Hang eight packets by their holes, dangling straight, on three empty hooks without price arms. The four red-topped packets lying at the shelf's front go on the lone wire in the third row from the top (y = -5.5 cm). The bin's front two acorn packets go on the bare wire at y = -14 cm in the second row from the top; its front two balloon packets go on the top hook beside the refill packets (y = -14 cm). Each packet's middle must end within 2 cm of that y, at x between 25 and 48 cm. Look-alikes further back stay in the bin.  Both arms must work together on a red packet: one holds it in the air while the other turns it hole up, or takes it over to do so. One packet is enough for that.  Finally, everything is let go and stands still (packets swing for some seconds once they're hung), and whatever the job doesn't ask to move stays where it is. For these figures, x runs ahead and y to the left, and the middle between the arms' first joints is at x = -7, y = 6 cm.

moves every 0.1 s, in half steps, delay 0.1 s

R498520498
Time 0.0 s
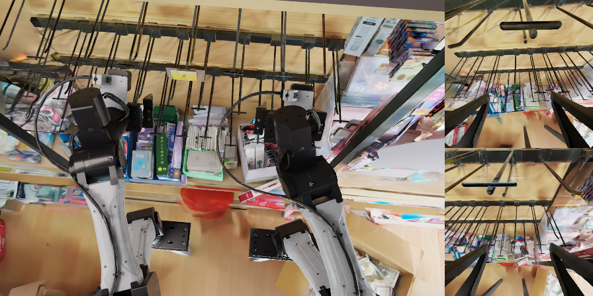C572 R538687341507553584600499493098 L446688348510555583599500489098

R496538494498500500500
R491564491498502498500
R487574491500502500500
R489596489498504500500
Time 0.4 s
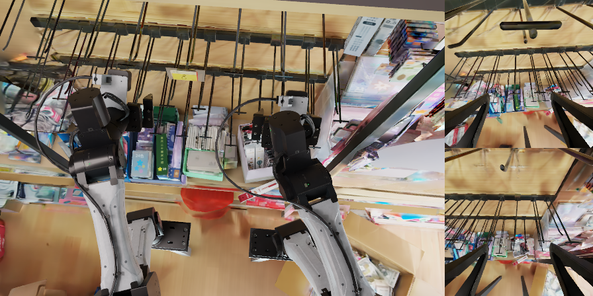C572 R536696340506556583600497494098 L446688348510555583599500489098

R491610491498506500500
R490618493496508498500
R490620495496508498500
R492620496496508498493
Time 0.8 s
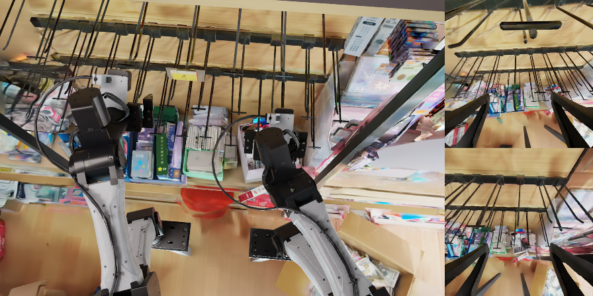C572 R533716338507559581600496495098 L446688348510555583599500489098

R492626498494508498493
R492628496492508496490
R494630494492508496493
R495628490492508496489
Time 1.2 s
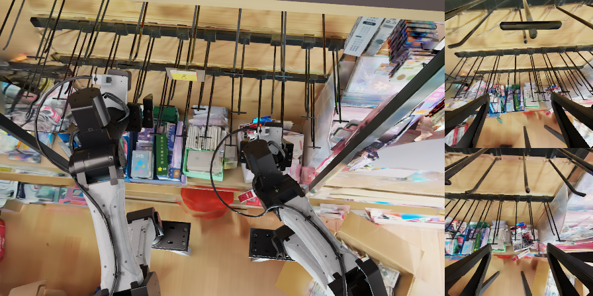C572 R531738338508561579600495494088 L446688348510555583599500489098

R497630488490508497492
R497630484490508497489
R501632480488508495492
R504632474486506495488
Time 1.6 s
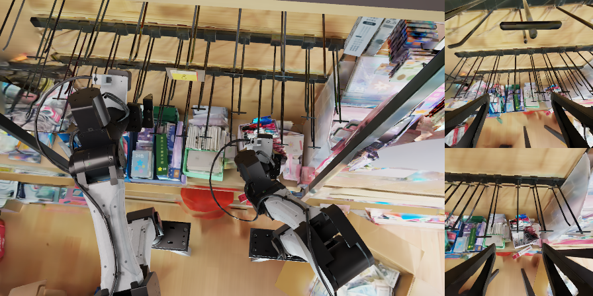C572 R528760337509564576600494493073 L446688348510555583599500489098

R506628474486506495492
R509626475486506497488
R509624477486504497491
R511628485488502497488
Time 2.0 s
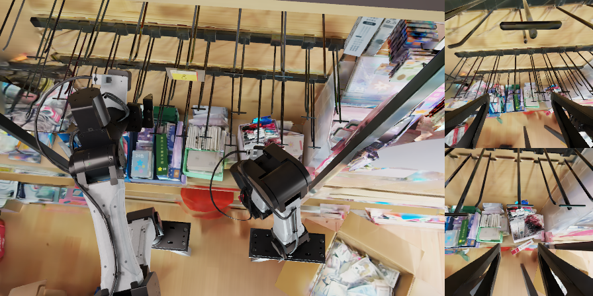C572 R528779335511569572599493492060 L446688348510555583599500489098

R508628500490500501491
R511628521492496504490
R518624535492494504494
R521606553494488504500
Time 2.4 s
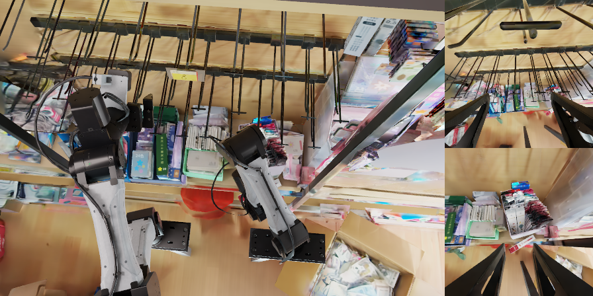C572 R531804335512572568599493490044 L446688348510555583599500489098

R520588563496482506500
R518566571500478506500
R516554567504474506500
R508540560506470506500
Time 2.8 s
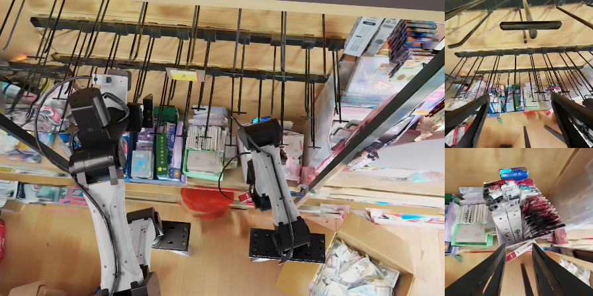C572 R538818345510574567599495491043 L446688348510555583599500489098

R503534550506470506500
R492522537506472504500
R486516525506474502500
R483512511502480502500
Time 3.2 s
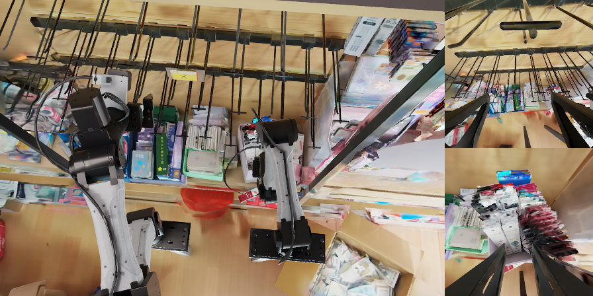C572 R541823352502572570600497499043 L446688348510555583599500489098

R488508507502486502500
R492504506502492502500
R494504504
R496504502
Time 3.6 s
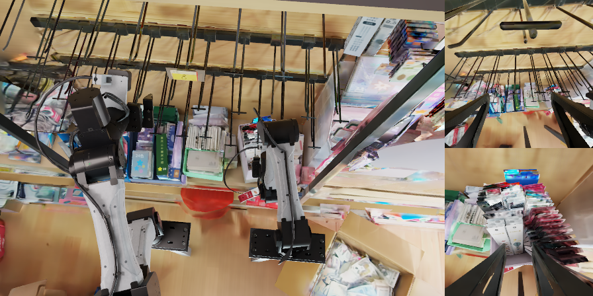C572 R539824353497571570600498506043 L446688348510555583599500489098

R496504502
R498504502
hold
hold
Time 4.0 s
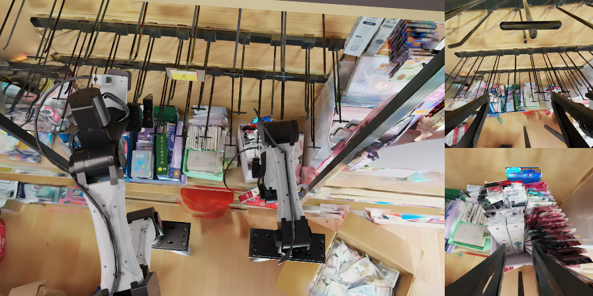C572 R539825353496572570600498508043 L446688348510555583599500489098

hold
hold
hold
R495506516504492500500
R490516533508486502500
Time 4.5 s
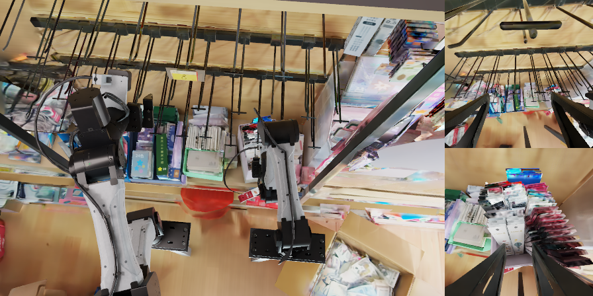C572 R538825354495571570600498508043 L446688348510555583599500489098

R490516537510482501500
R490514527508482502500
R487512525508486502500
R486512531510490501500
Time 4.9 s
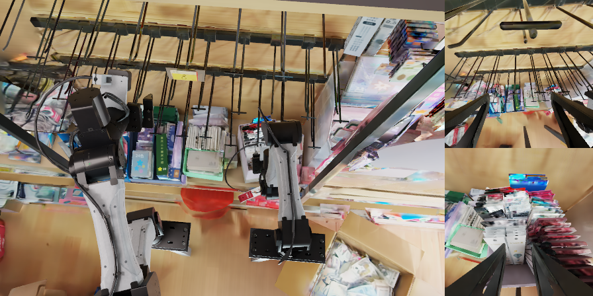C572 R538827359491567573599499514043 L446688348510555583599500489098

R487510525508494502500
R491506517
R495502508
R494500506
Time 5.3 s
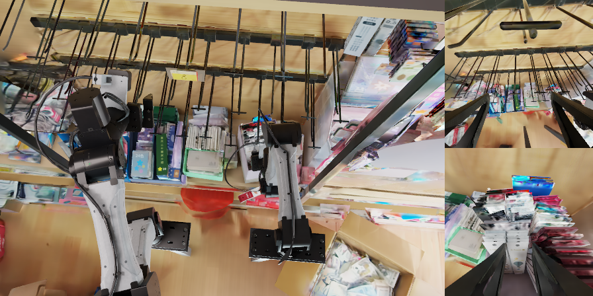C572 R537829363488564576598499517043 L446688348510555583599500489098

R494500506
R496500504
R496500504
R496500504
R496500502
R496500502
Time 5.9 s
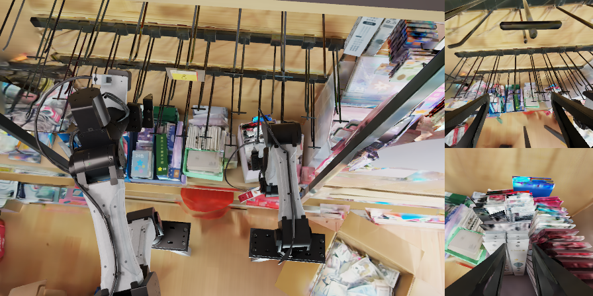C572 R537829364487564576598499517043 L446688348510555583599500489098

hold
R498500502500500500495
R500500502500500500495
R502498502500500500491
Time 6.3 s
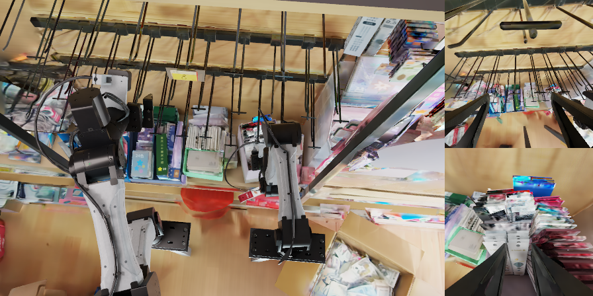C572 R536829364487564576598499518040 L446688348510555583599500489098

R502498502500500500491
R500498502502500500491
R500498502502500500492
R500498502502500500495
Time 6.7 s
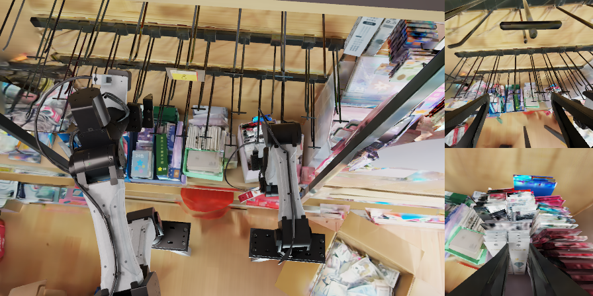C572 R536829364487564576598499518032 L446688348510555583599500489098

R500498502502500500495
R500498502502500500506
hold
hold
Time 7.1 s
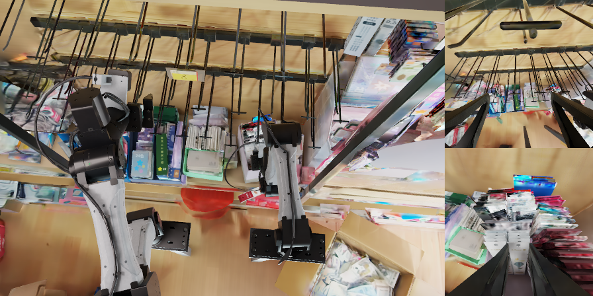C572 R536829364487564576598499518032 L446688348510555583599500489098

hold
R492486500502500496500
R484472499502500492500
R478456495503502486500
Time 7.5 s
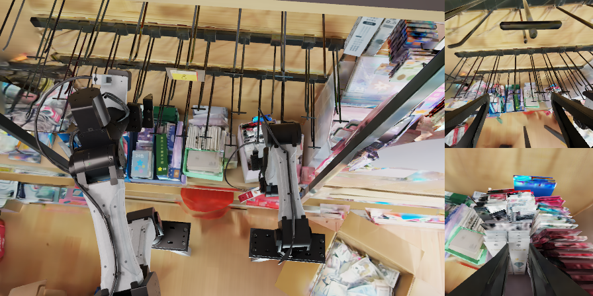C572 R536829364487564576598499518032 L446688348510555583599500489098

R470440500505502482500
R470442502507504480500
R464450502509504479500
R462460502509504481500
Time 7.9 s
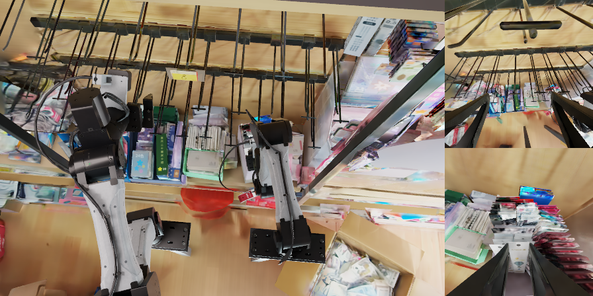C572 R533824362496563577598486516032 L446688348510555583599500489098

R458462501509502483500
R456466501511504487500
R480470501511514485500
R498476500513522485500
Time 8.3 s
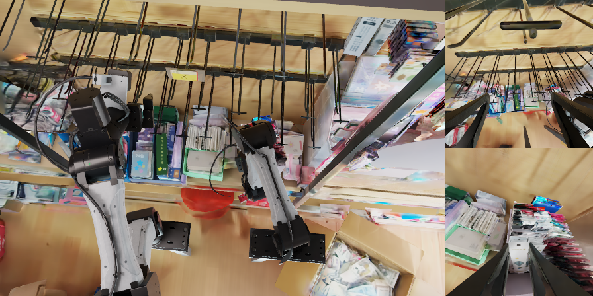C572 R525821361499561580595476519032 L446688348510555583599500489098

R504480502515526487500
R510484499515530491500
R514490497514532495500
R520492493512534497500
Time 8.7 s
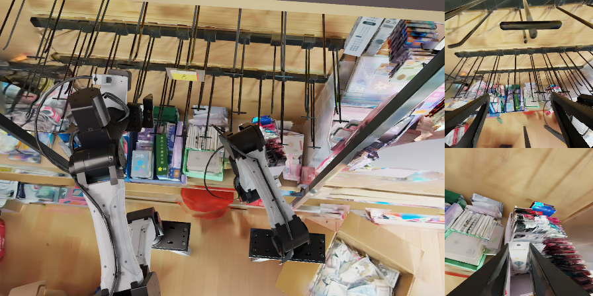C572 R523819361509555583595470510032 L446688348510555583599500489098

R519492491514534501500
R521486489514532503500
R521482487514530505500
R521474487514530505500
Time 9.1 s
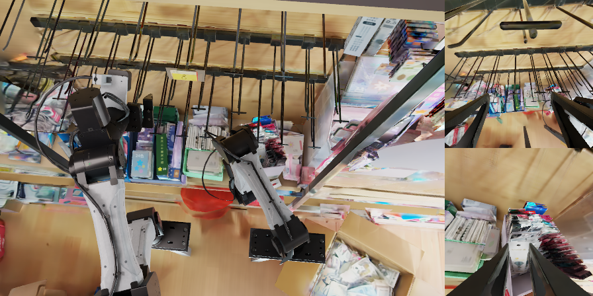C572 R524818361519550585595469497032 L446688348510555583599500489098

R519470485514530507500
R519462483516530507500
R517454483519530509500
R519444481521530511500
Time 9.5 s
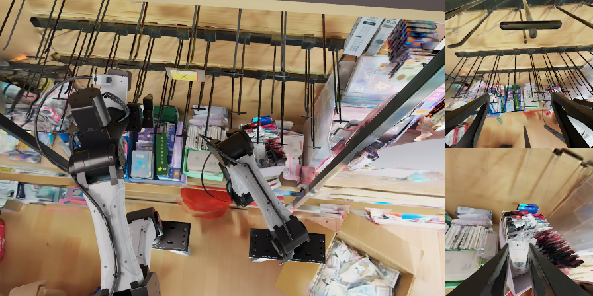C572 R524816359526546585595472486032 L446688348510555583599500489098

R517436483525532513500
R519432483527532512500
R521432479527534514500
R525432476527534514500
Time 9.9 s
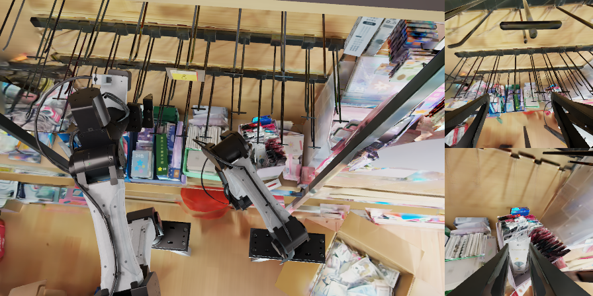C572 R526809355534539585594479472032 L446688348510555583599500489098

R525432476529534514500
R524434474529532512500
R526434472529530512500
R530434470529530512500
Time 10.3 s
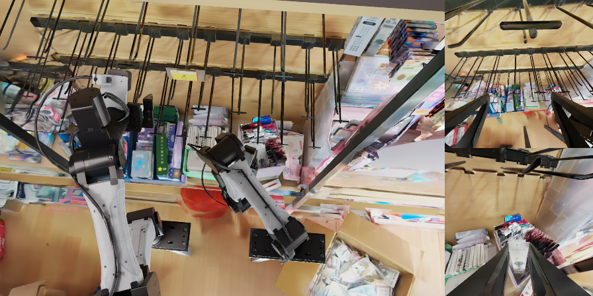C572 R528802352542532585591489459032 L446688348510555583599500489098

R532434470529530514500
R532430464529528518500
R531426458527526518500
R527412442523518517500
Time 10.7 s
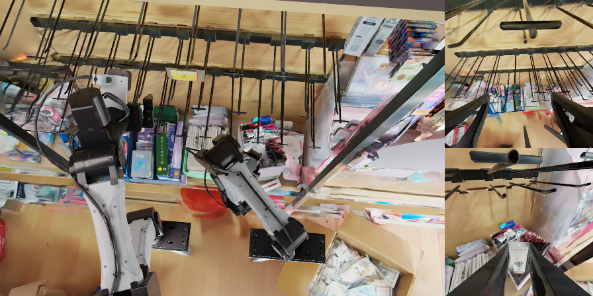C572 R531795348549526583586499450032 L446688348510555583599500489098

R520400435521512517500
R510380433515504513500
R504366440513498513500
R493350458515492517500 L518500499506506496495
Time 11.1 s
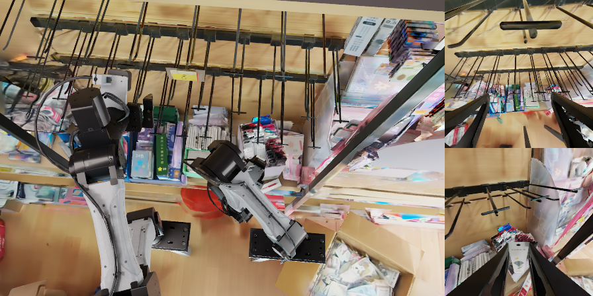C572 R532781337548527583586501450032 L446688348510555583599500489098

R490352471513488515500 L534500498509514491495
R493362480509486509500 L558502492515522485491
R491372487504482504500 L577500489521530479493
R492376495500478498500 L589500486522534475489
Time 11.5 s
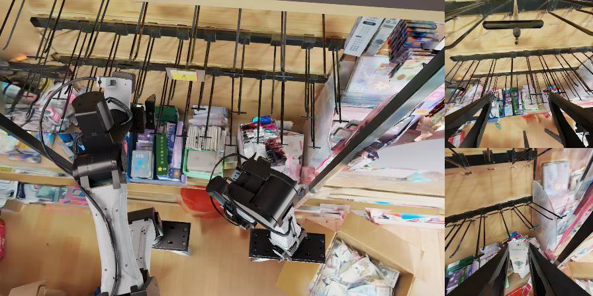C572 R530757333540527588590509457032 L451688349516549586598499483089

R494376496496474494500 L593500484520536471492
R498374500493472490500 L595502482520538471488
R496366506495470490500 L595504480518540471492
R495356512498470494500 L593504476516540471488
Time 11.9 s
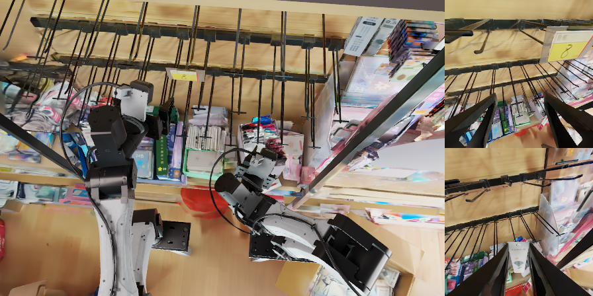C572 R529737332528529592595509468032 L464687348536532587593493464074

R499356512498468492500 L591504476516540471492
R503358510497466490500 L591504474516540471488
R502358506497464490500 L588506473514542471492
R502358502499462490500 L584506471512542471488
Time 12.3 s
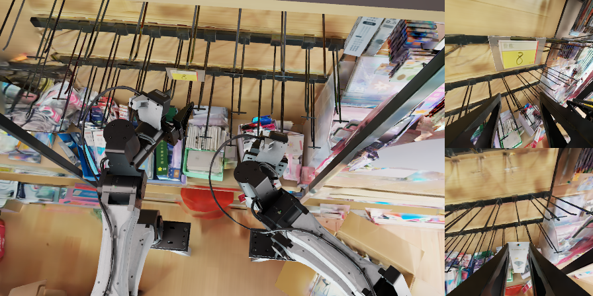C572 R531713335517530594598507481032 L479686345557512581582490444059

R500358500502462492500 L582508471510542473492
R500358496502460492500 L582508467509542475489
R500356494502460494500 L580510469507542478492
R496360492502460494500 L580510467507540478500
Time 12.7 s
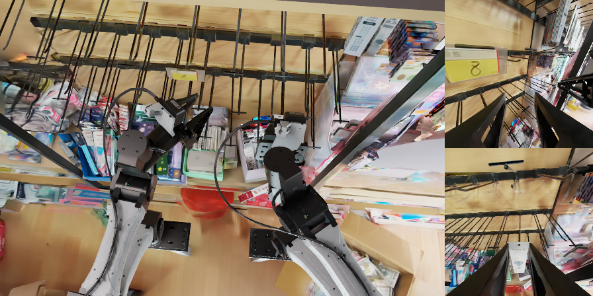C572 R535688335505529596600504493032 L492683341574492567566490426044

R488368493502458494500 L578510467509540479500
R483380491502458494500 L578512465507540480500
R481388491504460494500 L576512467505538482500
R479404489504462496500 L576512467505536484500
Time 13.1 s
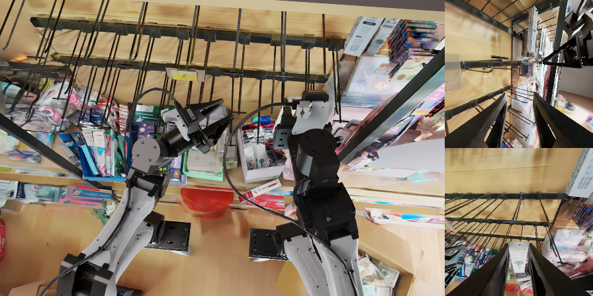C572 R538666335494529596600502506032 L505681337584475547547494412042

R481416491504466496500 L572510470503534486500
R481434491504470498500 L571504476503530488500
R481446491504474498500 L569500482503526490500
R483462489502480500500 L562488494502518494500
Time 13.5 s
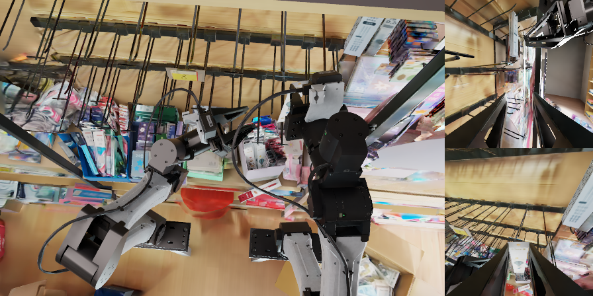C572 R538652336483528595598500518032 L518683332589465529530497405042

R487470489502484500500 L556470505502508494500
R489482489502490500500 L532460506504502494500
R491490489502492500500 L516470507504498494500
R493496488 L504478508504496496500
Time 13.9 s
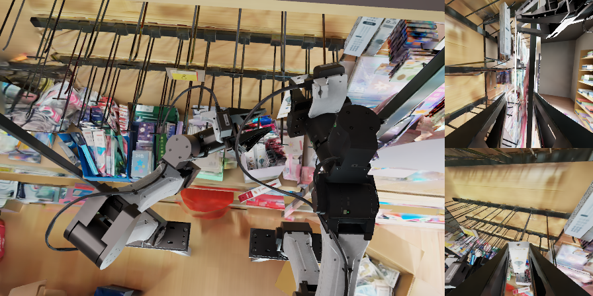C572 R537648336477527594597499524032 L526682331591465523523496403042

R495496488 L504480506
R497496488 L504478504504498496500
R499496490 L504480504
R499496490 L504484502
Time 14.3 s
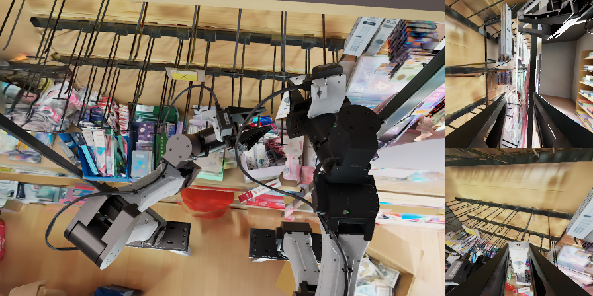C572 R536648335475527593597499526032 L526681332590464524524496403042

R500496494 L502492502
L502496502
hold
hold
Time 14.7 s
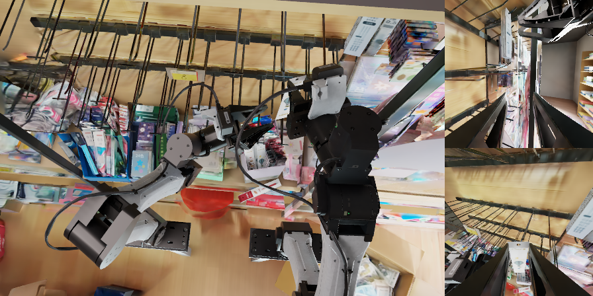C572 R536648335475527593596499526032 L526679332590462524524496403042

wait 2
L512492507504500502500
L523484517506500502500
L539478518506500502500
L549476517
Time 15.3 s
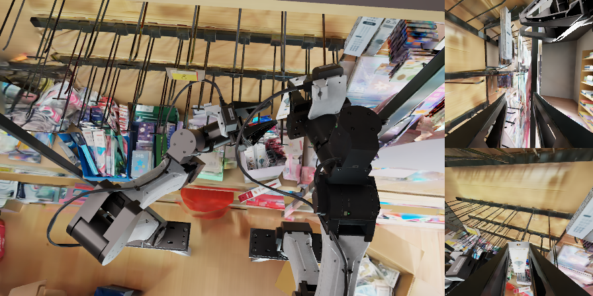C572 R536648335475527593596499526032 L529678334590463523524498403042

L543480511504500500491
L531484512504498498491
L519492509502496500480
L510496505500498500484
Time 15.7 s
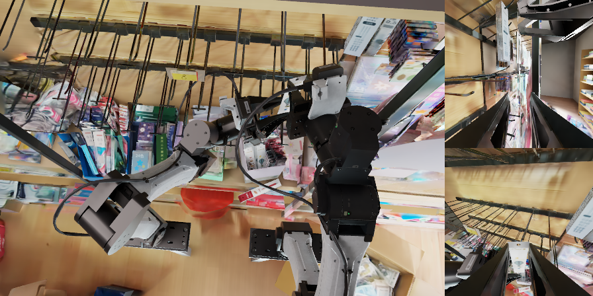C572 R536648335475527593596499526032 L536675336590463522523499403030

L502496502500498500474
L500498502500498500481
hold
hold
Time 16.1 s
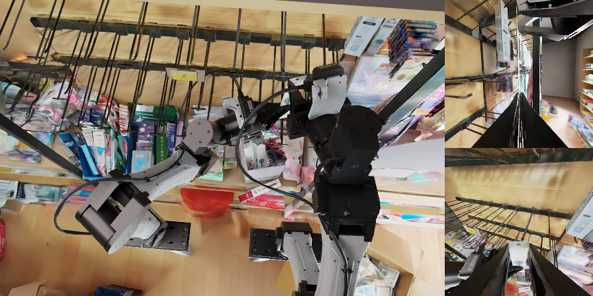C572 R536648335475527593597499526032 L537674336590463522524500403003

hold
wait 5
R500500500500500500523
R500502500500500500523
R500502500498500500512 L498494498
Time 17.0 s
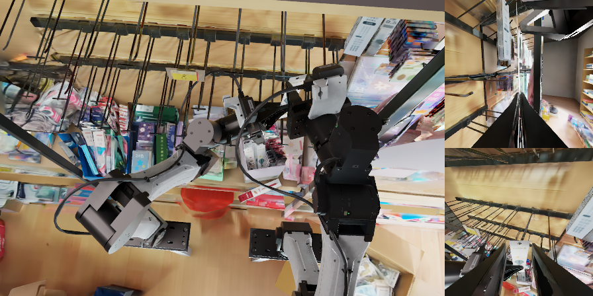C572 R536648335475527593597499526048 L537675337590464524525499403003

L500494494
L500494494
L500494494
R500500500508500502500 L501488490498502496497
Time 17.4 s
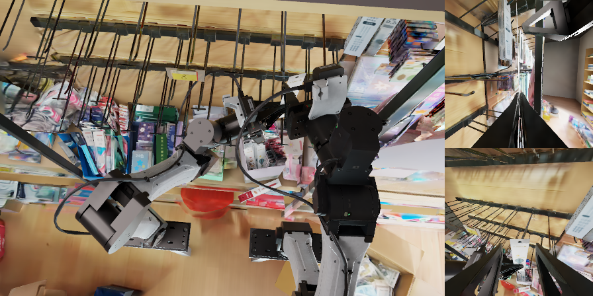C572 R536647335475527593597499526054 L537675337590464525526498403003

R500500500514500503500 L501480486490502497497
R500510502520500507500 L503466480482502493497
R500516502525500511500 L499446476475498489497
R500522506525500514500 L500434474473496486497
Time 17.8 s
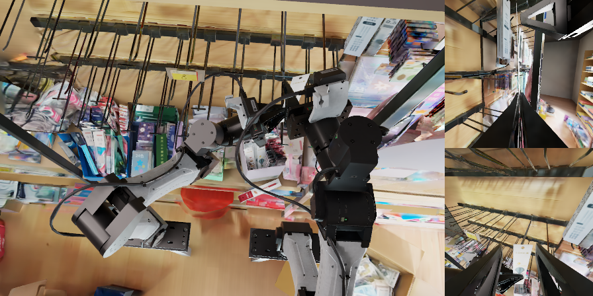C572 R536644334475514596596496526054 L539674334591466525524492403003

R500524506523500517500 L498432474471494484497
R500528508515500515500 L497444482475494486497
R501532512507500514500 L495458490479494489497
R503528512501500510500 L494476500486494493497
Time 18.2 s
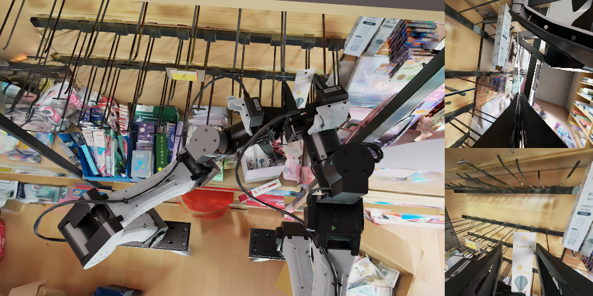C572 R536643333474494596597495525054 L540665329589465530524478405003

R503524510496500506500 L494486502492496495497
R500522508494500504500 L494490502496496496497
R502518508494500504500 L496492500
R502518508494500504500 L498492498
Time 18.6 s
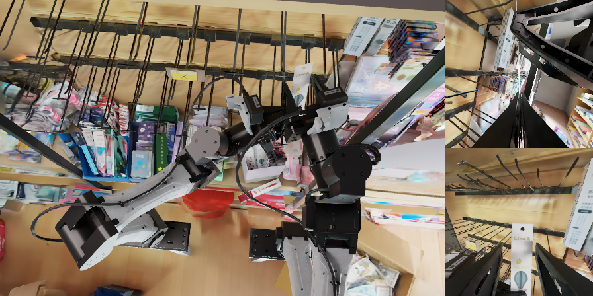C572 R536644333474492596597497526054 L540664329587465534525474407003

R502516508496500504500 L498492498
R500512506 L498492498
R500504502 L498494500
hold
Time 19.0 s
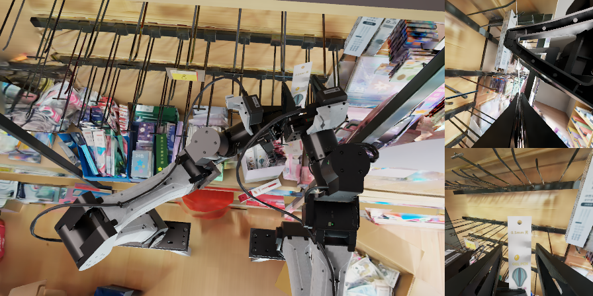C572 R536647334474494596597499526054 L539663329587464534526474407003

hold
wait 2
R500498500500500500495
R500498500500500500495
R500498500500500500491
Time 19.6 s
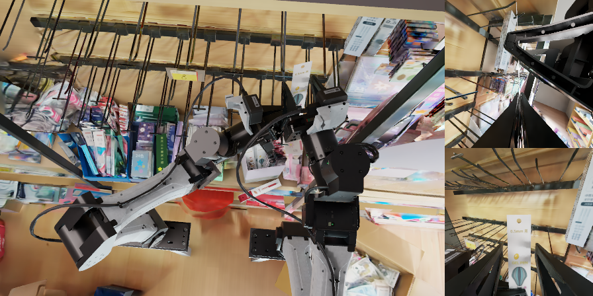C572 R536647334474494596597499526052 L539663329587464534525473407003

R500498500500500500491
R500498500500500500491
R500498500500500500491
R500498500500500500491
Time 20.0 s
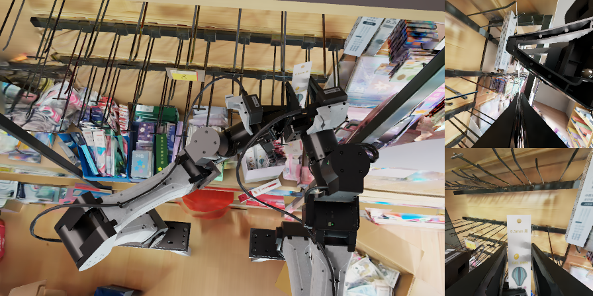C572 R536647334474494596597499526038 L539663329587464534526473407003

R500498500500500500491
R498498498500500500491
R498498498500500500495
R500498500500500500495
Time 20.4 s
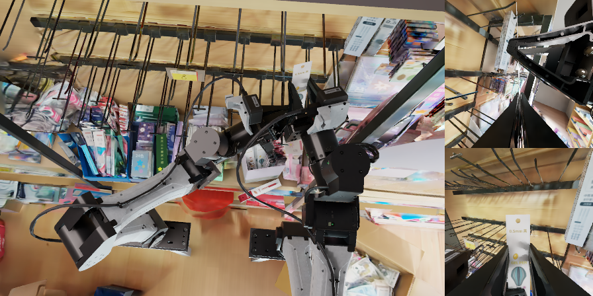C572 R536647334475494597597499525032 L539663329587464534525473407003

R502498500500500500495
R500498500500500500506
hold
hold
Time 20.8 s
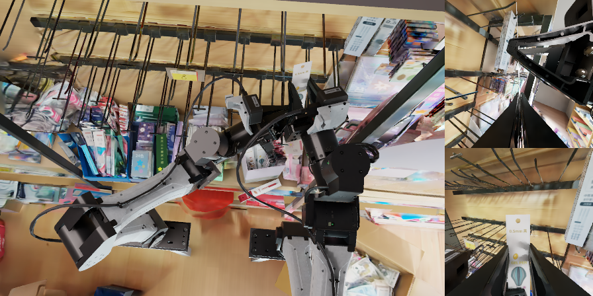C572 R536647334475494597597499525032 L539663329587464534525473407003

hold
L500502500500500500517
L500502500500500500517
L500502500500500500512
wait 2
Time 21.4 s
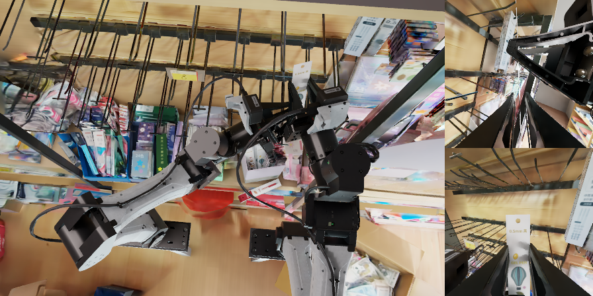C572 R536647334475494597597499525032 L539662329587464534525473407018

hold
L473514488500500500518
L447524477500500500518
R508484500502506500500 L416546473498498504514
R518468501504510500500 L403564480499496510506
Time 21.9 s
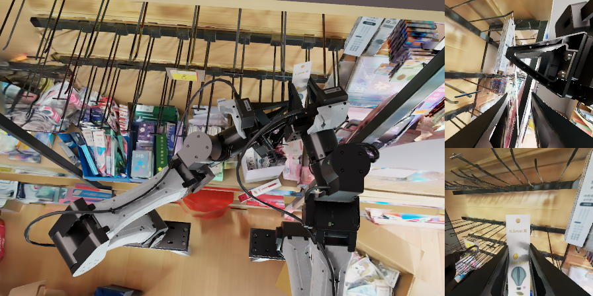C572 R536646334475494597597499525032 L534661326586462534526474407037

R532444500508520500500 L402584496497492518500
R542432501510526501500 L404592508498490526500
R556418505510534501500 L409594516500488530500
R564412506510540501500 L413594517502488532500
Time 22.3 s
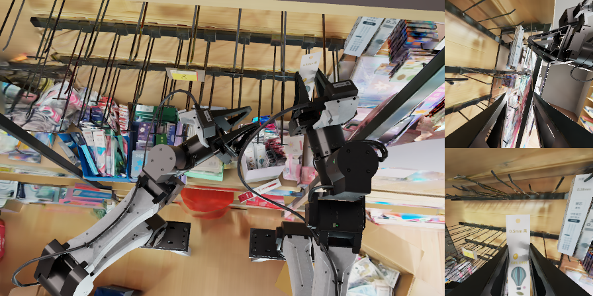C572 R539636334480489597598499520033 L514669327585467542536477410041

R569414508510540501500 L421592515502490534500
R569420510510540501500 L427594515502490536500
R561438518506536502500 L436586510502494534500
R554452529500532502500 L442582508502494532500
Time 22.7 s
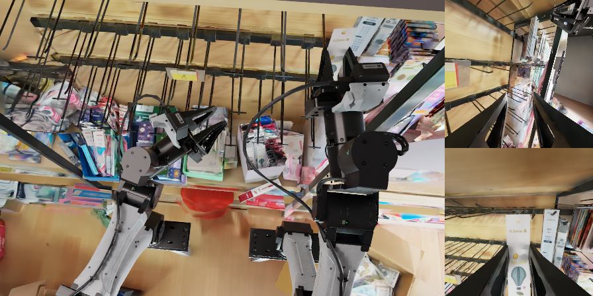C572 R547621335496483598600499504033 L498678331582478553551485415041

R540484538494524500500 L454578505500496528500
R529506542490516499500 L458572503499498524500
R520518533490510499500 L478556499499502518500
R513512523494508498500 L494546496497506510500
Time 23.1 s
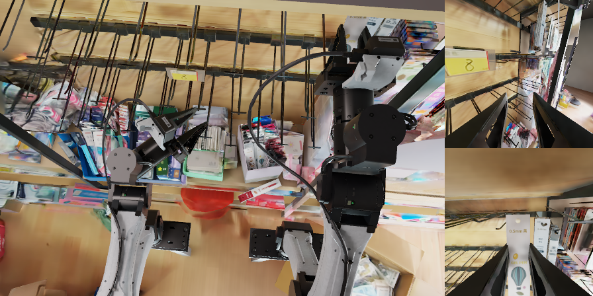C572 R551617341505485599600501495033 L489684333580486558558493419041

R513508511496506498500 L504540496496506506500
R510500499500506496500 L500538500494502504500
R510496493502506496500 L498536502494500504500
R508498494502506496500 L498534504494500502500
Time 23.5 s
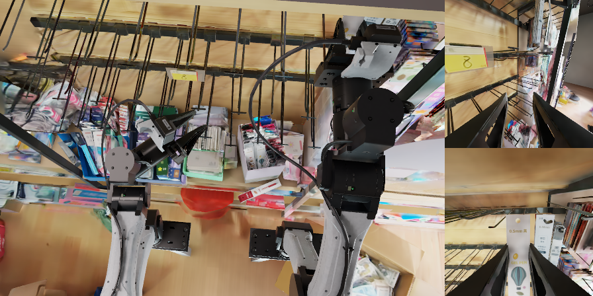C572 R552620346506490599600501494033 L488686332582489556556496417041

R508498494502506496500 L498528504
R508498494502506496500 L498516502
R508498494 L498506502
R506498496
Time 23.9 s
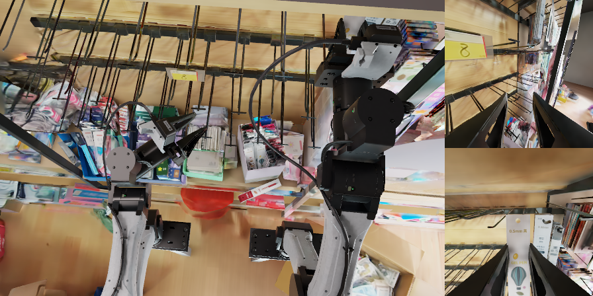C572 R553620345507490599600500493033 L488689333582491556556495417041

R504500498
R502504502
R502506504
R500508504
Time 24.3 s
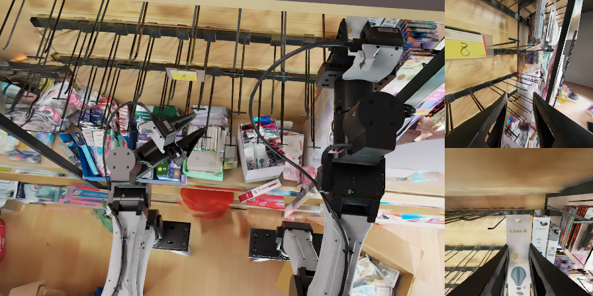C572 R553619344508488599600499492033 L488689333582491556556495417041

R500508504
R500508504
R500506504
R500502502
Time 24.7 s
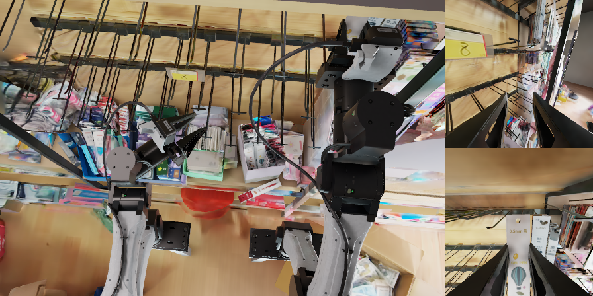C572 R553620345508489599600499492033 L488690333582491557556495418041

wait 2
R498502502498498506500
R498504504499498512500
R498508508497498512500
R499510514497498510500
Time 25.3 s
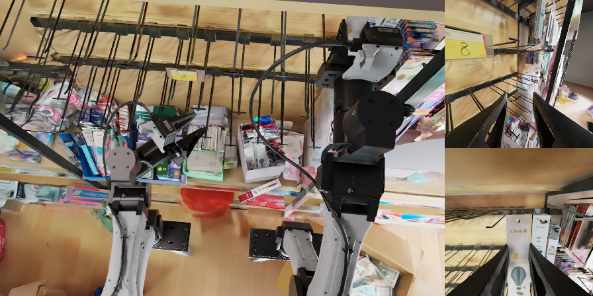C572 R553620345509489599600501491033 L488690333582491557556494418041

R501514518494498506500
R501516522492498506500
R499516522492498504500
R499516522494498504500
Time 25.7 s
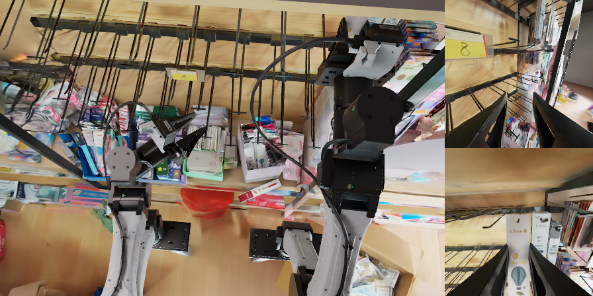C572 R554621347509491599600503491033 L488690333582491557556494418041

R499512518494500504500
R499514518494500504500
R497514520494498504500
R499512518494498504500
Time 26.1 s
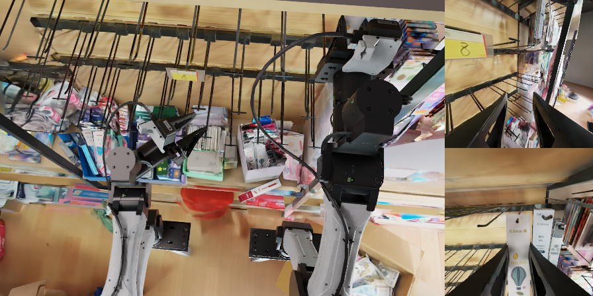C572 R554623349509493599600503491033 L488690333582491557556494418041

R499510514
R497508510
R496506508
R496506506
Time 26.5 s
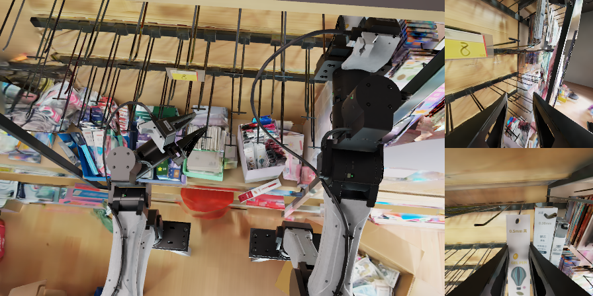C572 R554624350509494599600503492033 L488690333582491557556495418041

R498504506
R498504506
R498502504
hold
R502494496
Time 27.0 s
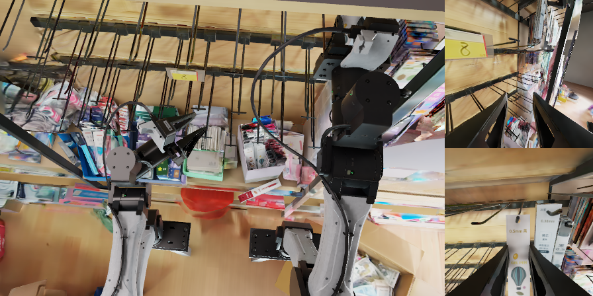C572 R554625351508496600600504493033 L488690333582491557556495418041

R502494496
R502494496
R502494496
R502494496
R502494496
R502494498
R502496498
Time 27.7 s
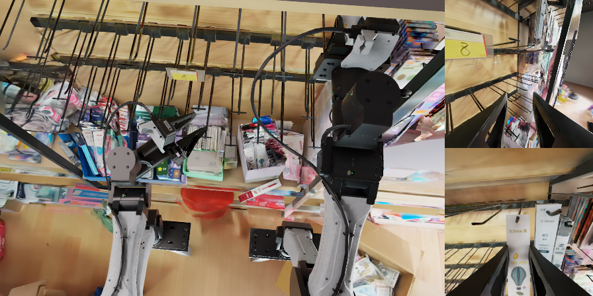C572 R554625351508496600600504493033 L488690333582491557556495418041

hold
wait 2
R502502506508502494500
R503504512515502487500
R503510516515502487500
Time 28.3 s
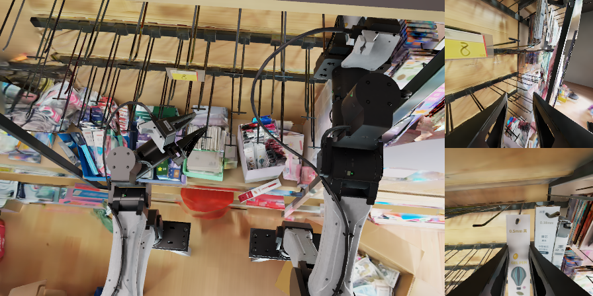C572 R554624351508493599600504492033 L488690333582491557556495418041

R501514518511502489500
R502512536515502491500
R505512554524502493500
R507512548518502493500
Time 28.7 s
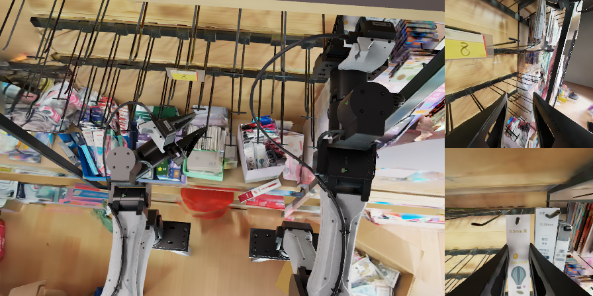C572 R554624353508482598600502492033 L488690333582491557556495418041

R504508530510502495500
R503516524500502496514
R503516520498500496507
R501520518
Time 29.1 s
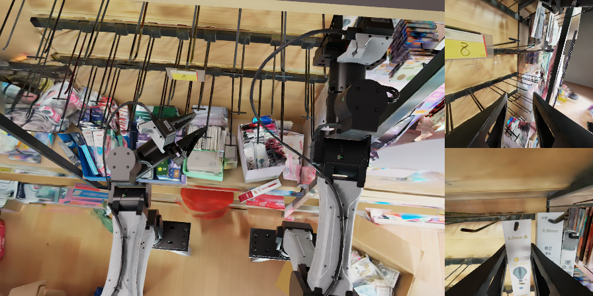C572 R555623357509474596600501491040 L488690333582491557556495418041

R495518512496498496500
R495516510496498496500
R497516510496498496500
R497518510
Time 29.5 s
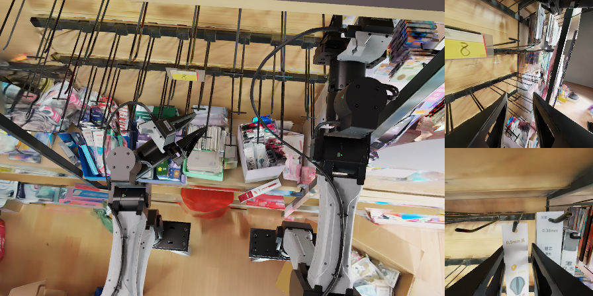C572 R555623358509474596600501490040 L488690333582491557556495418041

R496514508
R496508504
hold
hold
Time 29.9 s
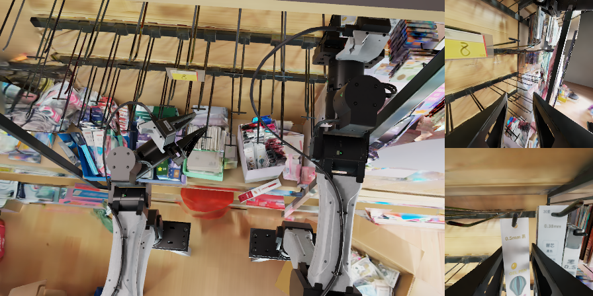C572 R555625359509476597600500490040 L488690333582491557556495418041

hold
hold
hold
hold
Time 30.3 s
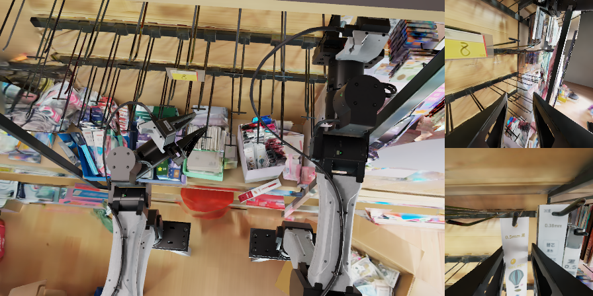C572 R555626359509476597600500490040 L488690333582491557556495418041

hold
hold
hold
hold
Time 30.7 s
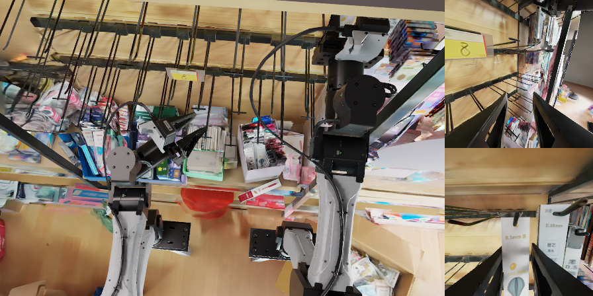C572 R555626359509476597600499491040 L488690333582491557556495418041

hold
hold
hold
hold
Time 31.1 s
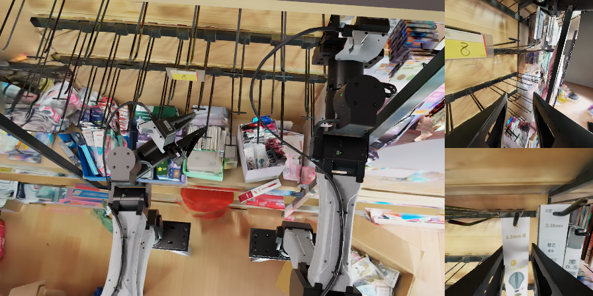C572 R555626359509476597600499491040 L488690333582491557556495418041

hold
hold
hold
hold
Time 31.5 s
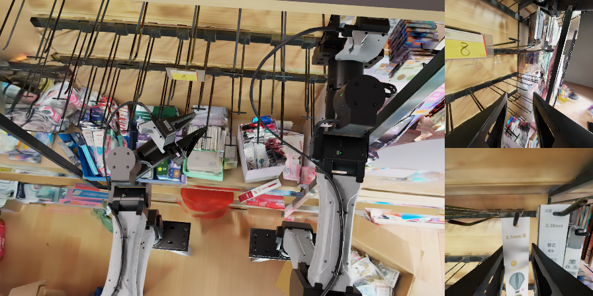C572 R555626359509476597600499491040 L488690333582491557556495418041

hold
hold
hold
hold
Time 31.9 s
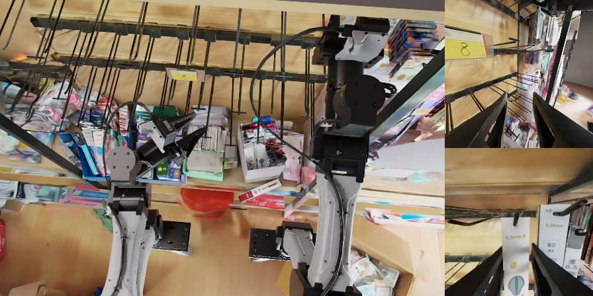C572 R555626359509476597600499491040 L488690333582491557556495418041

hold
hold
hold
hold
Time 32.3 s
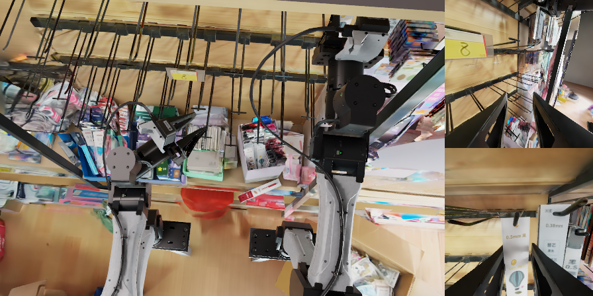C572 R555626359509476597600499491040 L488690333582491557556495418041

hold
hold
hold
hold
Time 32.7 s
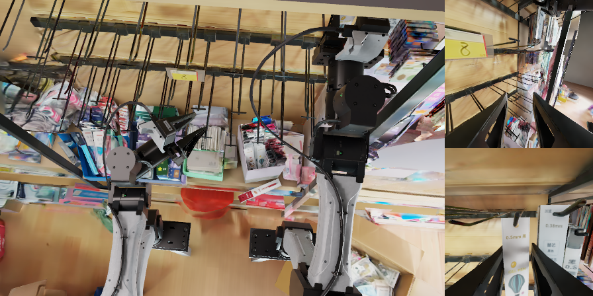C572 R555625359509476597600499491040 L488690333582491557556495418041

hold
hold
hold
hold
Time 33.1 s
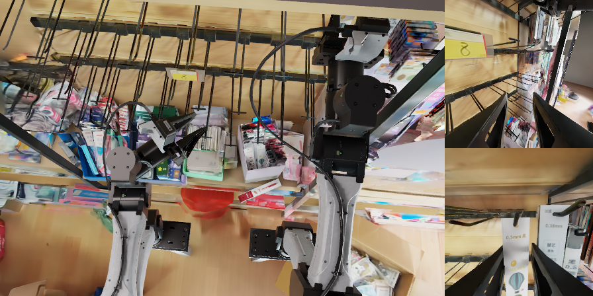C572 R555625359509476597600499491040 L488690333582491557556495418041

hold
hold
hold
hold
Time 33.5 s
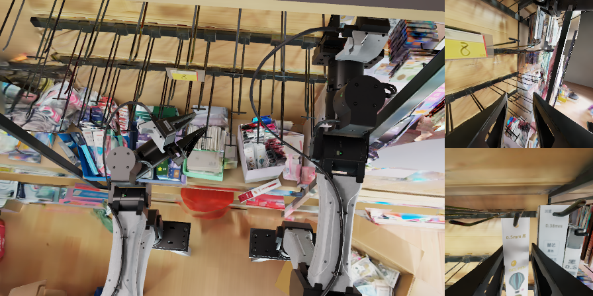C572 R555625359509476597600499491040 L488690333582491557556495418041

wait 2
R497500478
R491498456
R486520433496500500500
R481538421494500500500
R480578431486500499500
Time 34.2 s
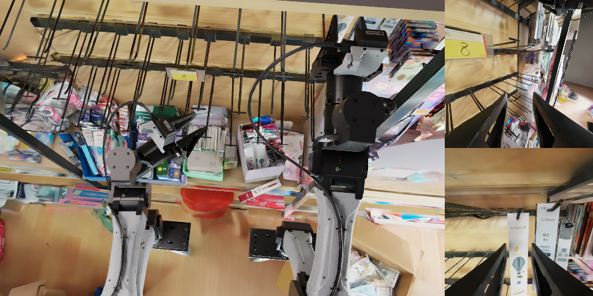C572 R553627351508477597600499492040 L488690333582491557556495418041

R483606447480502499500
R486630467476502497500
R489636477474504498500
R491634481476504497500
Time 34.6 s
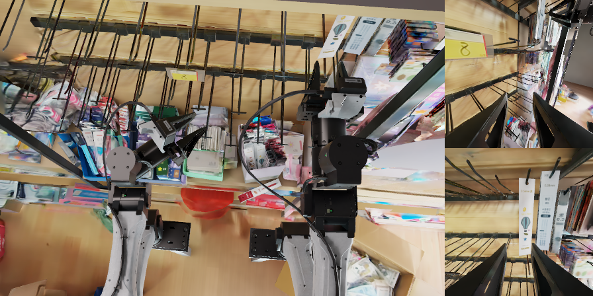C572 R549642340505485599600499495040 L488690333582491557556495418041

R491638489474504498500
R492638495474504498500
R490636499474504498500
R488638503474504496500
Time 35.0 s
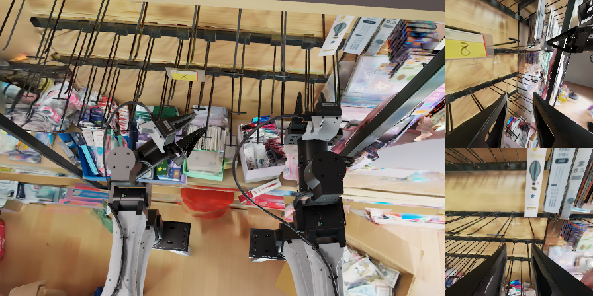C572 R545668337503501600600497497040 L488690333582491557556495418041

R488638505474504496500
R489638509474506498500
R489632511476506497500
R489630511478506499500
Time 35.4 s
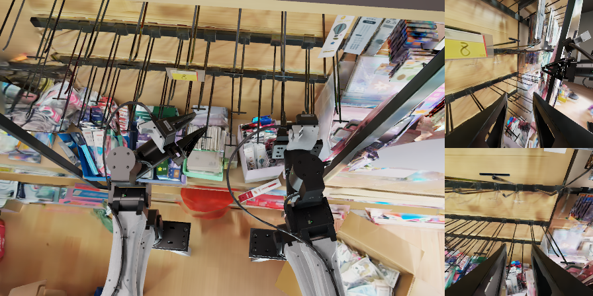C572 R541693338501517599600494500040 L488690333582491557556495418041

R491632511478506499500
R489636511476506499500
R487640511472506500500
R487642509470504500500
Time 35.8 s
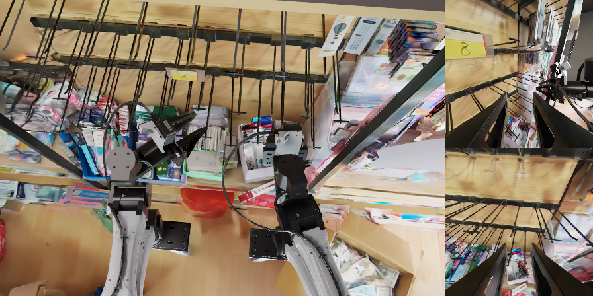C572 R538715340501529596600493501040 L488690333582491557556495418041

R488640507470506500500
R488642501470504500500
R488644495470504498500
R491646487468504498500
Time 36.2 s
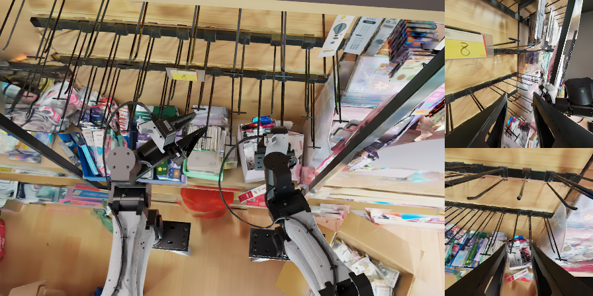C572 R535736341501541591600492503040 L488690333582491557556495418041

R493648482464502498500
R497644476464502498500
R494644472464500498500
R494642468464498500500
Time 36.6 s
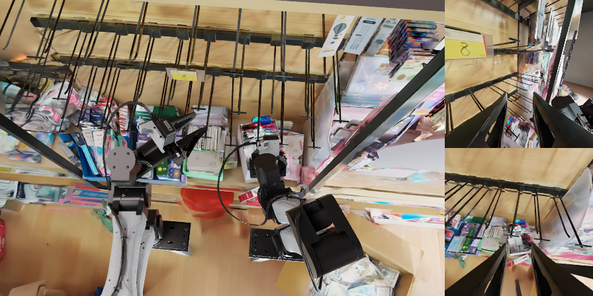C572 R533762340502558581599491504040 L488690333582491557556495418041

R494642464466496500500
R494642468468494502500
R497646476470494504500
R492642500478492505500
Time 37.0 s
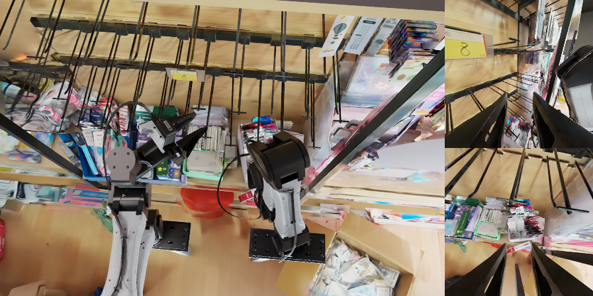C572 R533782335501569572599490507040 L488690333582491557556495418041

R493642516482490507500
R492628533490488507500
R489616547496486506500
R485596553502486506500
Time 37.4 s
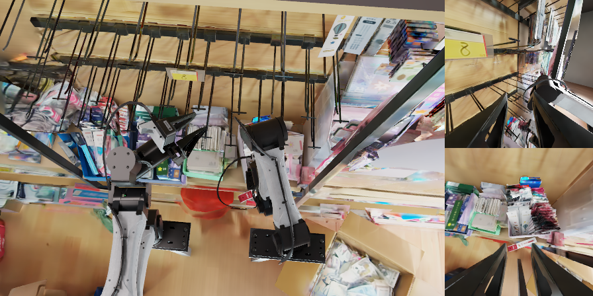C572 R532808339497576565599495511040 L488690333582491557556495418041

R485584555506486506500
R485566549508488504500
R487556545508490504500
R490542537506492504500
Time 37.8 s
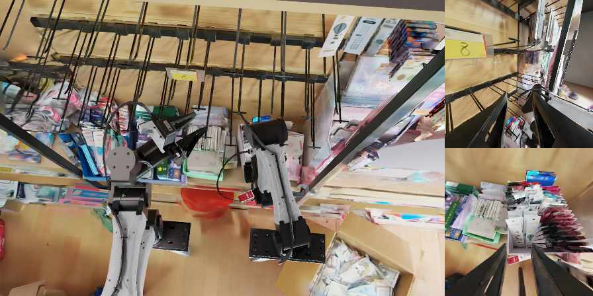C572 R531819348492573568599498515040 L488690333582491557556495418041

R494534528506494502500
R499526512
R500522498
R502516494
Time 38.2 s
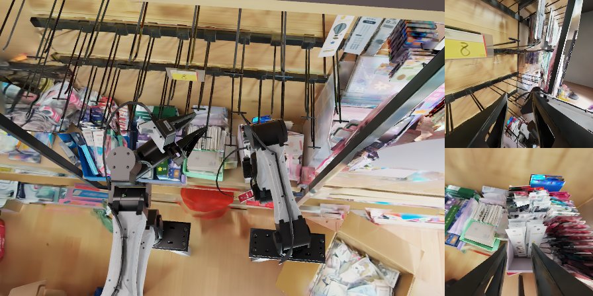C572 R529823354488570571598498518040 L488690333582491557556495418041

R502516494
R502516494
R504516494
R504512494
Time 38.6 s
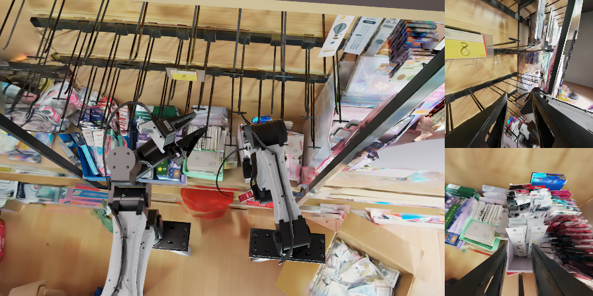C572 R529824354488570571598498518040 L488690333582491557556495418041

R502506498
hold
hold
hold
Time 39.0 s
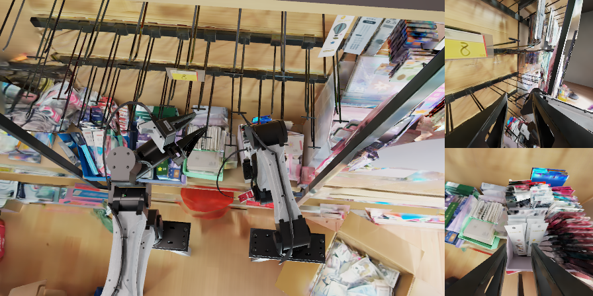C572 R529825353488570570598498519040 L488690333582491557556495418041

hold
R498504508502502500500
R497508518504502502500
R495510524506502502500
R495512524506502502500
R497510520
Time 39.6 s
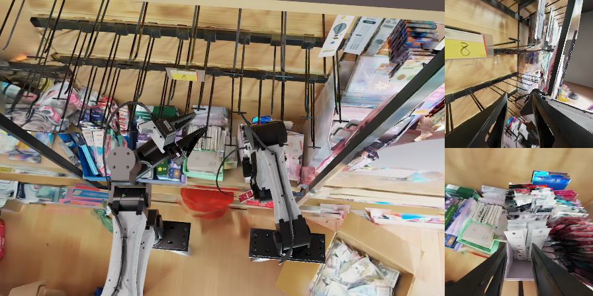C572 R529826356488568572598498519040 L488690333582491557556495418041

R497508518504500502500
R499506512
R500508508
R500504504502502500500
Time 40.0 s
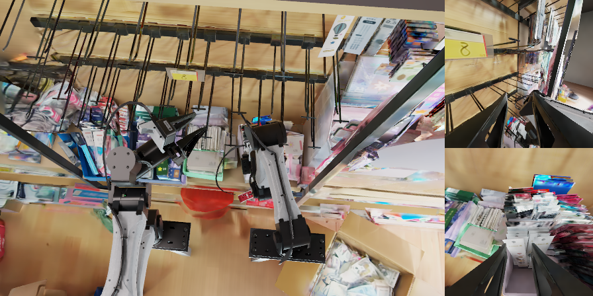C572 R528828360487566574598499519040 L488690333582491557556495418041

R500504504
hold
hold
hold
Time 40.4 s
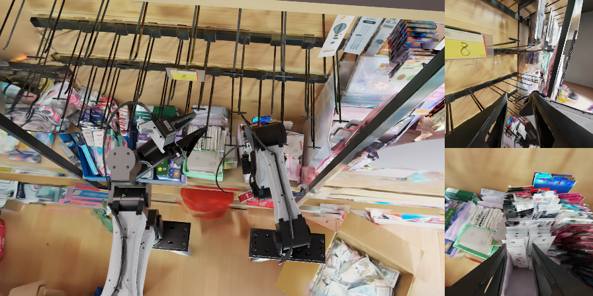C572 R528829360487566574598499518040 L488690333582491557556495418041

hold
R496498504
R491498509
R493498508
R494498504
R498498502
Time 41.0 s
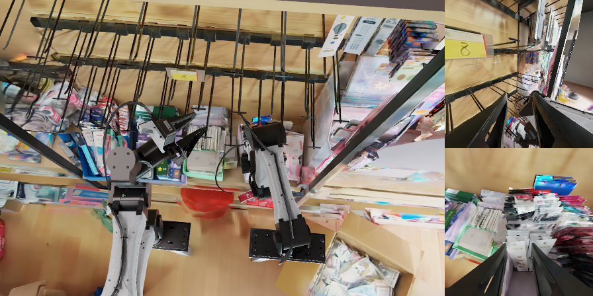C572 R527828361487565575598498519040 L488690333582491557556495418041

hold
hold
hold
R498498504
R498496504
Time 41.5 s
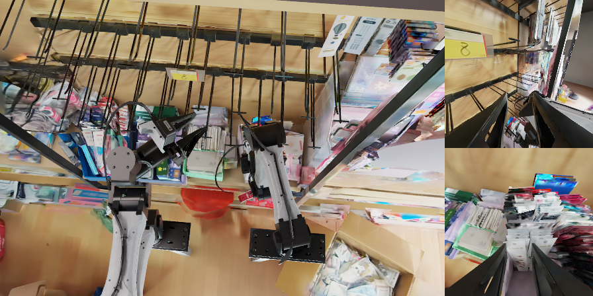C572 R527829361487566574598498518040 L488690333582491557556495418041

R498494506
R498494506
R498494506
R498494506
R498494506
R498494506
R498494506
R498494506
R498494506
R498496504
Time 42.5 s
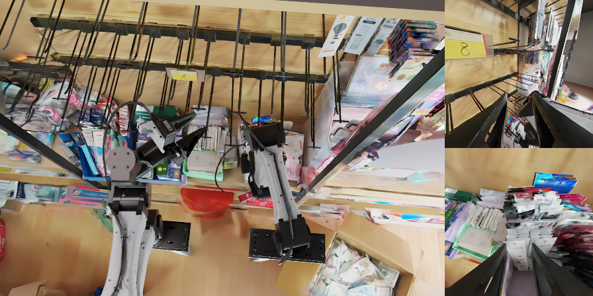C572 R527829360488566574598498517040 L488690333582491557556495418041

hold
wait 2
R496504502502498500500
R492508504504498502500
R494508504
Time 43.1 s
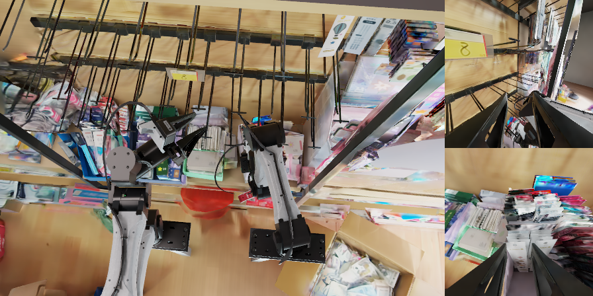C572 R527828361488565575598498518040 L488690333582491557556495418041

R498510496
R501512490
R501514488
R501514488
R501514488
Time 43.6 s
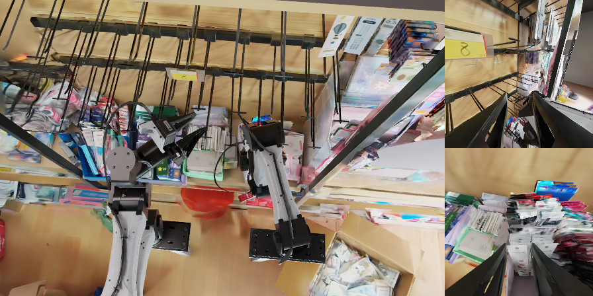C572 R526828363487563576598499518040 L488690333582491557556495418041

R503516486
R503514486
R503514486
R501510490
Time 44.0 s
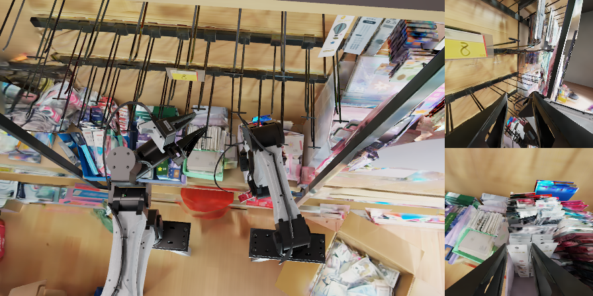C572 R526828363487563576598499518040 L488690333582491557556495418041

R502506494
hold
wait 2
R501492486499496484500
R500486472498492468500
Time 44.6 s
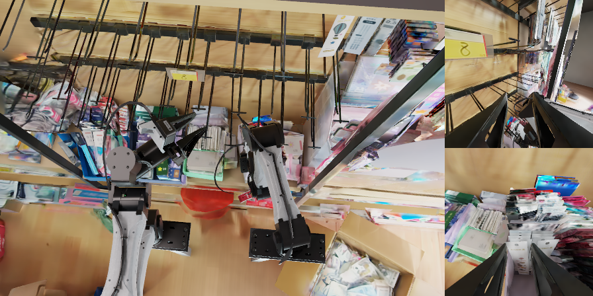C572 R526829362487564576598498518040 L488690333582491557556495418041

R501484476498492470500
R505480492503496480500
R507478522507500490500
R502480532510500493500
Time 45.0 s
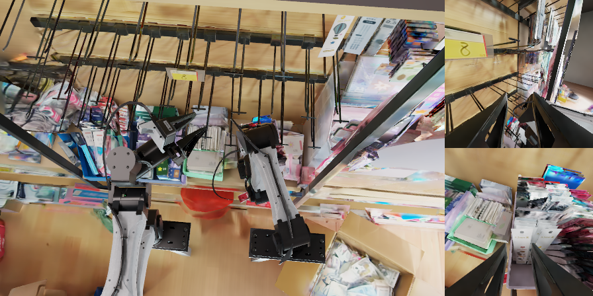C572 R526830356491568573597489522040 L488690333582491557556495418041

R500480536512500495500
R500482534510500497500
R502484526508500498500
R501486520506500498500
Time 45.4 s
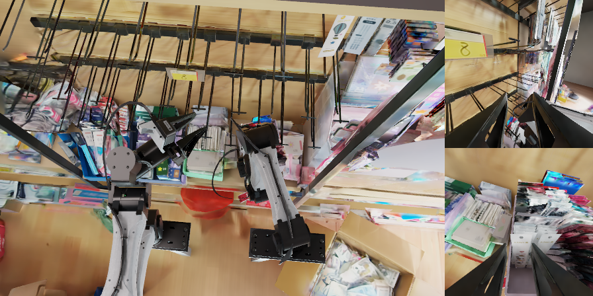C572 R525830358491566575597488523040 L488690333582491557556495418041

R501486518506500498500
R501486516506500498500
R501488514
R503488514
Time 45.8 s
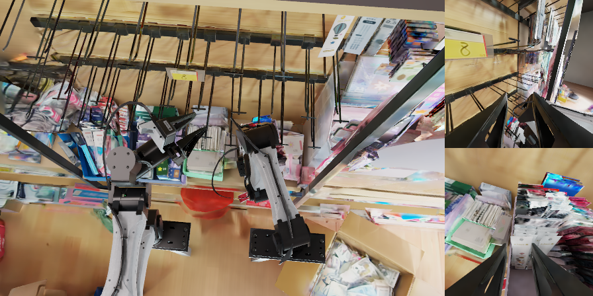C572 R525830359491566575597487523040 L488690333582491557556495418041

R503488514
R501488512
R501488512
R501488512
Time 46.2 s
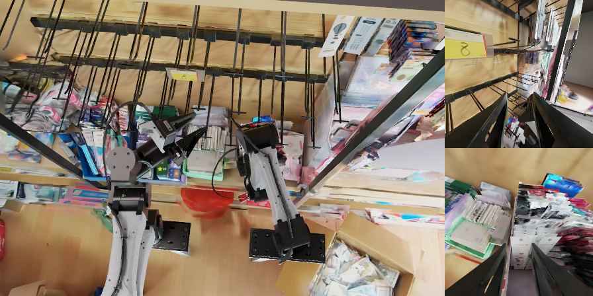C572 R525830359491565575596486523040 L488690333582491557556495418041

R499490510
R499492510
R500494506
hold
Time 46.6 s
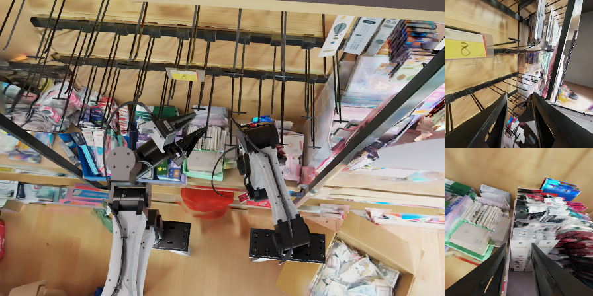C572 R525829360491564576596486523040 L488690333582491557556495418041

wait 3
R500504502
R502506504
R500506504
R500508498
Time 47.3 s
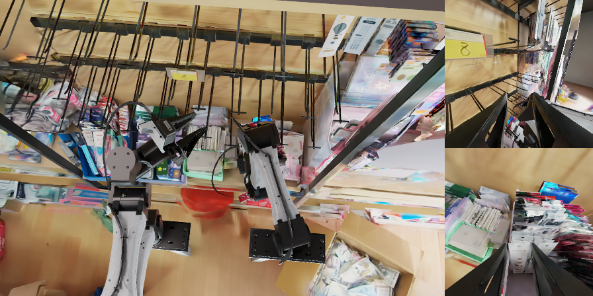C572 R526828361492563577596486522040 L488690333582491557556495418041

R500508494
R500508494
R500508494
R500508494
R500508494
R500508494
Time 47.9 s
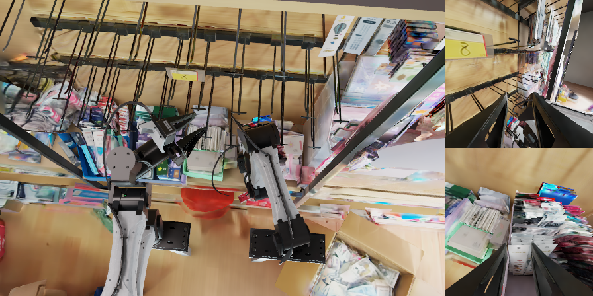C572 R526828362492563577597486522040 L488690333582491557556495418041

R500508494
R500508494
R502506494
R502506494
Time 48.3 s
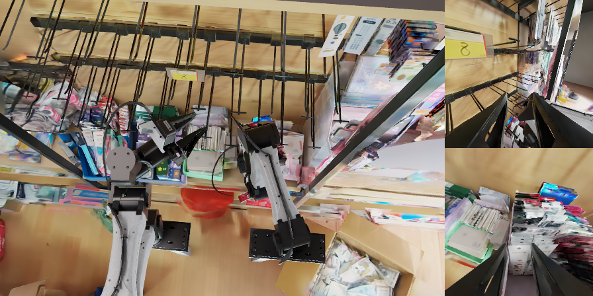C572 R526828362492563577596486522040 L488690333582491557556495418041

R502506494
R500506494
R500506494
R502506494
R500504494
R500504494
R500504494
R502504494
R500504496
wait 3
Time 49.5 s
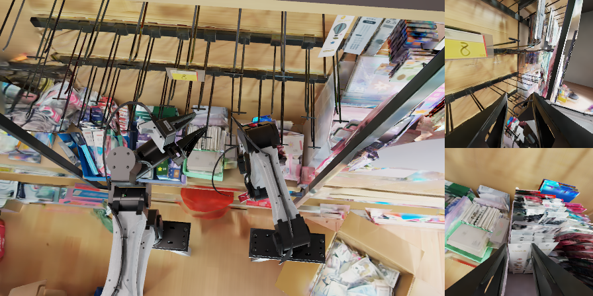C572 R526829361492564577596486522040 L488690333582491557556495418041

hold
R501496488498500498500
R505492478496500498500
R505492482
R504490492
R499488510
R497490518506500502500
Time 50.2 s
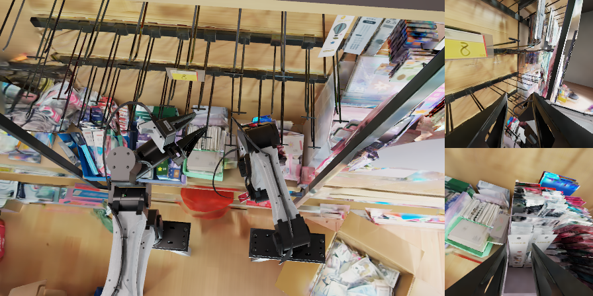C572 R527830358493566575596485523040 L488690333582491557556495418041

R495492520506500502500
R495494520506500502500
R497494516506500502500
R499496510
R498498506
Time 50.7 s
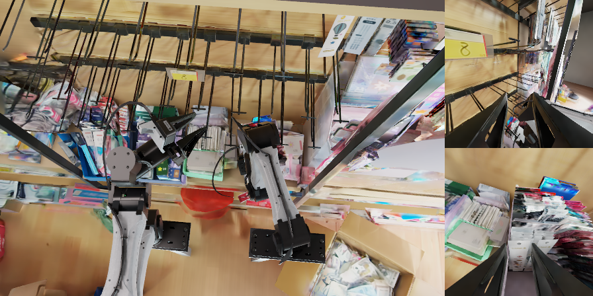C572 R526829360492565576596486522040 L488690333582491557556495418041

R498498506
R498496506
R498496504
R498496504
R498498504
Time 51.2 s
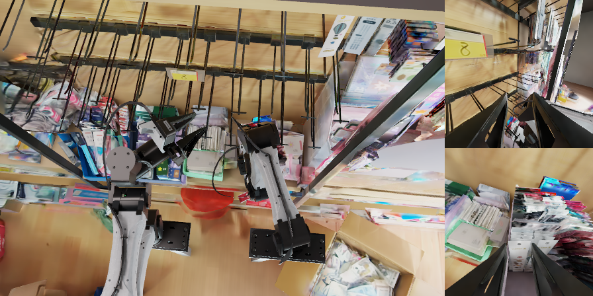C572 R526829361492564576596486522040 L488690333582491557556495418041

hold
hold
hold
hold
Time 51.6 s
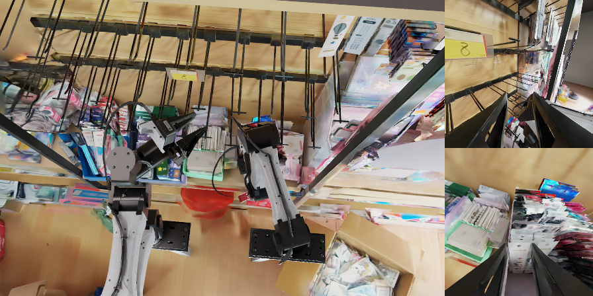C572 R526829361492564577596486522040 L488690333582491557556495418041

R500500500500500500495
R500500500500500500495
R500500500500500500491
R500500500500500500491
R500500500500500500491
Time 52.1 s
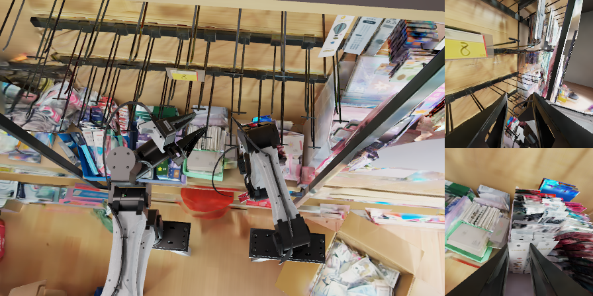C572 R526829361492564577596486522033 L488690333582491557556495418041

R500500500500500500495
R500500500500500500495
R500500500500500500495
R500500500500500500506
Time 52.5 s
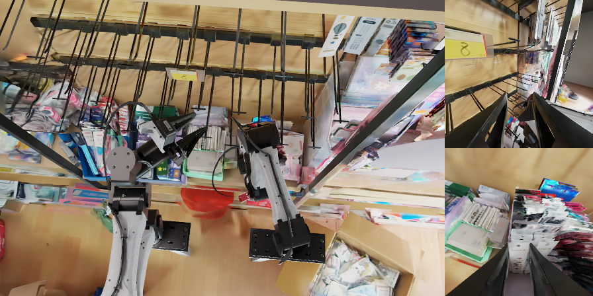C572 R526829361492564577596486522033 L488690333582491557556495418041

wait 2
R500496498502504498500
R500494498504510494500
R502490496504516492500
R502486494505522492500
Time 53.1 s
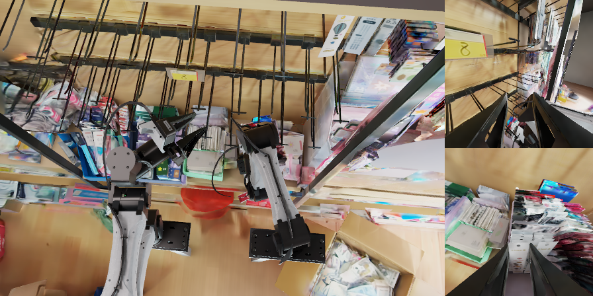C572 R526829361494563577596484521033 L488690333582491557556495418041

R506480496508524494500
R504478498510526493500
R506474498512526495500
R506470498512528495500
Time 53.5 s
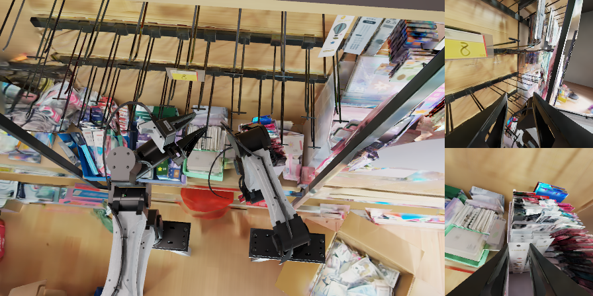C572 R525827360504560580597478512033 L488690333582491557556495418041

R508468498514528497500
R508466498514528497500
R510464497516528499500
R512462497516528499500
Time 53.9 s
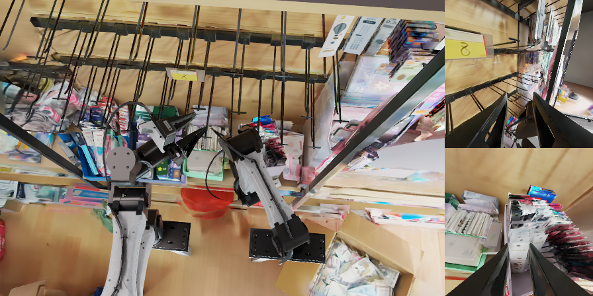C572 R525826359513557582597475502033 L488690333582491557556495418041

R514460495518528499500
R514458495518530499500
R516456495518530499500
R516456495520530501500
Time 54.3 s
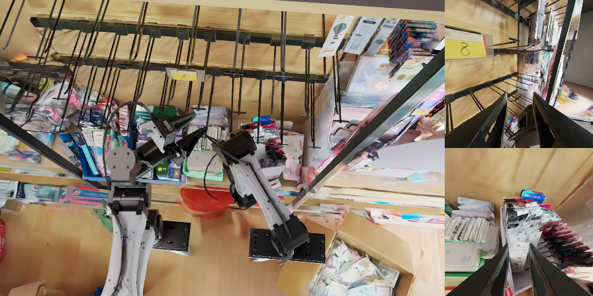C572 R526823357522551583596474490033 L488690333582491557556495418041

R518454495520530501500
R516454493520530503500
R516452493522528503500
R516450493522528503500
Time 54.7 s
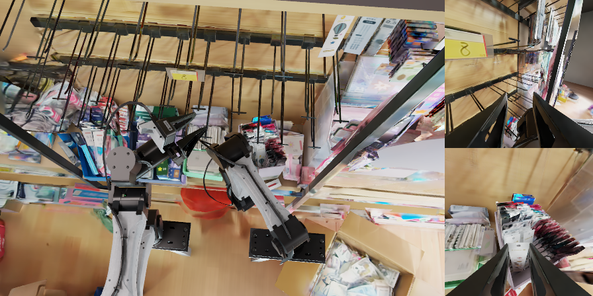C572 R527820355531545584594475478033 L488690333582491557556495418041

R517448489524530505500
R517444487526530506500
R519440485529530508500
R519438483529532508500
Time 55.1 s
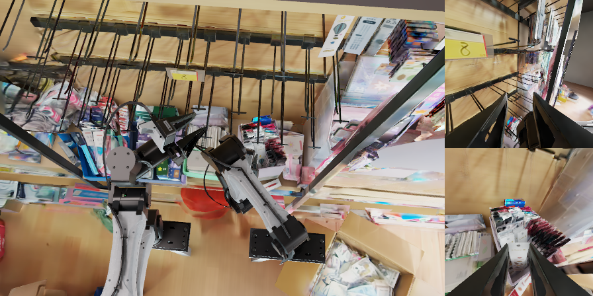C572 R529816352539538584592479467033 L488690333582491557556495418041

R521432483531532510500
R521428483533530512500
R521422483533530512500
R519416483533528514500
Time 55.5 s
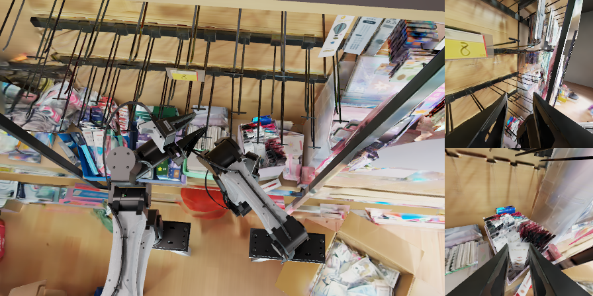C572 R531810349547531583588486455033 L488690333582491557556495418041

R519406483535526516500
R523402479533526518500
R528400472529524518500
R528398472529522520500
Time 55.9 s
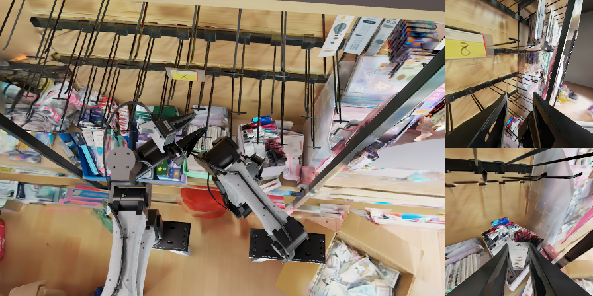C572 R534800345554525581584497445033 L488690333582491557556495418041

R526396466521516519500
R527396458513512515500
R525382454509506513500
R523372456507504516500
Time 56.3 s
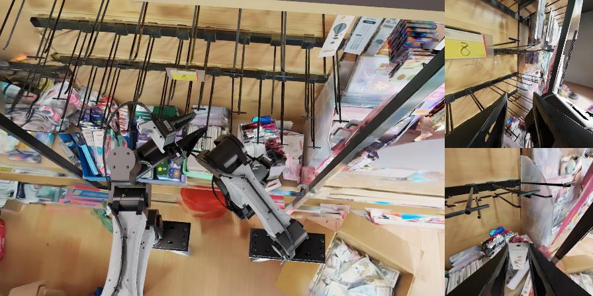C572 R538788340556525579581502441033 L488690333582491557556495418041

R518370467505500514500
R513374479503498516500
R507384490501494514500
R506390496499492512500
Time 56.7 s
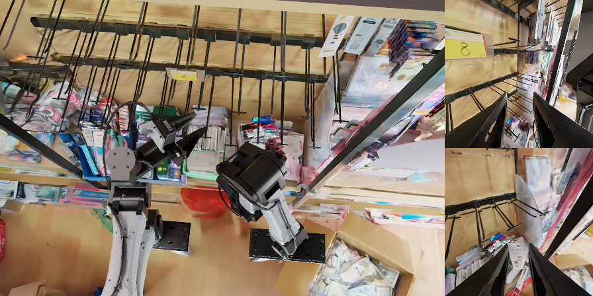C572 R543765333555530578581501442033 L488690333582491557556495418041

R506392502494488506500
R512390505492486502500
R513378509490482501500
R509366515490478501500
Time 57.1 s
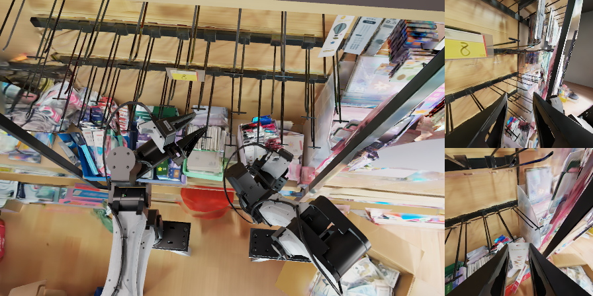C572 R545748332550536578584501446033 L488690333582491557556495418041

R505354518492476502500
R507352516492474500500
R509354509490472499500
R510354505490470499500
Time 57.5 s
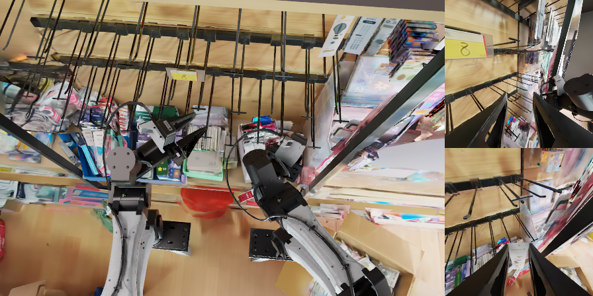C572 R548726334543542580588498453033 L488690333582491557556495418041

R510354503492470500500
R508354502492468500500
R506358500492466500500
R504358500494466500500
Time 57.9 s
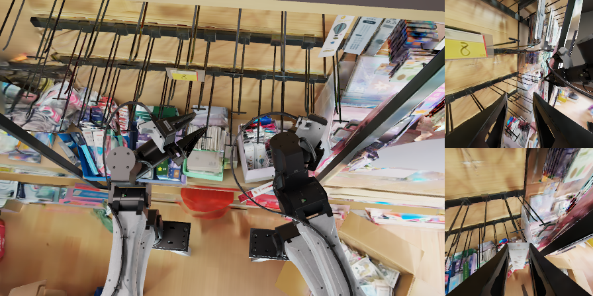C572 R553702334535548581592496462033 L488690333582491557556495418041

R500372504494466500500
R496382508494466500500
R493402522496466500500
R492418533498466500500
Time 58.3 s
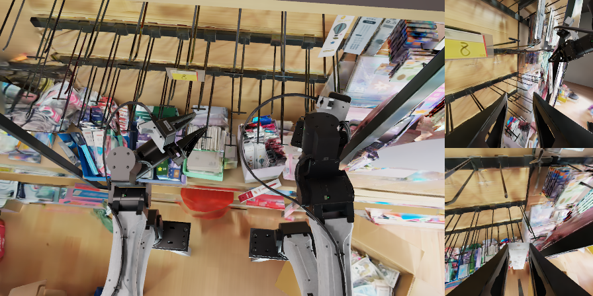C572 R557683334528552581595495470033 L488690333582491557556495418041

R488448541498470500500
R486466541500474500500
R486480533500480500500
R491476521504484500500
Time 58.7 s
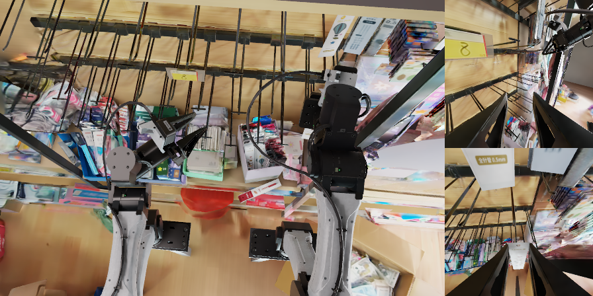C572 R557676344517557581598494484033 L488690333582491557556495418041

R493472508508490500500
R496474500508494500500
R496476494508496500500
R498476494508498500500
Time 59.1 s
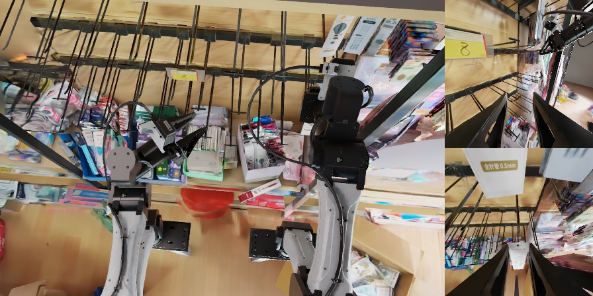C572 R556676346513557581599495488033 L488690333582491557556495418041

R500476494508498500500
R500476492508500502500
R500480492506500502500
R500484492
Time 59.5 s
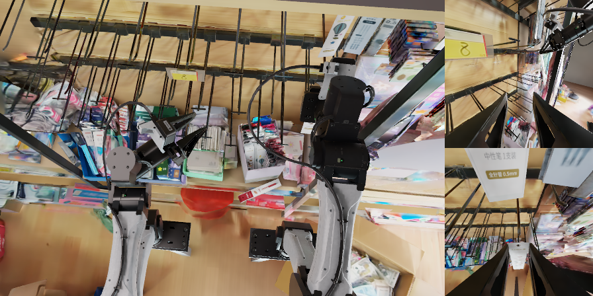C572 R556675347512556582599495489033 L488690333582491557556495418041

R500488494
R500494496
hold
hold
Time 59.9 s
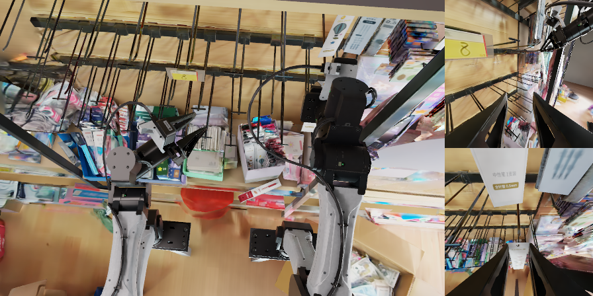C572 R556673346512554583599495489033 L488690333582491557556495418041

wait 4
R502500504500498500500
R502498508
R501498514
R499500520498494498500
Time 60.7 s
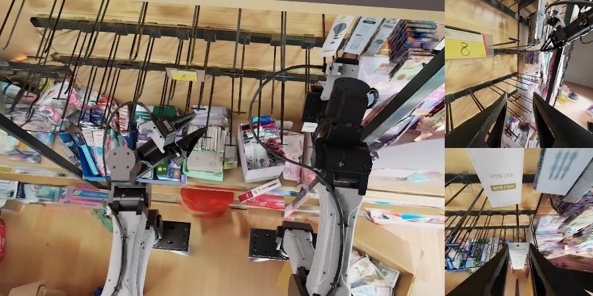C572 R556672346512554584599496489033 L488690333582491557556495418041

R501504520
R501506520498494498500
R499504520
R499502518
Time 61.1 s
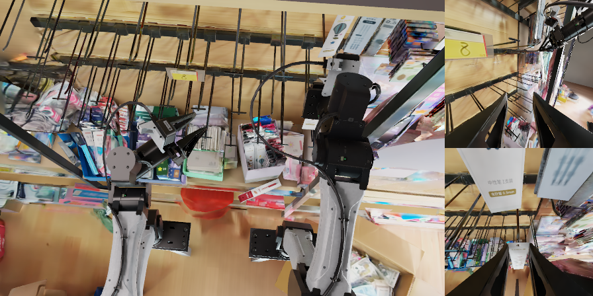C572 R556672348510554583599496490033 L488690333582491557556495418041

R499502520
R501502522498494498500
R501502522
R501506522
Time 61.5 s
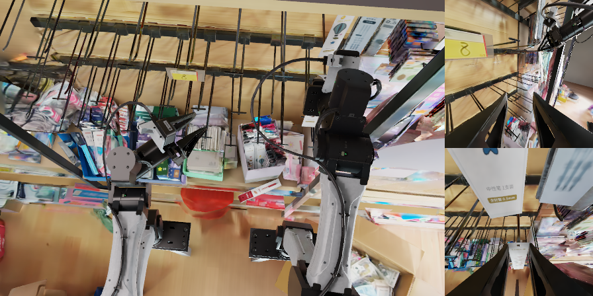C572 R556672349510555583600496491033 L488690333582491557556495418041

R499506514
R499504512
R501502510
R501502510
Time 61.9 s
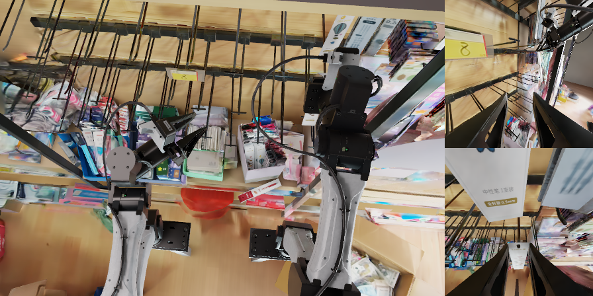C572 R557672351508555583600496492033 L488690333582491557556495418041

R501502510
R501502510
R500504508
R500502504
hold
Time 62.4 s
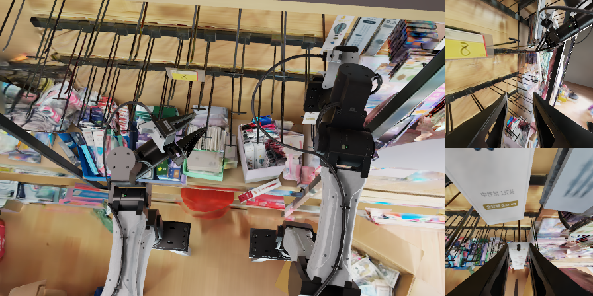C572 R557673352508555583600496493033 L488690333582491557556495418041

hold
hold
R500502506506502500500
R501504510510502499500
R503508516514502499500
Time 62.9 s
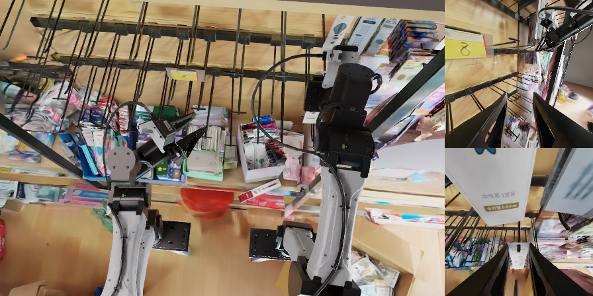C572 R557673353508554584600495493033 L488690333582491557556495418041

R501506514518502499500
R501502516524500499500
R501502516526500500500
R498502506518500501500
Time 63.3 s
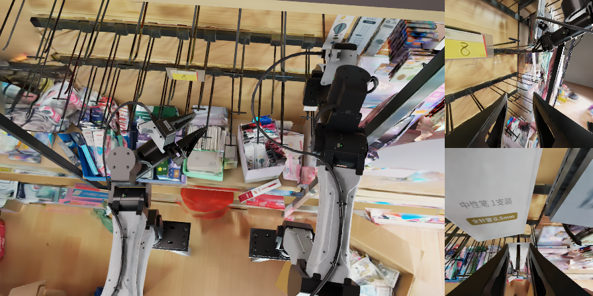C572 R557674357509546588600494493033 L488690333582491557556495418041

R498502496510500501500
R497502490504502504514
R497502490502502504510
R497504490502502504505
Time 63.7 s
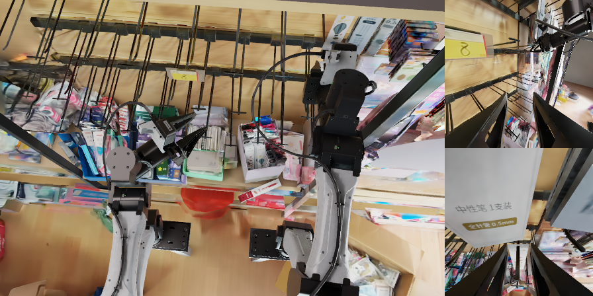C572 R558673359509538592600494493041 L488690333582491557556495418041

R498510492
R498514494
R498514498
R500508500
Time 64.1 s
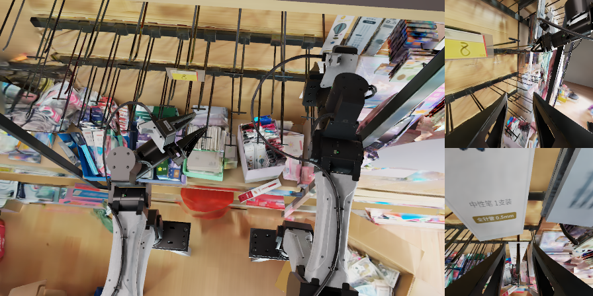C572 R557673358509537592600495492043 L488690333582491557556495418041

R500504500
hold
hold
hold
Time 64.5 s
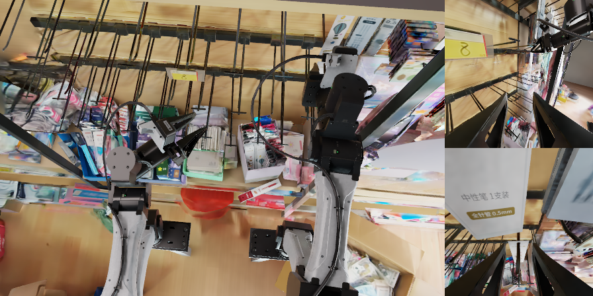C572 R557674358509537592600496492043 L488690333582491557556495418041

hold
hold
hold
hold
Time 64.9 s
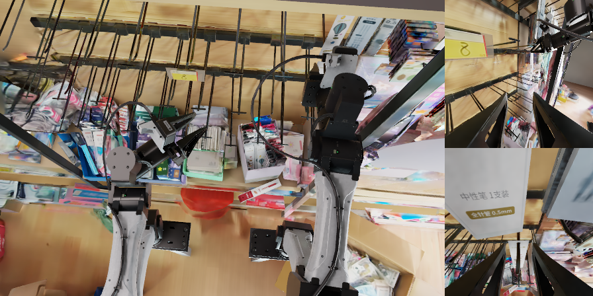C572 R557674358509538592600496492043 L488690333582491557556495418041

hold
hold
hold
hold
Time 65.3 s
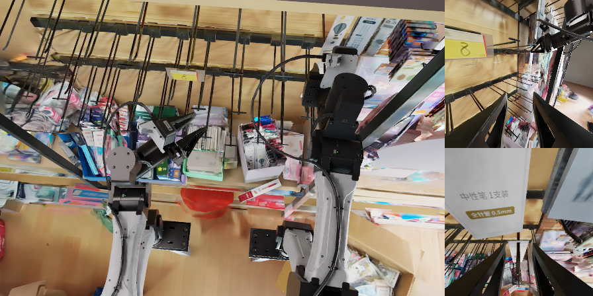C572 R557674358509538592600496492043 L488690333582491557556495418041

hold
hold
hold
hold
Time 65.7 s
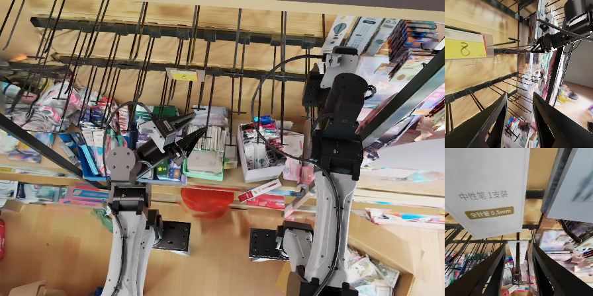C572 R558674358509538592600496491043 L488690333582491557556495418041

hold
hold
hold
hold
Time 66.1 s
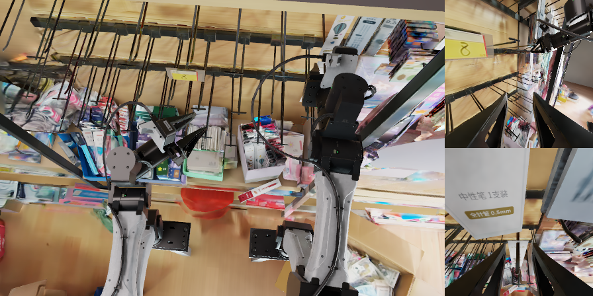C572 R558674358509538592600496491043 L488690333582491557556495418041

hold
hold
hold
hold
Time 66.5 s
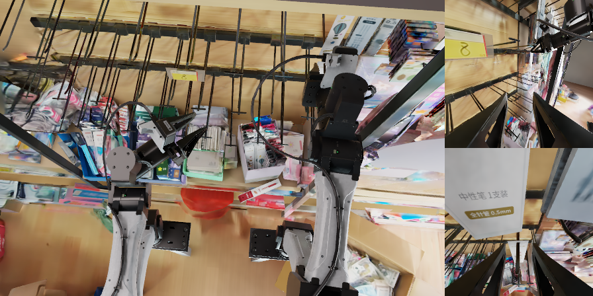C572 R558674358509538592600496491043 L488690333582491557556495418041

hold
hold
hold
hold
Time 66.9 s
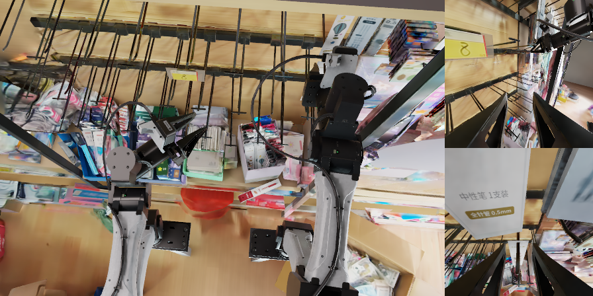C572 R558674358509538592600496491043 L488690333582491557556495418041

hold
hold
hold
hold
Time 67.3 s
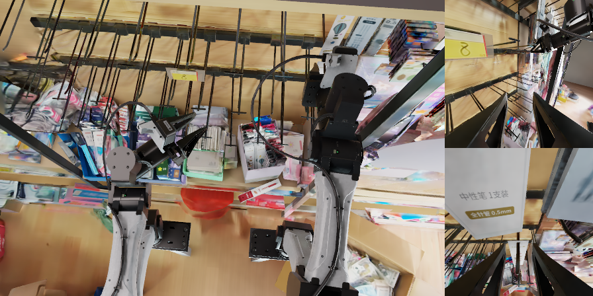C572 R558674358509538592600496491043 L488690333582491557556495418041

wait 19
R499500478
R497498456
R492522434498500500500
R488544429496500498500
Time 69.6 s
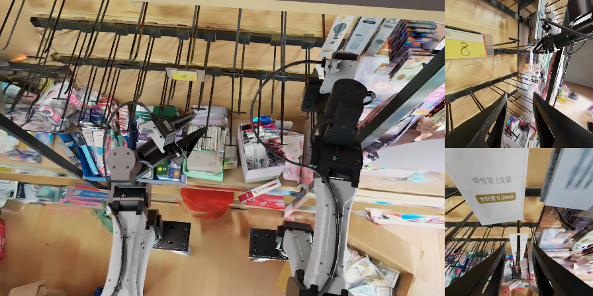C572 R557674354509538592600496491043 L488690333582491557556495418041

R482588437490500499500
R479614449488502499500
R478630463486504499500
R482628471486506499500
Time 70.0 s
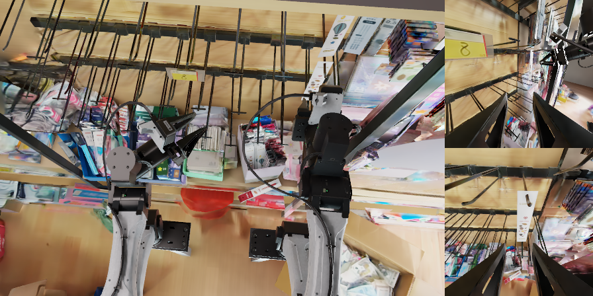C572 R553686343508541591600495494043 L488690333582491557556495418041

R485628477488510501500
R487630481488510501500
R487632487488512501500
R490632493486512501500
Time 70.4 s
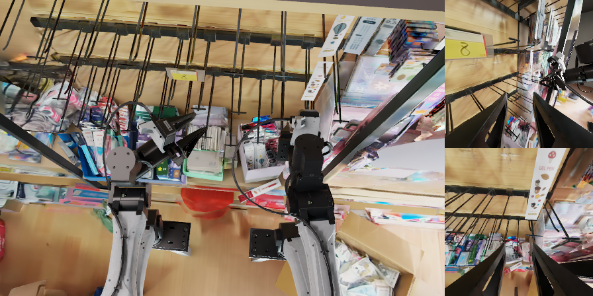C572 R547712338507548587600493496043 L488690333582491557556495418041

R490632495486512501500
R490634497486512501500
R488640497484512499500
R488644495480512499500
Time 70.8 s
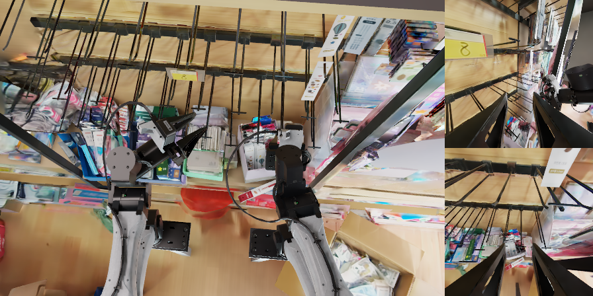C572 R543733338508552585600493495043 L488690333582491557556495418041

R489644489478512499500
R489642485478512499500
R491642477476510497500
R492636472478510497500
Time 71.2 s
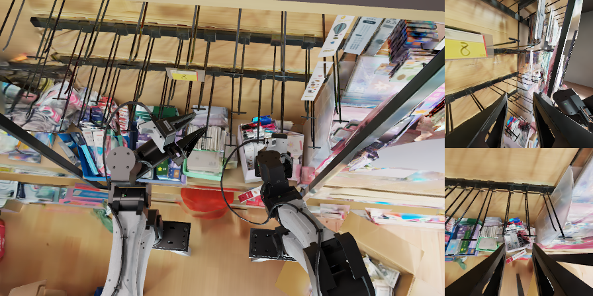C572 R539754338509560580599492495043 L488690333582491557556495418041

R496630470478510497500
R500626470476510497500
R502626474478508499500
R499628482482506501500
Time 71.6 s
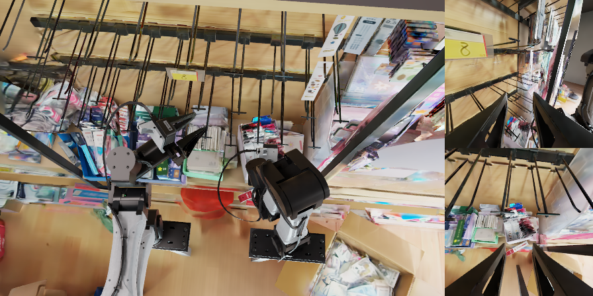C572 R536778334511568572599490494043 L488690333582491557556495418041

R496636498484504501500
R495640510486502503500
R500636530492498504500
R501630546495494508500
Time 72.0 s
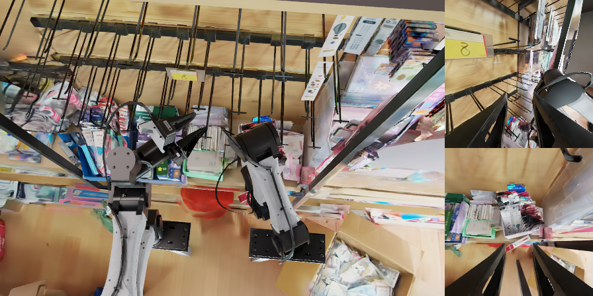C572 R534800335512573567599490494043 L488690333582491557556495418041

R514614561498490508500
R513596573500484508500
R515574573504478508500
R512560569507474510500
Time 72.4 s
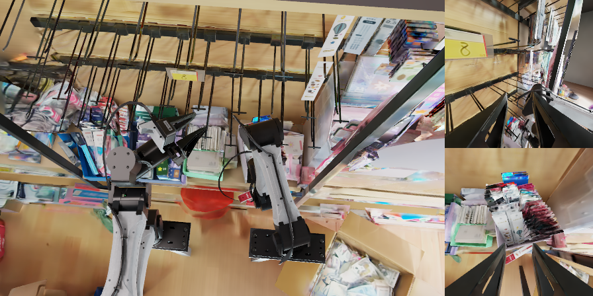C572 R538817347509572569600494494043 L488690333582491557556495418041

R507548550504470508500
R500538538504470506500
R491528523504472504500
R486526507500474502500
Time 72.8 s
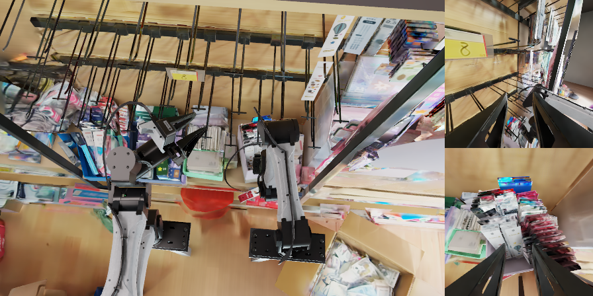C572 R541823357500569573600497503043 L488690333582491557556495418041

R488520499498482502500
R492516496498488502500
R498516494498494502500
R502516492
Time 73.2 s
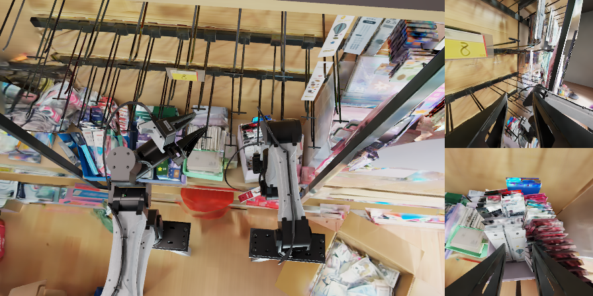C572 R539824358494568573599497511043 L488690333582491557556495418041

R502516492
R504514494
R502510496
R500504498
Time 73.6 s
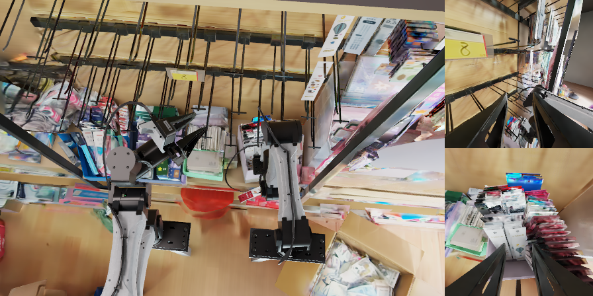C572 R539826357493569572599498511043 L488690333582491557556495418041

hold
hold
hold
hold
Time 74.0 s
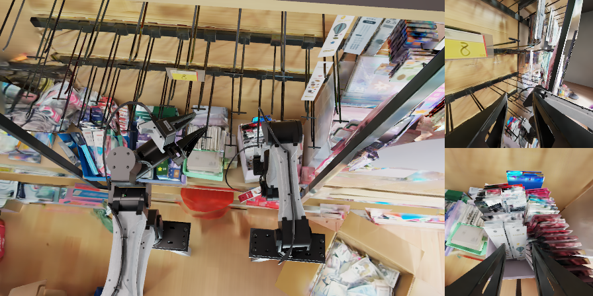C572 R539826357492569572599498512043 L488690333582491557556495418041

R501506512504492500500
R499512522506484502500
R496512526508480502500
R489510523510476501500
R485510517508480502500
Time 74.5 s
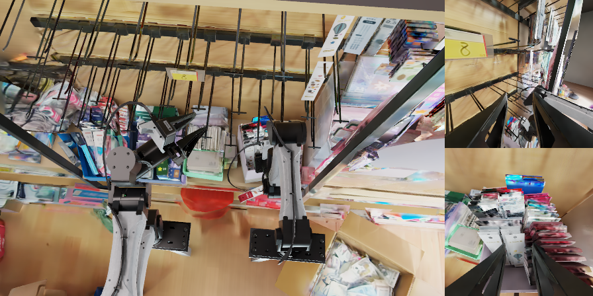C572 R540827361488565575598499517043 L488690333582491557556495418041

R487510515506486502500
R491504515504492502500
R495502512
R496502508
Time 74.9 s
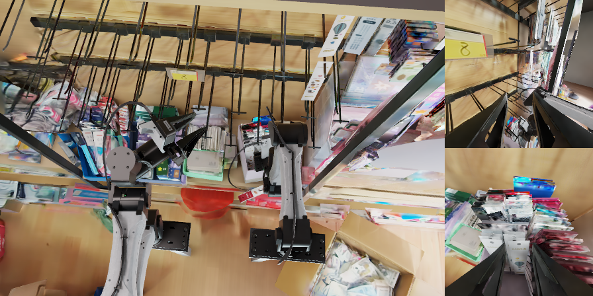C572 R538829364482563576597499524043 L488690333582491557556495418041

R500504504
R500504500
R500504498
R500504498
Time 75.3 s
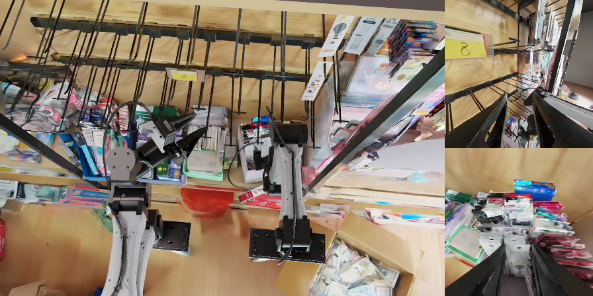C572 R537829365481562576597499525043 L488690333582491557556495418041

R500504498
hold
hold
hold
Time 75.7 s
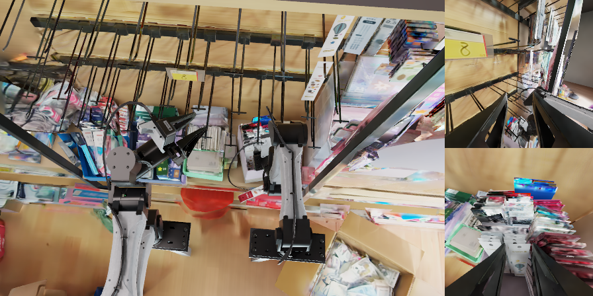C572 R537829364481563576597499525043 L488690333582491557556495418041

hold
R500500502502500500495
R500500502502500500495
R500500500502500500491
R500500498500500500491
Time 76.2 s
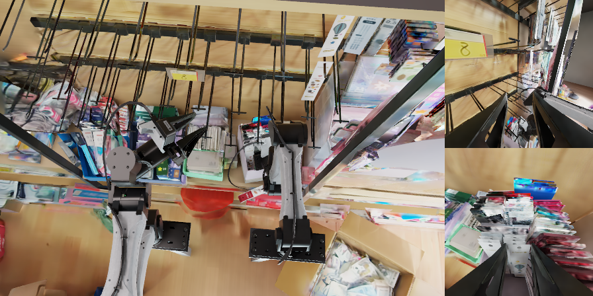C572 R537829365481562576597499525039 L488690333582491557556495418041

R500500500500500500491
R500500500500500500491
R500500500500500500495
R500500500500500500495
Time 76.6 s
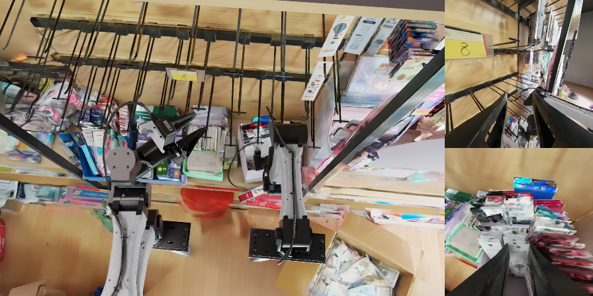C572 R537829365481562576597499525032 L488690333582491557556495418041

R500500500500500500495
R500500500500500500506
hold
hold
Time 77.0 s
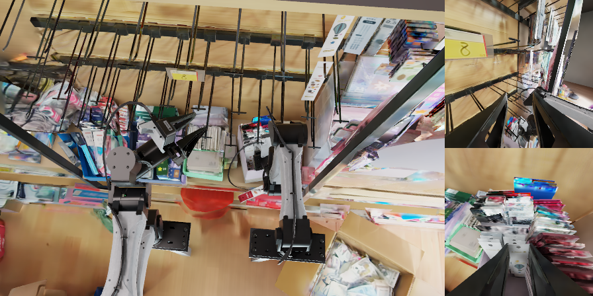C572 R537829365481562576597499525033 L488690333582491557556495418041

R494486498500504496500
R488472499500510492500
R486458505503516488500
R486448507503520486500
R495450514505526488500
R505454518507530490500
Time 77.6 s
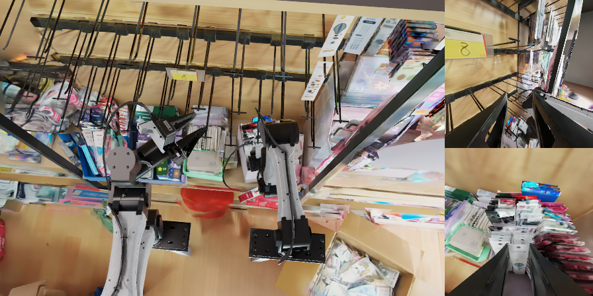C572 R534826363487564576597493522033 L488690333582491557556495418041

R509462519509532491500
R511466519511532491500
R511466517512532493500
R511468517514532493500
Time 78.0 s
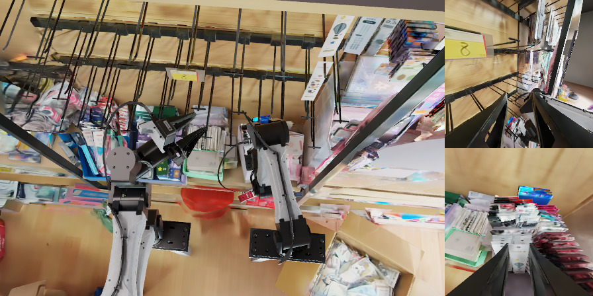C572 R534824363499563578598487512033 L488690333582491557556495418041

R511468517514532495500
R511470517516532495500
R511470513516532495500
R511472511516532495500
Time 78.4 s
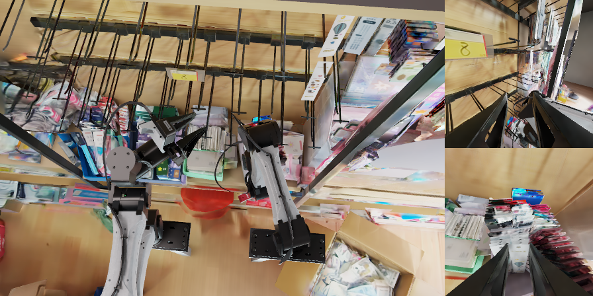C572 R534823362511560579598482500033 L488690333582491557556495418041

R511472509516532495500
R512472507518532495500
R512470505518530495500
R512468503518530497500
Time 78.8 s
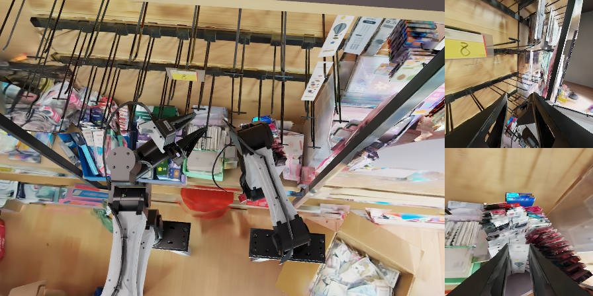C572 R534821362522555580597479488033 L488690333582491557556495418041

R510468497520530497500
R506464494520530499500
R503462490522530499500
R505462488522530501500
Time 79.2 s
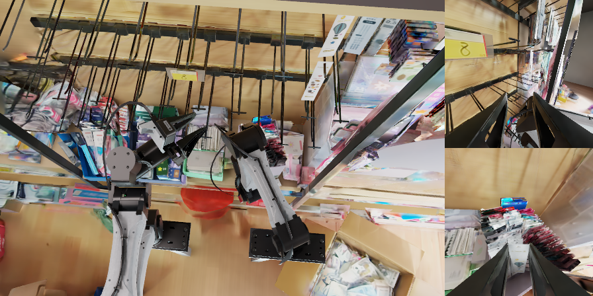C572 R534818361531549581595478477033 L488690333582491557556495418041

R507458486524530501500
R509456485526530500500
R507448482528530500500
R507440478530532500500
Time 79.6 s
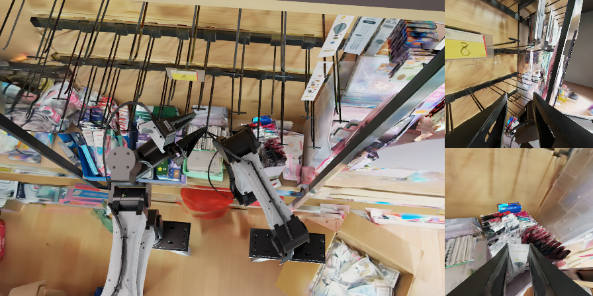C572 R534815359539543582592479467033 L488690333582491557556495418041

R506432472532532502500
R504424472534530506500
R502420472539530508500
R500418474539528512500
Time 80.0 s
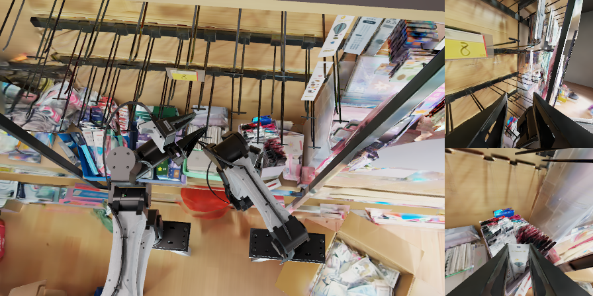C572 R533809353548533581588483455033 L488690333582491557556495418041

R500420472539526514500
R502422472539524518500
R506424474537522522500
R510424473536520524500
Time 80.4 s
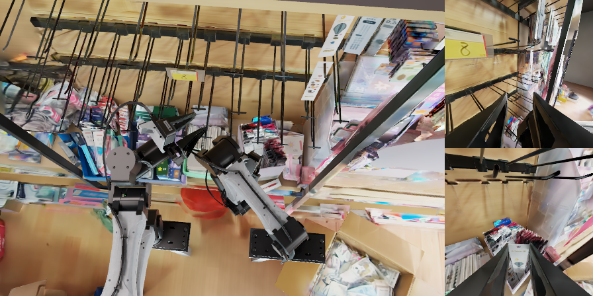C572 R532801348553524581584495446033 L488690333582491557556495418041

R518416471530518524500
R520408467524516525500
R528396460516510525500
R529388456512506525500
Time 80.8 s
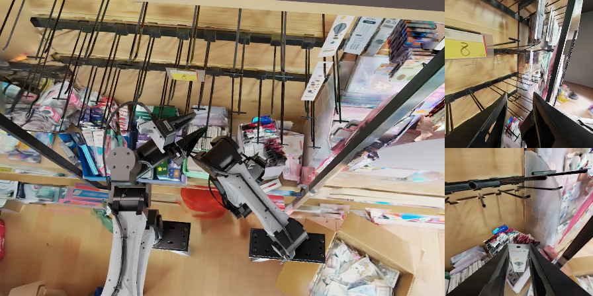C572 R535791343556523580581506442033 L488690333582491557556495418041

R535382456499500522500
R530378466493494524500
R521382489491488525500
R518394503489484521500
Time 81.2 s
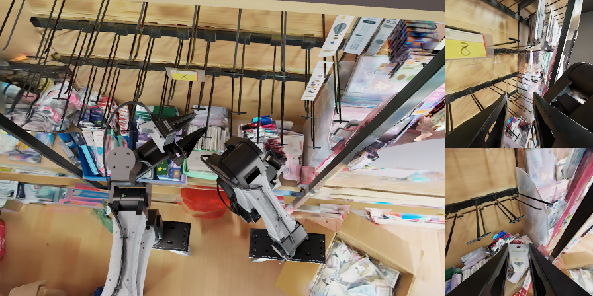C572 R541775336554530579581508442033 L488690333582491557556495418041

R517408511487478511500
R513414513486474505500
R511414515488468499500
R509412513488464497500
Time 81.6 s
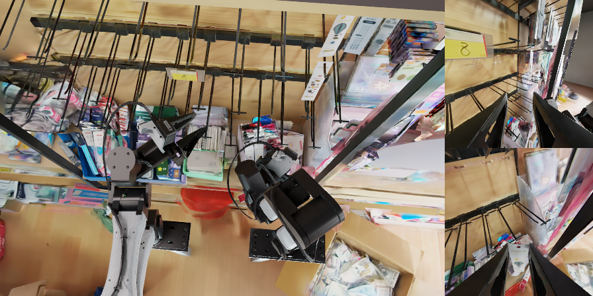C572 R547756336545540579584512446033 L488690333582491557556495418041

R507398510492458496500
R499378510496454496500
R481348517502448500500
R471334516504444500500
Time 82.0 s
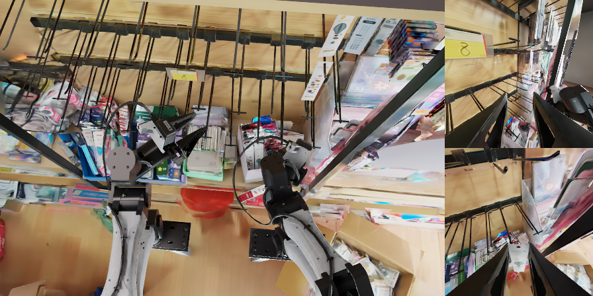C572 R552742335534548581591505458033 L488690333582491557556495418041

R463334510504444498500
R458336505508446498500
R456336499512450497500
R460338494514452499500
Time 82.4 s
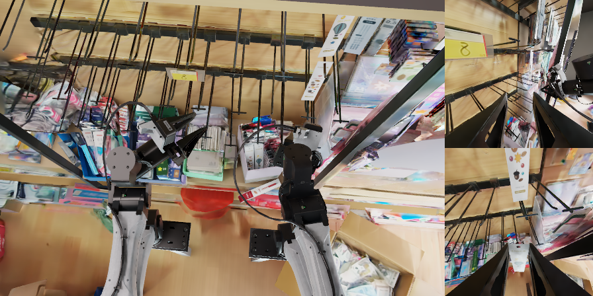C572 R550718335516550585598504479033 L488690333582491557556495418041

R461336492516456499500
R459340490518458499500
R457342489518462497500 L520496501502506496500
R459344486520464497500 L540490500505514492500
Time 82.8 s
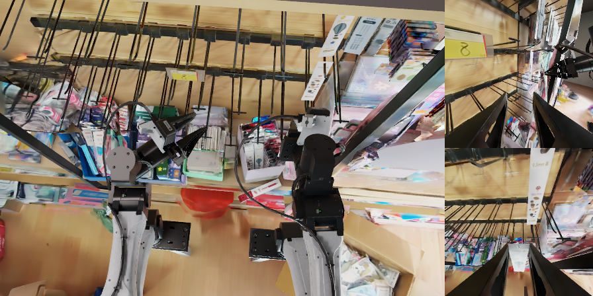C572 R546694335500546589600504498033 L488689333582490556556495417041

R463348490522468497500 L564490498503520484500
R465354490522470499500 L574496501499522478500
R467368490520474499500 L584500503495522476500
R469378490520476499500 L589502507490522475500
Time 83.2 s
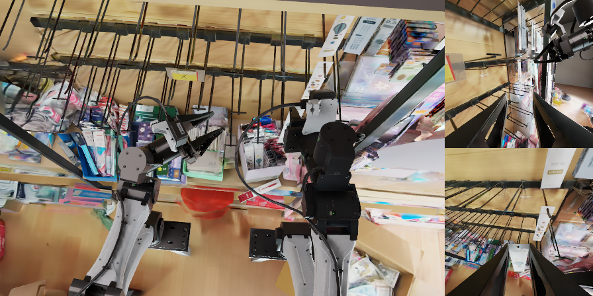C572 R541671335487539591599503513033 L500683330589478540542502409041

R473396490520480499500 L586500505491520477500
R477408491518484499500 L584498505491518477500
R483428489514488499500 L577490507493514478500
R485438489512490499500 L573478508497510480500
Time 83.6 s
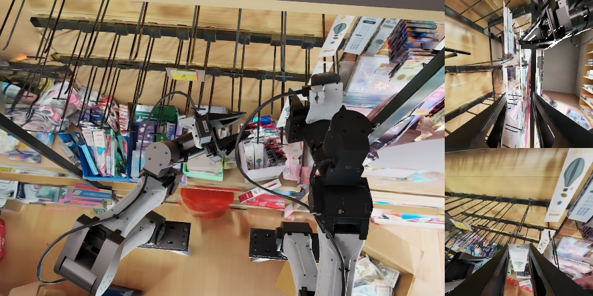C572 R538656336480531593598501521033 L516684329591468525526498404041

R489452487510492499500 L559468514497504486500
R489458487508492500500 L549464517497500490500
R493468484506494500500 L529466514500496492500
R495474484506496500500 L515478511500496494500
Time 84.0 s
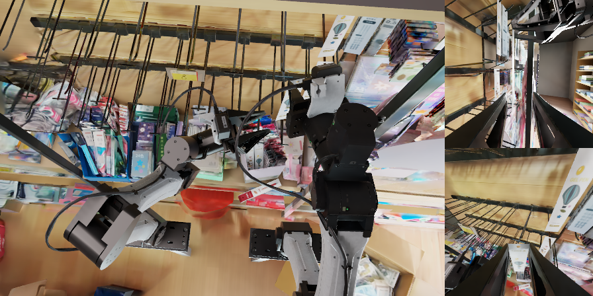C572 R537650336477529593597500525033 L525681330591463521521496402041

R497480484506498500500 L507486510500496496500
R497482482506498502500 L504488508
R497482482506498502500 L504486506
R497482484506498502500 L504486504
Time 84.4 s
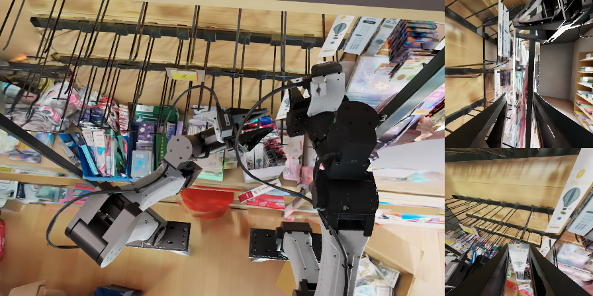C572 R536650336476530592597499525033 L526681331590462522522495403041

R497486488 L504490504
R498490492 L504496502
R500494494
R500494494
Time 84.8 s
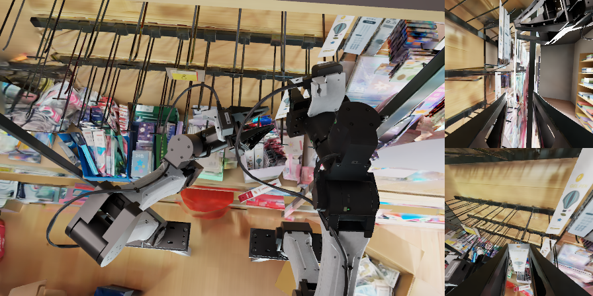C572 R536649336475529593597499526033 L527679331589461523523495403041

R500496494
hold
hold
hold
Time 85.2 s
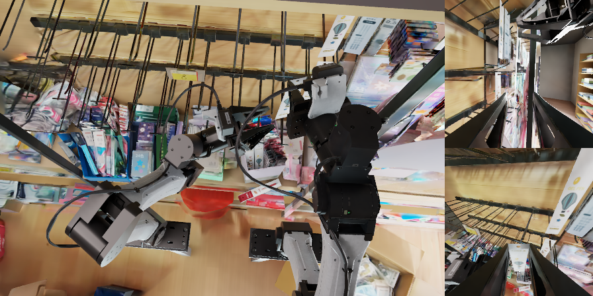C572 R536648335475528593597499526033 L527679331589461523523495403041

hold
L509494511508500504500
L517488523514500507500
L536482524514502507500
L547480515510502505500
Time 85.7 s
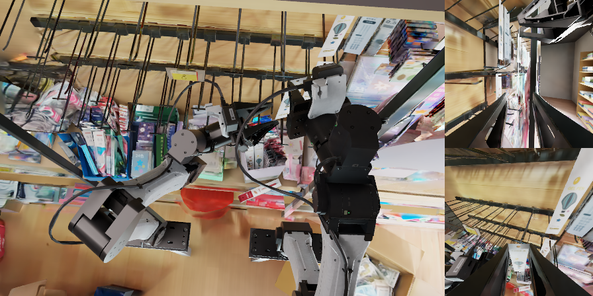C572 R536648335475528593597499526033 L529678334590462522523498403041

L541482510506502504492
L532484504506500502492
L516490505504498500479
L510494503502498500483
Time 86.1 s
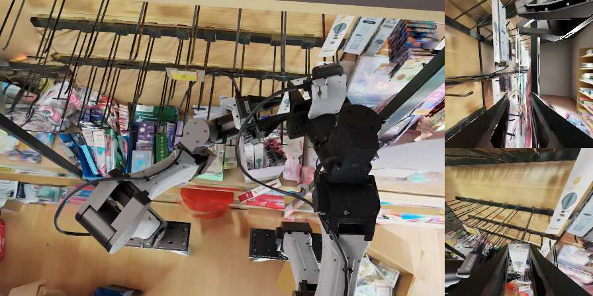C572 R536648335475528593597499526033 L536675335591463519521501402030

L504500504502498500474
L502498502502498500482
hold
hold
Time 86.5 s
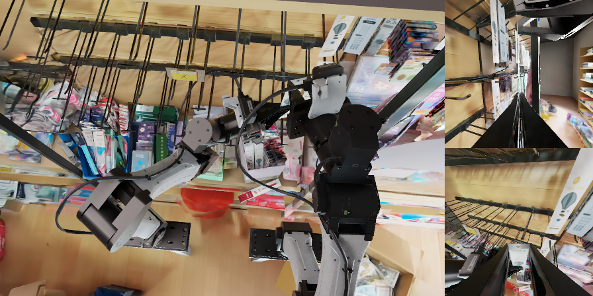C572 R536648335475528593597499526033 L537675336591463520522502402003

hold
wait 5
R500500500500500500522
R500500500500500500522
R500500500500500500512
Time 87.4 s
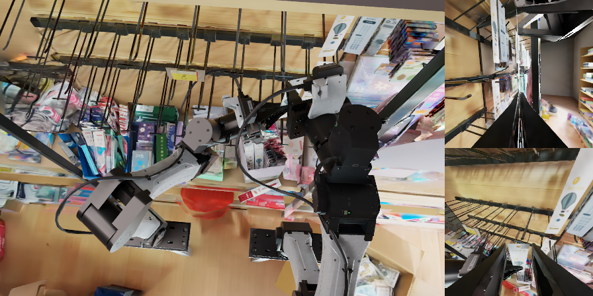C572 R536648335475528593597499526047 L537675336591463520522502403003

hold
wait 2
R500500502508500502500 L500492496494500498497
R500500502514500503500 L502484494488498497497
R500508500522500507500 L501464484479498491497
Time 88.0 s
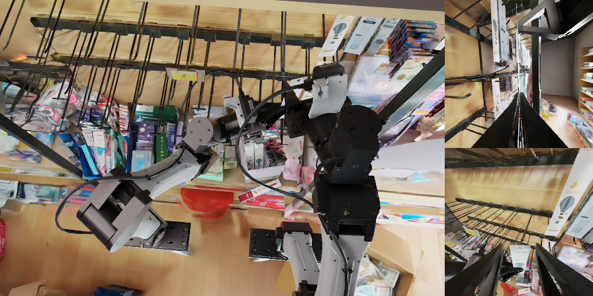C572 R536647335475526593597499526053 L537675336591464521522501403003

R500518502525500511500 L496440474473496486497
R500524506525498513500 L492420468471494482497
R500526506523498513500 L490414469469492480497
R498530508515498511500 L489426477475492482497
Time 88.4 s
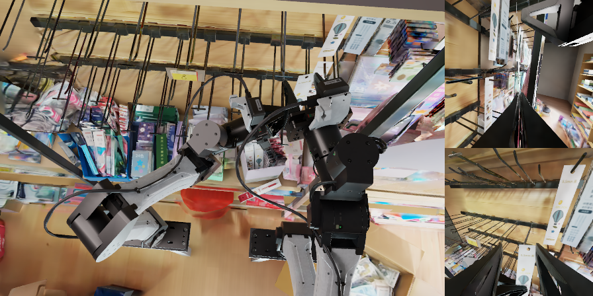C572 R536643333475501597597496525053 L541671332591468527523486404003

R499534510507500510500 L487440485479492483497
R501530510 L487460491487494487497
R505528512 L488470493493496488497
R503524512 L488476495497498490497
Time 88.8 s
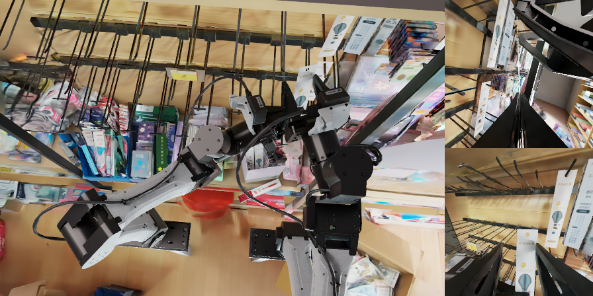C572 R536644333474492596597498526053 L541665330588467533526475407003

R503522510 L488478495500500492497
R503520510 L488478493500502492497
R502516508 L487478491502502494497
R502512506 L489480491502502494497
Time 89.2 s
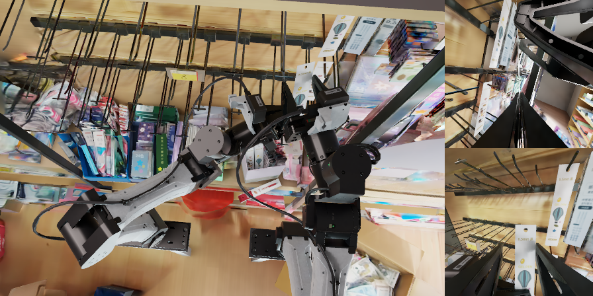C572 R536645334474493596597499526053 L540665330587467535527473408003

R502508504 L492484493
L498496496
hold
hold
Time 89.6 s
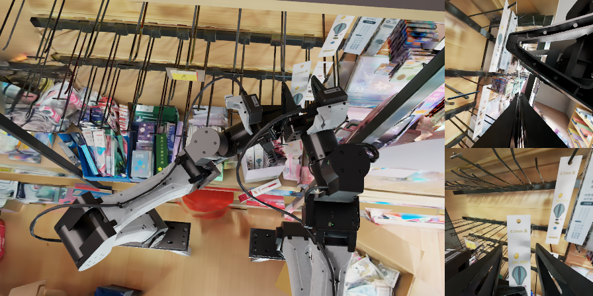C572 R536647334474494596597500526053 L539663329587464535526473407003

R500498500500500498495
R500498500500500498495
R500498500502500498491
R500498500500500498491
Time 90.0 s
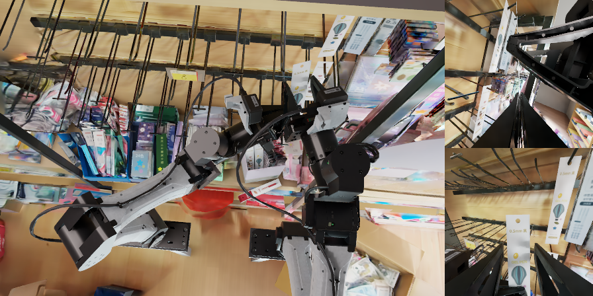C572 R536647334475494597597500525048 L539662329586464535526473407003

R500498500500500498491
R500500500500500500491
R500498500500500500491
R500498500500500500491
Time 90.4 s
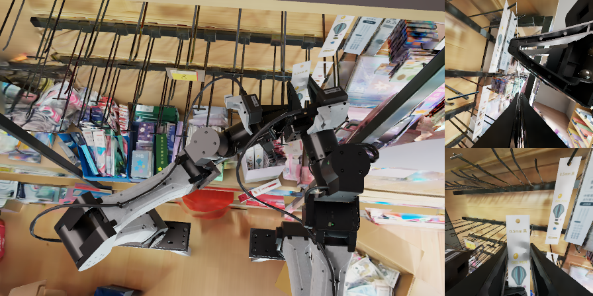C572 R536647334475494597597500525035 L539662329586464535526473407003

R500500500500500500491
R500498500500500500492
R500498500500500500495
R500498500500500500506
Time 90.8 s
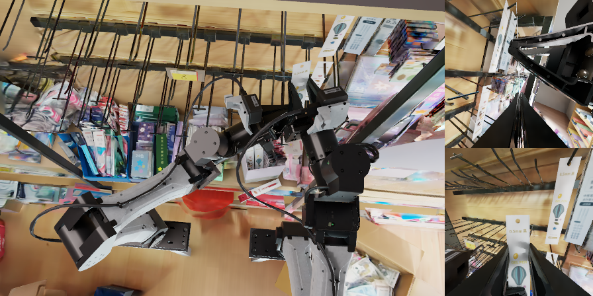C572 R536647334475494597597500525032 L539662329586464535526473407003

hold
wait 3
L502502500500502500517
L502502500500502500517
L502504502500500502513
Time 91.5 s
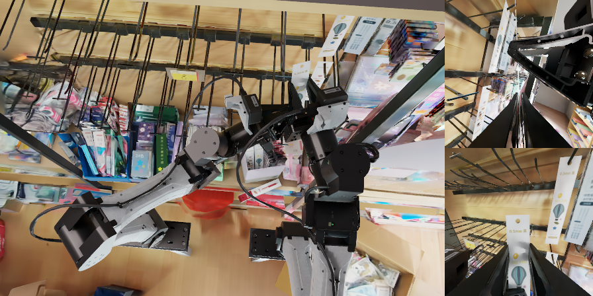C572 R536647335475495597597500525032 L539662329586463534525473407012

R500494496 L502506504
R500492494 L500506504
R500492494 L500504504
R500494494 L474516494498500502518
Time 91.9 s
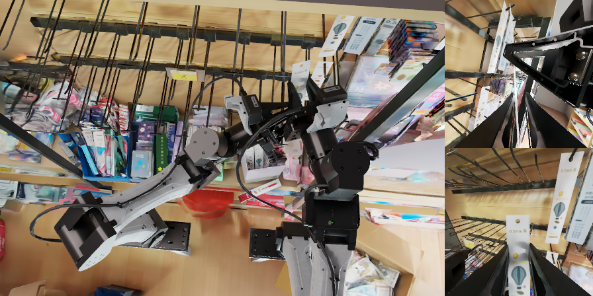C572 R536647335475495597597500525032 L539662329587463534525473407019

R500496496 L447526481500500500518
R508480496504504500500 L416542473500498504513
R518466497506510500500 L400554478500496508505
R530442498508518500500 L395564494501492516500
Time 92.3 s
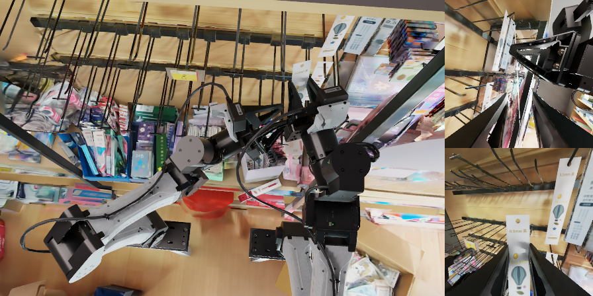C572 R536645334475493597597499525032 L530664326586463534526475407040

R542434503508524502500 L398574506501488522500
R555424509508532502500 L405580514502486526500
R563418510508536502500 L409580516504486530500
R565418512508536502500 L415578515506488532500
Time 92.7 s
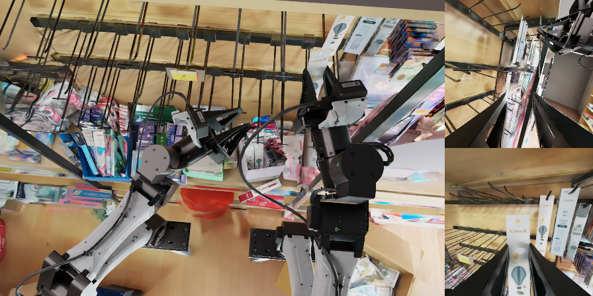C572 R542632333486487598599499514032 L510673328585472545539478411041

R565422514508536502500 L421576513506490532500
R556442525502532502500 L434574508506492530500
R550456535498528500500 L442570504506494530500
R537486546492518500500 L452564503504494526500
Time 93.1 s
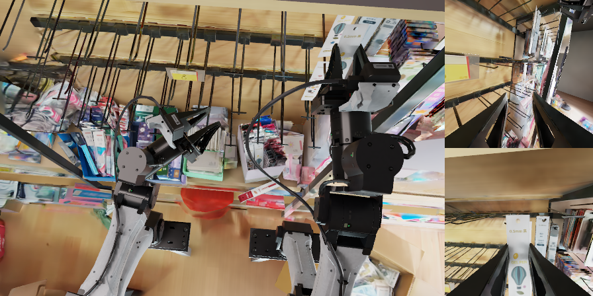C572 R550617334502481598600499498032 L495681332582482554553487416041

R525510553488512501500 L456558503503496524500
R515522545486506499500 L476544497503500516500
R510520533490504499500 L492534496501504510500
R505512518494502498500 L500526494498504506500
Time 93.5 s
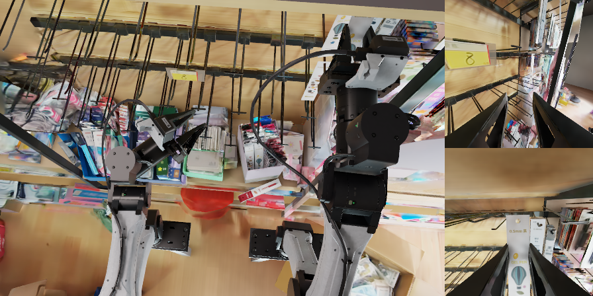C572 R553618342508487599600500492032 L488686333581489557557494418041

R503508510 L498524500
R502504504 L496522502
R502504504 L496522502
R502506504 L496520502
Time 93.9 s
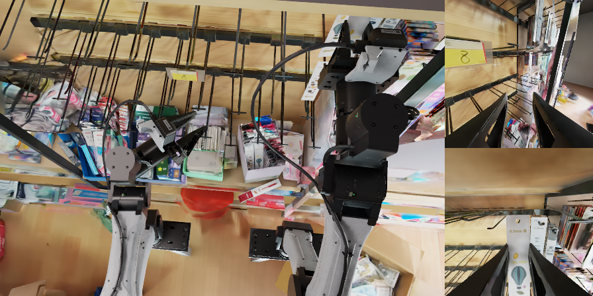C572 R554619343508489599600500492032 L488687332582490556556495417041

R502506504 L498512502
R502506504 L498506502
R502504504
R500504504
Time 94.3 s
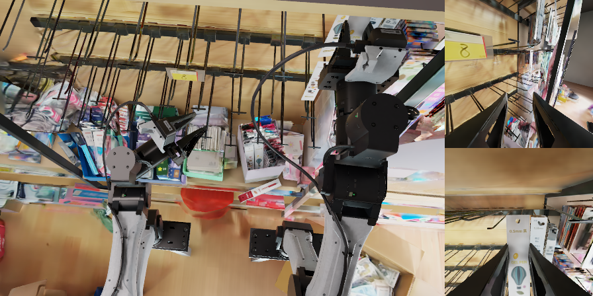C572 R554619343508489599600499492032 L488689333582491556556495417041

R500504504
R500502502
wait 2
R500506504
R500510506498500498500
R500510506
R500510506
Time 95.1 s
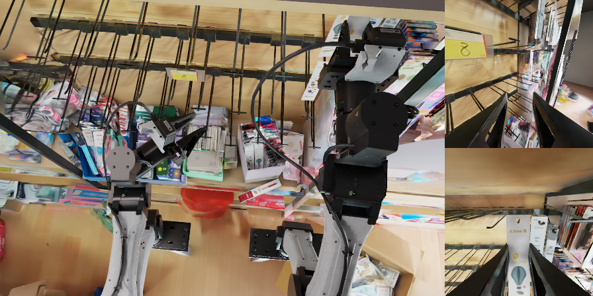C572 R554619344508490599600499492032 L488690333582491557556495418041

R500510506
R500510506
R500510506
R500510506
R500510506
R500506504
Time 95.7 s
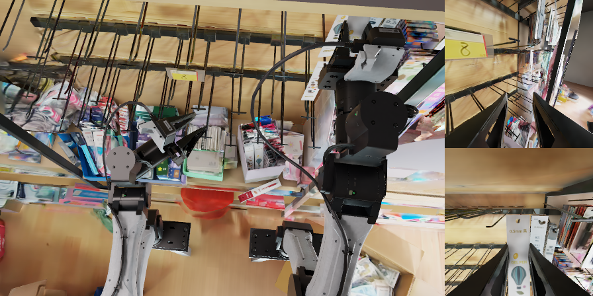C572 R554620344508490599600498492032 L488690333582491557556495418041

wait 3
R500498502
hold
R500500508
R501504512498500500500
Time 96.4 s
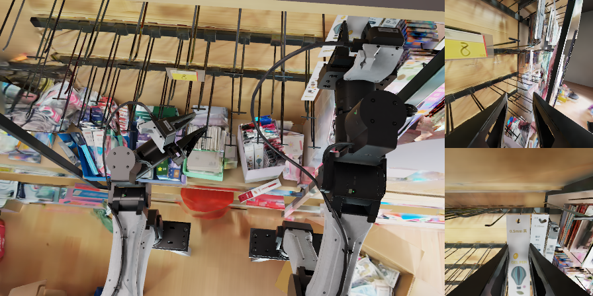C572 R554620345508491599600498492032 L488690333582491557556495418041

R501508516
R501510516496500500500
R501510514496500500500
R501510514
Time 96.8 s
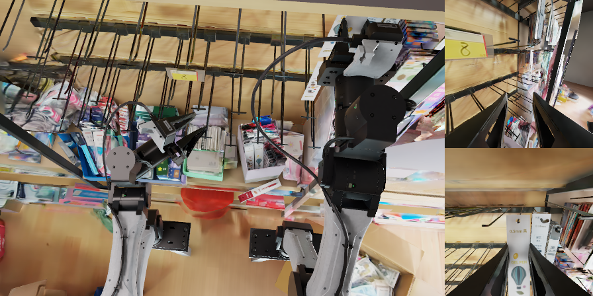C572 R554621346508491599600498492032 L488690333582491557556495418041

R501510514496500500500
R501512516494500500500
R501510516
R501508512
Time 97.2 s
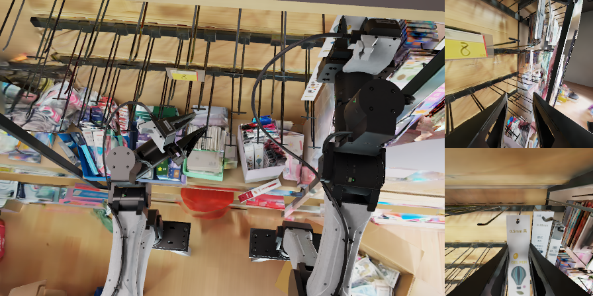C572 R554623349508494599600498492032 L488690333582491557556495418041

R500504506
hold
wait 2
R500504508506502502500
R499508516514502501500
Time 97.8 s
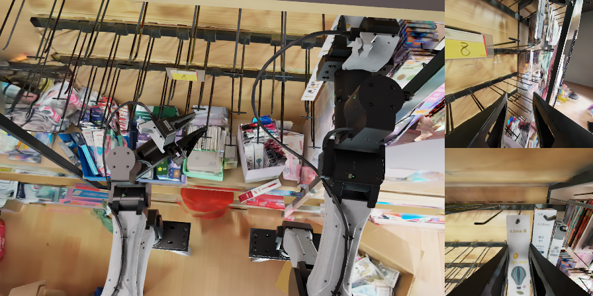C572 R554623350508494600600498492032 L488690333582491557556495418041

R499512520518502503500
R499510518520502501500
R501506516518502501500
R501506516516502501500
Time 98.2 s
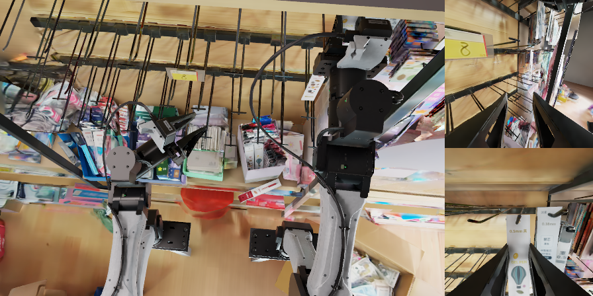C572 R554625354508483598600498491032 L488690333582491557556495418041

R500504508510500501500
R500504502506500502500
R498500496504500502514
R498500496502500502507
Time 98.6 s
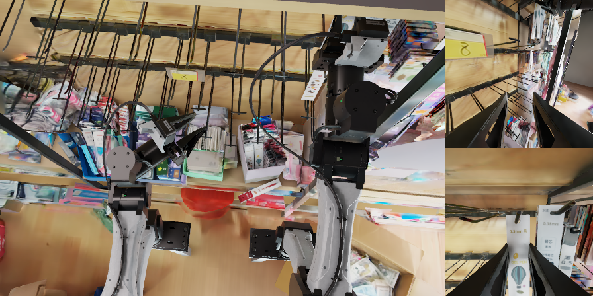C572 R555626357509476597600498491035 L488690333582491557556495418041

R498498494
R498498494
R498496494
R498498494
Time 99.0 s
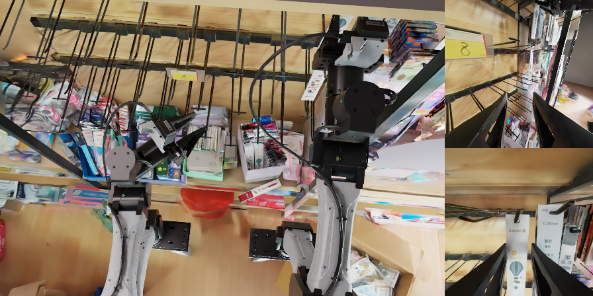C572 R555626356509476597600498490040 L488690333582491557556495418041

hold
hold
hold
hold
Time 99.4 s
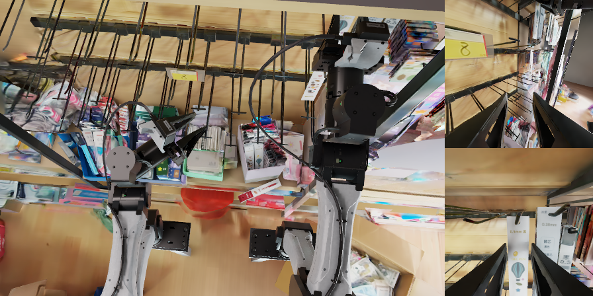C572 R555625356509475597600498490040 L488690333582491557556495418041

hold
hold
hold
hold
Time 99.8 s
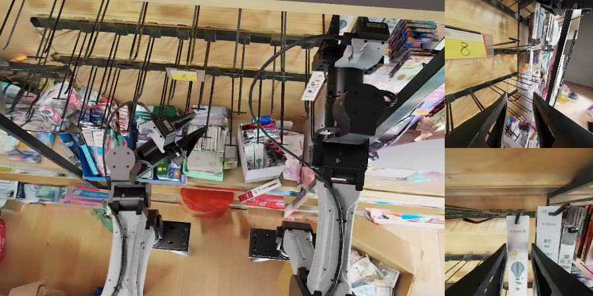C572 R555625356509475597600499491040 L488690333582491557556495418041

hold
hold
hold
hold
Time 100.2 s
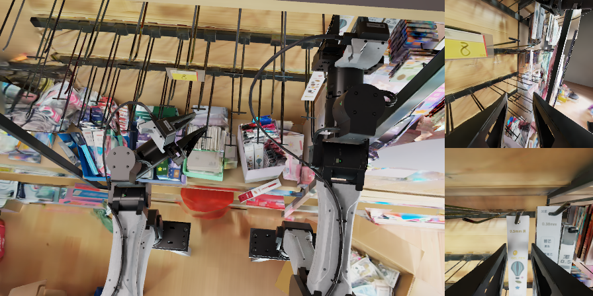C572 R555625356509475597600499491040 L488690333582491557556495418041

hold
hold
hold
hold
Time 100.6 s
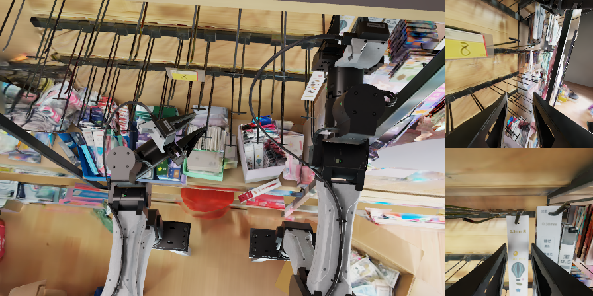C572 R555625356509475597600499491040 L488690333582491557556495418041

hold
hold
hold
hold
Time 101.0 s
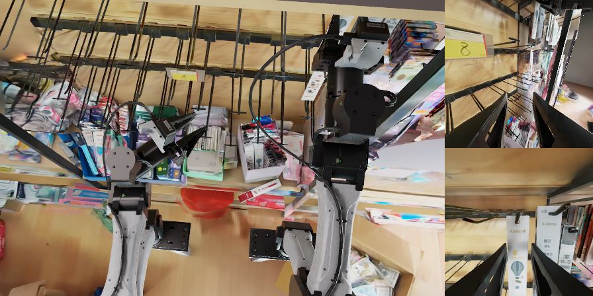C572 R555625356509476597600499491040 L488690333582491557556495418041

hold
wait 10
R495500478
R491498456
R486518433498500500500
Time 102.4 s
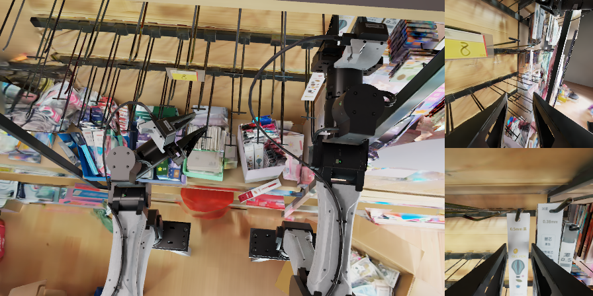C572 R554627355508478597600499491040 L488690333582491557556495418041

R483530415498500500500
R481570427490500499500
R484598443484502499500
R486622465478502497500
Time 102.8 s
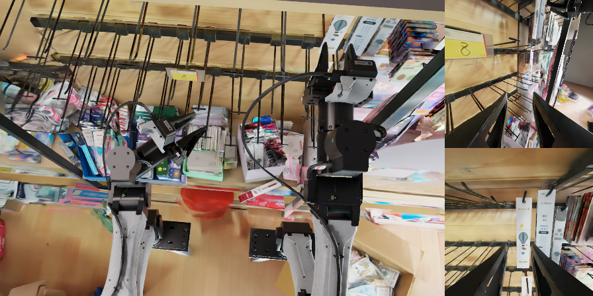C572 R550636342506482598600499493040 L488690333582491557556495418041

R488626473478502495500
R491630483478502495500
R491628487478502495500
R489626491480502495500
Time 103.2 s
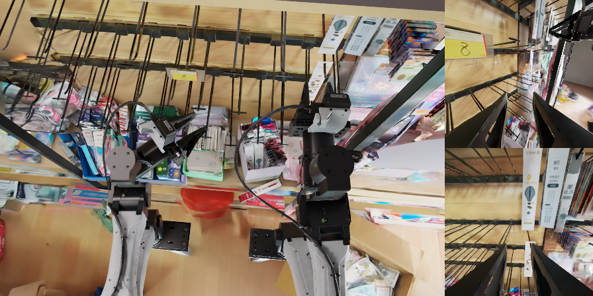C572 R547659338504496600600498496040 L488690333582491557556495418041

R488626497480502495500
R488628501478502495500
R490624505480504497500
R488622507480504497500
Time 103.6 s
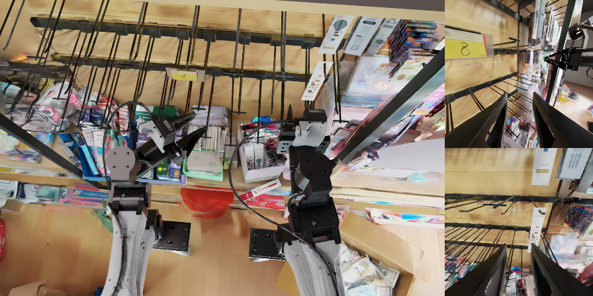C572 R543683337502512599600495498040 L488690333582491557556495418041

R488622507482504499500
R489622509482504499500
R489622509480504501500
R487624511478504501500
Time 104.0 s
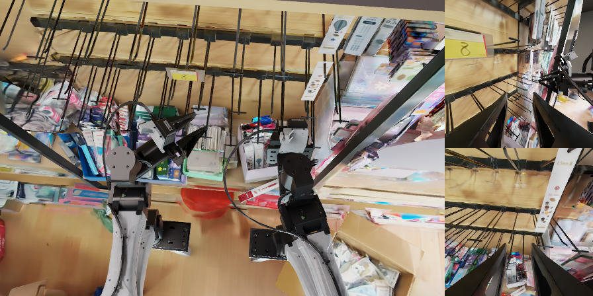C572 R540707339502525597600493500040 L488690333582491557556495418041

R487630511476502499500
R486632507476502499500
R486632505474502500500
R486634501474502500500
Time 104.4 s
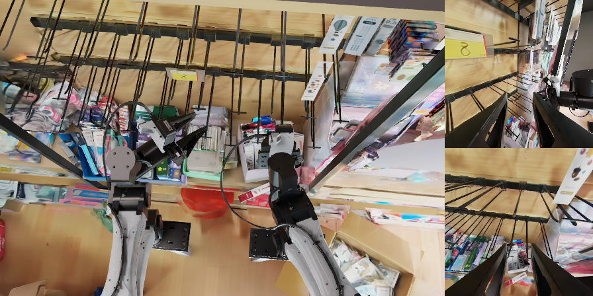C572 R537730340502539592600491502040 L488690333582491557556495418041

R488636497472502500500
R489638489470502500500
R491638485468500500500
R493634480468500502500
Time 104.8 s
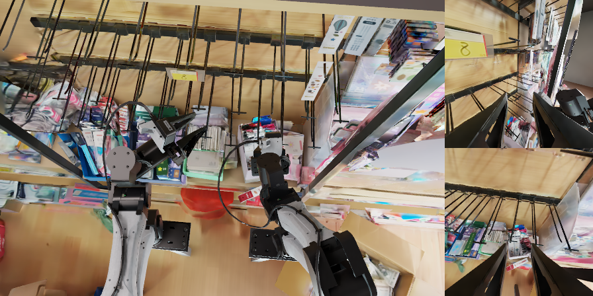C572 R534754340502554584599490504040 L488690333582491557556495418041

R493636476466498502500
R490634475468496504500
R490632475470494504500
R491636481472492506500
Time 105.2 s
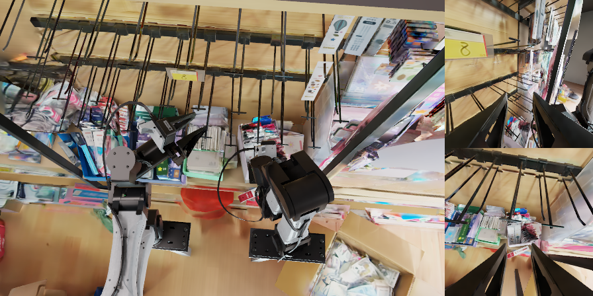C572 R534776337503567574599490505040 L488690333582491557556495418041

R490636495476492507500
R487636515485490509500
R490634527489488509500
R487622543495486508500
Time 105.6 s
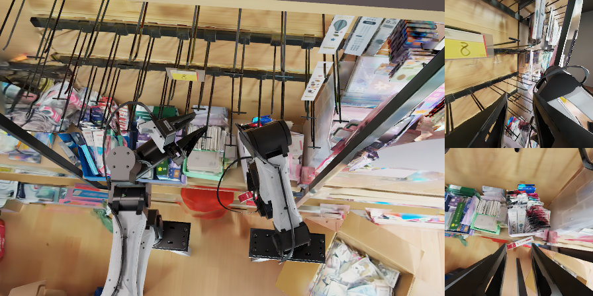C572 R533796335500575566599492509040 L488690333582491557556495418041

R483606557502484508500
R480584569510484507500
R480570569512484507500
R482552565514486507500
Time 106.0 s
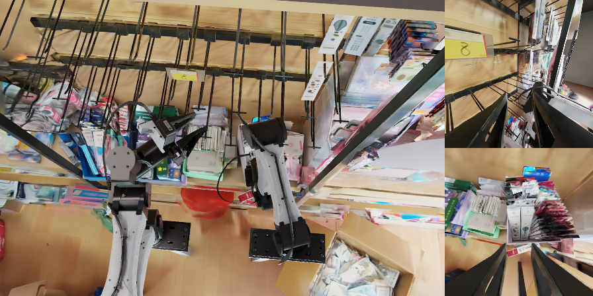C572 R532818344494575565599496513040 L488690333582491557556495418041

R484542559514488507500
R487532547512490505500
R488524539510492503500
R493514524508494502500
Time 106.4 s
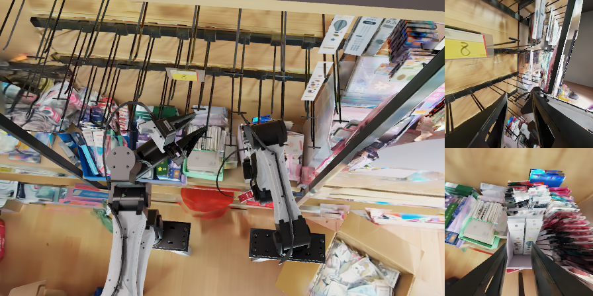C572 R529825353489571570599498517040 L488690333582491557556495418041

R497508512504496502500
R500504506
R500504506
R500504506
R500504506
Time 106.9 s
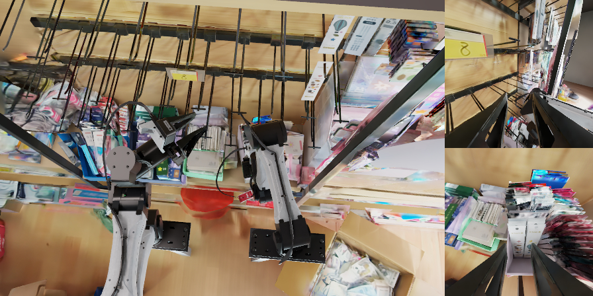C572 R529826355489570571598498518040 L488690333582491557556495418041

R498502504
hold
hold
hold
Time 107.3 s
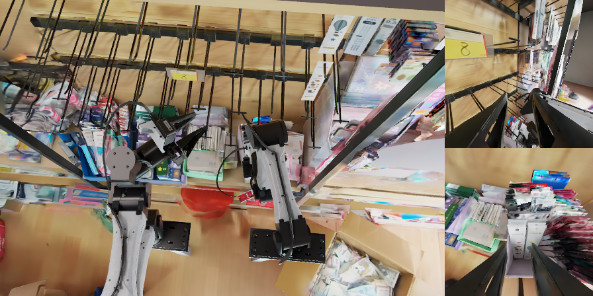C572 R529826355487569571598498519040 L488690333582491557556495418041

hold
hold
R497502510502500500500
R493506518506498502500
R491510523506498502500
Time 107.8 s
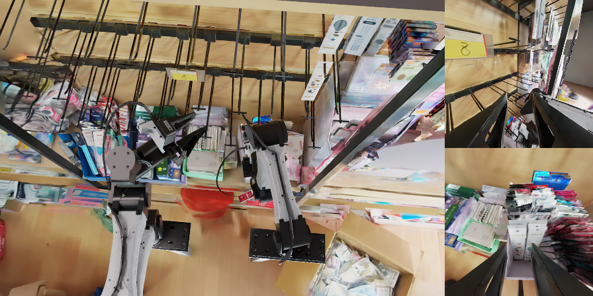C572 R528826356487568572598498519040 L488690333582491557556495418041

R493512520506498502500
R495510518
R495508518504500500500
R497506514
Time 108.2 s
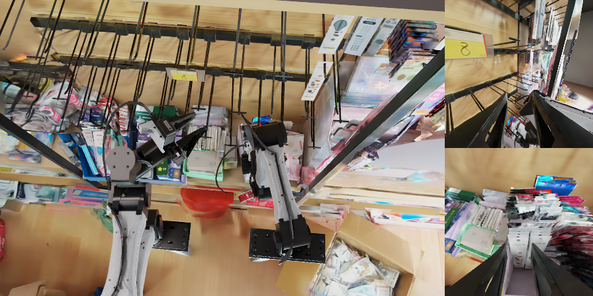C572 R527828360486565574598499520040 L488690333582491557556495418041

R498506508502500500500
R500508502
R500508500
hold
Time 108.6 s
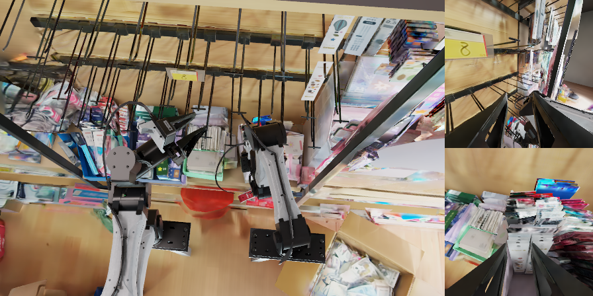C572 R527828362485564576598499520040 L488690333582491557556495418041

hold
hold
hold
R500502498500500500495
R500502498500500500495
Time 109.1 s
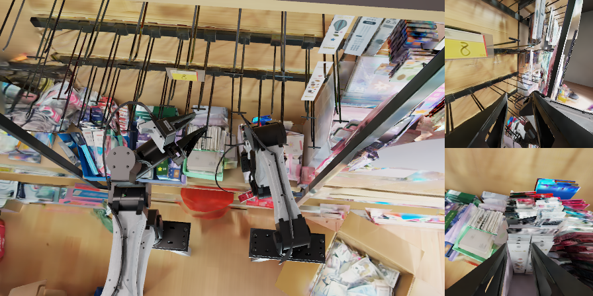C572 R527829362485564576598499520039 L488690333582491557556495418041

R500502498498500500491
R500500500500500500491
R500498502500500500492
R500498502500500500495
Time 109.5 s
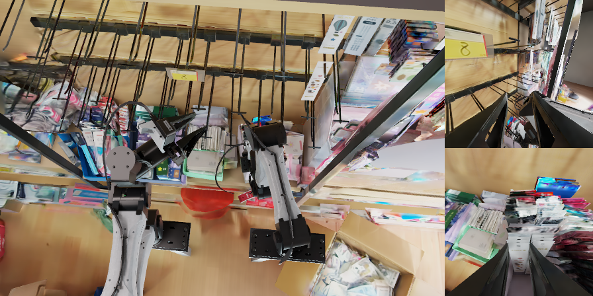C572 R527829362485564575598499520033 L488690333582491557556495418041

R500498502500500500495
R500498502500500500506
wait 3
R500496500500506498500
R500492498502510494500
R502488498504516492500
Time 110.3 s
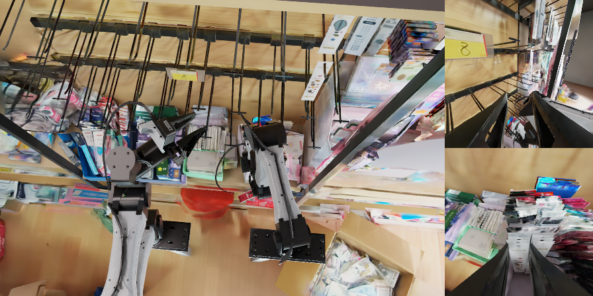C572 R527829362486564576598498520032 L488690333582491557556495418041

R502484500505522490500
R506480498505526490500
R508474498507530492500
R510470497509530491500
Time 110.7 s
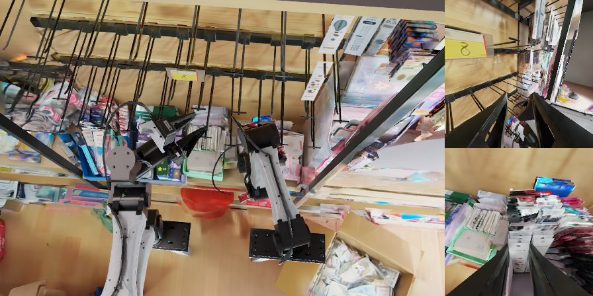C572 R526829361494564577599493513033 L488690333582491557556495418041

R510466499512530493500
R510462499512530495500
R510460499514532495500
R510458499516532495500
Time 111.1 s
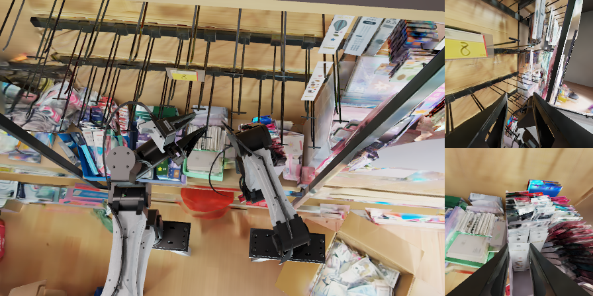C572 R526827360505562579599489503033 L488690333582491557556495418041

R510458497518532495500
R512458497518530497500
R512456495520530497500
R514454495520530497500
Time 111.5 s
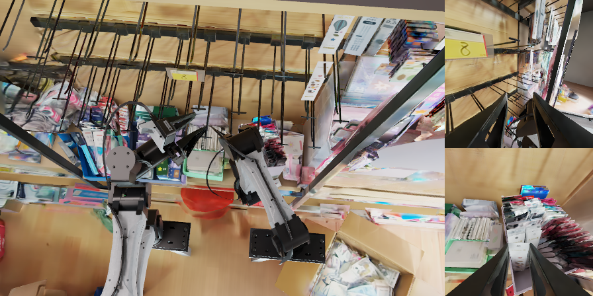C572 R527824358515557581599486491033 L488690333582491557556495418041

R512452493522530499500
R514450493522530501500
R513452491524530501500
R513450491524530503500
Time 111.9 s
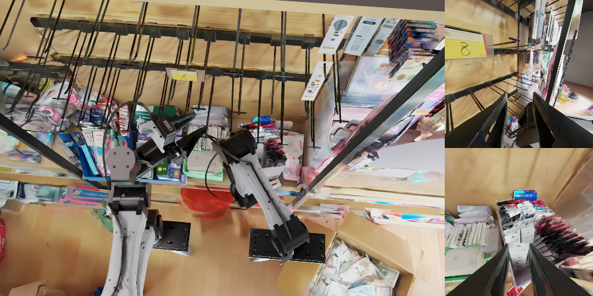C572 R527821356525552582597485480033 L488690333582491557556495418041

R513450491524530505500
R517450491524530507500
R519450489525530509500
R521452487527530510500
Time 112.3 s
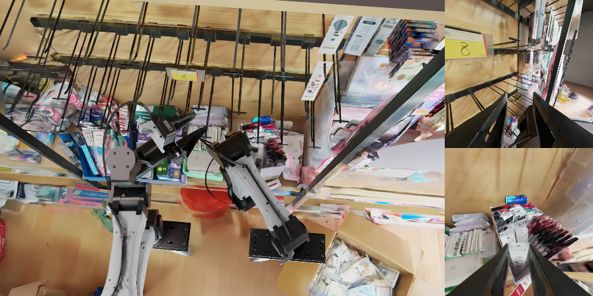C572 R529817354533546582594487469033 L488690333582491557556495418041

R521452485527532514500
R523454485527532516500
R525452482527532518500
R525452484527532518500
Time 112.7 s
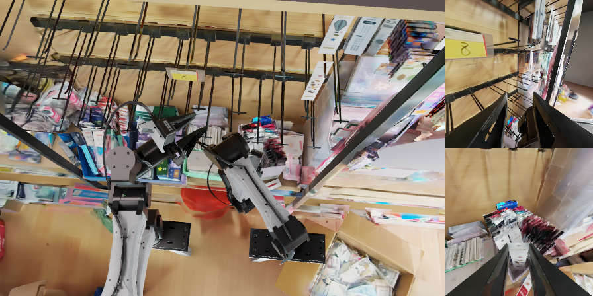C572 R532814351541542581590495457033 L488690333582491557556495418041

R523450485527532518500
R521440485527532518500
R519430485529532518500
R515412483533530516500
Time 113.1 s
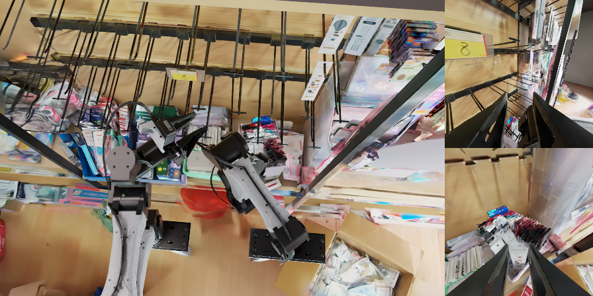C572 R536810347549539578584504446033 L488690333582491557556495418041

R513400481535526514500
R509394475535520512500
R508394471533516508500
R512394463524512505500
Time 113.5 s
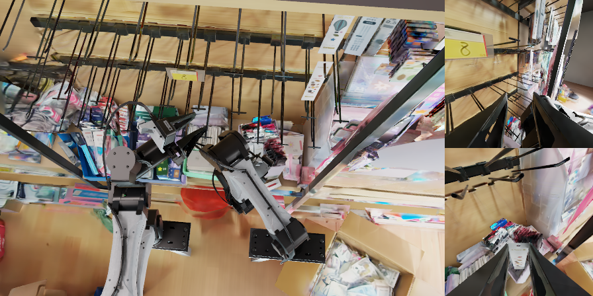C572 R537798344553534577578515439033 L488690333582491557556495418041

R518392461516510501500
R522380461512506503500
R526374460508504504500
R522370467504500502500
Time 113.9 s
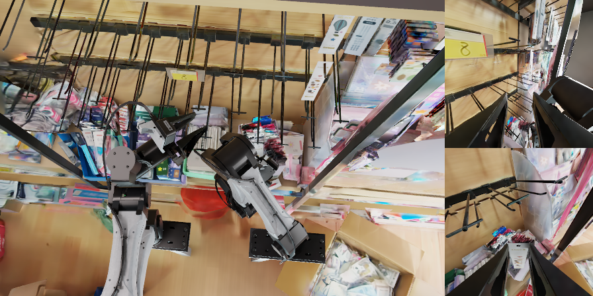C572 R540782337555534576577514438033 L488690333582491557556495418041

R517370477504496504500
R509376489502492506500
R508386496498488502500
R506386502496484500500
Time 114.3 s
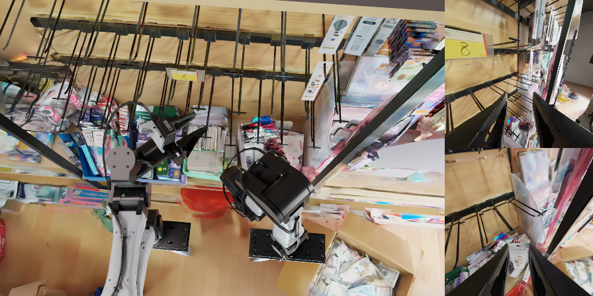C572 R544761333553536576579511440033 L488690333582491557556495418041

R508384505494482498500
R511376509492478496500
R503362518492476496500
R499350522494472498500
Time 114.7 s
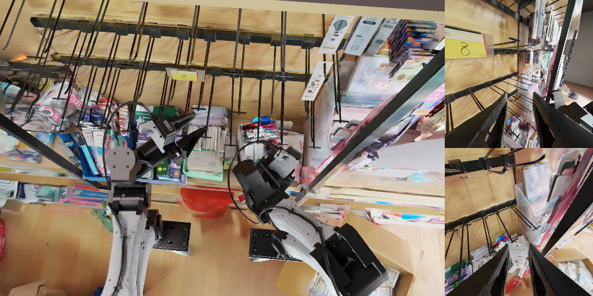C572 R548743331548542577583506445033 L488690333582491557556495418041

R501348520494472498500
R505350514494470498500
R505350510494468498500
R502348508496468498500
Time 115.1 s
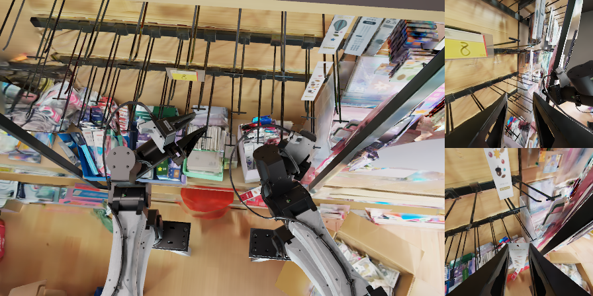C572 R551720333541547579588502453033 L488690333582491557556495418041

R500348508496466498500
R500350508498466498500
R500352508498464498500
R497366514496464498500
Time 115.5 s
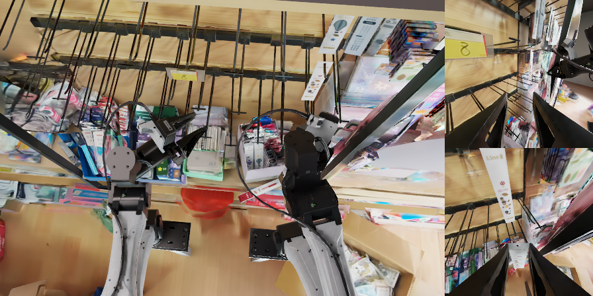C572 R555696332532550581593501463033 L488690333582491557556495418041

R493374518498464498500
R490396533500464498500
R487412545502466498500
R485442553500470500500
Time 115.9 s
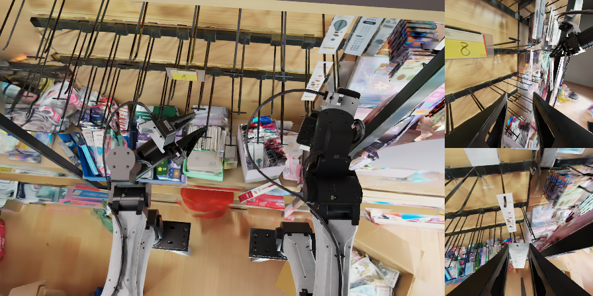C572 R558677335523553582597499474033 L488690333582491557556495418041

R485462555502474500500
R489478543502480500500
R490478533504484500500
R493470518510490499500
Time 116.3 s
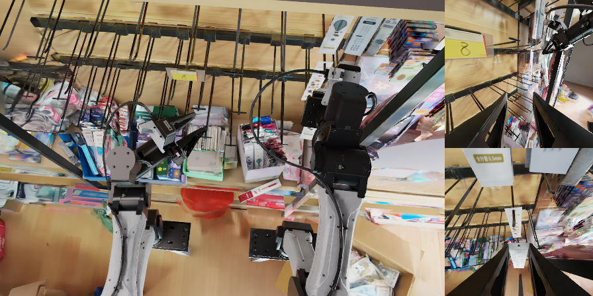C572 R557676344513558580599499485033 L488690333582491557556495418041

R495470512510492499500
R496474506510496499500
R496474506510498499500
R498476506508498500500
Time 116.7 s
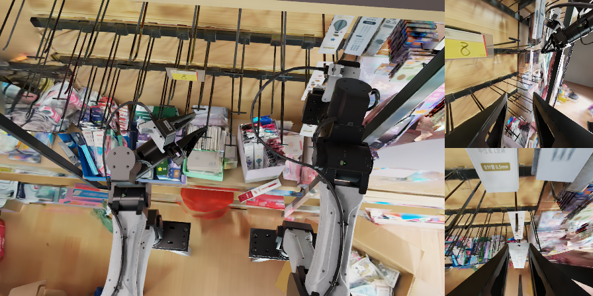C572 R556675345510557581599499488033 L488690333582491557556495418041

R498476506508498500500
R498480504506498500500
R500490502
R500496502
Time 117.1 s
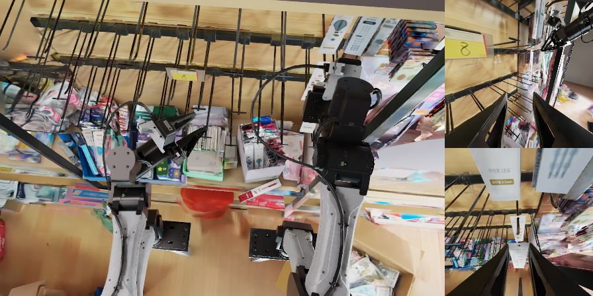C572 R556672345510555583599500489033 L488690333582491557556495418041

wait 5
R500502502
R500504504
R500506508
R501506510
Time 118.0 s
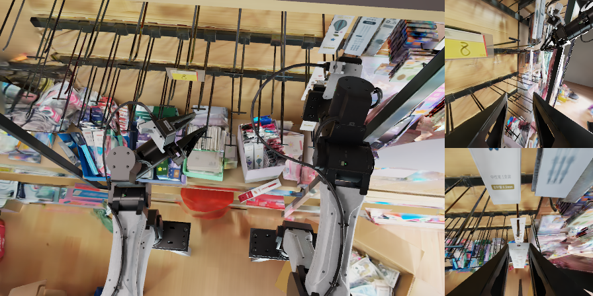C572 R556672346510554584599500489033 L488690333582491557556495418041

R501508514498498500500
R501506516
R501504516498496500500
R501502516498494500500
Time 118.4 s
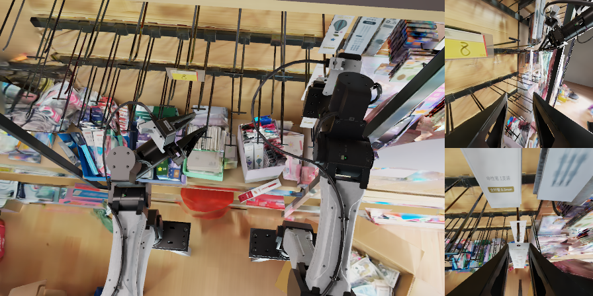C572 R556672348509554584599500489033 L488690333582491557556495418041

R501500510
R499502512
R499504516
R499504514
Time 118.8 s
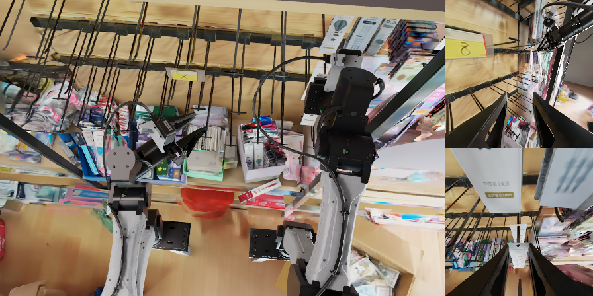C572 R557672351508555583600500491033 L488690333582491557556495418041

R499502512
R498500506
hold
hold
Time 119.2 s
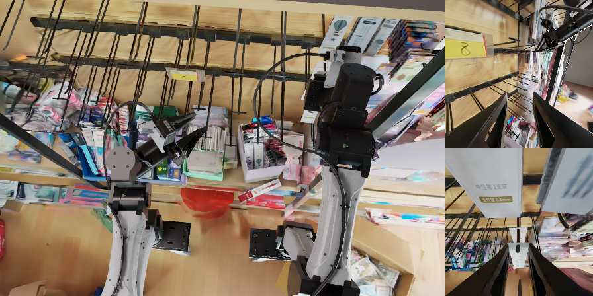C572 R557673352508555583600500491033 L488690333582491557556495418041

hold
R498502506510498499500
R501502512518498499500
R501508514524498499500
R500504508526498498500
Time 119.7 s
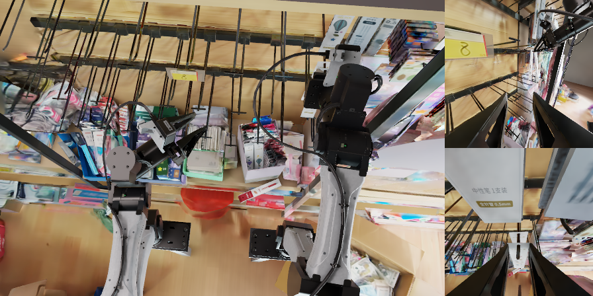C572 R557673355507550586600500492033 L488690333582491557556495418041

R500504500518500499500
R500504494512500499500
R500504494508500500500
R500502494508500500500
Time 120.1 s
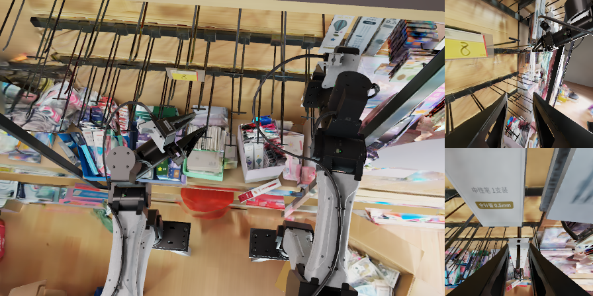C572 R557673357507541591600499492033 L488690333582491557556495418041

R500504492504500500514
R499504490502500500510
R499506490500500502505
R500512492
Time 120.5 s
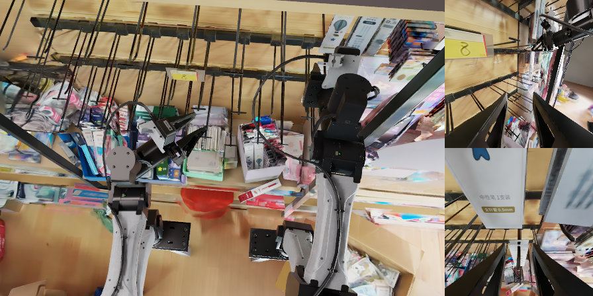C572 R557672357507537593600499493043 L488690333582491557556495418041

R502516496
R502516498
R502510498
R500504498
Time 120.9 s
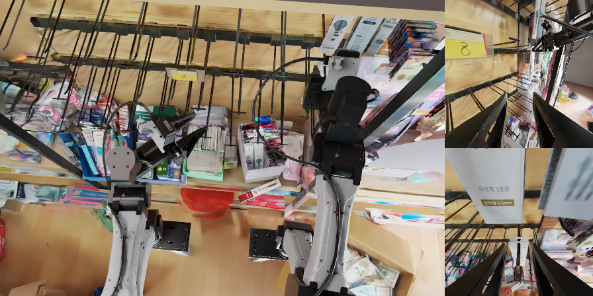C572 R557673356507538592600499493043 L488690333582491557556495418041

hold
hold
hold
hold
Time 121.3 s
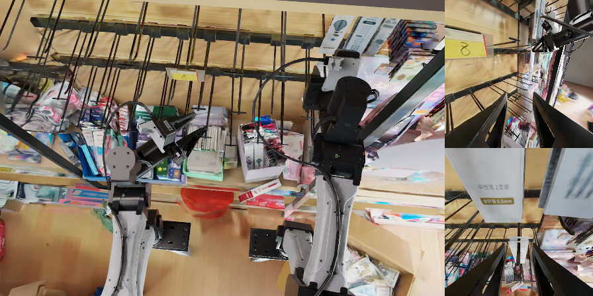C572 R557673356507538592600499493043 L488690333582491557556495418041

hold
hold
hold
hold
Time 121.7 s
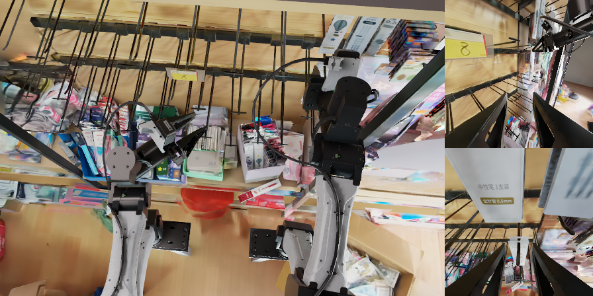C572 R557673356507538592600499493043 L488690333582491557556495418041

hold
hold
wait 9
R499500480
R499498458
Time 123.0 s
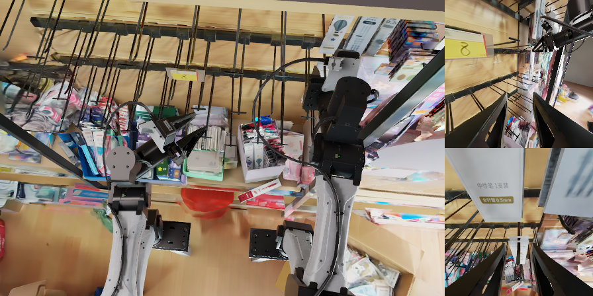C572 R557674356507538592600500493043 L488690333582491557556495418041

R488518437500498496500
R478536431500492492500
R464576442493486486500
R457602457489480481500
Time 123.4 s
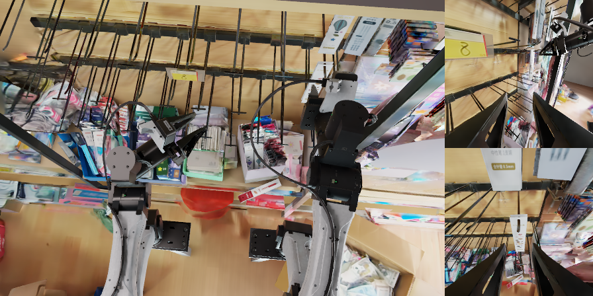C572 R556678345507539592600499493043 L488690333582491557556495418041

R450620473487474477500
R453620483488474473500
R455620489488474471500
R457622493488476471500
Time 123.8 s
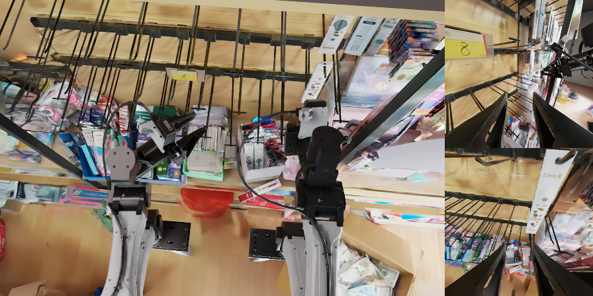C572 R546699339497546589599491508043 L488690333582491557556495418041

R462624496488476469500
R466624500488476469500
R468626502488476469500
R470628502488476469500
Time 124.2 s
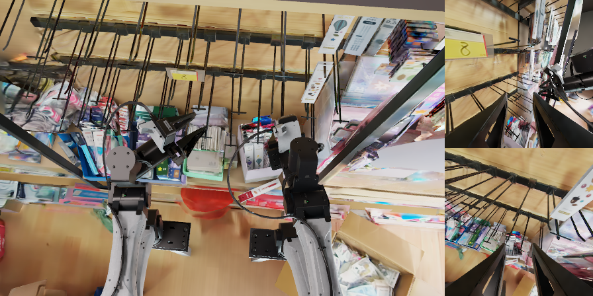C572 R539720338490552585595481524043 L488690333582491557556495418041

R470632498486474467500
R472638496484474465500
R473636492484472465500
R475638487484472465500
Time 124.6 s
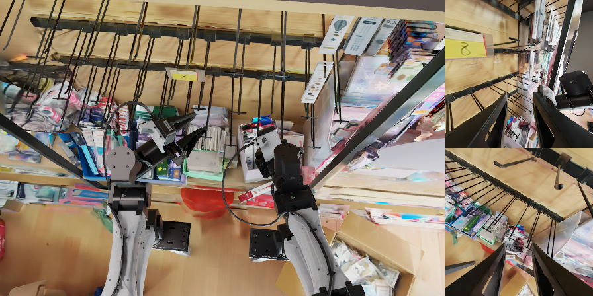C572 R533739338486558580589472536043 L488690333582491557556495418041

R479640479482470463505
R480640475480468461505
R484638473480466461500
R486636471480466461500
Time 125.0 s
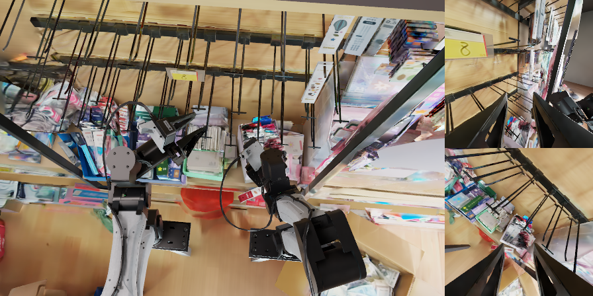C572 R528765336483568571575462554047 L488690333582491557556495418041

R490634471480466461500
R492634472482466463500
R495636478486464465505
R491636489490464467500
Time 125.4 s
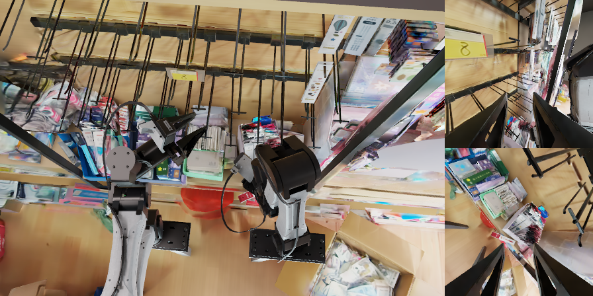C572 R526787331484578560559459570048 L488690333582491557556495418041

R493638486492462466500
R495638484496462468500
R499638482498462468500
R501640478498462470500
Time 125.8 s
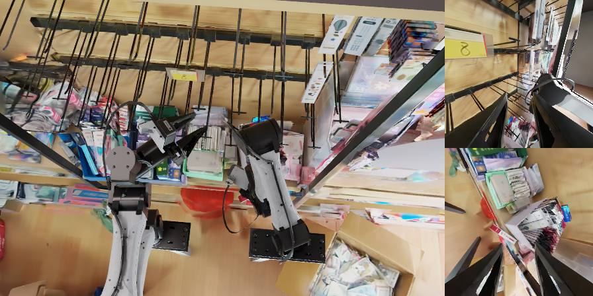C572 R524810330485583553540456580051 L488690333582491557556495418041

R499636478500462470500
R499636478502462472500
R499634478504462472505
R503636478506462474505
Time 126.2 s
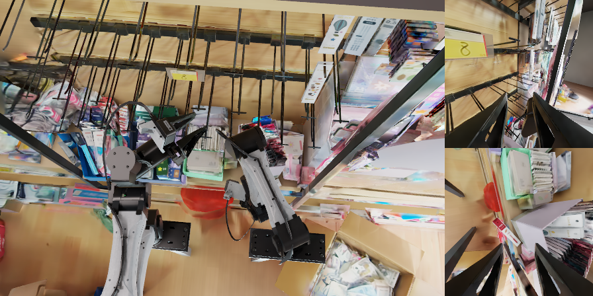C572 R524834325486586549519454587052 L488690333582491557556495418041

R505634480506462474500
R507634478506460474500
R505628486504460472500
R504622494500458472500
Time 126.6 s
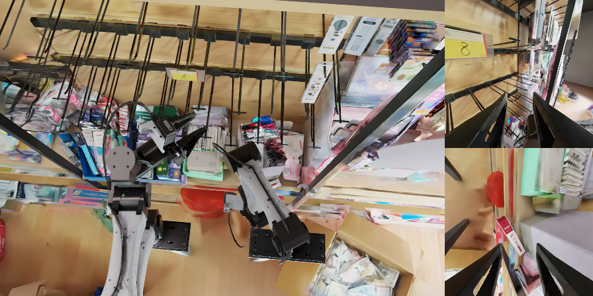C572 R524857323487587548499452588055 L488690333582491557556495418041

R503602510500460474500
R501586522501462478500
R505568522499468480500
R507556518497472484500
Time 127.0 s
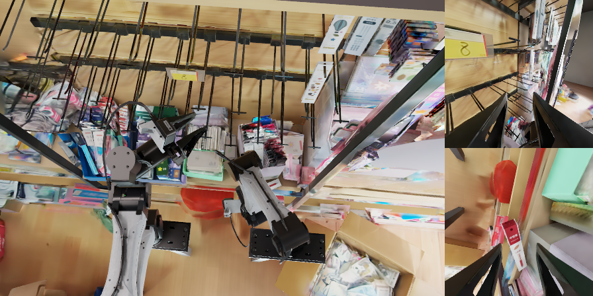C572 R523872324489589545480454587056 L488690333582491557556495418041

R504542508495476488500
R504536502495478490500
R504526494496484494500
R505518488498488496500
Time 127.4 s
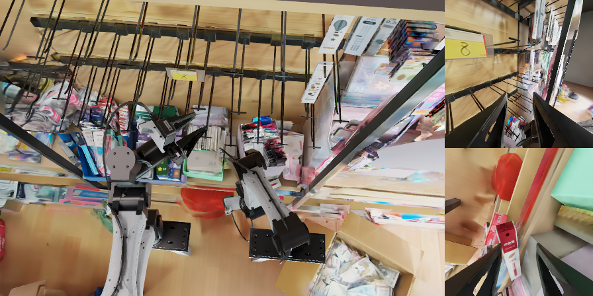C572 R524879329491590542468457585056 L488690333582491557556495418041

R505514482496492498500
R505514480496492498500
R505512482496494498500
R505512482498494498500
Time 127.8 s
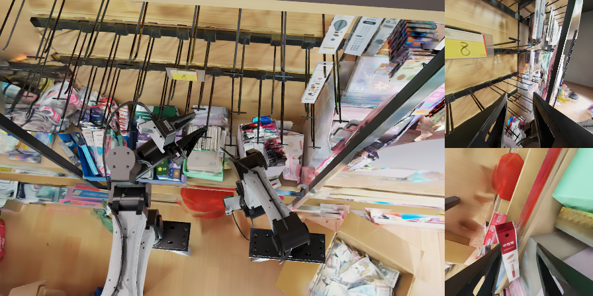C572 R524880329490590542465458584056 L488690333582491557556495418041

R505510484
R501506490
hold
R496498506
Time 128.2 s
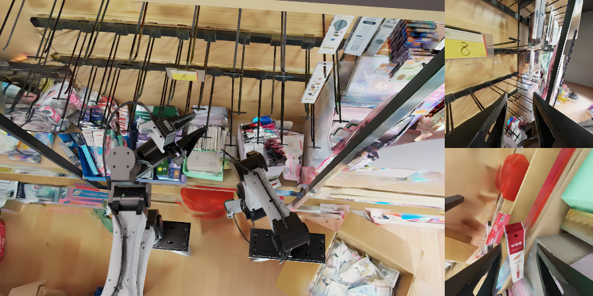C572 R525881327491591540463460584056 L488690333582491557556495418041

R496498504
R498498504
R498498504
R498498504
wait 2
R500506502498500498500
R502512502494500496500
R504512500494500494500
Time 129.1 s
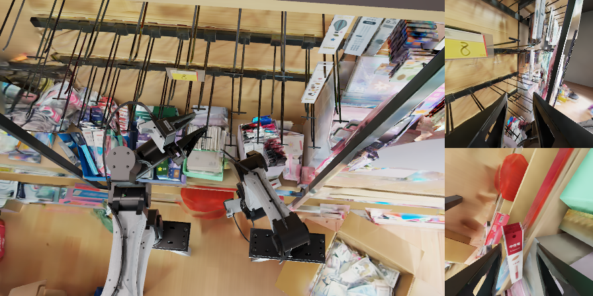C572 R524882327491591540463460584056 L488690333582491557556495418041

R504512498494500494500
R504512498492500495500
R504512498492500495500
R504512498492500495500
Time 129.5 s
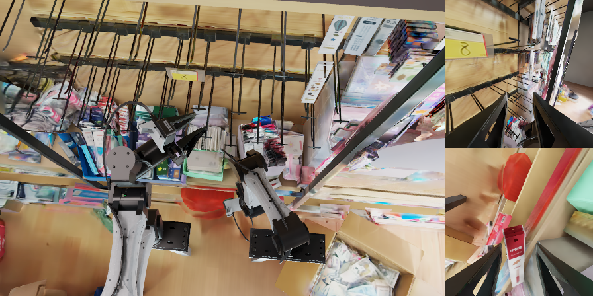C572 R524883327492593537462463585056 L488690333582491557556495418041

R502512502494500494500
R502510504494500494500
R502506504
R502504500
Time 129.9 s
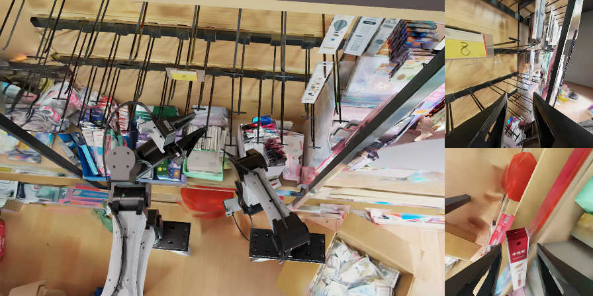C572 R524886327494594532462468587056 L488690333582491557556495418041

R504502498
R504502498
R506502496
R506502498
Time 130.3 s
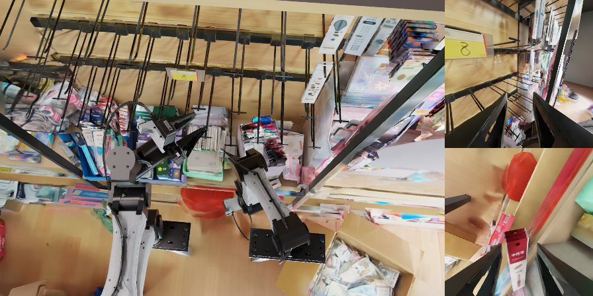C572 R524886327494595532461468587056 L488690333582491557556495418041

R506500498
hold
hold
hold
R502500500498500498490
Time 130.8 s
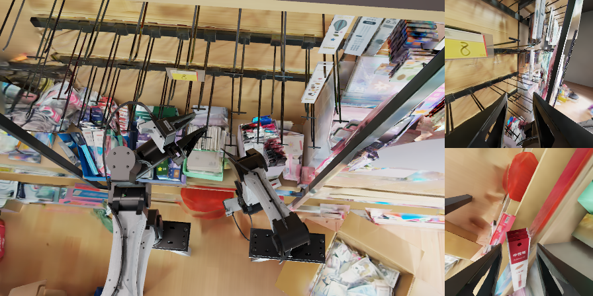C572 R524886327494595531461469587056 L488690333582491557556495418041

R502502498498500498490
R500502502500500500488
R498500506500500500493
R498500504500500500481
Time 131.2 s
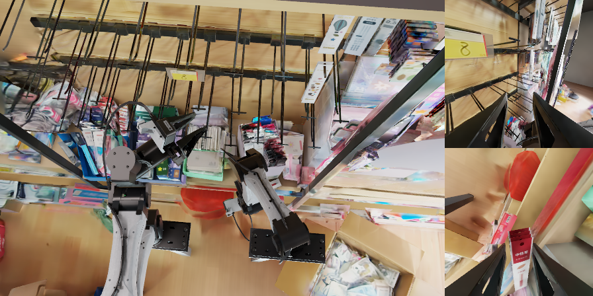C572 R525886326495595530461471587042 L488690333582491557556495418041

R498498502502500500484
R498498504502500502492
R498498504502500502493
R496498506502500502493
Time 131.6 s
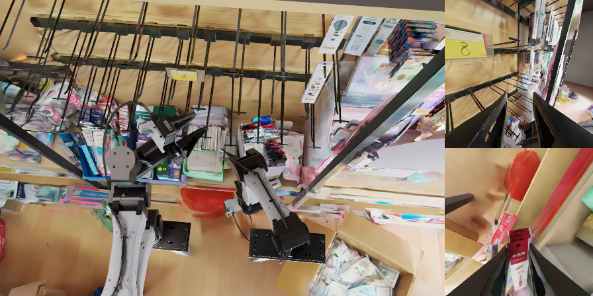C572 R525886326496595530461471587032 L488690333582491557556495418041

R496498504
R498498504
R498498504
hold
hold
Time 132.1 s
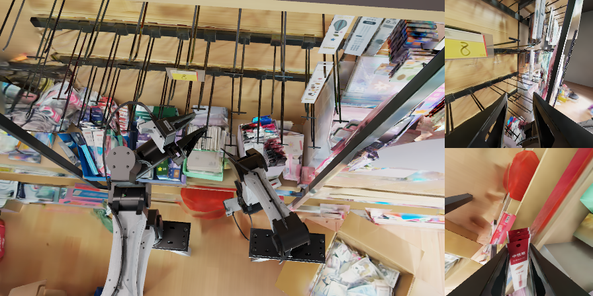C572 R525886327495595531461470587032 L488690333582491557556495418041

hold
R500486498506500504490
R502474494514500505490
R505464484515508511490
R507462482513516515490
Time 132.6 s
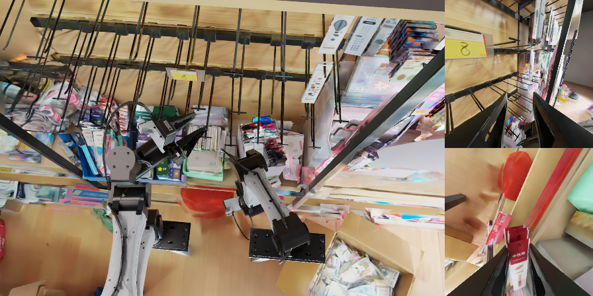C572 R524883328492592538462462584032 L488690333582491557556495418041

R506454474509526519490
R504448464505536524504
R501430458502544526500
R498414466500548526490
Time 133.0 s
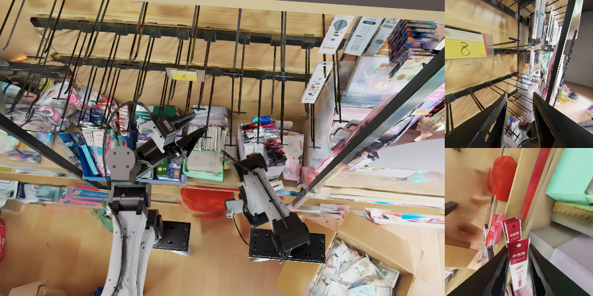C572 R525874325488587548476451584032 L488690333582491557556495418041

R499392484498552526490
R500376500496556526490
R503366512493556524504
R503362514491554525500
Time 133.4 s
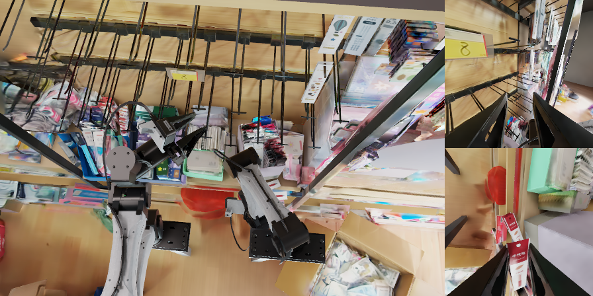C572 R525857321489586549501451587032 L488690333582491557556495418041

R505360518491552525490
R507360518489550525490
R509362515489548523490
R509362513489548523504
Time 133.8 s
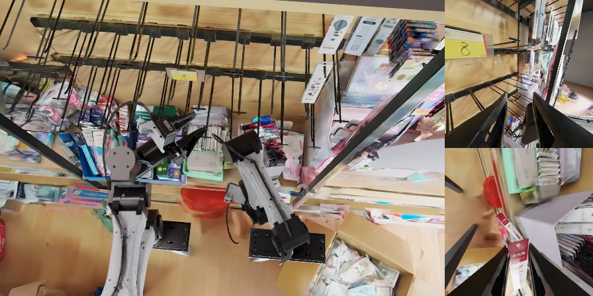C572 R526833324492588548526456586032 L488690333582491557556495418041

R505362510489546525500
R501360510492546527490
R498360508496546528490
R496362508498546530490
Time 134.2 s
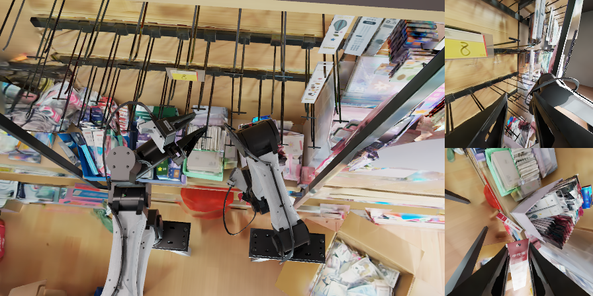C572 R528810325496590543548464580032 L488690333582491557556495418041

R497368510500546530504 L509506491492502498500
R495372516502544530500 L517514483482504495500
R493372520504544530490 L526518470474504494500
R491370523504544530490 L532518466469504492500
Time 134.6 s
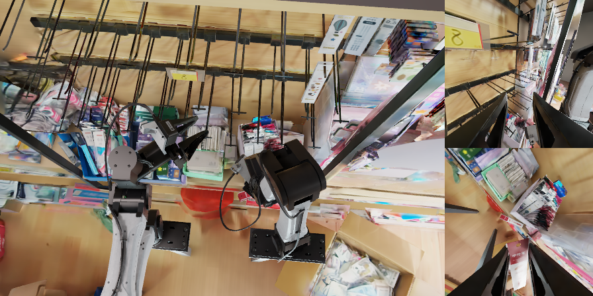C572 R530788324497592540567472569032 L490693331583495555554488417041

R490362531506544532490 L532516462465502490500
R488352539510544531504 L530514462461500488500
R490350535508542532500 L528510462461498488500
R490350531506540530490 L526508462459496488500
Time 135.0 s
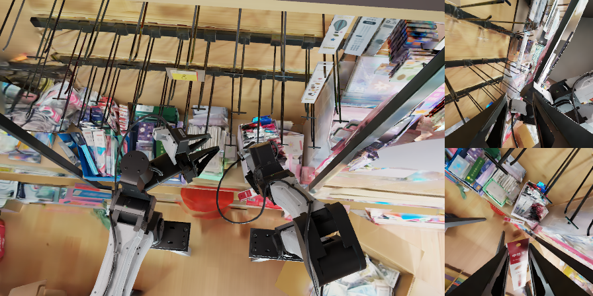C572 R531767325496592540582480554032 L496700323587505549548467419041

R492350529504540528490 L524506462459496488500
R492350529504540528490 L522502463459494486500
R492354527502540526504 L520500463457494487500
R491358525500538526500 L520502463455494487500
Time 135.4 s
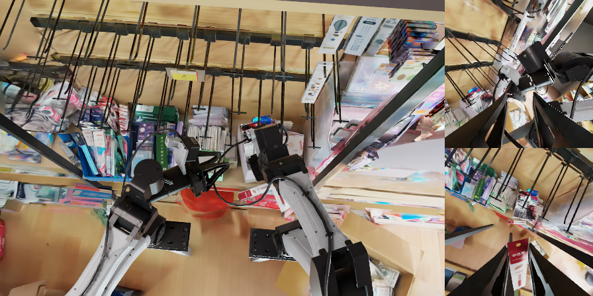C572 R531744328496592539592488537032 L502706314589515542543446428041

R491370519497536524490 L520502465455492489500
R493384514495532522490 L520502465455492489500
R492404506493528518504 L520502471457490489500
R492416504493526518500 L520500475459490488500
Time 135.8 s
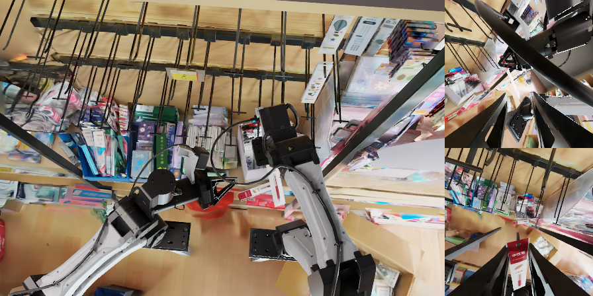C572 R531723330495593538597497522032 L508711305591523534539429441041

R492434502495522516490 L527506482461490490500
R494448502497518514490 L535512488463490492500
R494460498497514512504 L540516504474490496500
R494468498497512510500 L541522516482490499500
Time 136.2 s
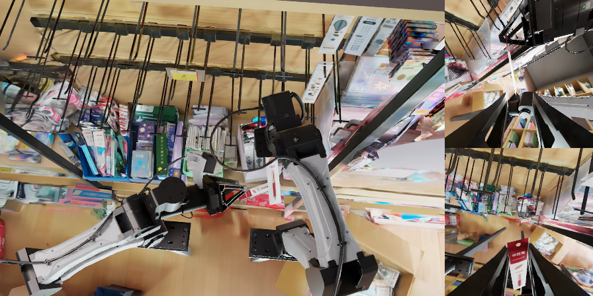C572 R531714330494593536599501514032 L513712300593524529536419453041

R494478500496510508490 L525524516490492503500
R496486502498506506490 L510524507492494504500
R496490500498504506504 L500516500
R496492500498504506500 L500510500
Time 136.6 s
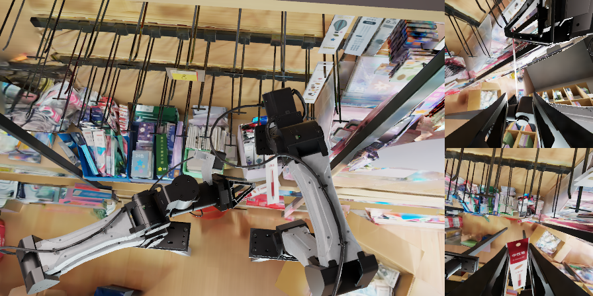C572 R531711330493593535599503510032 L518714302592525531537416460041

R496492500498504506490 L500510500
R496492500498504506490 L500510500
R496494500498502504504 L500508500
R498496500 L500504500
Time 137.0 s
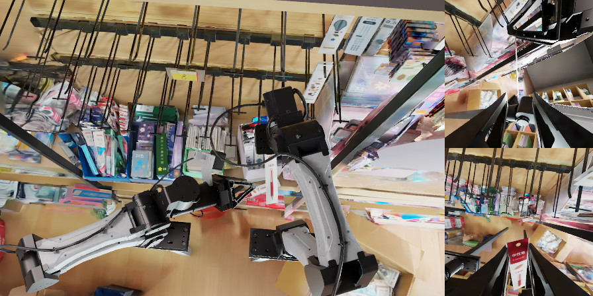C572 R530710330492593535599505509032 L518714302591526531537416461041

R498498500500500502490
hold
R500500500500500500504
hold
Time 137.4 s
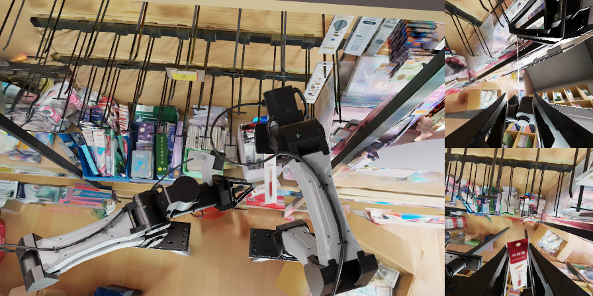C572 R530710330491593534599506509032 L518715302591526532537416461041

R500500500500500500490
L525508511500502502500
R500500500500500500504 L549516521
L561532522498504508500
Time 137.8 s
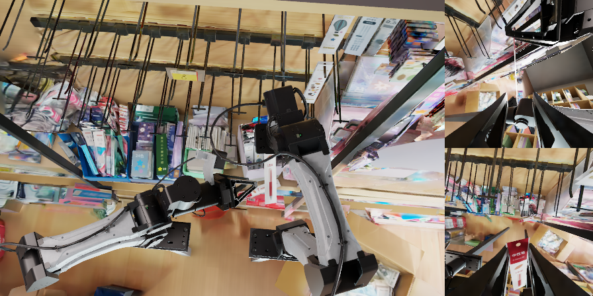C572 R530710330491593534599506509032 L520714303592524532536415461041

R500500500500500500490 L559534520498502508500
L545520513500502504492
R500500500500500500504 L535508510500502502492
L522492507502500498480
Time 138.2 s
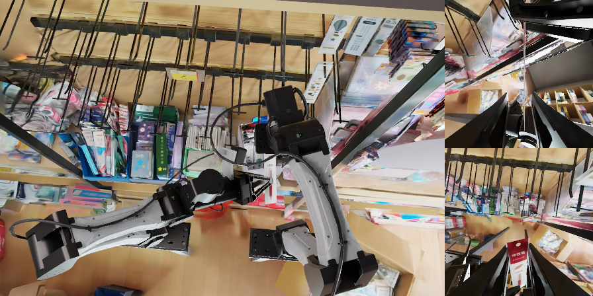C572 R530710330491593534599506509032 L529721307591529530540416462036

R500500500500500500490 L516486505502500498484
L510480505504500496474
R500500500500500500504 L506482508502500498481
L504492508500498502495
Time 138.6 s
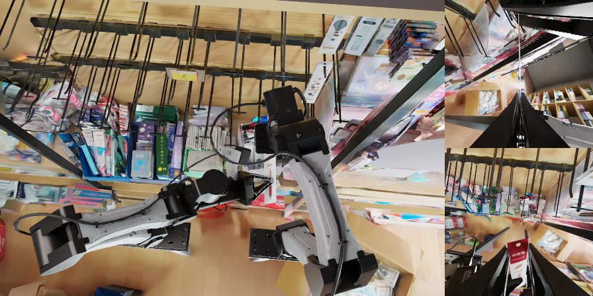C572 R530710330491594534599506508032 L532721306592527529538416461005

R500498500500500500490 L502494508
L503494510
R500498500502500500504 L503492510
L502492508
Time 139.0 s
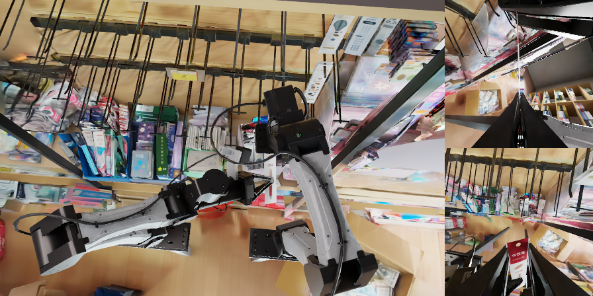C572 R530710330491594534599506508031 L532721306592528529538416461003

R500500498500500500490 L500492508
L500494506
R498500498500500500504 L498496506
L498496506
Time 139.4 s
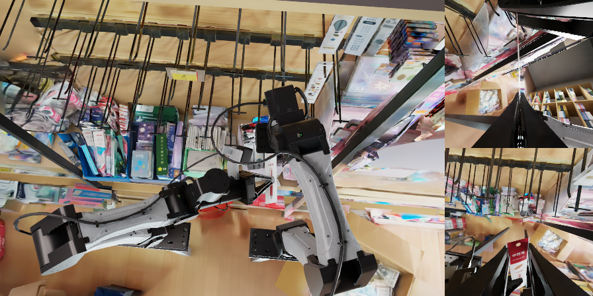C572 R531710330492594535600506507031 L532720306591529529539416461003

L500496506
L500496506
L500496504
L498496504
L498496504
L498496504
R498500498500500500524 L498496504
R498500498500500500524 L498496504
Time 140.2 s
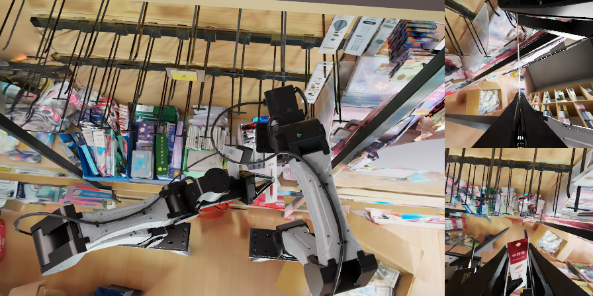C572 R531710330492593535600506507036 L532720307591529529539416461003

R500500500500498500513 L502496498
L505496486500506498497
L505496486500508498497
R504500502 L505496486500508498497
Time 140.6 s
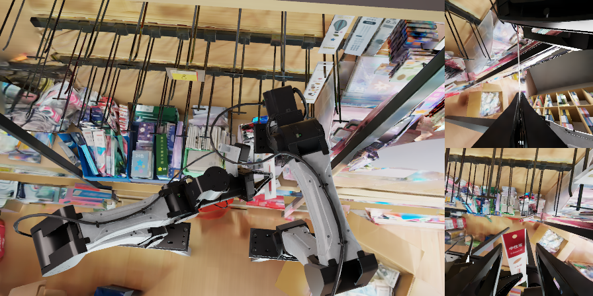C572 R530710329492594534600506507054 L531720309590529533541417462003

R504492502510500499500 L505498490508508496497
R504484502518500499500 L507500492516510495497
R508476504530500498500 L506508500530512494497
R512480501534500496500 L500526506538512500497
R514486499534502494500 L497540510544514505497
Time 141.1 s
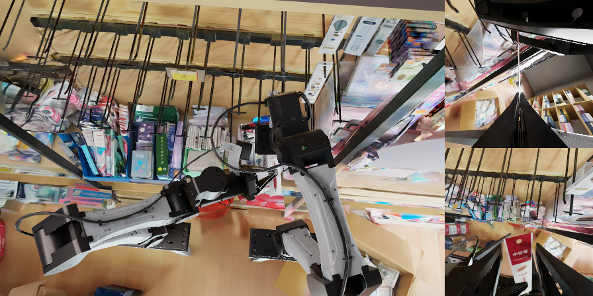C572 R530704330489588547599508509054 L534714310593516533531418452003

R516486499534502492500 L493544516547514507497
R516486501533504490500 L495540516549516507497
R518486503535504490500 L495538512547518509497
R518488505535506490500 L497536510547520509497
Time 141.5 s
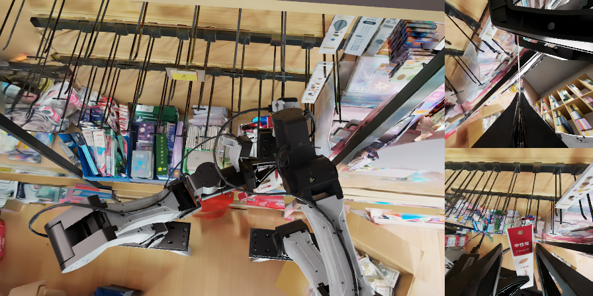C572 R530698330487574566599507511054 L535713315594503533526431432003

R520488505533506490500 L497530510549520507497
R520488505533506490500 L499528510549522509497
R518488507533508490500 L499526510547522509497
R518490505533508490500 L501512510549524507497
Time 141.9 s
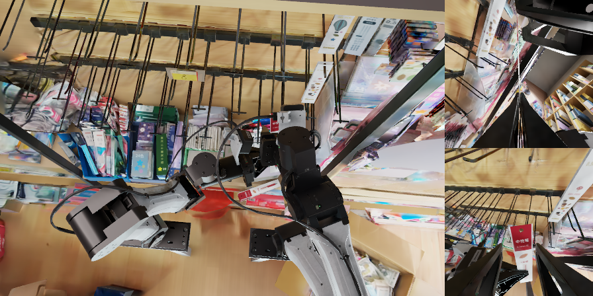C572 R531692330487556582599505512054 L535713321596495527521450416003

R518490507533508490500 L505496512552524505497
R518498507525508488500 L506488508544522503497
R516508507517508489500 L504490502536520502497
R512516507507506490500 L502500492524514503497
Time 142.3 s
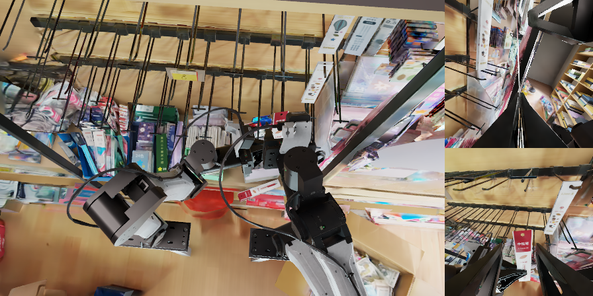C572 R533686330488537592599504512054 L536712325598491519515468406003

R510518507501506490500 L499506490514510503497
R506520508498506492500 L499506490508506504497
R506520508498506492500 L498506494504504502497
R504520508496504494500 L498506498
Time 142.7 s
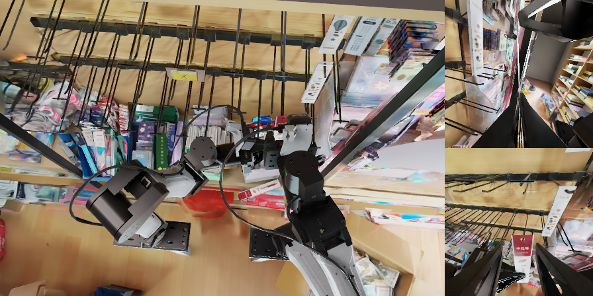C572 R533685330489533594599501511054 L536711325599490513510477403003

R506520508496504494500 L498506498
R504516508498504496500 L498506498
R502512506 L498504498
R502508504
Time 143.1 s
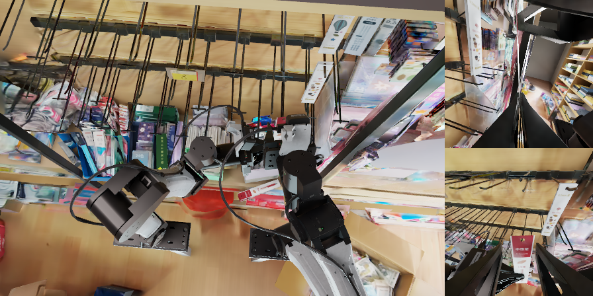C572 R534687330491534594600499510054 L536711324599490512509478403003

R500504502 L498504500
R498502502 L498504500
hold
hold
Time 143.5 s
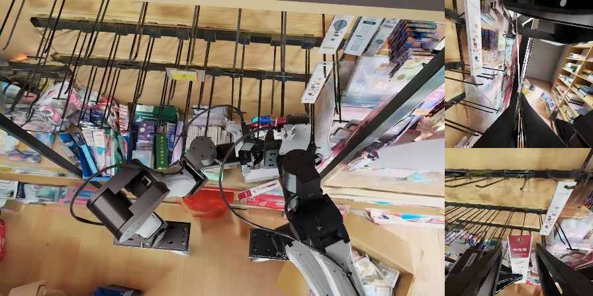C572 R534688331493534594600499508054 L536711325599490512509478403003

hold
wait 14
R500500500500500500470
R500500500500500500470
R500500500500500500486
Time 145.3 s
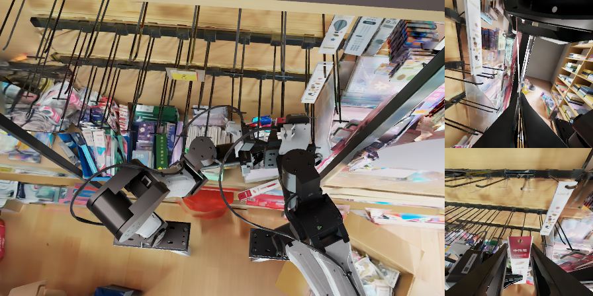C572 R534688331493534594600498508035 L536711324599491512509478403003

R498500500498498500493
R498500500498498500493
R498500500500498500493
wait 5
R496500498
R496500498
hold
L500500500500500500517
L500500500500500500517
L500500500500500500512
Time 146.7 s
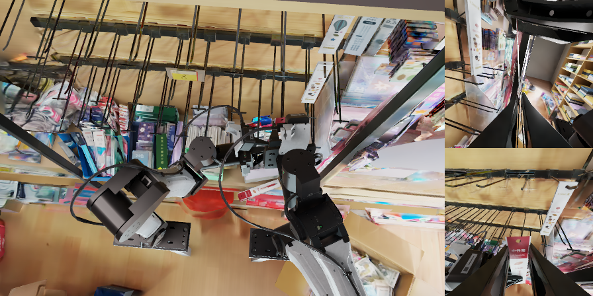C572 R534688331491535593600499510032 L536711324599490512509478403013

R510498501
R512498501500508498490
R510498501500506498490
R510498501 L470504496500500500518
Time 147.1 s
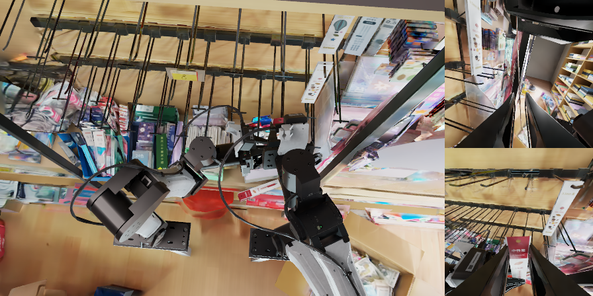C572 R533688330489535593599499512032 L536711324599490512509478403019

R510498501500506500490 L439506492500500500518
R506498500 L407496490504498500514
R506496500 L393476487508496498506
R504516504500506500490 L394458497510488499500
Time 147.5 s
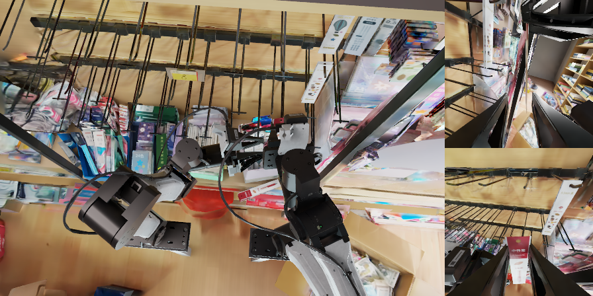C572 R533688331491535593599498510032 L525713326598492517515478404040

R500534506500506500490 L398450504512482501500
R499568510500510500490 L406434510518476501500
R497592510498512502490 L413432513520472503500
R501612512498516502490 L423430513522470503500
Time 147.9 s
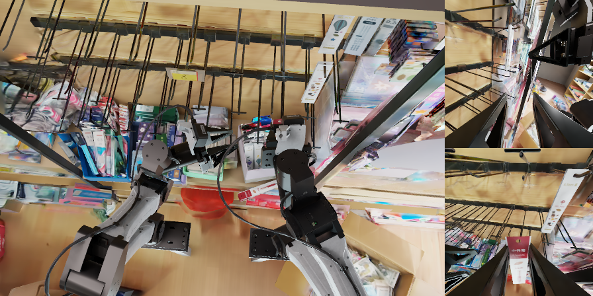C572 R533695332495535593600497507032 L506707329594494532530479407041

R503622514496520502490 L431422514526470504500
R505622512496520502490 L443416514526474504500
R505618514496522502490 L449418511526476506500
R507596524496518502490 L456426507524480507500
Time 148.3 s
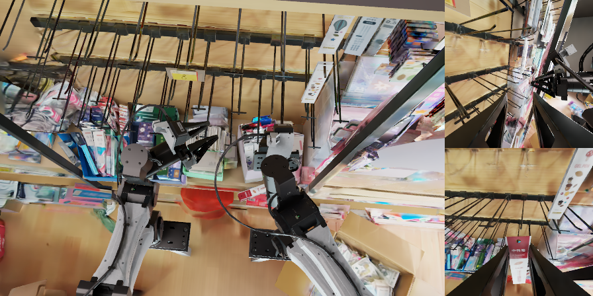C572 R533714335502536593600497499032 L494699332587494549547484413041

R508578532496516500490 L462432502520482507500
R508540538498510500490 L478446497518490505500
R511518541496506500490 L492456495518496503500
R508506534 L498468494514500503500
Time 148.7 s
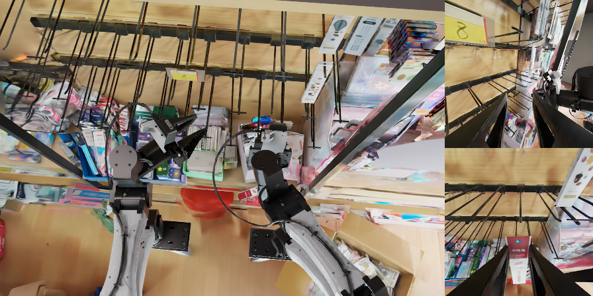C572 R533725341509538592600496491032 L488694334582493557556489418041

R498492530 L500470494512500501500
R489480523504492504490 L500470494512500501500
R487476515506492504490 L500470494512500501500
R487476511506494506490 L500472496510500501500
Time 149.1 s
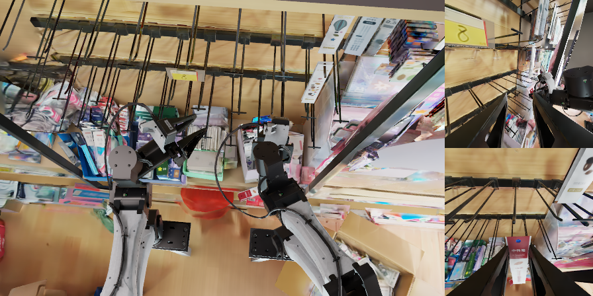C572 R535728345512541590599495489032 L488693333582493557556491418041

R487478509506494506490 L500480496508500502500
R489476509506494506490 L500490498
R489476509506494506490
R490480507506496504490
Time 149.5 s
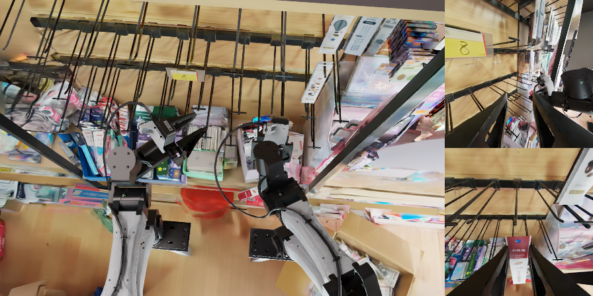C572 R535727345511540591599495490032 L488690333582491556556494417041

R494486504
R498494500
R498496500
hold
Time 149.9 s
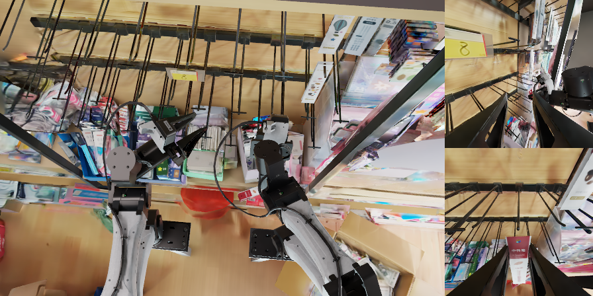C572 R534726346509539592600497491032 L488690333582491556556495417041

hold
R498496506
R499496512
R499498510
R503508512
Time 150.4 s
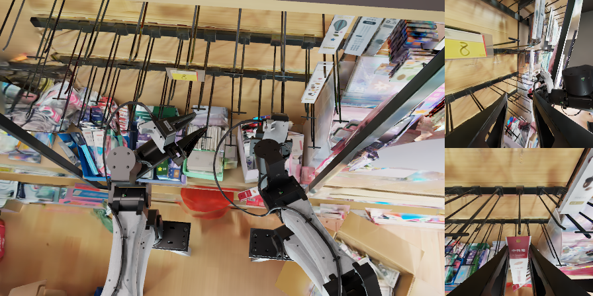C572 R533724347509537592600498491032 L488690333582491556556495417041

R503508514
R503510512
R503510512
R503508514
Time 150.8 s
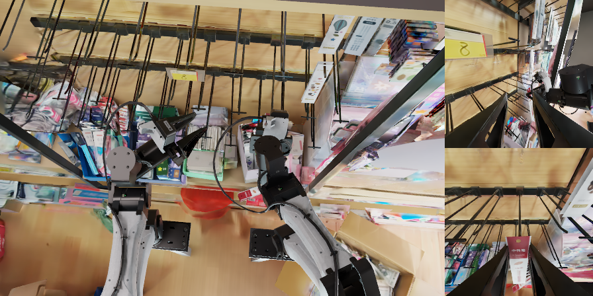C572 R533724349509537592600498491032 L488690333582491556556495417041

R503508510
R503510512
R503512514
R500500500500500500490
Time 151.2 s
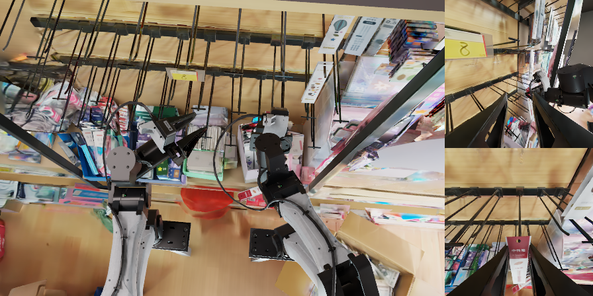C572 R534724350509537592600498491032 L488690333582491556556495417041

R500500500500500500490
R500506500
R500506498
R500506496
R500506496
R501506488
R501506480
R501518448496502498490
R501532418494502496490
R510536437494506496490
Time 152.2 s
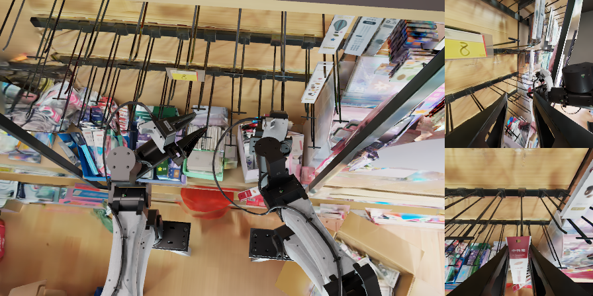C572 R532722345506537593600497495032 L488690333582491556556495417041

R518534475496512498490
R518532507494512496490
R515534517492508496490
R513532517492506496490
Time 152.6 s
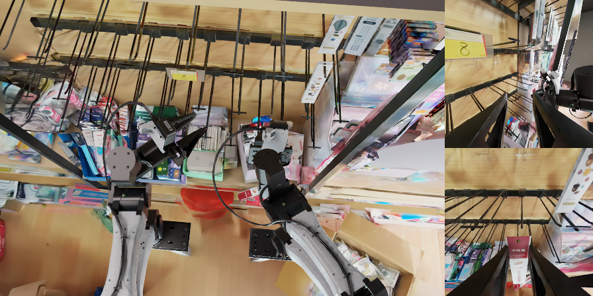C572 R532721342507535593600498493032 L488690333582491556556495417041

R511526517492504496490
R505520512494500496490
R505516510
R502510506
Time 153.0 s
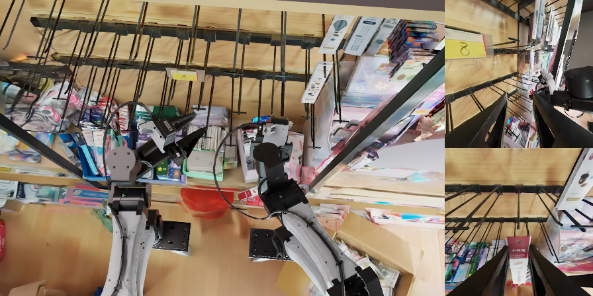C572 R534725345510538592600497491032 L488690333582491556556495417041

R502508502
R500508502
R502506502
R502508502
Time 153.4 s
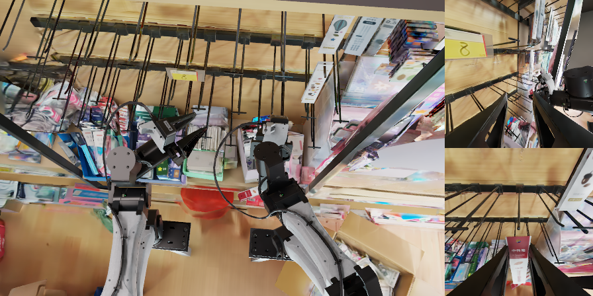C572 R534725345509538592600496492032 L488690333582491556556495417041

R502508502
R502506500
R502504500
hold
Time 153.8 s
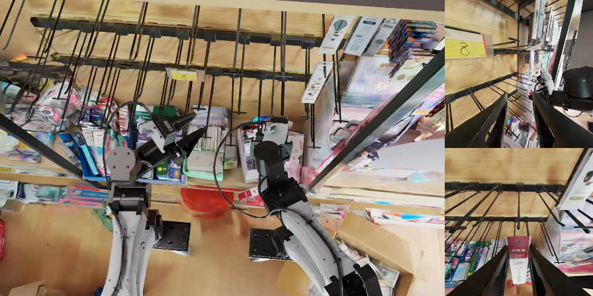C572 R534725345510539592600496491032 L488690333582491556556495417041

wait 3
R500500506
R499498510500502502490
R497496512
R497494514
R499494516
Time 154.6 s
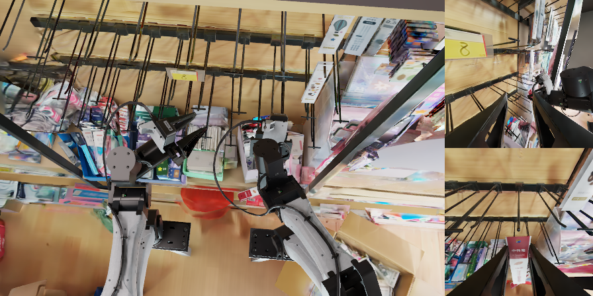C572 R534726347510539591599495491032 L488690333582491556556495417041

R501496518
R501496518
R499498512
R497500510
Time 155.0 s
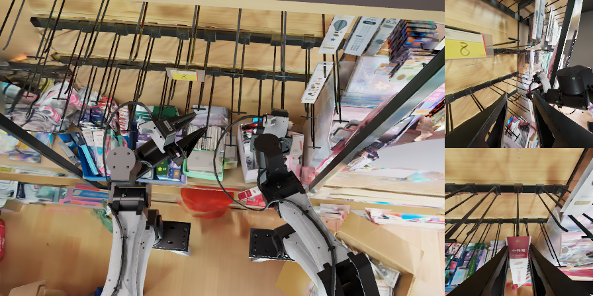C572 R534725349511539592599496490032 L488690333582491556556495417041

R500500500
R500500500
hold
hold
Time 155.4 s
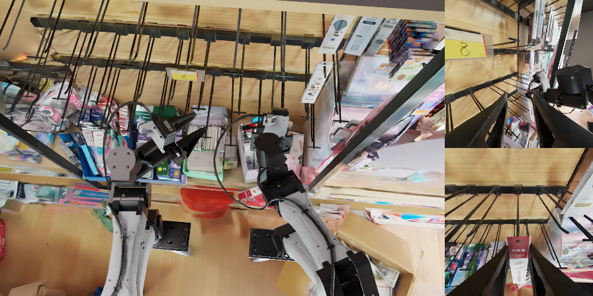C572 R534725350511538592599497490032 L488690333582491556556495417041

hold
R498502502
R498502508
R498502508
R499504512
R499504514
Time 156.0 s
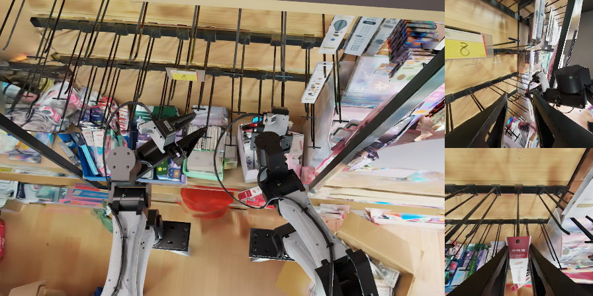C572 R534725351510539592599497490032 L488690333582491556556495417041

R499504510
R498502506
hold
hold
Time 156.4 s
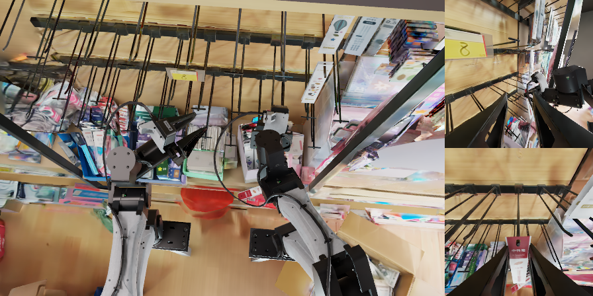C572 R534726352510539592599497490032 L488690333582491556556495417041

R498502506504498500490
R501504512506500500490
R503512512506500498490
R503512514508500498490
R505510520510500497490
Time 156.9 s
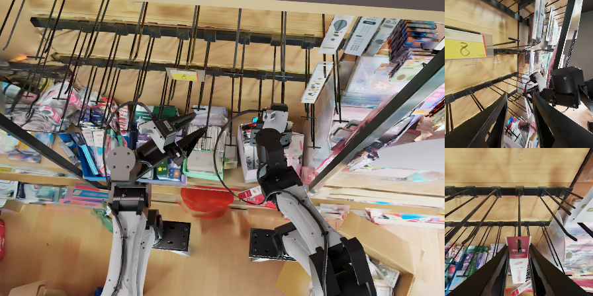C572 R534726354510536593600497491032 L488690333582491556556495417041

R506508528512500497490
R506508530512500497490
R504508530514500497490
R506508530514498497490
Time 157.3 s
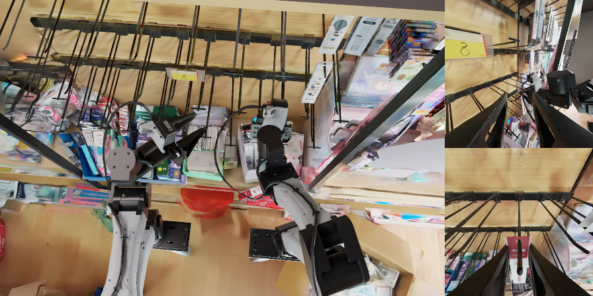C572 R535727360510529595599497490032 L488690333582491556556495417041

R506508530512498497490
R503508518508498498490
R500506506
R500506500500500498514
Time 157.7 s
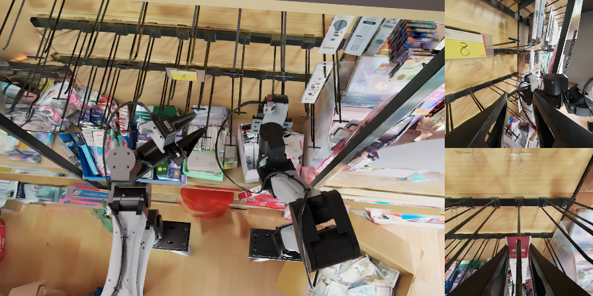C572 R535727365510522597599498490032 L488690333582491556556495417041

R500504498500500500511
R500506498500500500507
R500506498
R500510496
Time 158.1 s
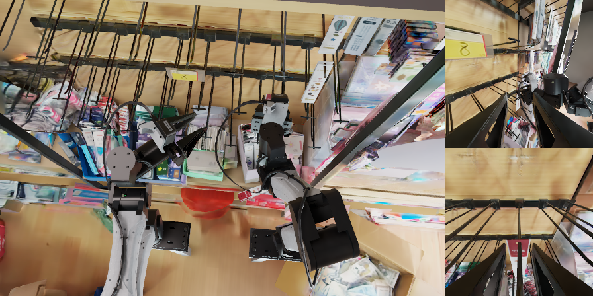C572 R535727365510521597600498490043 L488690333582491556556495417041

R500510496
R502510496
R502508496
R502506496
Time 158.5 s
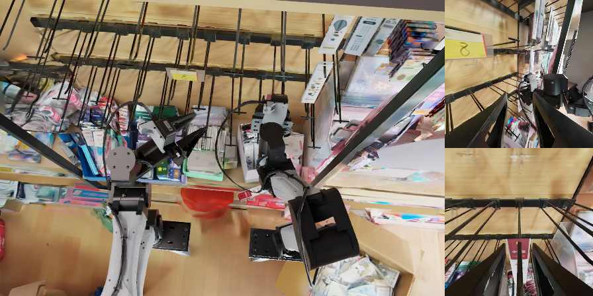C572 R535727366510521597600498490043 L488690333582491556556495417041

R502506496
R502506496
R502506496
R500504498
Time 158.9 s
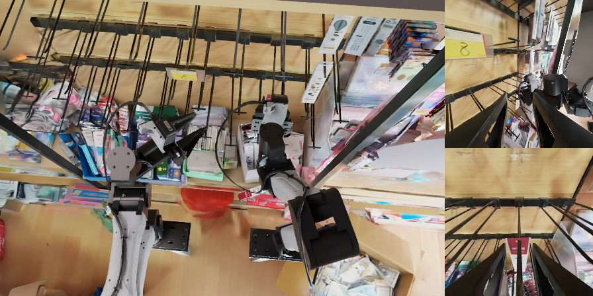C572 R535728365510522597599497490043 L488690333582491556556495417041

hold
hold
hold
hold
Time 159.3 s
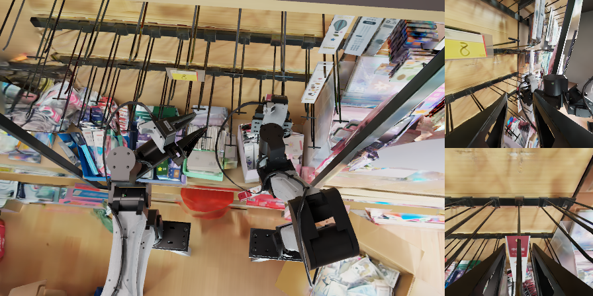C572 R535728365510522597599497490043 L488690333582491556556495417041

hold
hold
hold
hold
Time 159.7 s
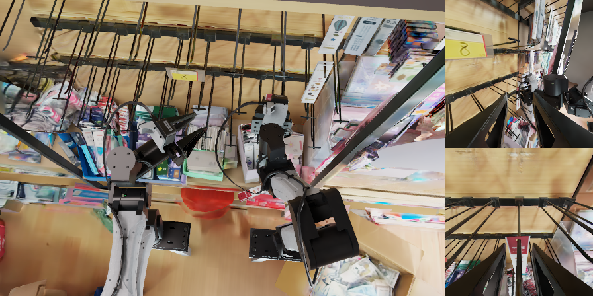C572 R535728365510522597599497490043 L488690333582491556556495417041

hold
hold
hold
hold
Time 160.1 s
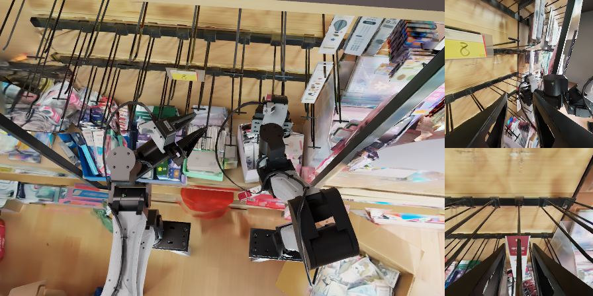C572 R535728365510522597599497490043 L488690333582491556556495417041

hold
hold
hold
hold
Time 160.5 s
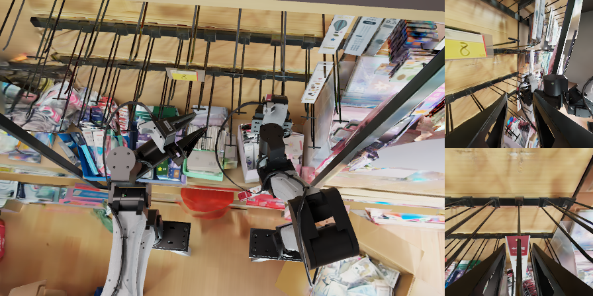C572 R535728365510522597599497490043 L488690333582491556556495417041

hold
hold
hold
hold
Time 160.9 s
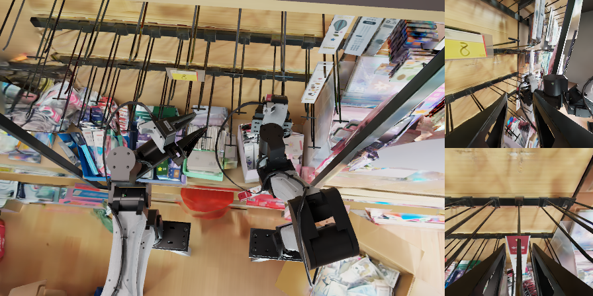C572 R535728365510522597599497490043 L488690333582491556556495417041

hold
hold
hold
hold
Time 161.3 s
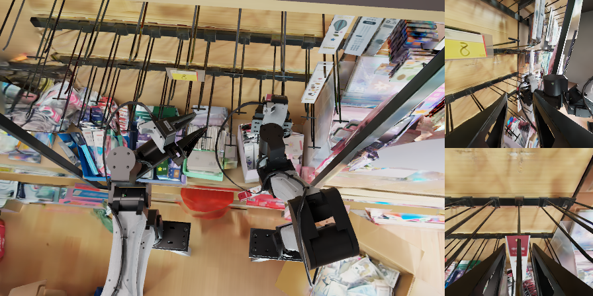C572 R535728365510522597599497490043 L488690333582491556556495417041

hold
hold
hold
hold
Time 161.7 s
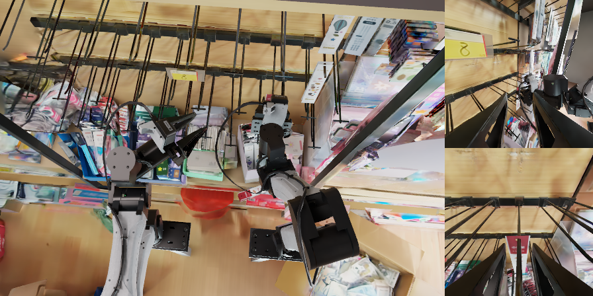C572 R535728365510522597599497490043 L488690333582491556556495417041

hold
hold
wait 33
R499498478
R497498456
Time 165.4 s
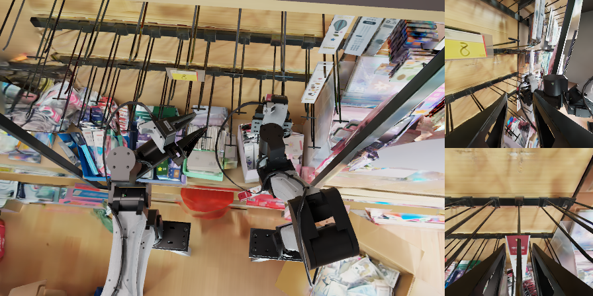C572 R536728365510522597599497490043 L488690333582491556556495417041

R492514432496496496500
R483528423496494492500
R477564425485488483500
R476588433478484475500
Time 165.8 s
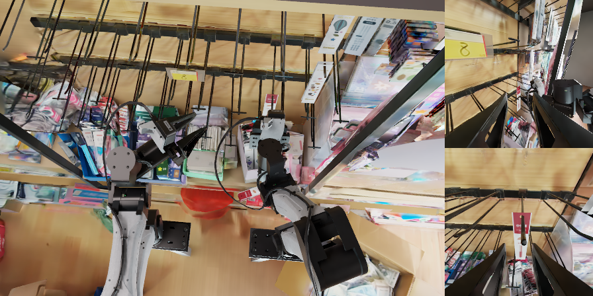C572 R533733354506526596600494496043 L488690333582491556556495417041

R475594447476480469500
R473596458474476468500
R474598464472474466500
R472596466472472468500
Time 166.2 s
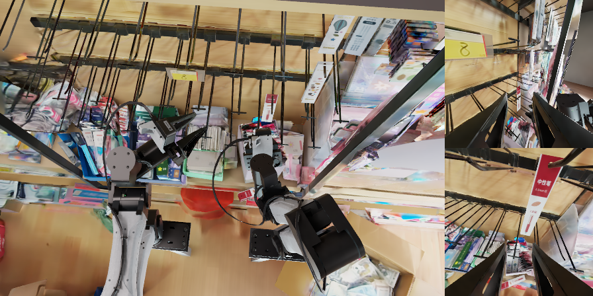C572 R529749345500539592598480508043 L488690333582491556556495417041

R470596466472470468500
R472598464470468470500
R478600463470466470505
R482600463472464470505
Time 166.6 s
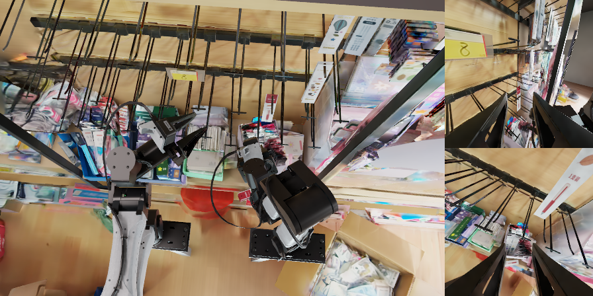C572 R525765340496554584591468526044 L488690333582491556556495417041

R486606463472462470500
R488608467472460470500
R490614475474458472500
R489612485478458473500
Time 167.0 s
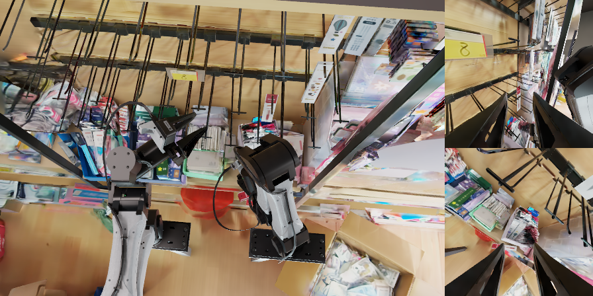C572 R525783333492568572579460547047 L488690333582491556556495417041

R495624484478456471506
R497628484478454471506
R497632484482454473505
R493632482486454473500
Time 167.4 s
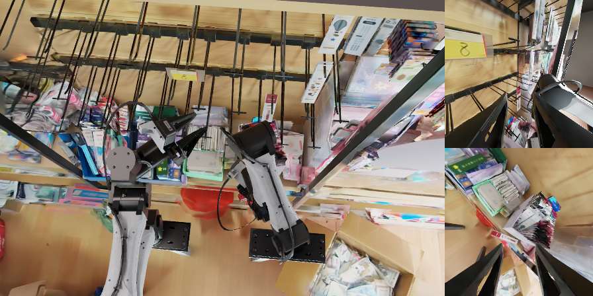C572 R525802331490578562564457564052 L488690333582491556556495417041

R491634479490454473500
R493632478492454474500
R493630476496456474505
R490630475499454476505
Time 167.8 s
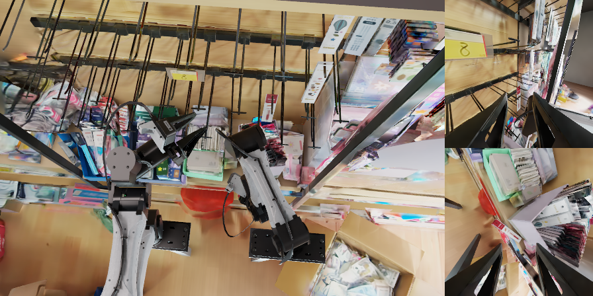C572 R526828327491585552540455580055 L488690333582491556556495417041

R492630472499454476500
R495630476500454474500
R495632482500454472500
R495630488500452472500
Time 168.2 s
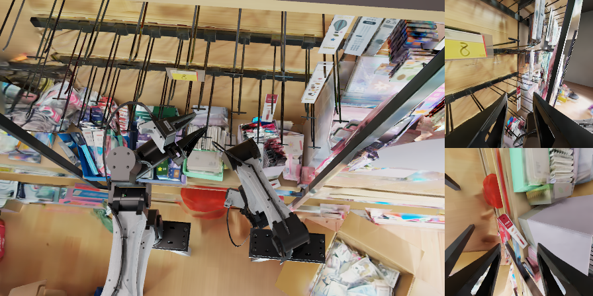C572 R525851322490587549516453587058 L488690333582491556556495417041

R494616504498454472500
R491602517498456474500
R490582531499460478500
R494568534497464480500
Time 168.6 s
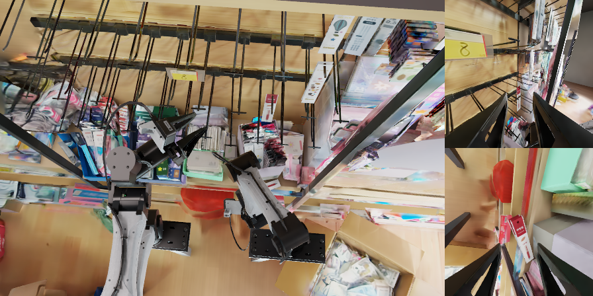C572 R524872322491589544490455589058 L488690333582491556556495417041

R498554528495470482500
R498544526495474486500
R497534518495478490500
R499526514494482492500
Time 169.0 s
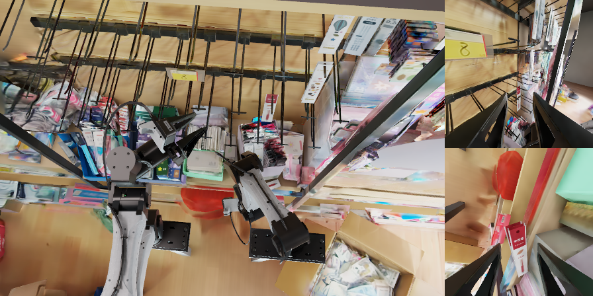C572 R524881327494591541474459587058 L488690333582491556556495417041

R500518504494488496500
R498510500496492500500
R498508494
R500508492
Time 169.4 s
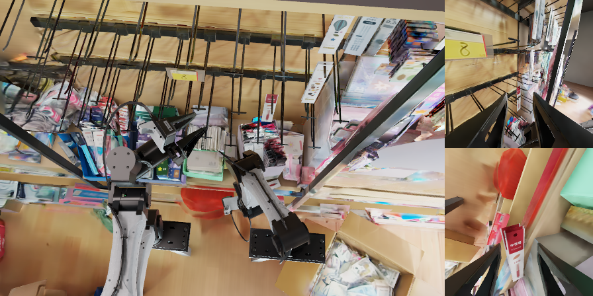C572 R524882329495592540468461586058 L488690333582491556556495417041

R500508494
R500506496
R500504496
hold
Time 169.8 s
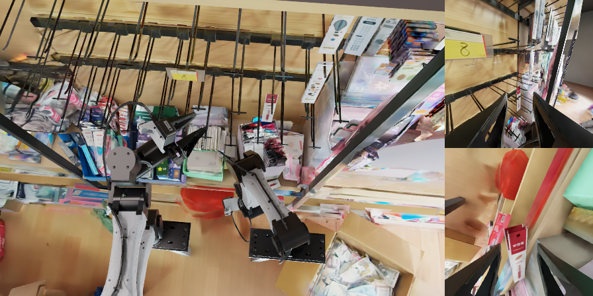C572 R524883328494592538468462587058 L488690333582491556556495417041

hold
hold
hold
hold
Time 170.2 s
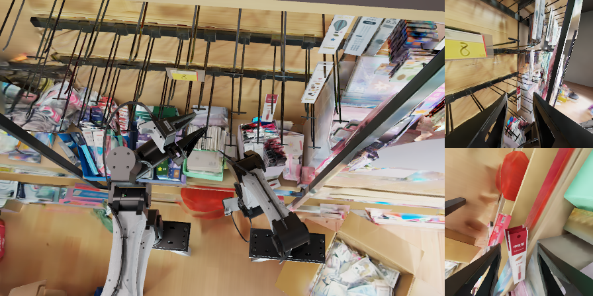C572 R524883328493592538467462587058 L488690333582491556556495417041

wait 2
R500504500500500498500
R500506502498498496500
R500510502496498496500
R500510504496498496500
R498510504496500496500
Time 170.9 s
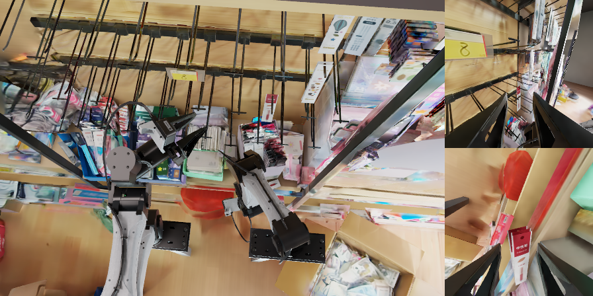C572 R524885327495594535466465588058 L488690333582491556556495417041

R498510504494500496500
R498510504494500496500
R496508508496500496500
R496504508
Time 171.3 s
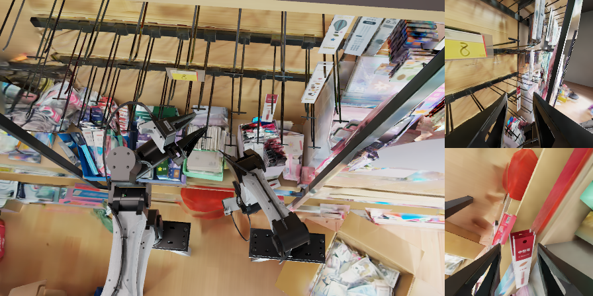C572 R524887327497595530465471589058 L488690333582491556556495417041

R498500506
R498500504
hold
hold
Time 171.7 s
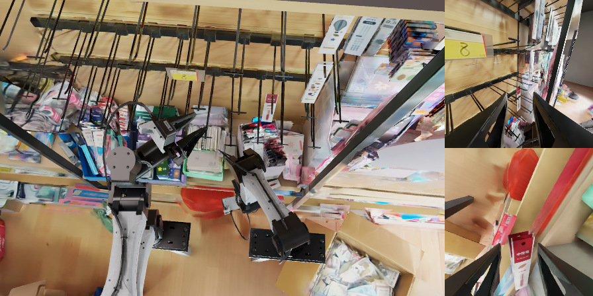C572 R524887327497595530465471589058 L488690333582491556556495417041

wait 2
R500500500500500498493
R502502500498500498493
R502500502500500498486
R500500506502500500490
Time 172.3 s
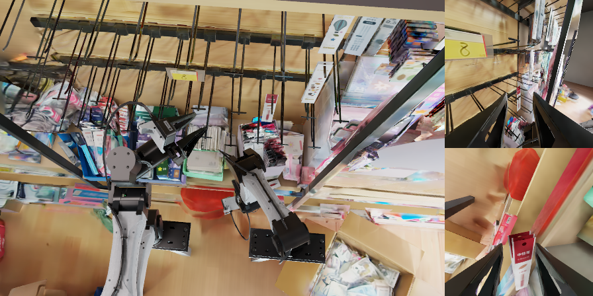C572 R524888327497596529465472589050 L488690333582491556556495417041

R498498506502500500478
R498496506504498500482
R500496504504498500491
R500498504502500500492
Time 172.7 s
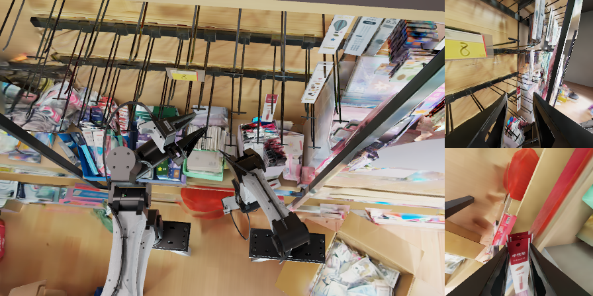C572 R524888328497596529465472589033 L488690333582491556556495417041

R500498504502500500493
R500498502502500500493
hold
hold
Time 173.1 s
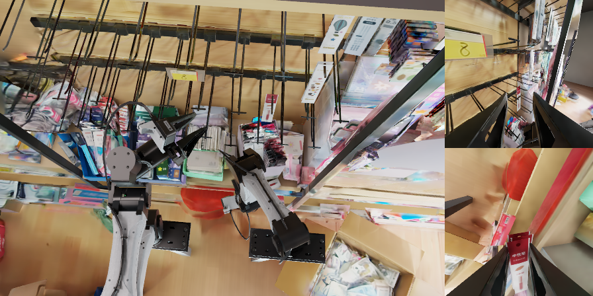C572 R523887328497595530465470589032 L488690333582491556556495417041

hold
hold
hold
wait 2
R502488494506500504490
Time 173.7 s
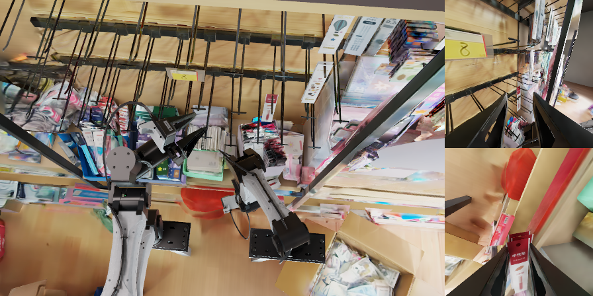C572 R523887329497595531465470589032 L488690333582491556556495417041

R504478492512498505490
R507468482515506511490
R507462480515512515490
R502454474511522521490
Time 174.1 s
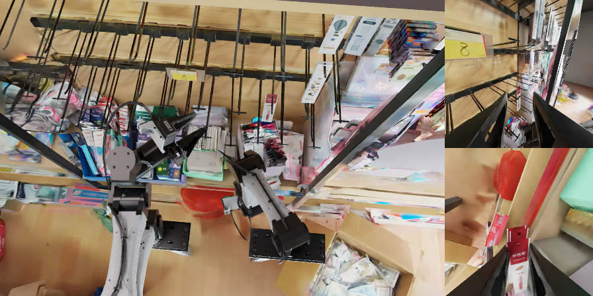C572 R523882330492591542468458585032 L488690333582491556556495417041

R500448470508532526490
R498430472504540528490
R493410478504546530490
R488384503504550530490
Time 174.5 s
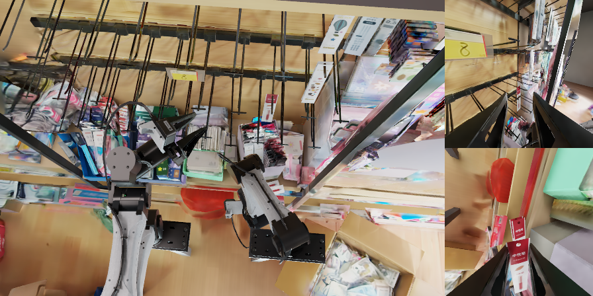C572 R525874324489587548482451585032 L488690333582491556556495417041

R484366527504552532490
R485356543502552532490
R487356543502550530490
R490356541502548530490
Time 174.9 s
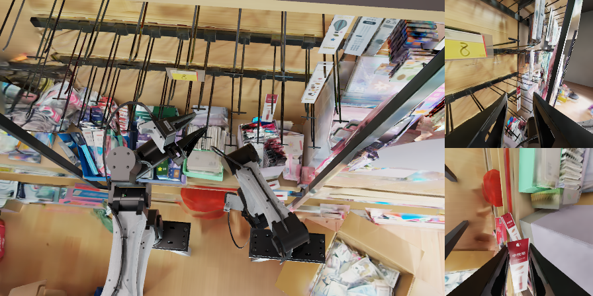C572 R524851323489585551510450586032 L488690333582491556556495417041

R494356538502546530490
R500356538504546532490
R502356536506546532490
R500354530508544534490
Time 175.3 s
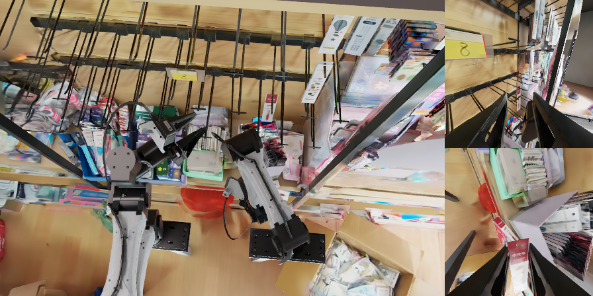C572 R524828328490584554535452581032 L488690333582491556556495417041

R498354526512542533490
R497356520514544533490
R497358516514546533490
R495360518518546533490
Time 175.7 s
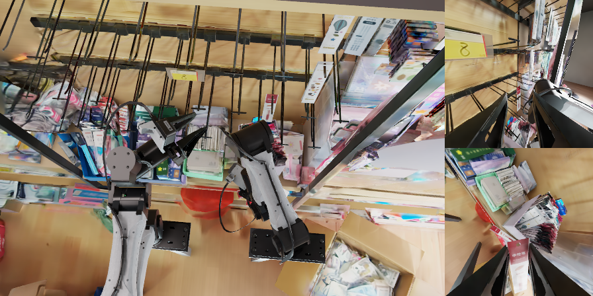C572 R525804331490579560557455569032 L488690333582491556556495417041

R489358523524546535490
R491366523528546534490
R495368524530546536490
R501374524532546536490
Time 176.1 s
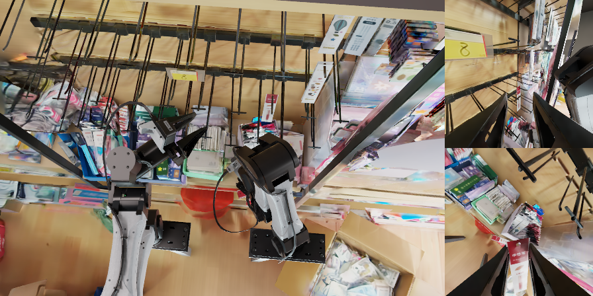C572 R524783332493572569574458552032 L488690333582491556556495417041

R505374524532544536490
R511376521534544536490
R515376517536542538490
R519378513536542538490
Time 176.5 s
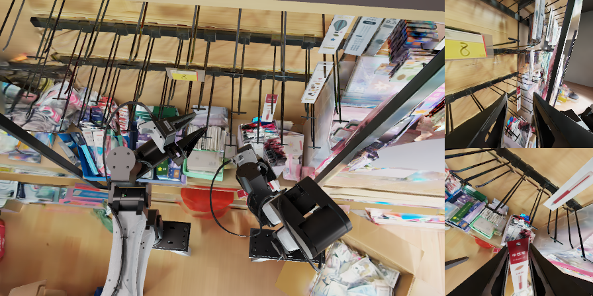C572 R524764334497560580588464530032 L488690333582491556556495417041

R523380509536540538490
R525374511536540538490
R525366514538538538490
R525360518538536538490
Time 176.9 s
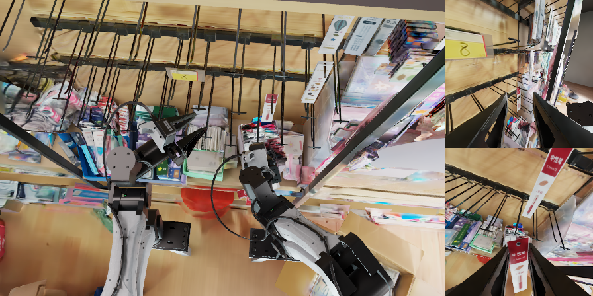C572 R529749334505548588596474509032 L488690333582491556556495417041

R525362518538532538490
R522380529530526530490
R521396541524522525490
R515424551515514517490
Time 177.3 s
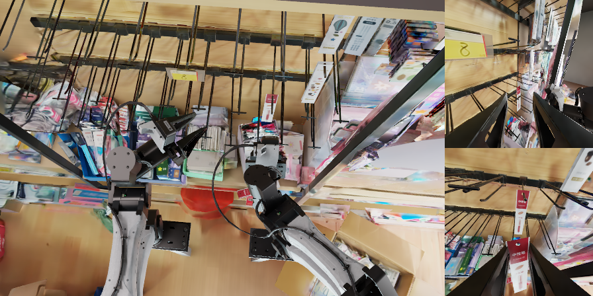C572 R532731337511533594599488492032 L488690333582491556556495417041

R509450554509506511490
R499466546504498508490
R490472537504494506490
R486470525506494506490
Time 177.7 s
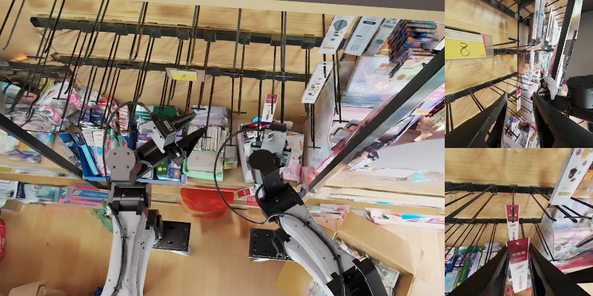C572 R535727344517532593598492484032 L488690333582491556556495417041

R487468517506494504490
R491468513506496504490
R491466513508496505490
R493468510506496506490
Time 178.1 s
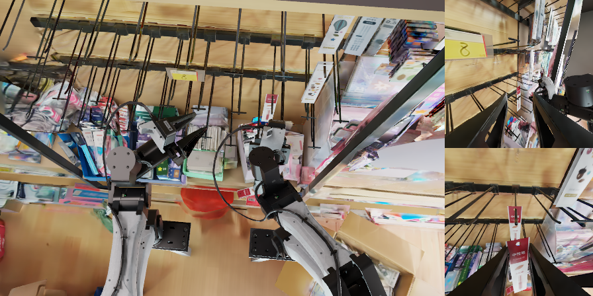C572 R535727345516533593599492486032 L488690333582491556556495417041

R493470510506498506490
R494476506506498504490
R496486502
R498492500
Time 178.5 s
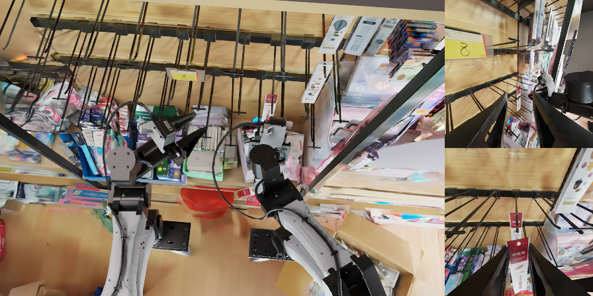C572 R534724346515531594599493486032 L488690333582491556556495417041

R498494500
R500494500
hold
hold
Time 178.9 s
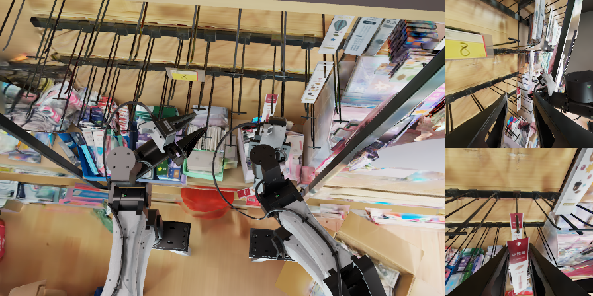C572 R534724346515530594599494486032 L488690333582491556556495417041

hold
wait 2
R498500506
R499500512
R499502512
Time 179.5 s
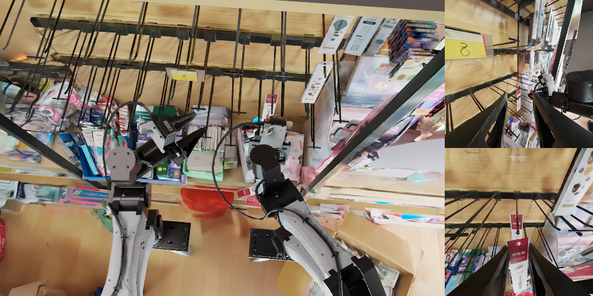C572 R534723347515529594599495486032 L488690333582491556556495417041

R501506514
R501508516
R501506518
R501508518
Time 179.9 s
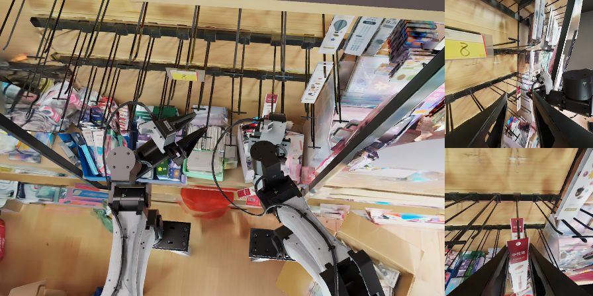C572 R534722349515529595599495486032 L488690333582491556556495417041

R501508512
R501510512
R501510514
R500500500500500500490
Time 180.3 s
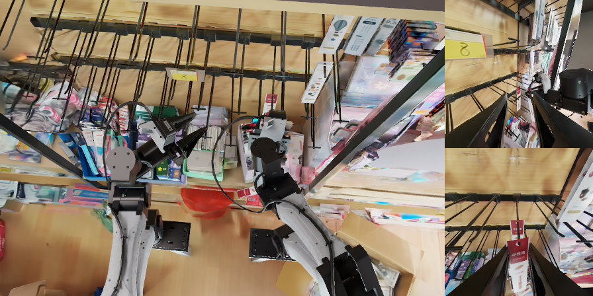C572 R534723350515529595599495486032 L488690333582491556556495417041

R500500500
R500504500
R500504500
R500504492
R499504484
R499512450496500498490
R499526418492498495490
R506528439494502496490
R514528475498508498490
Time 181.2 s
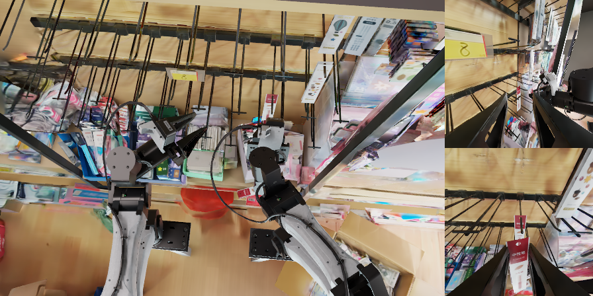C572 R532721343511529595599494491032 L488690333582491556556495417041

R516530505496510498490
R515532515492506496490
R513534517492504496490
R509528517492502496490
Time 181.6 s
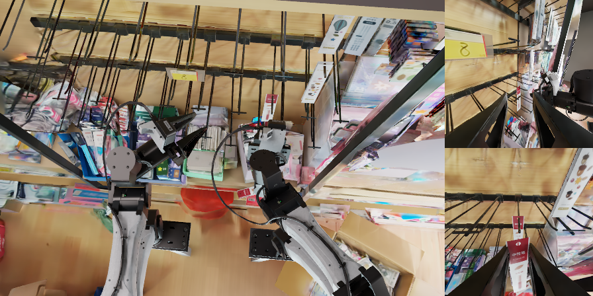C572 R533721344514528595599494488032 L488690333582491556556495417041

R503520512494500498490
R501518510494500496490
R500510506
R500508504
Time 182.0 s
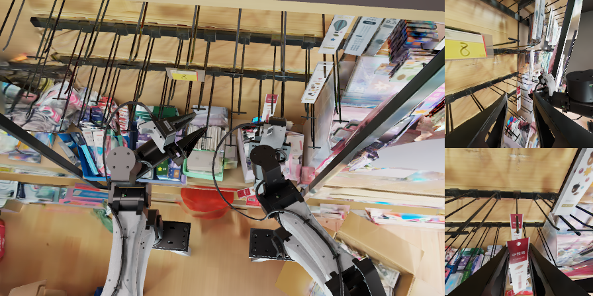C572 R534723346515530594599493487032 L488690333582491556556495417041

R502506502
R502506502
R502506502
R500506502
R500504502
hold
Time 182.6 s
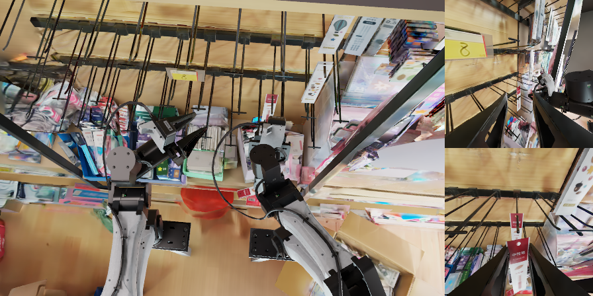C572 R534724346515531594599492487032 L488690333582491556556495417041

hold
hold
R500498506
R501496512502500502490
R499496512
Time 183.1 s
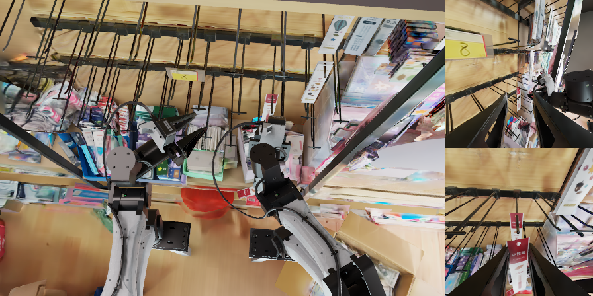C572 R534724346515531594599492487032 L488690333582491556556495417041

R499500512
R499502512
R499502516
R499502516
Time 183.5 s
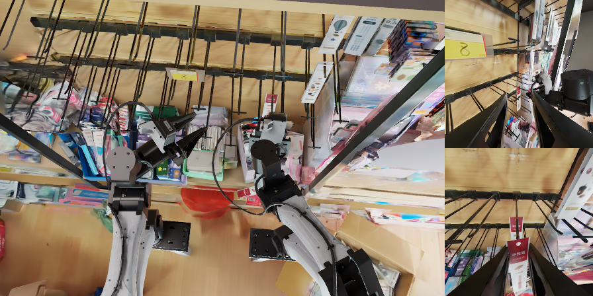C572 R534723349515530594599493486032 L488690333582491556556495417041

R499502516
R499504514
R499506514
R499508514
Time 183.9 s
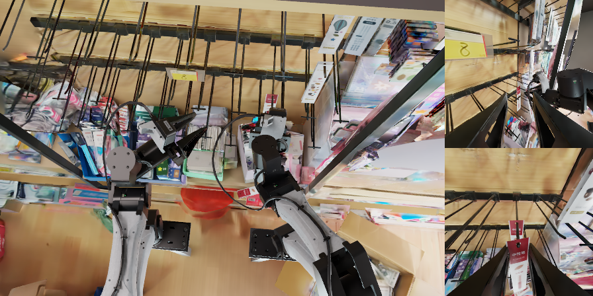C572 R534723352515530594599493486032 L488690333582491556556495417041

R498508508
R498506502
hold
hold
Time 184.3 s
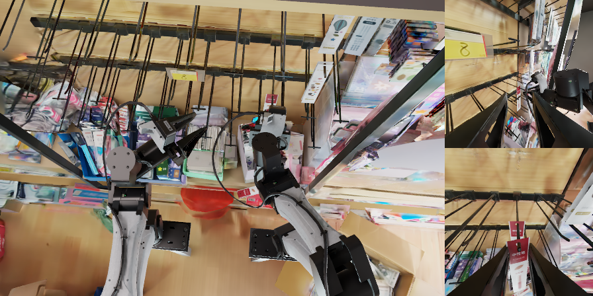C572 R534724353515530594599493487032 L488690333582491556556495417041

hold
R500504504502498500490
R503506510504498500490
R503510512
R503508512506500500490
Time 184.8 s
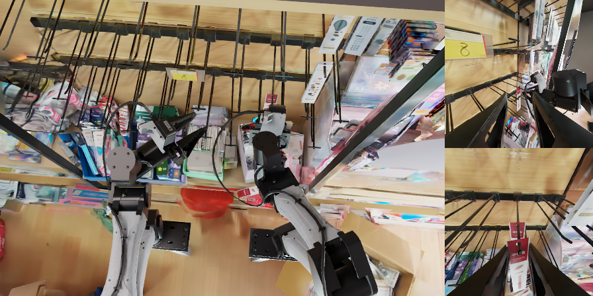C572 R534725355514530594599493487032 L488690333582491556556495417041

R503508518508500502490
R503508524510500501490
R504508528510498499490
R504508530510498499490
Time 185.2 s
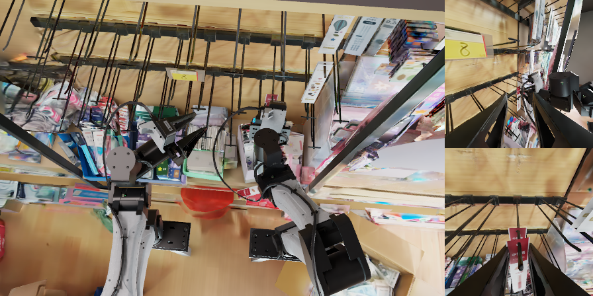C572 R535725359514525596599495486032 L488690333582491556556495417041

R503506518506498500490
R500506508
R500504500500498498514
R500504500500498500511
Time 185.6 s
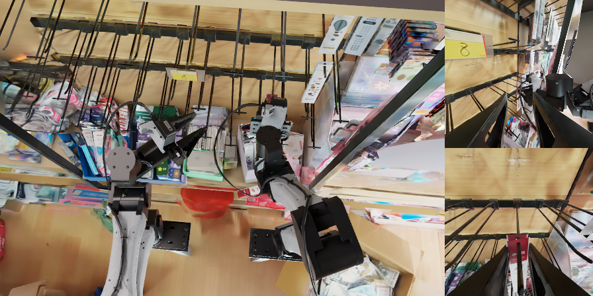C572 R535725363514521597599496486033 L488690333582491556556495417041

R500506498500500500507
R498508498
R500510496
R500508496
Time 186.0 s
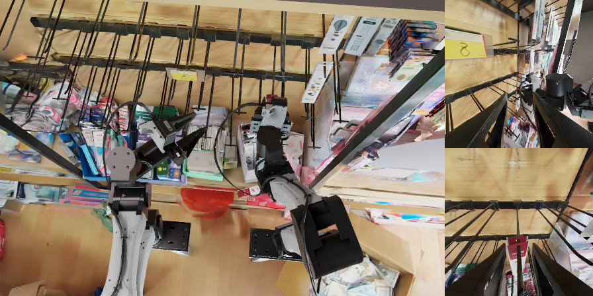C572 R535725363514520597599496487043 L488690333582491556556495417041

R500508496
R500508496
R502508496
R502506496
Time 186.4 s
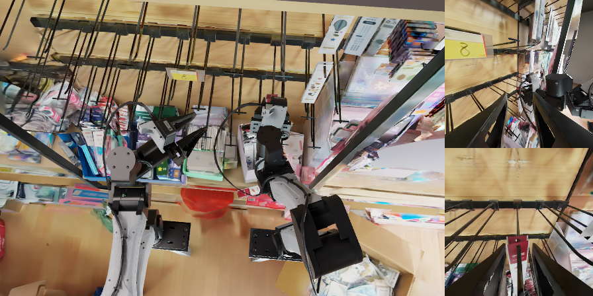C572 R535725363514520597599496487043 L488690333582491556556495417041

R502506496
R502506496
R502506496
R500504498
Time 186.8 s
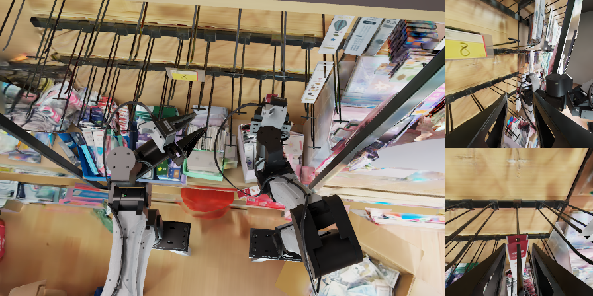C572 R536726363514520597599496487043 L488690333582491556556495417041

hold
hold
hold
hold
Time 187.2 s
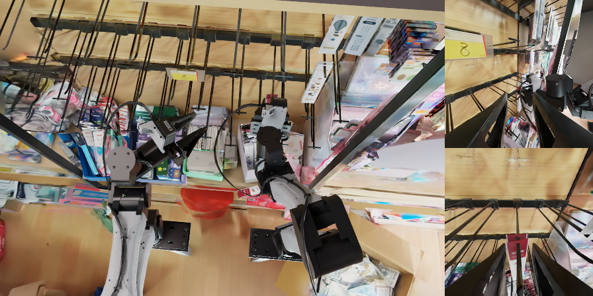C572 R536726363514520597599496487043 L488690333582491556556495417041

hold
hold
hold
hold
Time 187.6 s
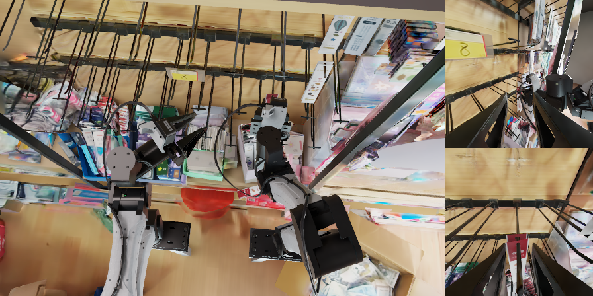C572 R536726363514520597599496487043 L488690333582491556556495417041

hold
hold
hold
hold
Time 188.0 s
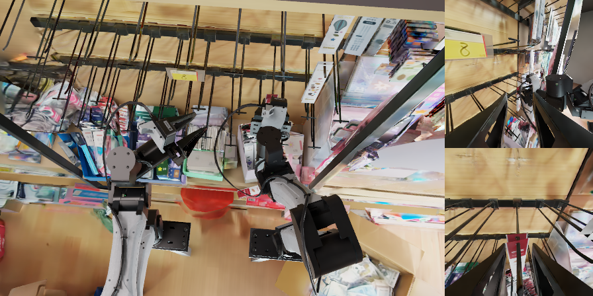C572 R536726363514520597599496487043 L488690333582491556556495417041

hold
hold
hold
hold
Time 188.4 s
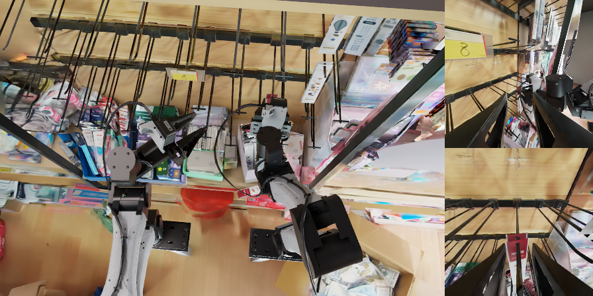C572 R536726363514520597599496487043 L488690333582491556556495417041

hold
hold
hold
hold
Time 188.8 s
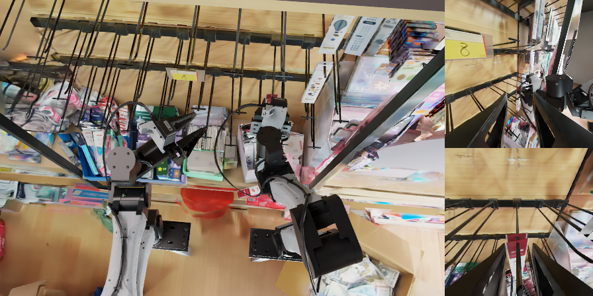C572 R536726363514520597599496486043 L488690333582491556556495417041

hold
hold
hold
hold
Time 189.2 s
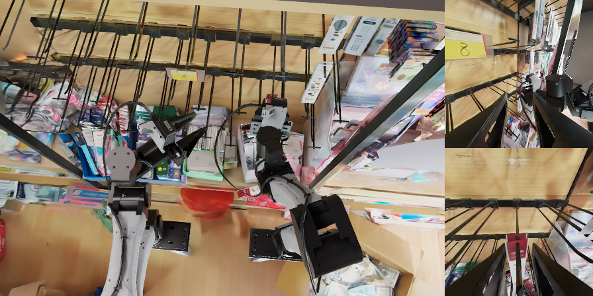C572 R536726363514520597599496486043 L488690333582491556556495417041

hold
hold
hold
hold
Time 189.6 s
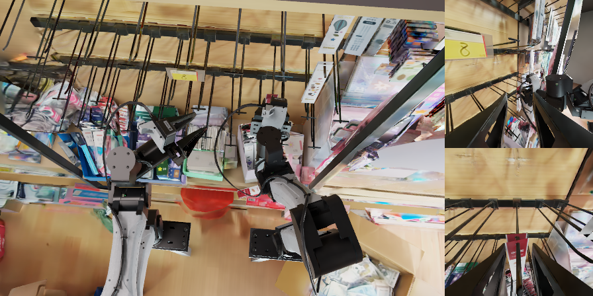C572 R536726363514520597599496486043 L488690333582491556556495417041

hold
hold
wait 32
R499498478
R497498456
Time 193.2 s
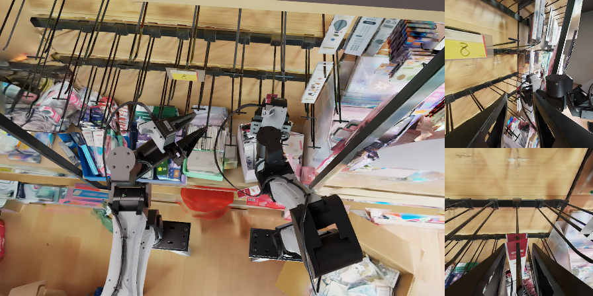C572 R535726362514521597599496487043 L488690333582491556556495417041

R492516434496496496500
R488534429494494492500
R482568435483486483500
R479590445476482475500
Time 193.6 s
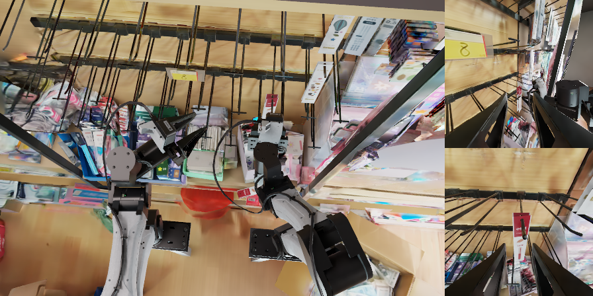C572 R533731352510524597599493492043 L488690333582491556556495417041

R475596457474478472500
R472598466472474468500
R472598470470472468500
R468596472470468468500
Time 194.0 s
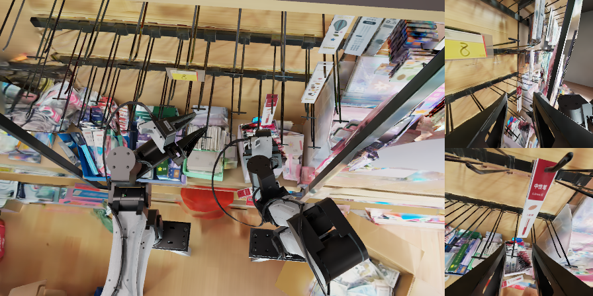C572 R529748344504538592598479504043 L488690333582491556556495417041

R468596472470466468500
R470598470470464470500
R474598468470462470505
R478602465470460470505
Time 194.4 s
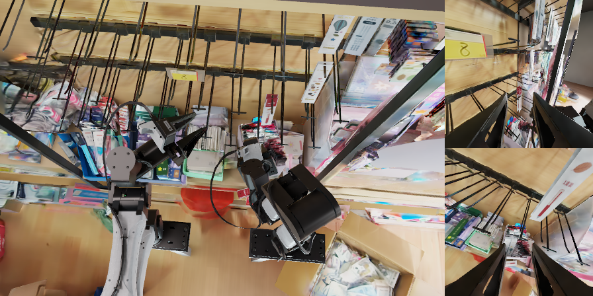C572 R526764340499552585591466522043 L488690333582491556556495417041

R482604467470458470505
R486608469470458470500
R491610477472456472500
R491610489476456473500
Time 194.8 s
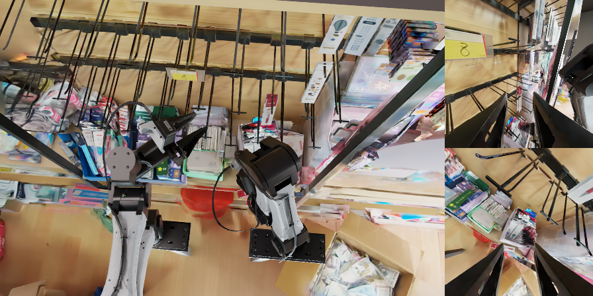C572 R525781334494567574579458544048 L488690333582491556556495417041

R493622488476454473505
R493628488478452473505
R493634486480452473505
R491634485482452475500
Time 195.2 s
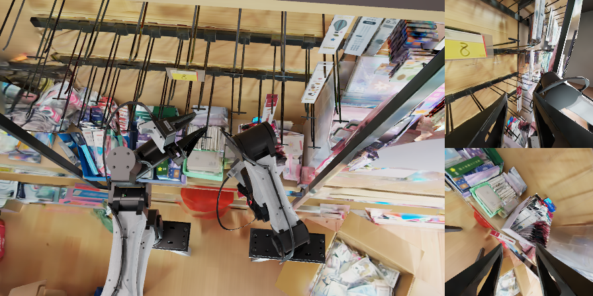C572 R525802332492578562562455564053 L488690333582491556556495417041

R489634481486454475500
R489632481491454477500
R491632479495456478500
R491632479497456478500
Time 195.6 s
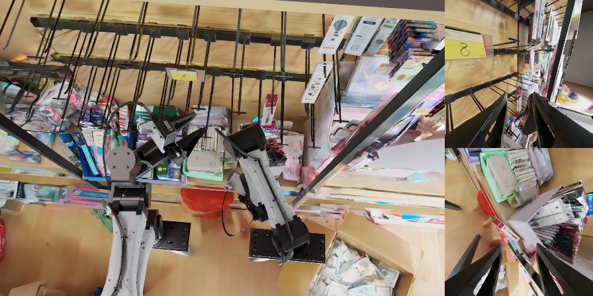C572 R526823328492584554544455577055 L488690333582491556556495417041

R489634479497454478506
R487634481499454478506
R489636485497454478500
R489636487497454476500
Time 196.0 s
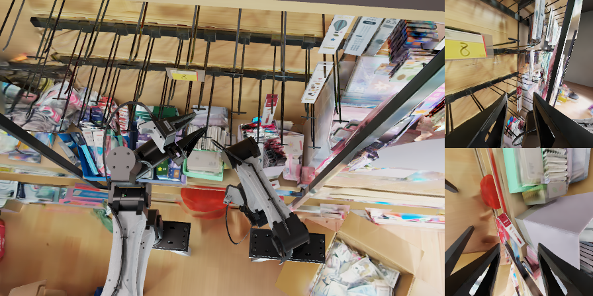C572 R525849324491586550520452586060 L488690333582491556556495417041

R486624503495456478500
R483614515495456478500
R482594529495460482500
R484582535493464484500
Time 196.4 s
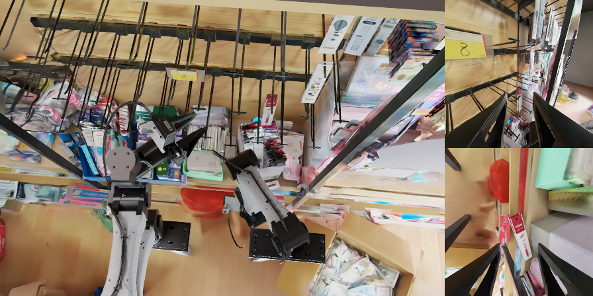C572 R524871324493589544496455589060 L488690333582491556556495417041

R488564531491468487500
R492552531493472490500
R495540524494478494500
R499534516494480496500
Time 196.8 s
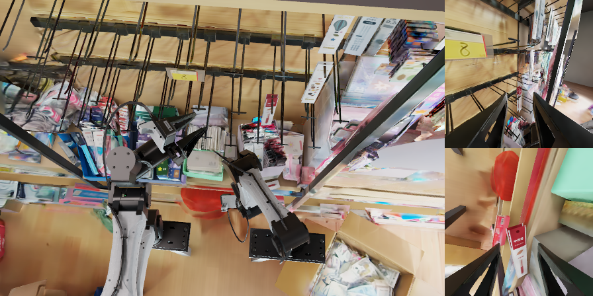C572 R522881329495591540481460589060 L488690333582491556556495417041

R498522504494486498500
R500514496494490500500
R498508494494492502500
R498508496496494502500
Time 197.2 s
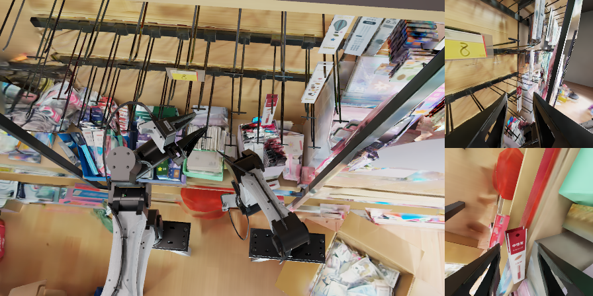C572 R523884330496592538475462589060 L488690333582491556556495417041

R498508496496496502500
R498508496496496502500
R500506496
R500504496
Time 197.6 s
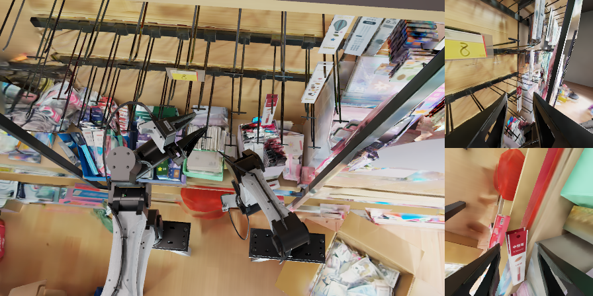C572 R522884330495592538474462589060 L488690333582491556556495417041

hold
hold
hold
hold
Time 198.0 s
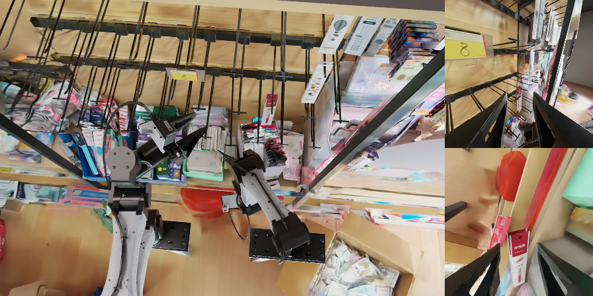C572 R522885330494593537473463589060 L488690333582491556556495417041

hold
R500504502498500498500
R498510504494500498500
R498510506494500496500
R496510508494500498500
R496508508494500496500
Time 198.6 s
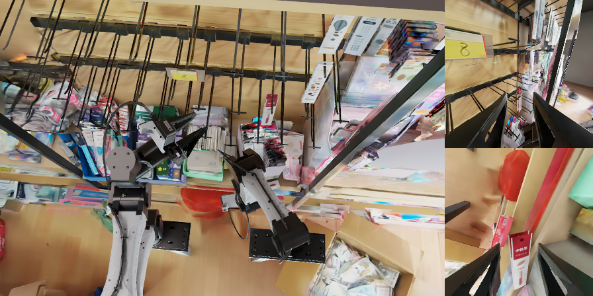C572 R522887330495594533472468590060 L488690333582491556556495417041

R497508510494500496500
R496504508
R497500510
R498498508
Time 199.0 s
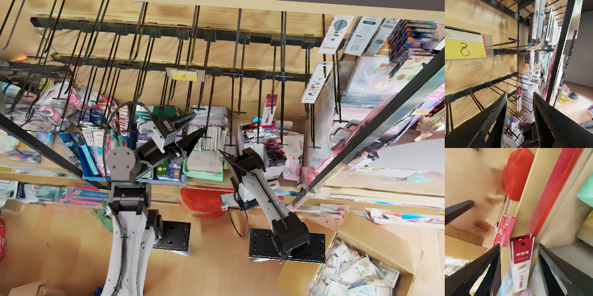C572 R522888330497596529472472592060 L488690333582491556556495417041

R498498506
R498498504
R498498506
R498498506
R498498506
R500498504
R500498504
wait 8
R500500500500500500491
R502500498500500498491
R502500498500500498485
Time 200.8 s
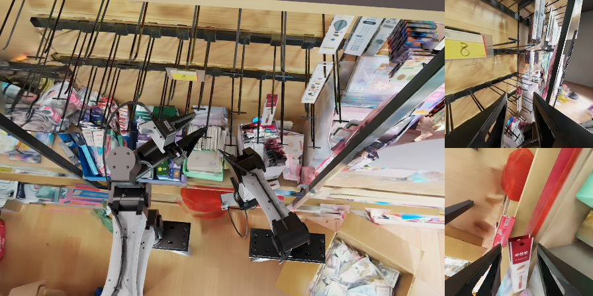C572 R522888330497596529472472592055 L488690333582491556556495417041

R502500500500498498489
R502498500500498498477
R502498500502498498482
R502498502502498498492
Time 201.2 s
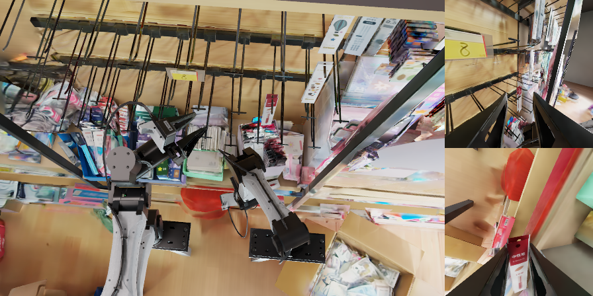C572 R522888330497596529471472591032 L488690333582491556556495417041

R500498504502498500493
R498498504502498500493
R498498504502500500493
R498498504
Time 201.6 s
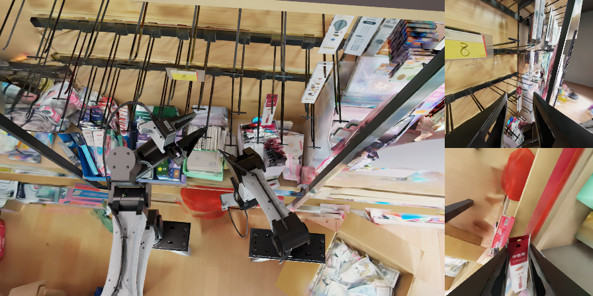C572 R522888330497596529470472591032 L488690333582491556556495417041

R498498504
R498498502
hold
hold
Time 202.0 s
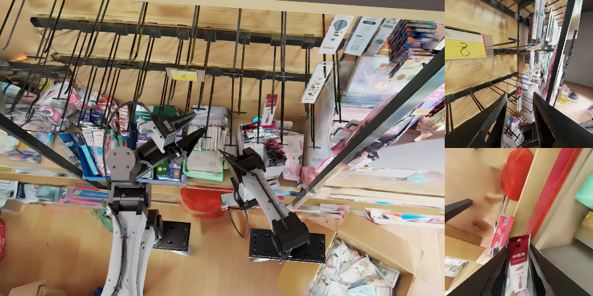C572 R522888331497595530470471591032 L488690333582491556556495417041

hold
R500494498504500502490
R502488496508500504490
R504484492508500505490
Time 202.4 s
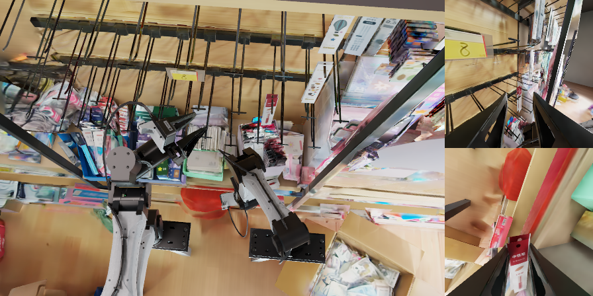C572 R522887332496595532471468590032 L488690333582491556556495417041

R505482486508500505490
R503488488506498504490
R501494490
R502500494
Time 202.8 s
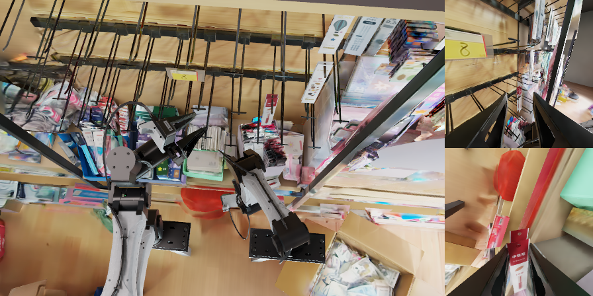C572 R522885331494592538471462588032 L488690333582491556556495417041

R502500494
R502500494
R502500494
R500500496
R500500498
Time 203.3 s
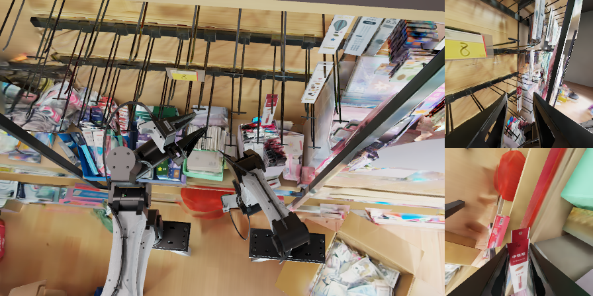C572 R522885330494592538471462588032 L488690333582491556556495417041

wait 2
R500490498504504504490
R500480496511506509490
R499466490511514515490
R499460484511522519490
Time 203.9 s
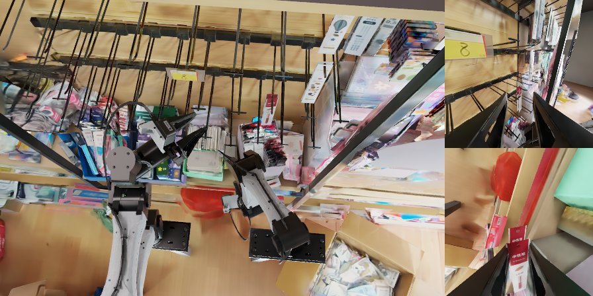C572 R522882330491590543473457586032 L488690333582491556556495417041

R499434476510532525490
R497412476508540528490
R495388482504546528490
R496376496502550528490
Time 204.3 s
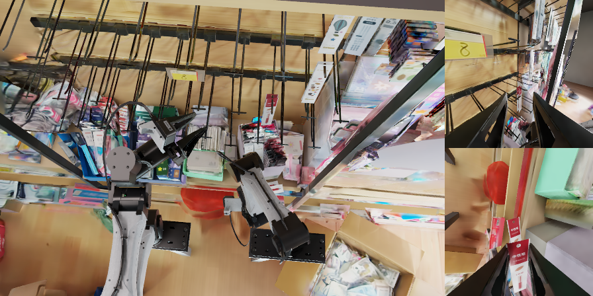C572 R523869326487586550489449585032 L488690333582491556556495417041

R501368512500552528490
R501366520498552528490
R503364524498550528490
R506364526498548528490
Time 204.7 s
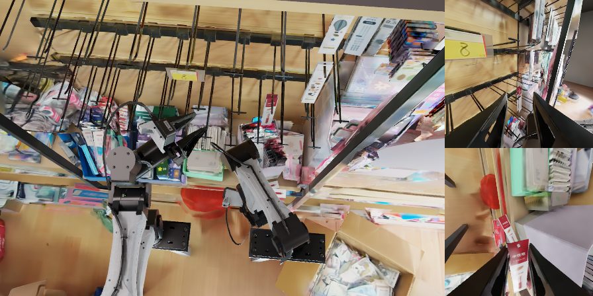C572 R523846326488584552515449585032 L488690333582491556556495417041

R510364525500548528490
R510364525502546528490
R507366520506544530490
R509366515508544530490
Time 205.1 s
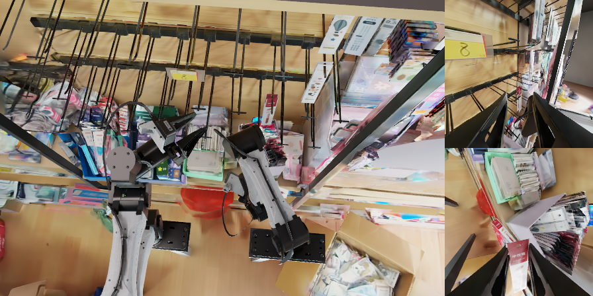C572 R524822330489582556538452579032 L488690333582491556556495417041

R507368512510546529490
R505364514512548531490
R503366516516548531490
R499368516520548533490
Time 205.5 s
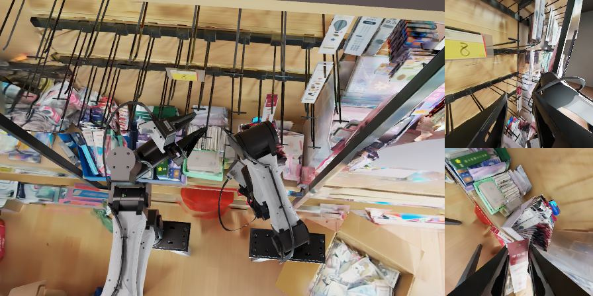C572 R525799332490578562560455566032 L488690333582491556556495417041

R497374516524548533490
R499378520526548532490
R505382522528548532490
R509382523530548534490
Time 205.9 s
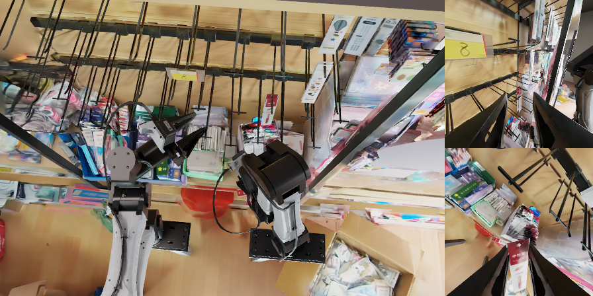C572 R524781333492571570575458551032 L488690333582491556556495417041

R513382521532546536490
R517384517534544534490
R523386513534542534490
R527388510532542534490
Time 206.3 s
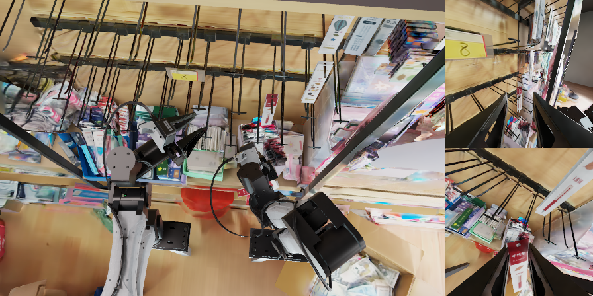C572 R525760335498556583590465526032 L488690333582491556556495417041

R527380512534542534490
R525370514536540536490
R523362521536538536490
R525362520534536536490
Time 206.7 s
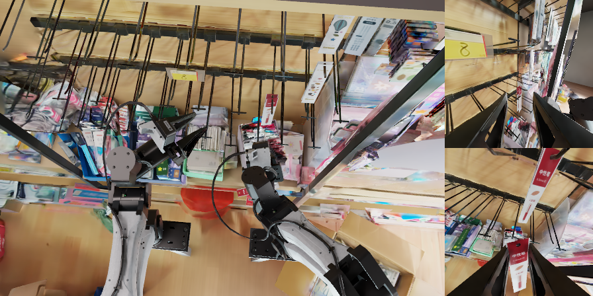C572 R530744334506544590597476505032 L488690333582491556556495417041

R522382533528530528490
R521396543522524525490
R515426553513516515490
R508450558509508509490
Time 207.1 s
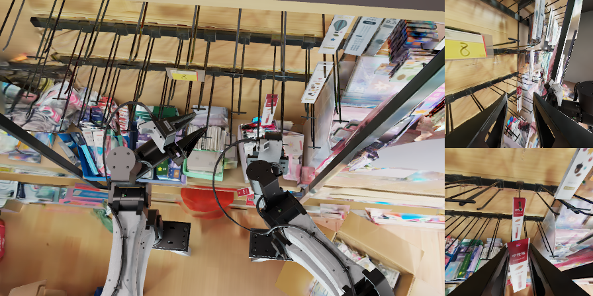C572 R533729338512533593599488491032 L488690333582491556556495417041

R497470550502500506490
R492478541
R488474529504496504490
R487472521504496504490
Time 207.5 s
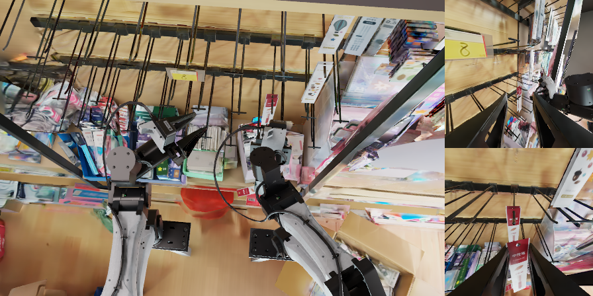C572 R535727345517533593599490486032 L488690333582491556556495417041

R489476515
R491476515504498504490
R493476514
R493478514
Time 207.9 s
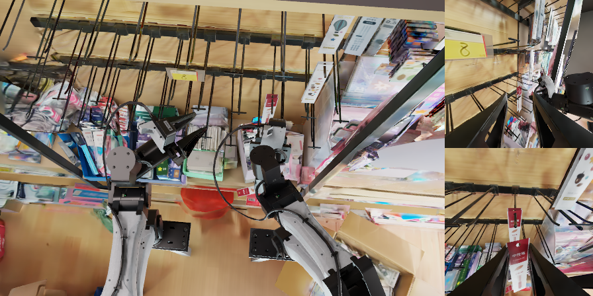C572 R535726345516533593599491486032 L488690333582491556556495417041

R495480510504500504504
R496488506502500502490
R498494504502500502493
R500496502500500502493
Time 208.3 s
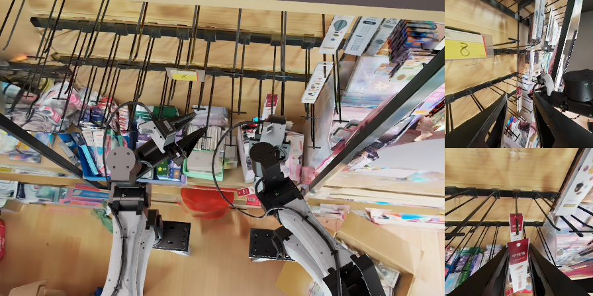C572 R534724347515532594599492486032 L488690333582491556556495417041

R500500500500500500493
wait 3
R500502504
R498502508
R501502514
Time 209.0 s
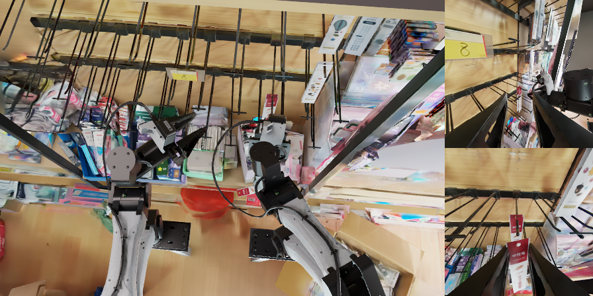C572 R534724347515532594599492486032 L488690333582491556556495417041

R501498518
R501496518
R499496518
R499498512
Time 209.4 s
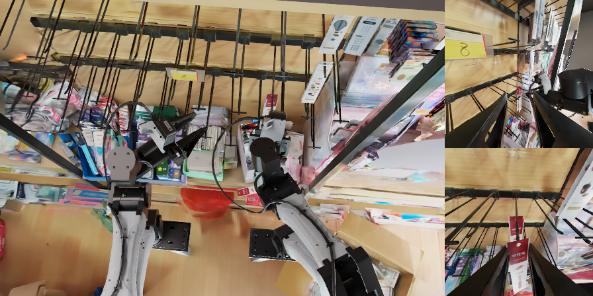C572 R534724350516532593599492486032 L488690333582491556556495417041

R501500512
R500500500
hold
R500500498
R500500496
R500500494
R500500494
R502500496
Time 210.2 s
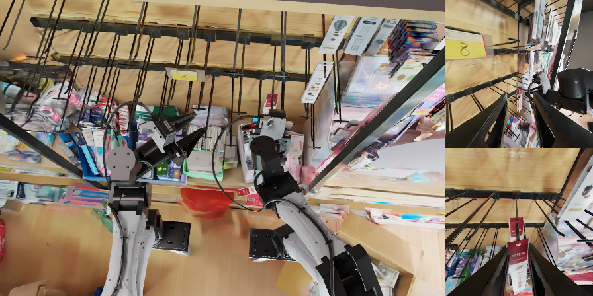C572 R534724350516532594599493486032 L488690333582491556556495417041

R502502496
R500502496
R502504496
R502506496
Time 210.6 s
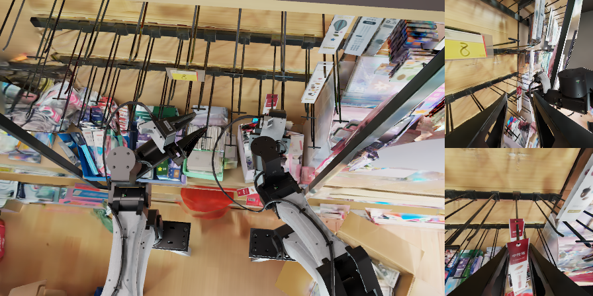C572 R534723350515531594599493486032 L488690333582491556556495417041

R502506496
R502508496
R500508496
R500508498
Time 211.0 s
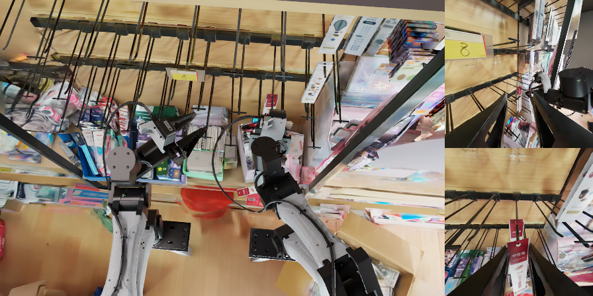C572 R534723350515531594599493486032 L488690333582491556556495417041

R502508498
R501508490
R499506482
R497508454498502500490
R494510430500502498490
R501504452502506500490
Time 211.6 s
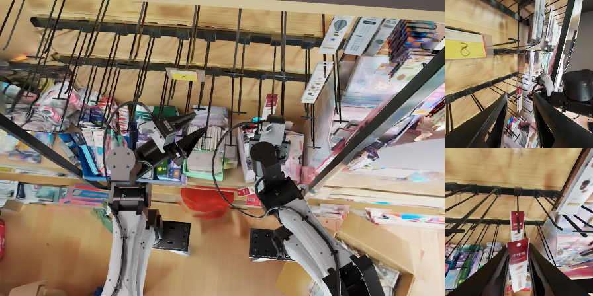C572 R533725345513534593599490490032 L488690333582491556556495417041

R513492487506510504504
R515492515504512502500
R512494527502508502490
R510492529502506502490
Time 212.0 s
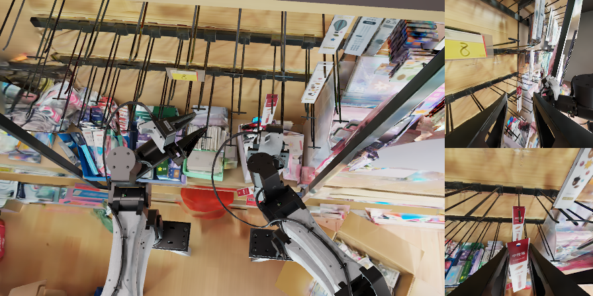C572 R533725342514533594599490489032 L488690333582491556556495417042

R506490528
R497480524504500502504
R495478522
R495476518506500504490
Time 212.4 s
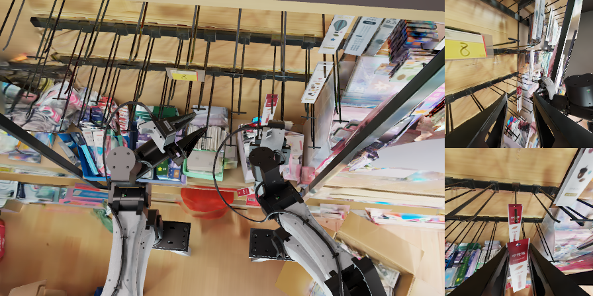C572 R535728344516535592599489487032 L488690333582491556556495417042

R495470516506500504490
R495470514506502504490
R497470514506502504504
R497474514506502504500
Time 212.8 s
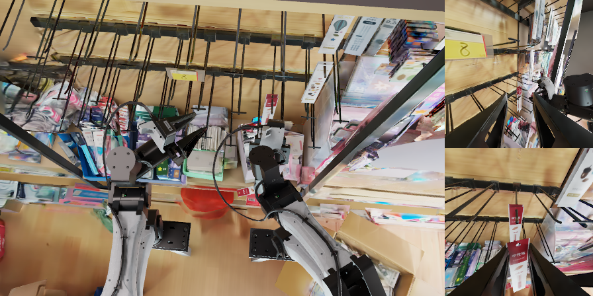C572 R534727345515535593599489488032 L488690333582491556556495417042

R499480510504502504490
R500488506
R500492504
R500498502502500500504
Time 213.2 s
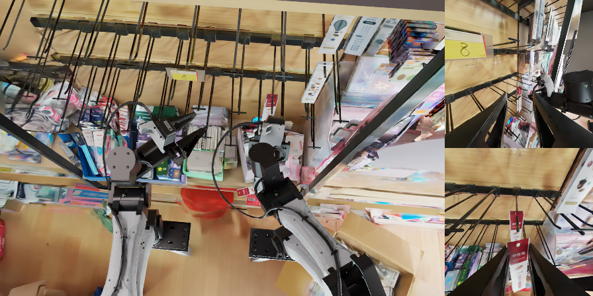C572 R534725346516533593599490487032 L488690333582491556556495417042

hold
R500500500500500500490
hold
hold
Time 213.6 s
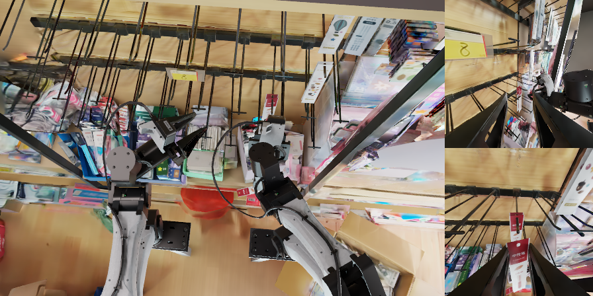C572 R534724347515532593599491487032 L488690333582491556556495417042

R500500504500500500504
R501498510
R501496510500498500490
R499492514
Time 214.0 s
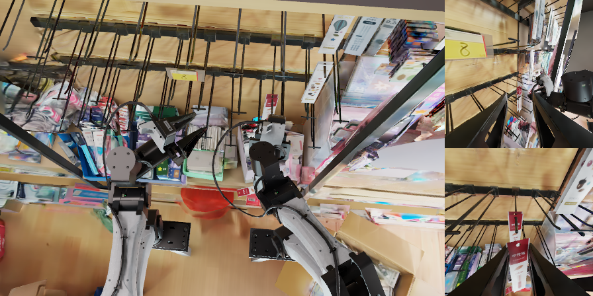C572 R535725347517533593599490486032 L488690333582491556556495417042

R497492516
R495494514502498500504
R495496512
R495494516502498500490
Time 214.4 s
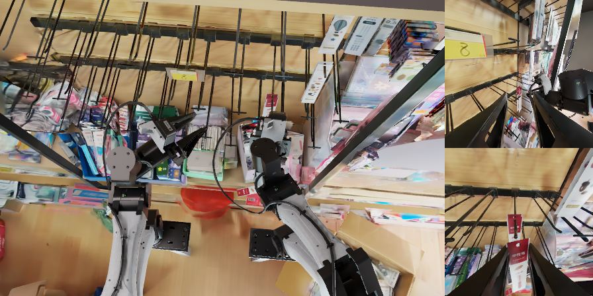C572 R535725349517533593599491486032 L488690333582491556556495417042

R497494518
R497496518
R500500500500500500504
R500500500
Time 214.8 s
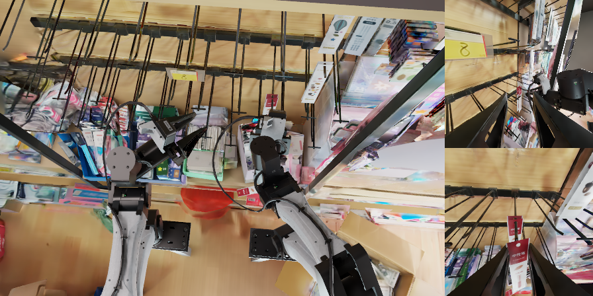C572 R535725350517533593598491485032 L488690333582491556556495417042

R500502500500500500490
R500504498
R500504496
R500504494
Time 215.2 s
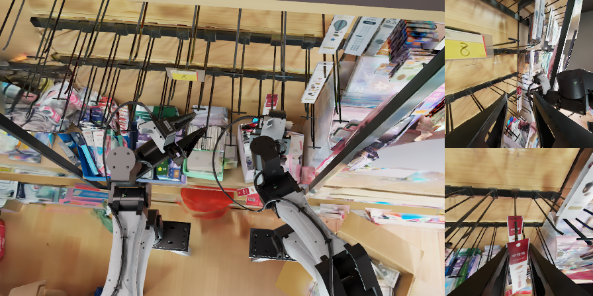C572 R535725350517533593598491485032 L488690333582491556556495417042

R498504492
R498504492
R499504484
R499504476
R495502448500498500490
R491506420500496498490
R498506442502500500504
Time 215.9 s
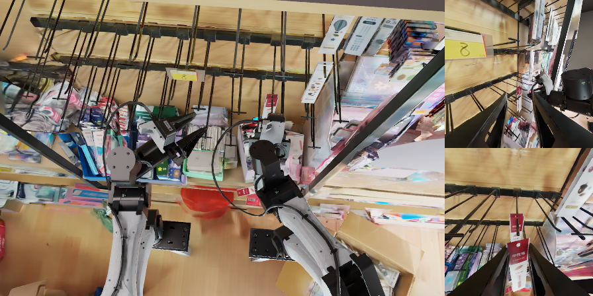C572 R534724345514534593599490489032 L488690333582491556556495417042

R509510477502506500500
R514516507498508498490
R511516517498506498490
R507514520
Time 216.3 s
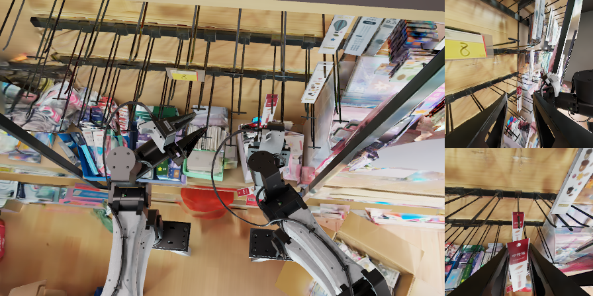C572 R533722342514531594599491488032 L488690333582491556556495417042

R503512518
R499506514
R499502510
R496498506
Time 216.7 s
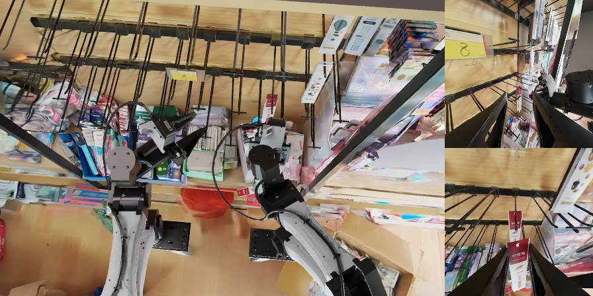C572 R535725345517533593599490486032 L488690333582491556556495417042

R496494504
R494494502
R496494502
R496494502502498500504
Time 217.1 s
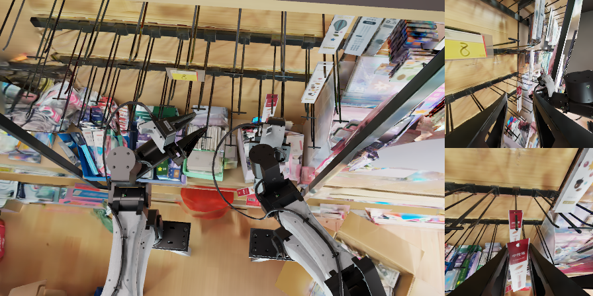C572 R534725345516533593599490487032 L488690333582491556556495417042

R496494502500498500490
R496496502500498500493
R498496502500498500493
R500502500500498500493
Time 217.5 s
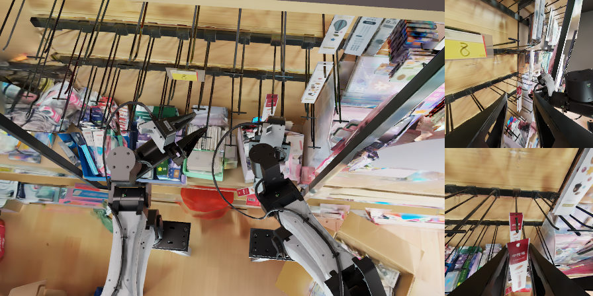C572 R534724346516532593599490487032 L488690333582491556556495417042

hold
hold
hold
R500500500
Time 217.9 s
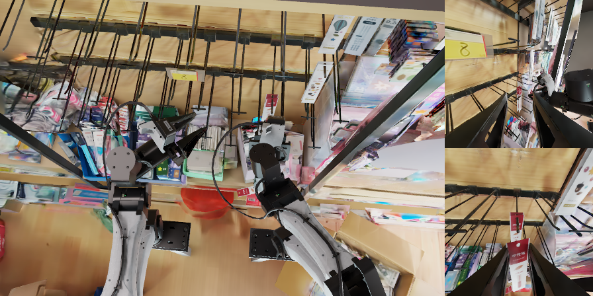C572 R534724346515532593599490488032 L488690333582491556556495417042

R500500504500502500490
R500500508
R501498514
R501494512
R499492514
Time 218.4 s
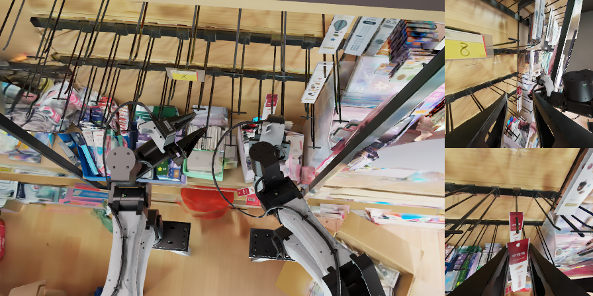C572 R534724347516533593599490487032 L488690333582491556556495417042

R499494516
R499494514500500500504
R497496514
R497494516502500500490
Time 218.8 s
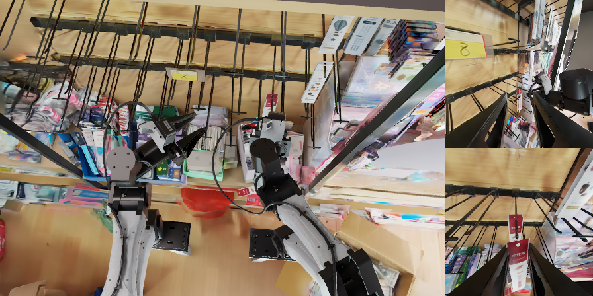C572 R535724349516533593599490486032 L488690333582491556556495417042

R499496520
R499500520
R499502518500498500504
R500500500500500500490
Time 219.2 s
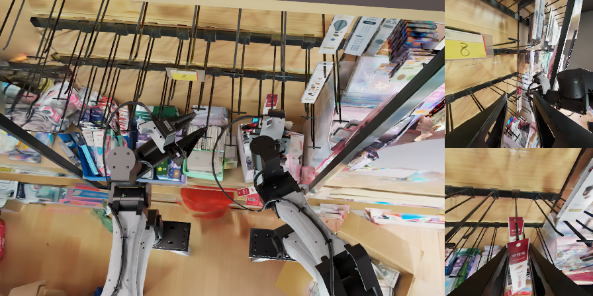C572 R535724350517532593599490486032 L488690333582491556556495417042

R500500500500500500493
R500504500498500500494
R500504498498500500493
R500504496
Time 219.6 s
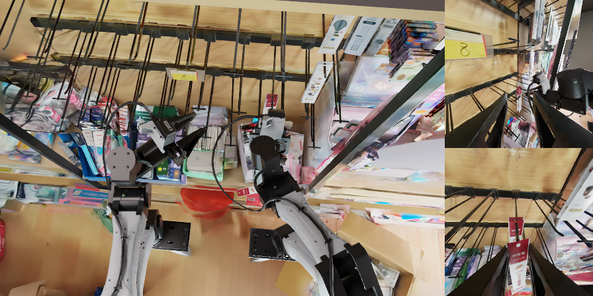C572 R535724351517532593599490486032 L488690333582491556556495417042

R500504494
R500504494
R499504486
R497504478
R495504448496500500490
R491510420494500500490
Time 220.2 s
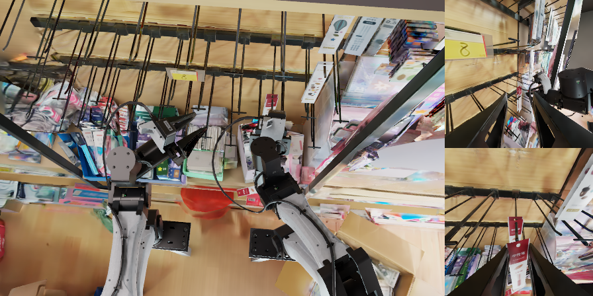C572 R534724349516533593599489487032 L488690333582491556556495417042

R499506444498504502504
R511508479502508502500
R516516507498510500490
R513518517496506498490
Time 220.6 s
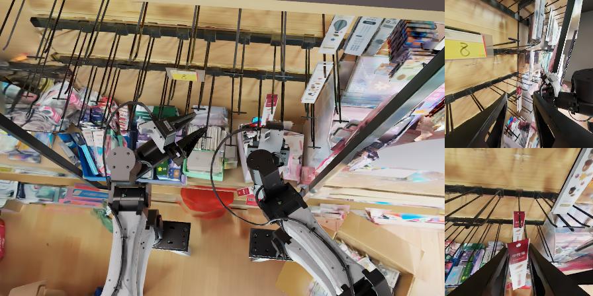C572 R532722342513533594599490490032 L488690333582491556556495417042

R511518519496504498504
R505510518
R499508514496500498490
R499504510
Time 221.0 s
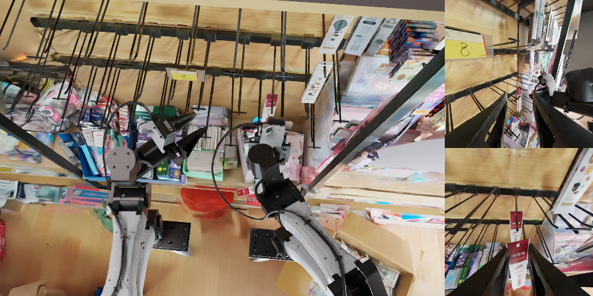C572 R534724345516534593599490487032 L488690333582491556556495417042

R496498508500498500504
R498492506
R498494504502500500490
hold
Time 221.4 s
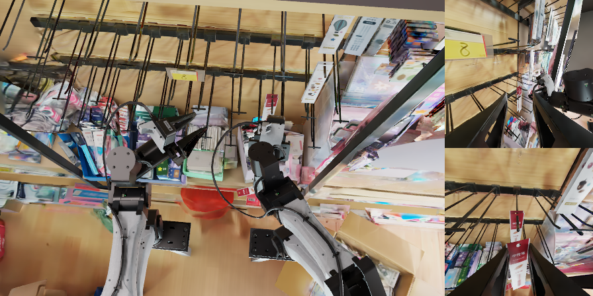C572 R534725346515535592599489488032 L488690333582491556556495417042

R498498502500500500504
R498496502
R498496502500500500490
hold
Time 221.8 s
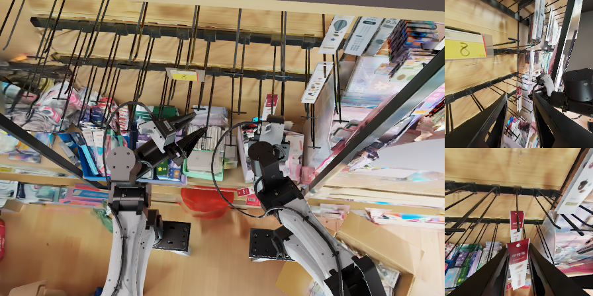C572 R534724346515535592599489488032 L488690333582491556556495417042

R500500500500500500504
hold
R500500498500500500490
R500500504
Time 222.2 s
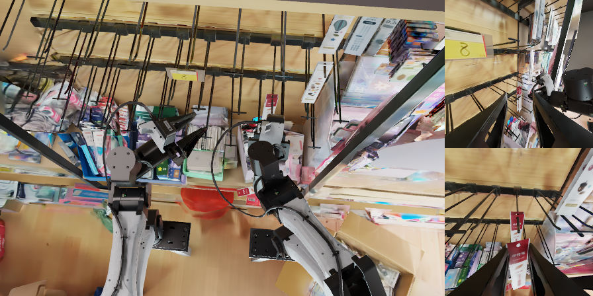C572 R534724346515535592599489488032 L488690333582491556556495417042

R503496510500500500504
R503496514
R503494516502500500490
R501496518
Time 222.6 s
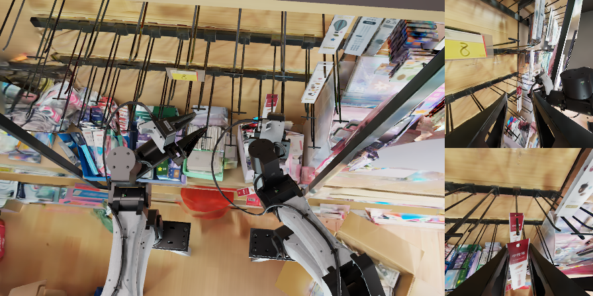C572 R534724347516535592599489487032 L488690333582491556556495417042

R499500518500498500504
R499500518
R499498512500498500490
R499500512
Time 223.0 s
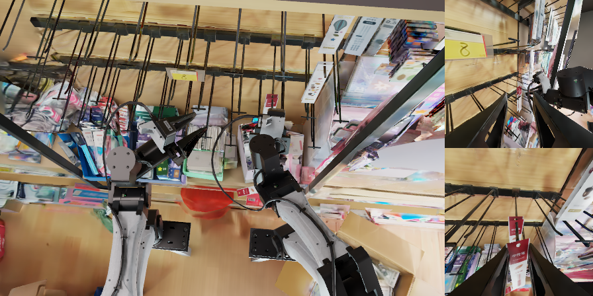C572 R535724350517535592598489486032 L488690333582491556556495417042

R499502516500498502504
R500500500500500500500
R500500500500500500490
R500502500
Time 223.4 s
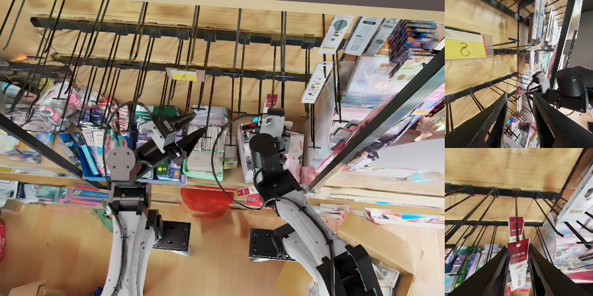C572 R535724351517535592598489487032 L488690333582491556556495417042

R500502498500500500504
R498502496
R500502494500500500490
R502502492
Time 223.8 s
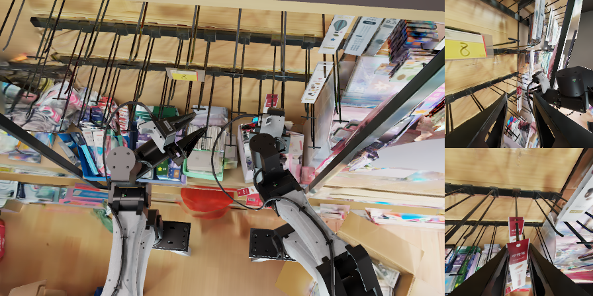C572 R535724351517535592598489487032 L488690333582491556556495417042

R502502492500500500504
R501502486
R501504478498500500490
R499508446
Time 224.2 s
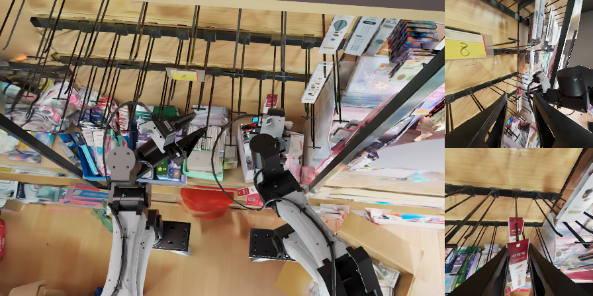C572 R534723350516535592599489487032 L488690333582491556556495417042

R499512420500502502504
R506512441502506504500
R517518477502510504490
R518522505498510500490
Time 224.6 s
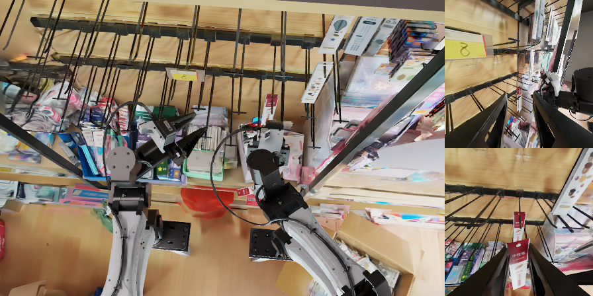C572 R532721341513533594599490490032 L488690333582491556556495417042

R515522517496506498504
R513524517494504498500
R507520518496502498490
R501510514
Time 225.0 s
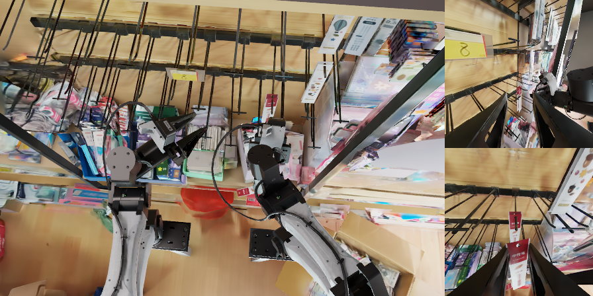C572 R534723344517534593599490486032 L488690333582491556556495417042

R501508510498498498504
R502506504
R500502502498498500490
hold
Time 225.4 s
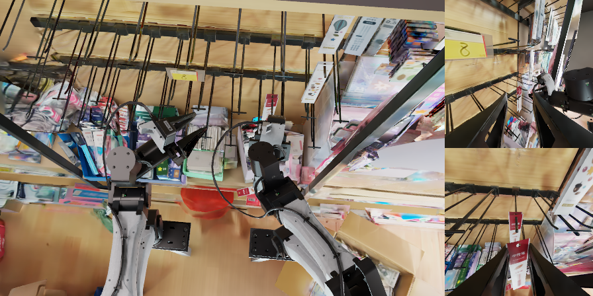C572 R534724346516534592598489486032 L488690333582491556556495417042

R500500502500500500504
hold
R500502500500500500490
R500500500
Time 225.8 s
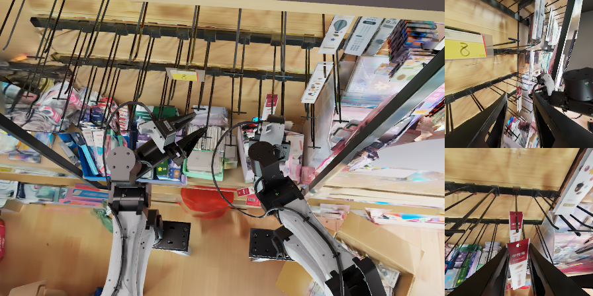C572 R534724346516535592599489487032 L488690333582491556556495417042

R500500500500500500504
R500500504
R500500506500498502490
R501498512
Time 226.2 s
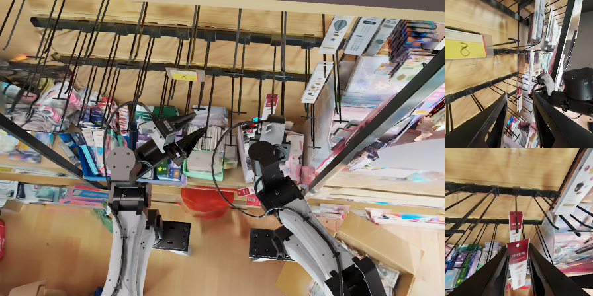C572 R534724346516535592599489487032 L488690333582491556556495417042

R499496514500498502504
R497498512
R497498512500498500490
R499498514
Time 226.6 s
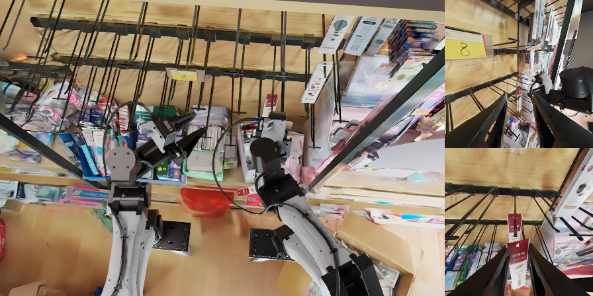C572 R535724348516535592599490486032 L488690333582491556556495417042

R499498516500498500504
R497498518
R497500512500498500490
R497500512
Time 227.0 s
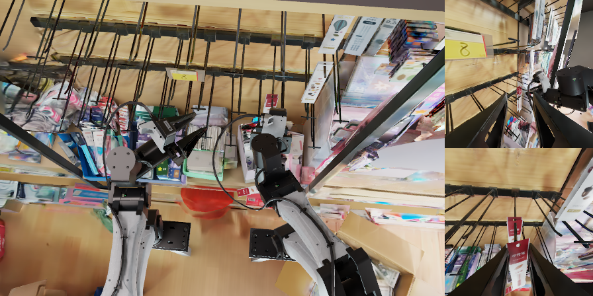C572 R535724350516535592599490486032 L488690333582491556556495417042

R499502514500498500504
R500500500500500500500
R500500500500500500490
R500502500
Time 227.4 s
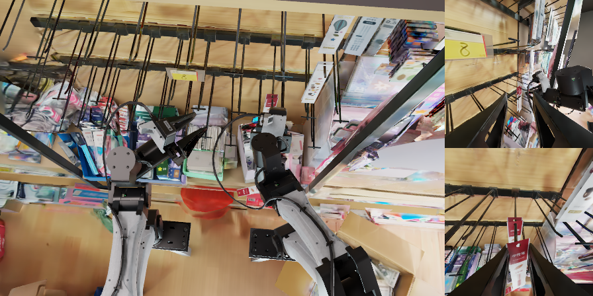C572 R535724351516535592599490487032 L488690333582491556556495417042

R500504498498500500504
R500504496
R500502494498500500490
R500502494
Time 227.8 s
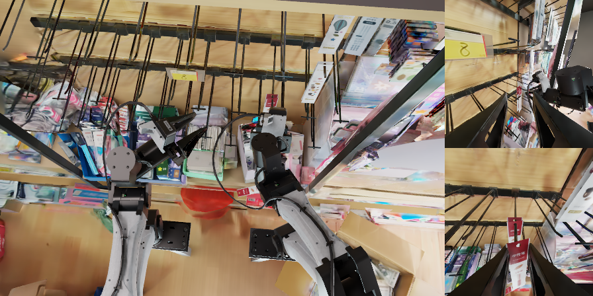C572 R535724351516535592599490487032 L488690333582491556556495417042

R499502486500500500504
R497500480
R493504448500500500490
R489514419
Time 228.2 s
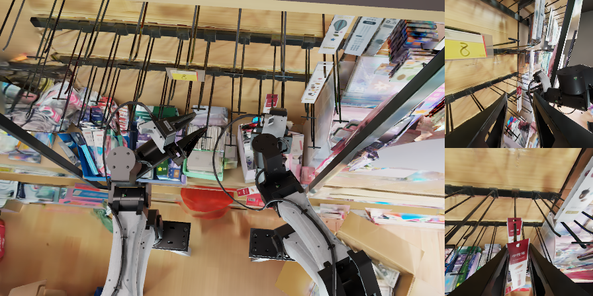C572 R535723349515535592599489488032 L488690333582491556556495417042

R498516438502504500504
R512518473502510502500
R518524503498510498490
R515524515496508498490
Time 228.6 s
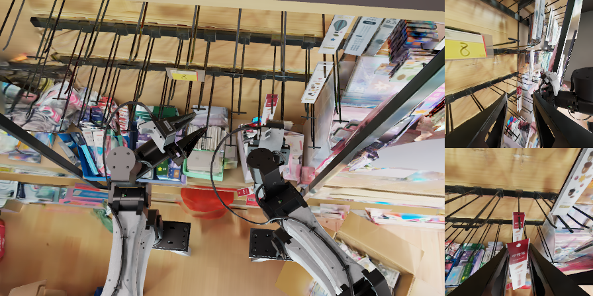C572 R532721342513533593599490489032 L488690333582491556556495417042

R513524515496504496504
R507520516
R503516510496498498490
R500516508
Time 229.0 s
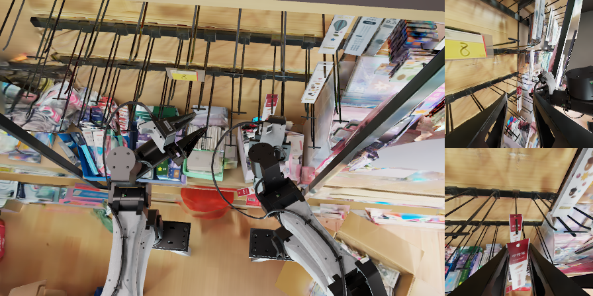C572 R534722345516533593599490486032 L488690333582491556556495417042

R498510504498498498504
R498506500
R498506498498500500490
R498506498
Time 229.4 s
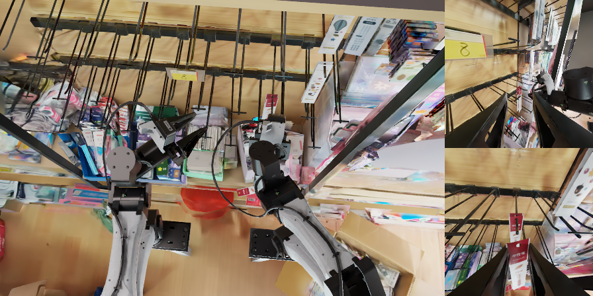C572 R534723346516534593599490487032 L488690333582491556556495417042

R498504498498500500504
R498504498
R500504498498500500490
hold
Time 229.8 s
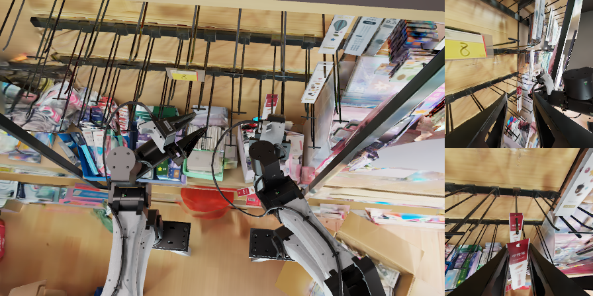C572 R534724346516535592599489487032 L488690333582491556556495417042

R500502498500500500504
hold
R500500500500500500490
R500500506
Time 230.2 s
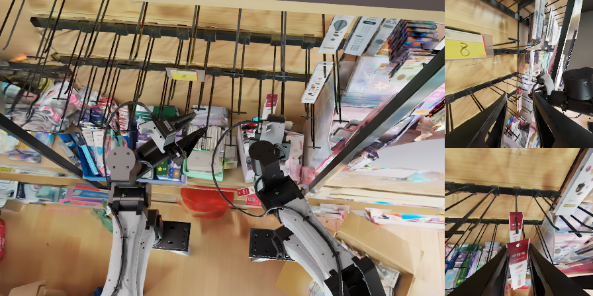C572 R534724346516535592599489487032 L488690333582491556556495417042

R501498512500500500504
R499498514
R499492518504500502490
R499490518
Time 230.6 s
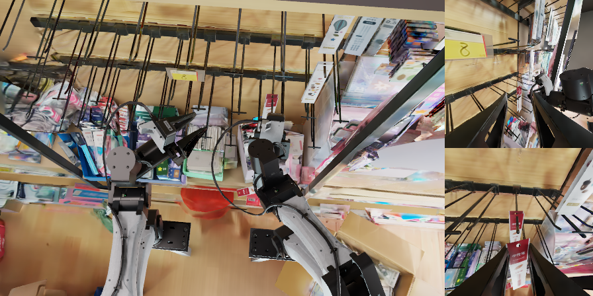C572 R534725347516536592599489487032 L488690333582491556556495417042

R499492520502500500504
R499492520
R499492516502498500490
R501494516
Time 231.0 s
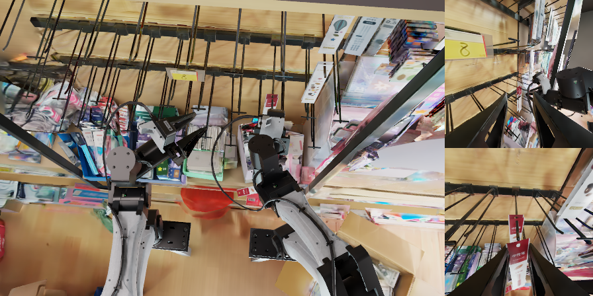C572 R534725350517535592598490486032 L488690333582491556556495417042

R501496518502498500504
R499498520
R500500500500500500490
R500500500
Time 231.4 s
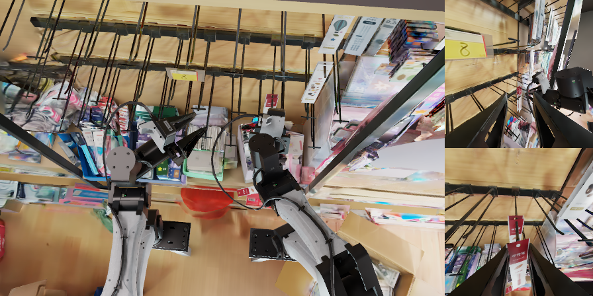C572 R535725350517535592598490485032 L488690333582491556556495417042

R500504500498500500504
R500504498
R498504496498498500490
R498504496
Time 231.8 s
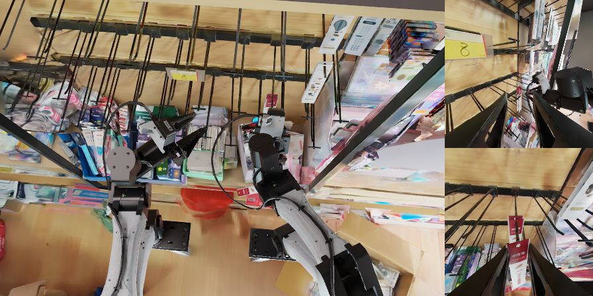C572 R535725350517535592598490485032 L488690333582491556556495417042

R497504488498500500504
R499504480
R495498452500498500490
R491496424
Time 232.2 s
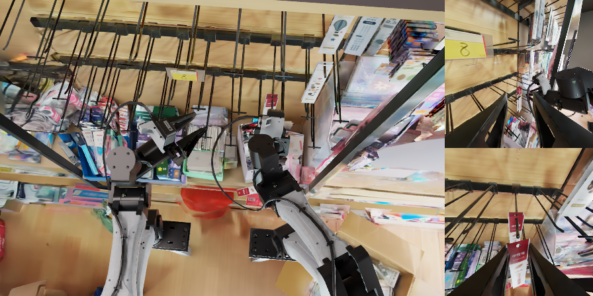C572 R534725348517538591598489487032 L488690333582491556556495417042

R499500446504500500504
R511508479502506500500
R516518507498508496490
R513518517496506496490
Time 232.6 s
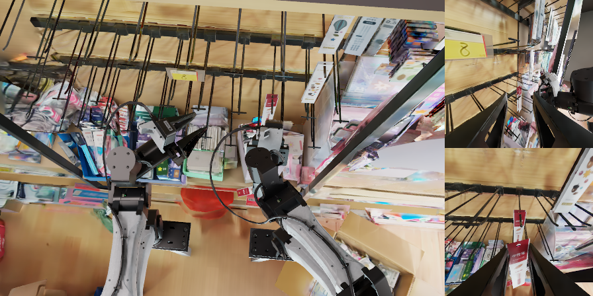C572 R532722342513536592599490490032 L488690333582491556556495417042

R511514521498504496504
R507508522
R503502516500498498490
R501500512
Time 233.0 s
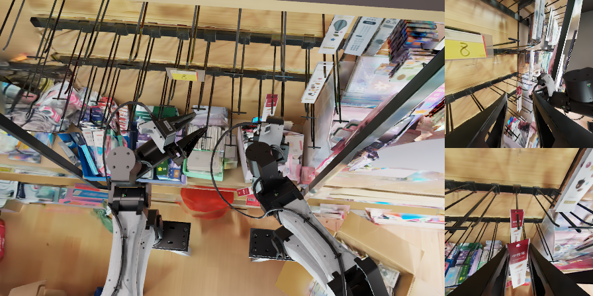C572 R534725345517537591599489487032 L488690333582491556556495417042

R498496508500498498504
R496494506
R498492506502498500490
R498494504
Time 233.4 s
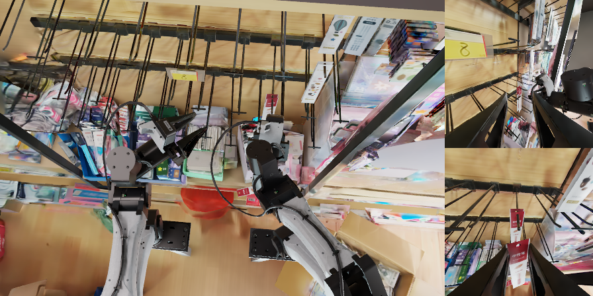C572 R534725346516538591599489487032 L488690333582491556556495417042

R498494504502498500504
R500494504
R500496504502498498490
R500496502
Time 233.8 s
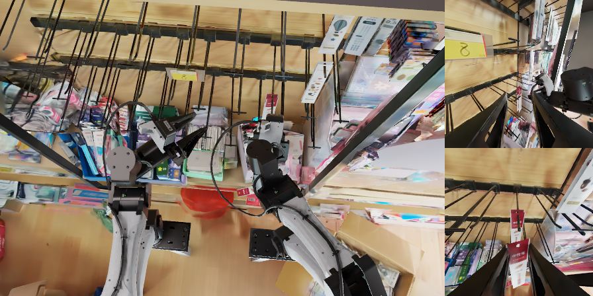C572 R534725346516537591599489487032 L488690333582491556556495417042

R498498500500500500504
hold
R500500500500500500490
hold
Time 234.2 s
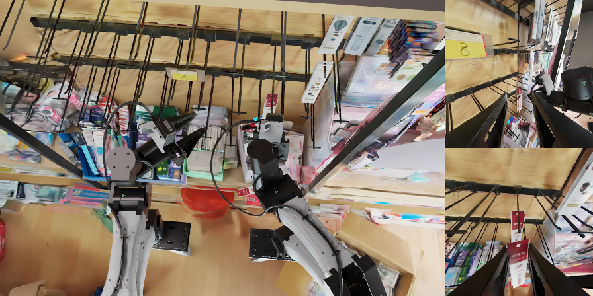C572 R533724346515537592599489488032 L488690333582491556556495417042

R500502500500500500504
R502502506
R503502512500502500490
R503500514
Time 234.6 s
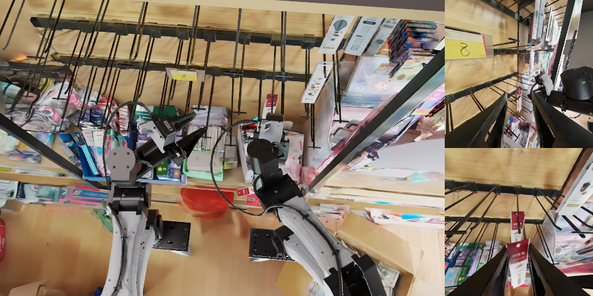C572 R534724347516537592599489488032 L488690333582491556556495417042

R501498516500500500504
R501494518
R501496512500498500490
R499498512
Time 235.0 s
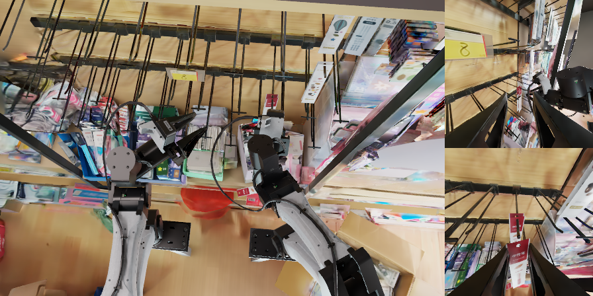C572 R534725349517537591598489487032 L488690333582491556556495417042

R499496514502498500504
R499498518
R499500518500498500490
R500500500
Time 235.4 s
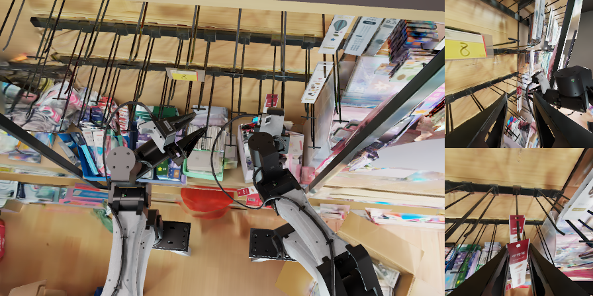C572 R534725350517537591598489487032 L488690333582491556556495417042

R500500500500500500504
R500504500
R500504498498500500490
R500504496
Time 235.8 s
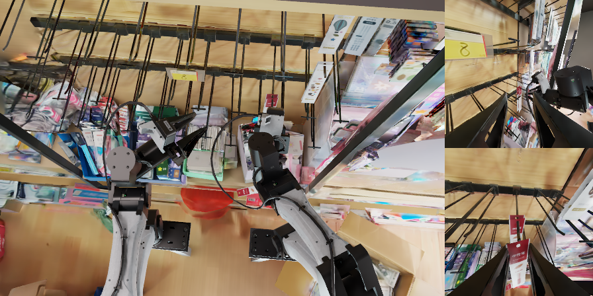C572 R534725350517537591598489487032 L488690333582491556556495417042

R500504494498500500504
R498504494
R497504486498500500490
R499502480
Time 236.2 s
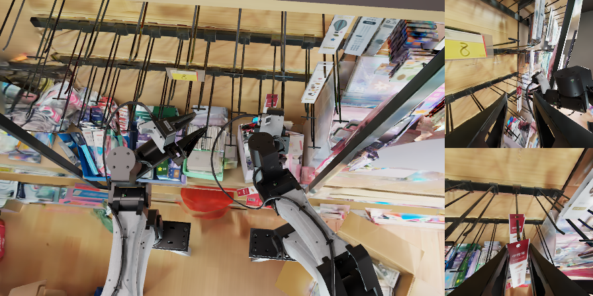C572 R534725350517538591598488487032 L488690333582491556556495417042

R497496452502500502504
R499496426
R507502445506504502490
R515514477504508502490
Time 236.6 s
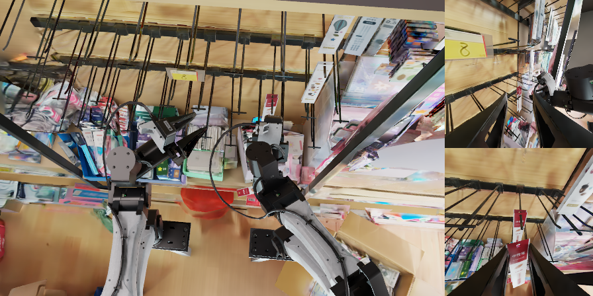C572 R532722343513537592599489491032 L488690333582491556556495417042

R516522505498508498504
R513524515496506496500
R511522517496504498490
R507518516
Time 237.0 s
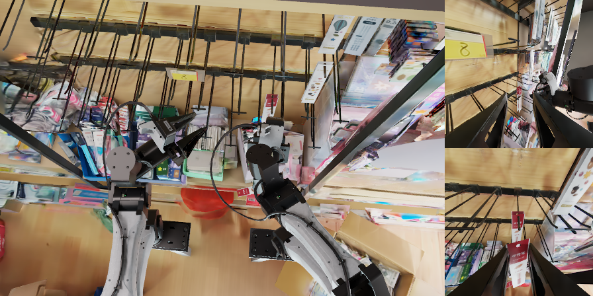C572 R533722344515536592599490488032 L488690333582491556556495417042

R503512512496500498504
R501508510
R500502506500498498490
R500496504
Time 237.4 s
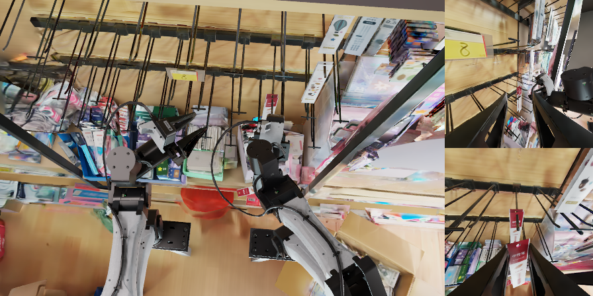C572 R534725346516538591598488487032 L488690333582491556556495417042

R498496502502498500504
hold
R500498502500500500490
R500500504
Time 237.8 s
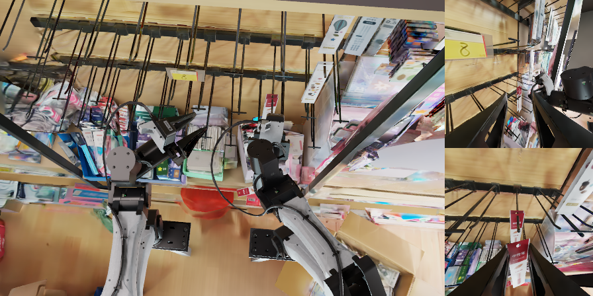C572 R534724346516537591599488488032 L488690333582491556556495417042

R500500506502500502504
R499498510
R501498512500500500490
R501502510
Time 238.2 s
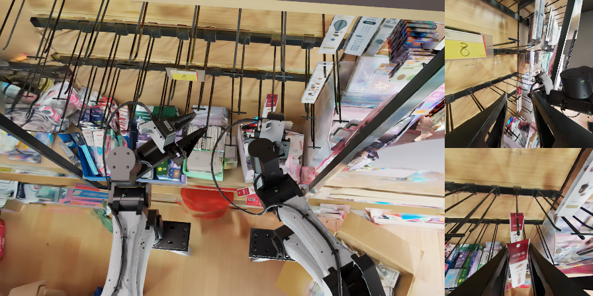C572 R534724347516536592599489487032 L488690333582491556556495417042

R499498512500500500504
R499496516
R499498512500500500490
R499498512
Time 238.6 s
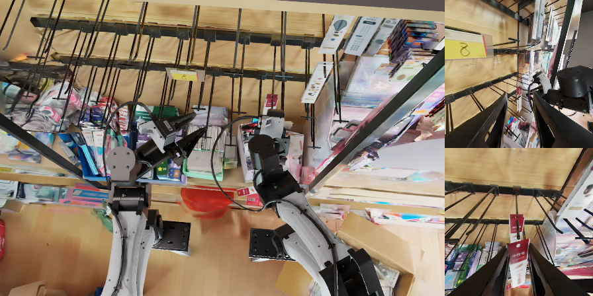C572 R534724349516537592599489487032 L488690333582491556556495417042

R499498514500498500504
R499500516
R499500518498498500490
R500500500500500500490
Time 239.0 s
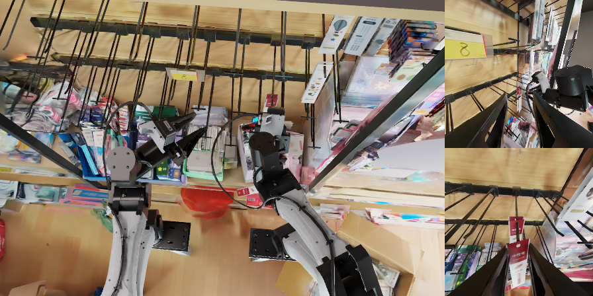C572 R534724351517536592598489487032 L488690333582491556556495417042

R500500500500500500504
R500504500
R500504498498500500490
R500504496
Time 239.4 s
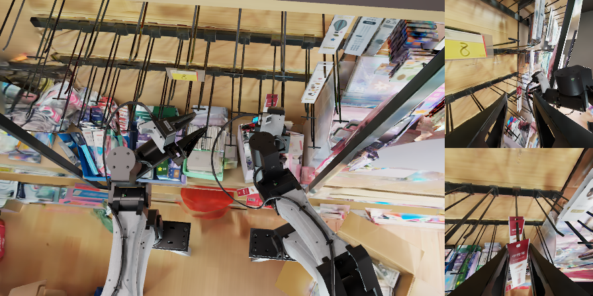C572 R534724351517536592598489487032 L488690333582491556556495417042

R500504494498500500504
R500504494
R499504486498500500490
R497504478
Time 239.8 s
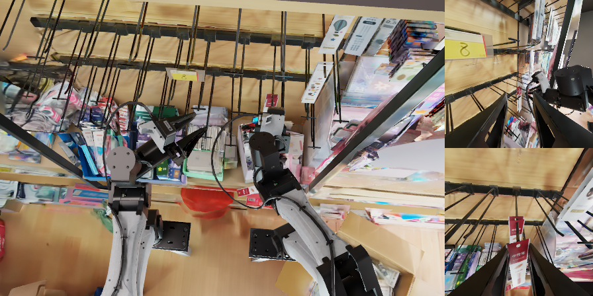C572 R535724350517537591598489487032 L488690333582491556556495417042

R497504448500500500504
R495508422
R502512442500504502490
R513516475500510502490
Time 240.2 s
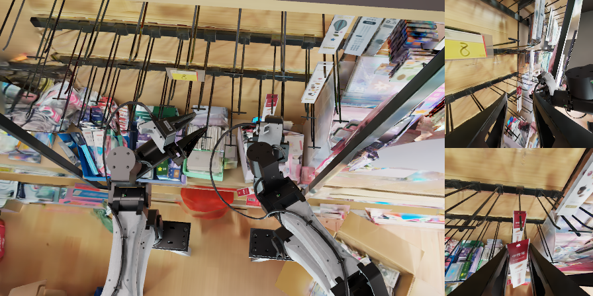C572 R532722343513537592599489491032 L488690333582491556556495417042

R516522503496510498504
R513522515496508496500
R511518519496506498490
R509514517
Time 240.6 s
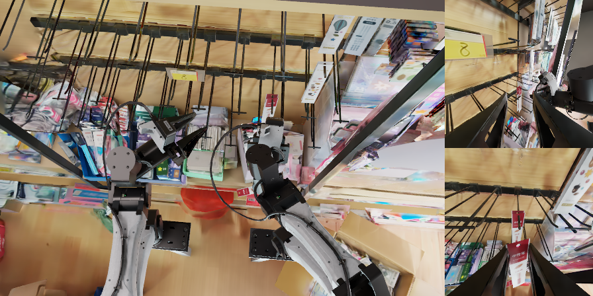C572 R533722343515536592599489488032 L488690333582491556556495417042

R503508512498500498504
R499502510
R498500506500498500490
hold
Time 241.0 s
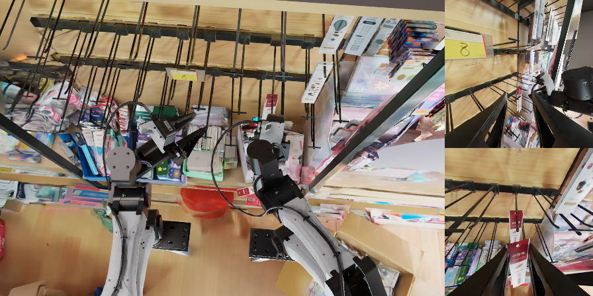C572 R534724346517537591598489487032 L488690333582491556556495417042

R498498502500500500504
hold
R498498502500500500490
hold
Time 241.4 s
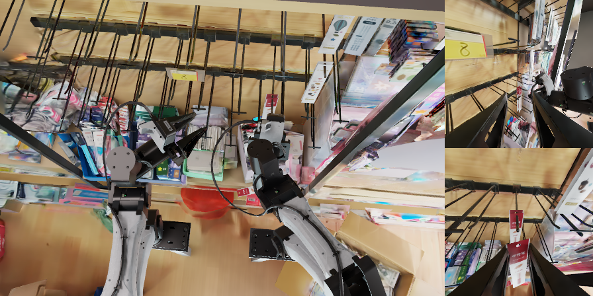C572 R534724346516538591598488487032 L488690333582491556556495417042

R500498500500500500504
R500496506
R501496512500500500490
R501496514
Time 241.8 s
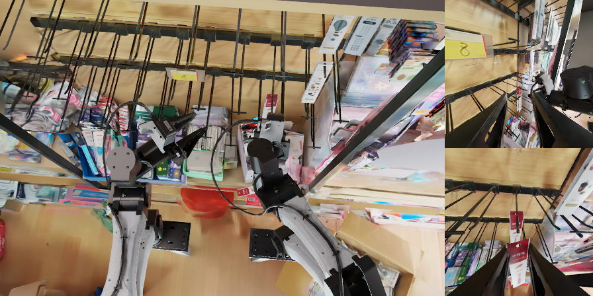C572 R534724347517537591598489487032 L488690333582491556556495417042

R501498514500498500504
R501498512
R501498512498498500490
R498500506
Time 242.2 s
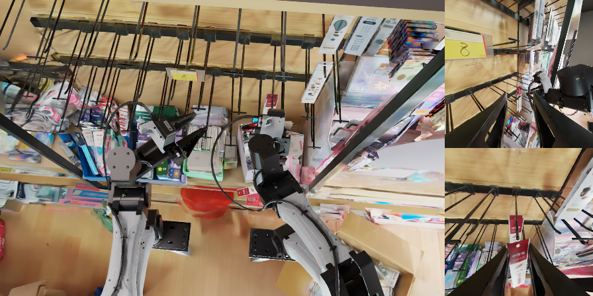C572 R534723349517537591598489487032 L488690333582491556556495417042

R498500504498500500504
hold
R500504500498500500490
R502504498
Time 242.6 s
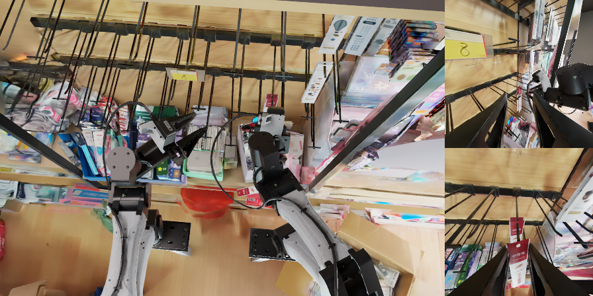C572 R534723350516537591599489487032 L488690333582491556556495417042

R502504498498500500504
R500504498
R500504498500500500490
hold
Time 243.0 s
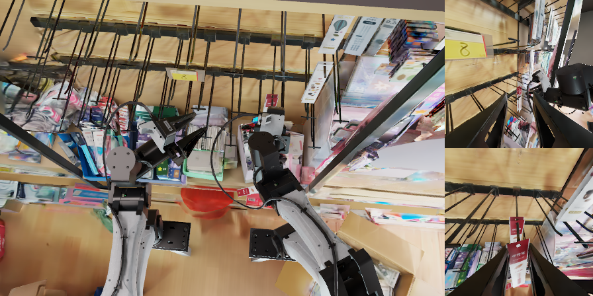C572 R534723350516538591599489487031 L488690333582491556556495417042

R500502498500500500504
R502504502
R502504504500500500490
R502506508
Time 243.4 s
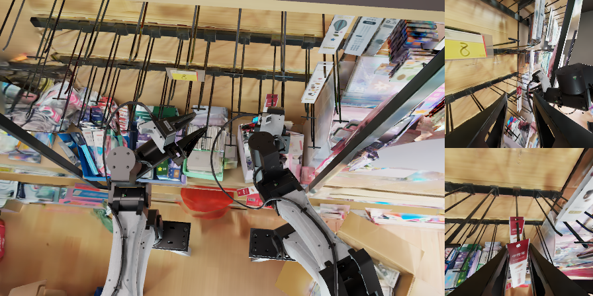C572 R534723350516537591599489487031 L488690333582491556556495417042

R500506508500500498504
R500508508
R500506508500498498490
R503506510
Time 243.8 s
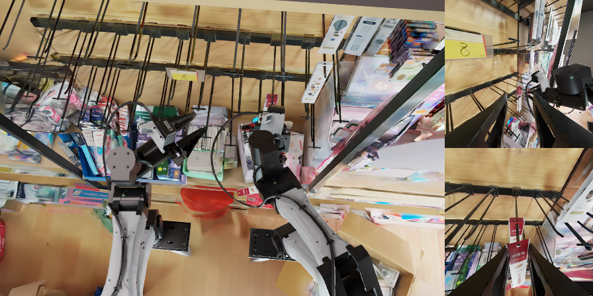C572 R534723351517537591598489486031 L488690333582491556556495417042

R503508512500498500504
R501510512
R501512512500498498490
R500510508
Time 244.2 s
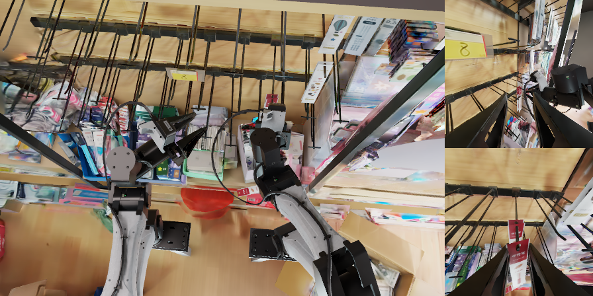C572 R535724353517537592599490486031 L488690333582491556556495417042

R500510502498500498504
R500508500
R500506500500500498490
R500506500
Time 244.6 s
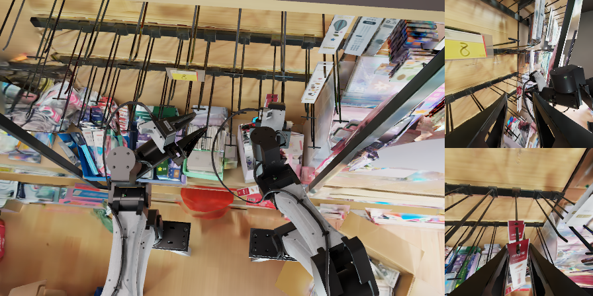C572 R535724354517537592598489486031 L488690333582491556556495417042

R500506500500498498504
R500508498
R500506498498500498490
R502506498
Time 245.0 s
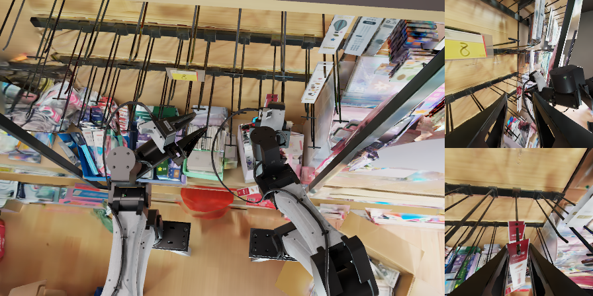C572 R535724354517536592598489487031 L488690333582491556556495417042

R502506498498500500504
R500506498
R500506498498500500490
R502506498
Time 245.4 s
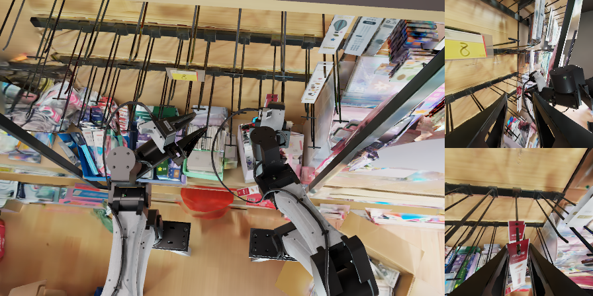C572 R535724354516536592598489487031 L488690333582491556556495417042

R502506498498500500504
R502506498
R502504498500500500490
R502504498
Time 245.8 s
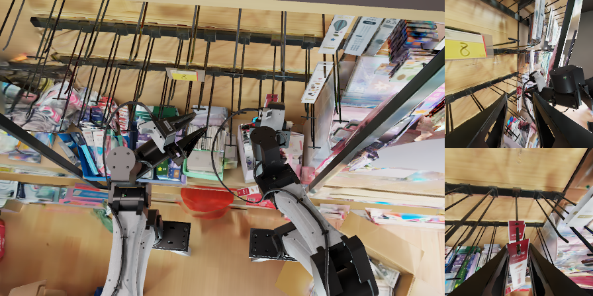C572 R535724354516537592598489487031 L488690333582491556556495417042

R500502498500500500504
hold
R500500500500500500490
R500500506504500502490
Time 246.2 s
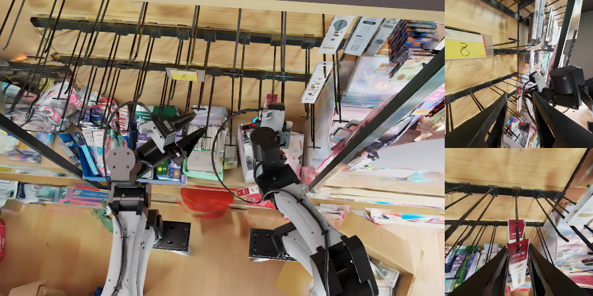C572 R535725354516537592598489487031 L488690333582491556556495417042

R499502510510500501504
R499506514510500501500
R501510514508500500490
R503508524514500501490
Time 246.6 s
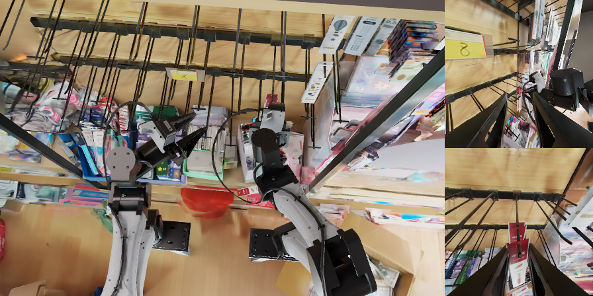C572 R535725356516531594599492486031 L488690333582491556556495417042

R504508534520500503504
R502508526514498499500
R499506512504498498490
R496502504500498498514
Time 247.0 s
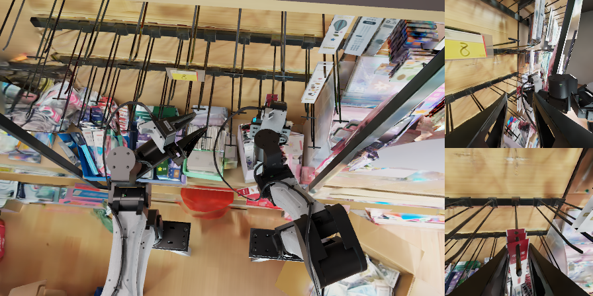C572 R536726360516522596599495485031 L488690333582491556556495417042

R498498504500498498512
R498498502500498498507
R498498502
hold
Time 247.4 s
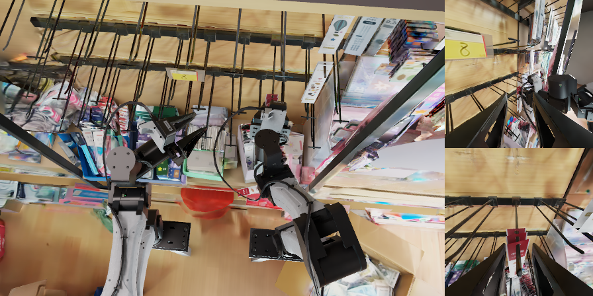C572 R535726360516522596599494485043 L488690333582491556556495417042

hold
hold
hold
hold
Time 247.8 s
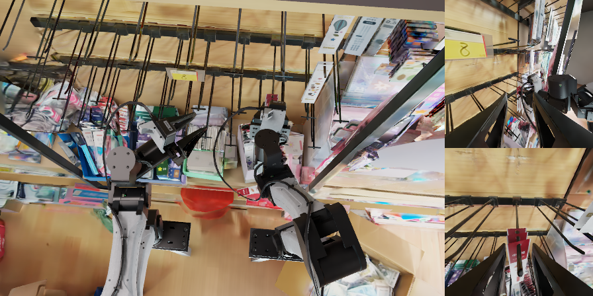C572 R535726360515522596599494486043 L488690333582491556556495417042

hold
hold
hold
hold
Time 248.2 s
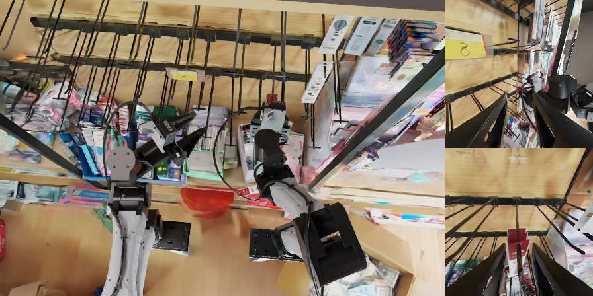C572 R535726360515522596599494486043 L488690333582491556556495417042

hold
hold
hold
hold
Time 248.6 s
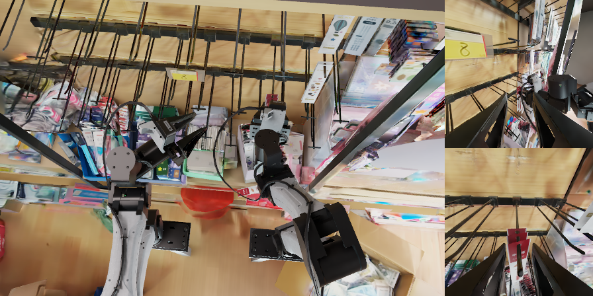C572 R535726360515522596599494486043 L488690333582491556556495417042

hold
hold
hold
hold
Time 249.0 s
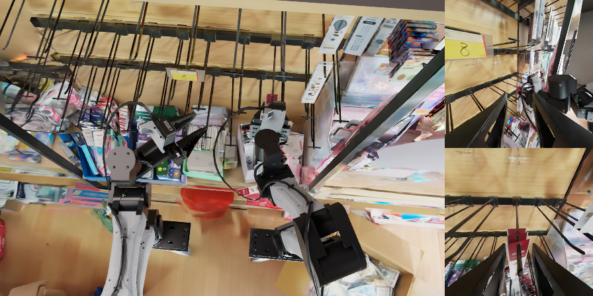C572 R535726360515522596599494486043 L488690333582491556556495417042

hold
hold
hold
hold
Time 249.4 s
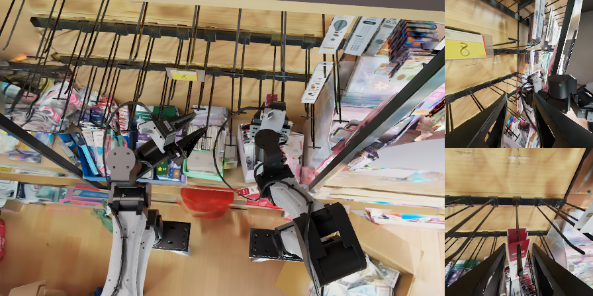C572 R535726360515522596599494486043 L488690333582491556556495417042

hold
hold
hold
hold
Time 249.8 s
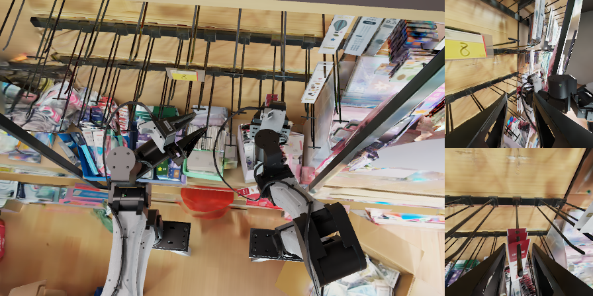C572 R535726360515522596599494486043 L488690333582491556556495417042

hold
hold
hold
hold
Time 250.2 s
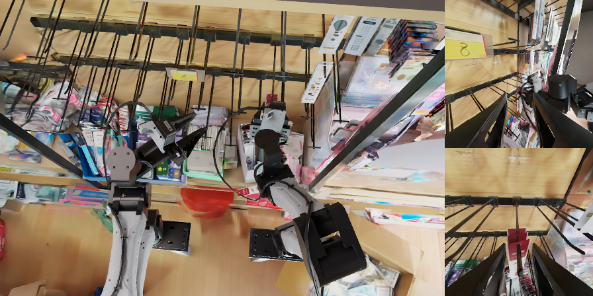C572 R535726360515522596599494486043 L488690333582491556556495417042

hold
hold
hold
hold
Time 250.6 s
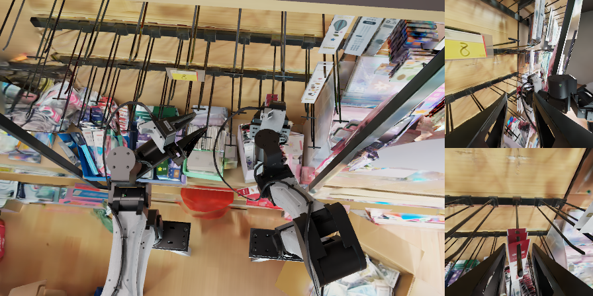C572 R535726360515522596599494486043 L488690333582491556556495417042

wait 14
R497500478
R495498456
R492522432496496496500
R489558417489494491500
R485602423477488481500
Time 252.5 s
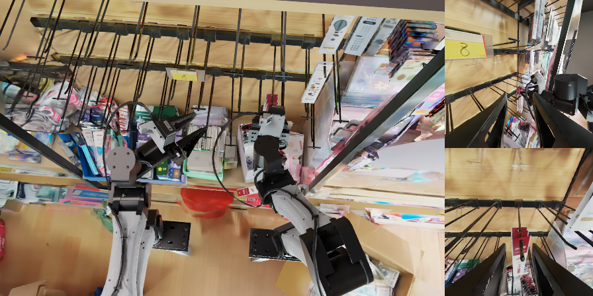C572 R534723356513520597599495488043 L488690333582491556556495417042

R484622435468484474500
R481626447466480468500
R479626453466476466500
R479624455464472466500
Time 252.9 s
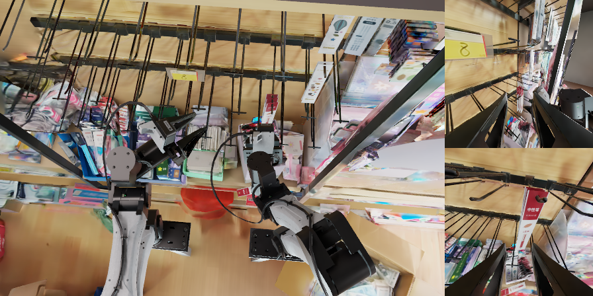C572 R530741347507532594598483499043 L488690333582491556556495417042

R479624455462468466500
R479622453464466466500
R479622449462464466500
R487624445462462466504
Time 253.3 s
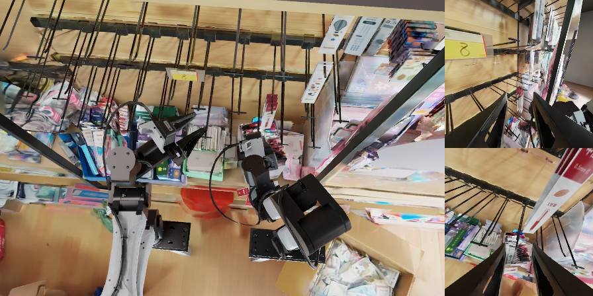C572 R526758343501547588594469515043 L488690333582491556556495417042

R491618444464460468500
R497622444462460466500
R501624444462458466500
R503622454466458468500
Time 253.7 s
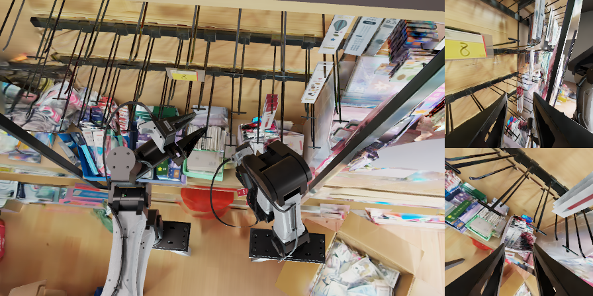C572 R524777338495563578583460538045 L488690333582491556556495417042

R502622462470458470500
R504630462472456470505
R504636460472454470505
R503640458474454470500
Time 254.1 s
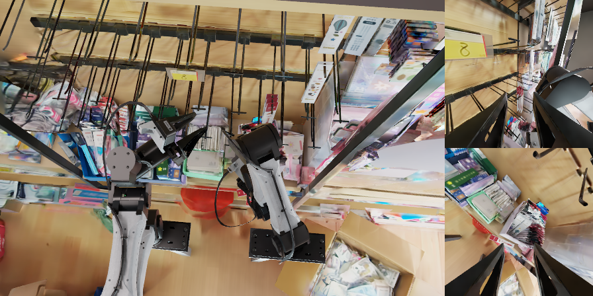C572 R525798335492574567568455558049 L488690333582491556556495417042

R500636460478454471500
R499634458482454473500
R499632456484456473500
R499632454488458473505
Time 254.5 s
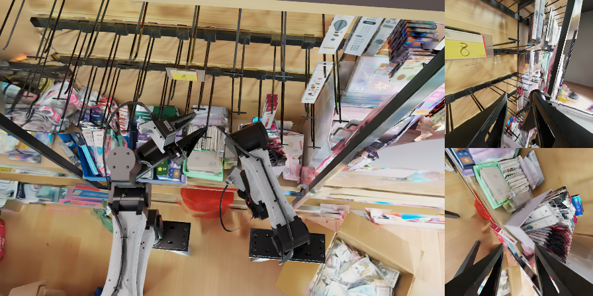C572 R525822331490581557548454574050 L488690333582491556556495417042

R499630452490458475505
R501632450490458475500
R499632454490456475500
R498632460490456473500
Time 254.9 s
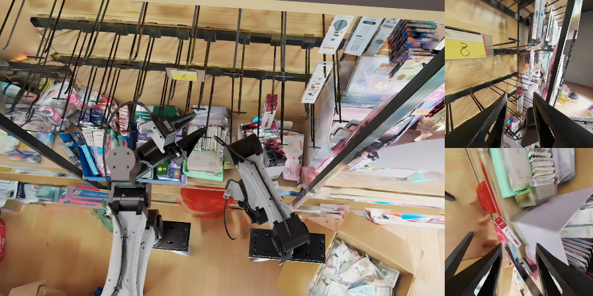C572 R525845328490584553528451582054 L488690333582491556556495417042

R494632466490456473500
R491620481488456475500
R492610493486458475500
R490592507487462479500
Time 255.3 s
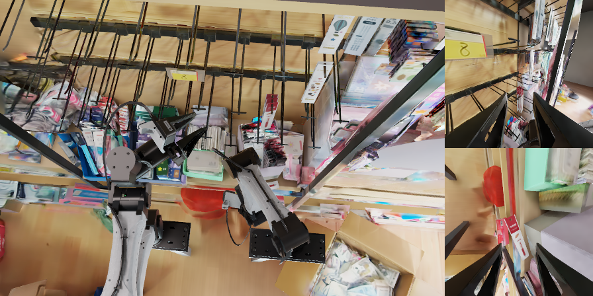C572 R523868326491588547505453588054 L488690333582491556556495417042

R491580513487464481500
R496562508487468485500
R502552504487474487500
R506540496485478489500
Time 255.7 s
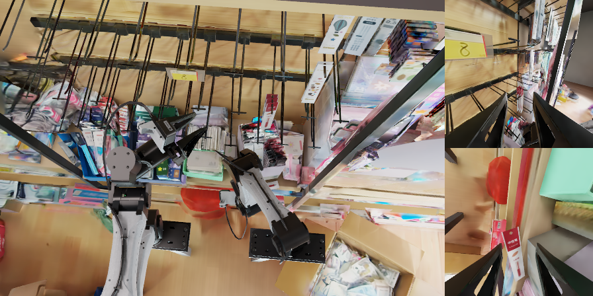C572 R520881333492590542487457589054 L488690333582491556556495417042

R507534488485482491500
R507520482490486495500
R508514471490490497500
R508510471492494496500
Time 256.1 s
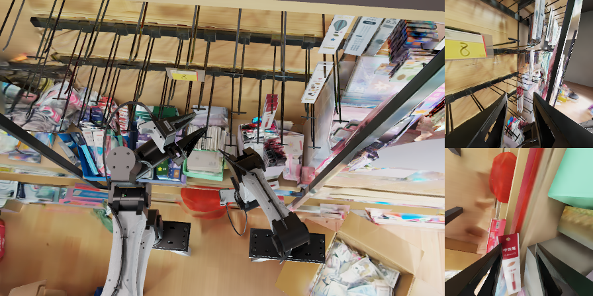C572 R520885335493592539479461590054 L488690333582491556556495417042

R508508471492496496500
R508508471492496498500
R508508471492496498500
R508506471492498498500
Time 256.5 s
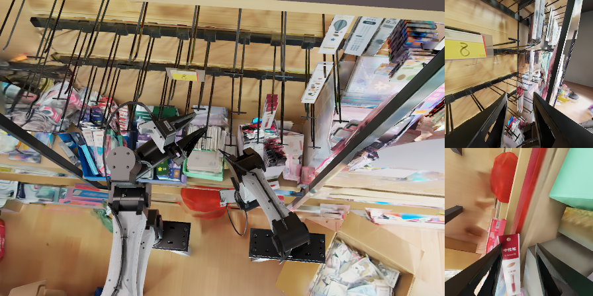C572 R520885335493592538478461589054 L488690333582491556556495417042

R509506475494498498500
R505504482
R505504486
R505502490
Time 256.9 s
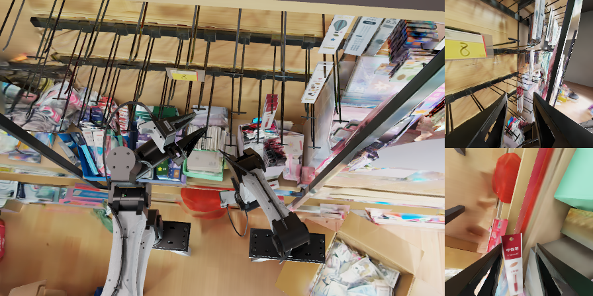C572 R521886333492593537477463590054 L488690333582491556556495417042

R502500496
hold
hold
hold
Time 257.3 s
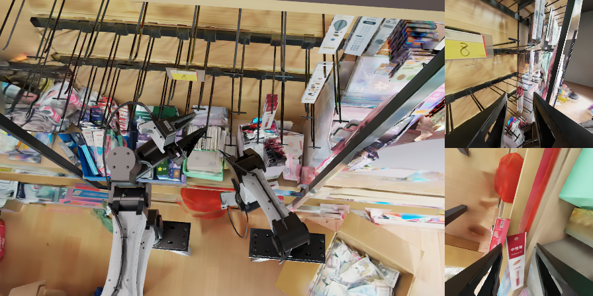C572 R521886332493593535476464590054 L488690333582491556556495417042

R500502500498500498500
R500506498494498496500
R500510500492498495500
R495508510494498496500
R489506523498500498500
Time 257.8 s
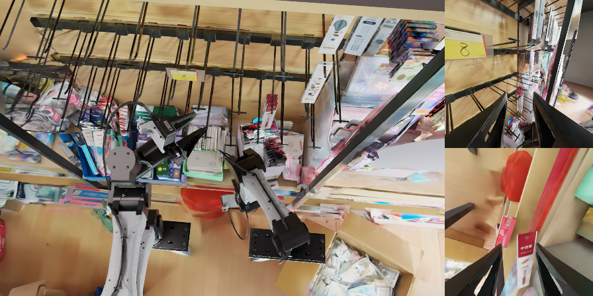C572 R523888328496596529475471592054 L488690333582491556556495417042

R488506529500500498500
R490502527
R489500523
R493498516
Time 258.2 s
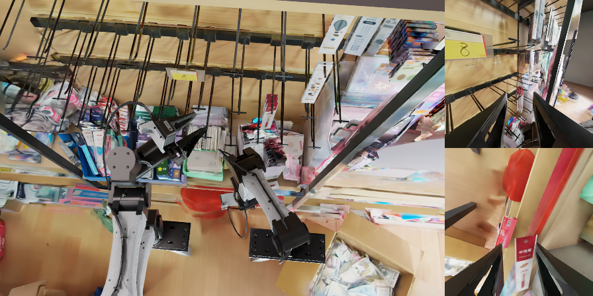C572 R522889329497596527474474593054 L488690333582491556556495417042

R493498516
R493498516
R493498516
R495498514
R497498510
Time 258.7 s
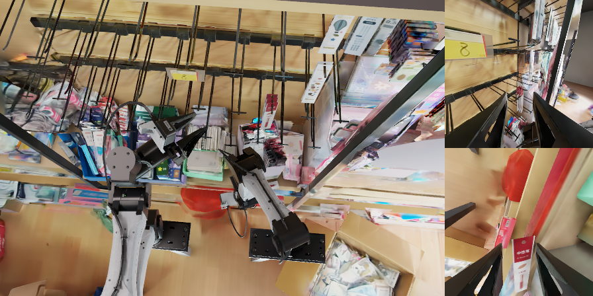C572 R522889330496596527475473593054 L488690333582491556556495417042

R500498506
R500498506
R500498506
R500498504
R500498504
R500498504
R498498504
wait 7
R498500504500500500492
R498500504500500500492
R498500504500498500489
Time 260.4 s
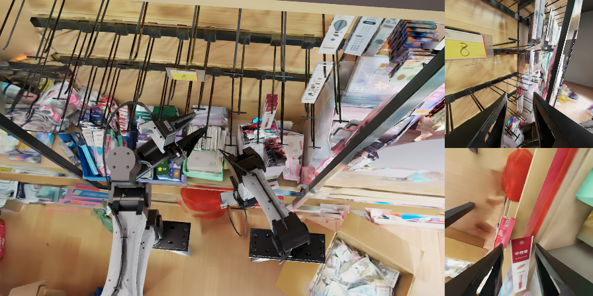C572 R522889331497596527475473593049 L488690333582491556556495417042

R500500502500498498492
R500500500500496498481
R500498502500496500484
R500498500500498500492
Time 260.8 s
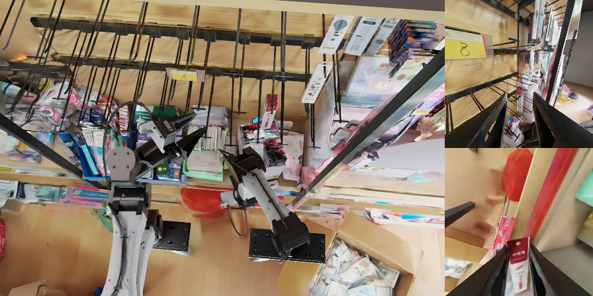C572 R522889331497596527474473593033 L488690333582491556556495417042

R500498500500498500493
R500498500500498500493
hold
hold
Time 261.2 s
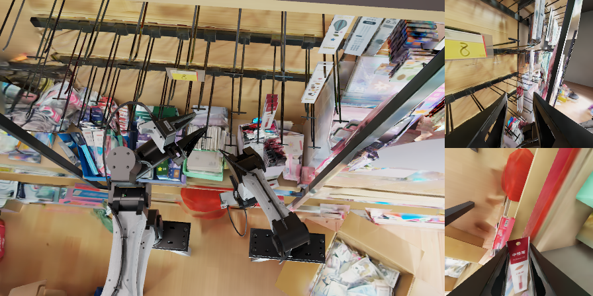C572 R522889331497596527473473592032 L488690333582491556556495417042

hold
R498498502
R498498504
R498498504
R498498504
R498498504
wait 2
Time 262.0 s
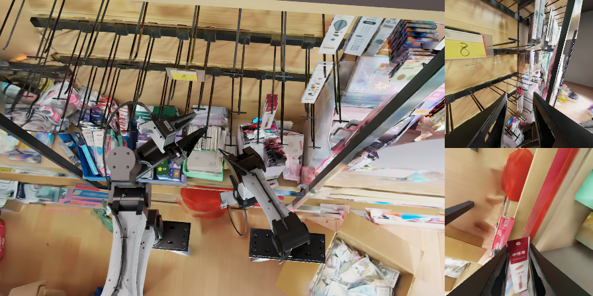C572 R521889332497596528472473592032 L488690333582491556556495417042

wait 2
R500492496508500504490
R502482492514500507490
R505472484517504511490
R505466480517508515490
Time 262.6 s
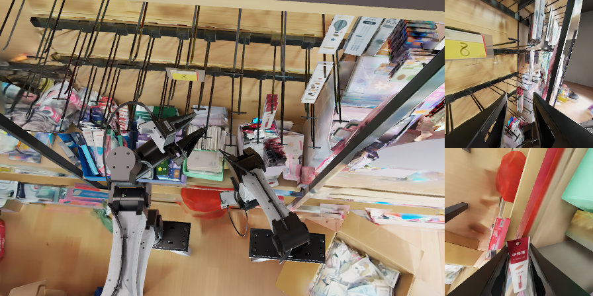C572 R521887333494594534473466590032 L488690333582491556556495417042

R504458474513520519490
R504452468509530523490
R504432462506538528490
R504414462506544528490
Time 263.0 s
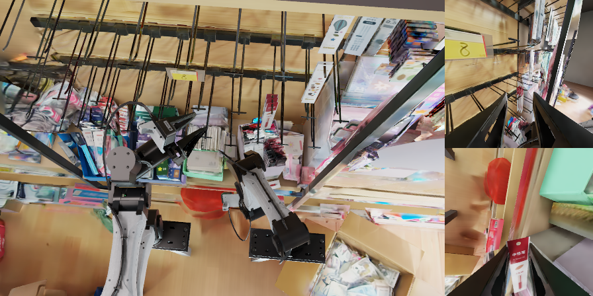C572 R522877331488587548485451586032 L488690333582491556556495417042

R504394468502548526490
R511382477498552526490
R514374493495552524490
R514372503493552522490
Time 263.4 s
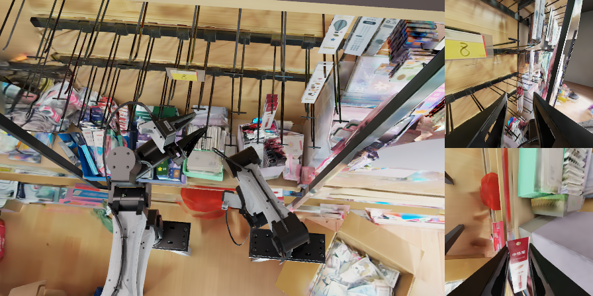C572 R522858327486584553510448585032 L488690333582491556556495417042

R513372509493548522490
R513370513495548524490
R517372513499546524490
R521372513499546524490
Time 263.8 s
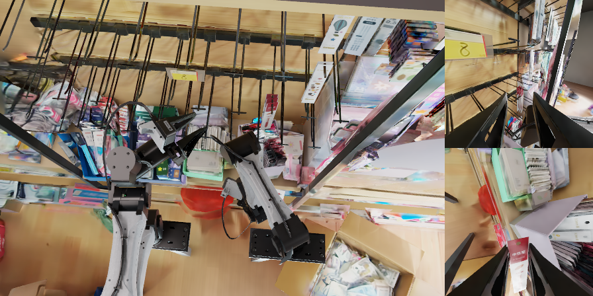C572 R522834329488583554533452581032 L488690333582491556556495417042

R521372509501544524490
R518370507504544526490
R516372501506544526490
R514374499508546526490
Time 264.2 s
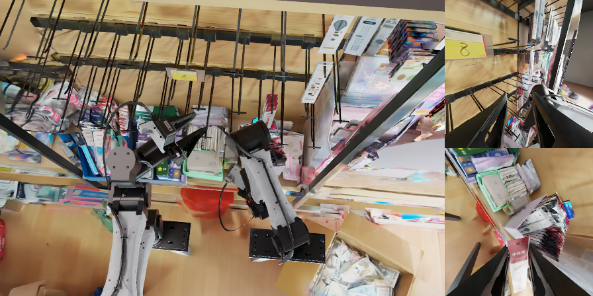C572 R523813332488580559551454573032 L488690333582491556556495417042

R508374504514546527490
R504374508518546529490
R504380508520546529490
R507382512524546529490
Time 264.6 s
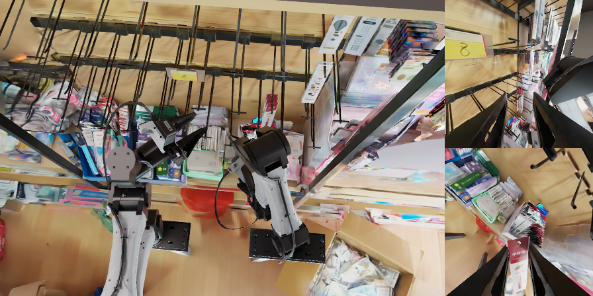C572 R524788333490573568572458555032 L488690333582491556556495417042

R507384518528546530490
R511388517528546530490
R517388519530546530490
R523388517532544530490
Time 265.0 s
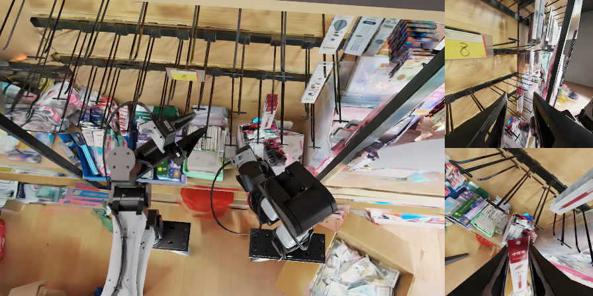C572 R524770335494564577585463538032 L488690333582491556556495417042

R527386514532542530490
R527386512532540530490
R527378514534540532490
R525368518536538534490
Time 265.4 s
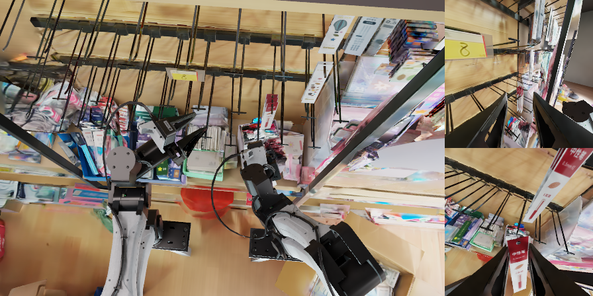C572 R528751335502549587595472514032 L488690333582491556556495417042

R527368520534536532490
R527374518532534530490
R524396531524528525490
R523412543517522519490
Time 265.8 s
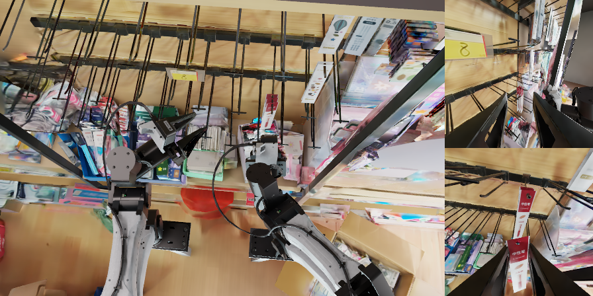C572 R531732337509534594599486496032 L488690333582491556556495417042

R517444553509516511490
R508466558504508508490
R497484548
R492490539
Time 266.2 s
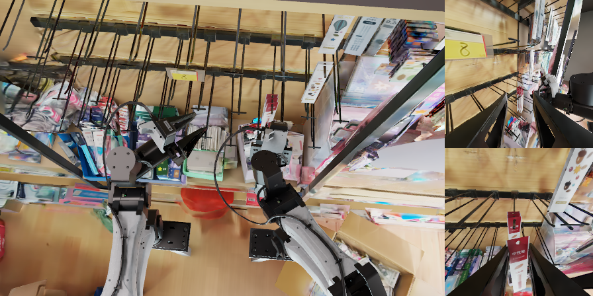C572 R535724344516529594599492485032 L488690333582491556556495417042

R490484527
R491484521
R491486515
R493484514
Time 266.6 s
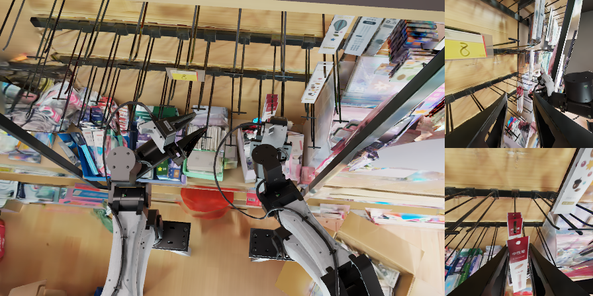C572 R535725347516530594599493486032 L488690333582491556556495417042

R493484514
R493484514
R495488510
R498494506
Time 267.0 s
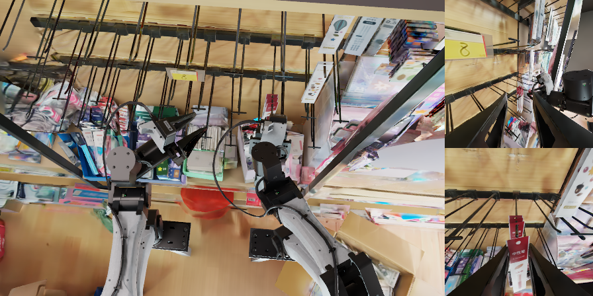C572 R534723348515530594599493487032 L488690333582491556556495417042

R498498502
hold
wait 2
R498500504
R498502506
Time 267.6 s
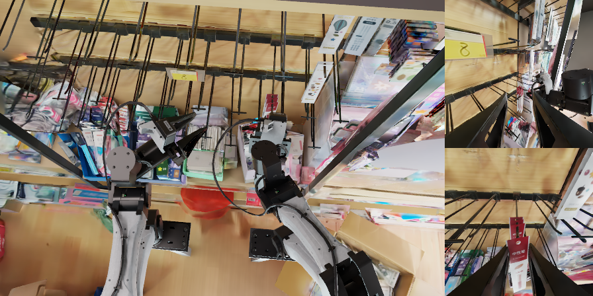C572 R534723349515530594599493487032 L488690333582491556556495417042

R498504508
R501504510
R503504510
R503504510502500498490
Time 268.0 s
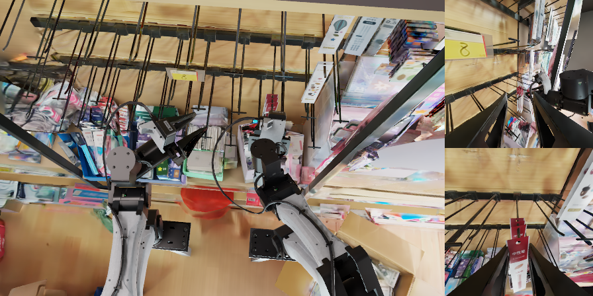C572 R534723350515530594599494486032 L488690333582491556556495417042

R501504510
R503508510
R503508510
R503508510
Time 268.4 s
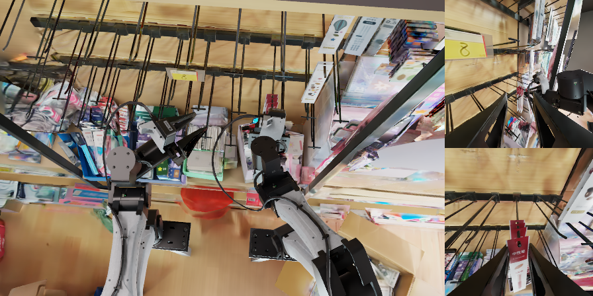C572 R534724352515529595599493486032 L488690333582491556556495417042

R502506506
R502504502
R500504500
hold
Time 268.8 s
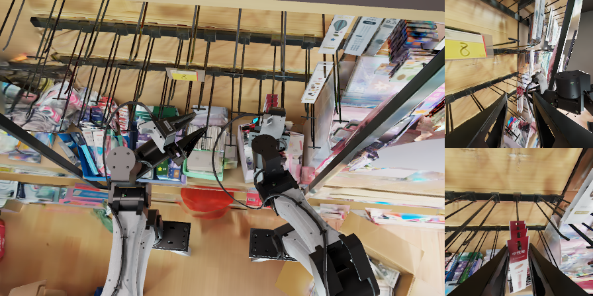C572 R534724353515528595599493486032 L488690333582491556556495417042

hold
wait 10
R502504504504500502490
R503506510506500502490
R503508512508500502490
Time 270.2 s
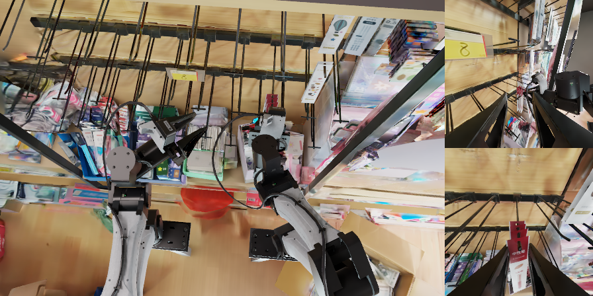C572 R534725354515527595599494486032 L488690333582491556556495417042

R503508514510500501490
R503506512508498500490
R502504508506498500490
R502504504
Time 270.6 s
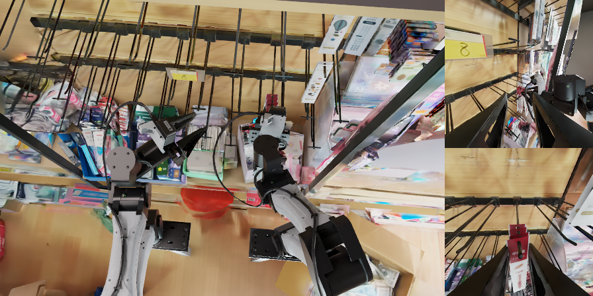C572 R535725356515522596599496486032 L488690333582491556556495417042

R502504502
R502504500502500500514
R502504498500500500511
R502506496500500498507
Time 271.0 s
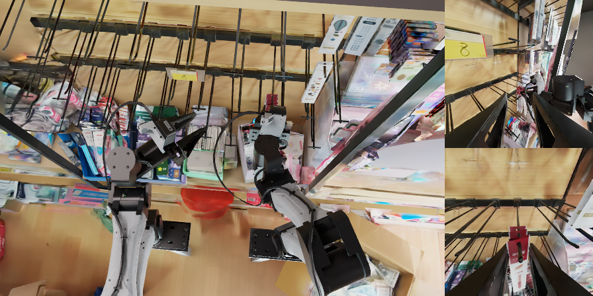C572 R535725357514519597599497486039 L488690333582491556556495417042

R502510496
R502512496
R502512496
R502510496
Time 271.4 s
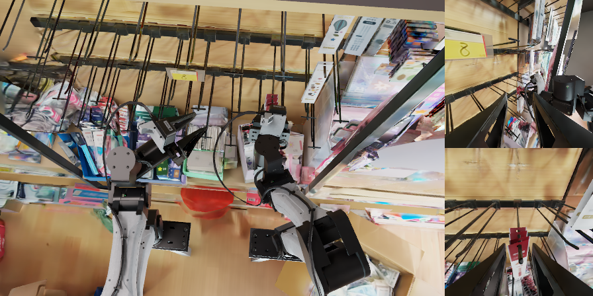C572 R535725357514519597599496486042 L488690333582491556556495417042

R502506496
R502504498
hold
hold
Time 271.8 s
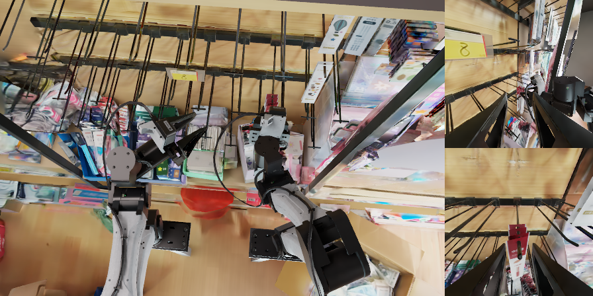C572 R535726357514520597599496486042 L488690333582491556556495417042

hold
hold
hold
hold
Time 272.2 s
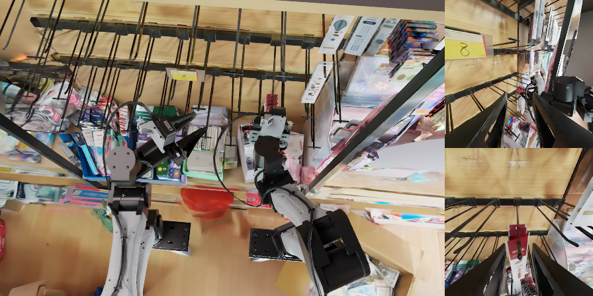C572 R535726357514520597599496486042 L488690333582491556556495417042

hold
hold
hold
hold
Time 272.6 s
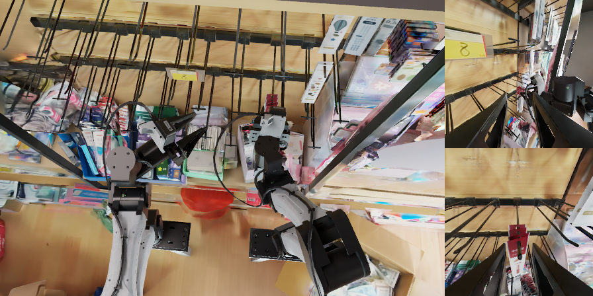C572 R535726357514520597599496486042 L488690333582491556556495417042

R499500488
R497500476
R496496462
R495490456
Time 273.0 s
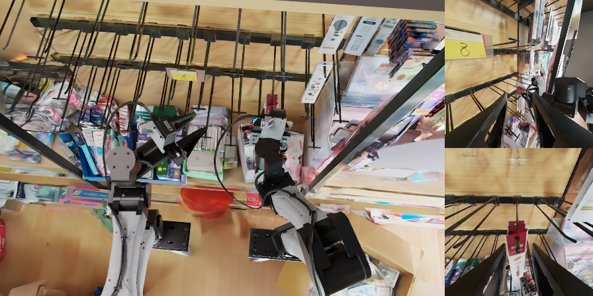C572 R535727355514521597599495487042 L488690333582491556556495417042

R497490446
R498490440502504504500
R502490440502506506500
R505486446506508506500
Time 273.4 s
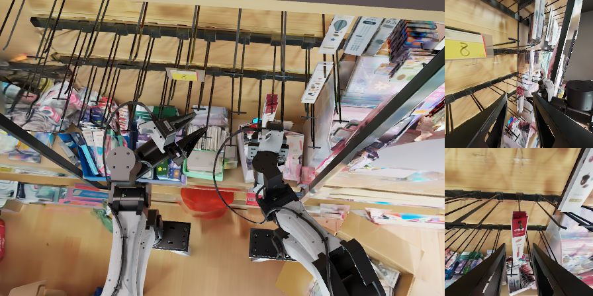C572 R533727347512522597599493490042 L488690333582491556556495417042

R505490458506508506500
R508494467504510506500
R509496479502508504500
R509496489502508504500
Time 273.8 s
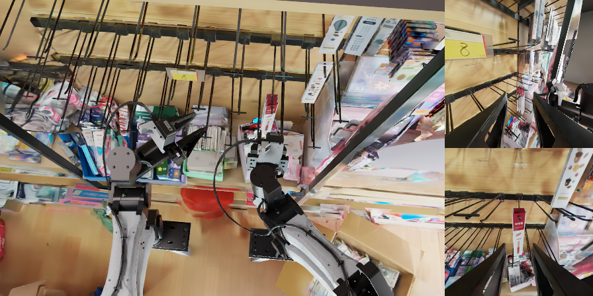C572 R533726339512520597599494489042 L488690333582491556556495417042

R508496494502506504500
R504500496
R502500496
R502500496
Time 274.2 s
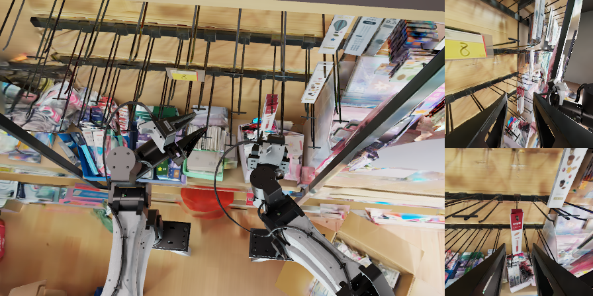C572 R533725339514520597599494487042 L488690333582491556556495417042

hold
hold
hold
hold
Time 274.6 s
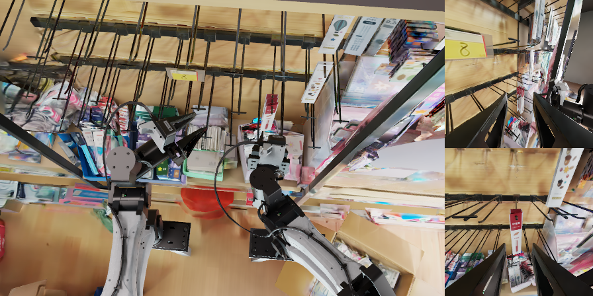C572 R534725338515519597599495486042 L488690333582491556556495417042

hold
hold
hold
hold
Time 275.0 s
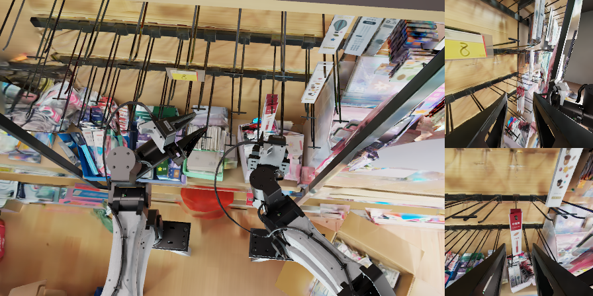C572 R534725338515519597599496486042 L488690333582491556556495417042

hold
hold
hold
hold
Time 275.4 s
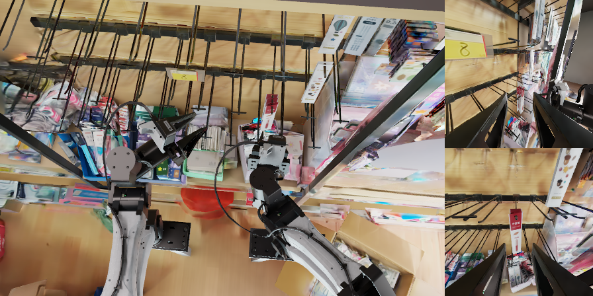C572 R534725338515519597599496486042 L488690333582491556556495417042

hold
hold
hold
hold
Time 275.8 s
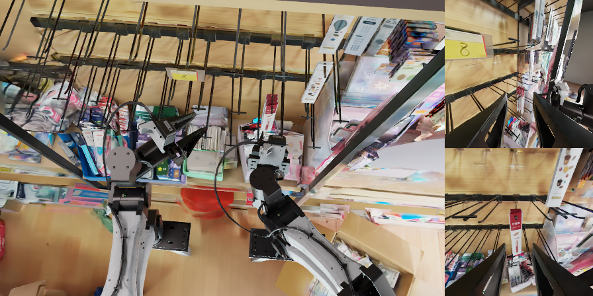C572 R534725338515519597599496486042 L488690333582491556556495417042

hold
hold
hold
hold
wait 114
done
